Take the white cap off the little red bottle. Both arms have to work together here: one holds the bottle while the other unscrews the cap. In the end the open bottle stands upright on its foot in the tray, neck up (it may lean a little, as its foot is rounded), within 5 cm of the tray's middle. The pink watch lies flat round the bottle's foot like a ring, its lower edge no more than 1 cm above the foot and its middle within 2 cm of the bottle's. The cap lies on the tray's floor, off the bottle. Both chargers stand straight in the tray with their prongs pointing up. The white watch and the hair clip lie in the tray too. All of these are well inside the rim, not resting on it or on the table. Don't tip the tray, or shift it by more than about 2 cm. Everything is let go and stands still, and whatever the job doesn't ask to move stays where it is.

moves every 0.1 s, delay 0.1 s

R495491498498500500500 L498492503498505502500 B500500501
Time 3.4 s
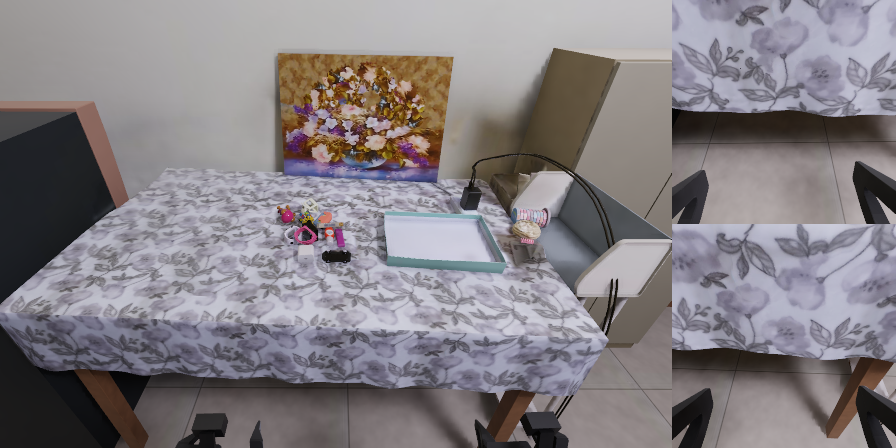C533 R573655325499535594600498502089e569645166 L452656325500538592600499501089e457645166 E500533

R491479497496500501500 L496484505497510505500
R488470496496500501500 L491476508497513507500
R490467497497501500500 L489473509497513507500
R490470497497501500500 L492476508496513506500
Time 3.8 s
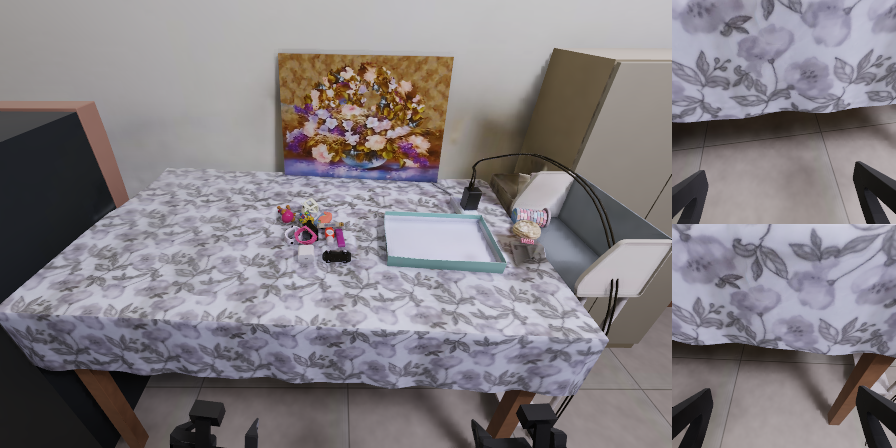C533 R569650323498542591600498503089e568645167 L451652326511543590599503487090e447645170 E500533

R489471497497501501500e500504510 L493476508497513506500
R490471497496501501500e501505512 L492476508497513507500
R488470497496500501500 L492476508497513507500
R489469498497500500500 L492476508497513507500
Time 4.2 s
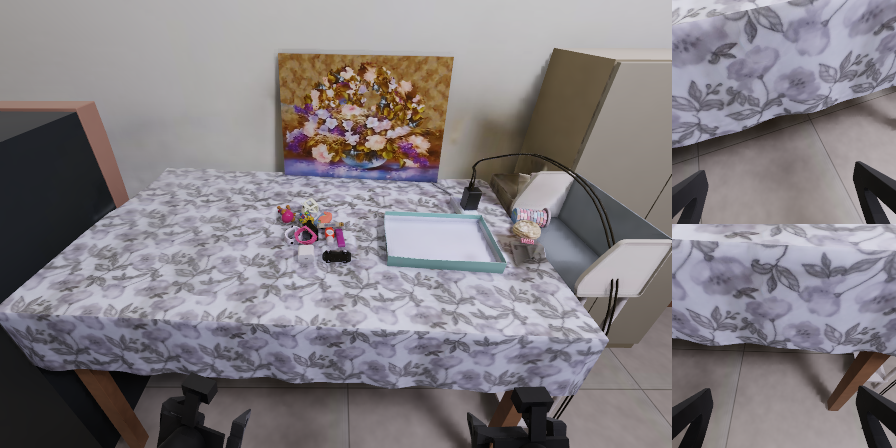C533 R564639321499550587600498502089e567647171 L449643329526550582594508466090e426643179 E500533

R488469498497500501500 L492476508497513507500
R490472497 L492476508497513507500
R494478498497500501500 L493483506498507505500e461476516
R493476497496500501500e625493544 L493480506498507505500e459480520
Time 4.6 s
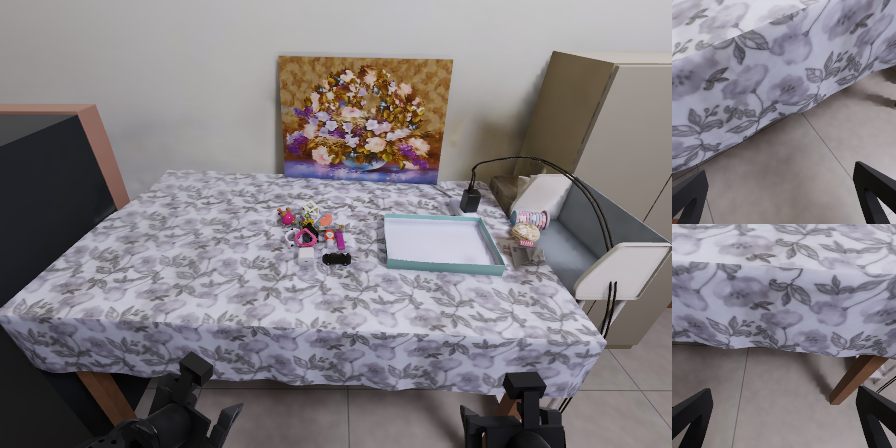C534 R564637322499552586600499502089e572652176 L450643332534555576587513452090e413643188 E500533

R492472496495500500500e643499564 L496478505497510504500e452484527
R489466495494499498500e644501582 L494477507496514506500e442481535
R486458492491499498500e623488579 L489474510497514508500e444464534
R483451488492497498500e599471567 L490474509496515508500e449446530
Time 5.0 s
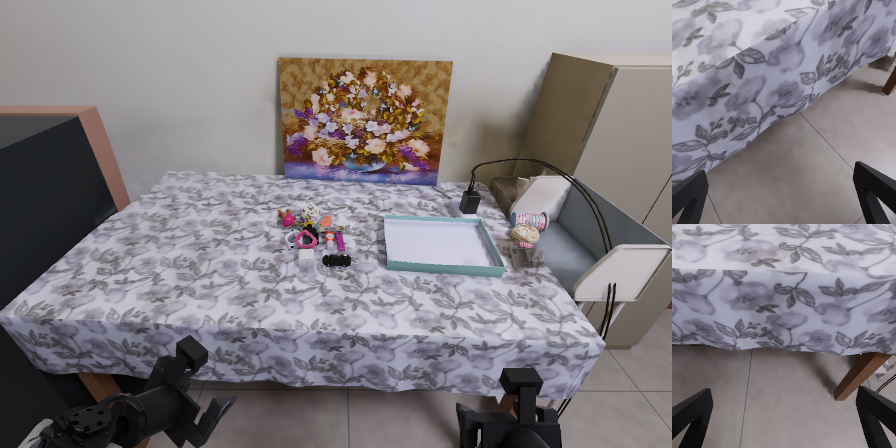C533 R558635324497553585600501502089e587651184 L445637334540560569581513442090e398634194 E500533

R487458487490498496500e576461551 L491481507498510507500e467447517
R487463487491497497500e554459537 L492480507498510506500e471443516
R491475491492499496500e530462521 L496486503498506503500
R493474496497498498500 L495482504497507504500
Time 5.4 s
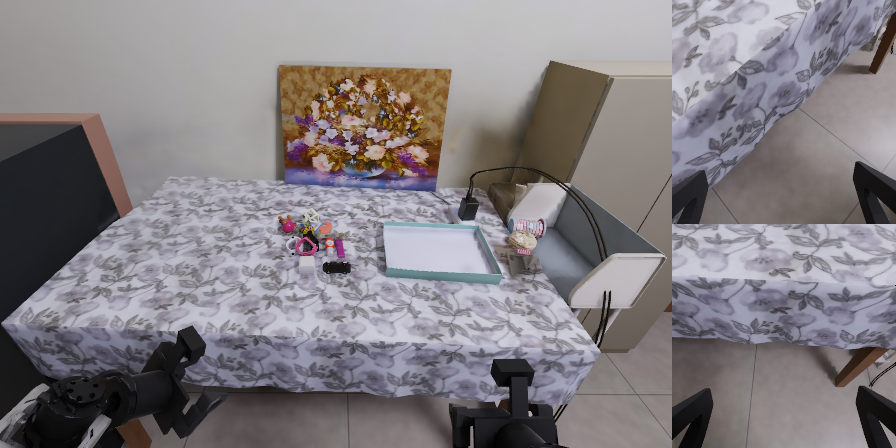C533 R552629321498560580600500502089e601647195 L442636338546566560569516429090e382623205 E500533

R496480499497501500500 L496483504499505503500
R492479497497500502500 L495479505498508505500
R494484498496501501500 L495483505499505504500
R491479497498500501500 L494480506498508504500
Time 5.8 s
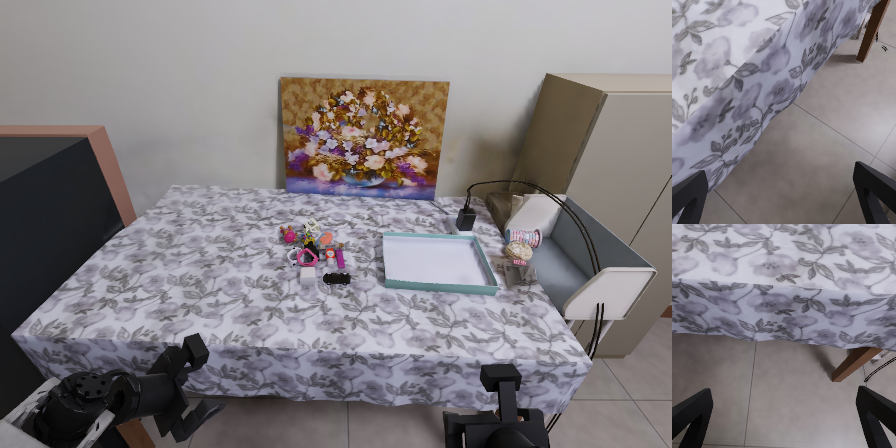C533 R553633319499563578600499502089e605647195 L444643338549570553562515423090e380619207 E500533

R495483498496501500500 L495483505500505503500e490457509
R492479497497500502500 L494480506499507504500e486452515
R495483498496501500500 L495483504499505503500
R492478497498500501500 L494479506498508504500
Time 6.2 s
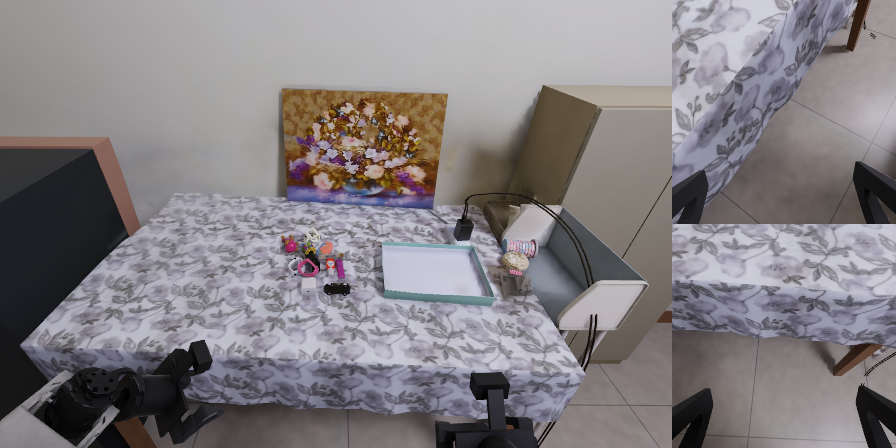C533 R553637318498566575600499503089e606646195 L445648339551573546554515417090e379613212 E500533

R494483498496501500500 L495481506499505503500
R492478497497500501500 L494478507499508504500
R494483498496501500500 L495482506500505503500
R493478497497500501500 L495479506498507504500
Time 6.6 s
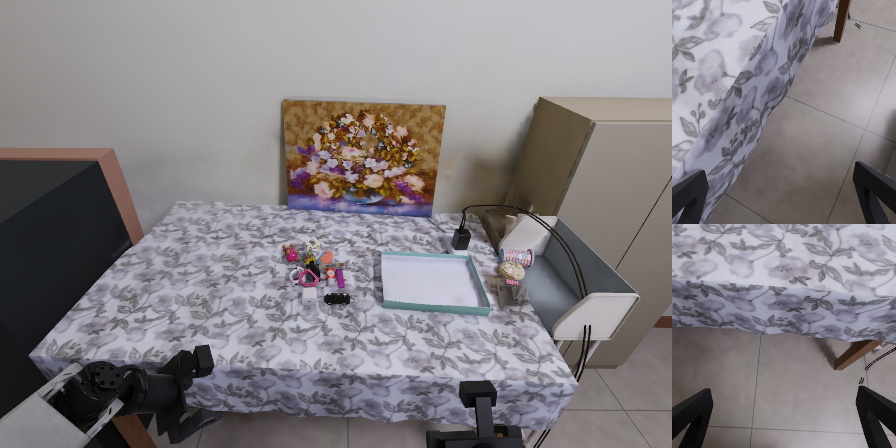C533 R550642315499568573600499503089e603646191 L443654339552576539545514412090e376611215 E500533

R495483499496501500500 L496482505499505503500
R492479498497500501500 L495477508499508504500
R494483498496501500500 L495481507500505503500
R491478497497501502500 L494478508499507503500
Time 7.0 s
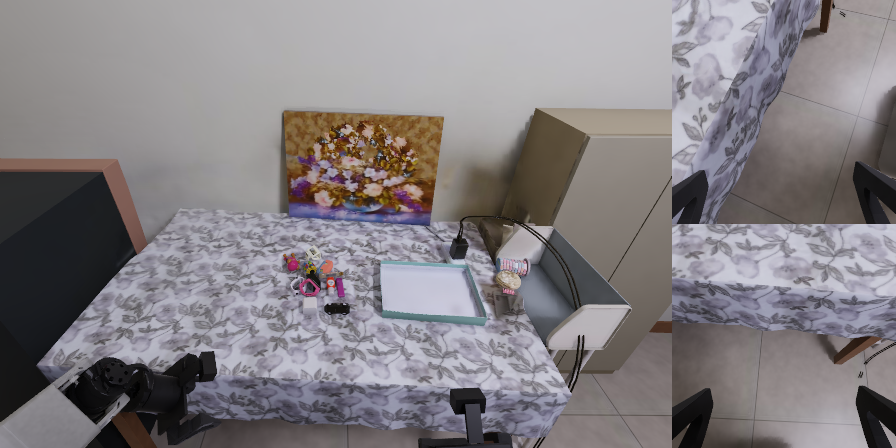C533 R547648315498571570600499504089e601648191 L440662339552579532537513408090e376611218 E500533

R494482498496501500500 L496481506500505502500
R491478497497500501500 L495480507498507504500
R495483499496501500500 L497483505499505503500
R493478498497501501500 L496478509499507503500
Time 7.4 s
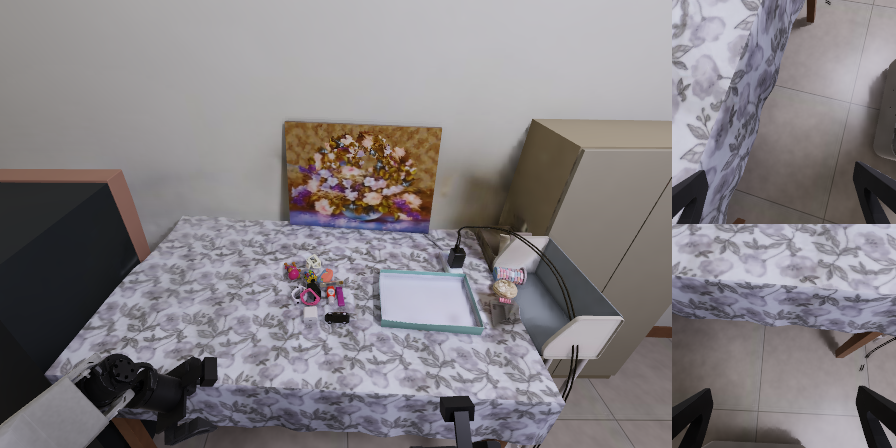C534 R544656313497574568600499505089e600651190 L438670338551582526530511405090e378613220 E500533

R494483498496501500500 L498481507500505502500
R491478497497500501500 L496479507499508503500
R495483499496501500500 L499482505499505502500
R492478498497500501500 L497479508498507503500
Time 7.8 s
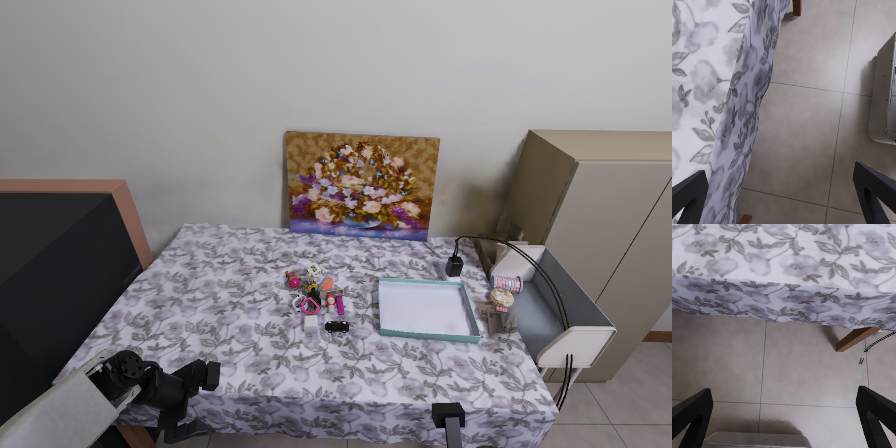C533 R541658313499576565600499503089e594648189 L436673342551585517517509402090e377612229 E500533

R494483498496501500500 L499483506500505502500
R491477497495501500500 L497479508499508503500
R489474496498500502500 L496475508498510504500
R491477497495501500500 L497480508498507503500
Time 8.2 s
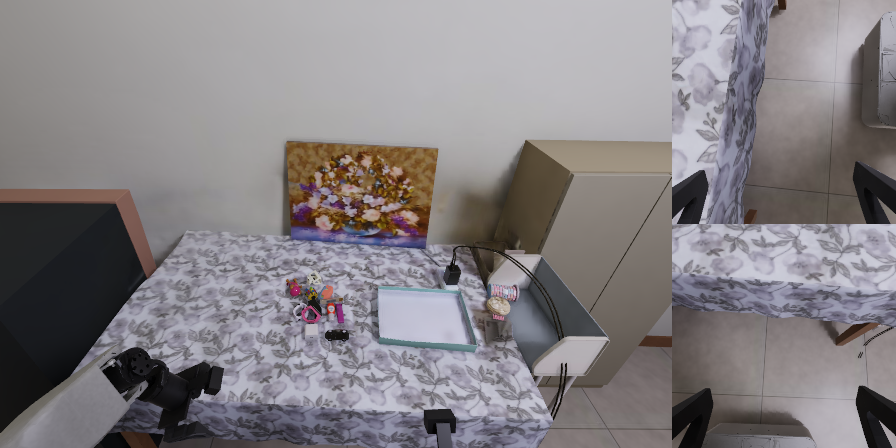C533 R538661311498579562600500504089e593647188 L435678341548587507506505400090e381611233 E500533

R492477498497501501500 L497475512500507503500
R494483499495501500500 L499483505499506502500
R491478497497500502500 L498481506498508503500
R494482499495501499500 L500484505499505502500
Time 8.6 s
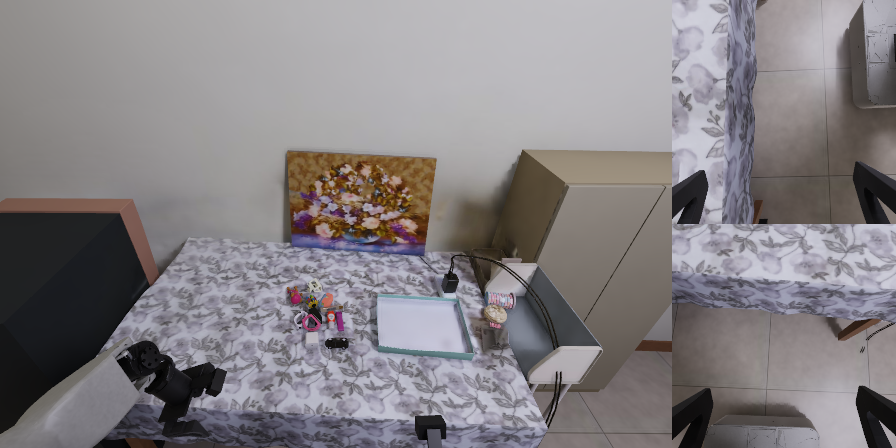C533 R538666311499580559600500503089e591648187 L435682345546589502497504400090e384613240 E500533

R492477498497500501500 L498480507499507503500
R493482498495501500500 L499483506499505502500
R492478498497501501500 L497479508498508503500
R493482499495501500500 L500483506499506502500
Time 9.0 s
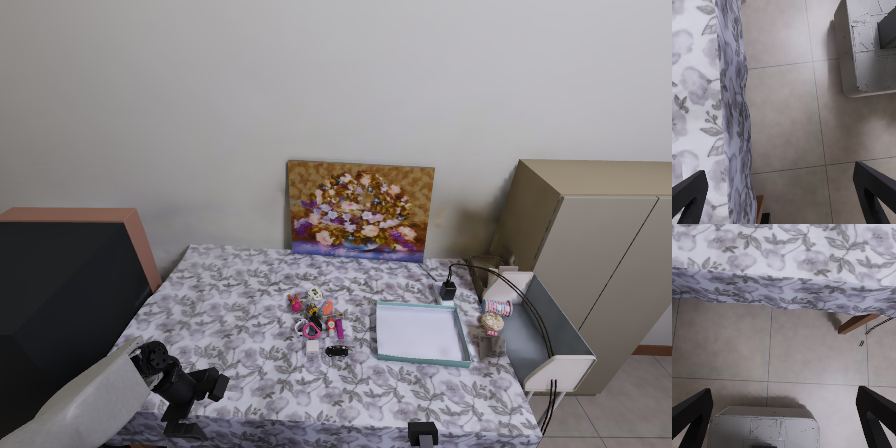C533 R535673309499583556600500503089e589650187 L433690345542590495488500401090e388616244 E500533

R495486500496501500500 L502488505
R499491501 L503492503
R499492501e499497500 L502495499e501499498
R499494502e500504500 L502497499e499504497
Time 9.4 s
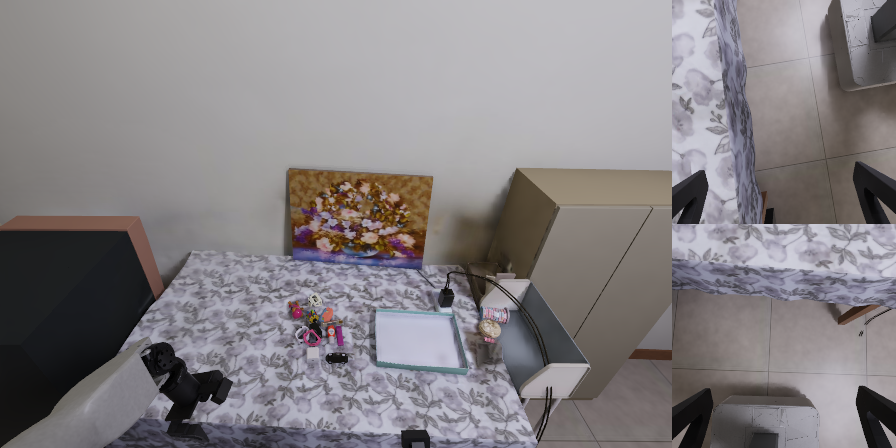C534 R532681307500585552600499502089e584652185 L431697346541591493485500401090e388621247 E500533

R499495502e500507500 L503500499e498506498
R499496502e500508500 L500501498e497506498
R499497501e501508500 Le497506498
R499498501e502508500 Le496506498
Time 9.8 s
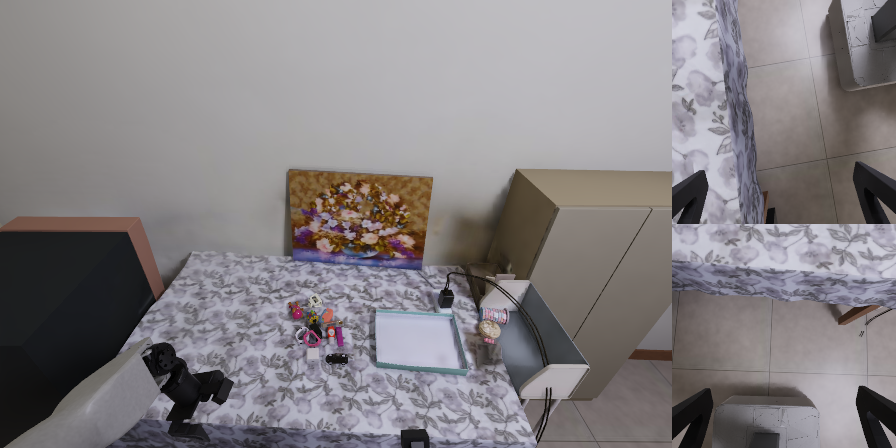C534 R532681307499585552600499502089e584653186 L431698346541591493485500401090e389621246 E500533

R500498501e502508500 Le496505499
Re503508500 Le496505499
Re503508500 L500498501e496505499
Re503508499 Le496505499
E500664
E500664
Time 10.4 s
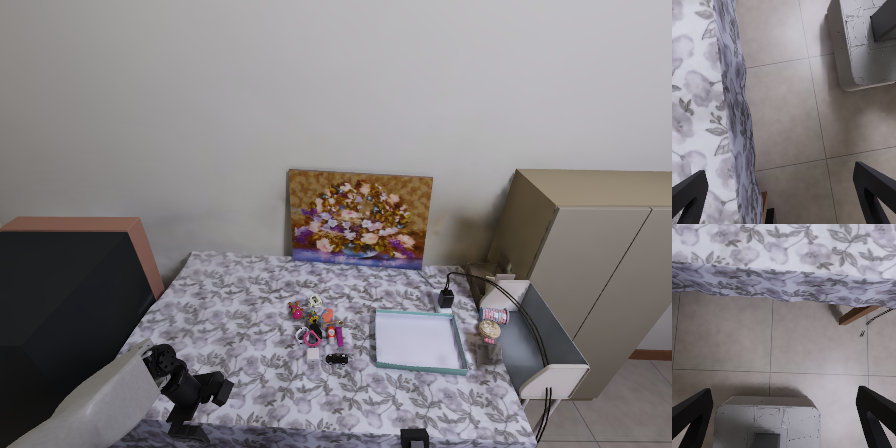C534 R532681307499585552600500502089e583653186 L431698346541591493485500401090e389622246 E500537

E500624
E500549
E500507
hold
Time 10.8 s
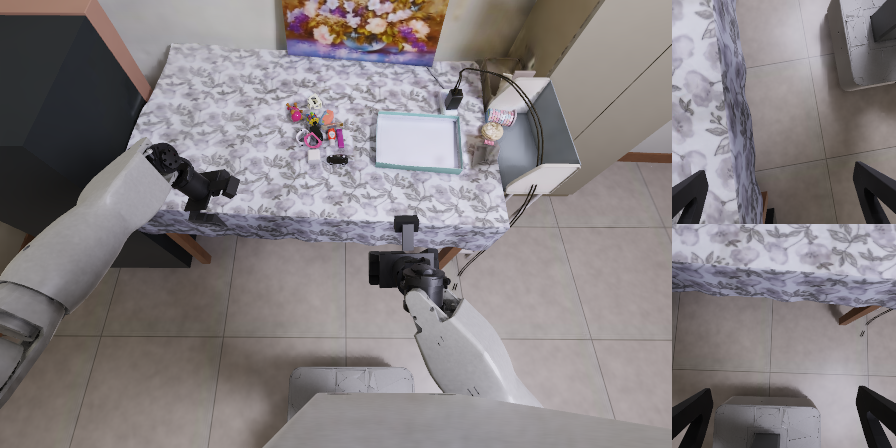C566 R533675307499585552600500502089e585646186 L432692345541591494485500401090e391615246 E500566

B504498500
B509495500
B513493500
B517491500
B518491500
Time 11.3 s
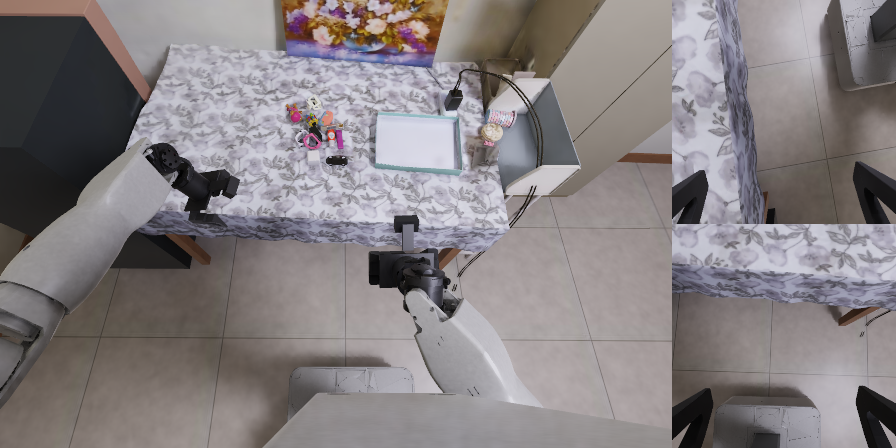C566 R533672309499585552600500503089e586643187 L432689346541591494486500401090e391612246 E500566

B518491500
B518491500
B518491500
B518491500
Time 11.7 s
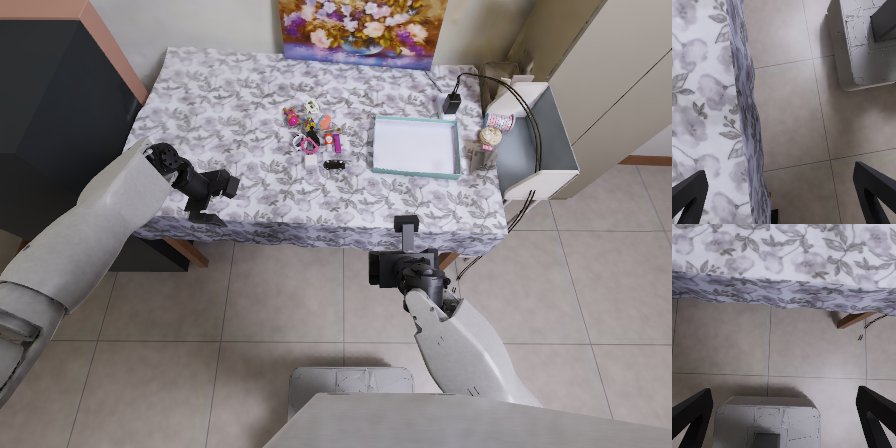C566 R532673302499585552600500503089e585645181 L431690340541591494486500401090e390613240 E500566

B519490500
B519490500
B519490500
B519490500
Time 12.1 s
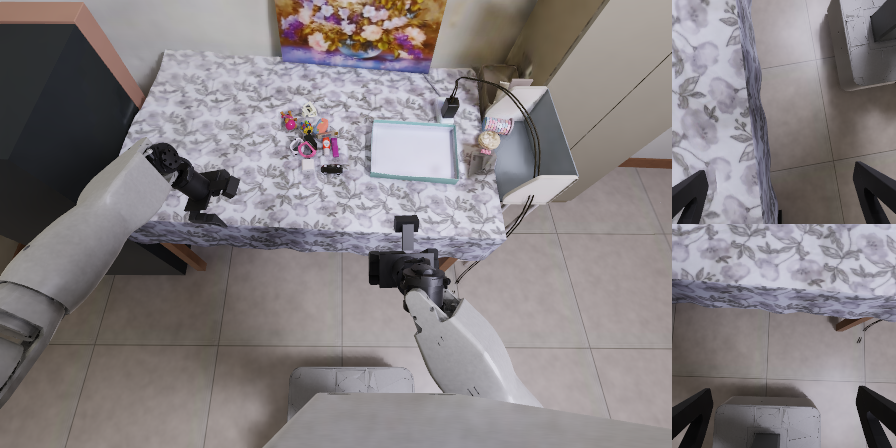C566 R532673307499585552600500502089e584645186 L431690345541591494485500401090e389613245 E500566

B518491500
B518491500
B518491500
B518491500
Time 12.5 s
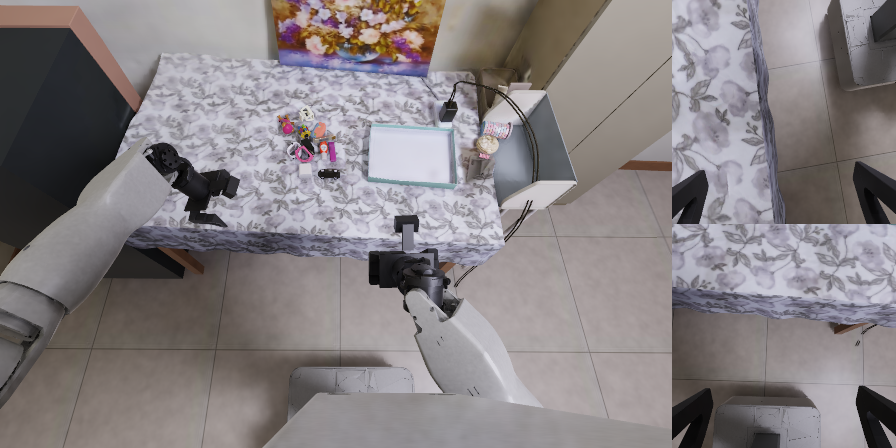C566 R533671309499585552600500503089e586642188 L432688346541591494486500401090e391611246 E500566

B518491500
B519491500
B519490500
B519490500
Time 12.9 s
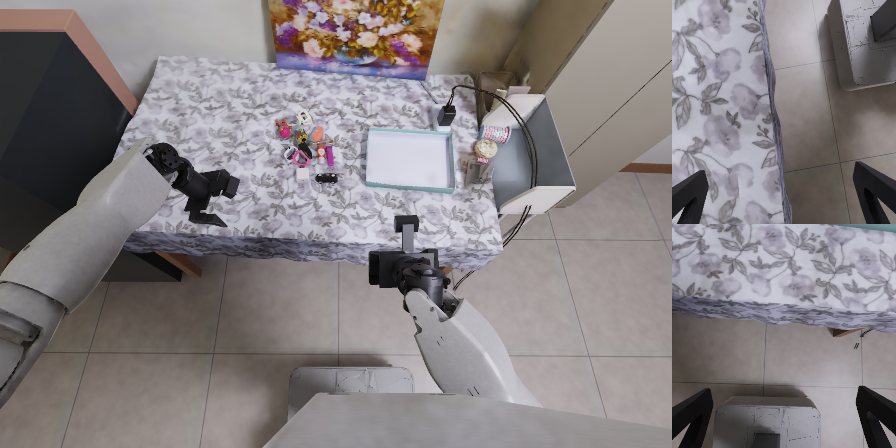C566 R534672307499585552600500503089e587644186 L433689344541591494486500401090e392613244 E500566

B518490500
B518490500
B518491500
B518491500
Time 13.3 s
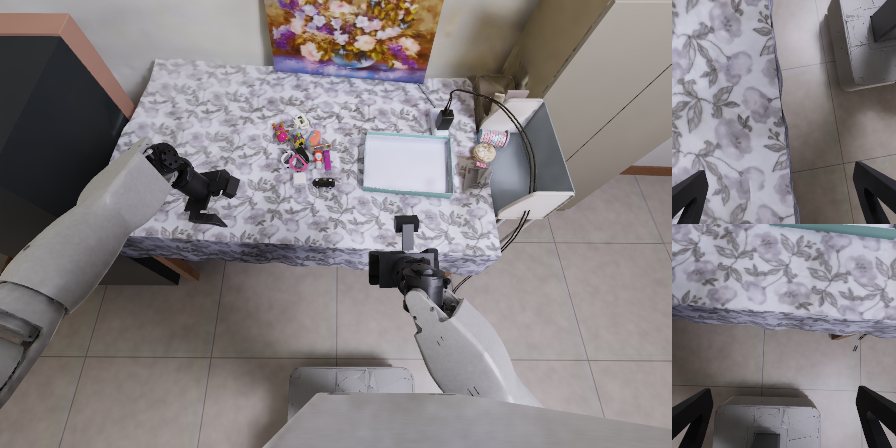C566 R533670303500585552600500501089e584642181 L433687342541591493484500401090e390611243 E500566

B519491500
B519491500
B519491500
B518490500
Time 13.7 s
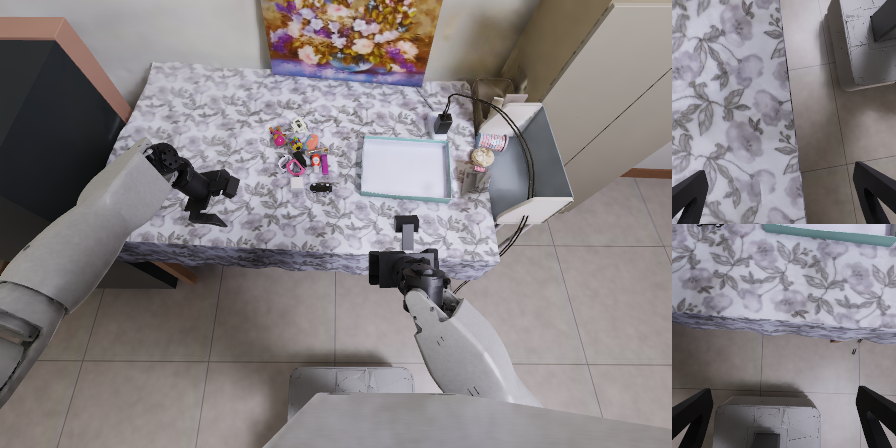C566 R532673306498585552600500504089e586644186 L431689343541591494487500401090e390613242 E500566

B518490500
B518490500
B518491500
B519491500
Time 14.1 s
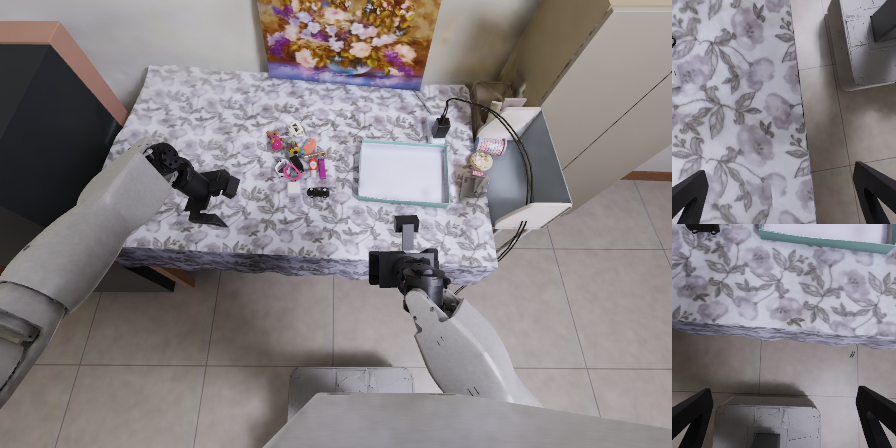C565 R534674310499585552600500503089e586645188 L433691347541591494486500401090e391614247 E500566

B519491500
B519491500
B518490500
B518490500
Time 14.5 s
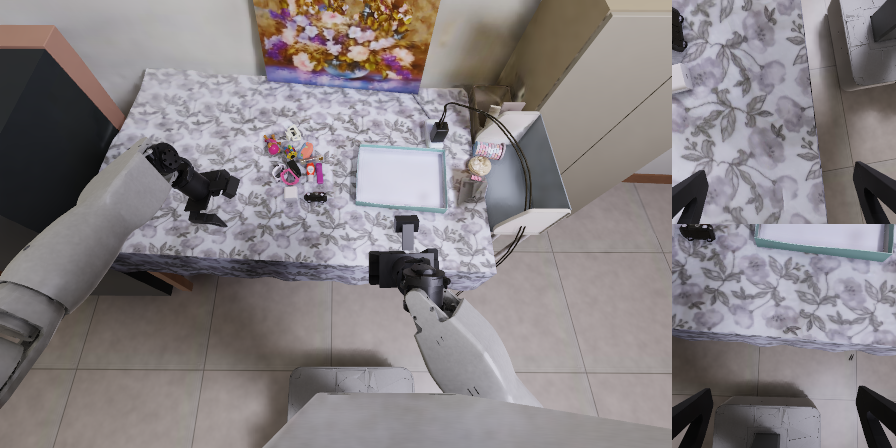C565 R536670309499585552600500502089e588642188 L435687347541591494485500401090e393610247 E500566

B518490500
B518491500
B518491500
B518491500
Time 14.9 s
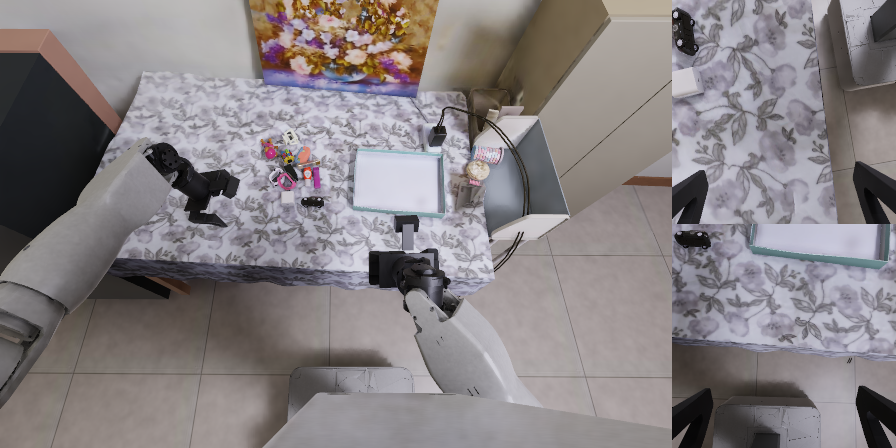C566 R534673308499585552600500503089e587645187 L434690346541591494485500401090e392614246 E500566

B519491500
B519491500
B519491500
B519490500
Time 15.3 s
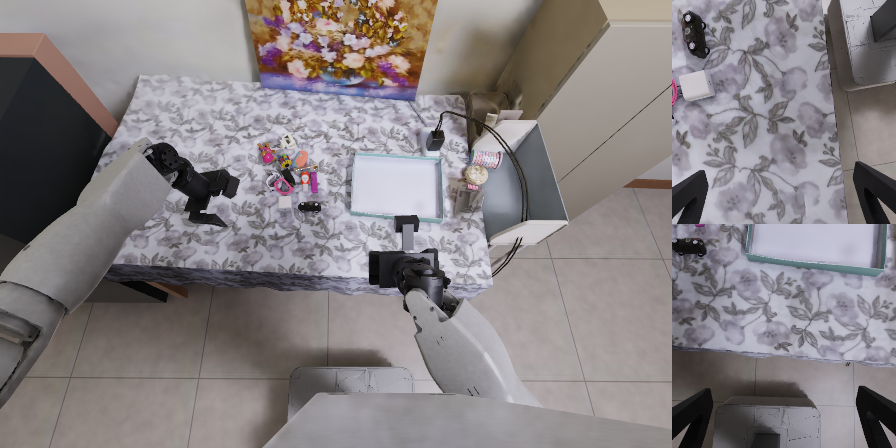C566 R536673309499585552600500502089e588644188 L436690348541591493485500401090e394613248 E500566

B518490500
B518490500
B518491500
B518491500
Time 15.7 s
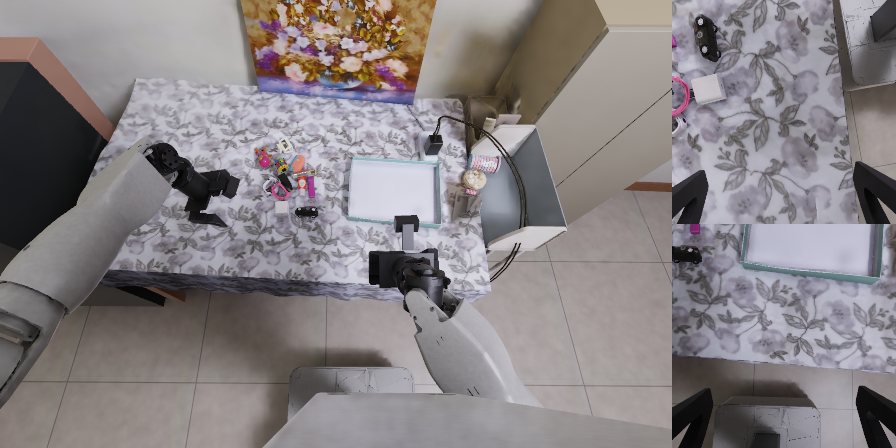C565 R532673310500585552600500502089e584644188 L432690348541591493485500401090e389613249 E500566

B518491500
B518491500
B519490500
B519490500
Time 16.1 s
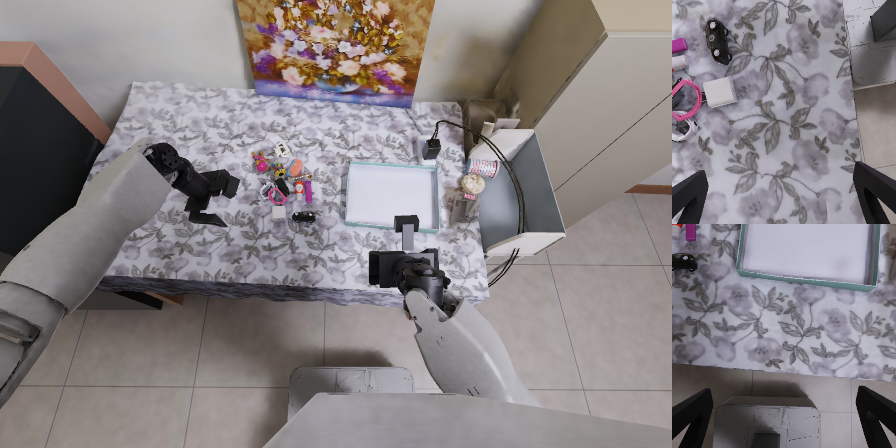C566 R532671308499585552600500503089e585643187 L431688345541591494486500401090e390611245 E500566

B519490500
B519491500
B518491500
B518491500
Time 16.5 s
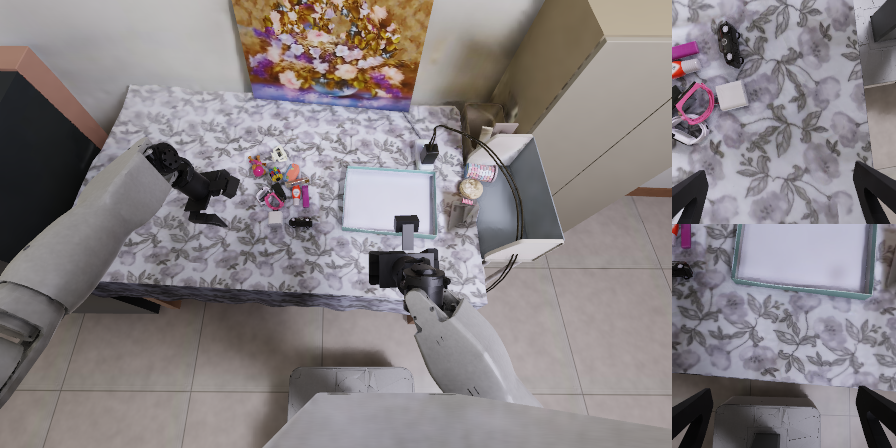C565 R532671307499585552600500503089e585642186 L431687345541591494486500401090e390611245 E500566

B518491500
B518490500
B518490500
B518490500
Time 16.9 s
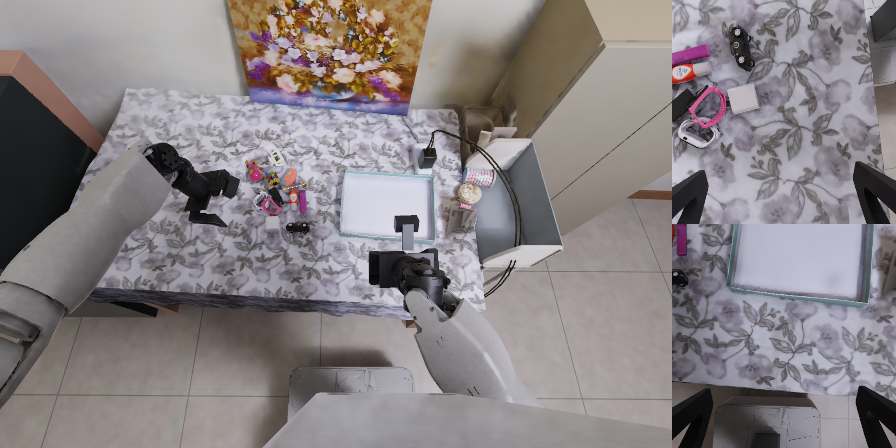C566 R530673308499585552600500503089e583645187 L430690346541591494485500401090e388613246 E500566

B519491500
B519491500
B519491500
B518491500
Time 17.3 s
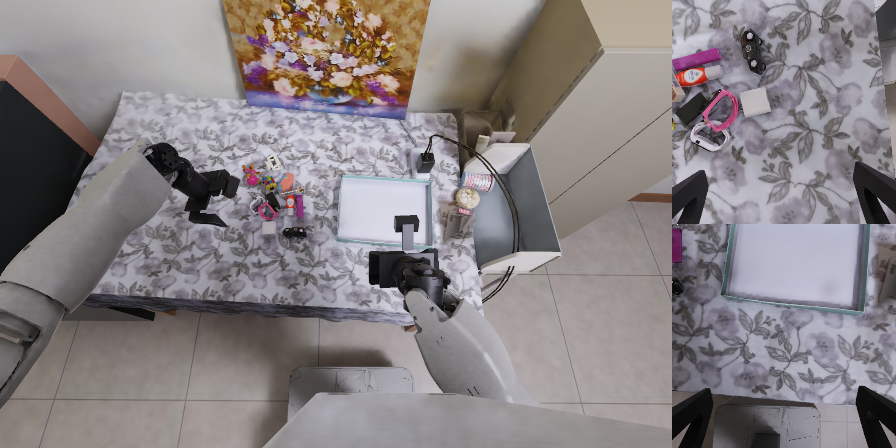C565 R533673307500585552600500501089e583644185 L433689347541591493484500401090e389613248 E500566

B518491500
B518491500
B518490500
B518490500
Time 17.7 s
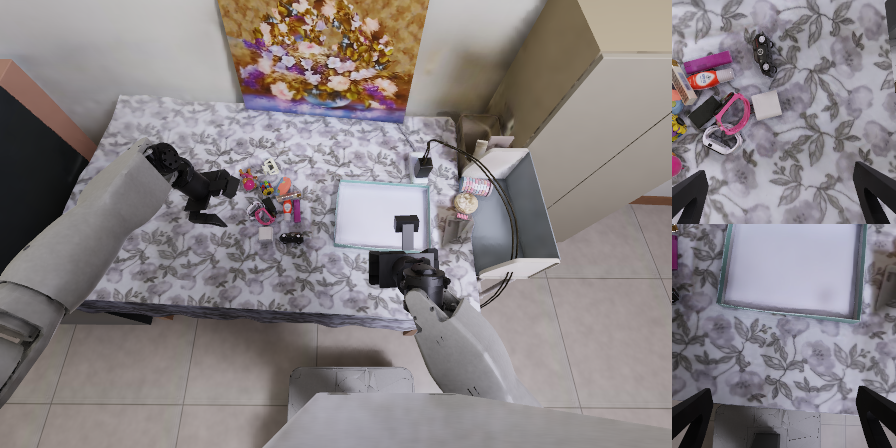C566 R538676310500585552600500501089e589647188 L437693349541591493484500401090e395616249 E500566

B519490500
B519490500
B519491500
B518491500
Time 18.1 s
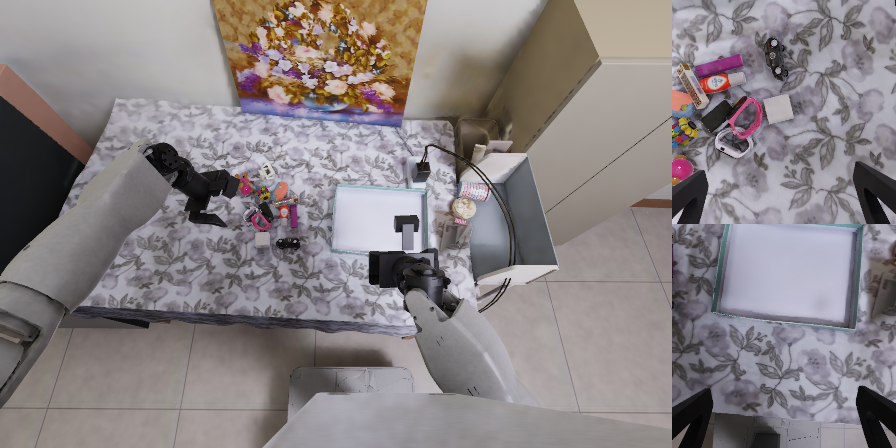C566 R537674309499585552600500503089e590645188 L436691346541591494486500401090e395614246 E500566

B518491500
B518491500
B518491500
B518491500
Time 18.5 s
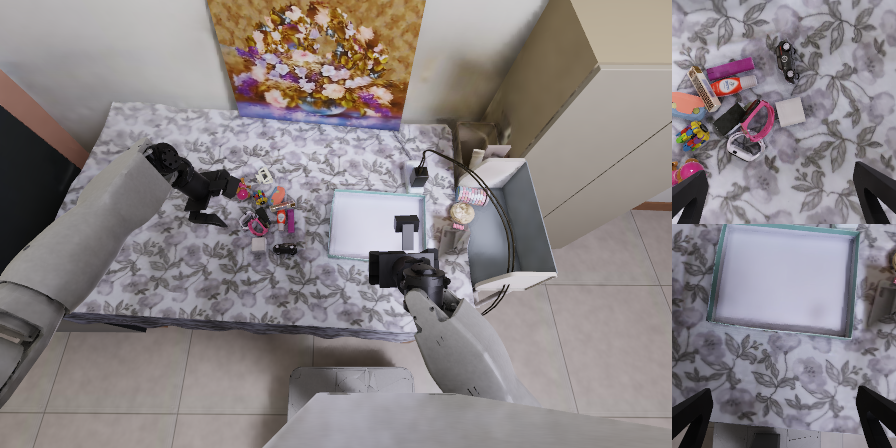C565 R533673309499585552600500503089e585645188 L432690347541591494485500401090e390613247 E500566

B519490500
B519490500
B519490500
B518490500
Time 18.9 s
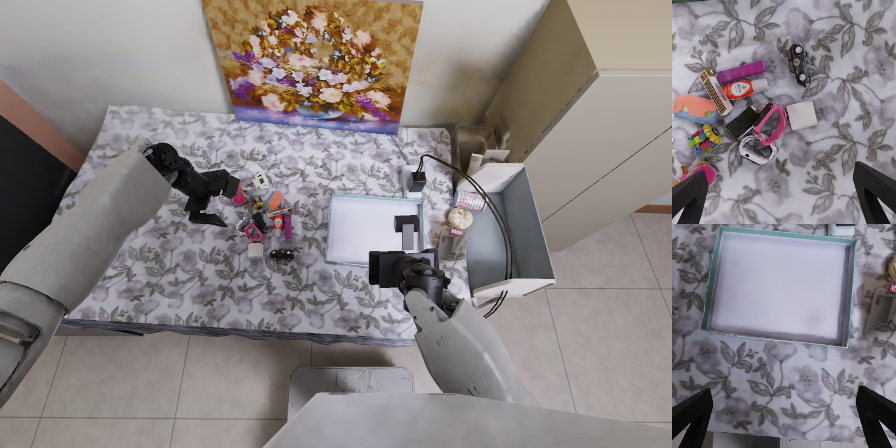C566 R534673305499585552600500502089e585645183 L433690343541591493485500401090e391614243 E500566

B518491500
B518491500
B518491500
B518491500
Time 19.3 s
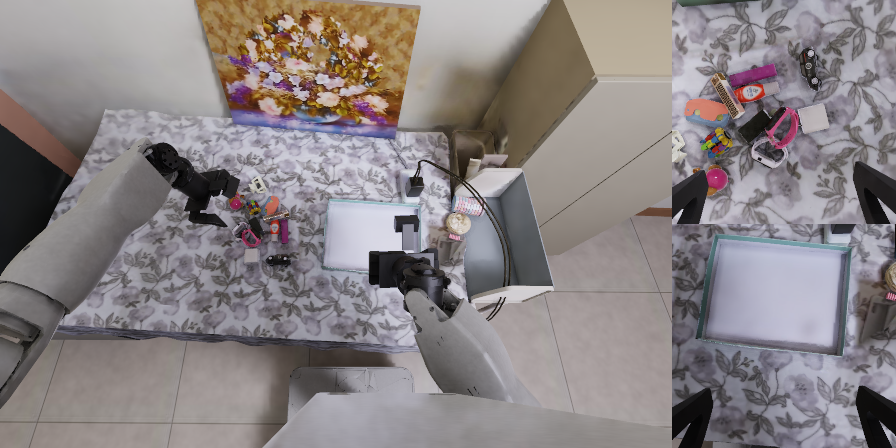C566 R529674309499585552600500502089e581645187 L428691347541591494485500401090e386614247 E500566

B518491500
B519491500
B519490500
B519490500
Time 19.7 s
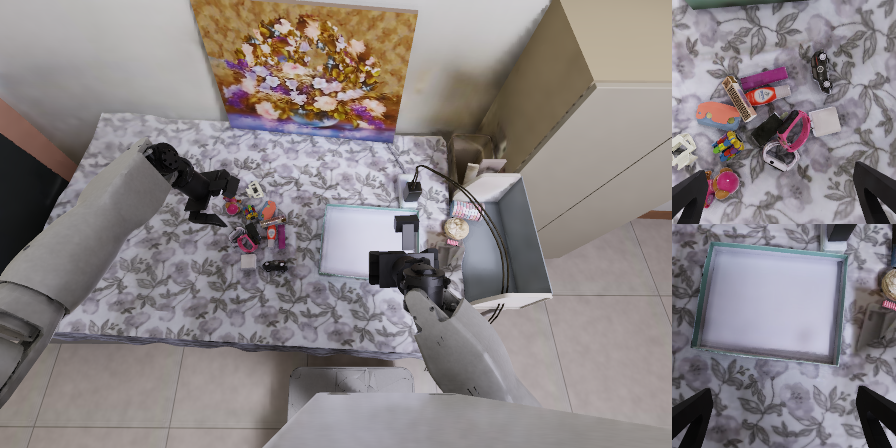C565 R532675309499585552600500502089e584646187 L431691347541591494485500401090e389615247 E500566

B519490500
B518490500
B518491500
B518491500
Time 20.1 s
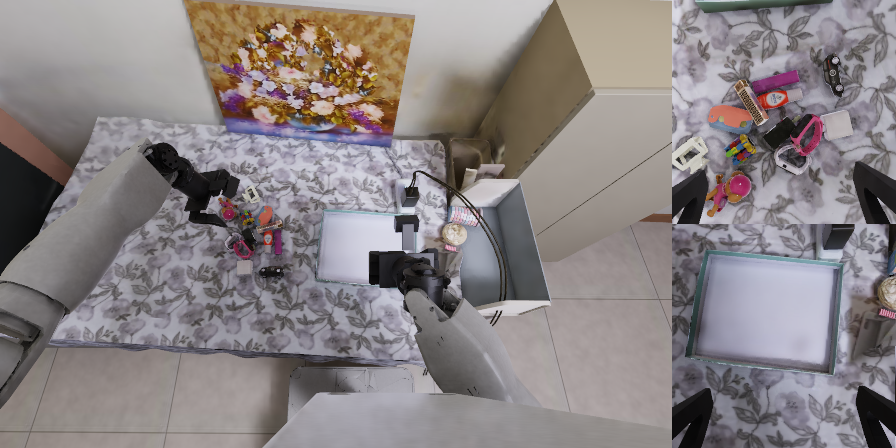C566 R531673307499585552600500502089e583644186 L431690345541591493485500401090e389613246 E500566

B518491500
B518491500
B518491500
B518491500
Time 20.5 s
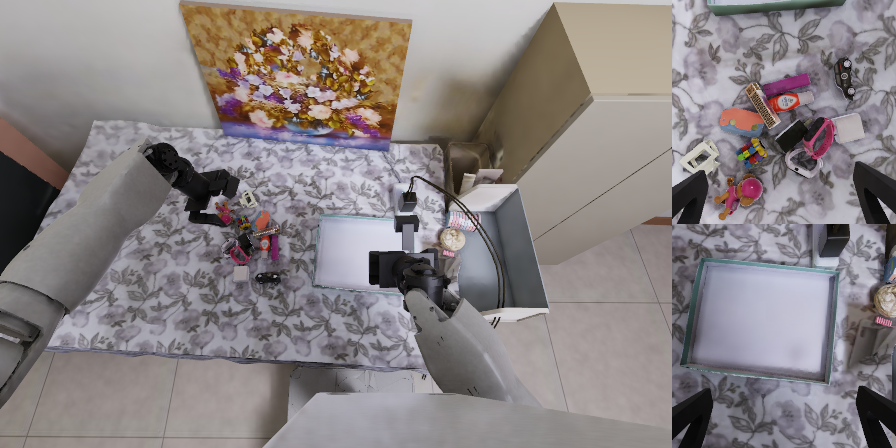C566 R533678305499585552600500502089e585650183 L433695343541591493485500401090e390619243 E500566

B514493500
B510495500
B506497500
hold
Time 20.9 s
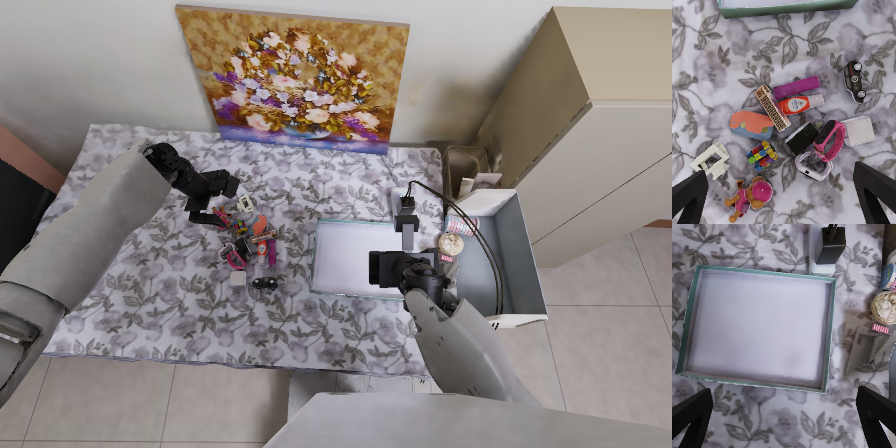C566 R531674306499585552600500503089e584645185 L431691344541591494485500401090e389614244 E500566

hold
hold
hold
R508501492503494501500 L498507493506504501460
R515504484507489502500 L496515486512508503460
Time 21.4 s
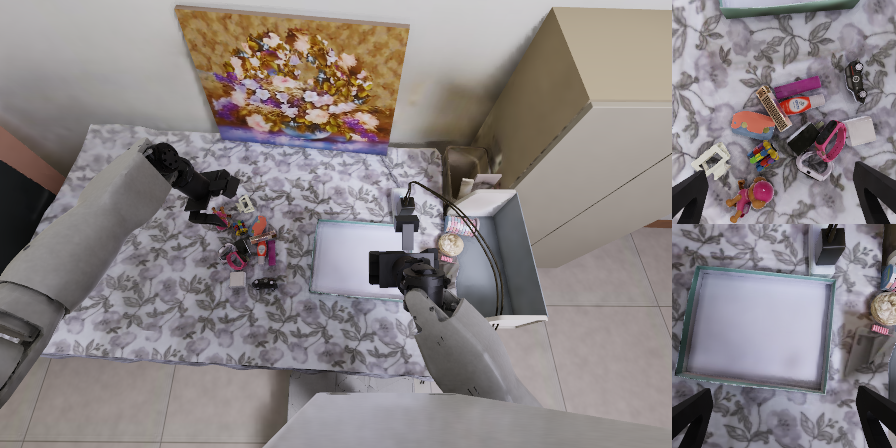C566 R531674306498585553600501503089e586645184 L431691344541591496485502401082e388614243 E500566

R527507478509486502500e587471487 L494521476513511505460
R532509473510484501500e597461487 L490525472511510506478
R530509470510482503500e602452490 L491522475512510505494
R530508467511480503500e606443493 L493519478513511504500
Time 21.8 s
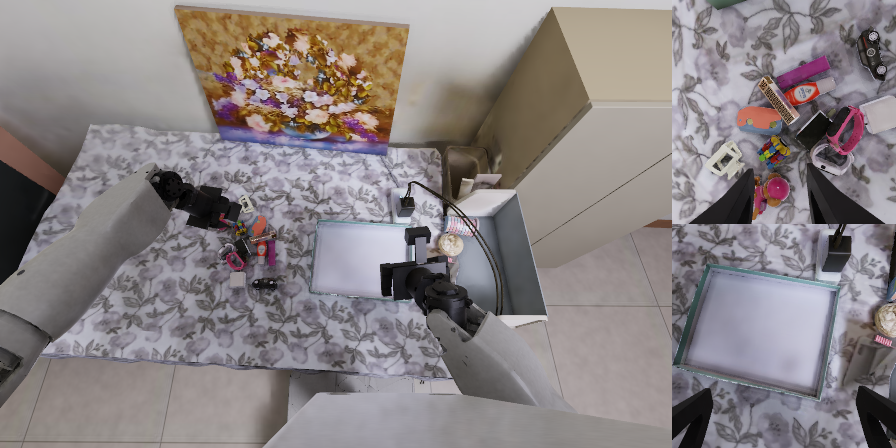C566 R536676302489580558599503514089e604639182 L430698339536593509472520406032e384613234 E500566

R533508465512478504500e607434494 L493520476513511505500
R536509462513476504500e604428495 L493521476512510505500
R537509460513475504500e601422496 L493521475512511505500
R531508463511478503500e584430498 L495513483506507503500
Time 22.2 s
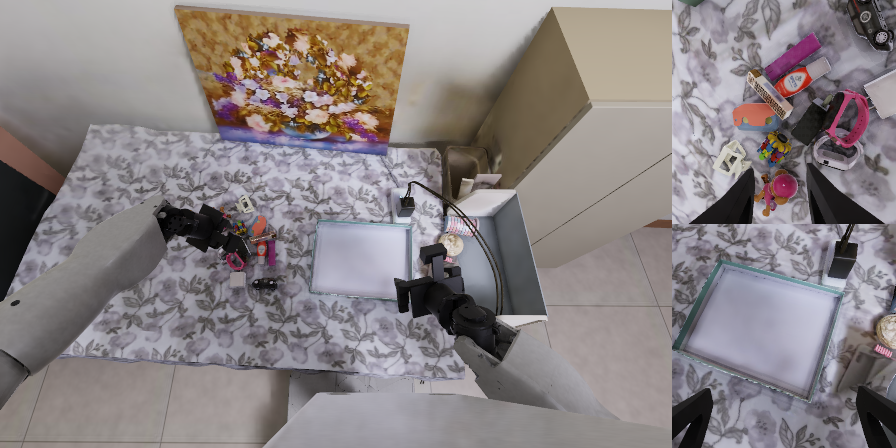C566 R542678297479575563596505527089e624629180 L428706332532592523457536417032e380611226 E500566

R532508461512476504500e581426500 L495512483507506503500
R534508459513475504500e576423502 L496514484511508503500
R536509457513474504500e571422504 L494516482513510505500
R537510456513474504500e563424507 L492519478511510505500
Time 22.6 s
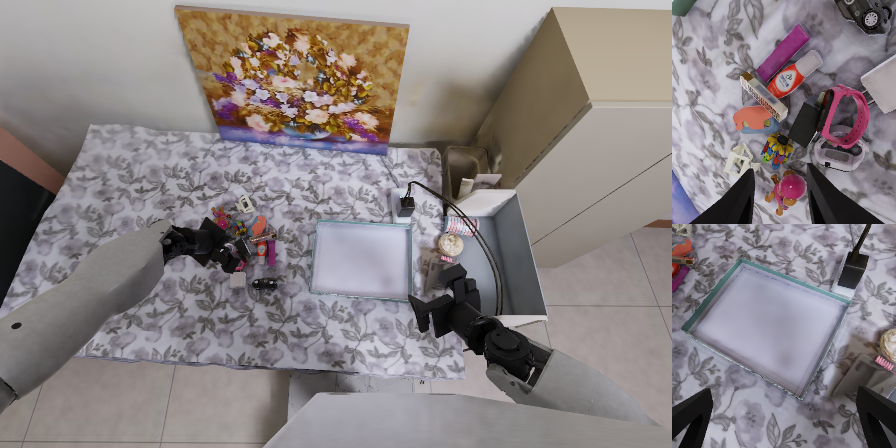C566 R549679288463565566589505545089e643612180 L427711327531588535445547431032e377609220 E500566

R536512458512476503500e553431508 L495515483510508504500
R533510463510479503500e542442509 L495509490507506503500
R527508470508483502500e531455508 L496509494505504503500
R521507478505489500500e519469506 L497511497504502502500
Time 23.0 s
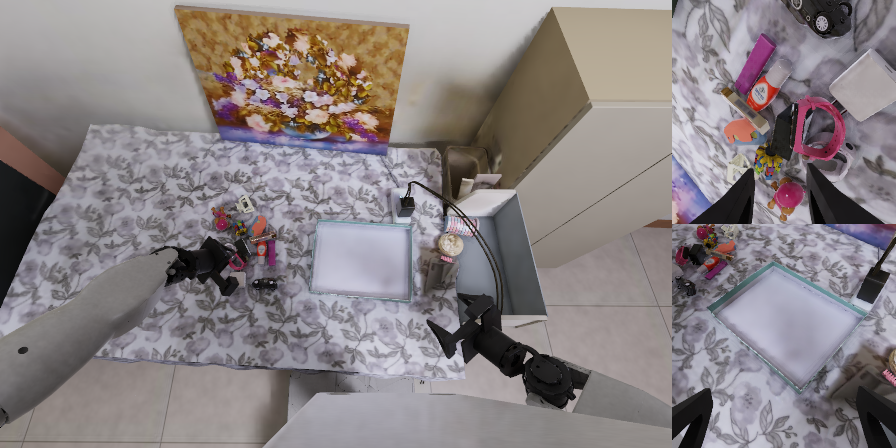C566 R557681279447555564578503562089e655598181 L427717322532586541437551442032e376608216 E500566

R514505487502494500500 L498511499503501501500
R507503491501496501500 L500511497502501501500
R505501494502496501500 L503509496
R506501494502497500500 L502508497501501501500
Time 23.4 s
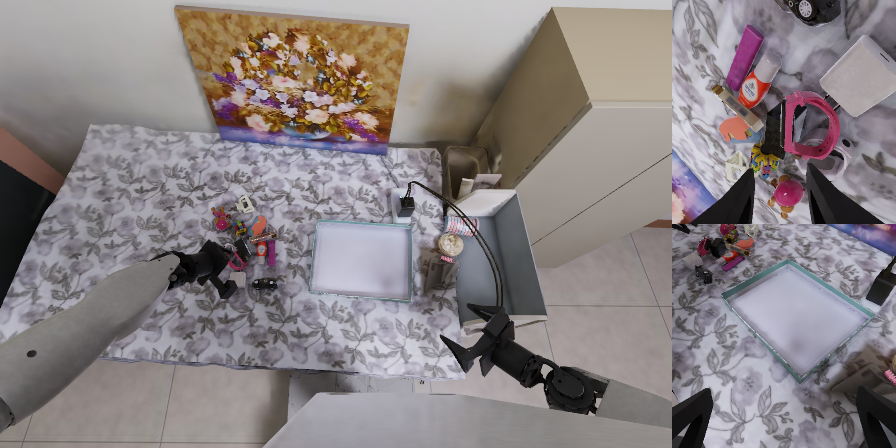C566 R561683274440552561572502569089e660590183 L425720322531584544435552445032e377609216 E500566

R507502494502497500500 L500507498502502501500
R506502493502497500500 L500508498
R505501495 L500505499
R503501497
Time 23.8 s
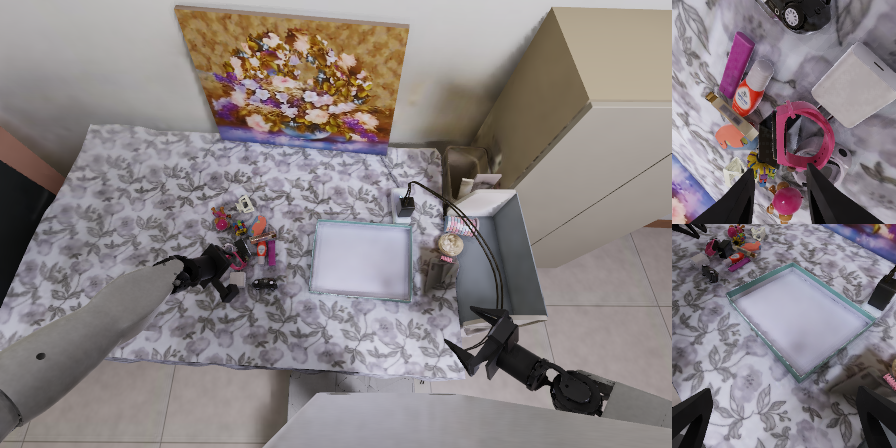C566 R563683273438550560570500572089e661589183 L425723321531584545433553448032e378611216 E500566

hold
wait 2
L502507504
L506515508501501500500
L510519510
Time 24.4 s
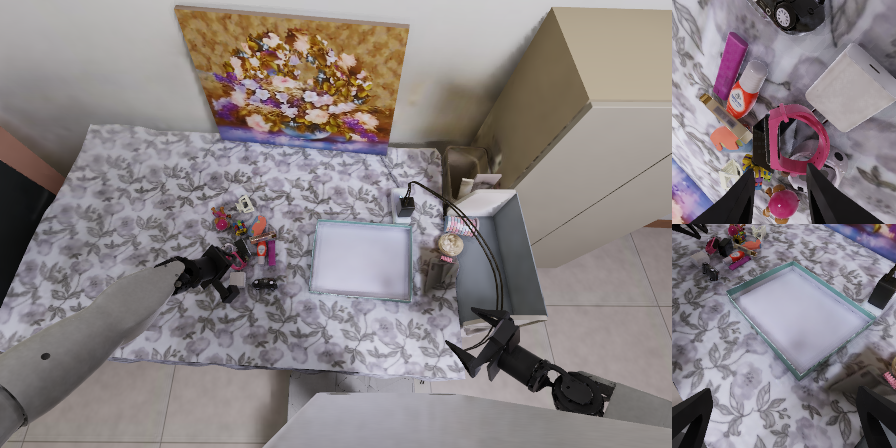C566 R564683272438550560569500572089e661588183 L425726321530584545433552448032e380612216 E500566

L513517513
L510513513500501499500
L507511511
L504505506500501500495
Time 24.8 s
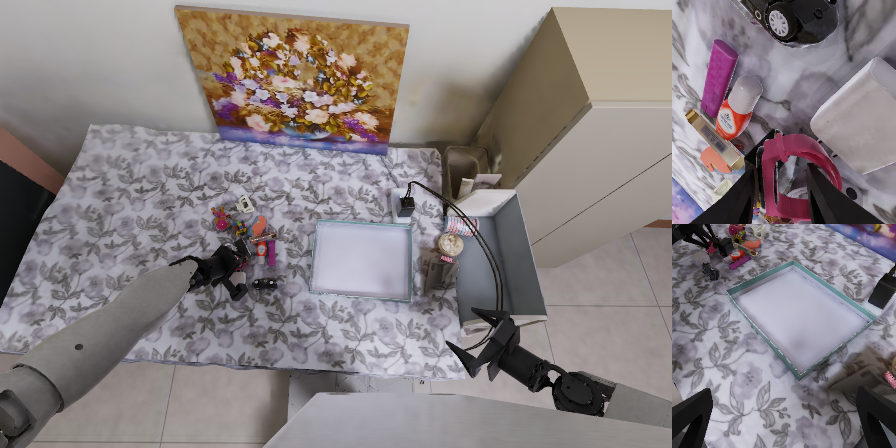C566 R564684272438550560569500572089e661588183 L428733325531584545432553449032e386618220 E500566

L502500503500500500495
L501498500500500500490
L500498500500500500490
L500498500500501500490
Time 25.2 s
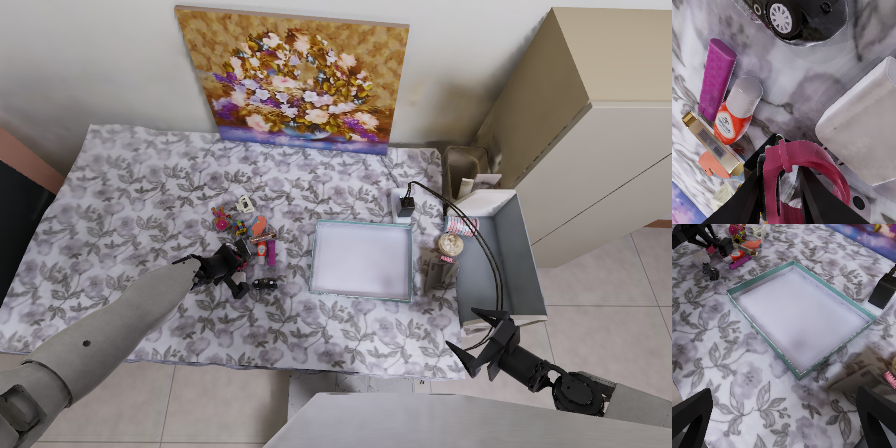C566 R564684272438550560569500572089e661588183 L429734326531584545432553449021e387619221 E500566

L500498500500500500491
L500499500500500500493
L500499500500500500495
L500499500500500500495
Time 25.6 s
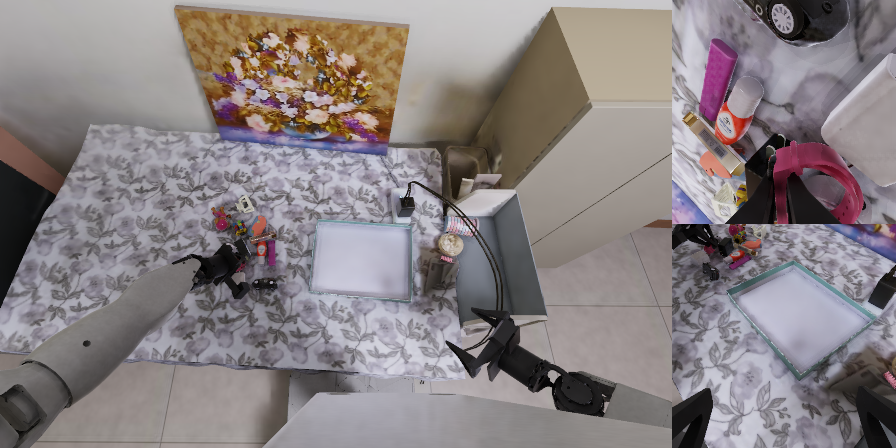C566 R564684272438550560569500572089e661588183 L429734326531583546432553449006e387619221 E500566

hold
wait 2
L500474500500500500505
L500450500
L498457503
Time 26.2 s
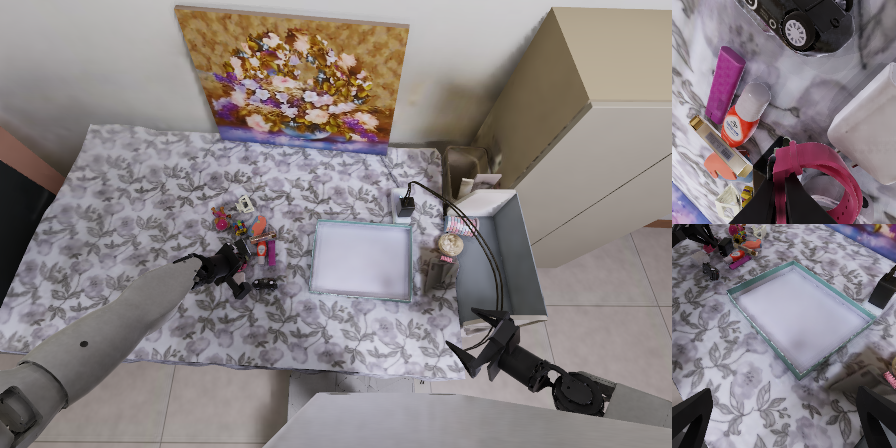C566 R564684272438550560569500572089e661588183 L432729325532584544432553449005e386618220 E500566

L489484502
L492501499
L504502496
L504500498
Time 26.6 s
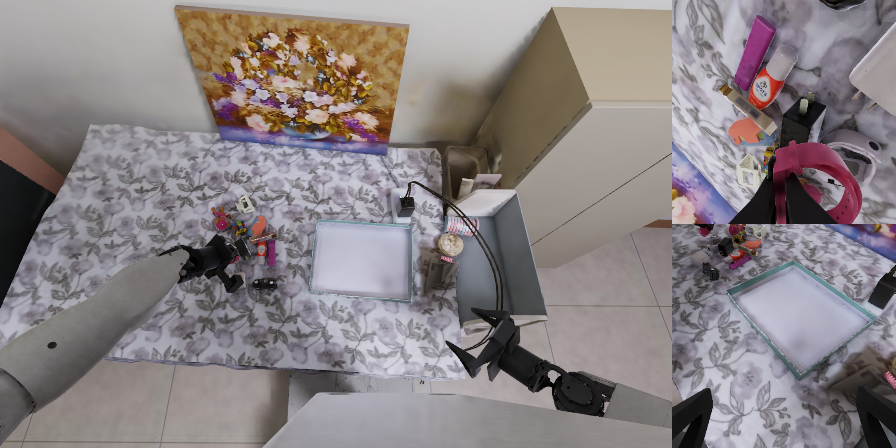C566 R564684272438550560569500572089e661588183 L428721327530583546432553449005e380613219 E500566

L502499499
hold
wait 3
L515498501497501501500
L530497501495501503500
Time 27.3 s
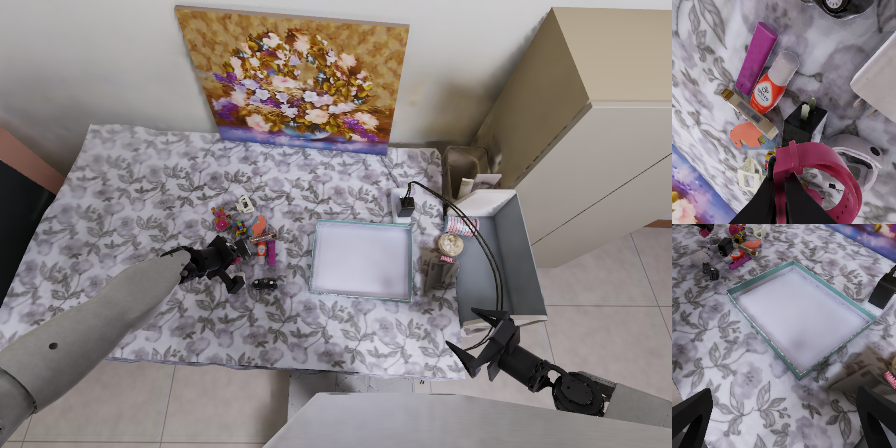C566 R564684272438550560569500572089e661588183 L429722326530584545432552449005e381613219 E500566

L531496502497501502500
L535493508499501500500
L532495507497500502500
L525496506498500502500
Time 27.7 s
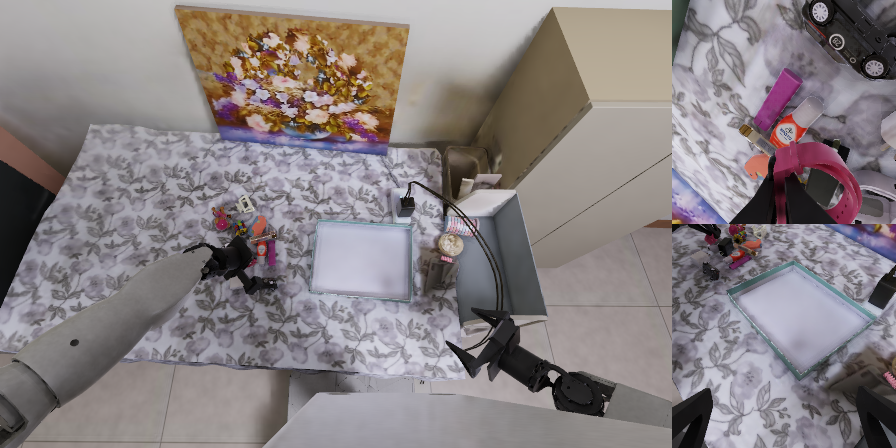C566 R564684272438550560569500572089e661588183 L441723325528588539429546446005e385617221 E500566

L532494507497501502500
L535496505494501505500
L540496507494501505500
L546493510496501502500
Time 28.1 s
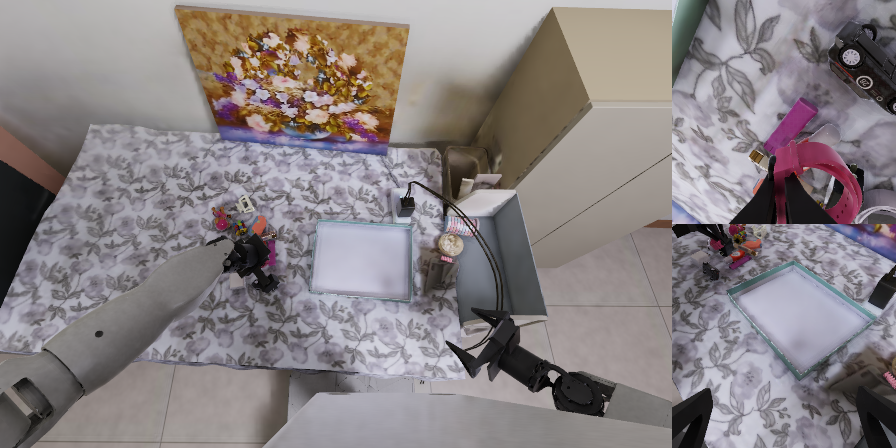C566 R564684272438550560569500572089e661588183 L453723325521593530425535444005e391622226 E500566

L531494508
L528496506497500502500
L529498504495500504500
L523497507497500503500
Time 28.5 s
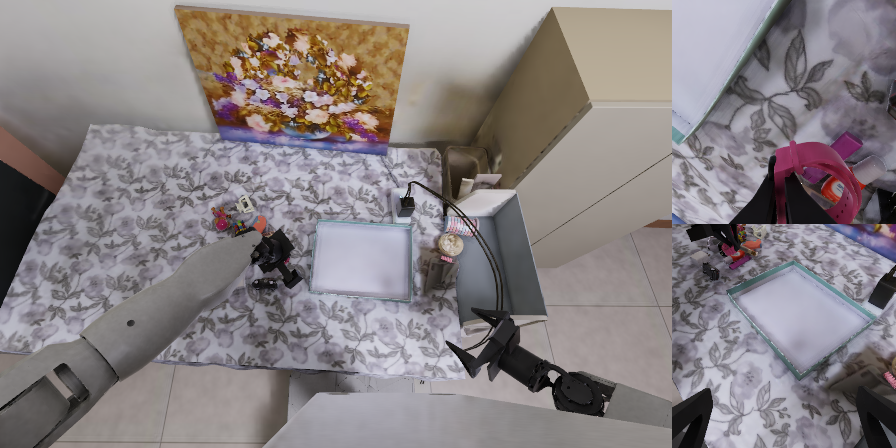C566 R564684272438550560569500572089e661588183 L464723326516596524423528442005e398627231 E500566

L533494508498501501500
L533496505496500503500
L524497505497500503500e521510509
L530496507498500502500e525510511
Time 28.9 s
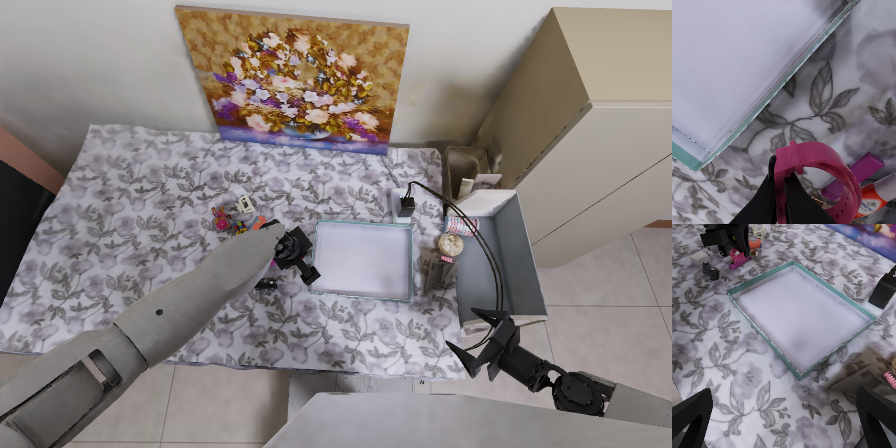C566 R564684272438550560569500572089e661588183 L475722327514597520422523441005e405630235 E500566

L533497505496501503500
L525498504496501502500
L530495508497500502500
L533496506496500503500
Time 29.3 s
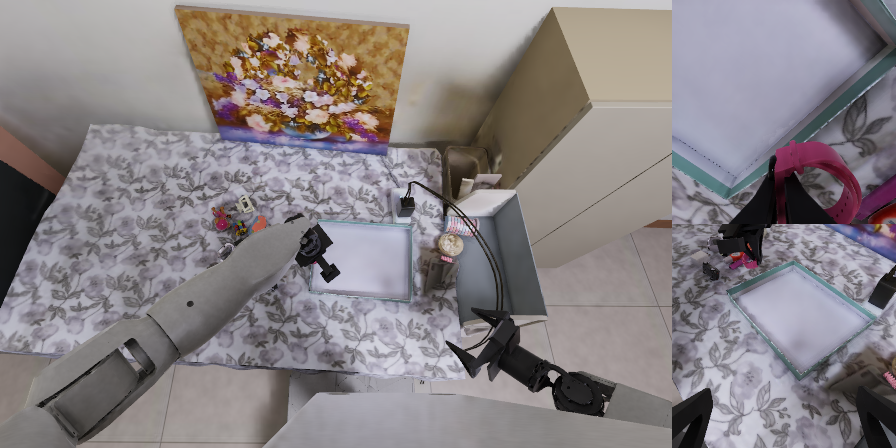C566 R564684272438550560569500572089e661588183 L486722327511598514421517441005e415634239 E500566

L523498506497500503500
L531496505497501502500
L532497504496501503500
L523497506497500502500
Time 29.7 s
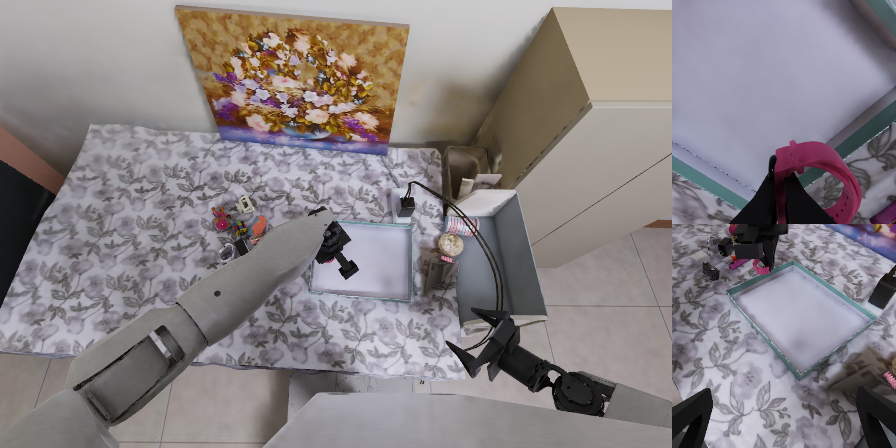C566 R564684272438550560569500572089e661588183 L496722327506599508420510441005e424636244 E500566

L530496507497500502500
L532498505494500505500
L534506506495500505500
L542509507
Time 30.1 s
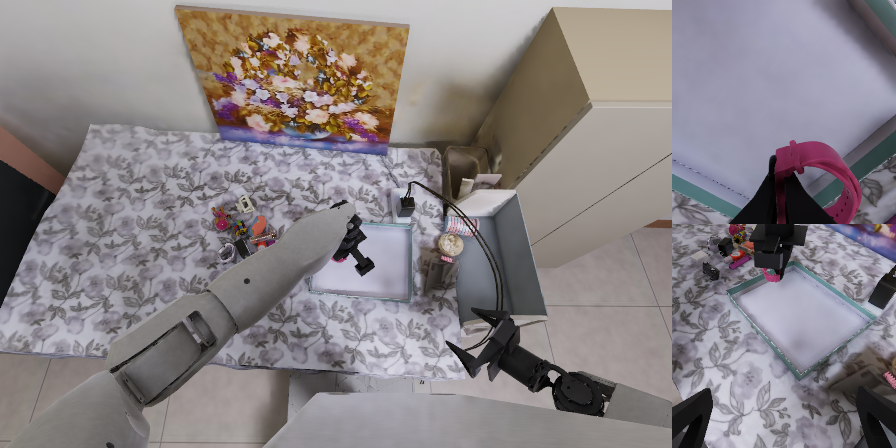C566 R564684272438550560569500572089e661588183 L505724328500600501419501441005e435638250 E500566

L532509505499500500500
L518519503
L511528504
L504523503
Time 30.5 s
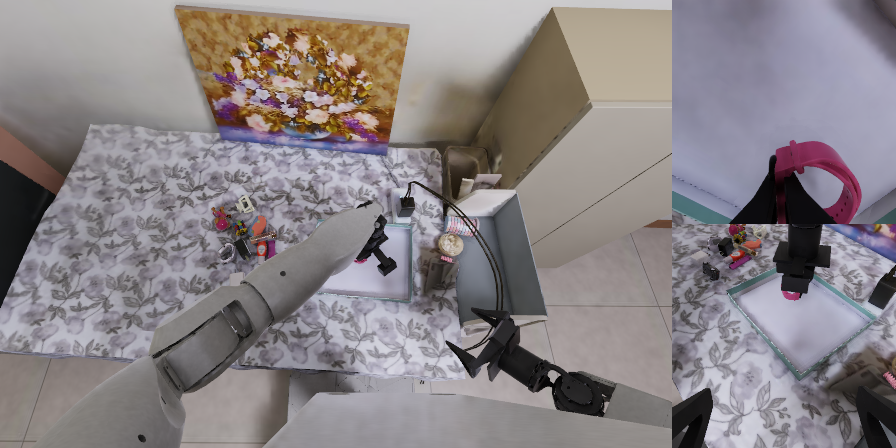C566 R564684272438550560569500572089e661588183 L518732329501600500419501441005e449638254 E500566

L502518501
L502517502
L501515503
L499511502
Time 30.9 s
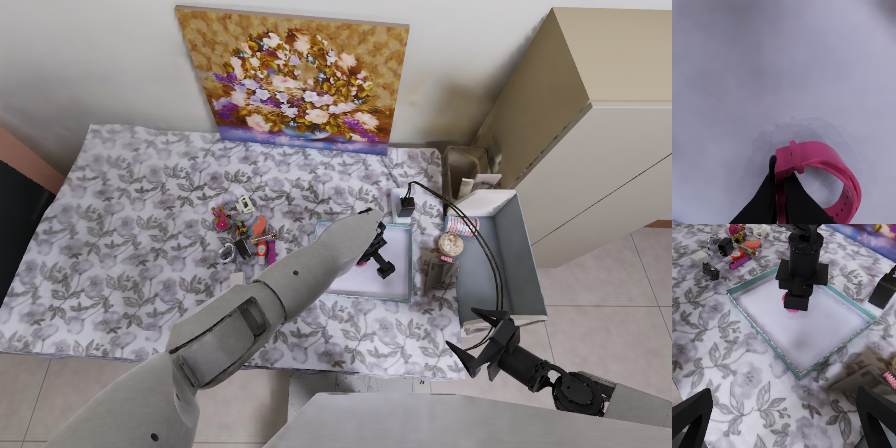C566 R564684272438550560569500572089e661588183 L518739329500600499420500441005e453639255 E500566

L500507503
L500505504
L500501503501501500524
L500499503501501500524
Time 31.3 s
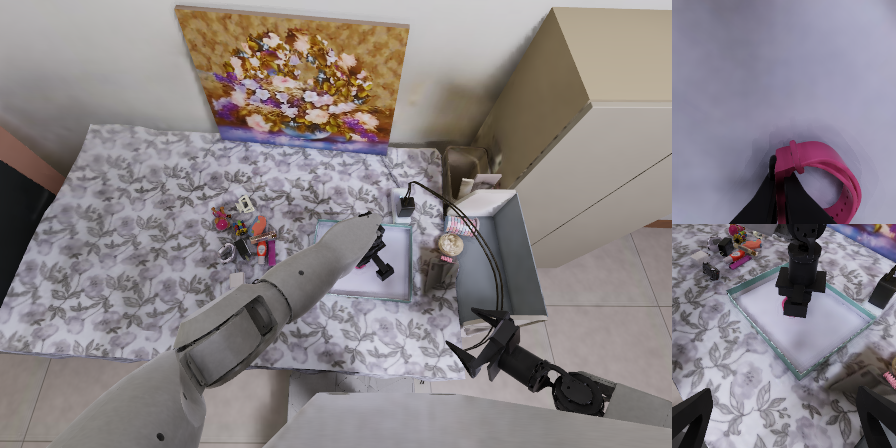C566 R564684272438550560569500572089e661588183 L518742329500600499420499441008e456639255 E500566

L499499502500500500516
L499499502
L499499503
L499499502
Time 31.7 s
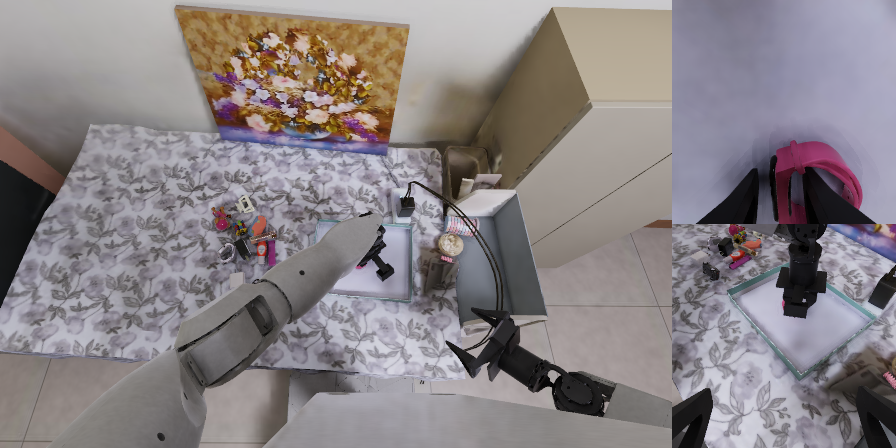C566 R564684272438550560569500572089e661588183 L519742329500600499419499441027e456638255 E500566

L499499502
L499481502
L499463502
L500452502
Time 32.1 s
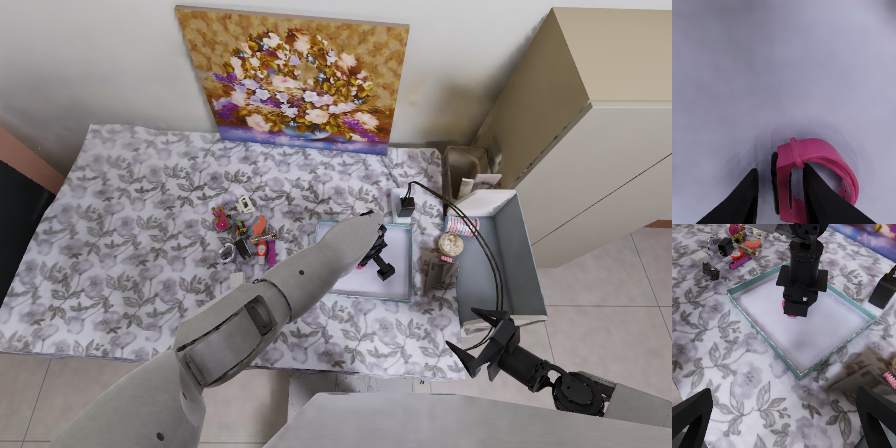C566 R564684272438550560569500572089e661588183 L519738329500600499419499442027e455638255 E500566

L496453502
L495472500
L496490500
L495501499
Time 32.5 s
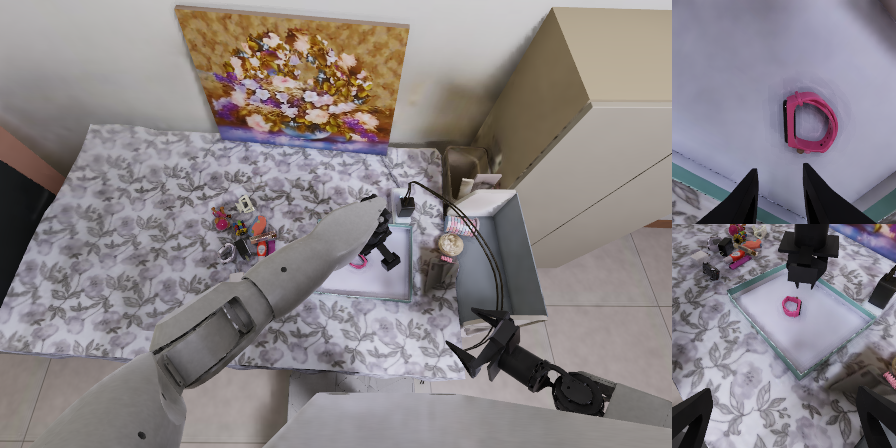C566 R564684272438550560569500572089e661588183 L520723331501600500419501442027e447638255 E500566

L498501498
L498500498
L498500498
L498500498
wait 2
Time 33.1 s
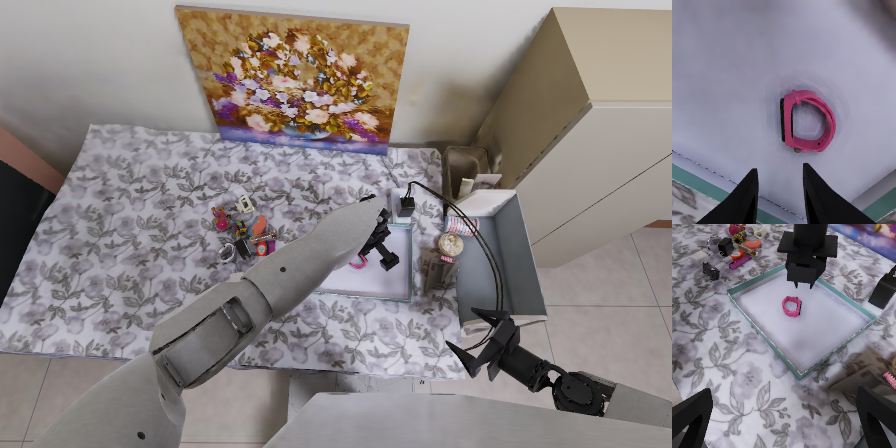C566 R564684272438550560569500572089e661588183 L519724331500600500419500441027e447638255 E500566

hold
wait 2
L485498501500505500506
L470498501500510500506
L464498503501510501500
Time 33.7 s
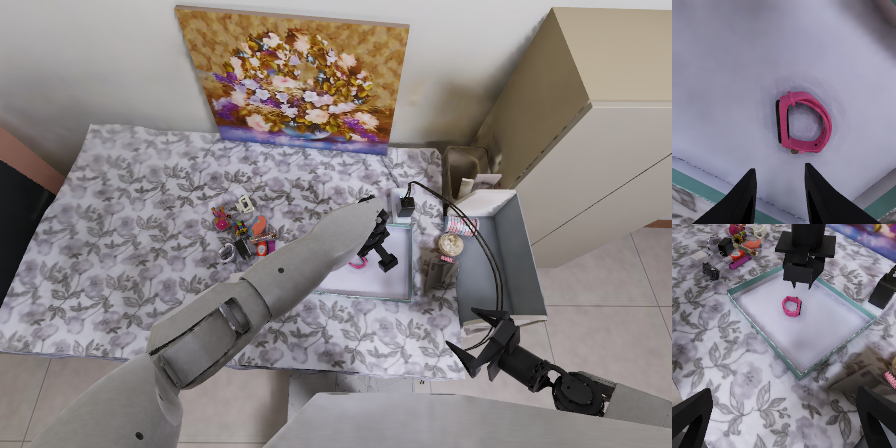C566 R564684272438550560569500572089e661588183 L516723329501600500415501447032e443637254 E500566

L460498504501509501500
L463497504501511500500
L469496503501510500500
L466496504500509500500
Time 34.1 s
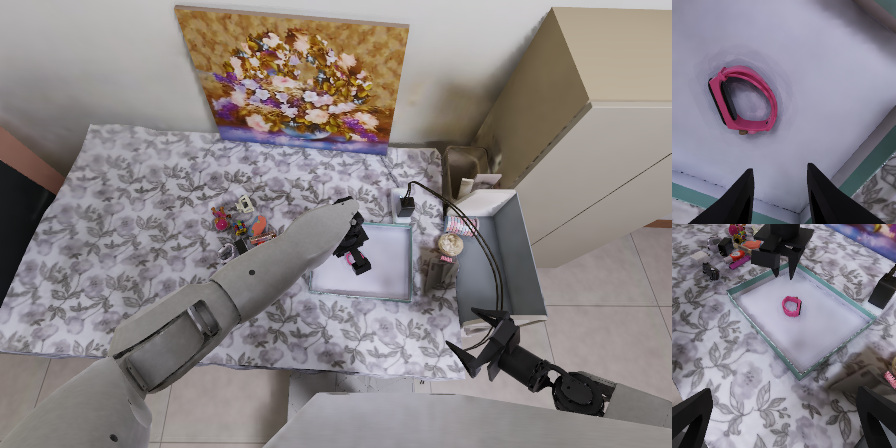C566 R564684272438550560569500572089e661588183 L503724329500600500410500457033e433635253 E500566

L464495505500511500500
L467495506501510500500
L464495506501509501500
L464495505501511500500
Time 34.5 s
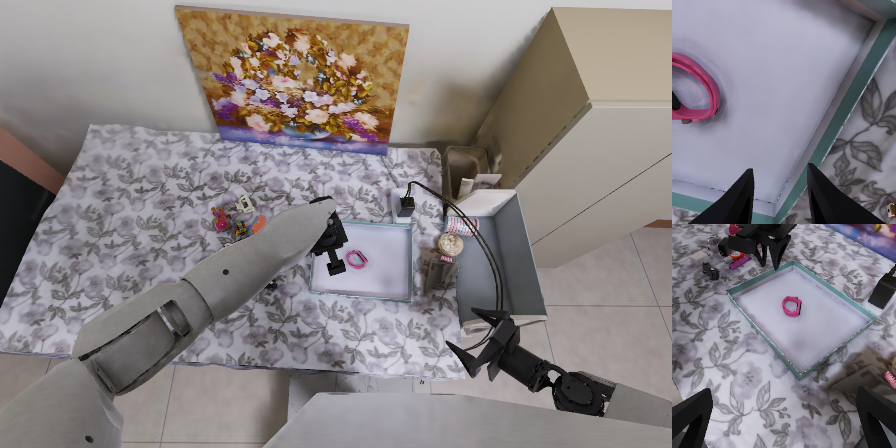C566 R564684272438550560569500572089e661588183 L490724329500600499405500469033e423632253 E500566

L469495504501510500500
L464495505501510501500
L464495505501511500500
L468495504500510500500
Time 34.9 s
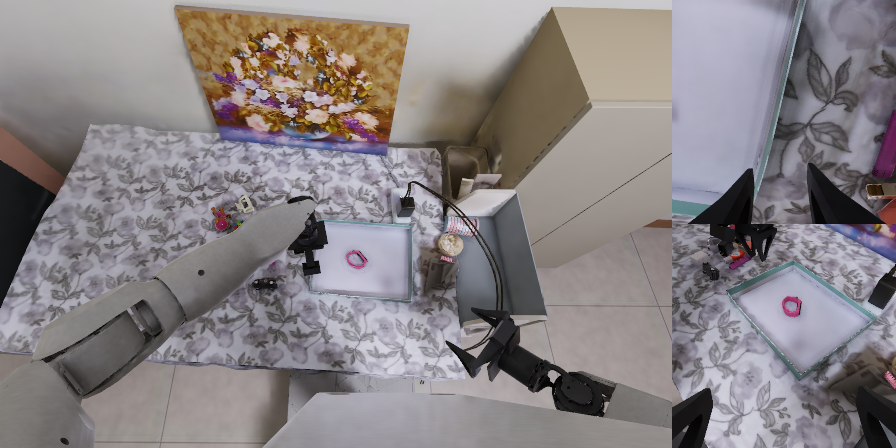C566 R564684272438550560569500572089e661588183 L478724330501600500401501484033e414628252 E500566

L463495505500509501500
L463494506501511500500
L468495505501510500500e475476509
L463495505501509501500e474473511
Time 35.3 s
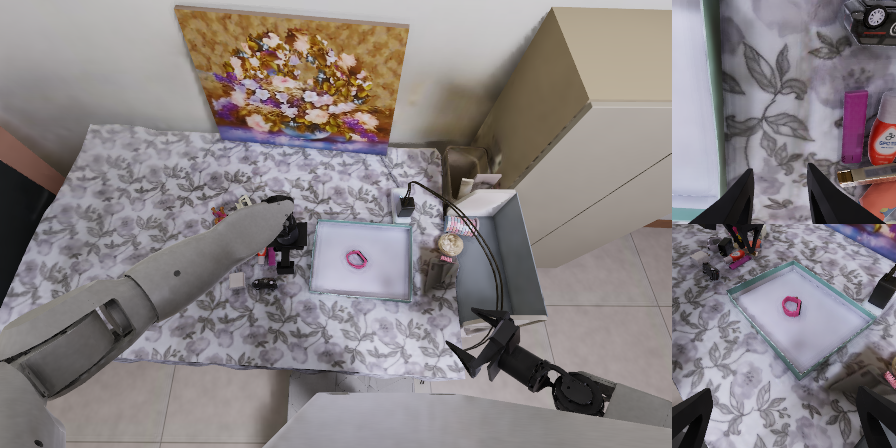C566 R564684272438550560569500572089e661588183 L464724329501600499400501500033e404622253 E500566

L461491509501510501500
L464489512502509501500
L463492508501509501500
L464496503500511501500e479472511
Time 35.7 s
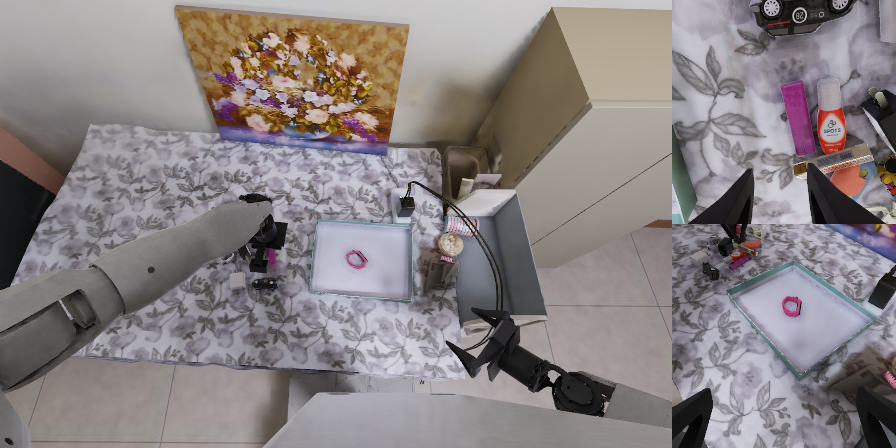C566 R564684272438550560569500572089e661588183 L452722331501600501401501511033e396614255 E500566

L467496502500510501500e481471513
L463492509501510501500e481470513
L456487518503510501500
L462488516502508501500
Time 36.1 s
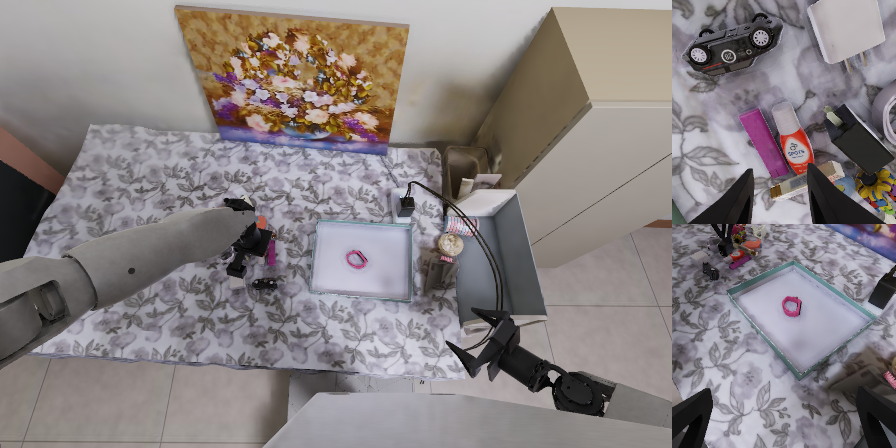C566 R564684272438550560569500572089e661588183 L439723330501600500404501529033e389605257 E500566

L464492508501509501500
L464495503500510500500e487477506
L467496503500509501500e489480506
L466494508501510501500
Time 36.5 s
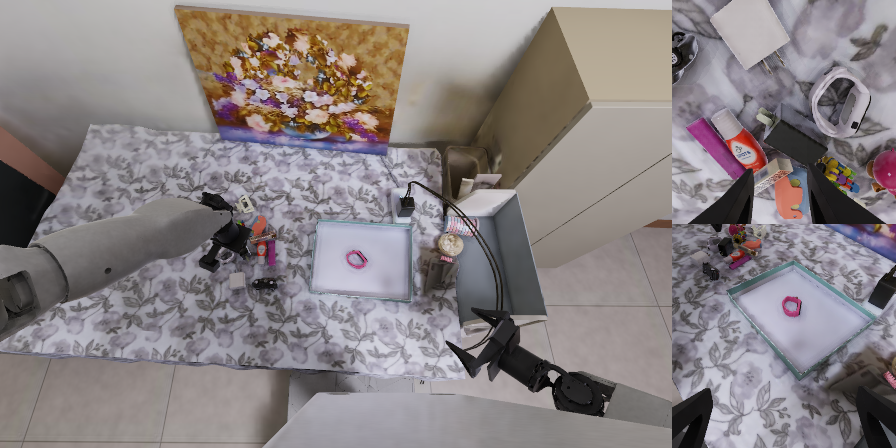C566 R564684272438550560569500572089e661588183 L428723329501600499408502540033e385599259 E500566

L469492515503512501500
L478494511502509501500
L487503506500505500500
L494509504500504499500e506509498
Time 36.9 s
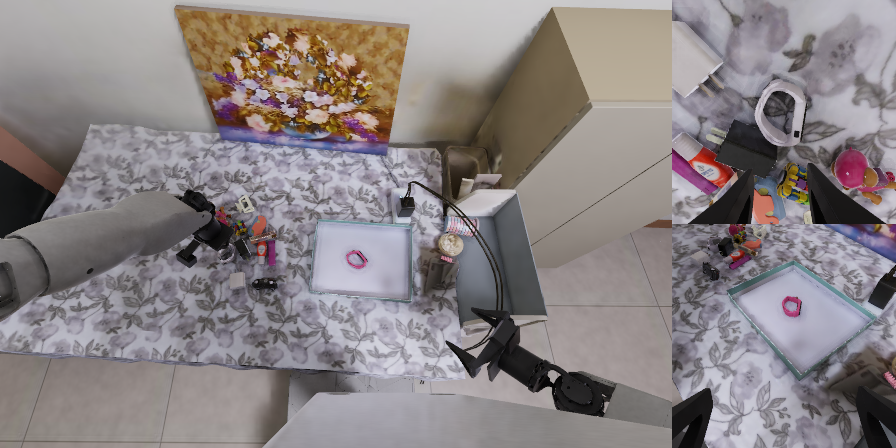C566 R564684272438550560569500572089e661588183 L417722332500600501414500552033e382594260 E500566

L495512503501504501500e507513496
L500513497
L502512494498502499500
L501508498
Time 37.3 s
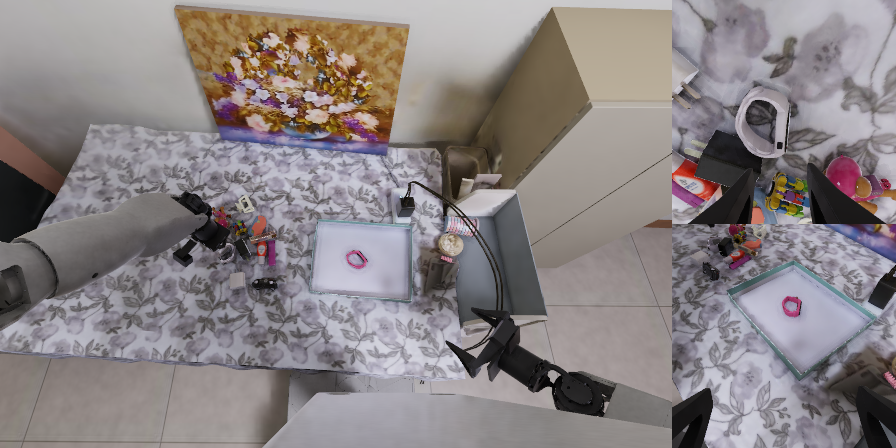C566 R564684272438550560569500572089e661588183 L414726333500600501416499555033e384597259 E500566

L498505503500502500500
L500505503
L500506503501502500500
L502504502
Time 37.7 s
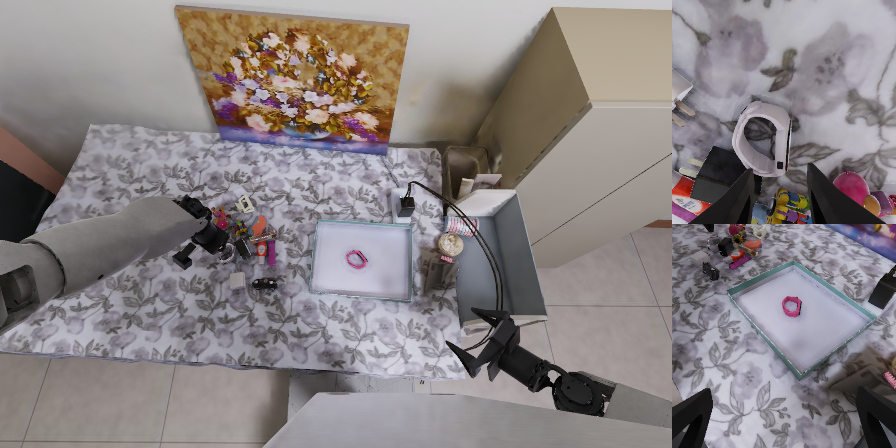C566 R564684272438550560569500572089e661588183 L413729333500600501417500557033e385598260 E500566

L502501502
L502499501
L502499501
L502499500
L502499500
L502499500
L502499500
hold
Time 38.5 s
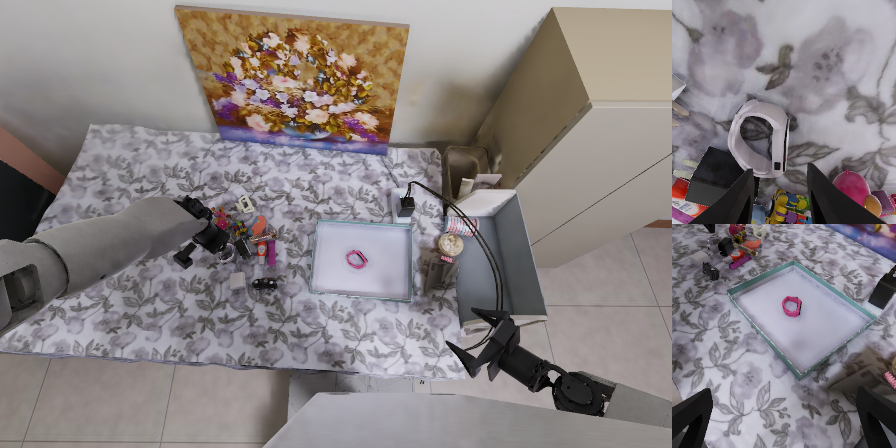C566 R564684272438550560569500572089e661588183 L413730333500600501418499557033e386599260 E500566

hold
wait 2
L500507501499501500500
L500516501499502500500
L501522502500503501500
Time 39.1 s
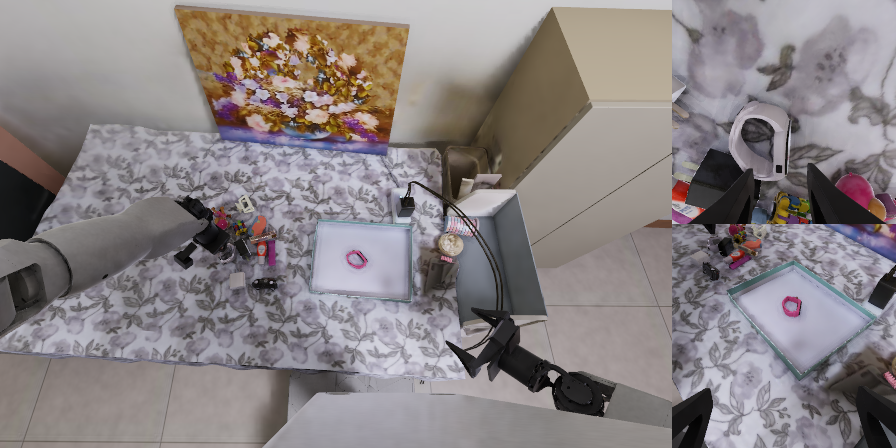C566 R564684272438550560569500572089e661588183 L413731333500600501419500558033e387600261 E500566

L504522501500503500500
L503519499
L501515499e512513499
L500507500500501500495e506508497
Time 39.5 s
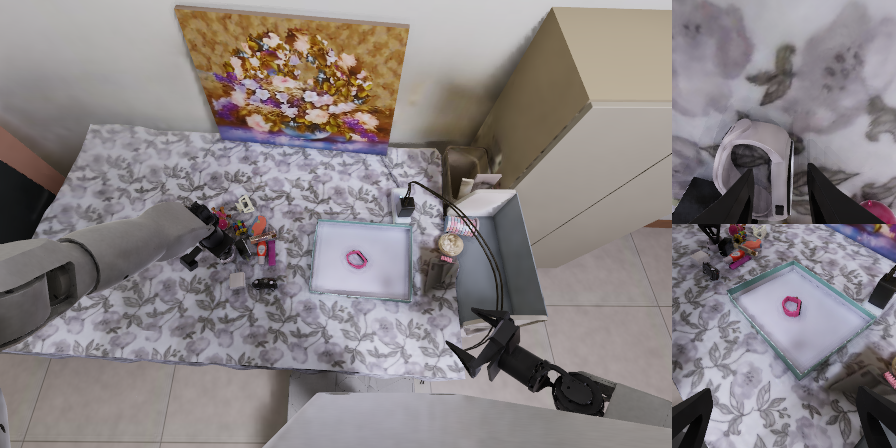C566 R564684272438550560569500572089e661588183 L414740334500600501421500561033e393605263 E500566

L499503498500500500495
L499500498500500500490
L499499500500500500490
L498499500500499500490
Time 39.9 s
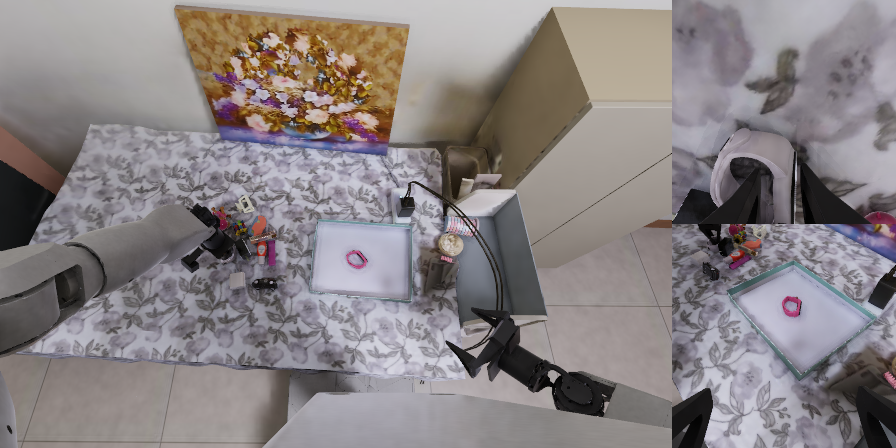C566 R564684272438550560569500572089e661588183 L414741333500600500421500561022e394607262 E500566

L498499501500499500491
L498499500500500500492
L499499500500500500495
L501499500500500500495
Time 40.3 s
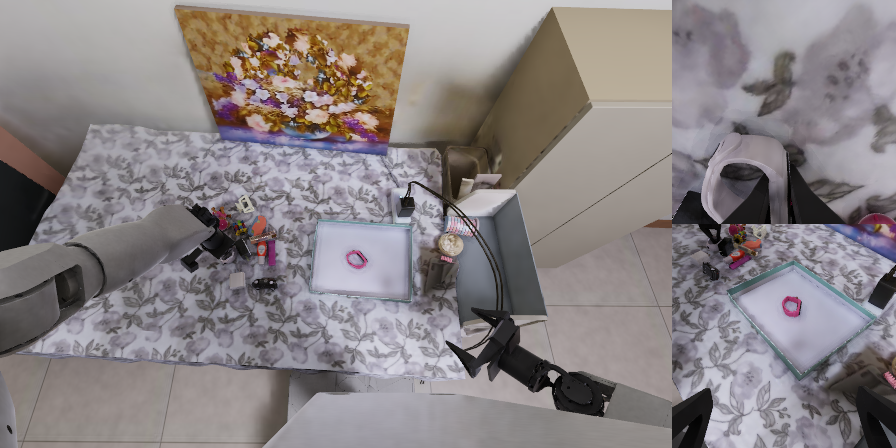C566 R564684272438550560569500572089e661588183 L413741333500600500421500561010e394607262 E500566

L500499500500500500495
L500499500500500500495
L500475500500500500505
L500451500
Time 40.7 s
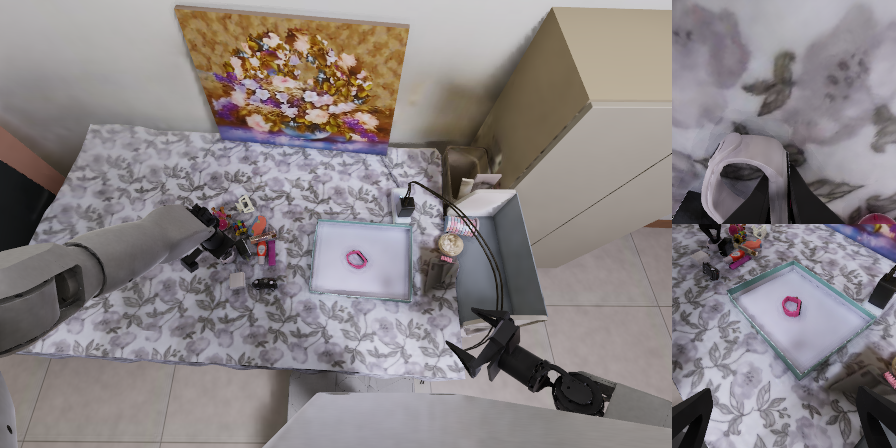C566 R564684272438550560569500572089e661588183 L414741333500600500421500562010e393606262 E500566

L497458501
L488476511
L490494506
L502500498
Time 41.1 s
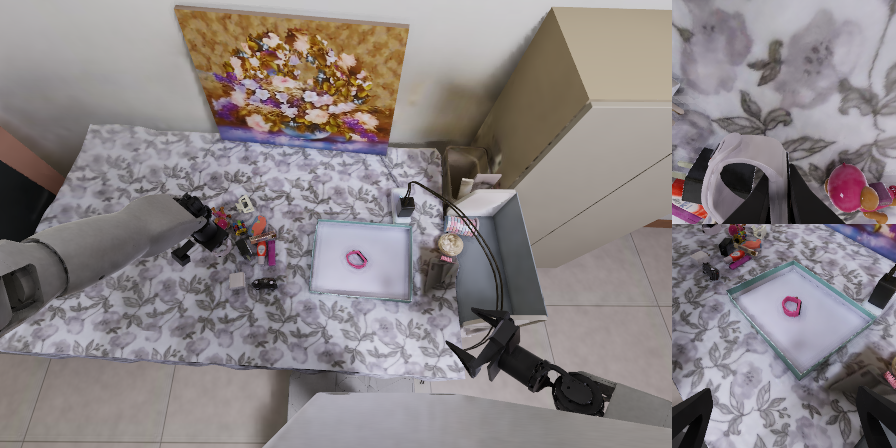C566 R564684272438550560569500572089e661588183 L412729335500600502421499561010e386599260 E500566

L504501497
L502499499
hold
L499498501
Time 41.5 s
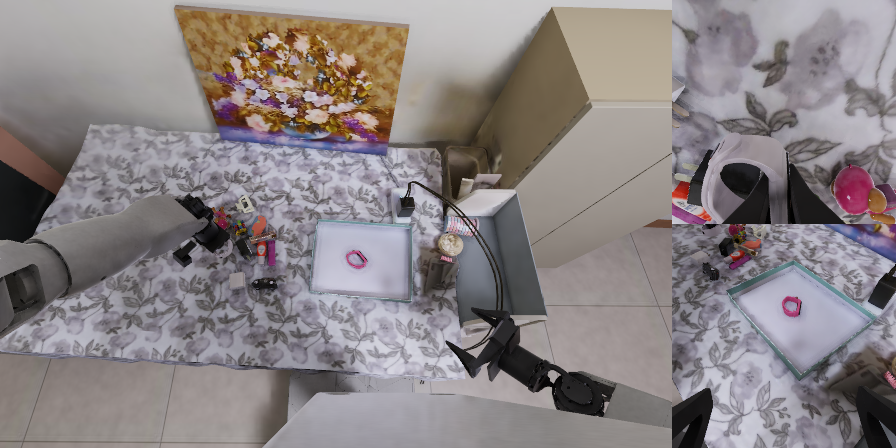C566 R564684272438550560569500572089e661588183 L413729334500600501421500561010e386599260 E500566

L499498501
L499498501
L498498500
L499499500
hold
L518488497500494500500
L535476493500489500500
L547478489500490498500
L540489487499492499500
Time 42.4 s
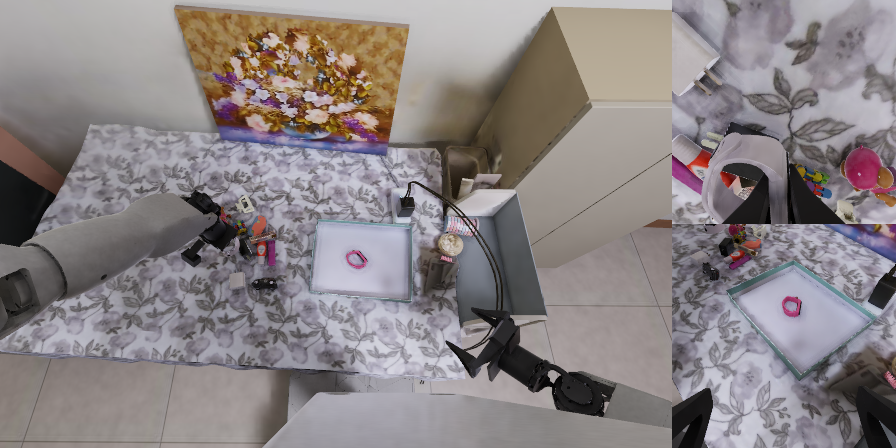C566 R564684272438550560569500572089e661588183 L422723334500600502415499553010e385600258 E500566

L528497486499494500500
L530501486499493500500e504502503
L535501488499491500500e507502507
L539497495500492499500
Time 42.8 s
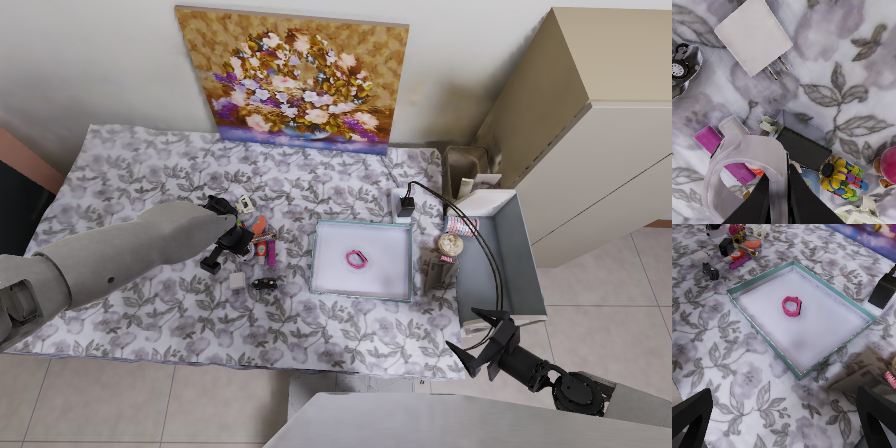C566 R564684272438550560569500572089e661588183 L433723327499600499409499542010e386602256 E500566

L540493503502493499500
L539497497501492499500
L536503489500493499500e510504508
L538505485499494499500e511503511
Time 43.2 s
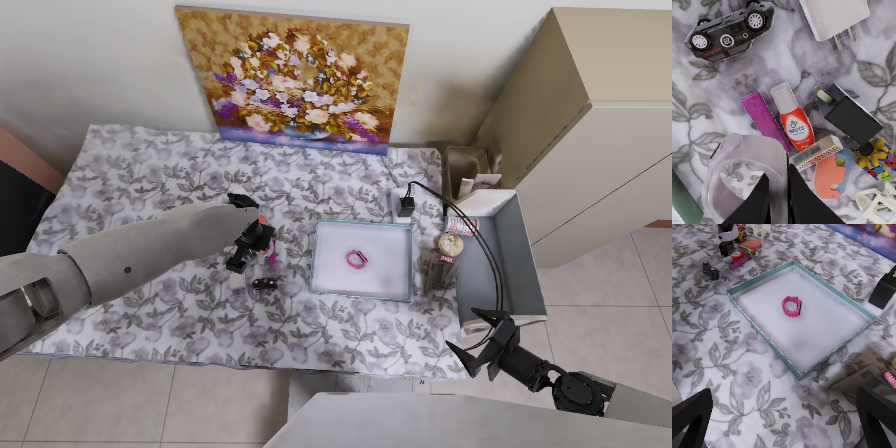C566 R564684272438550560569500572089e661588183 L447720328499600501405499531010e390606258 E500566

L538500491500493500500
L537492505503492499500
L539496499502493498500
L539501490500493499500e516508508
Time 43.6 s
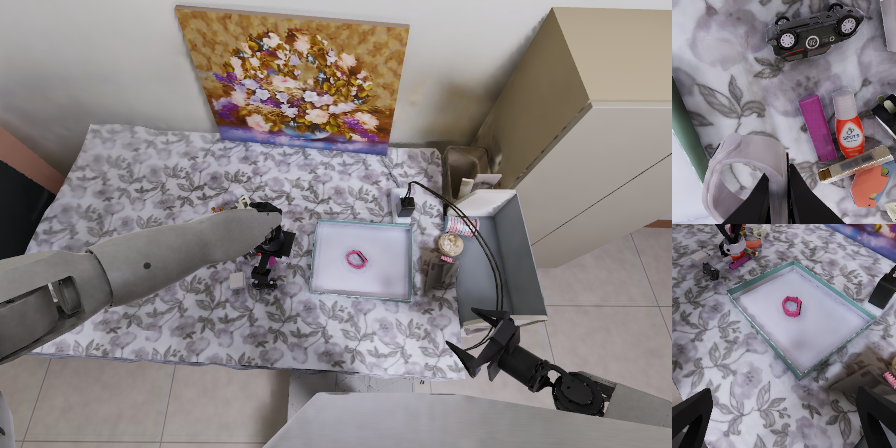C566 R564684272438550560569500572089e661588183 L460720326499600502402499521010e394608261 E500566

L536503487499493500500e516507508
L539500491499493499500
L540496498501492499500
L536497498501492500500
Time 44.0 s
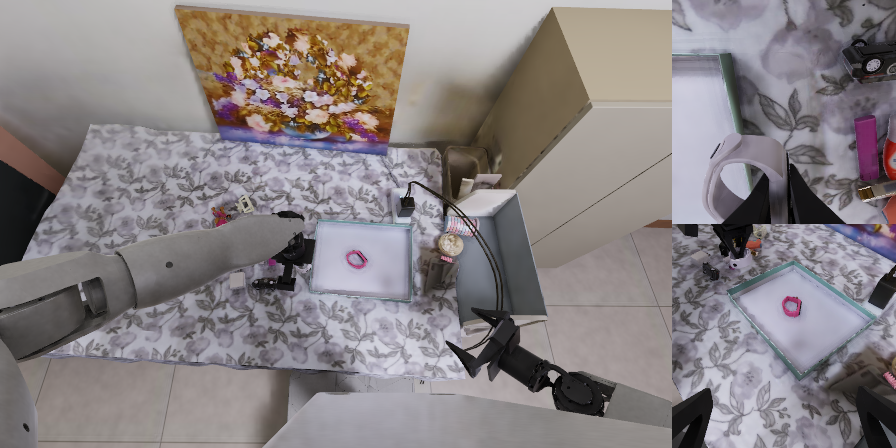C566 R564684272438550560569500572089e661588183 L475722321499600500400499509010e401613263 E500566

L538499493500493499500
L539501489500492499500
L536501489500492500500
L538500490500492499500
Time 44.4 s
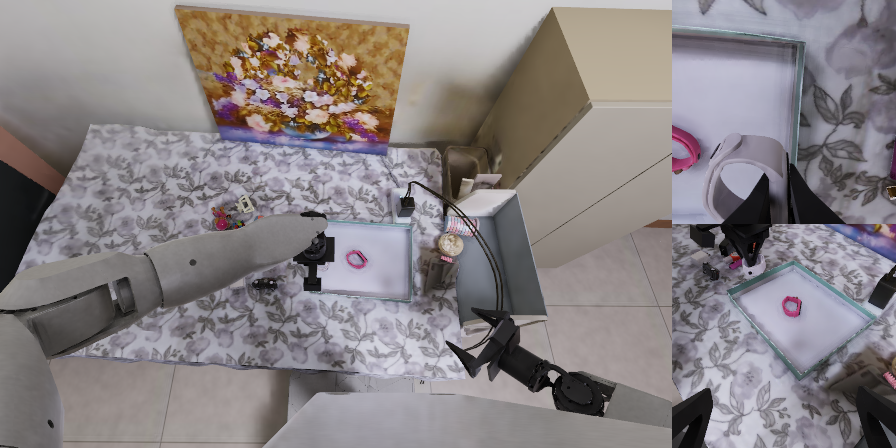C566 R564684272438550560569500572089e661588183 L488722319499600501400499498010e409618264 E500566

L540499492500492499500
L536499493500493500500
L537500492500492500500
L537500491500491500500
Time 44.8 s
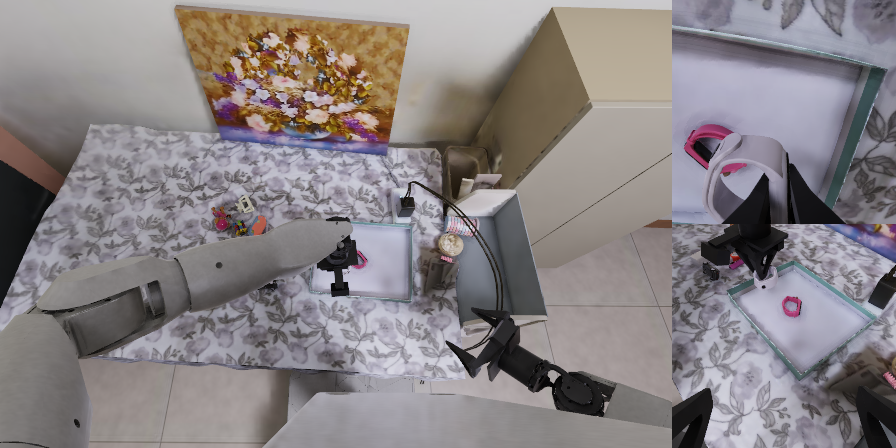C566 R564684272438550560569500572089e661588183 L500721316499600501401499489010e416622264 E500566

L535500492500492499500
L537504491500493499500
L536509492500493500500
L530509492499495500500
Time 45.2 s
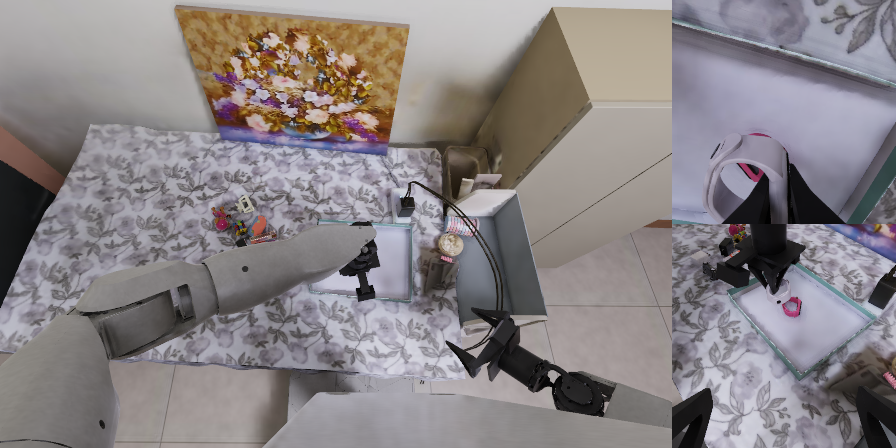C566 R564684272438550560569500572089e661588183 L513722314499600501402500478010e425627264 E500566

L525518493e527512493
L517528496e527512492
L509527496
L505522494
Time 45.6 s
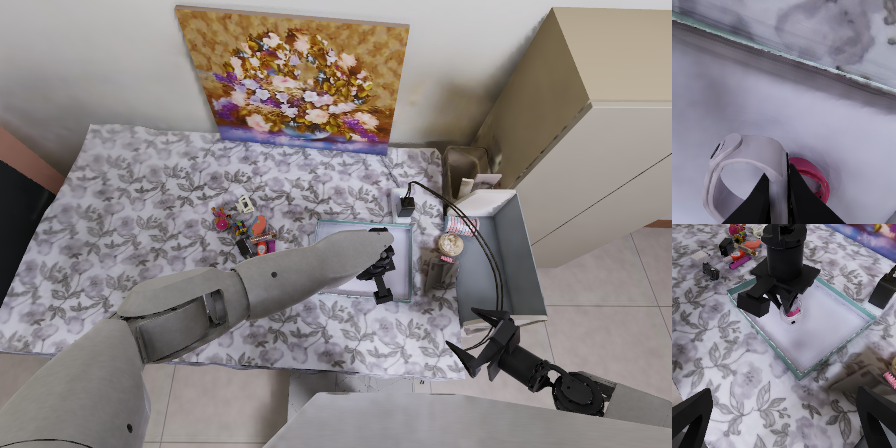C566 R564684272438550560569500572089e661588183 L522731313500600501403500474010e436632262 E500566

L503520497
L500518500
L502513499
L502510498
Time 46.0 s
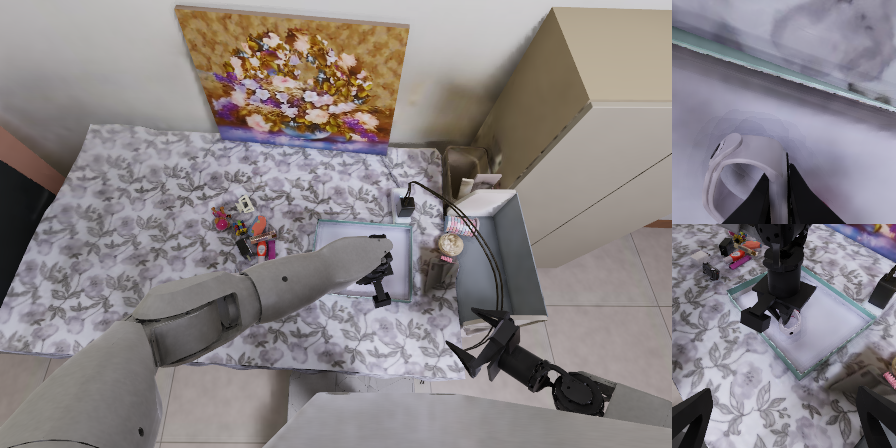C566 R564684272438550560569500572089e661588183 L522738313500600501403500474010e440633261 E500566

L502508498
L501504498500500500521
L500502498500500500521
L501500498500500500515
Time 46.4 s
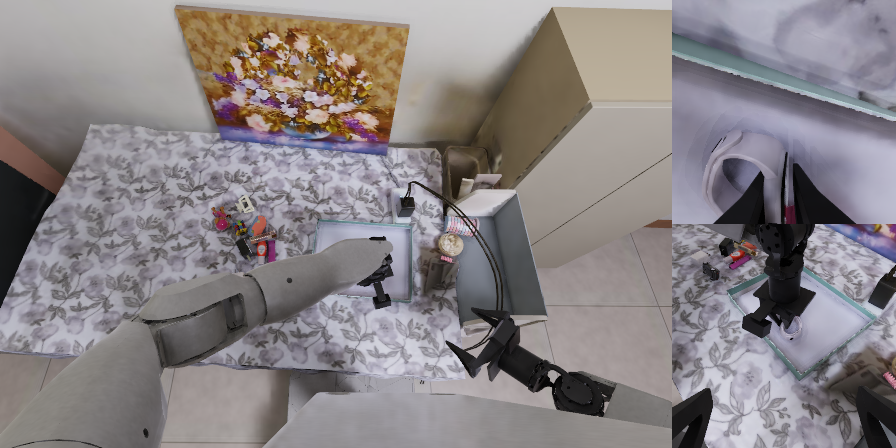C566 R564684272438550560569500572089e661588183 L522740313500600500403500474022e442634261 E500566

hold
hold
hold
hold
L500483499
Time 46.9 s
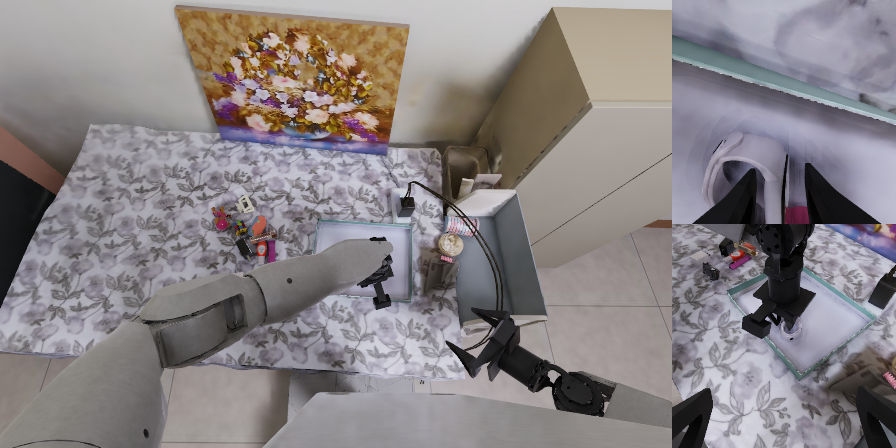C566 R564684272438550560569500572089e661588183 L522740312500600500403500474030e441634261 E500566

L500466500
L501455501
L496456505
L494472508
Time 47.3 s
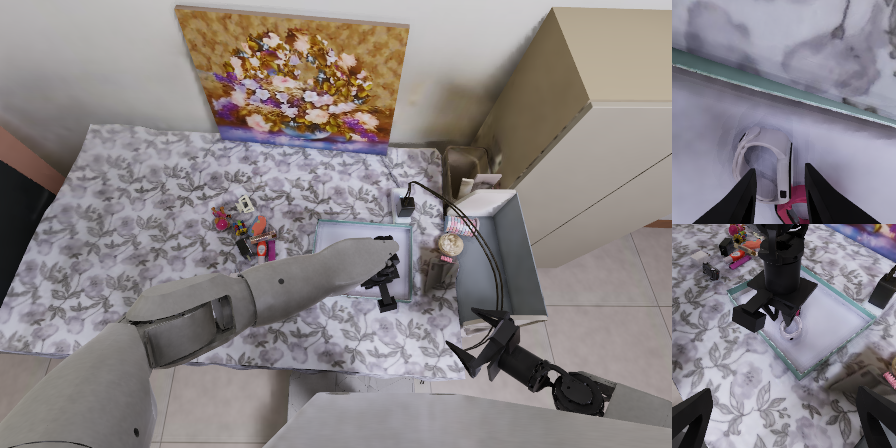C566 R564684272438550560569500572089e661588183 L524729309500600499403500476030e437633261 E500566

L495488507
L496498503
L498499502
L498499502
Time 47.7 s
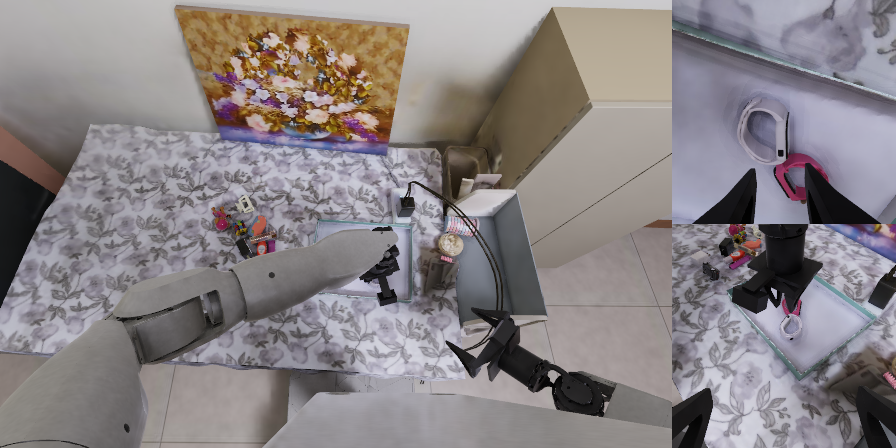C566 R564684272438550560569500572089e661588183 L523724312500600501403500475030e434631262 E500566

L499498501
L499499501
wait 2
L484498503501499501512
L469498505502498501512
L460498507503497502507
L457499508503496502500
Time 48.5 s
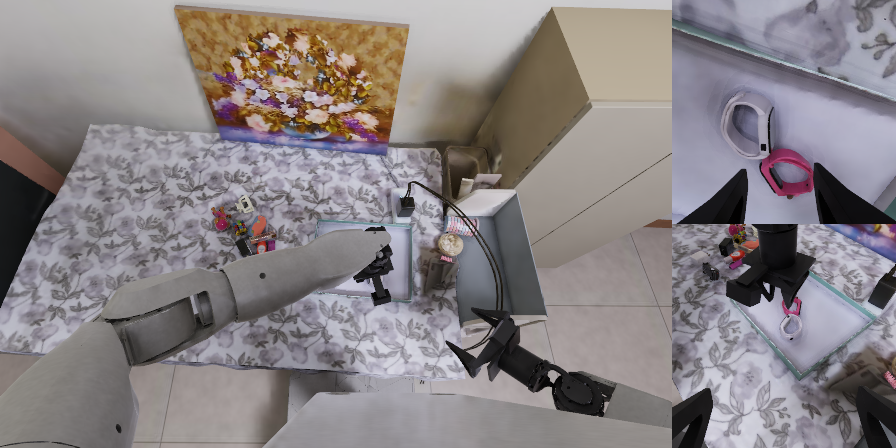C566 R564684272438550560569500572089e661588183 L517723312500600502404500473041e429630262 E500566

L460498508503496502500
L464497507503497501500
L463497507503497501500
L462497506503497501500
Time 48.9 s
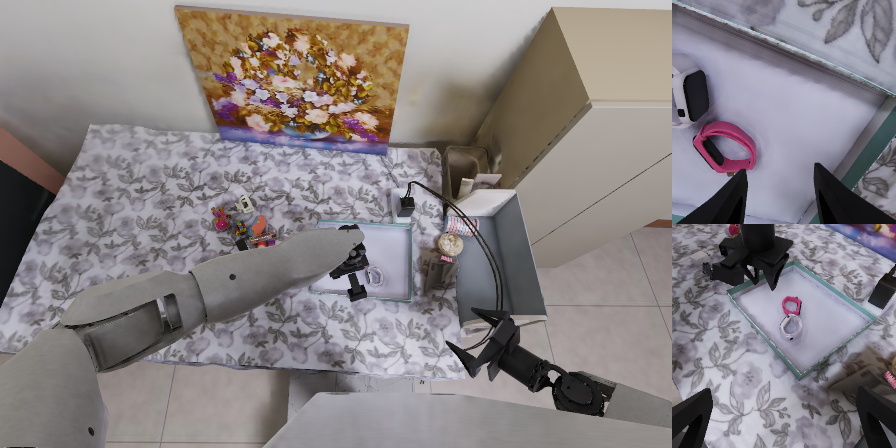C566 R564684272438550560569500572089e661588183 L502723315497600506405499469041e419627259 E500566

L461498507502497501500
L461498507502497501500
L461497507503497501500
L463497506503497501500
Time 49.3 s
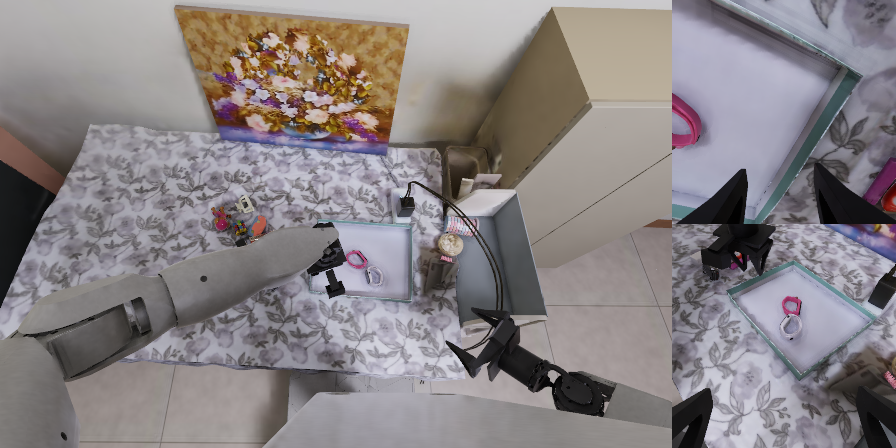C566 R564684272438550560569500572089e661588183 L488723318495599509406499465041e409623257 E500566

L461498505503496501500
L461498506503496501500e480492486
L461497506502497502500e481492487
L462498504502497502500
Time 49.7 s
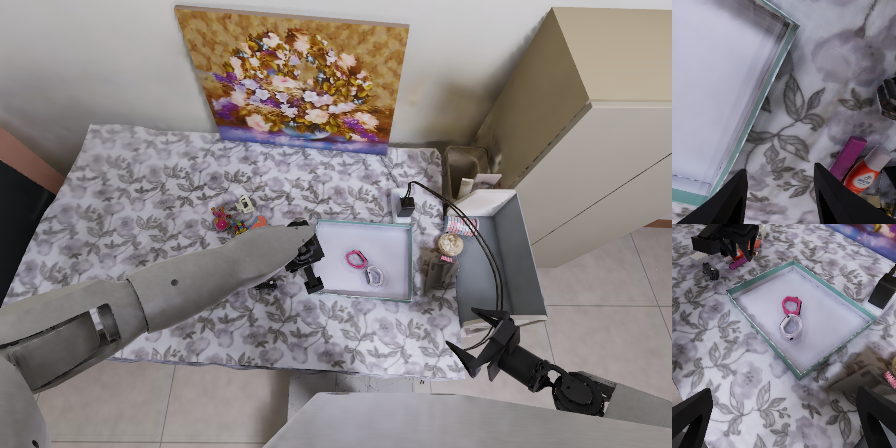C566 R564684272438550560569500572089e661588183 L473722322493599513409499460041e401620253 E500566

L463498504502498501500
L463498504502498501500
L460497506503497502500
L460497508503497501500
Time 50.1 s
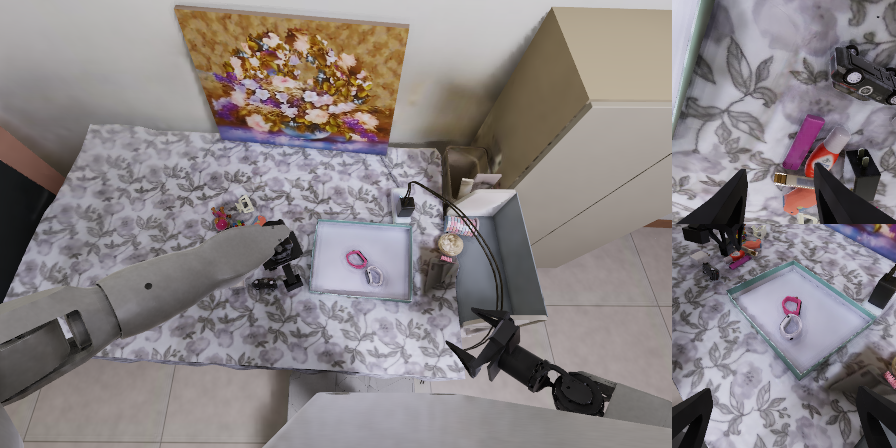C566 R564684272438550560569500572089e661588183 L457721324491598516410499456041e393615249 E500566

L461497506503497501500
L460498506503496502500
L461499506503496502500
L465500506503496502500
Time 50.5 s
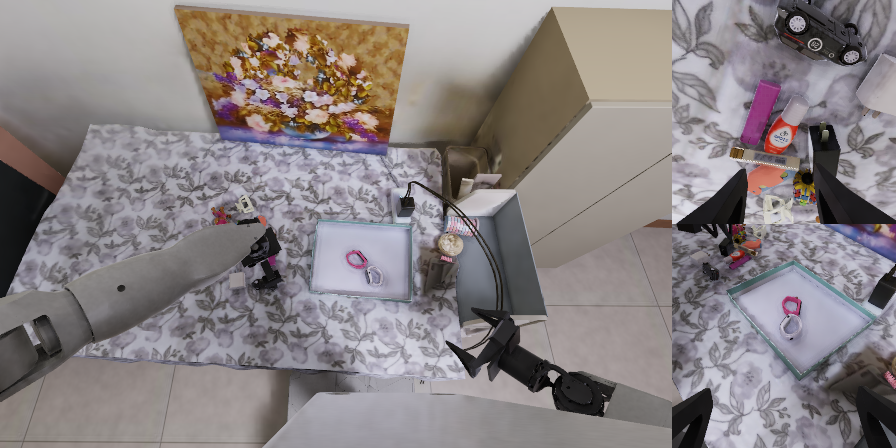C566 R564684272438550560569500572089e661588183 L445721326489598519412500453041e388612246 E500566

L474499504502497501500
L484506502501498501500
L490511502
L492513502501499500500
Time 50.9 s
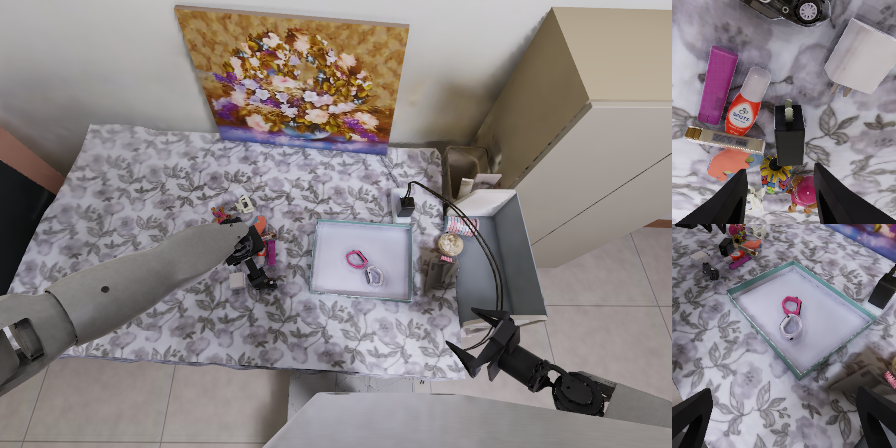C566 R564684272438550560569500572089e661588183 L434722328486597521414499449041e386610245 E500566

L497511502e506507496
L499509501
L499508499
L500506500
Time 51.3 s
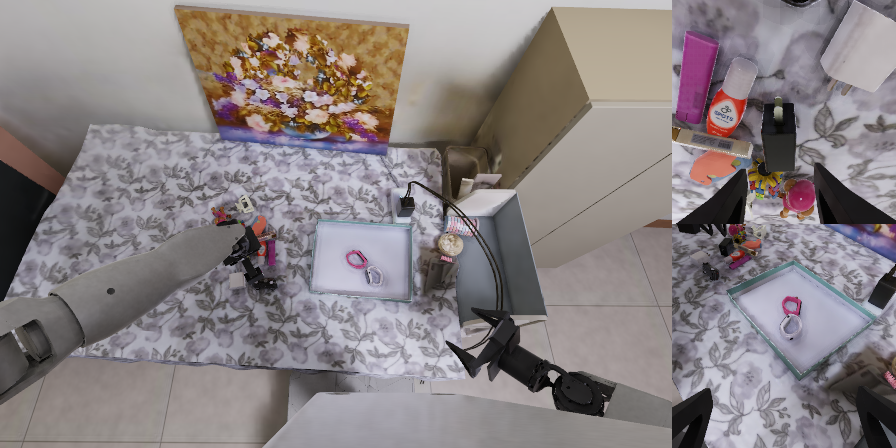C566 R564684272438550560569500572089e661588183 L432726329486596522415500448041e387612244 E500566

L499506500500500500500
L499507500
L501505500
L502503499
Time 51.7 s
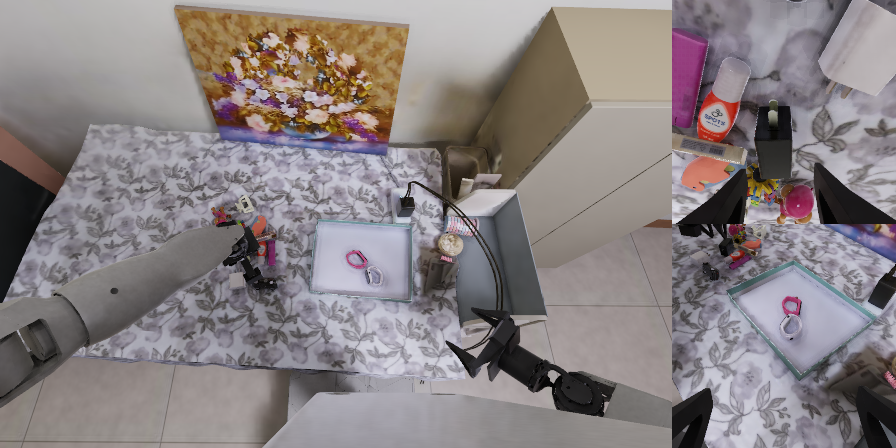C566 R564684272438550560569500572089e661588183 L430728330486596522415500447041e388613244 E500566

L503501499
L502500499
L502500499
L502500499
L502500499
L502500499
hold
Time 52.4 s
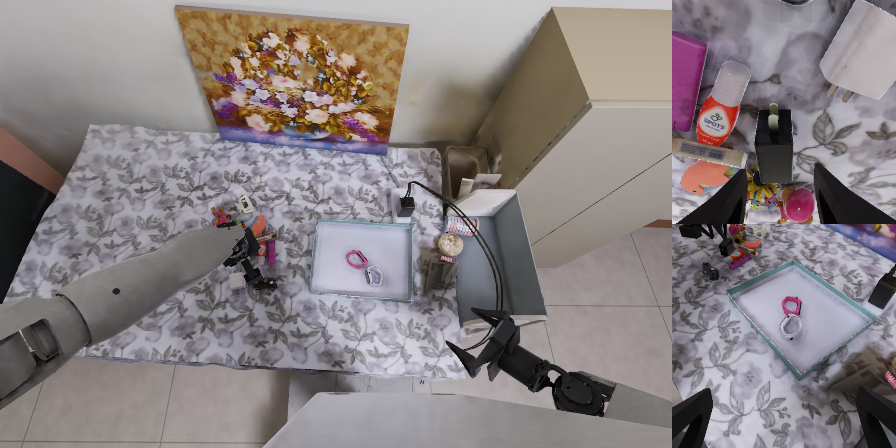C566 R564684272438550560569500572089e661588183 L431729330486596523415500447041e388613244 E500566

hold
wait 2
L501509502501499500500
L501518503501498500500
L501522502
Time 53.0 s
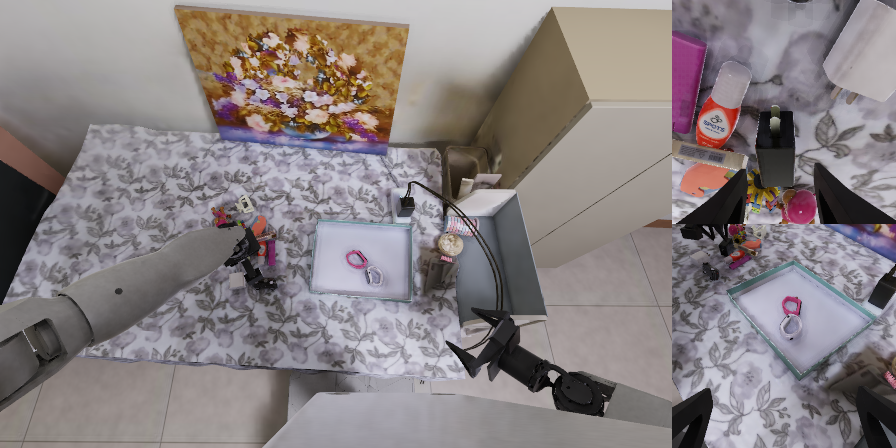C566 R564684272438550560569500572089e661588183 L430731330486596523415500447041e390614244 E500566

L502521502
L500515503
L499511503
L499505502500500500492
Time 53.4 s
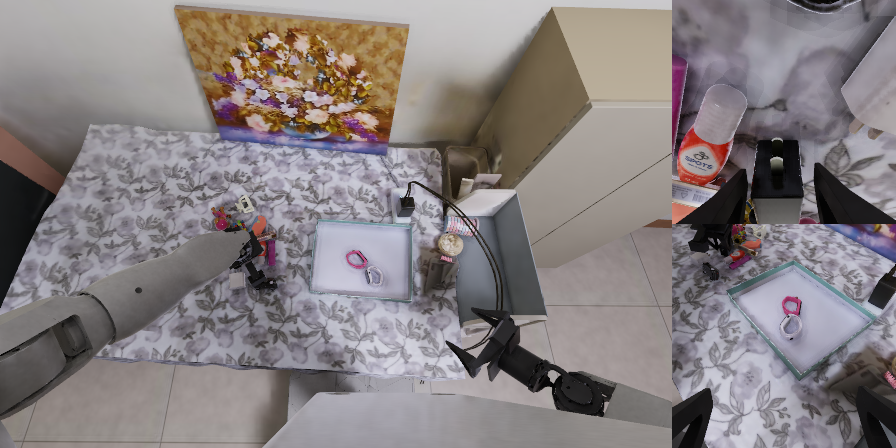C566 R564684272438550560569500572089e661588183 L430738331486596523416500446041e394618246 E500566

L500501501500500501492
L500498501500500500485
L501498501500500500485
L500498501500499500485
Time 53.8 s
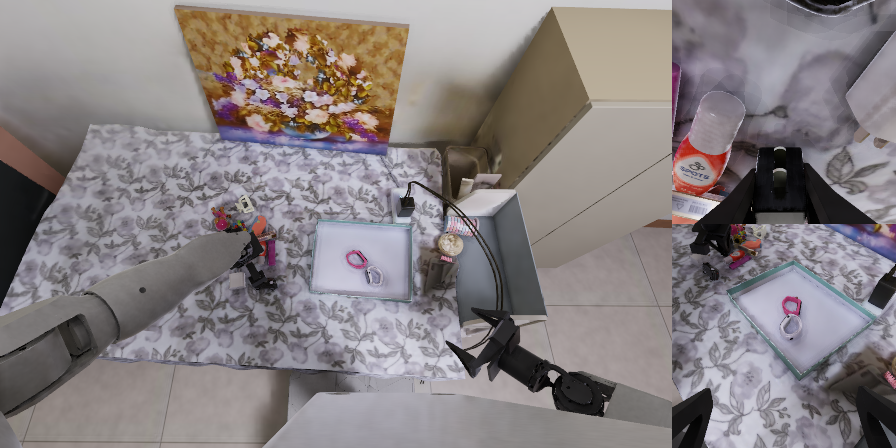C566 R564684272438550560569500572089e661588183 L430740331486596523416500446027e395619246 E500566

L500498501500499500485
L500498501500500500492
L500498501500500500492
L500474501500500500492
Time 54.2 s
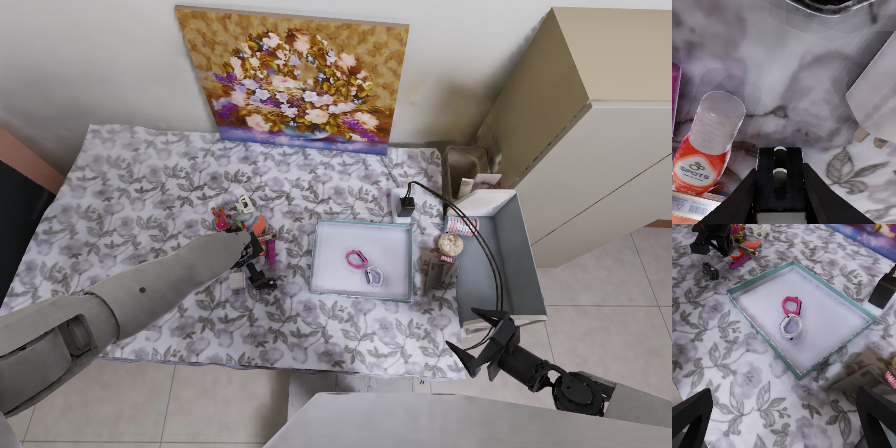C566 R564684272438550560569500572089e661588183 L430740331486596523416500446027e395618246 E500566

L500451500
L499460502
L490480507
L491496503
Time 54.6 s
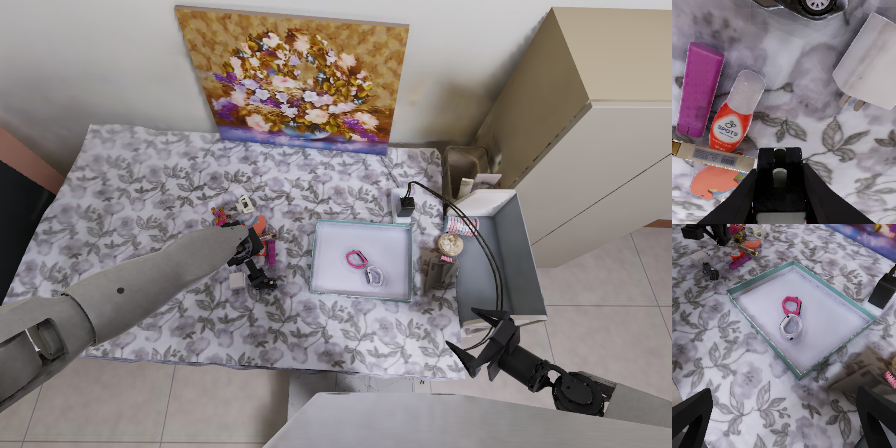C566 R564684272438550560569500572089e661588183 L430728331486596522416500446027e389614244 E500566

hold
hold
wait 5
L513493501498495494490
L525486502497489488490
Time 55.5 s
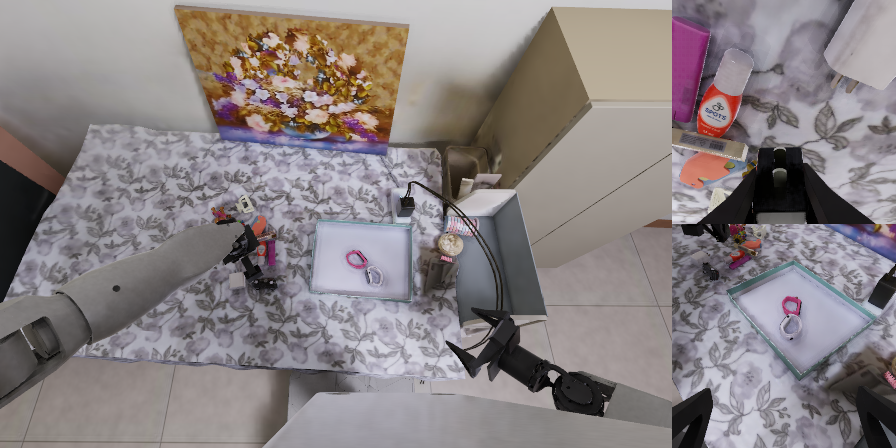C566 R564684272438550560569500572089e661588183 L431728331486597522416500445027e389613245 E500566

L535483505497488486490
L537486505497490488490
L531491503498492491490
L526495502497491490490
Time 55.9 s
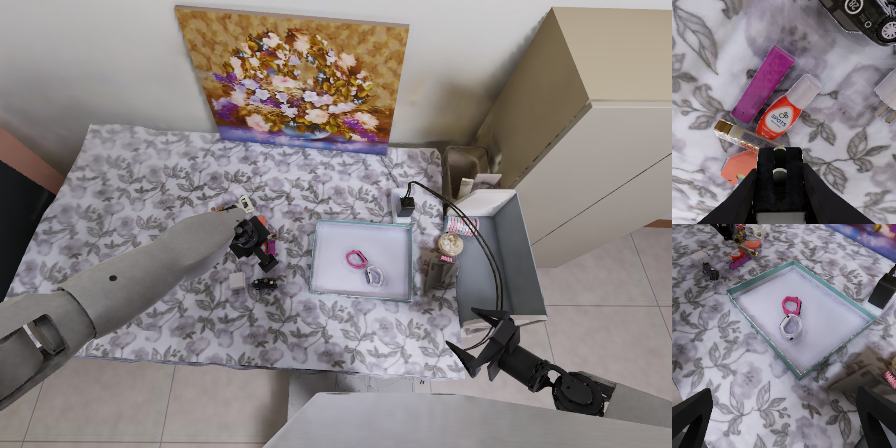C566 R564684272438550560569500572089e661588183 L443722333500599517426511433027e390614245 E500566

L522498500496489488490
L524499502496487486490
L526500503496487486490
L531501501496487485490
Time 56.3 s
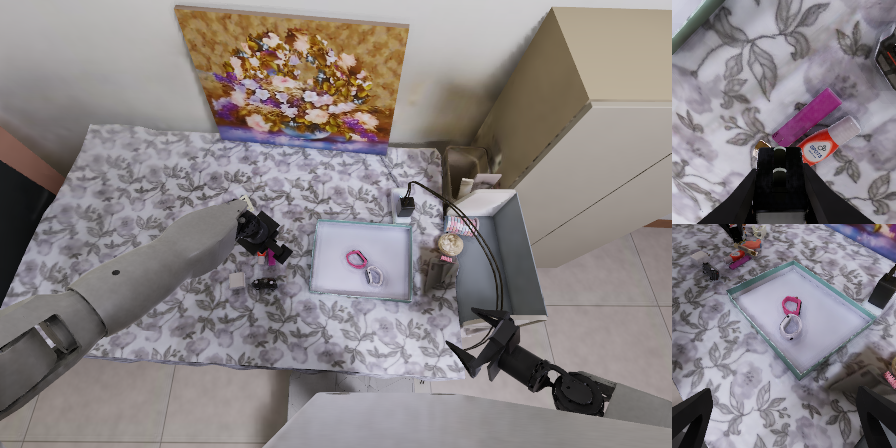C566 R564684272438550560569500572089e661588183 L453721334515598513440520423027e393617245 E500566

L534501502496487485490
L534502501496487485490
L535502502496487485490
L535501502496487485490
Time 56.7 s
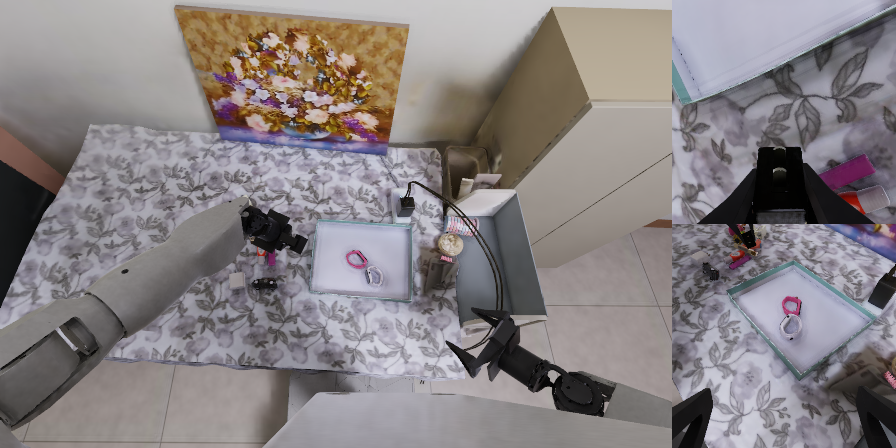C566 R564684272438550560569500572089e661588183 L466720336533593512460526412026e399622244 E500566

L535501502495487485490
L534501503495487485490e523518491
L534502502496487486490e524518490
L536503500496487485490
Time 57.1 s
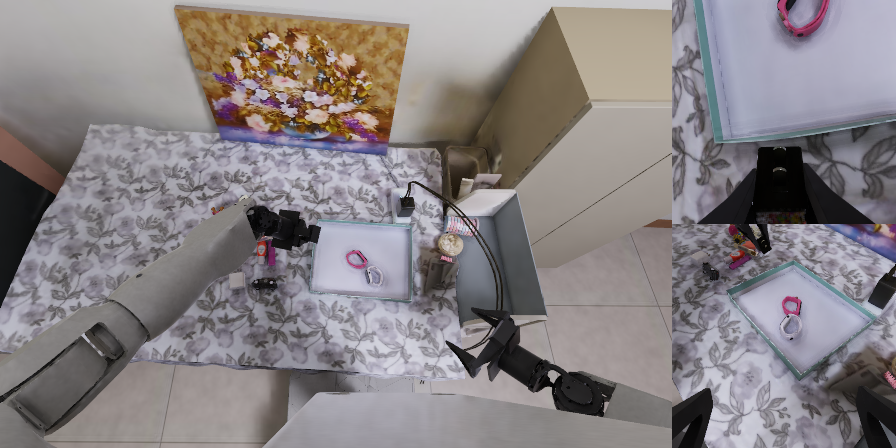C566 R564684272438550560569500572089e661588183 L479720338550585515482527405026e406628242 E500566

L537503498495488485490
L537502500495487485490
L535500503496487485490
L535500503496487485490
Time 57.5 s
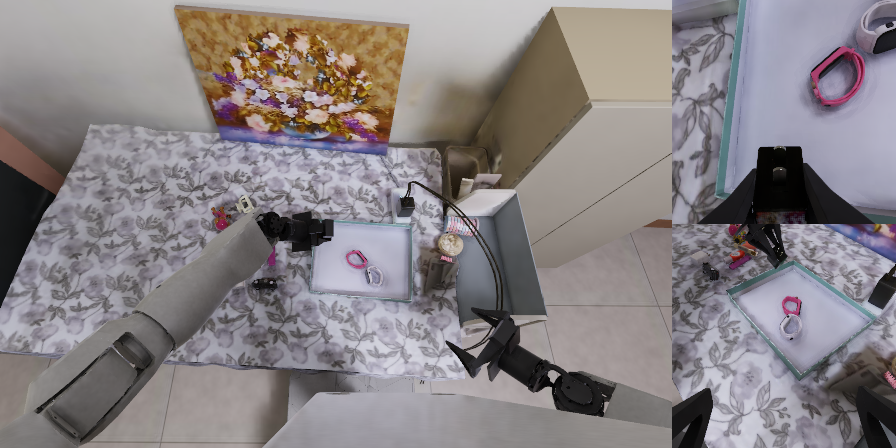C566 R564684272438550560569500572089e661588183 L492720339563575521504523403026e415635238 E500566

L536501501495487485490
L537501501495487484490
L537500501495487484490
L533500501496488485490
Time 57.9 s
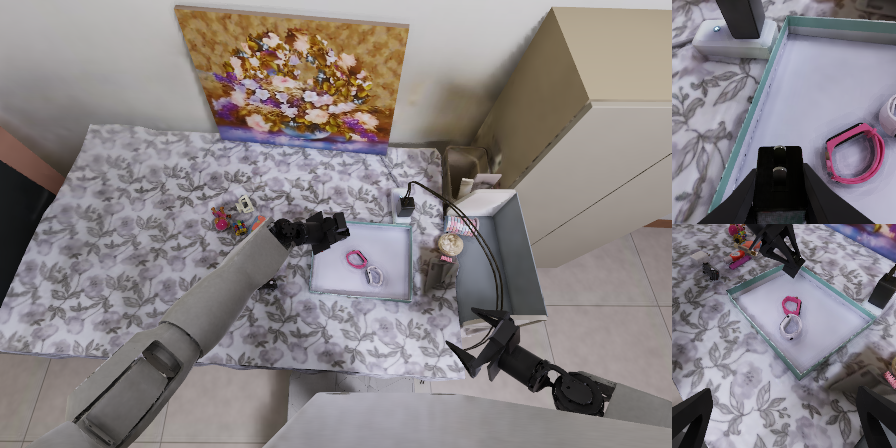C566 R564684272438550560569500572089e661588183 L505720341573562529526514405026e425640235 E500566

L530500501496488485490
L528500502496489486490
L528501501497490488490
L531507501498495493490
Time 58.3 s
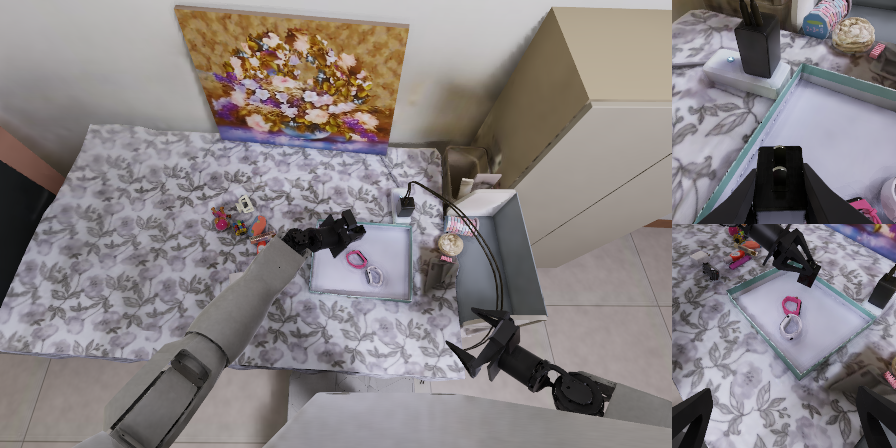C566 R564684272438550560569500572089e661588183 L516720342578549539543503410026e436644232 E500566

L532513502499498497490
L520519502
L509516506
L501513505
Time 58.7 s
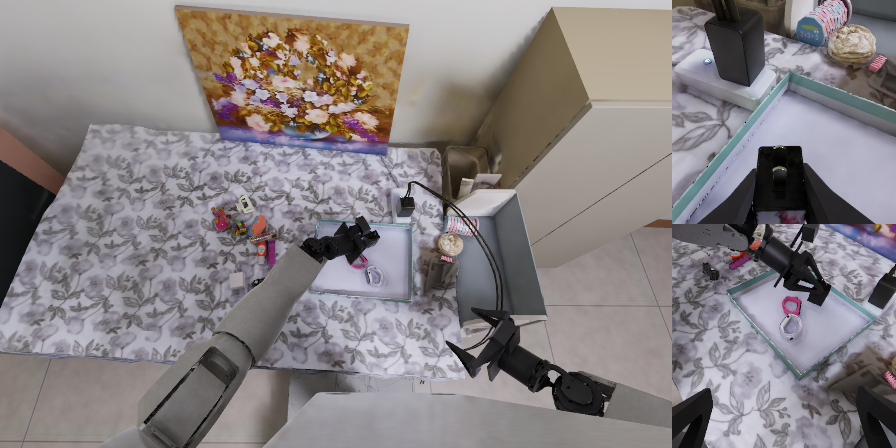C566 R564684272438550560569500572089e661588183 L527728341579546540545499411026e446645234 E500566

L497511504
L498507503
L499505503
L501502503500500500521
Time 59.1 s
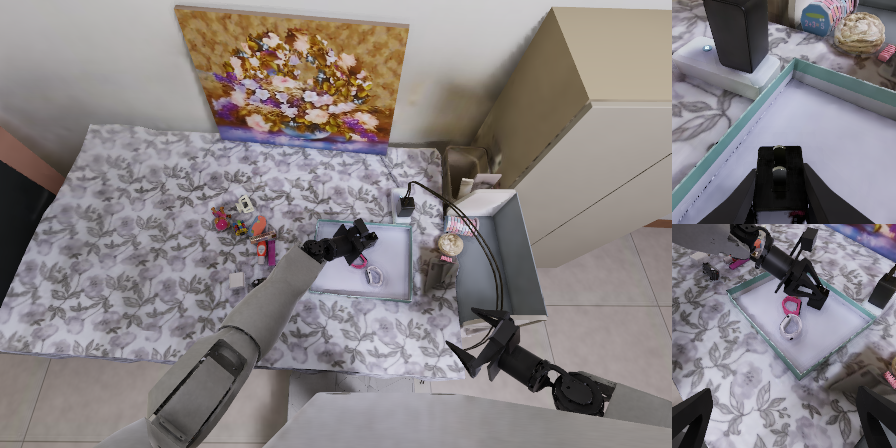C566 R564684272438550560569500572089e661588183 L525732342579546541546499411026e449645236 E500566

L501501502500500500521
L500500501500500500516
hold
hold
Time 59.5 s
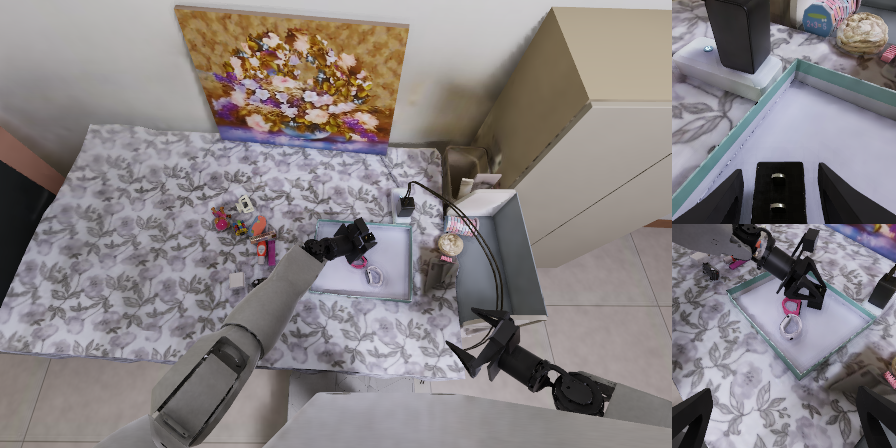C566 R564684272438550560569500572089e661588183 L525732342579546541546499411046e449645236 E500566

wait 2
L491487496
L482476491
L473462486
L462462481e457498461
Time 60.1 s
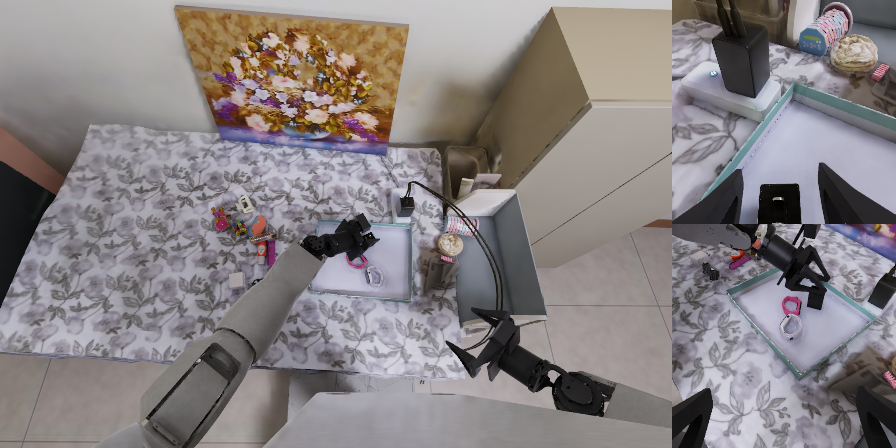C566 R564684272438550560569500572089e661588183 L523722342580544541545500411046e443645232 E500566

L473478484e473498472
L489494491
L501504493
L504499497
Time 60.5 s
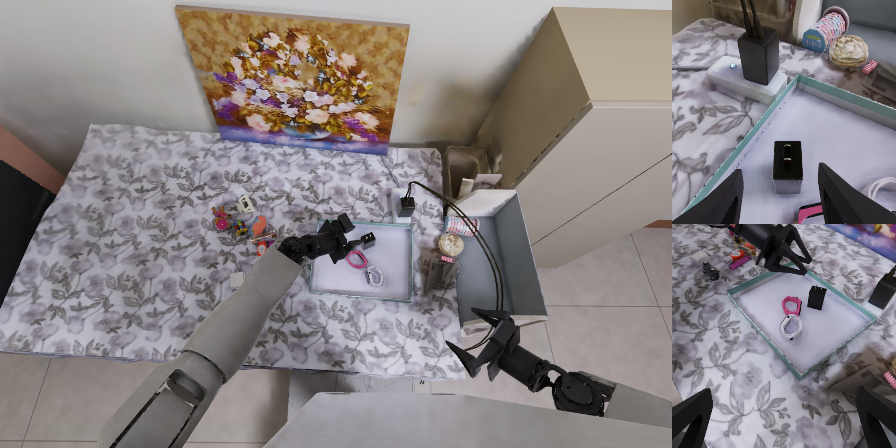C566 R564684272438550560569500572089e661588183 L515717338579546541546500411046e434645225 E500566

hold
hold
L498500500
L498500500
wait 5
L485499496494495503512
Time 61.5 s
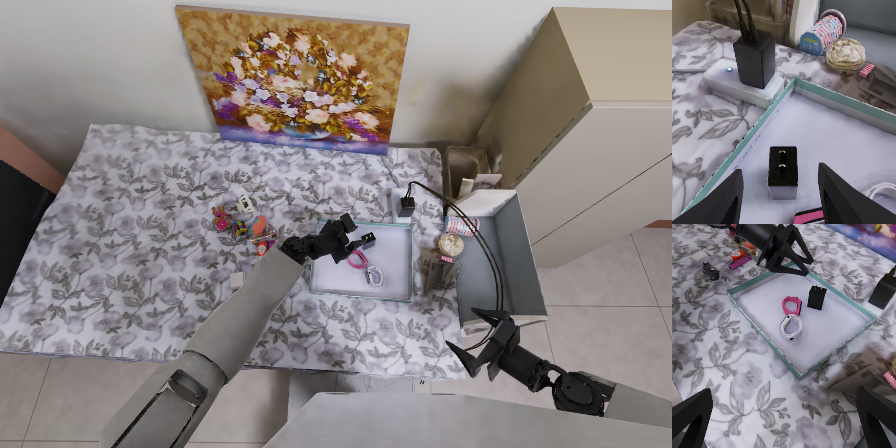C566 R564684272438550560569500572089e661588183 L516716338579546541546499411046e434645224 E500566

L470500493489490506512
L475500493492493504508
L471504491491493505500
L467503492488490507500
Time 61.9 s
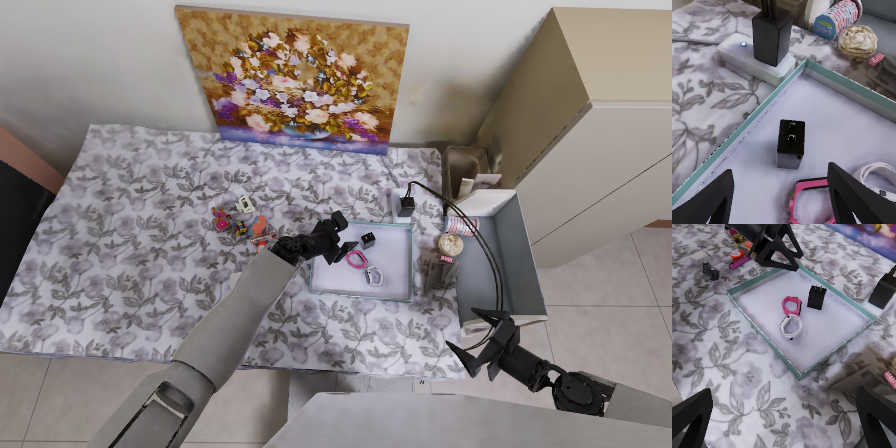C566 R564684272438550560569500572089e661588183 L508717336572555542554492416058e431644220 E500566

L478499493492493504500
L476500492492493504500
L468502491489490506500
L476500493492493505500
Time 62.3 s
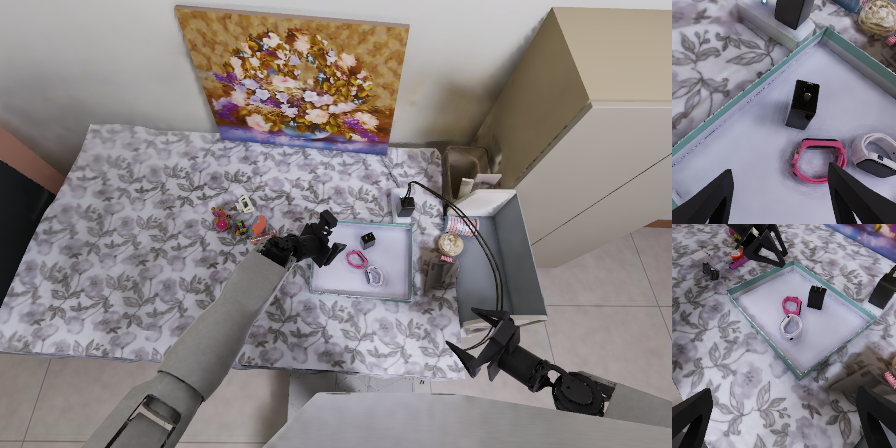C566 R564684272438550560569500572089e661588183 L498717334563566541564485425058e427644216 E500566

L475501492492494505500
L469501492488491506500
L477500494492493504500
L474501494492493505500
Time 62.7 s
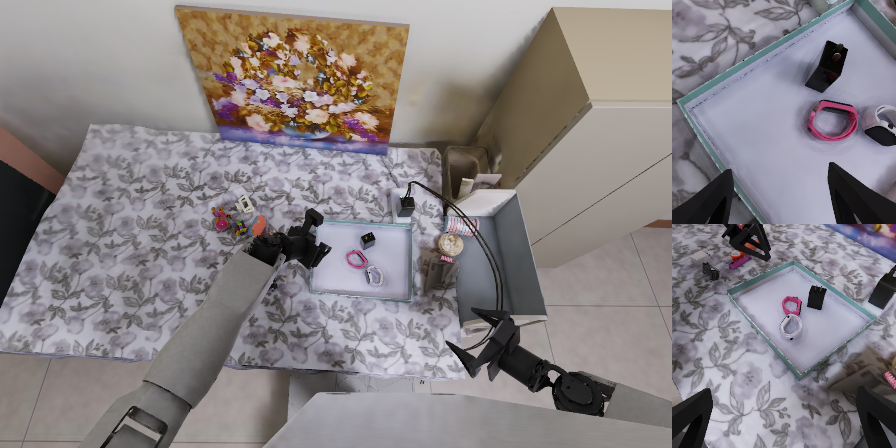C566 R564684272438550560569500572089e661588183 L487718331554575537573480435058e424643213 E500566

L469501491489490506500
L478500491491493504500
L475500493492493505500
L469501492489491506500
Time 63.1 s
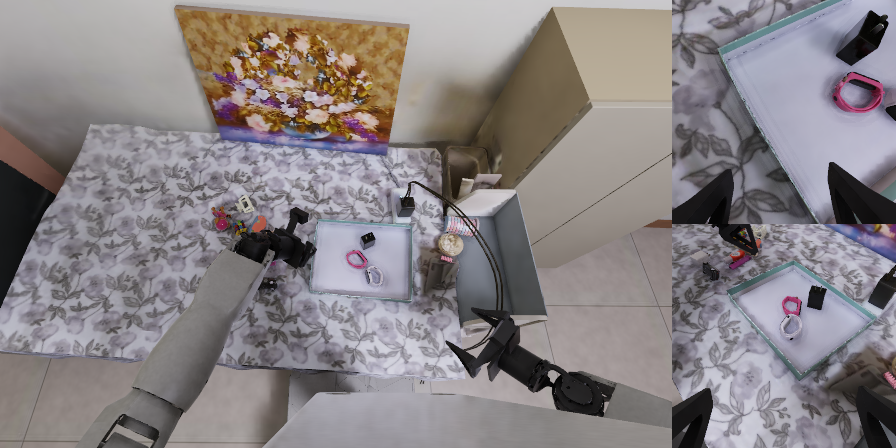C566 R564684272438550560569500572089e661588183 L477718329545583533581478446058e423643211 E500566

L477500494492493504500
L477500494492493504500
L472501491488491506500
L478500493491493505500
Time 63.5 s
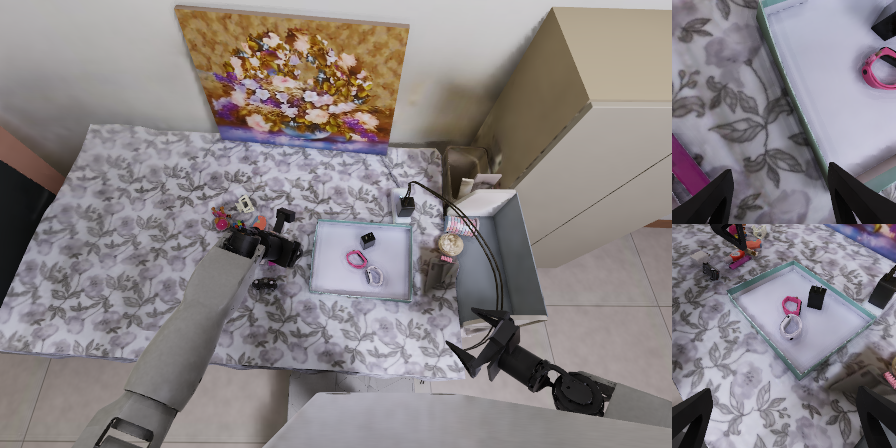C566 R564684272438550560569500572089e661588183 L467719326536590526588477458058e421641211 E500566

L468500492490493506500e438467529
L451496499488490510500
L457494503492492508500e448464533
L454494500489490509500e451461535
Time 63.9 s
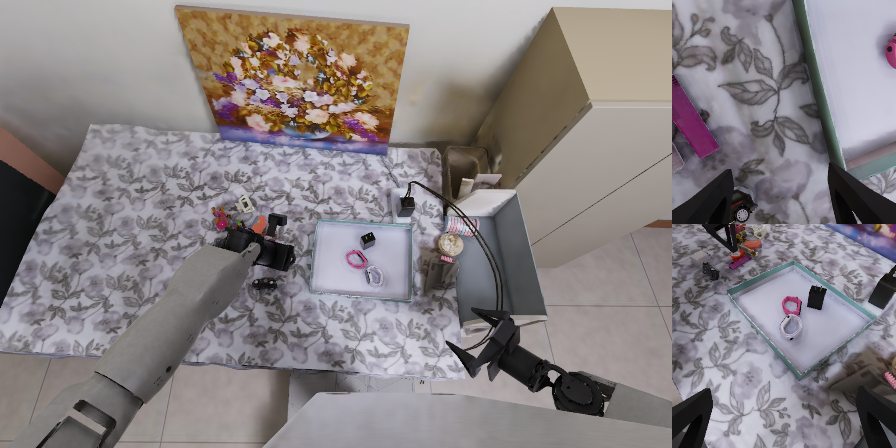C566 R564684272438550560569500572089e661588183 L460720321529594515593476471058e404632219 E500566

L451496497487489510500e457461535
L462496502492492507500e470470527
L460493505492491507500e476474524
L458494502490489508500
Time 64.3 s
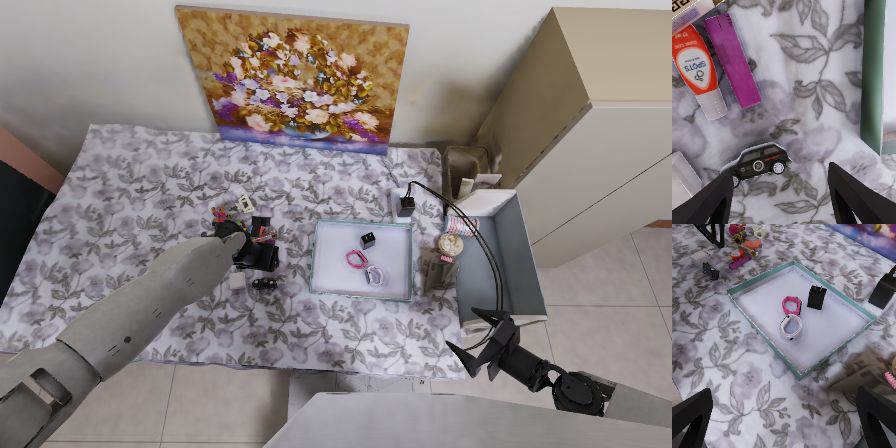C566 R564684272438550560569500572089e661588183 L447721318519598503597481486058e392622229 E500566

L471495503493493505500
L473498500492494506500e488481519
L471500494488491507500e488478524
L468499497487488508500
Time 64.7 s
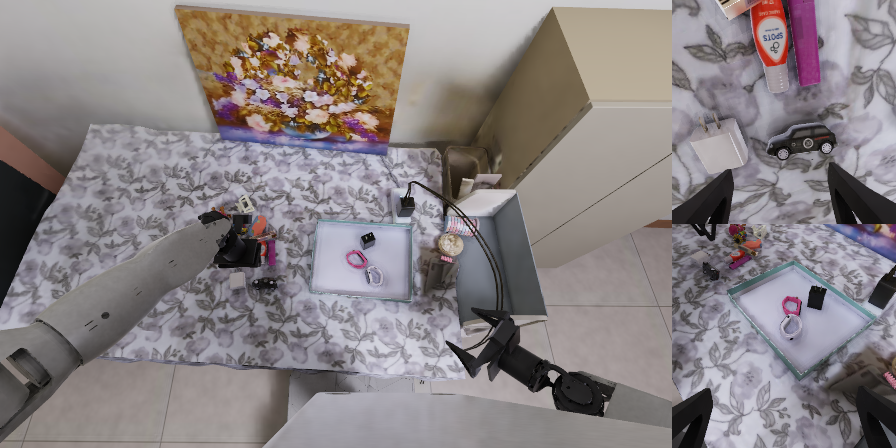C566 R564684272438550560569500572089e661588183 L438722313512599488599487499058e388616235 E500566

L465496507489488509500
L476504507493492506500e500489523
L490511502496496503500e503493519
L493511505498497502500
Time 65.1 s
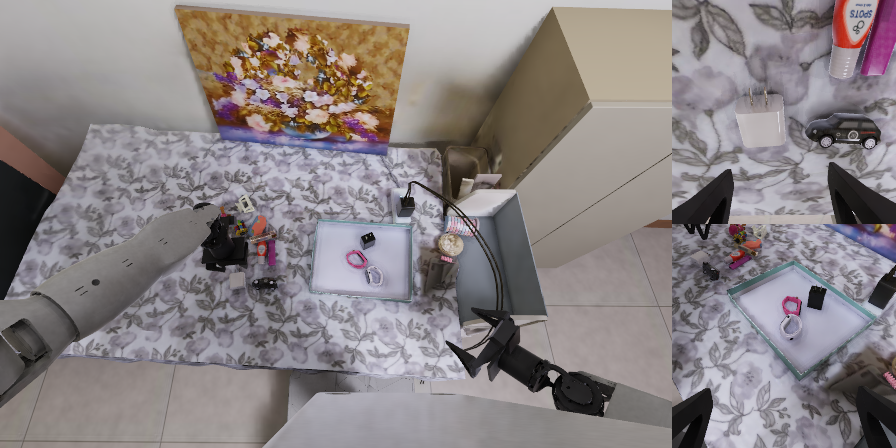C566 R564684272438550560569500572089e661588183 L427724314505598478599497511058e387612243 E500566

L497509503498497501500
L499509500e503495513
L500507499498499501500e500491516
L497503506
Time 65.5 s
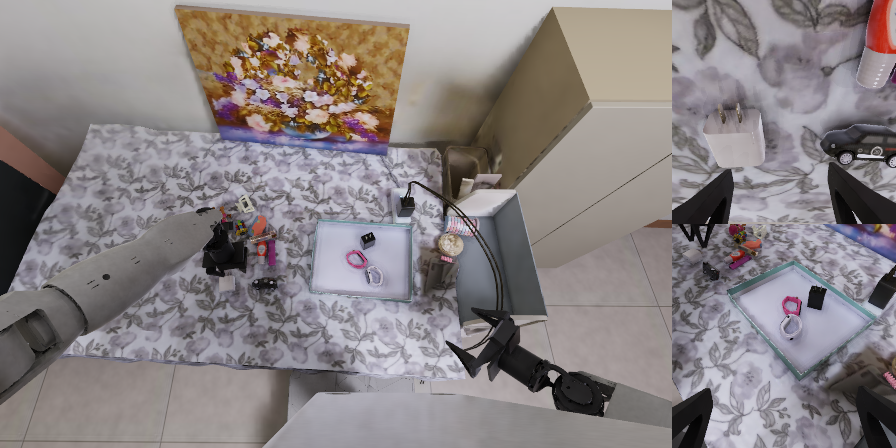C566 R564684272438550560569500572089e661588183 L428730310505596473599498513058e389612246 E500566

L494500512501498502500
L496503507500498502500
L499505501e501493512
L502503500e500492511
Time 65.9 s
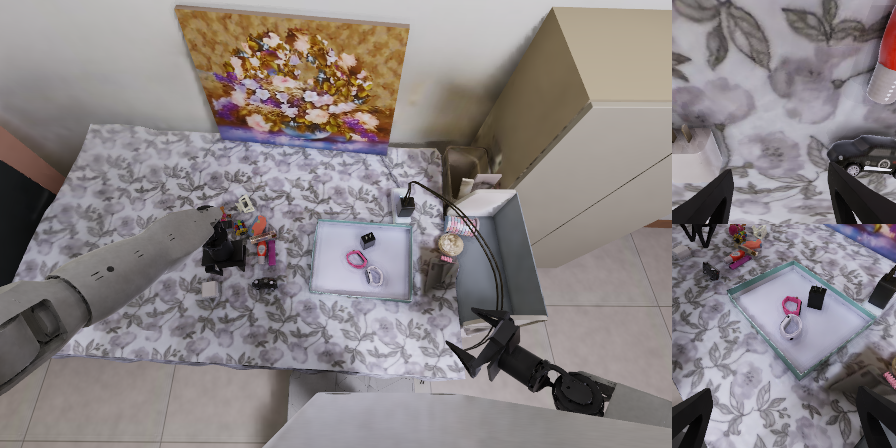C566 R564684272438550560569500572089e661588183 L425731313504596474599500516058e389611249 E500566

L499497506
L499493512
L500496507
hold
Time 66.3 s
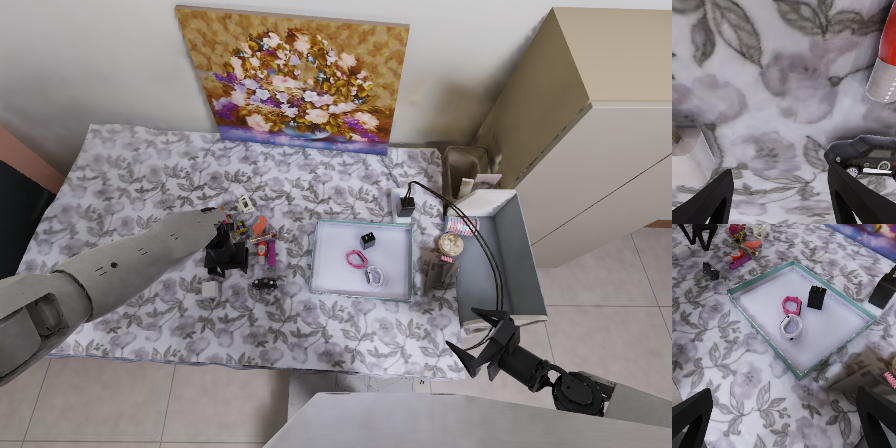C566 R564684272438550560569500572089e661588183 L426731313504596473599500515058e389610251 E500566

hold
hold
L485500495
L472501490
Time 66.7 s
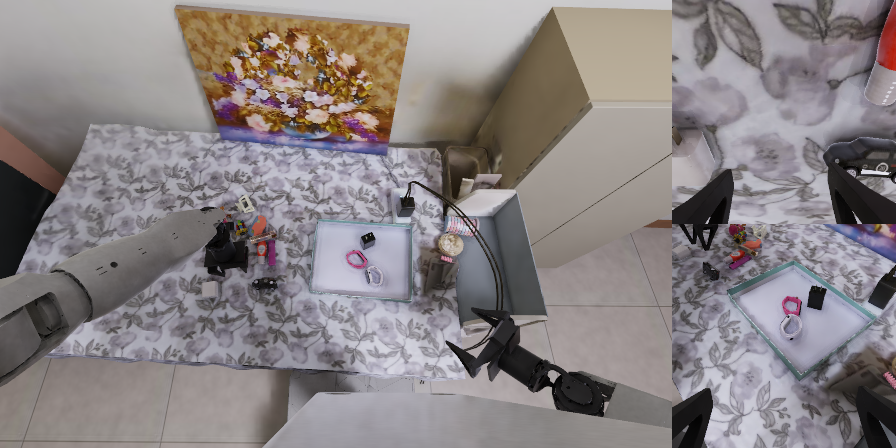C566 R564684272438550560569500572089e661588183 L426731314505596474599499516058e389610251 E500566

L459500487
L455501483
L460504482
L466506482e488486498
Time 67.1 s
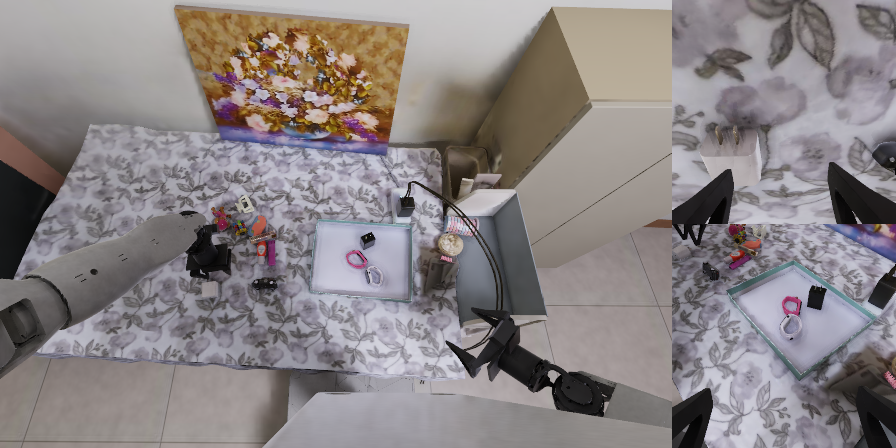C566 R564684272438550560569500572089e661588183 L411731310505597475599499516058e384606248 E500566

L479515485e497493504
L491520493
L501517505
L507517500
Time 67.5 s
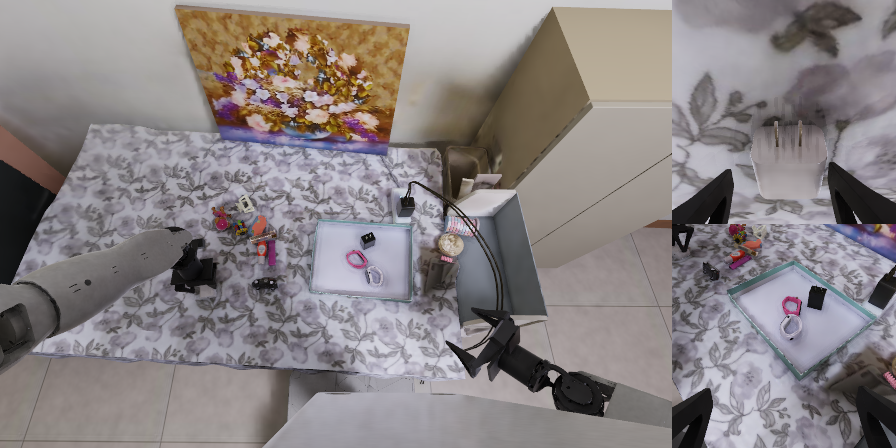C566 R564684272438550560569500572089e661588183 L404739305503596474599502516058e384606248 E500566

L508510498500500499492
L503504497500500500492e502498505
L500501497500500500485e500496504
L499498500500500500485
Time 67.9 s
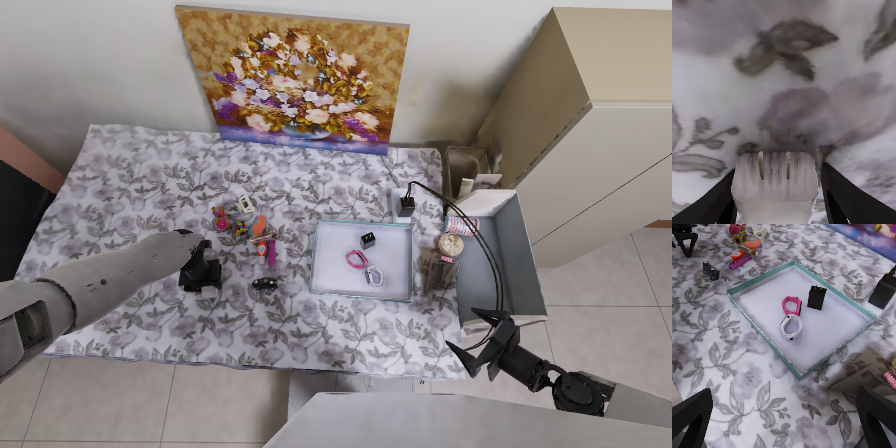C566 R564684272438550560569500572089e661588183 L407742304504596474599500516047e386608249 E500566

L497495504500500500485
L498495503500500500485
L499496503500500500492
L499497502500500500492
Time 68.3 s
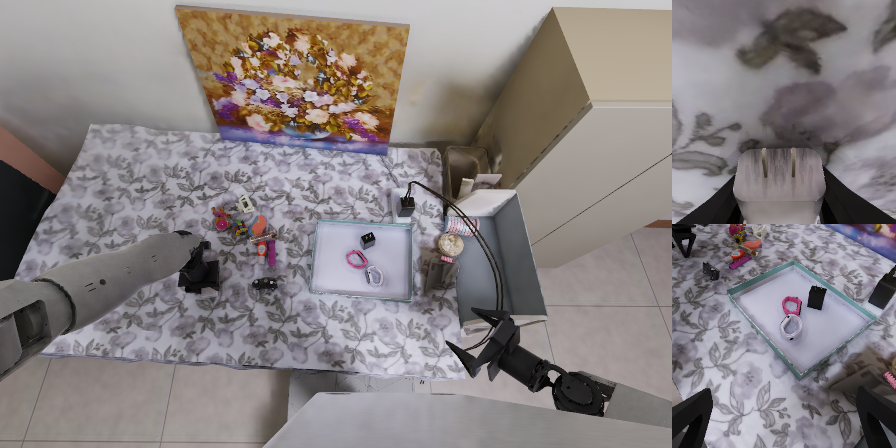C566 R564684272438550560569500572089e661588183 L407742303504596474599500516041e385607249 E500566

L500473502500501500492
L500449502
L498457504
L491480506
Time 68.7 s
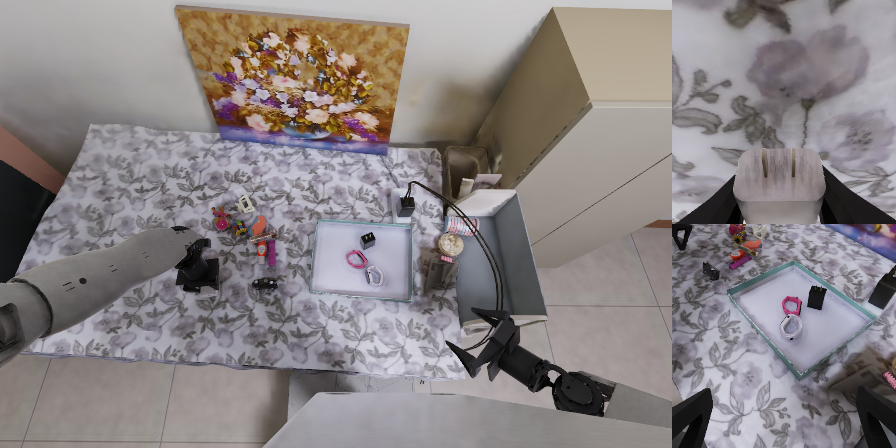C566 R564684272438550560569500572089e661588183 L408732303505596473599499516041e381602248 E500566

L493497501
L504501496
L505500497
L503499498
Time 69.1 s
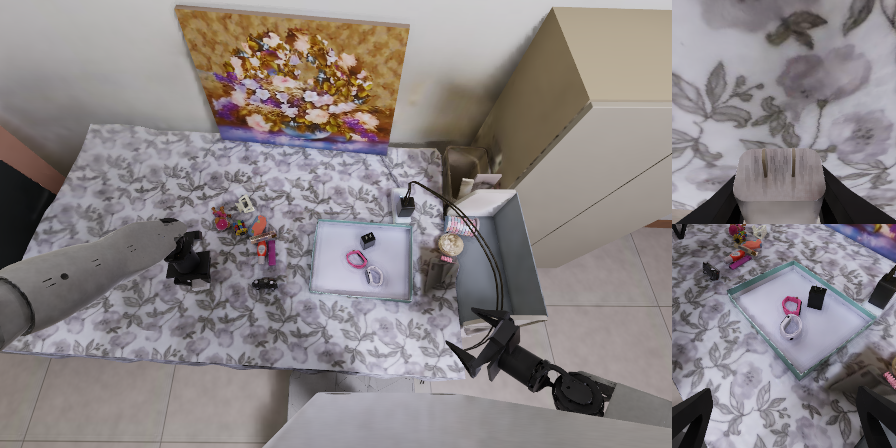C566 R564684272438550560569500572089e661588183 L405729306503597475599501516041e378599247 E500566

L501499498
hold
hold
hold
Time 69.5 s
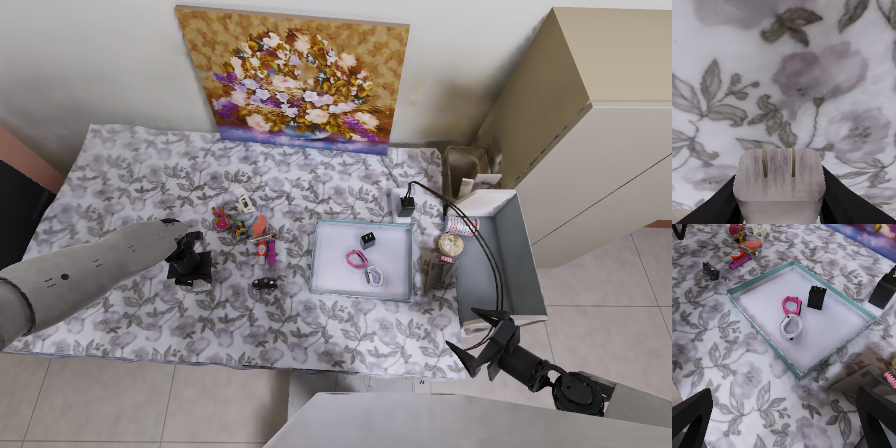C566 R564684272438550560569500572089e661588183 L405729305504597475599500516041e378599247 E500566

hold
L512483505506501500490
L525467511512502500490
L537461515515502499490
L533464519514502500490
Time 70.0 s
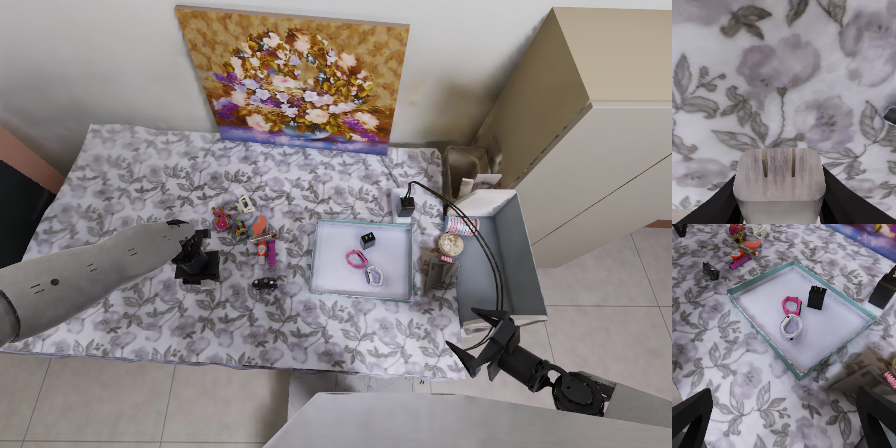C566 R564684272438550560569500572089e661588183 L414722306504599483599498513041e375596245 E500566

L533477517516503500490
L533486517519503500490
L532493516518503500490
L534498512515503499490
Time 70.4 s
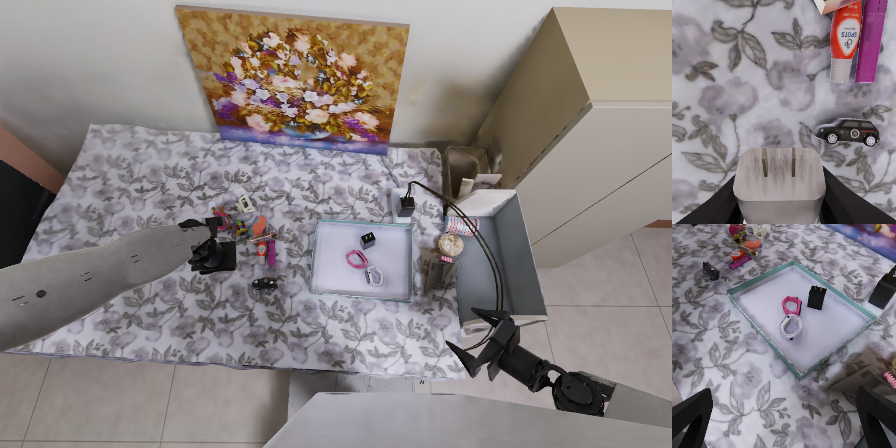C566 R564684272438550560569500572089e661588183 L429714315503599510600496508041e373594243 E500566

L531499512513502500490
L536499513513502499490
L539499513513503499490
L536499513513503499490
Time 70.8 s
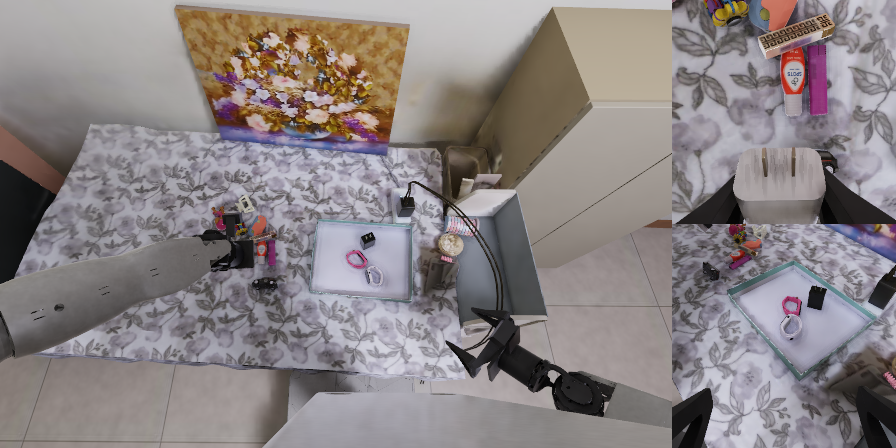C566 R564684272438550560569500572089e661588183 L439714320504596526600495505041e375597243 E500566

L536499513513502500490e514520499
L536499514514502500490e516521498
L537501510513502499490
L538501509512503499490
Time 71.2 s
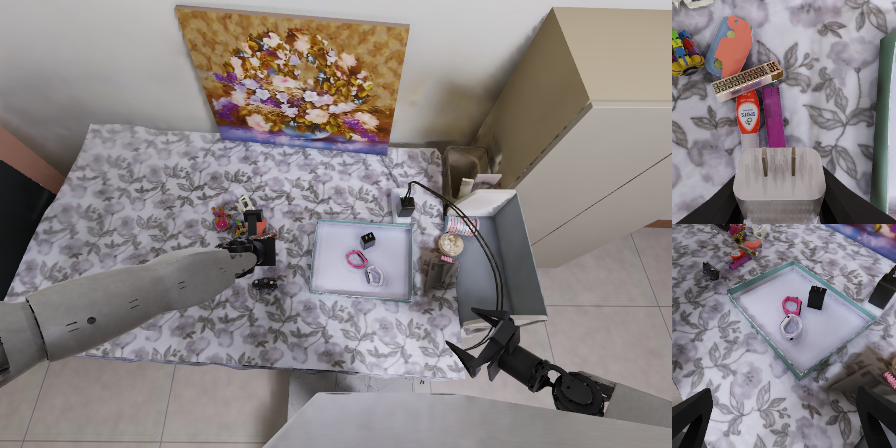C566 R564684272438550560569500572089e661588183 L452713326504590544600495500041e380604243 E500566

L536499513513503499490
L535498515513502499490
L534499515514502500490
L536499514514502500490e523523500
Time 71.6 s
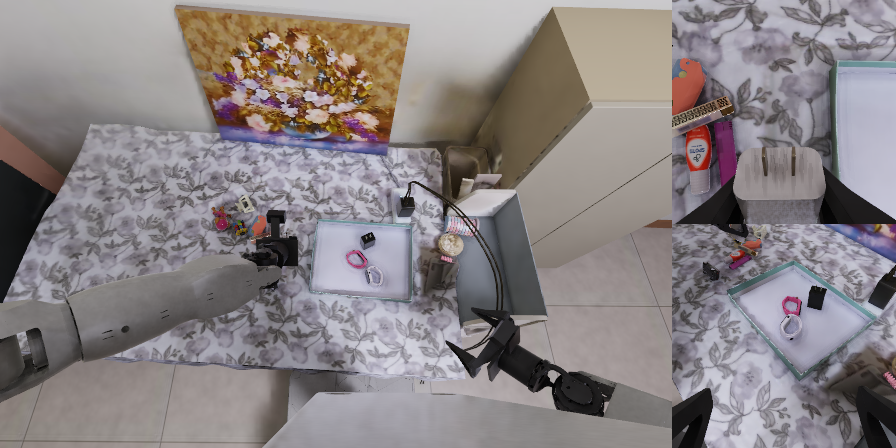C566 R564684272438550560569500572089e661588183 L465713331507580559600495495041e387611245 E500566

L536499512513502499490e524523498
L536501510513502499490
L536500512513502500490
L534498515513502500490
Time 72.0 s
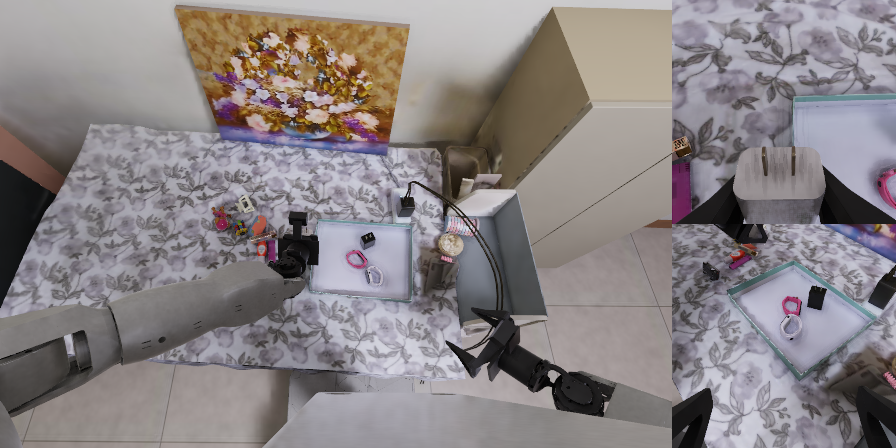C566 R564684272438550560569500572089e661588183 L478713336509568573600497491041e396619246 E500566

L537498515516503499490
L537499515519503499490e533523497
L523501508511502499490e524518493
L523511503504500499490
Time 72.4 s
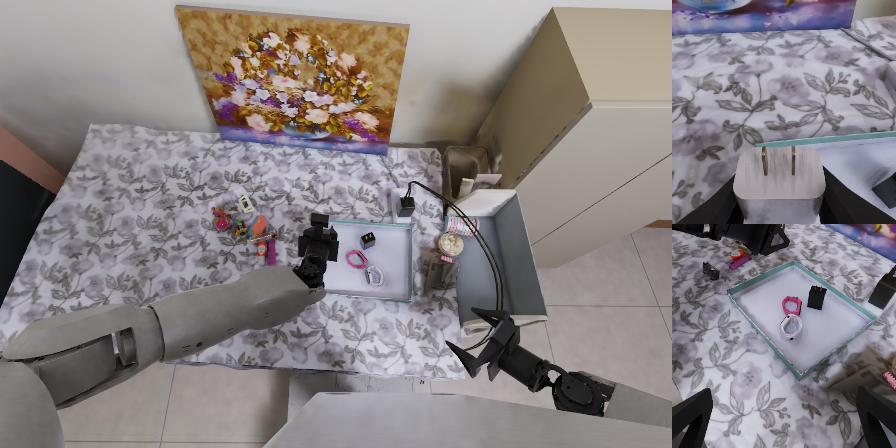C566 R564684272438550560569500572089e661588183 L491713342513550586599500486041e407626247 E500566

L525516508503500500490
L520515512504500500490
L523517509503501499490
L517525507e533515496
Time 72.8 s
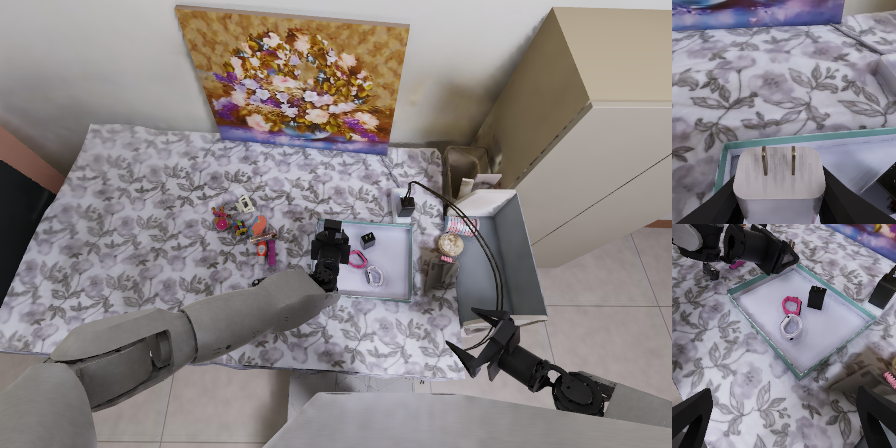C566 R564684272438550560569500572089e661588183 L499720343513547587599500485041e417632247 E500566

L507525505e527513494
L505522500
L505522497
L498519500
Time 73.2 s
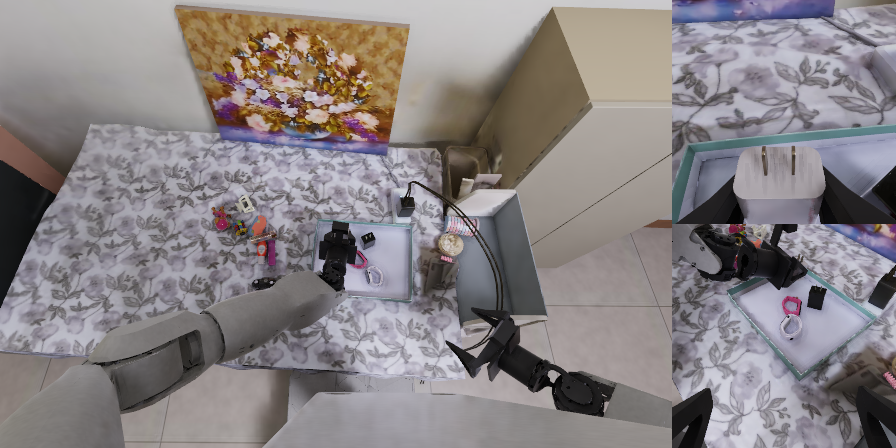C566 R564684272438550560569500572089e661588183 L502729346513546588599500485041e426637246 E500566

L501512501
L502507501
L503505501
L501502501500500499518
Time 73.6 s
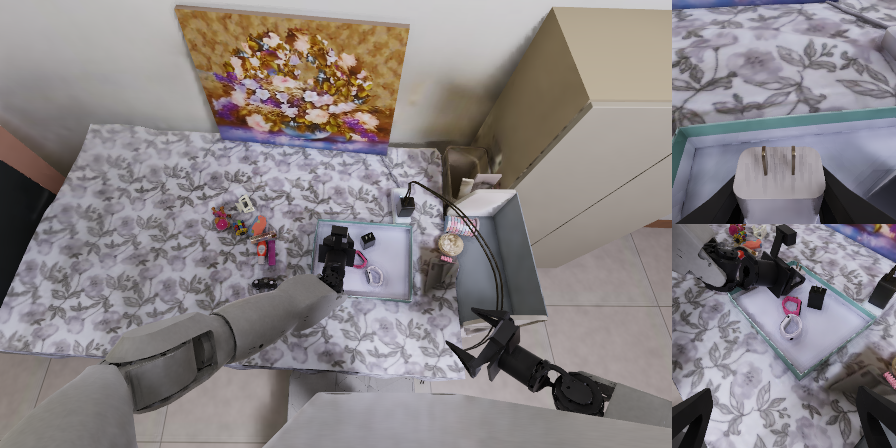C566 R564684272438550560569500572089e661588183 L502734346513546588599500485041e431638246 E500566

L500500501500500499518
L500498501500500499514
L499498501
L499498501
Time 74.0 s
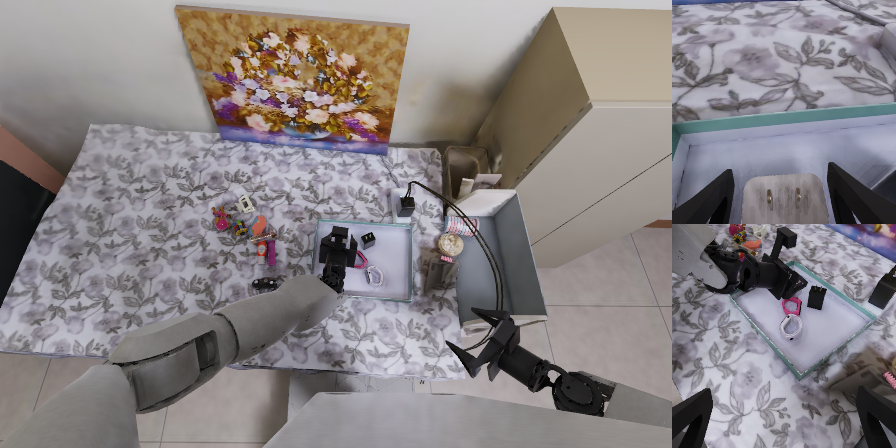C566 R564684272438550560569500572089e661588183 L502735346514547587599500485057e431638246 E500566

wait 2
L498490493
L497482484
L495474480
L491473479e470494483
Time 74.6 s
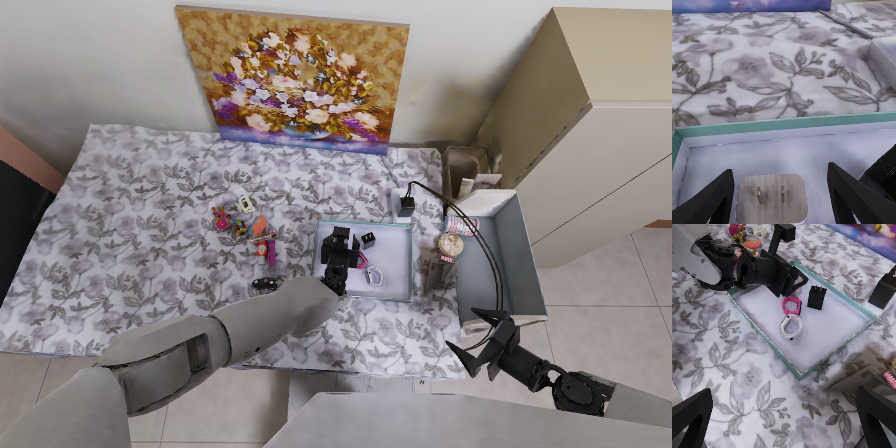C566 R564684272438550560569500572089e661588183 L504729343514546588599498485057e427637244 E500566

L491467480e470493481
L494463479
L496477486
L496492495
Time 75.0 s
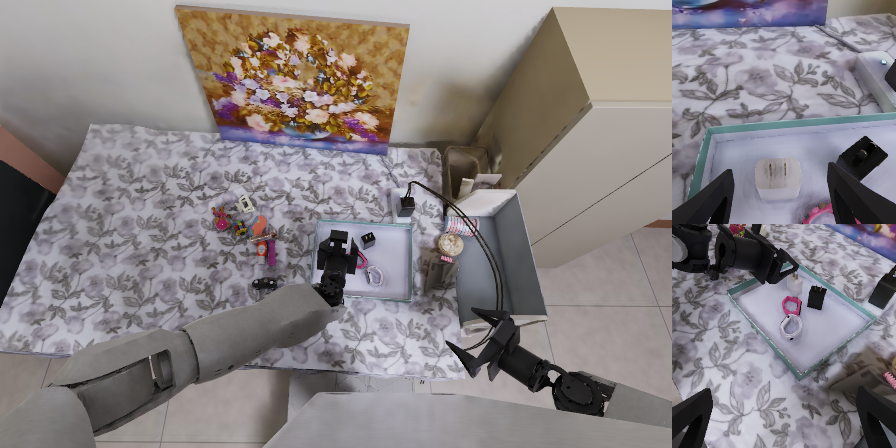C566 R564684272438550560569500572089e661588183 L502717335514546588599498485057e416635239 E500566

L495501500
hold
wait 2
L487500506497503503509
L476501512493506506509
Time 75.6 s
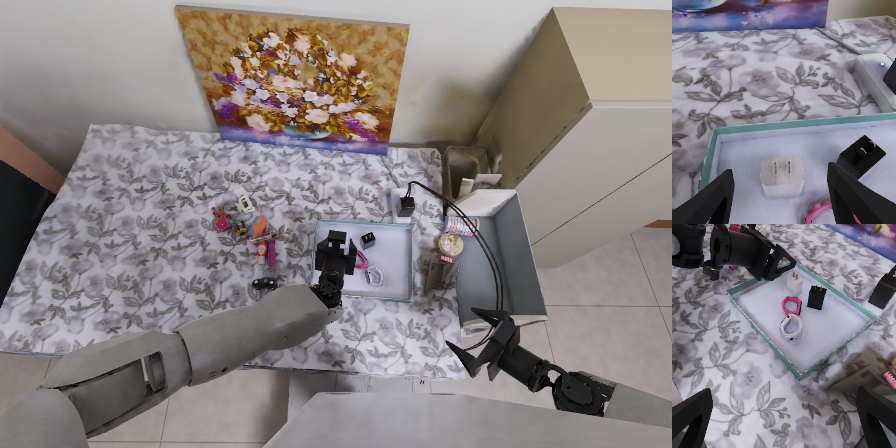C566 R564684272438550560569500572089e661588183 L501717334515547587599499484059e413634239 E500566

L464500517491508507505
L459495525493507507500
L461493526493507507500e477481509
L466495522493508507500e481483508
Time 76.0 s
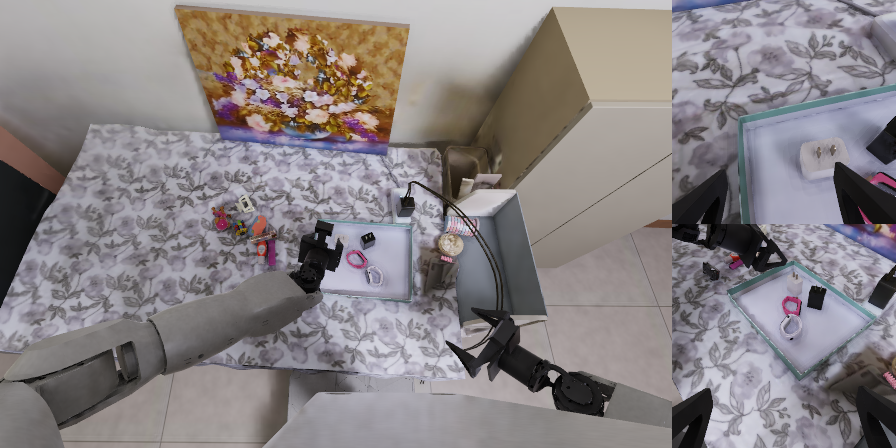C566 R564684272438550560569500572089e661588183 L489719338519559578596505473065e406628242 E500566

L468497519492508506500
L468498518491509507500
L465497521492508507500
L460495525493508507500
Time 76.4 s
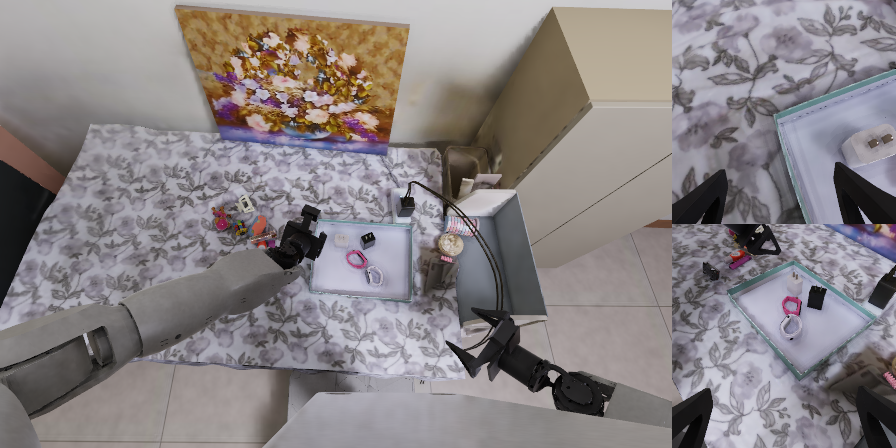C566 R564684272438550560569500572089e661588183 L479719344523570567591508460065e399622246 E500566

L461496523492508507500
L463497522492508508500
L464496523492508507500e494485514
L464495524492508507500e496486515
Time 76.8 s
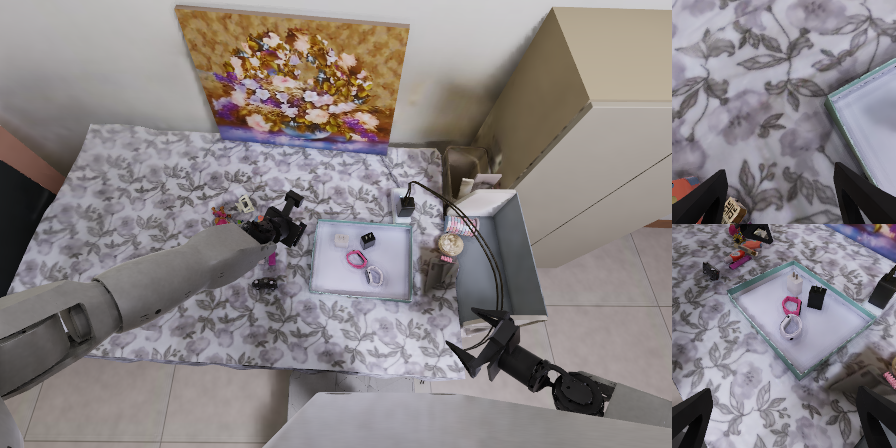C566 R564684272438550560569500572089e661588183 L465720350524581554585510448065e395615252 E500566

L463496522492508507500
L462495523492508508500
L462494525492508508500
L463494526492509507500
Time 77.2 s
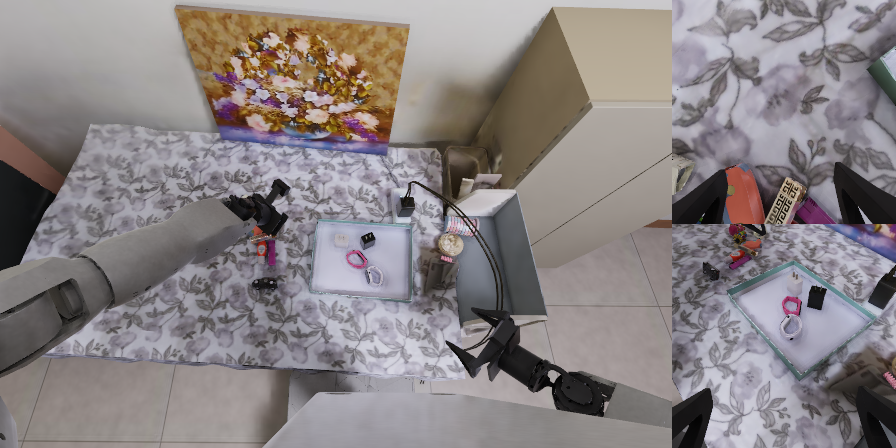C566 R564684272438550560569500572089e661588183 L450721357521590538575510435065e394609259 E500566

L477493521496505505500
L480493520496505505500
L480496518492508505500
L481499513494506505500
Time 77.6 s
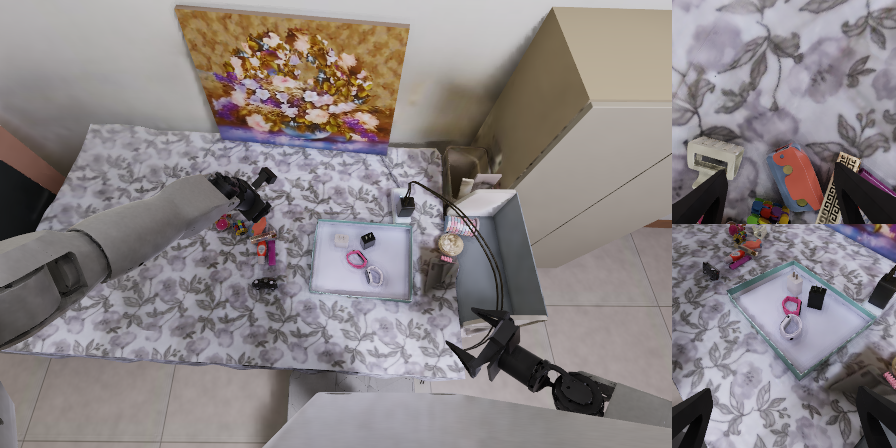C566 R564684272438550560569500572089e661588183 L441721362518594528569508428065e395605266 E500566

L477492522496504505500e511494516
L477493522493508505500e517495521
L478497517495506505500
L485496518495505504500
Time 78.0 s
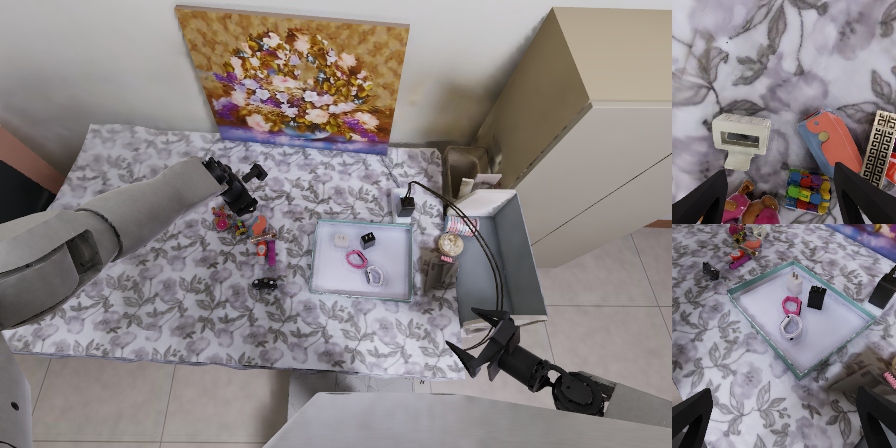C566 R564684272438550560569500572089e661588183 L430722367512598517561506421065e401604272 E500566

L488500514492508504500
L490501513495506505500
L500502514499503502500
L504508509499503500500e524512505
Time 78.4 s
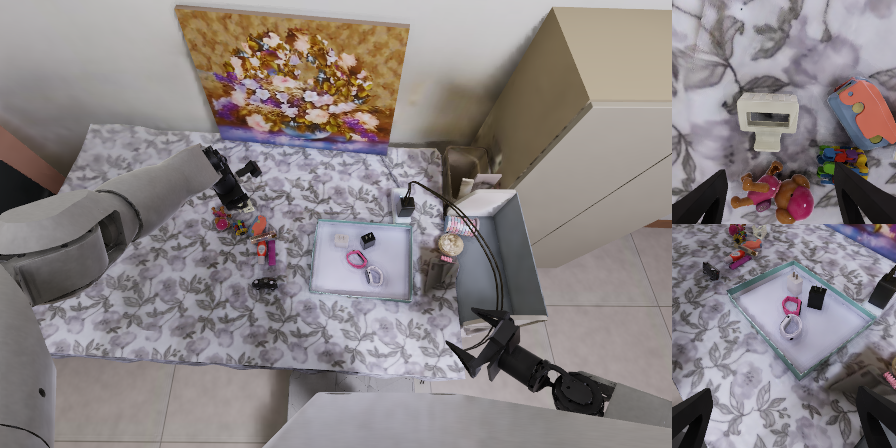C566 R564684272438550560569500572089e661588183 L424723370507599508555503416065e409604279 E500566

L498512506499502501500e526515504
L502514500499502501500
L502514495497502501500
L502509499
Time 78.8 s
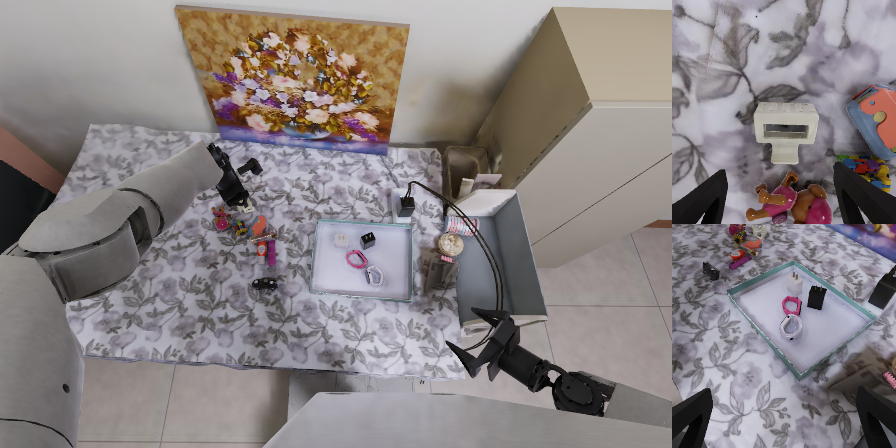C566 R564684272438550560569500572089e661588183 L423727372506600507553503415065e417607281 E500566

L502506504
L501506502499502500500
L501506502
L502505501
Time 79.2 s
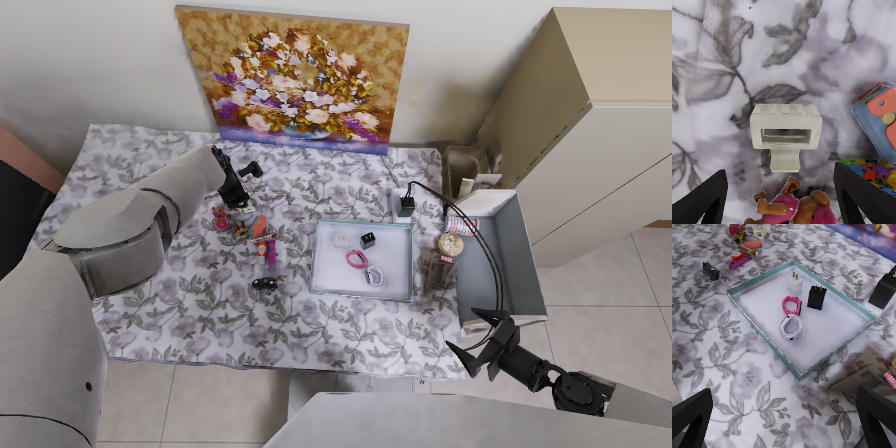C566 R564684272438550560569500572089e661588183 L422730373505600505552502414065e424610283 E500566

L504502501
L503500499
hold
hold
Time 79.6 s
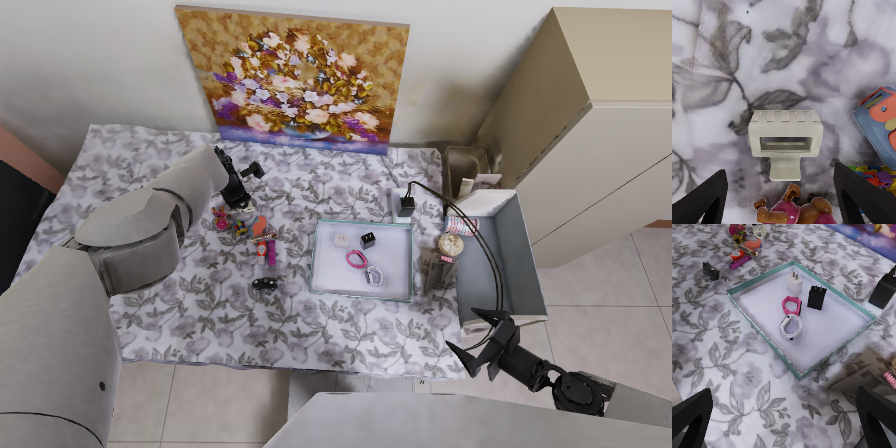C566 R564684272438550560569500572089e661588183 L423731373506600505551501414065e428611284 E500566

hold
hold
L502509500499501500500
L505519500498501500500
L505525501
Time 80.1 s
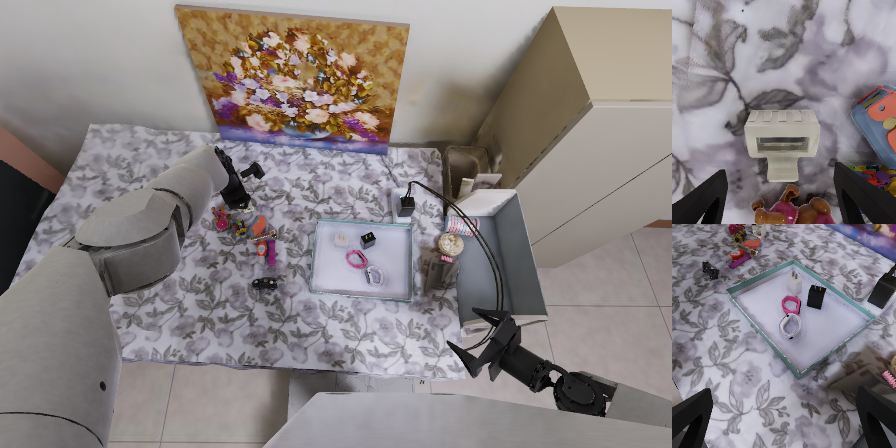C566 R564683272438550560569499572089e662588184 L422732373505600504551500414065e430612284 E500566

R499505499 L509526503
R499502499 L511522502e530524504
L510519501e514520502
R500498501 L504512500500500500495
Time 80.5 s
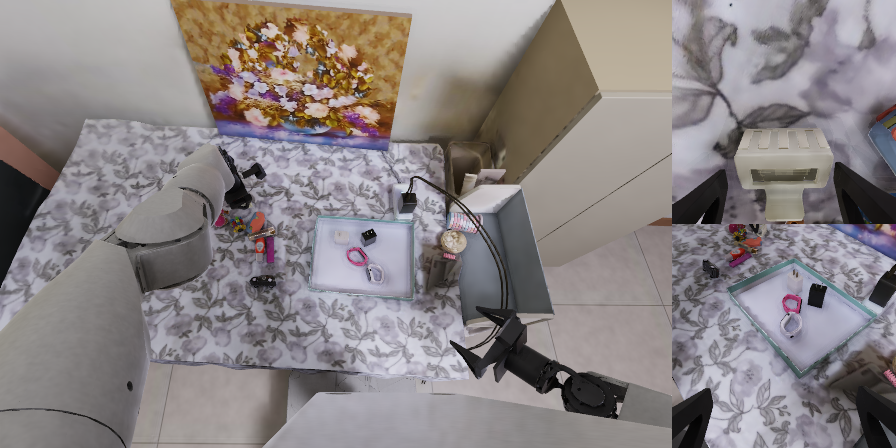C566 R565677270438550560570499572089e665582183 L426732373505600503549500413065e440613285 E500566

R500498501 L499505501500500500495
R499497500 L497501501500500500492
R499496500 L499500501500500500492
R500497501 L501500502500500500492
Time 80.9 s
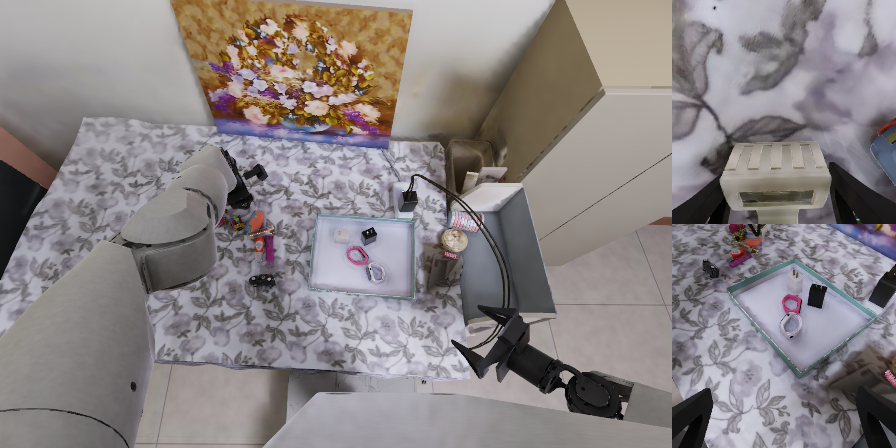C566 R562675278438550560569499572089e663580193 L422732379505600503550500413056e438613292 E500566

L501500502500500500492
L501500502500500500492
L501501501500500500492
L501501500500500499495
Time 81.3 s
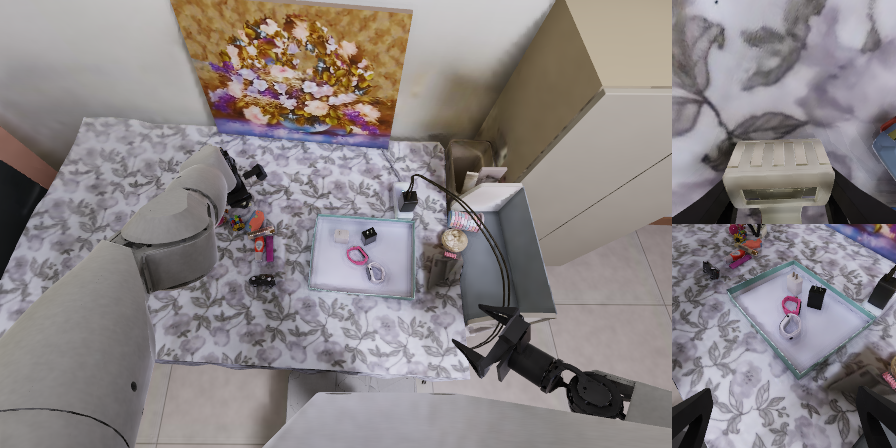C566 R562674278438550560569499572089e663579193 L422732379505600503550500413050e438613292 E500566

L501501500500500499495
L500477501500500500506
L499462501
L498455499e400470483
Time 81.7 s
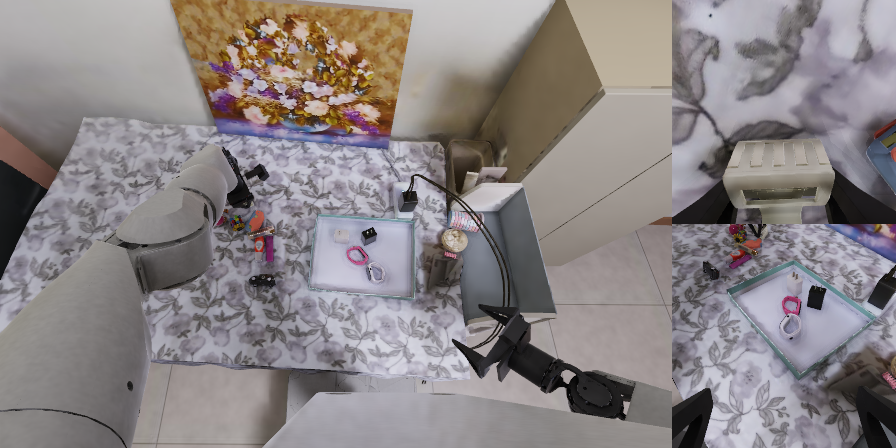C566 R562674278438550560569499572089e663579193 L424732379506600502549499413050e434612291 E500566

L489458500e419475485
L487465500e440480487
L489477499e462488490
L493491499
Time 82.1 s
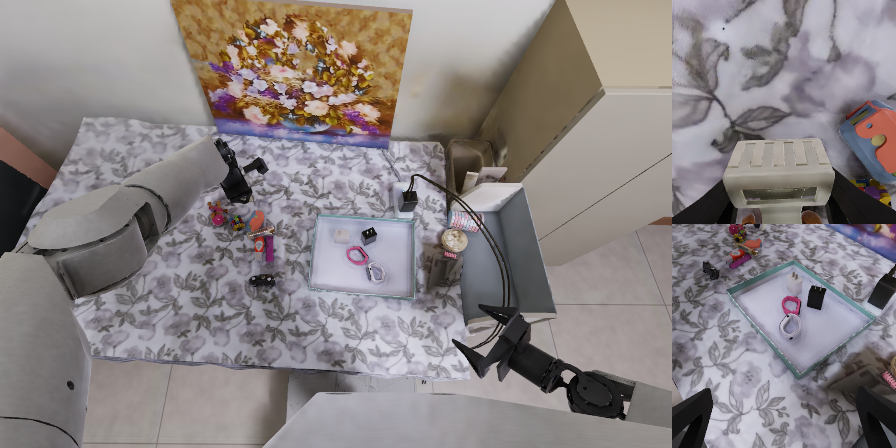C566 R562674278438550560569499572089e663579193 L424722379506600502549499413050e415606289 E500566

L495500499
L502501500
L502501500
hold
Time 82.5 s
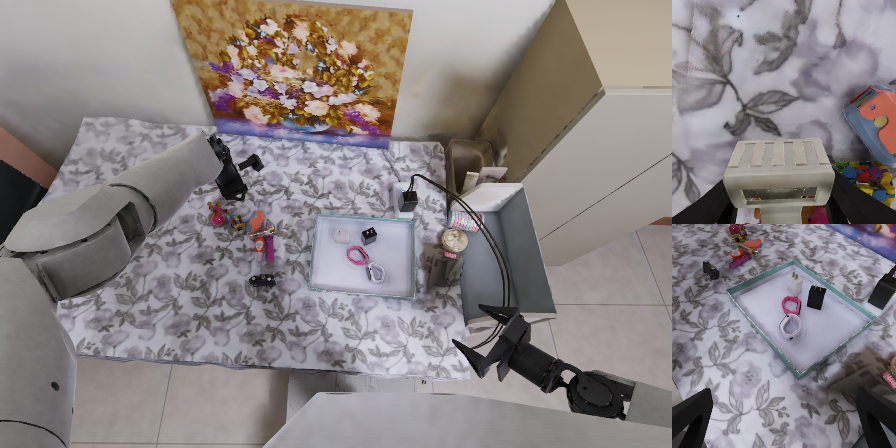C566 R562674278438550560569499572089e663579193 L422720379505600502549500413050e411605288 E500566

hold
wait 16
L512486496500505500500
L514484495500506500500
L521471493500509499500
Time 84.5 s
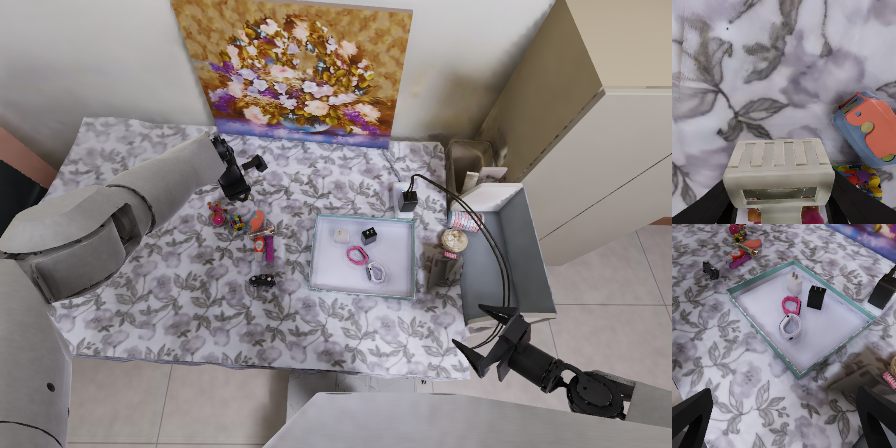C566 R562674278438550560569499572089e663579193 L426718377506600502546499411050e409604287 E500566

L524466492501509501500
L534463488501510500500
L536477488501512500500
L536491487500514500500
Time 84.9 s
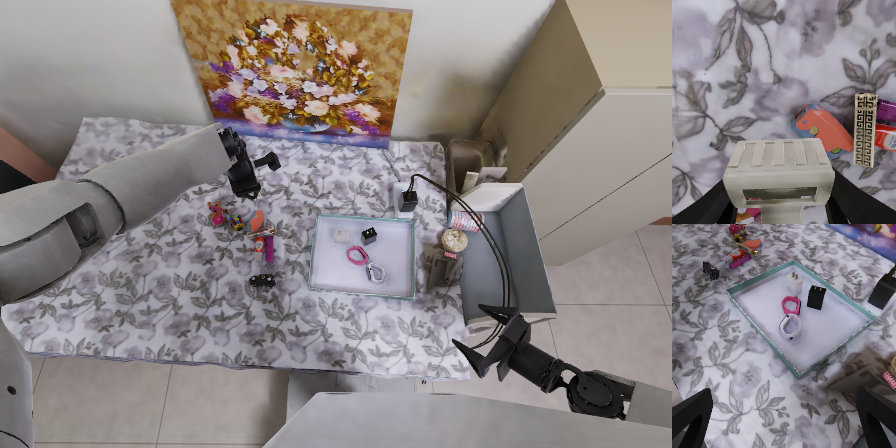C566 R562674278438550560569499572089e663579193 L439705373505600502533501405050e400597285 E500566

L529498489500511500500
L530499490500510500500e504507499
L533500489500510500500e506509499
L535502487499509499500
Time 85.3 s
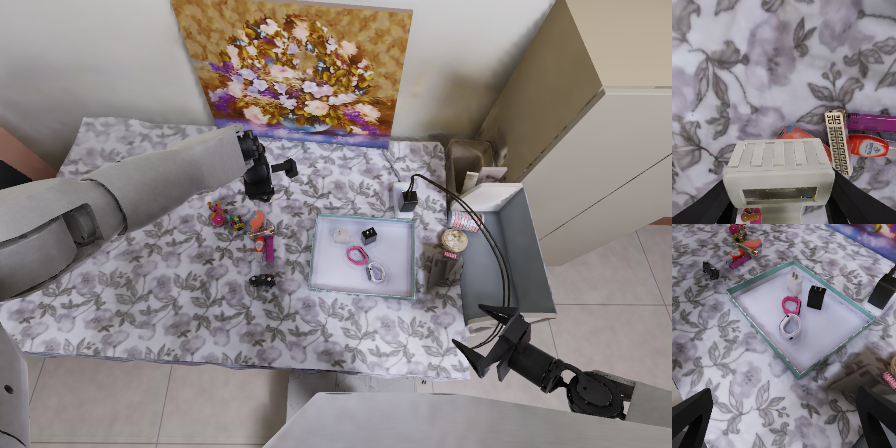C566 R562674278438550560569499572089e663579193 L447703370504600503520502402050e399597286 E500566

L537504483498509499500
L536504484499510500500
L533502488500509500500
L535501488500509500500e511510501
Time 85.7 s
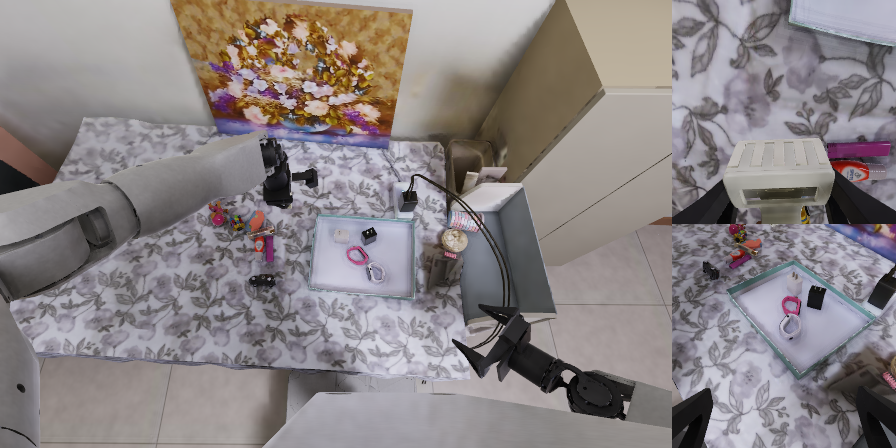C566 R562674278438550560569499572089e663579193 L461705365505600501508500400050e402598286 E500566

L536500487500510500500e512512501
L535501488500509499500
L536505483498509499500
L536505483499510500500
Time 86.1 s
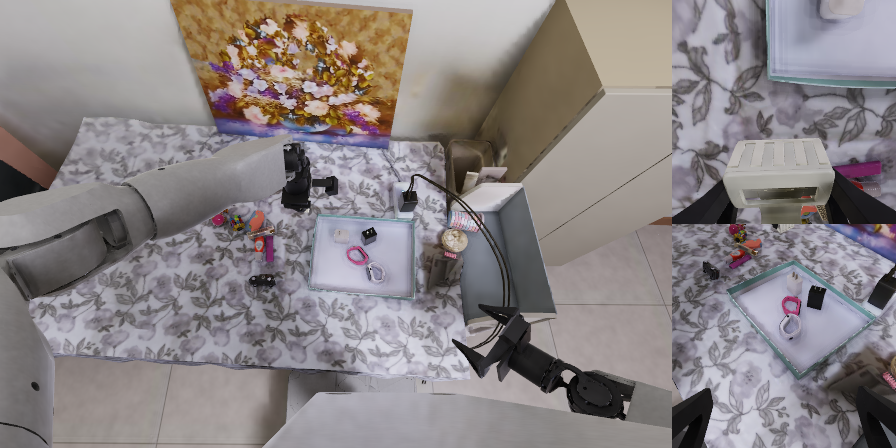C566 R562674278438550560569499572089e663579193 L475704360504600501494501400050e407601288 E500566

L534502487499509500500
L537500487499510499500e516511502
L537499488500510500500e517513501
L535500489500509499500
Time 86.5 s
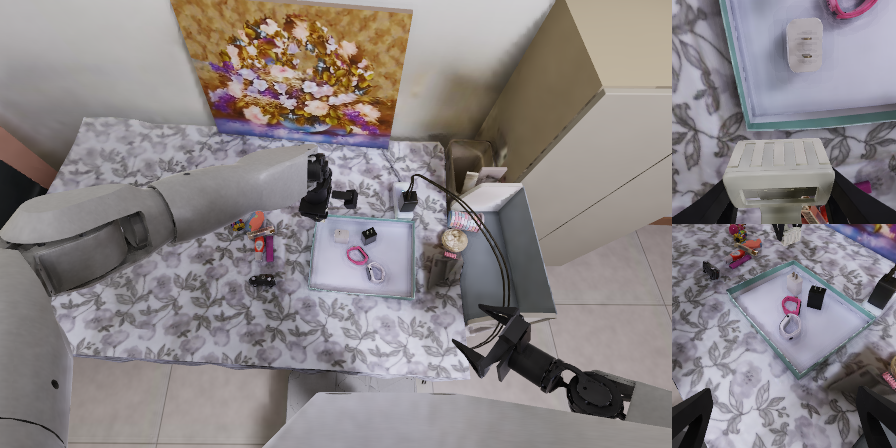C566 R562674278438550560569499572089e663579193 L485704356503600500483501401050e412603289 E500566

L536504482499509499500
L537505483499510500500
L534502486499510500500
L537500487499510500500e521512501
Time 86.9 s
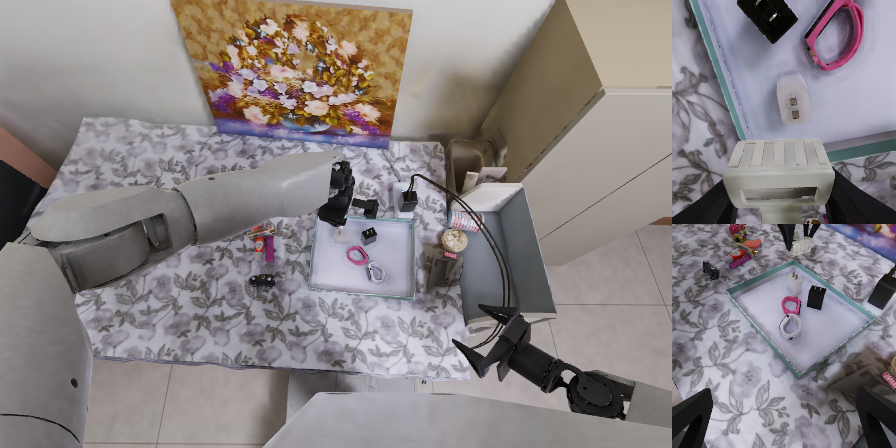C566 R562674278438550560569499572089e663579193 L500705349504600499470500405050e419606291 E500566

L536499489500510500500e521513500
L534500490501508499500
L535505482499509499500
L536504482499510500500
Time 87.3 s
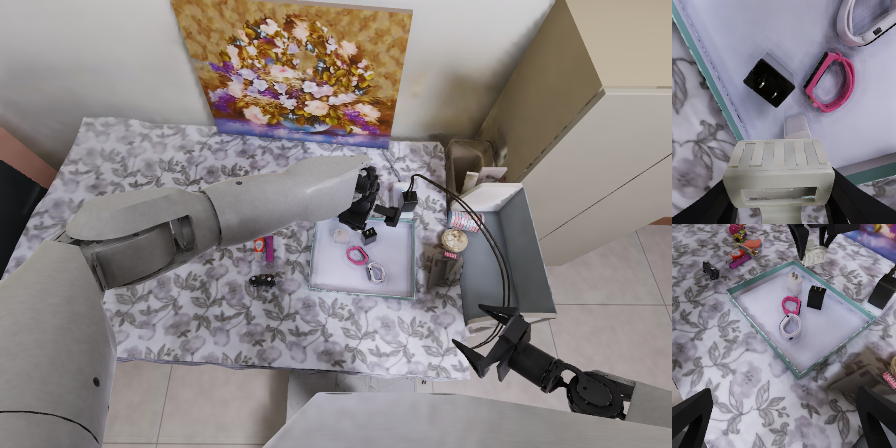C566 R562674278438550560569499572089e663579193 L513704347503600500459501409050e427609292 E500566

L534502486499510500500
L536502488499511500500e526512499
L535505488500513500500e528514497
L528506490500509499500
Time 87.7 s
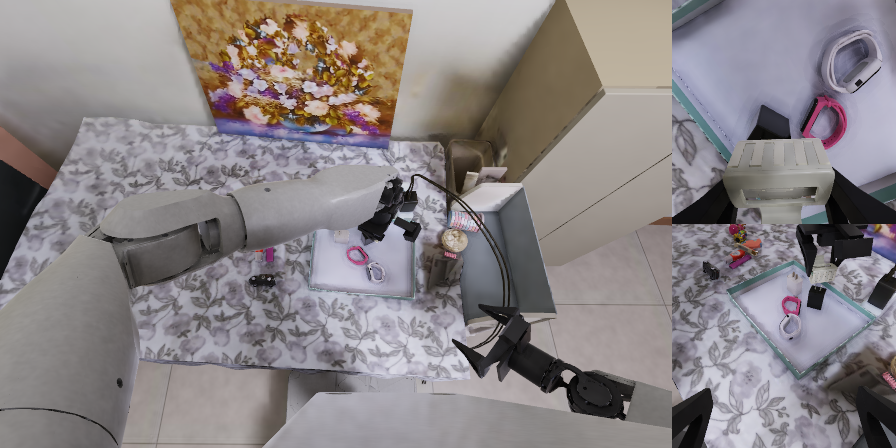C566 R562674278438550560569499572089e663579193 L525704343503600501445502416050e435611293 E500566

L523519485498505500500
L520528488
L520534491
L518537489e529524482
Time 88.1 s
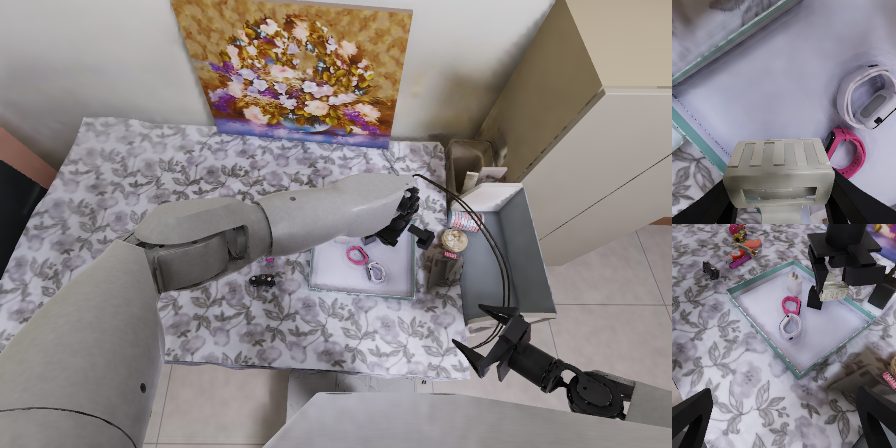C566 R562674278438550560569499572089e663579193 L533712339502600499443501418050e444616290 E500566

L515538491e529524480
L508532490
L502527492
L502524497
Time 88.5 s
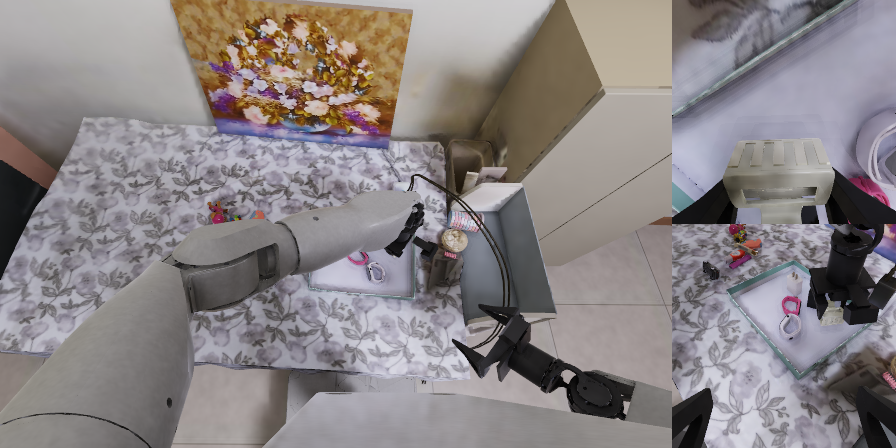C566 R562674278438550560569499572089e663579193 L537723337503600498442500419050e453621286 E500566

L499521500
L501516498
L503511497
L503510496
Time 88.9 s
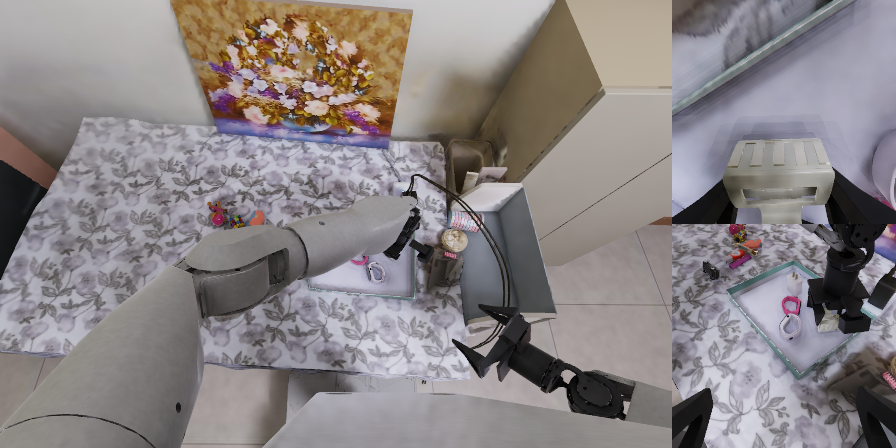C566 R562674278438550560569499572089e663579193 L537729338503600499442500418050e456623284 E500566

L501507497500500500515
L500505498500500500515e502505495
L500503498499501500511
L500503496
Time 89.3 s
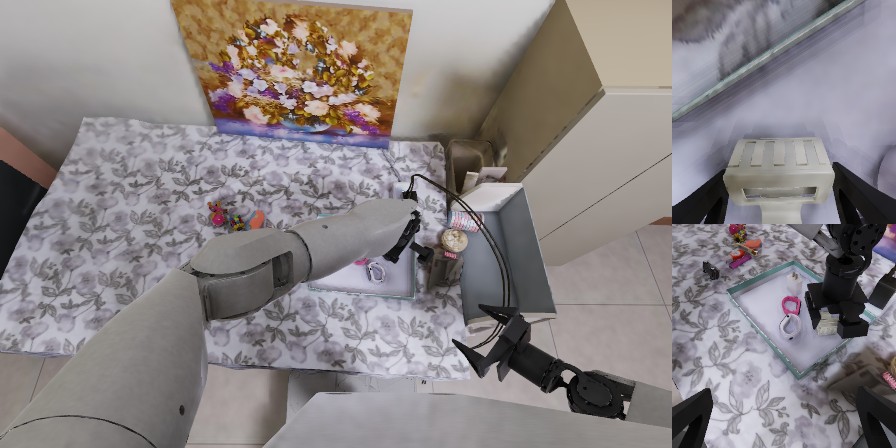C566 R562674278438550560569499572089e663579193 L537731338503600499442501419063e457624283 E500566

L500502498
L501502498
hold
L500479499
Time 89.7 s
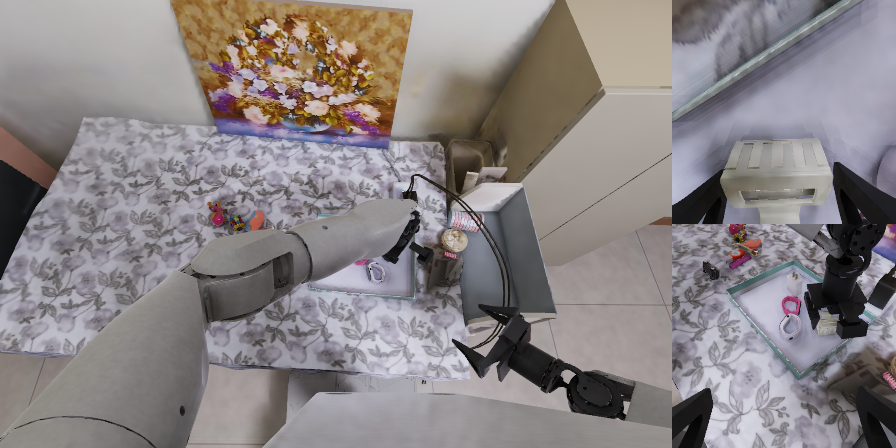C566 R562674278438550560569499572089e663579193 L537731337503600499442500419064e457624283 E500566

L499456500
L499441503
L493437514503499500500
L493462512
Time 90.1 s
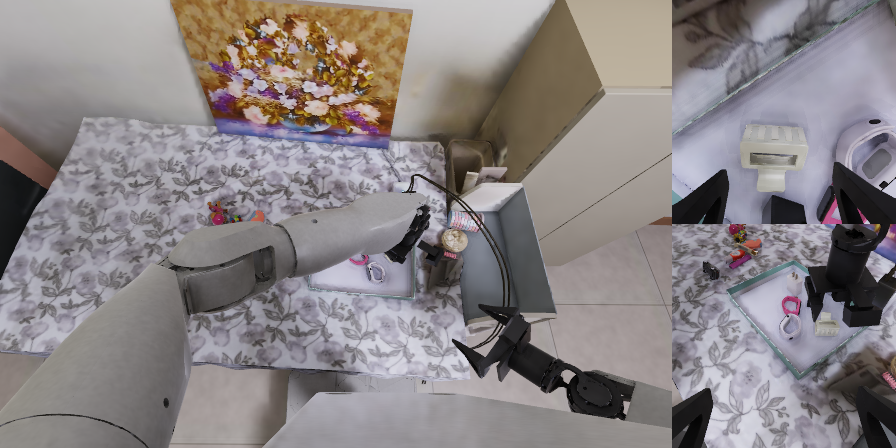C566 R562674278438550560569499572089e663579193 L538712335503600497441499419064e449621286 E500566

L495488506
L496502502
L498505497
L498503500
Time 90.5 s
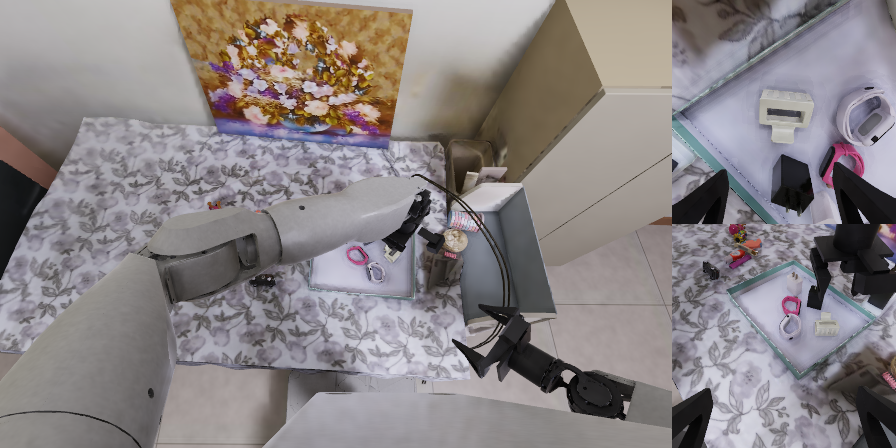C566 R562674278438550560569499572089e663579193 L537708337503600498441500419064e445618289 E500566

L499501501
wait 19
L485502500501503501495
L470502500502507501495
L461503500502508502492
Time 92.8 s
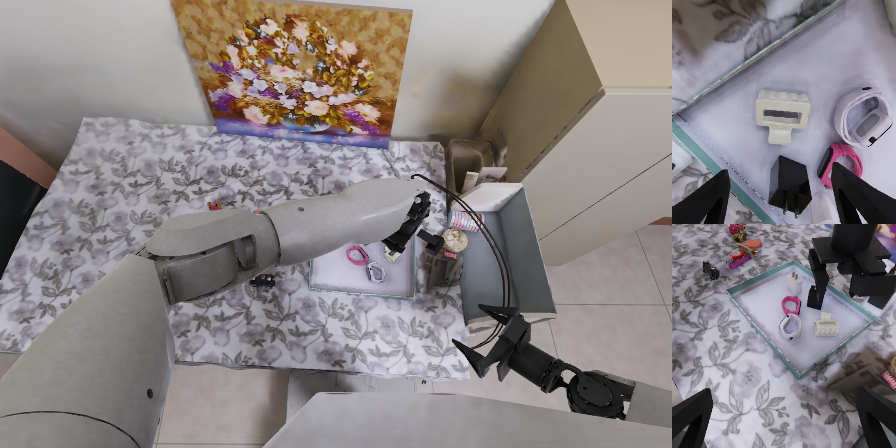C566 R562674278438550560569499572089e663579193 L534708335503600499437501422059e441617289 E500566

L456503504503507503492
L458501504504508502492
L464500501503509501492e469498492
L463501500503508502492e470499489
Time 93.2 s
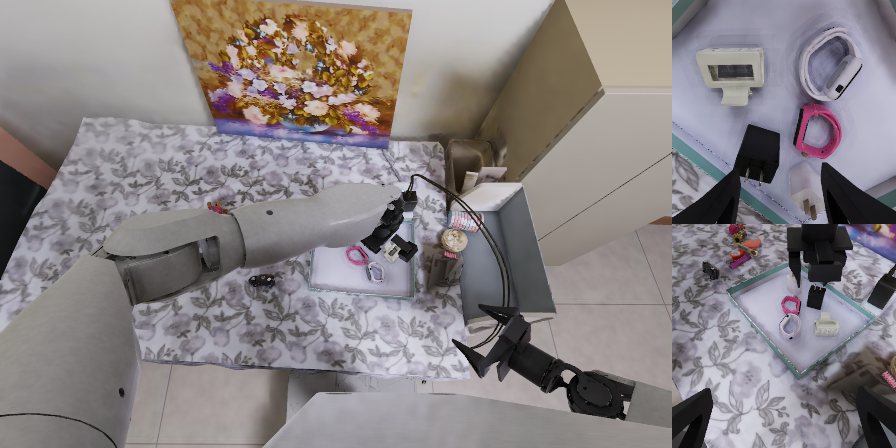C566 R562674278438550560569499572089e663579193 L520709336500600503430502428048e431615288 E500566

L461502500502508502492
L464504496501508502494
L462504497502508502500
L461502500503508502500e470497486
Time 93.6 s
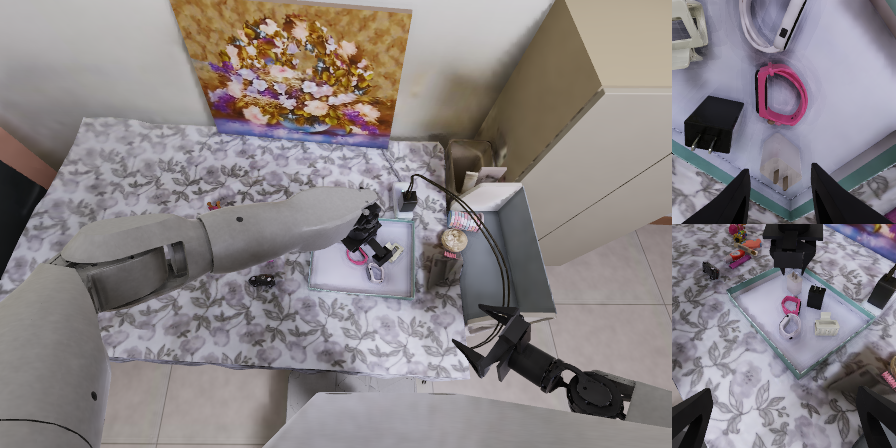C566 R562674278438550560569499572089e663579193 L506710336498600507422503438037e418613284 E500566

L464501502503508502500e473498486
L462502501503507502500
L461505495502508502500
L465504495501508502500
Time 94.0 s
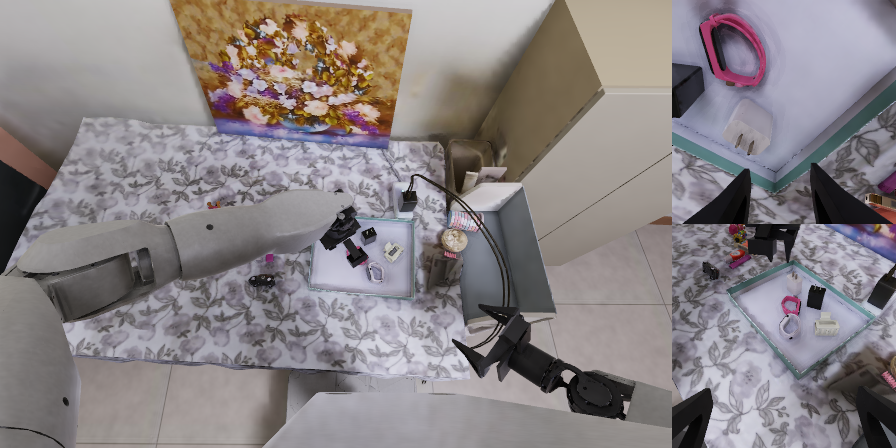C566 R562674278438550560569499572089e663579193 L492709337498599512415504447037e408610280 E500566

L463502500502507502500e475496484
L462501501503508502500e474497481
L467501499502507501500
L462506493501507502500
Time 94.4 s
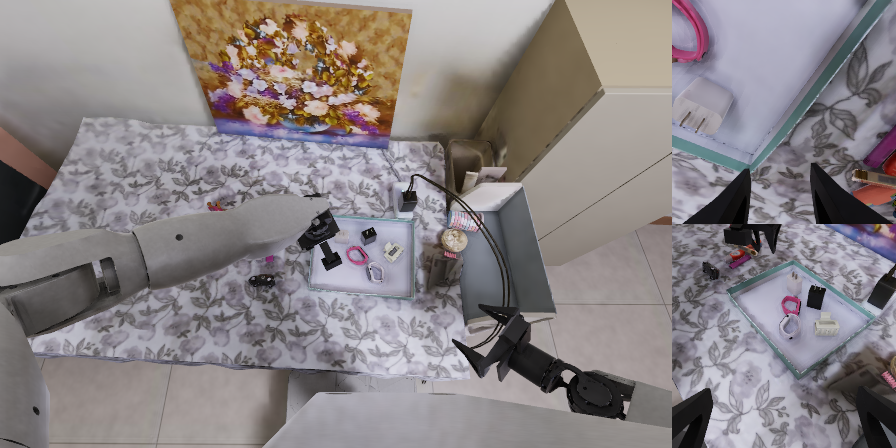C566 R562674278438550560569499572089e663579193 L481708339497599517411505455037e400608276 E500566

L462505494502508502500
L466502498502507502500
L463502499502507502500e480495482
L463501500502508502500e479495480
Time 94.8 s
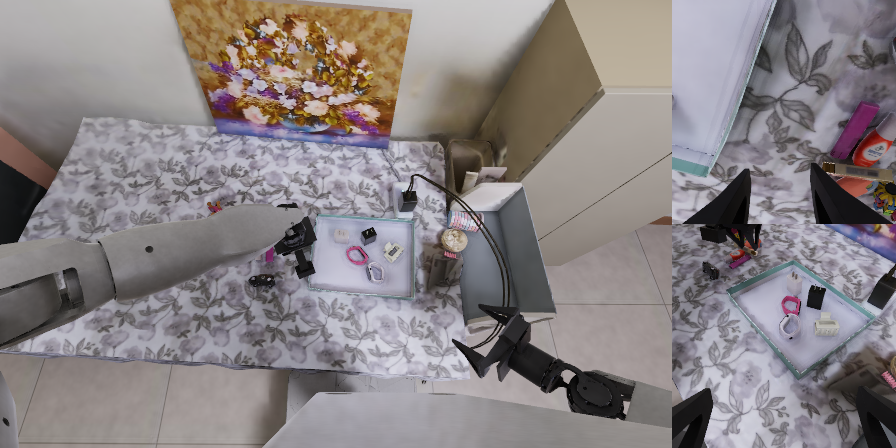C566 R562674278438550560569499572089e663579193 L466710337496598520406503467037e391604270 E500566

L468502497502507502500
L463506492501507503500
L463505494502508502500
L467502498501506502500
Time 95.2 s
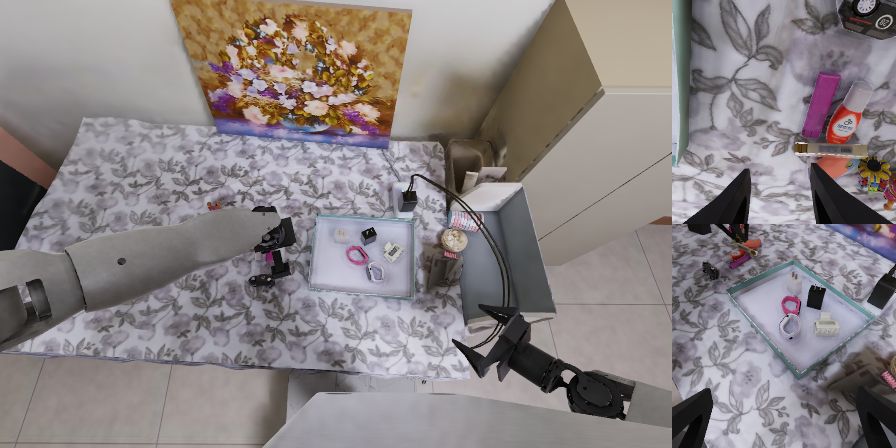C566 R562674278438550560569499572089e663579193 L456710337497597524403503476037e385601265 E500566

L464505499502508503500e485495483
L467508500503510502500e487497482
L473509497502507502500
L480518492499503502500
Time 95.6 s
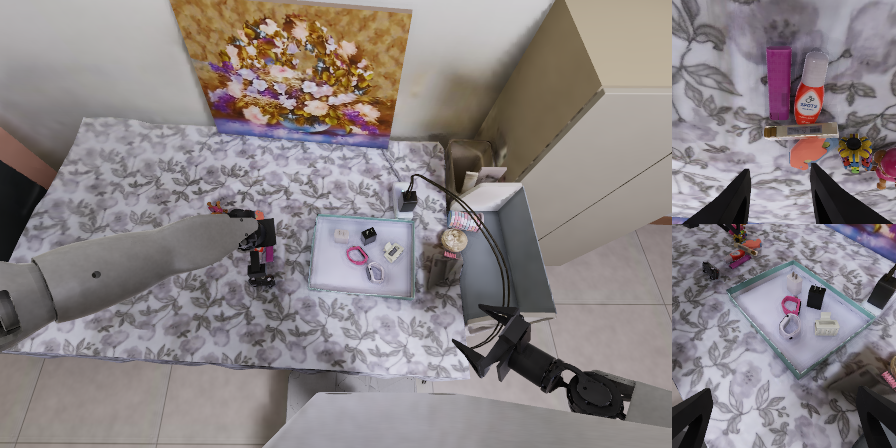C566 R562674278438550560569499572089e663579193 L444710339498596530401502488037e380599260 E500566

L490520496499502501500
L496519500500502501500
L501516499
L501514498500502500500e505511496
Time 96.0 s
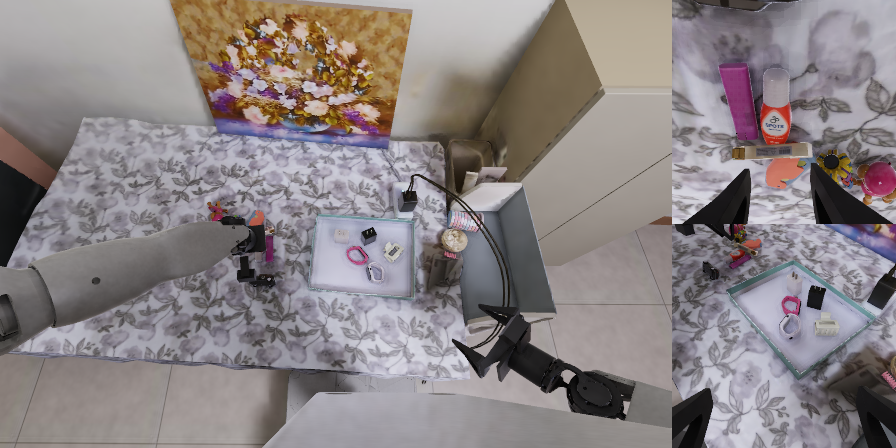C566 R562674278438550560569499572089e663579193 L439716338497596529401500490037e379599259 E500566

L501512498e504511495
L498513496
L499511497499502501500
L500510498
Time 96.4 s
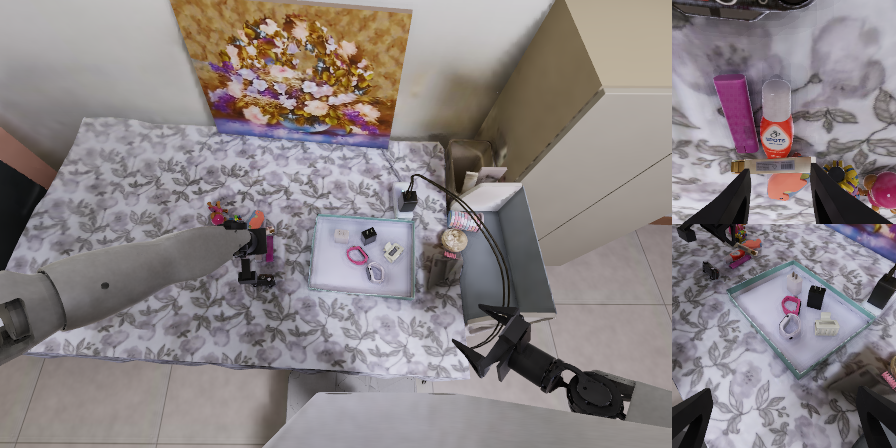C566 R562674278438550560569499572089e663579193 L438720338498595530400500492037e381602258 E500566

L500509499
L500507498
L501504498
L501503498
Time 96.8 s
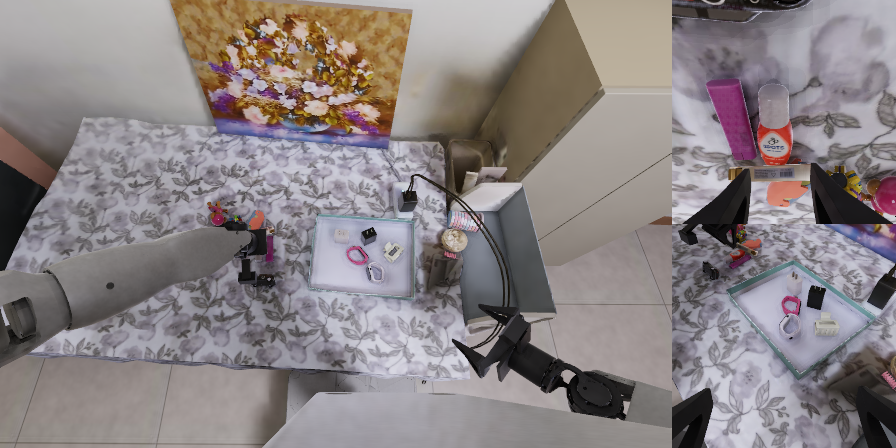C566 R562674278438550560569499572089e663579193 L438722338498595530400500492037e382603259 E500566

L501503498
L501503498
L501503498
L500503498
L500502498
L499502499
hold
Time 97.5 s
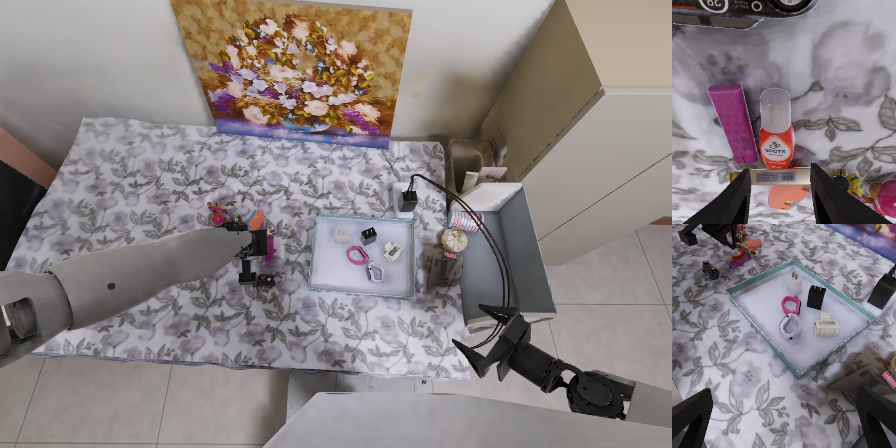C566 R562674278438550560569499572089e663579193 L439722338498595530400500493037e382603259 E500566

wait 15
L500510502
L500520505
L500526506501500500500
L503526505
L504518504
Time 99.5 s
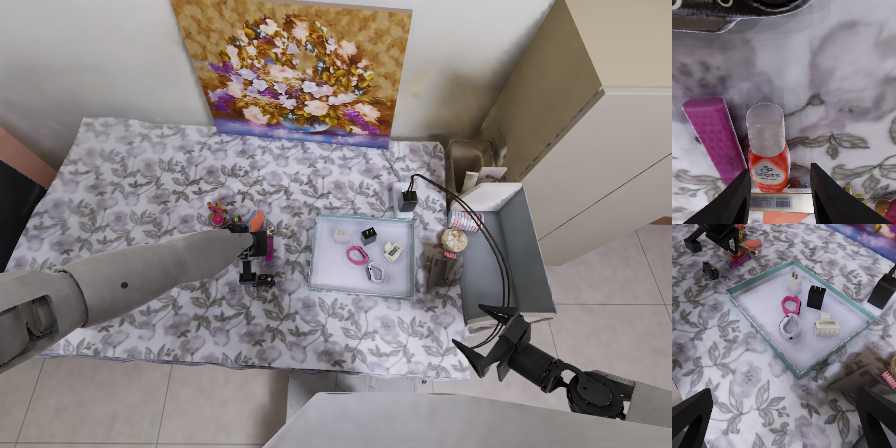C566 R562674278438550560569499572089e663579193 L438729340498595530400500493037e385606260 E500566

L502511503
L502505503500500499492
L500502502500500499492
L501501501501500500485
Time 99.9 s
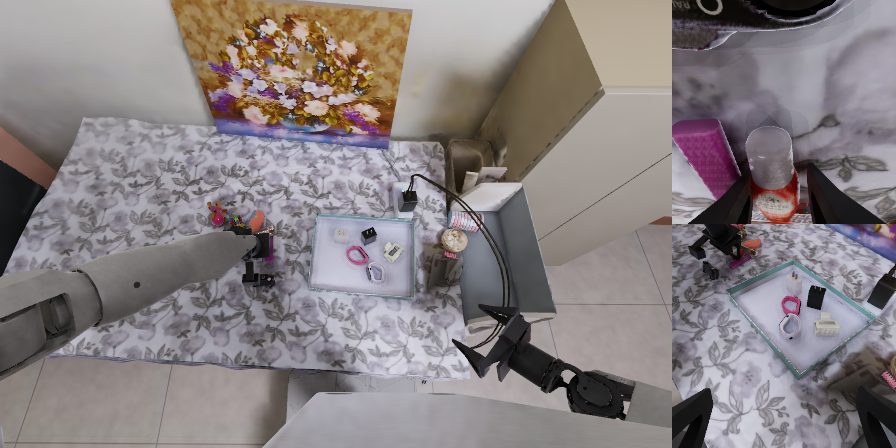C566 R562674278438550560569499572089e663579193 L438733340498595530400500493031e388608261 E500566

L503501501501500499485e501504497
L502501501501500499485
L503502499500500499485
L503501501500500499492
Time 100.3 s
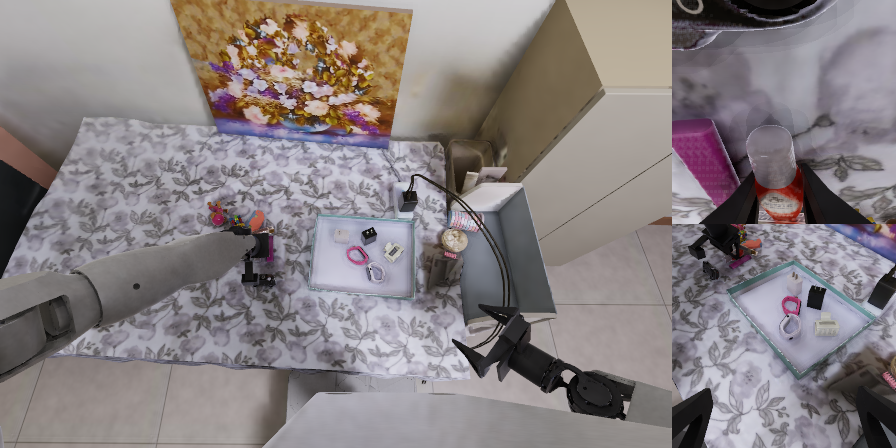C566 R562674278438550560569499572089e663579193 L438733340498595530400500493025e388609260 E500566

L503501501500500499492
L503492496500500500492
L503483491
L503465491
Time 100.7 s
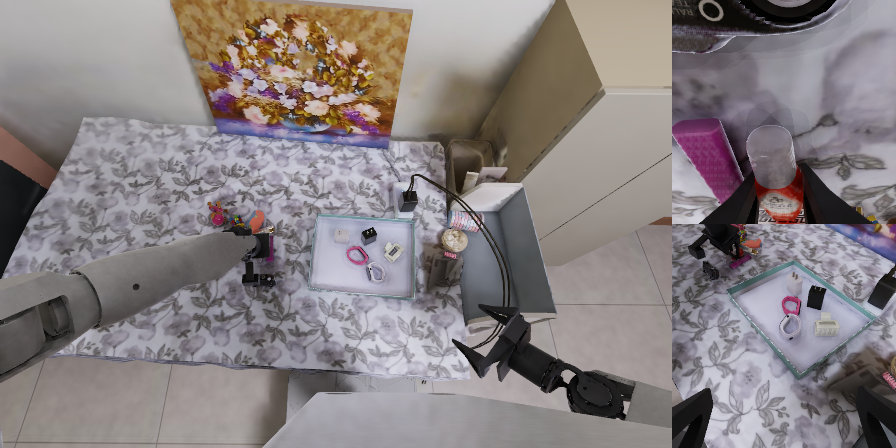C566 R562674278438550560569499572089e663579193 L439732339499595530400500494025e387608259 E500566

L494452493
L491465499
L492483506
L495498505
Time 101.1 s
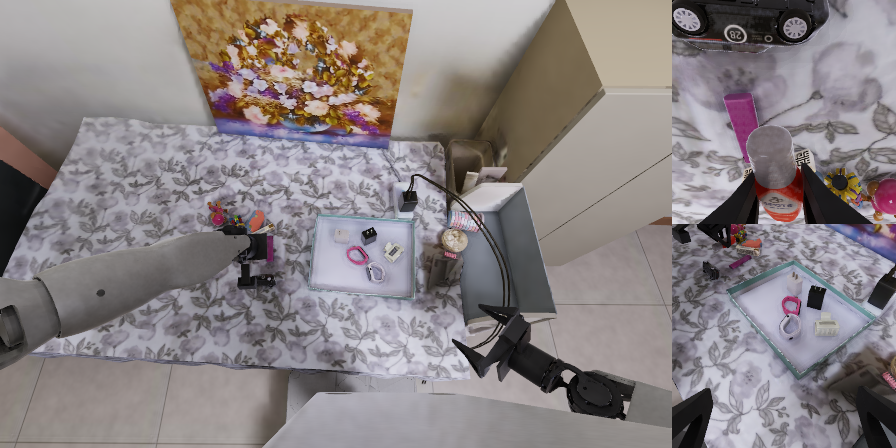C566 R562674278438550560569499572089e663579193 L439719335499596529400501493025e380602256 E500566

hold
hold
hold
hold
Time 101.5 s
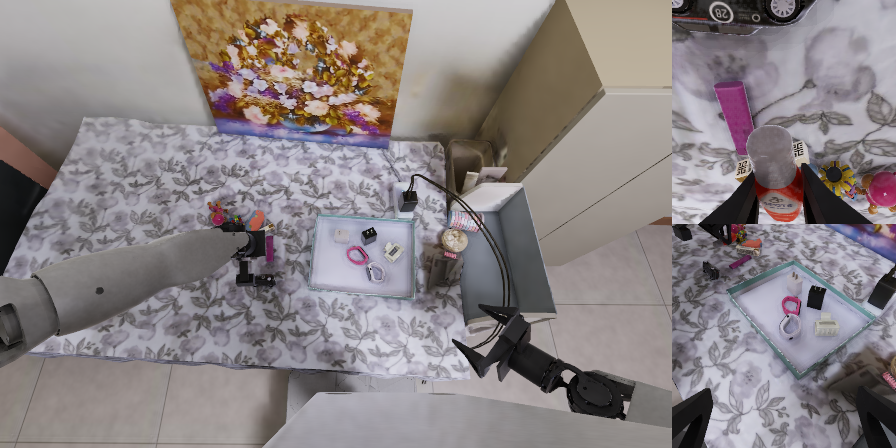C566 R562674278438550560569499572089e663579193 L438719336498595530400500493025e379601256 E500566

hold
R500502500500499500460 L504490496497495494490
R500502500500499500460 L508478493493490489490
R500501500500500500460 L512470489492487486490
R500501499500500500479 L508469488492487488490
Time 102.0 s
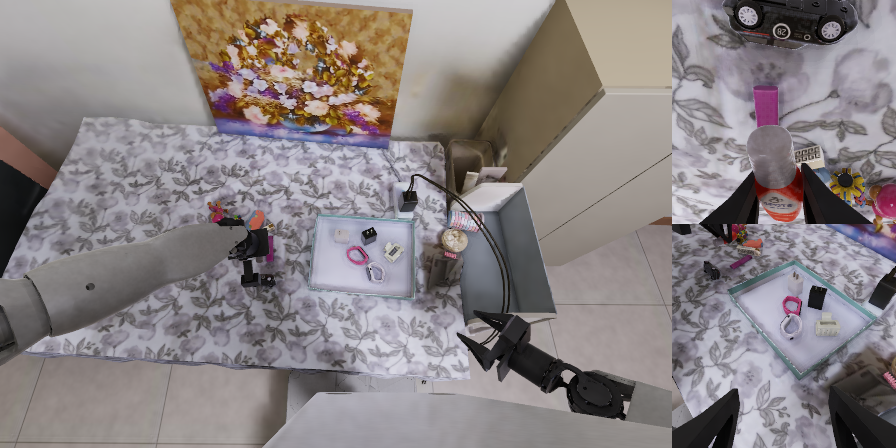C566 R562674278437550560569499573048e663579194 L443713333507597523402510485025e378600255 E500566

R500502499500500500495e502498507 L508478486492487488490
Re503498508 L511486485492488487490
R500500503 L509494485491488487490
R501499505 L508496487491487487490
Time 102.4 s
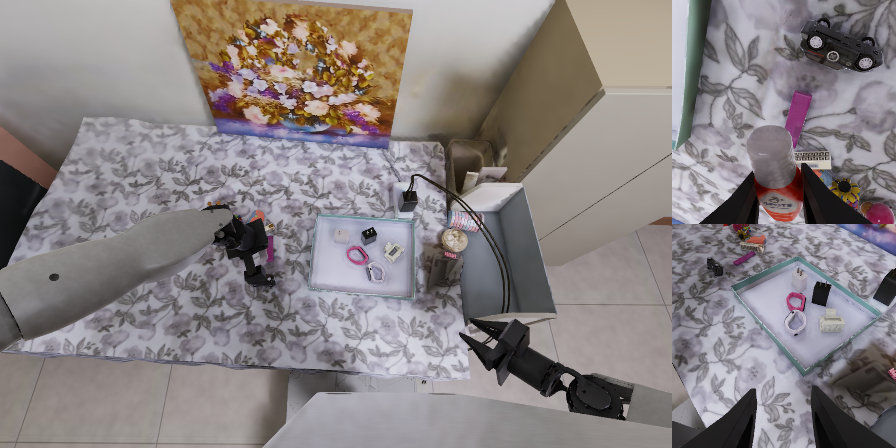C566 R561674277437551559568500573034e664578195 L448704329521597514409525466025e374596252 E500566

L509496488492487488490
R500502498 L510495488492487488490
R500502498 L513495485491487487490
L513495485491487487490
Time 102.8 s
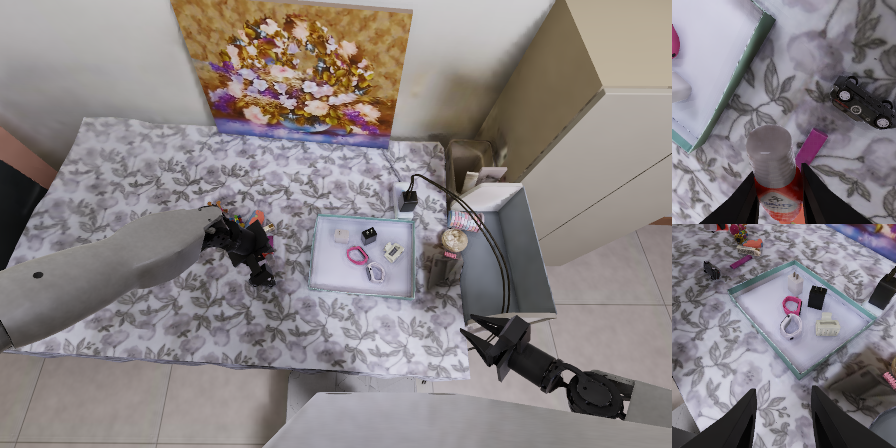C566 R562674278437550560569499573034e664578195 L454701324537593507422535447025e372596249 E500566

L513495486492487487490
L513496485492487487490
L513496484491487488490
L512496484491487488490
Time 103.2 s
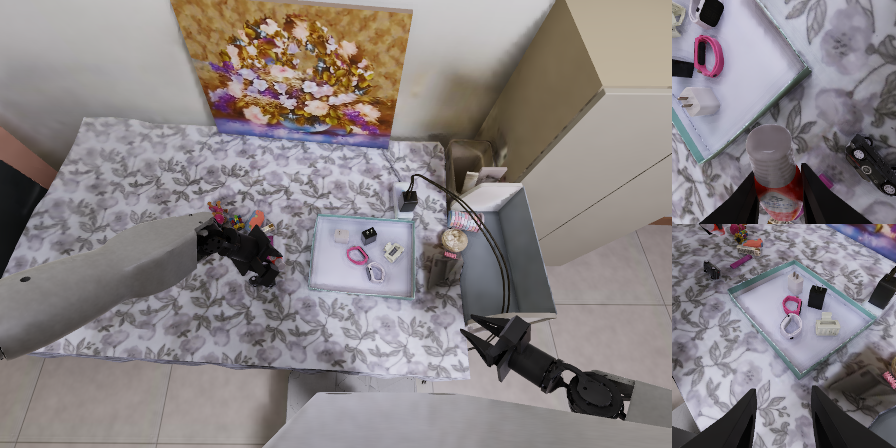C566 R562674278437550560569499573034e664579195 L461698319553585504441540430025e371596245 E500566

R485502504501495503500 L511496487493488488490e498505485
R470503507503491506500 L509497488493489490490e498505485
R468502512504492507500 L508500487494492492490
R467502512504492508500 L509499487494492492490
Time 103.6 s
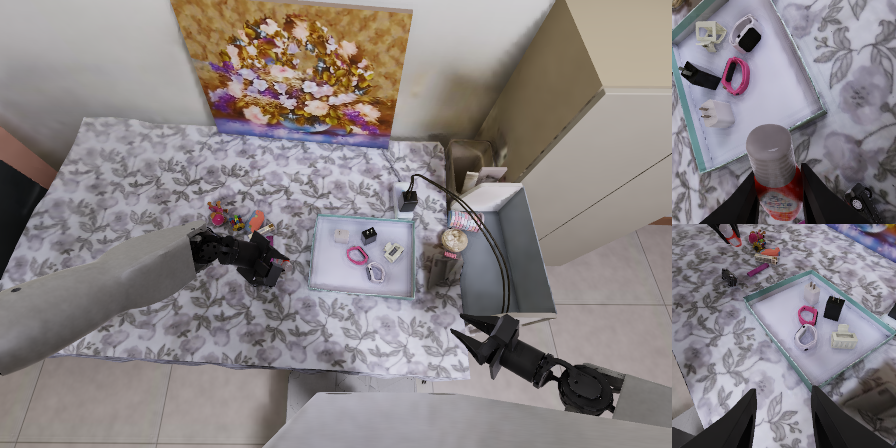C566 R553674279429545555562502579034e660586194 L467695314566575505461541418025e370597240 E500566

R465502512505490508500 L509497489494491491490
R469502514505492507500 L507497490494491492490
R467501514504492508500 L507498490494491492490
R464502512504490508500 L509497490493490491490
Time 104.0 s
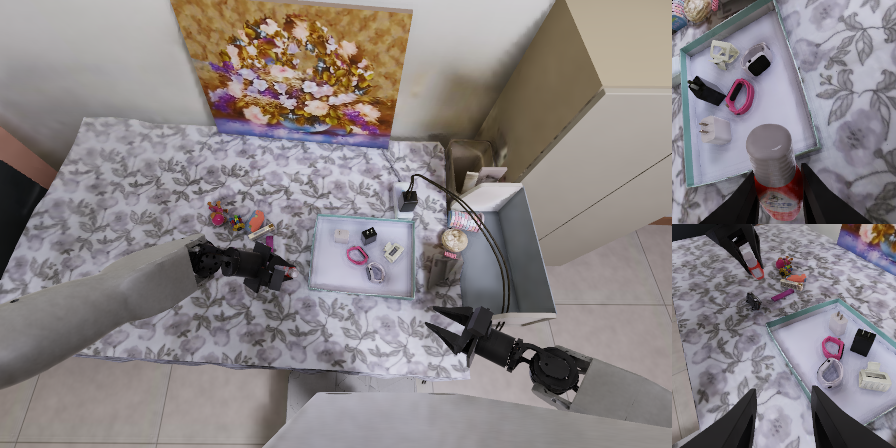C566 R542675282419536547552504586034e654598194 L470693310573568507473538411025e370598238 E500566

R469502513504492506500 L508498490494492492490
R468500514505493507500 L508498489494491491490
R465501512505491508500 L510496490494489490490
R472504510504492506500 L508497490495492492490
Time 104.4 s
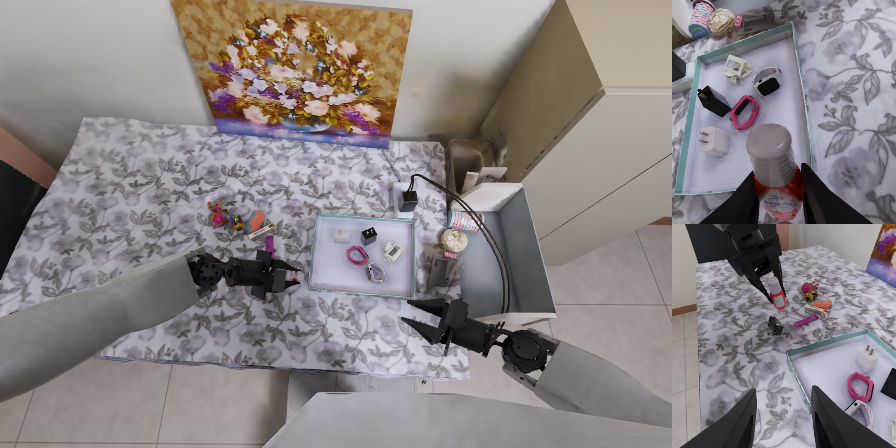C566 R530675285411525537540504592034e646610197 L475691307580559511490532406025e370599235 E500566

R469501512504492507500 L509498488494493492490
R467502511504491507500 L510495490493490489490
R475503511503494505500 L508496491494492492490
R471500512504493507500 L510498487494492492490
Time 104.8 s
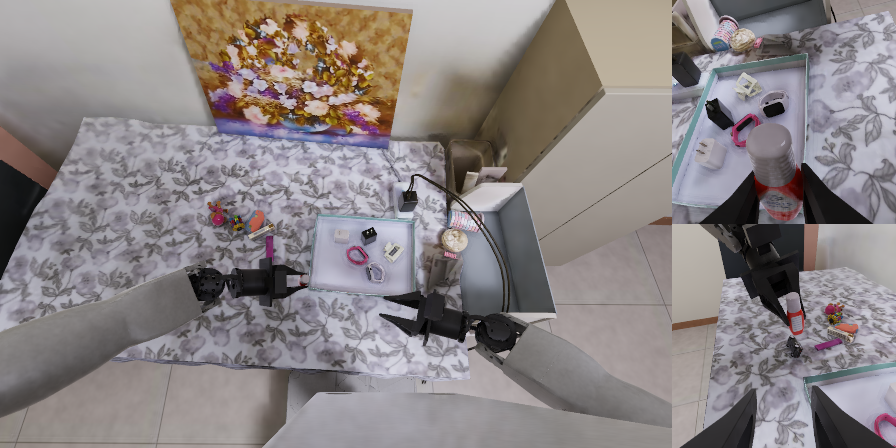C566 R518677288405516527528504596034e637620202 L479689303586549517505525403025e369600231 E500566

R468501509505488508500 L512496488493489489490
R464505511503491506500 L514495486491488487490
R465499514503496505500e467526512 L512498484492490489490
R471498509502498503500e473519506 L511498488494492492490
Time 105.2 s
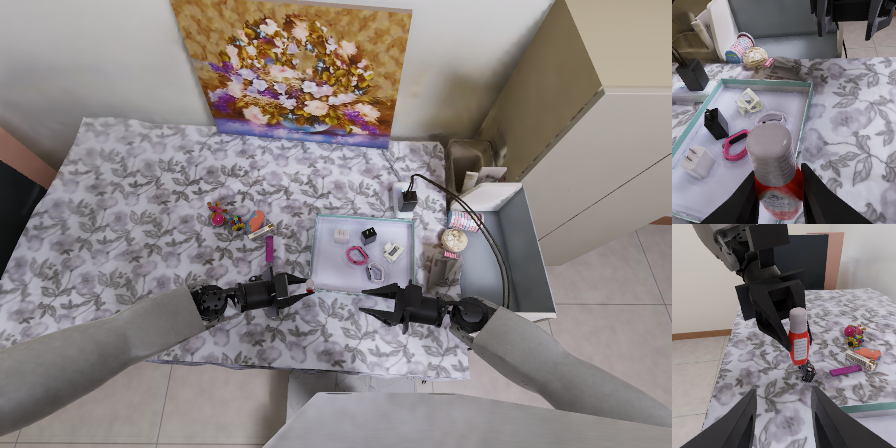C566 R507677291402507516516501599034e627629208 L483687299589538525521513403025e370601227 E500566

R475501503 L506500493497496496490
R481504502 L502501497e502504494
R485504502 Le501504495
R488502503 L499502500
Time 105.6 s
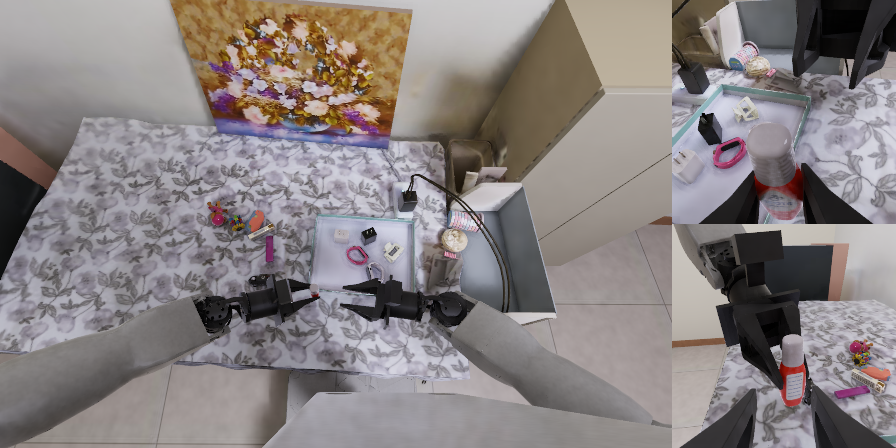C566 R498677293401504515515500599034e620634210 L485685298590534529527509404025e370602225 E500566

R489502502 L500503497
R490502501 L500503498
R491503502 L500502500
R491503501
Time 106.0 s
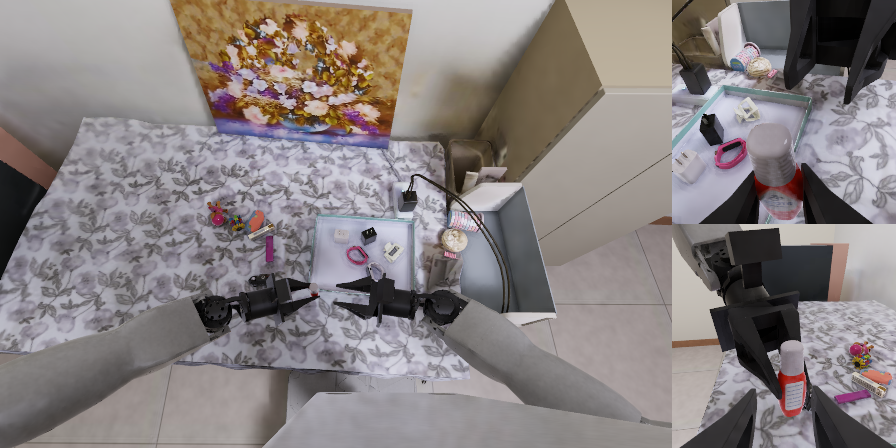C566 R495676294401504515515500599034e617635211 L485686297590534528527509404025e370602224 E500566

R490503501
R493503500
R496503500
R499502501
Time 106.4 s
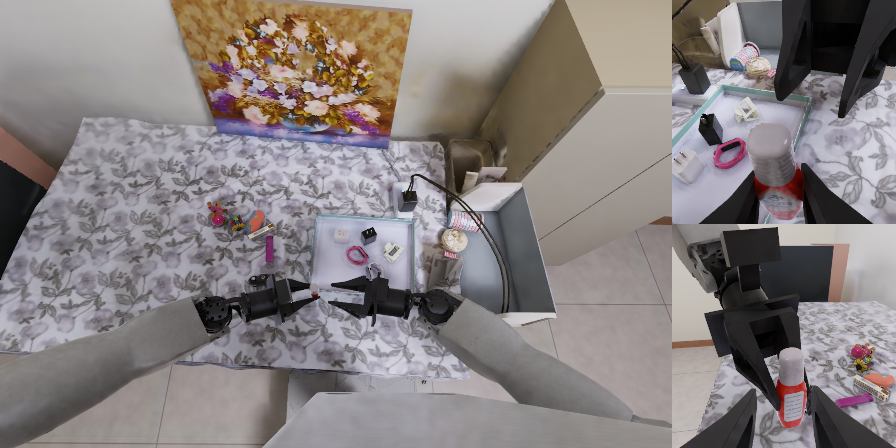C566 R492677294401504515515500599034e616636211 L485686297590534528527508404025e370602224 E500566

R499503500
R499502500
hold
hold
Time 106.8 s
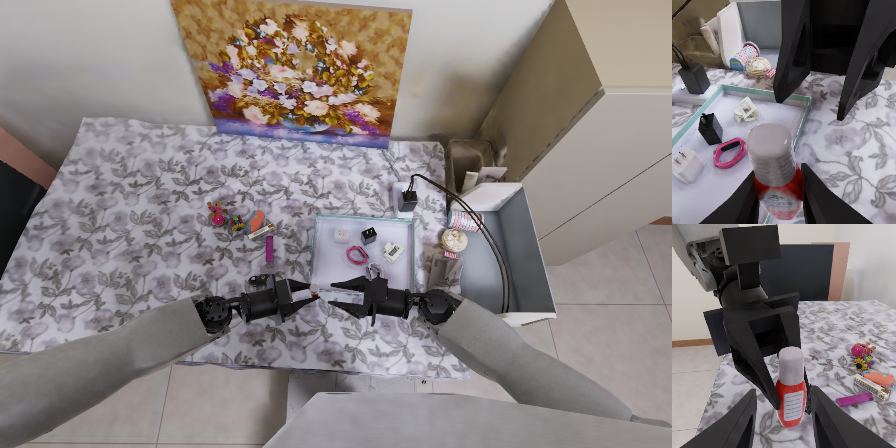C566 R492677294401504515515500599034e615636212 L485686297590534528527508404025e370602224 E500566

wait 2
R492500503
R485499505
R483498506
R485498504
R489501503
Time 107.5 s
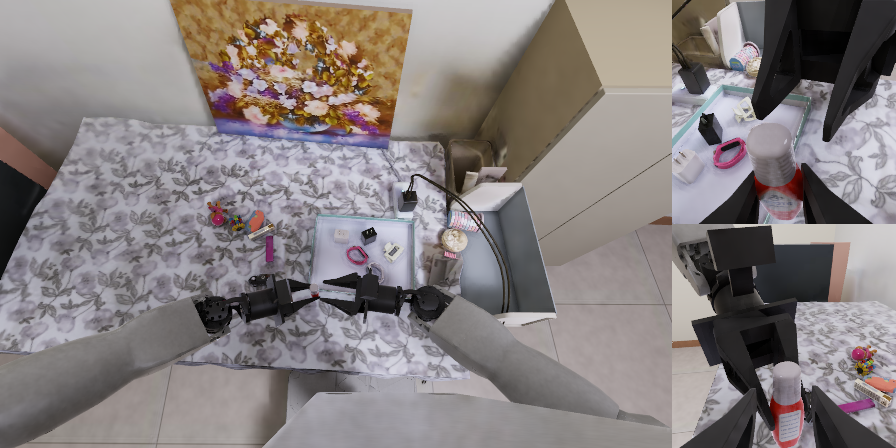C566 R488676296401504515515500599034e612638213 L485686297590534528527508404025e370602224 E500566

R491502502
R494500501
R494500500
R494501501
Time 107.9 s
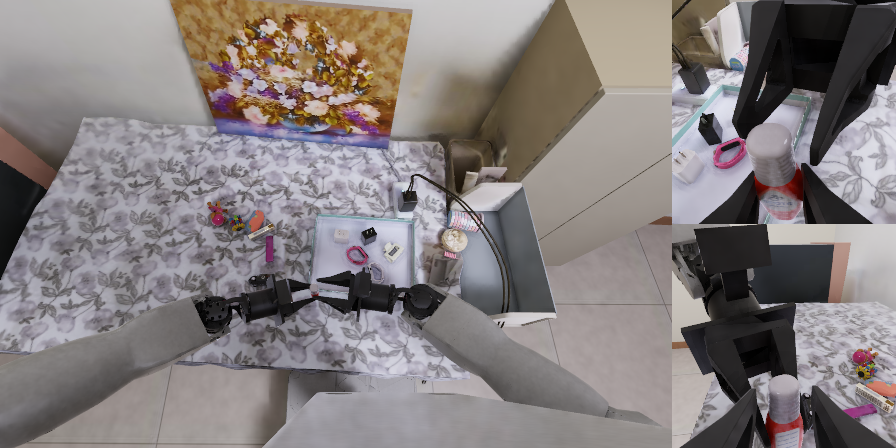C566 R485676296401504515515500599034e609639214 L485686297590534528527508404025e370602224 E500566

R492501501
R493501501
R496501500500500501492
R499502499500500501492
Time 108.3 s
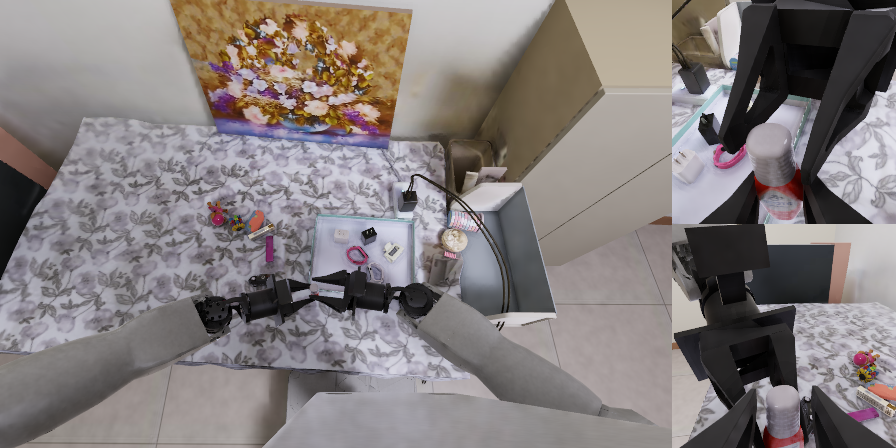C566 R482676297401504515515500599032e608640215 L485686297590534528527508404025e370602224 E500566

R500501499500500500485
R500500499500500500485
R500500499500500501487
R500501499500500500488
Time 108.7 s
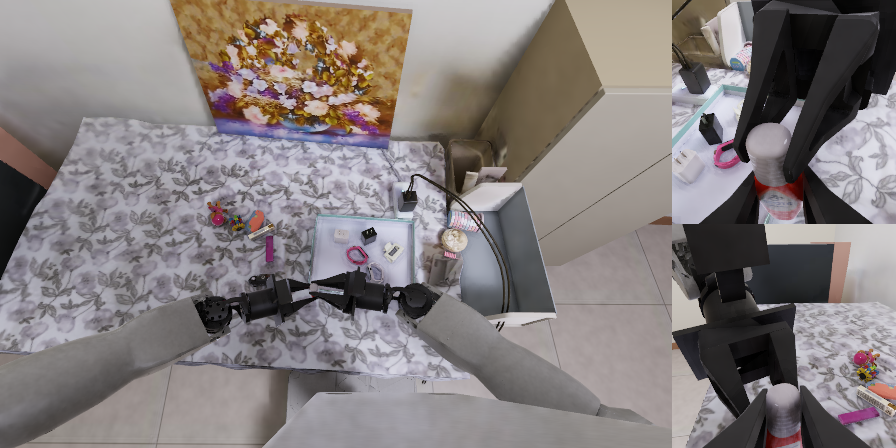C566 R482677297401504515515500599020e608640215 L485686297590534529527508404025e370602224 E500566

R500501499500500500492
R500500500500500500492
R500501499500492500492 L500501499500507500490
R500501499500485500490 L500501499500515500490
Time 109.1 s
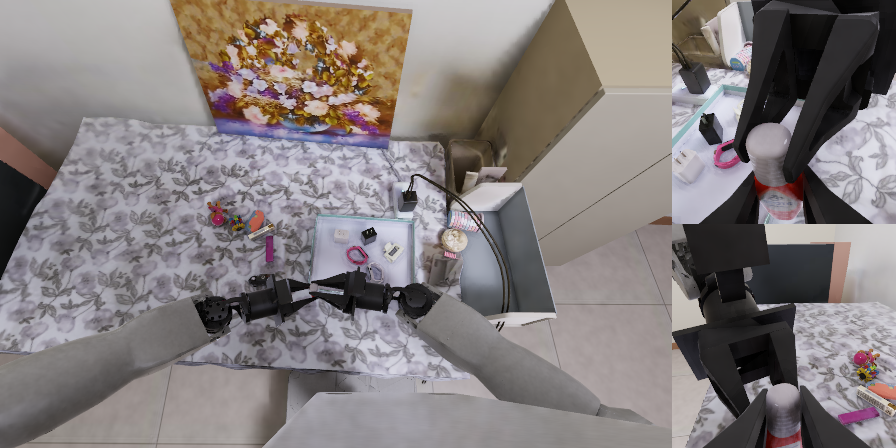C566 R482677296401504513513501599019e607640216 L485686297590534527526508404025e370603225 E500566

R500499503501481500490 L501500502500518499490
R500497508501483501490 L502497508502517499490
R500497508501483501490 L501497507502517499490
R499499505501483500490 L500499505501518500490
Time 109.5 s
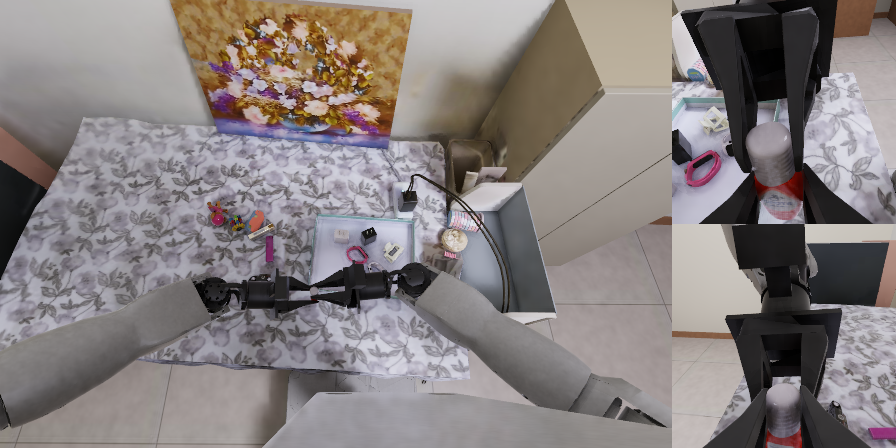C566 R482677295401504488488501599019e607639227 L486686295594534504501507400025e372604230 E500566

R500500504501483500490 L500500504501518500490
R500498506501483501490 L501499506501517500490
R500499506501483500490 L501498507501517499490
R500499506501483500490 L500499506501517499490
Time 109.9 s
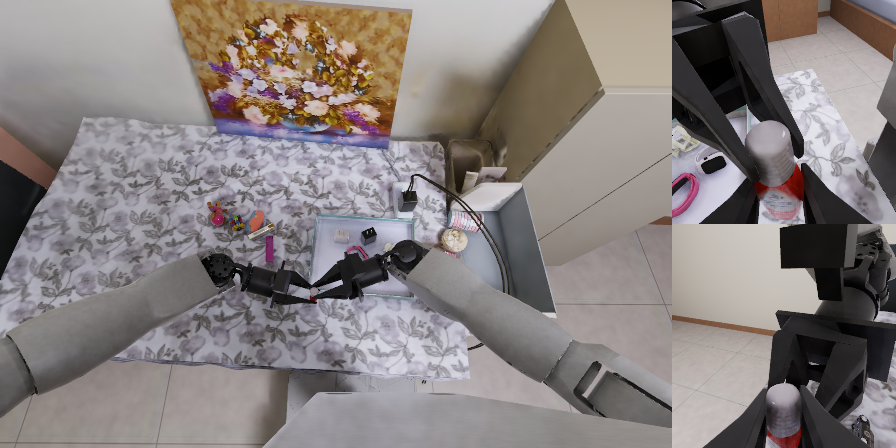C566 R482677294407504463463501593020e602639239 L486686294592534479475507403025e376607238 E500566

R500499506501483500490e478500529 L500500506501517499490
R500500505500482500490e477498530 L500500505501518500490e517512519
R499500504500482500490 L500500504502518500490e518512519
R500500505501482500490 L501499504501518499490
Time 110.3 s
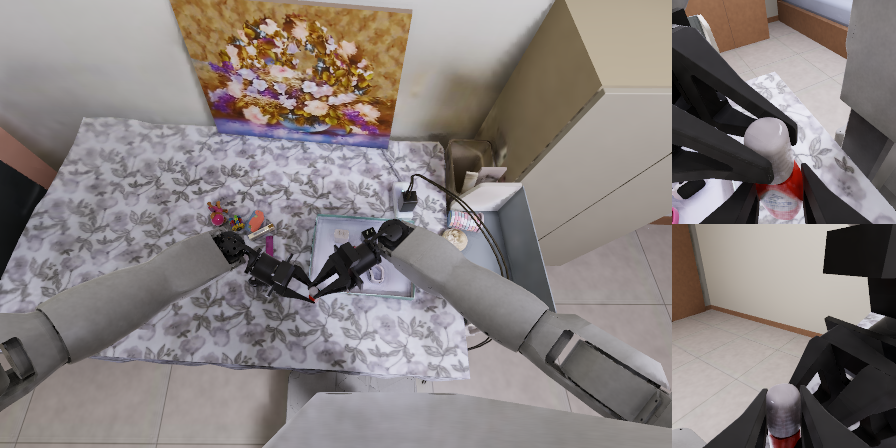C566 R482677294420503440440501580020e595638250 L485686294583534456451506413025e382610246 E500566

R500499506501490500490 L502499505501510499490
R499501506e498496512 L502499505501503500490
R500501504e504498505 L502498504
hold
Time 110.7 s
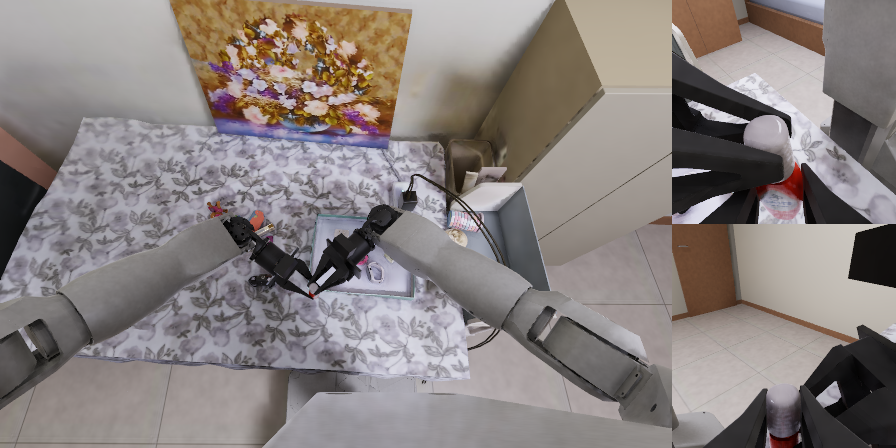C566 R482676295428504430430500572020e590637258 L485686296577535447441508420025e386612251 E500566

hold
L502499501
L502499501
hold
R500498500
R500495500
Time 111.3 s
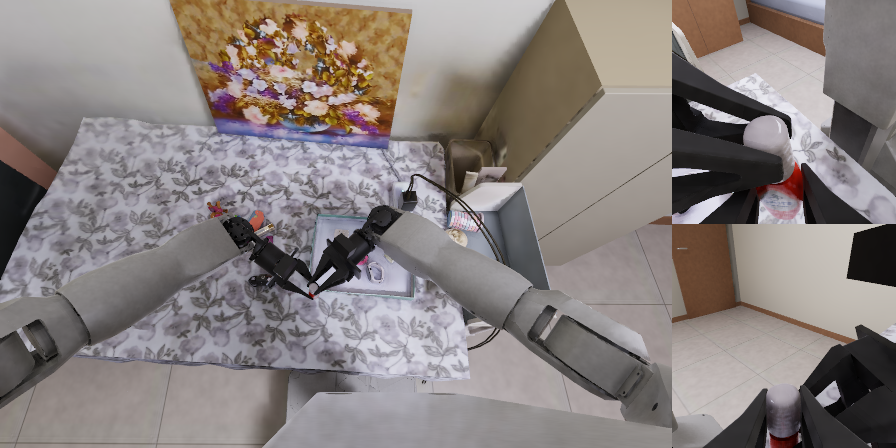C566 R482676295428503431431501572020e590636258 L485686296577535447441508419025e386612250 E500566

R500495500
R500494500e511493510
R499493500e513491513 L499503500
R501492502 L500502501
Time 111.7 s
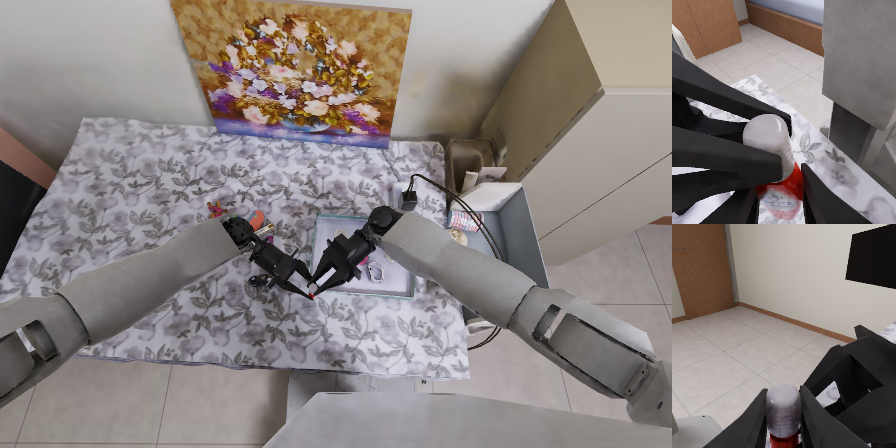C566 R482675295427504431431502573020e592635259 L485686295577534446441507420025e385612250 E500566

R502491503
R501491500 L498502499
R499492500e508494508 L499502499
R500492500e510493510
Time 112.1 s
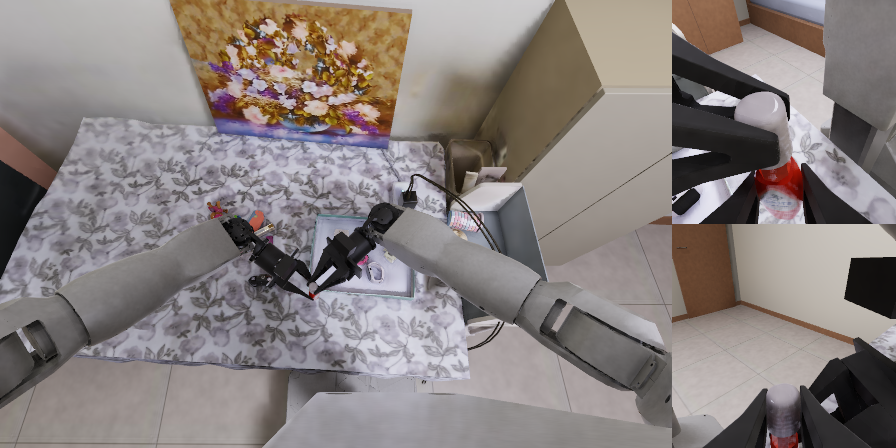C566 R482672295428504431431501572020e595633261 L485686295577534447441507419025e385612250 E500566

R501492502
R501492502
R501496501
hold
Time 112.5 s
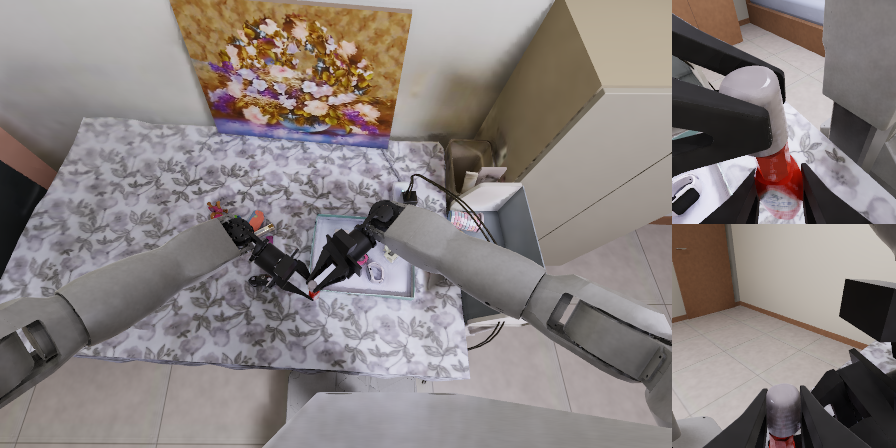C566 R482670295428504431431501572020e597631264 L485686295577534447441507419025e385612250 E500566

hold
hold
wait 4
R511501509501501498490
R523500520502502495490
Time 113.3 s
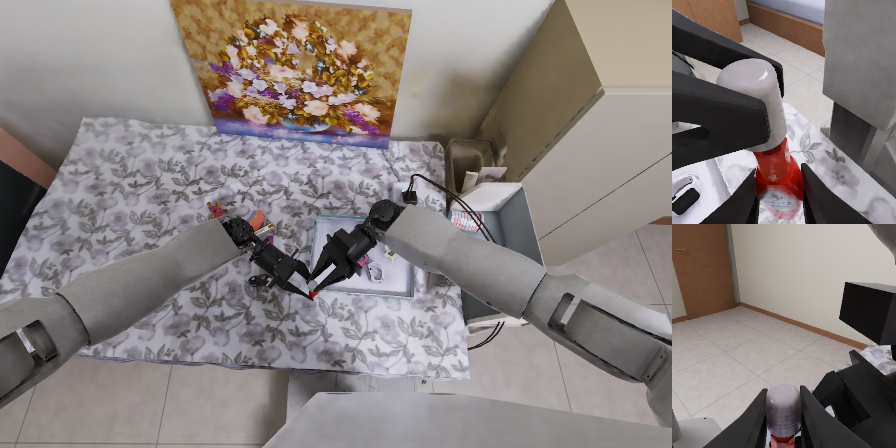C566 R483669295428504431431501572020e598631264 L485686295577534447441507419025e385612250 E500566

R526501523502503495490
R524505519504505491490
R519511510505506486490e527486504
R519516505506506484490e529486502 L500502504500492499490
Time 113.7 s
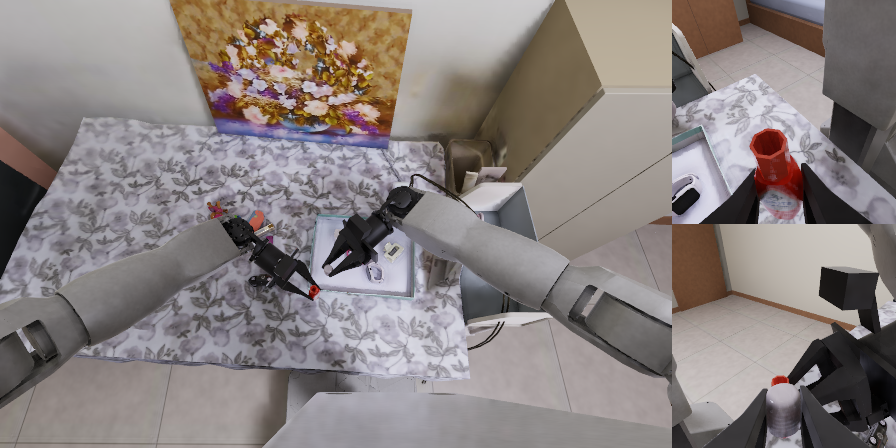C566 R491669303424514436436505577020e605627265 L485686295577534447441507419025e385612250 E500566

R524520505506506483490 L499502508501484499490
R525520507506508482490 L496503506500481500490
R525520506507507482490 L490506502498482502490
R524520504507507482490 L492505503499482501490
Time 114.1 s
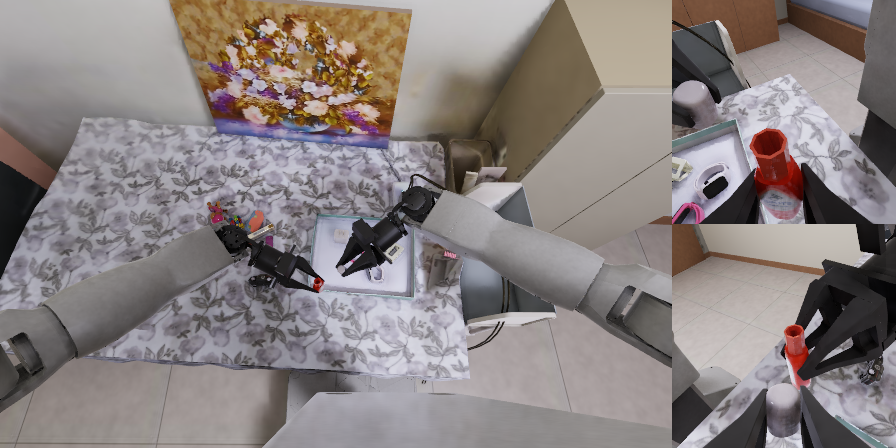C566 R499676305425537446446513583020e615622265 L487685300588533465460509409025e382611245 E500566

R523520505506507483490 L494503506500482500490
R523519505506507483490 L495503505499481500490
R523520506506507482490 L494505504499481501490e491498475
R523519505506507483490 L494504503499482501490e492499475
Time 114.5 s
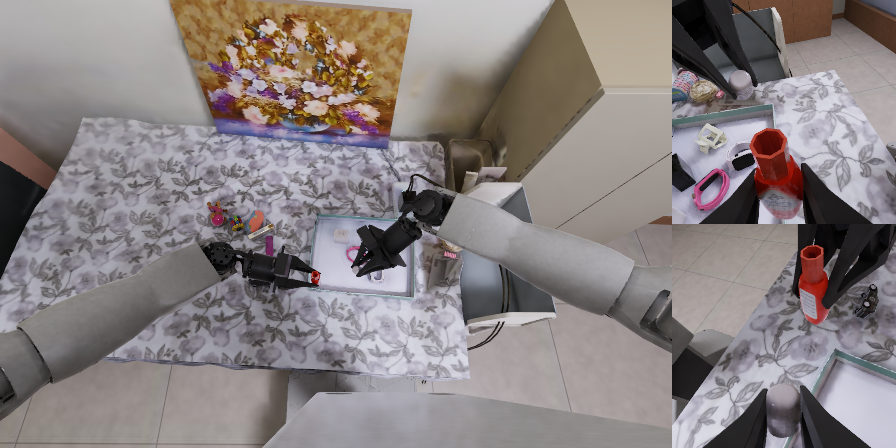C566 R508684308432559457459518590020e623618263 L486685304594533491487510401025e378609238 E500566

R523519506506507483490 L495505502499482500490
R523520505506507483490 L496505502499482500490
R522520505507507483490e507499494 L496505503499482500490
R522519505507507483490e505501494 L496503505499481500490
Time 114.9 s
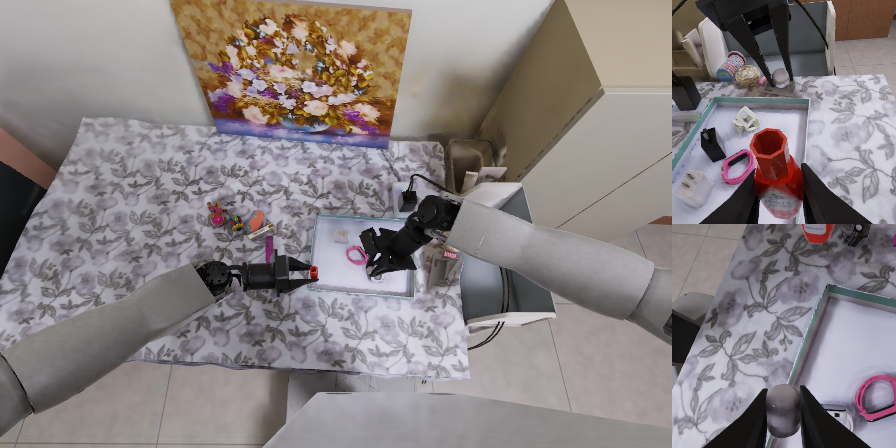C566 R518692311447580471475518595020e627615262 L485686308593532519517509402025e375608229 E500566

R521519504506507483490 L496502506499481500490
R521520503505507483490 L497503504499482500490
R522520503506507483490 L497503503500482500490
R521519504506507483490 L497503504500482500490
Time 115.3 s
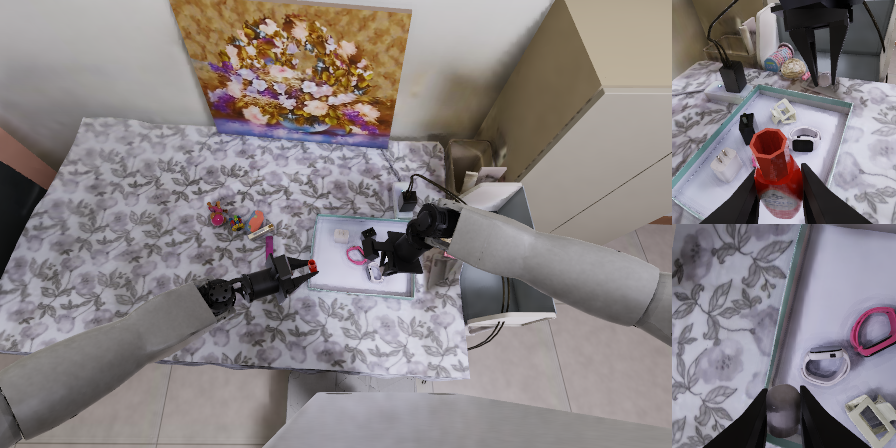C566 R526699312463591482488515598020e628614261 L484686312585532542541509409025e375608223 E500566

R522518506506507483490 L498503504499482500490
R517516506506507483490 L499503501499489500490
R513515505507507483490 L503502497e504506492
R508523504505505486490 L501501498e502504495
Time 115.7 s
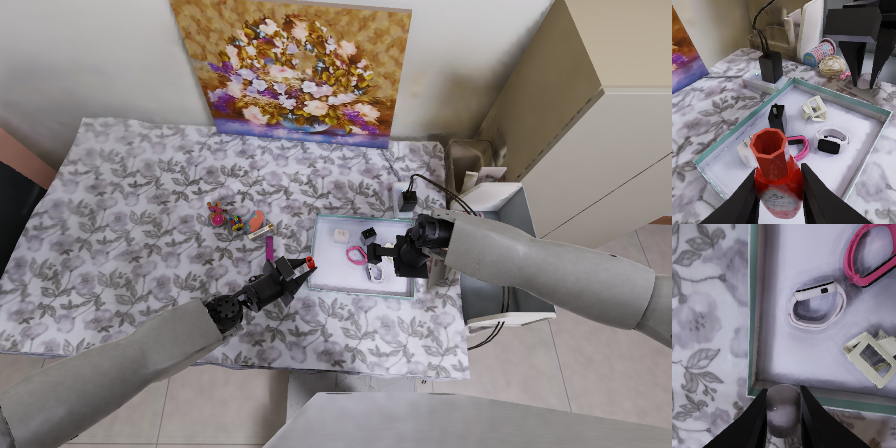C566 R537706314489599494504506600020e627615262 L483686314575532558558509419025e375610219 E500566

R506532503504503490490 L499502499
R507529503502502493490 L500503498
R504531500502502495490 L500502498
R500536497501502495490e478527483
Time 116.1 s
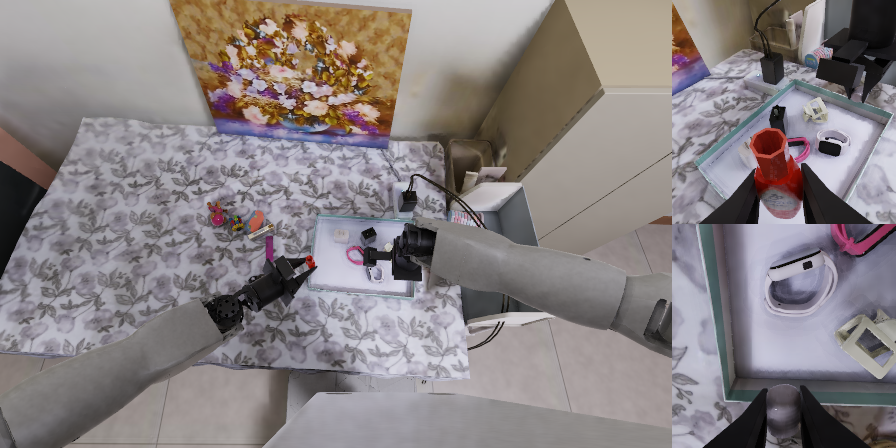C566 R539715316499600499508501600020e621620261 L482686314575532558559509419025e376610218 E500566

R499536497501502495490e475530479
R493532490 L500502499
R494528489
R497519496
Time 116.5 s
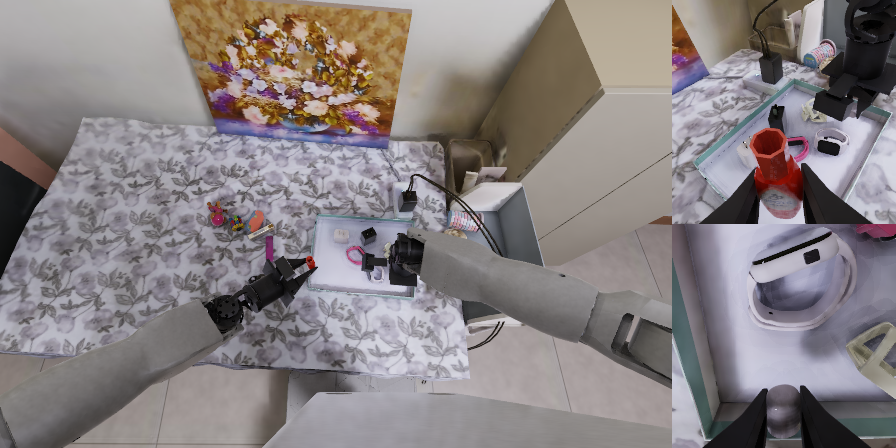C566 R539725315504600500509500600020e616626257 L482686314575532558558509419025e376610218 E500566

R499512501
R499506502501500500517
R499504501501500500517e496505496
R497502500500500500514
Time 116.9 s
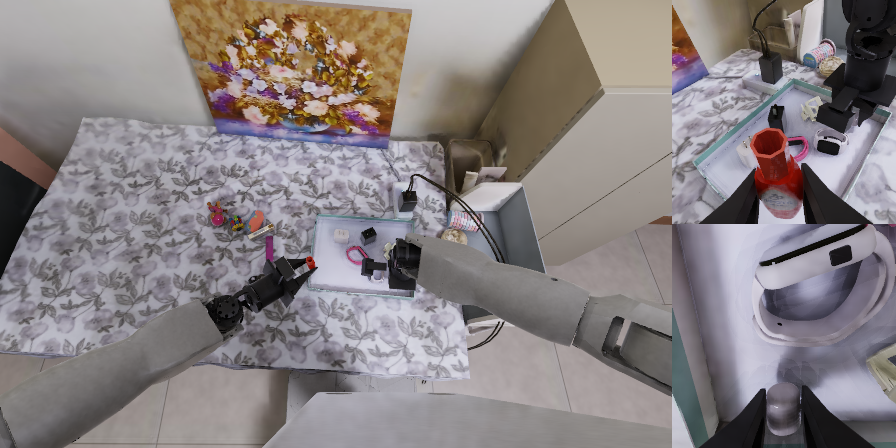C566 R539729315504600500510499600028e614627256 L482686314575532558558509419025e376610218 E500566

R497503498
R497503498
R498503499
R499503499
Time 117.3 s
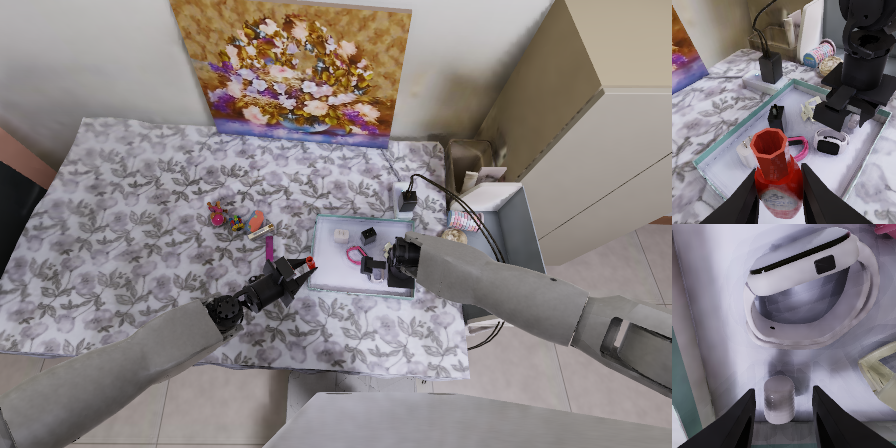C566 R539729316504600500510499599035e614628256 L482686314575532558558509419025e376610218 E500566

R499487499501500501500
R499472499501501503500
R500462499501502504500
R506476503
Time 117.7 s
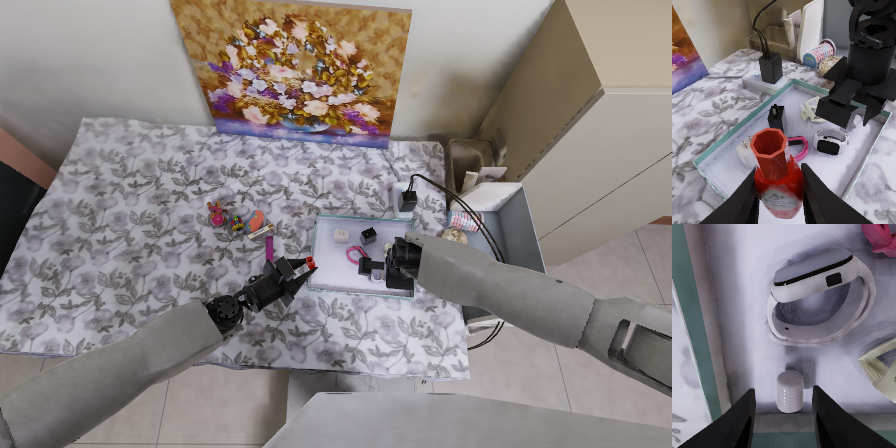C566 R537722315501600500510500600035e616627254 L482686314575532558558509419025e376610218 E500566

R505477499502502502500
R500474487499502505500
R499472491500503505500
R501481496502505508500e502510468 L510509508
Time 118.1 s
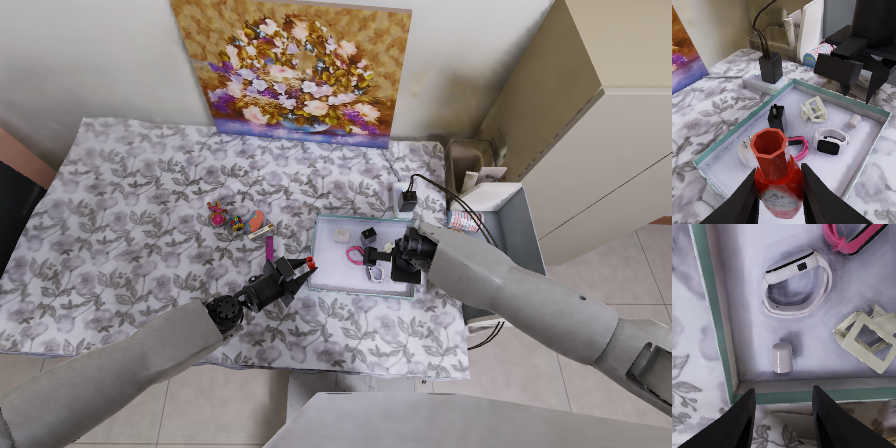C566 R538709315495600502514499599035e618630243 L482686314575532558558509419025e377612218 E500566

R500487499504507512500 L521517515
R498495492501505511500 L524517516
R498497488500505510500 L526513519
R499492496503507512500e494511463 L527514521
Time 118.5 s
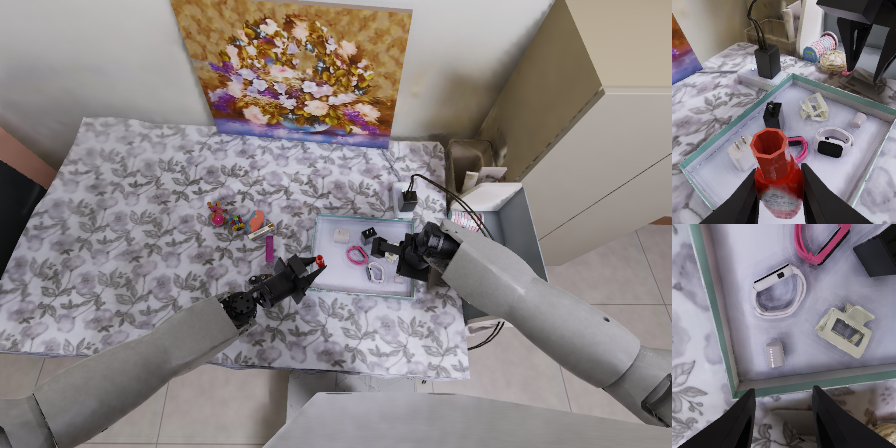C566 R538705316482598507523497597035e618633232 L491692317575533557558508419025e383618221 E500566

R501490501504506511500e491511465 L520515520
R497493495503506512500e490511464 L524514519
R492493491502506513500 L527515518
R493494492501506511500 L523514518
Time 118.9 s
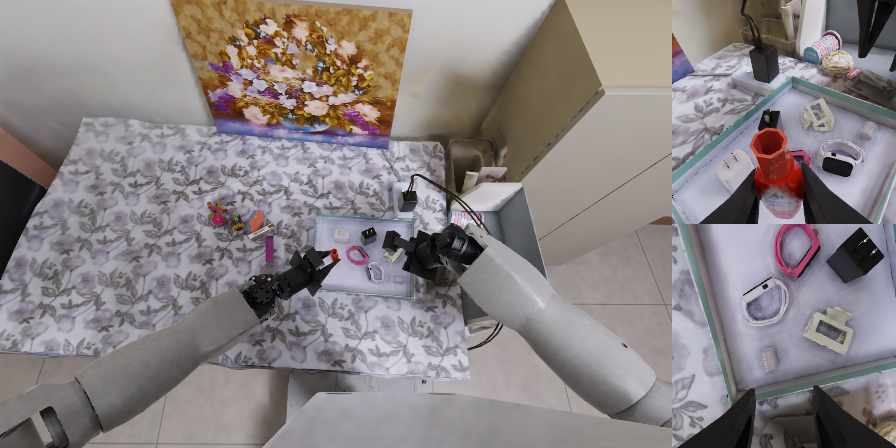C566 R539700318470594515532495595035e617635222 L497699323575533557558509419025e391625224 E500566

R497493497502506511500 L524515517
R498491500503506511500 L521517516e528519509
R498491501504505510500e487507474 L518518516e527518508
R496497496501503507500e488506481 L514508510
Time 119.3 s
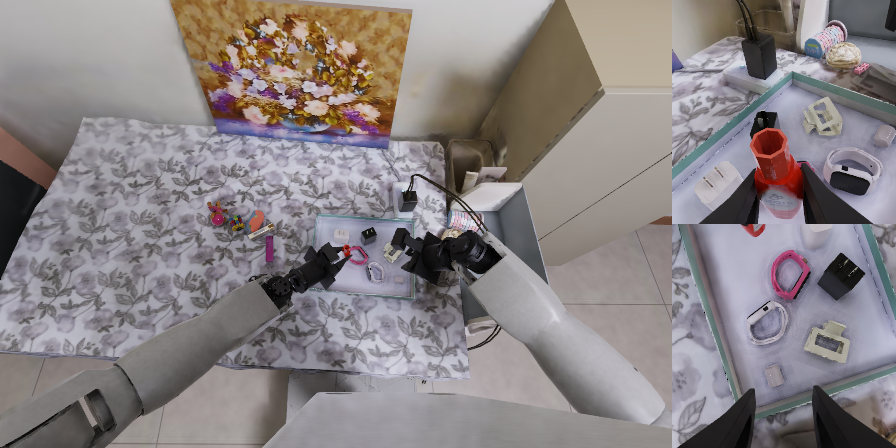C566 R539697318458588522540496591035e614637213 L504706328575534557558509419025e401631228 E500566

R494498495500503506500 L510508506
R496496497501503506500 L506509507
R499493502502503506500 L503512508
R499495501502502505500 L504509506
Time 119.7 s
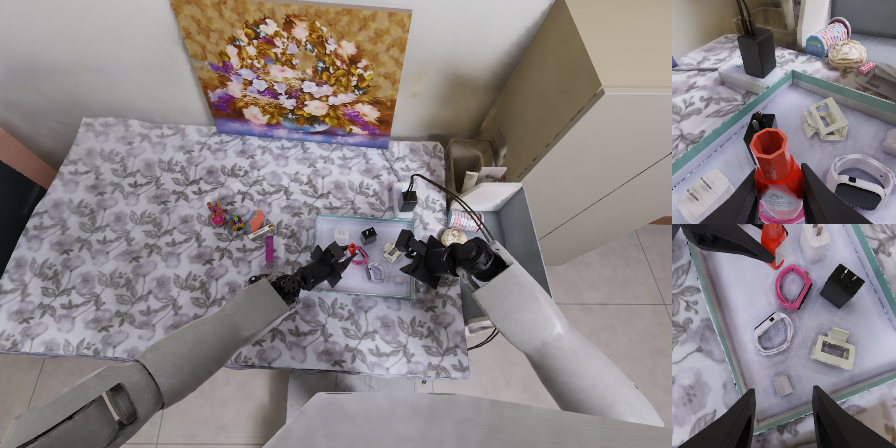C566 R538695317452584526545499589035e611638206 L507711331574534558559509419025e407634230 E500566

R498497500501502504500 L506506504
R498497499501502503500 L506505504
R499497500501502503500 L505505504
R499496501501501504500 L504505504
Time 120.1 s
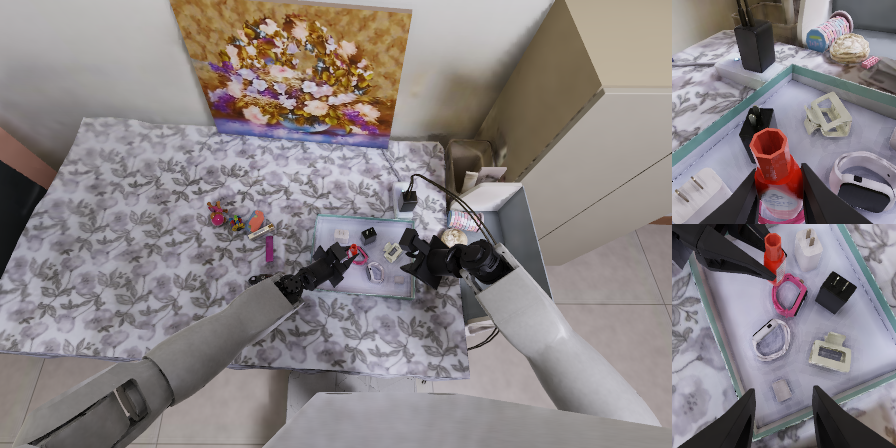C566 R538695317449582527547499588035e609638204 L509714332575533558558508419025e409636231 E500566

R499497502501501503500e492504493 L504504504
R499498501e493504495 L503502503
R498500500 L502499503
R498500499 L501499503
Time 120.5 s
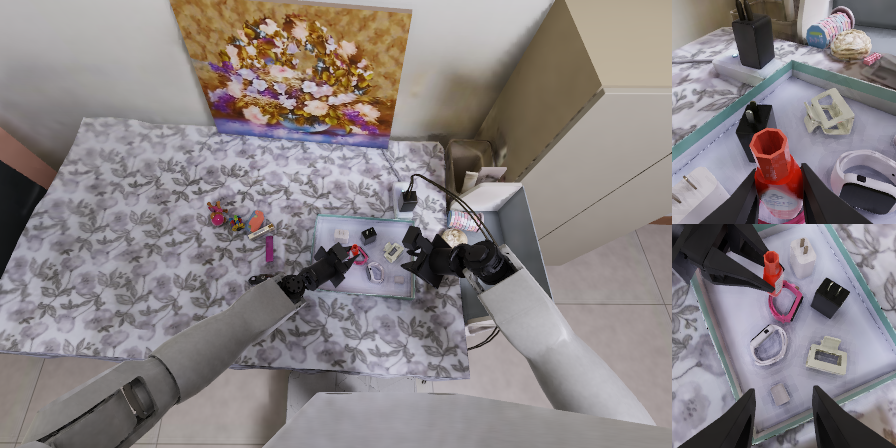C566 R538693318447580529548500587035e607639202 L510715332575533558558508419025e411636231 E500566

L501499503
L501498503
L501498502
L501499502
hold
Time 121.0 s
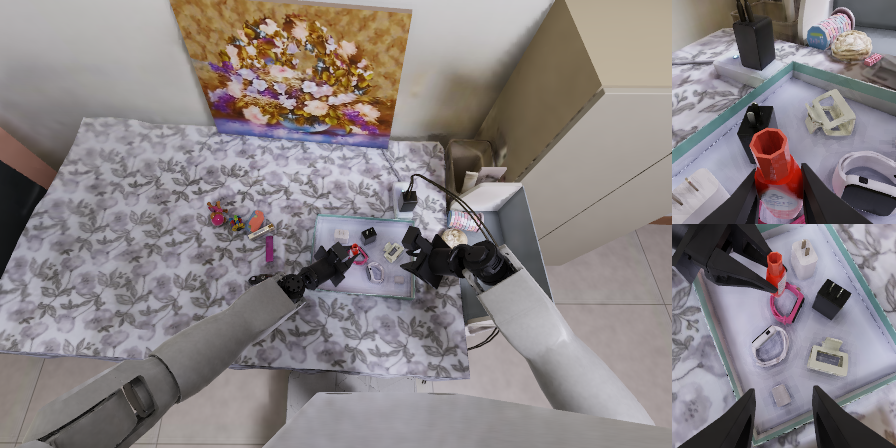C566 R538693318447580529548500588035e607639202 L510715332575533558558509419025e411636232 E500566

hold
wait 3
L501503501501498499490
L503505503501496499490
L503507503501496500490
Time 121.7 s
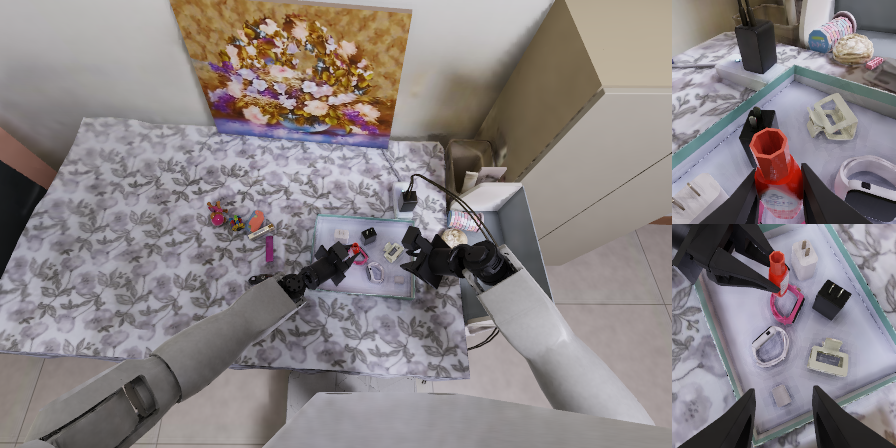C566 R538693318447579529548500588035e607639202 L510715333574532559559509420025e412637232 E500566

L504508501501497500490
L502509501501497499490
L501509500500497500490
L501510498
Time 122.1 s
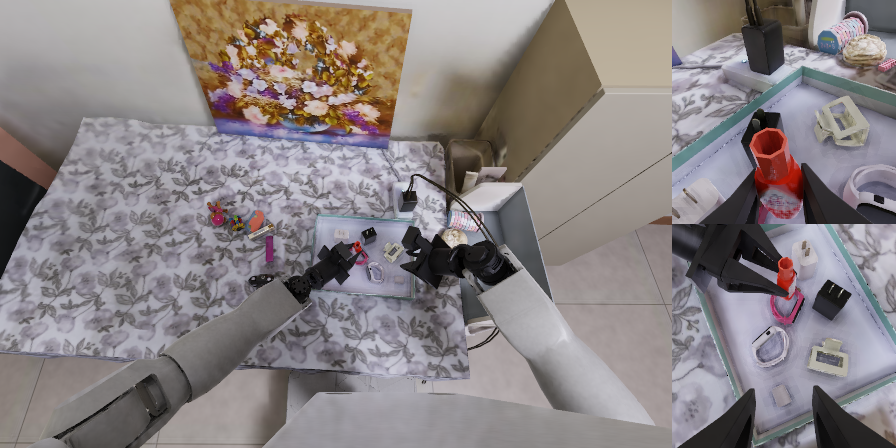C566 R538693318447579529548500588035e607639202 L511717335572530563563510423025e415638232 E500566

L500510498
L499510499
L499509500
L499509500
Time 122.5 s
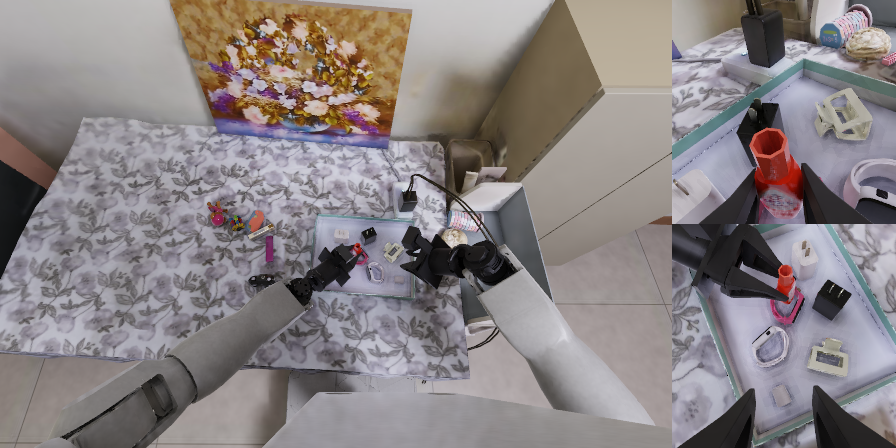C566 R538693318447579529548500588035e607639202 L512720335571530563564510424025e417639232 E500566

L499509499
L500509498
L500508499
L500508499
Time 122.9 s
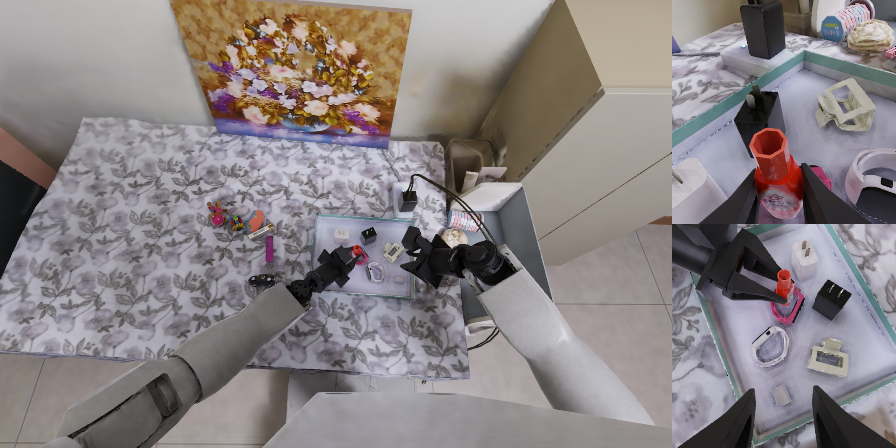C566 R538693318447579529548500588035e607639202 L511722334571530564564510424025e419640232 E500566

L500507499
L500507500
L500507500
L500507500
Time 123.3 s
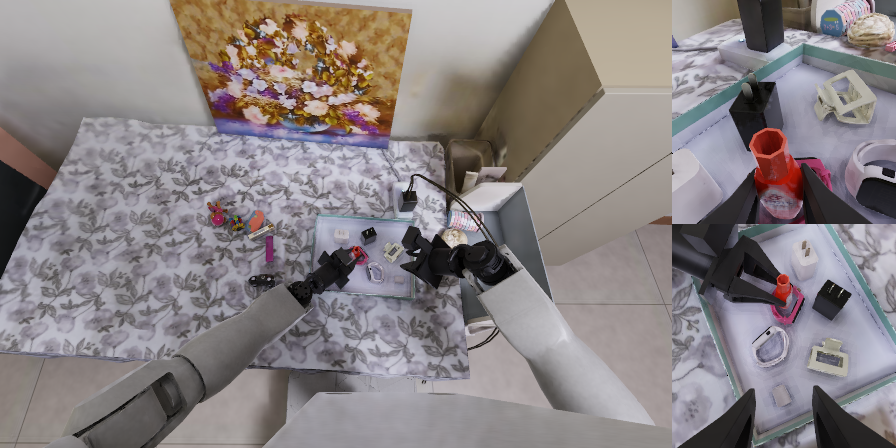C566 R538693318447579529548500588035e607639202 L511725334571530564564510424025e420640232 E500566

L500507500
L500508499
L500500500500500500490
L500500500
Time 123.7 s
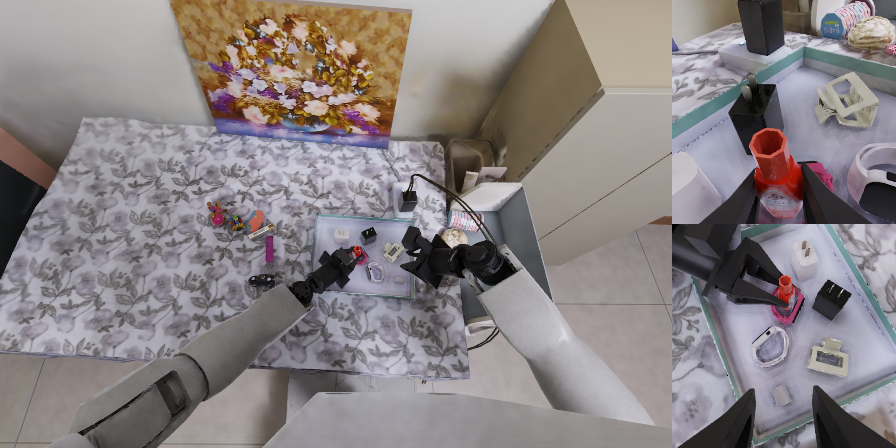C566 R538693318447579529548500588035e607639202 L512725335571528564564510424025e421641233 E500566

L499502500
L499503499
L498503499
L497503499500500500522
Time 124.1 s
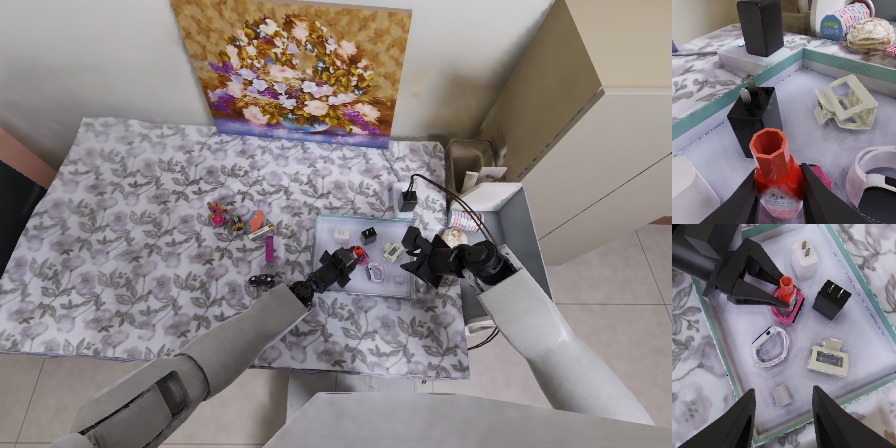C566 R538693318447579529548500588035e607639202 L512724335572528564564510424025e421641233 E500566

L498503500500500500522
L499503499500500500516
L498502499
hold
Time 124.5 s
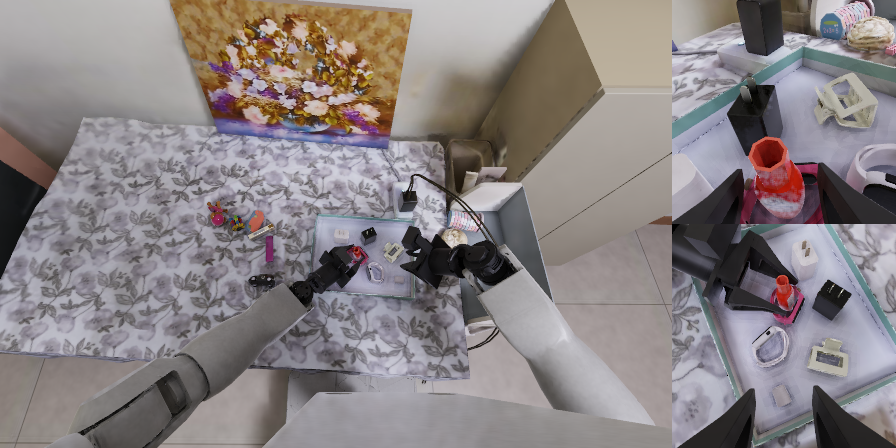C566 R538693318447579529548500588035e607639202 L512725335572529564564510424045e421641233 E500566

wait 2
L494496495
L488491489
L482488485
L477490483
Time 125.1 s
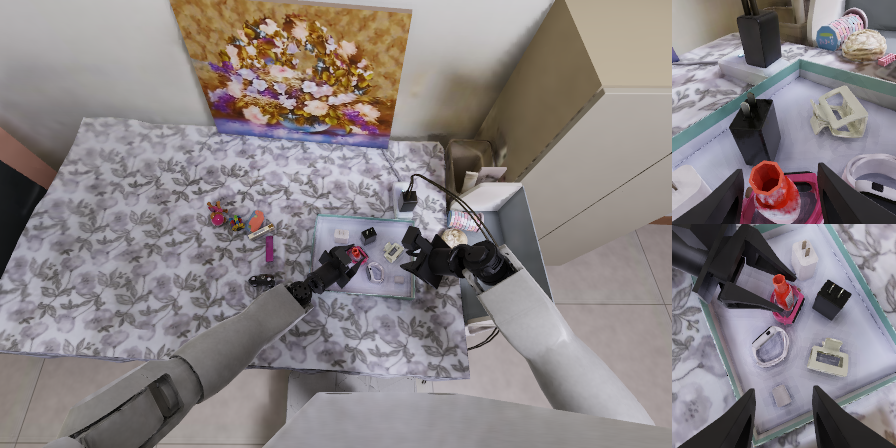C566 R538693318447579529548500588035e607639202 L511720333573527563563510423045e417639231 E500566

L474478480
L472463478
L470456476
L468459476
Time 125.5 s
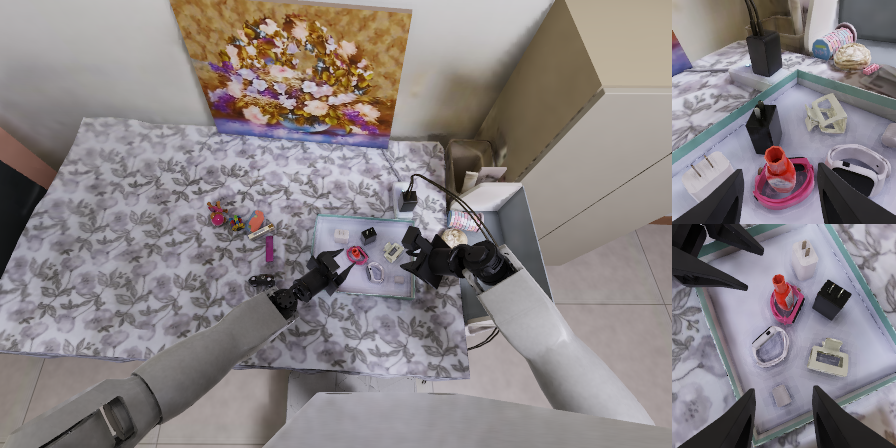C566 R538693318447579529548500588035e607639202 L503709326572527563563510423045e404634224 E500566

L478478483e473484482
L490495492e491495489
L500505497
L505504496
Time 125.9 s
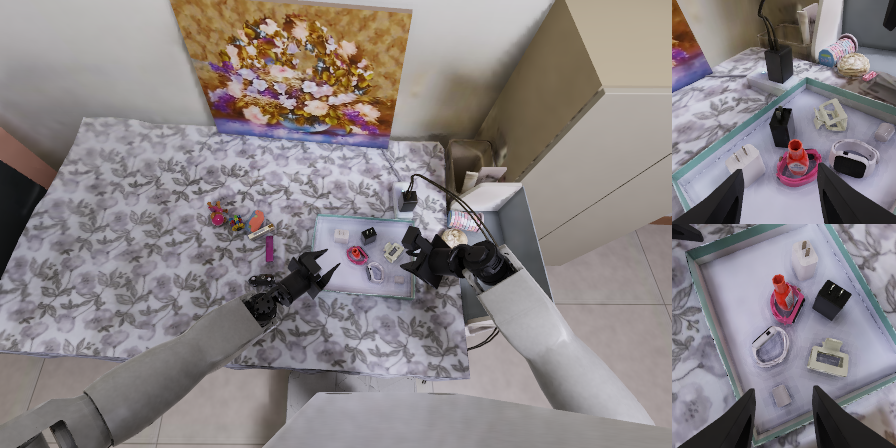C566 R538693318447579529548500588035e607639202 L495700322571528564564511424045e393627219 E500566

L503503497
L501503498
L500502498
L500502499
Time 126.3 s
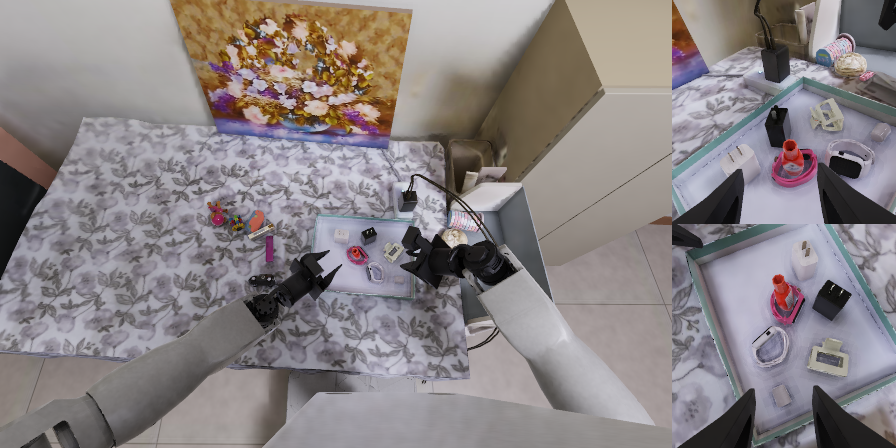C566 R538693318447579529548500588035e607639202 L495700322571528564564511424045e394627218 E500566

hold
hold
hold
hold
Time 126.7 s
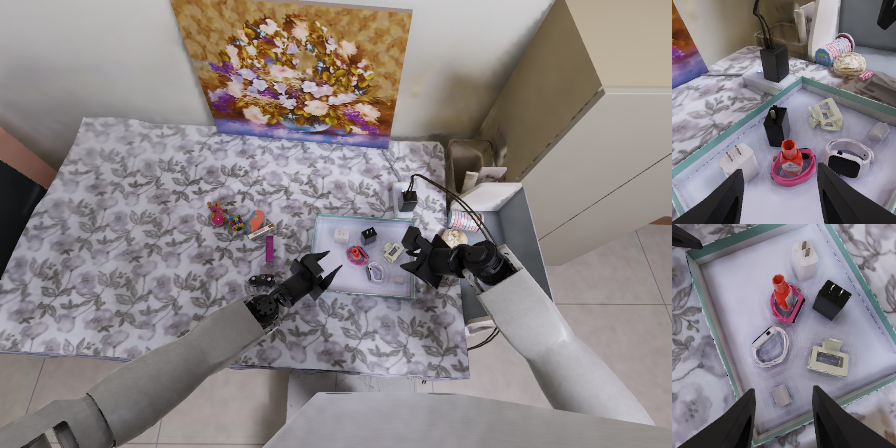C566 R538693318447579529548500588035e607639202 L495701321571528564564511424045e394627218 E500566

hold
hold
hold
hold
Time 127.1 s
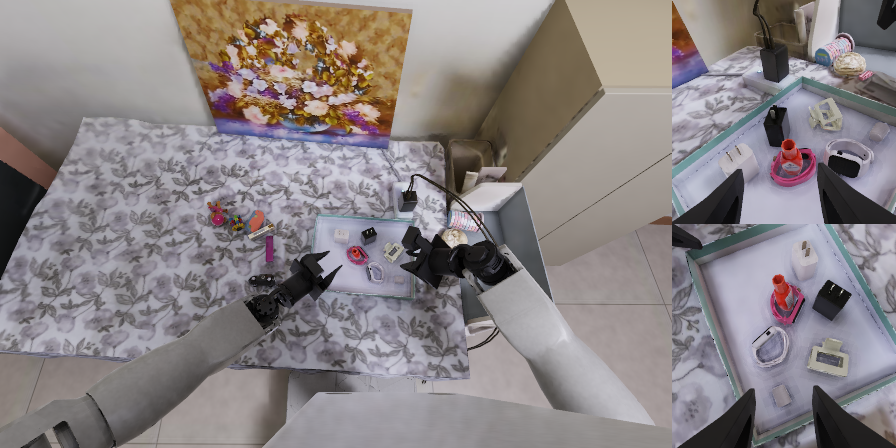C566 R538693318447579529548500588035e607639202 L495701321572528564564511424045e394627218 E500566

hold
hold
hold
hold
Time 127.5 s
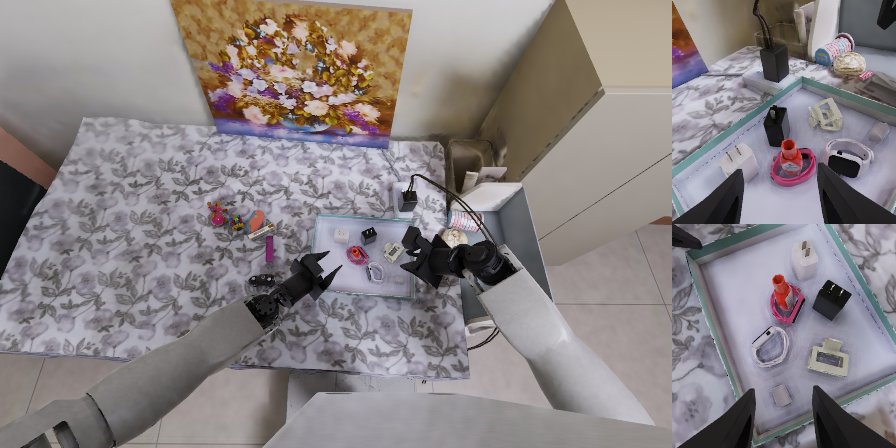C566 R538693318447579529548500588035e607639202 L495701321572528564564511424045e394627218 E500566

done
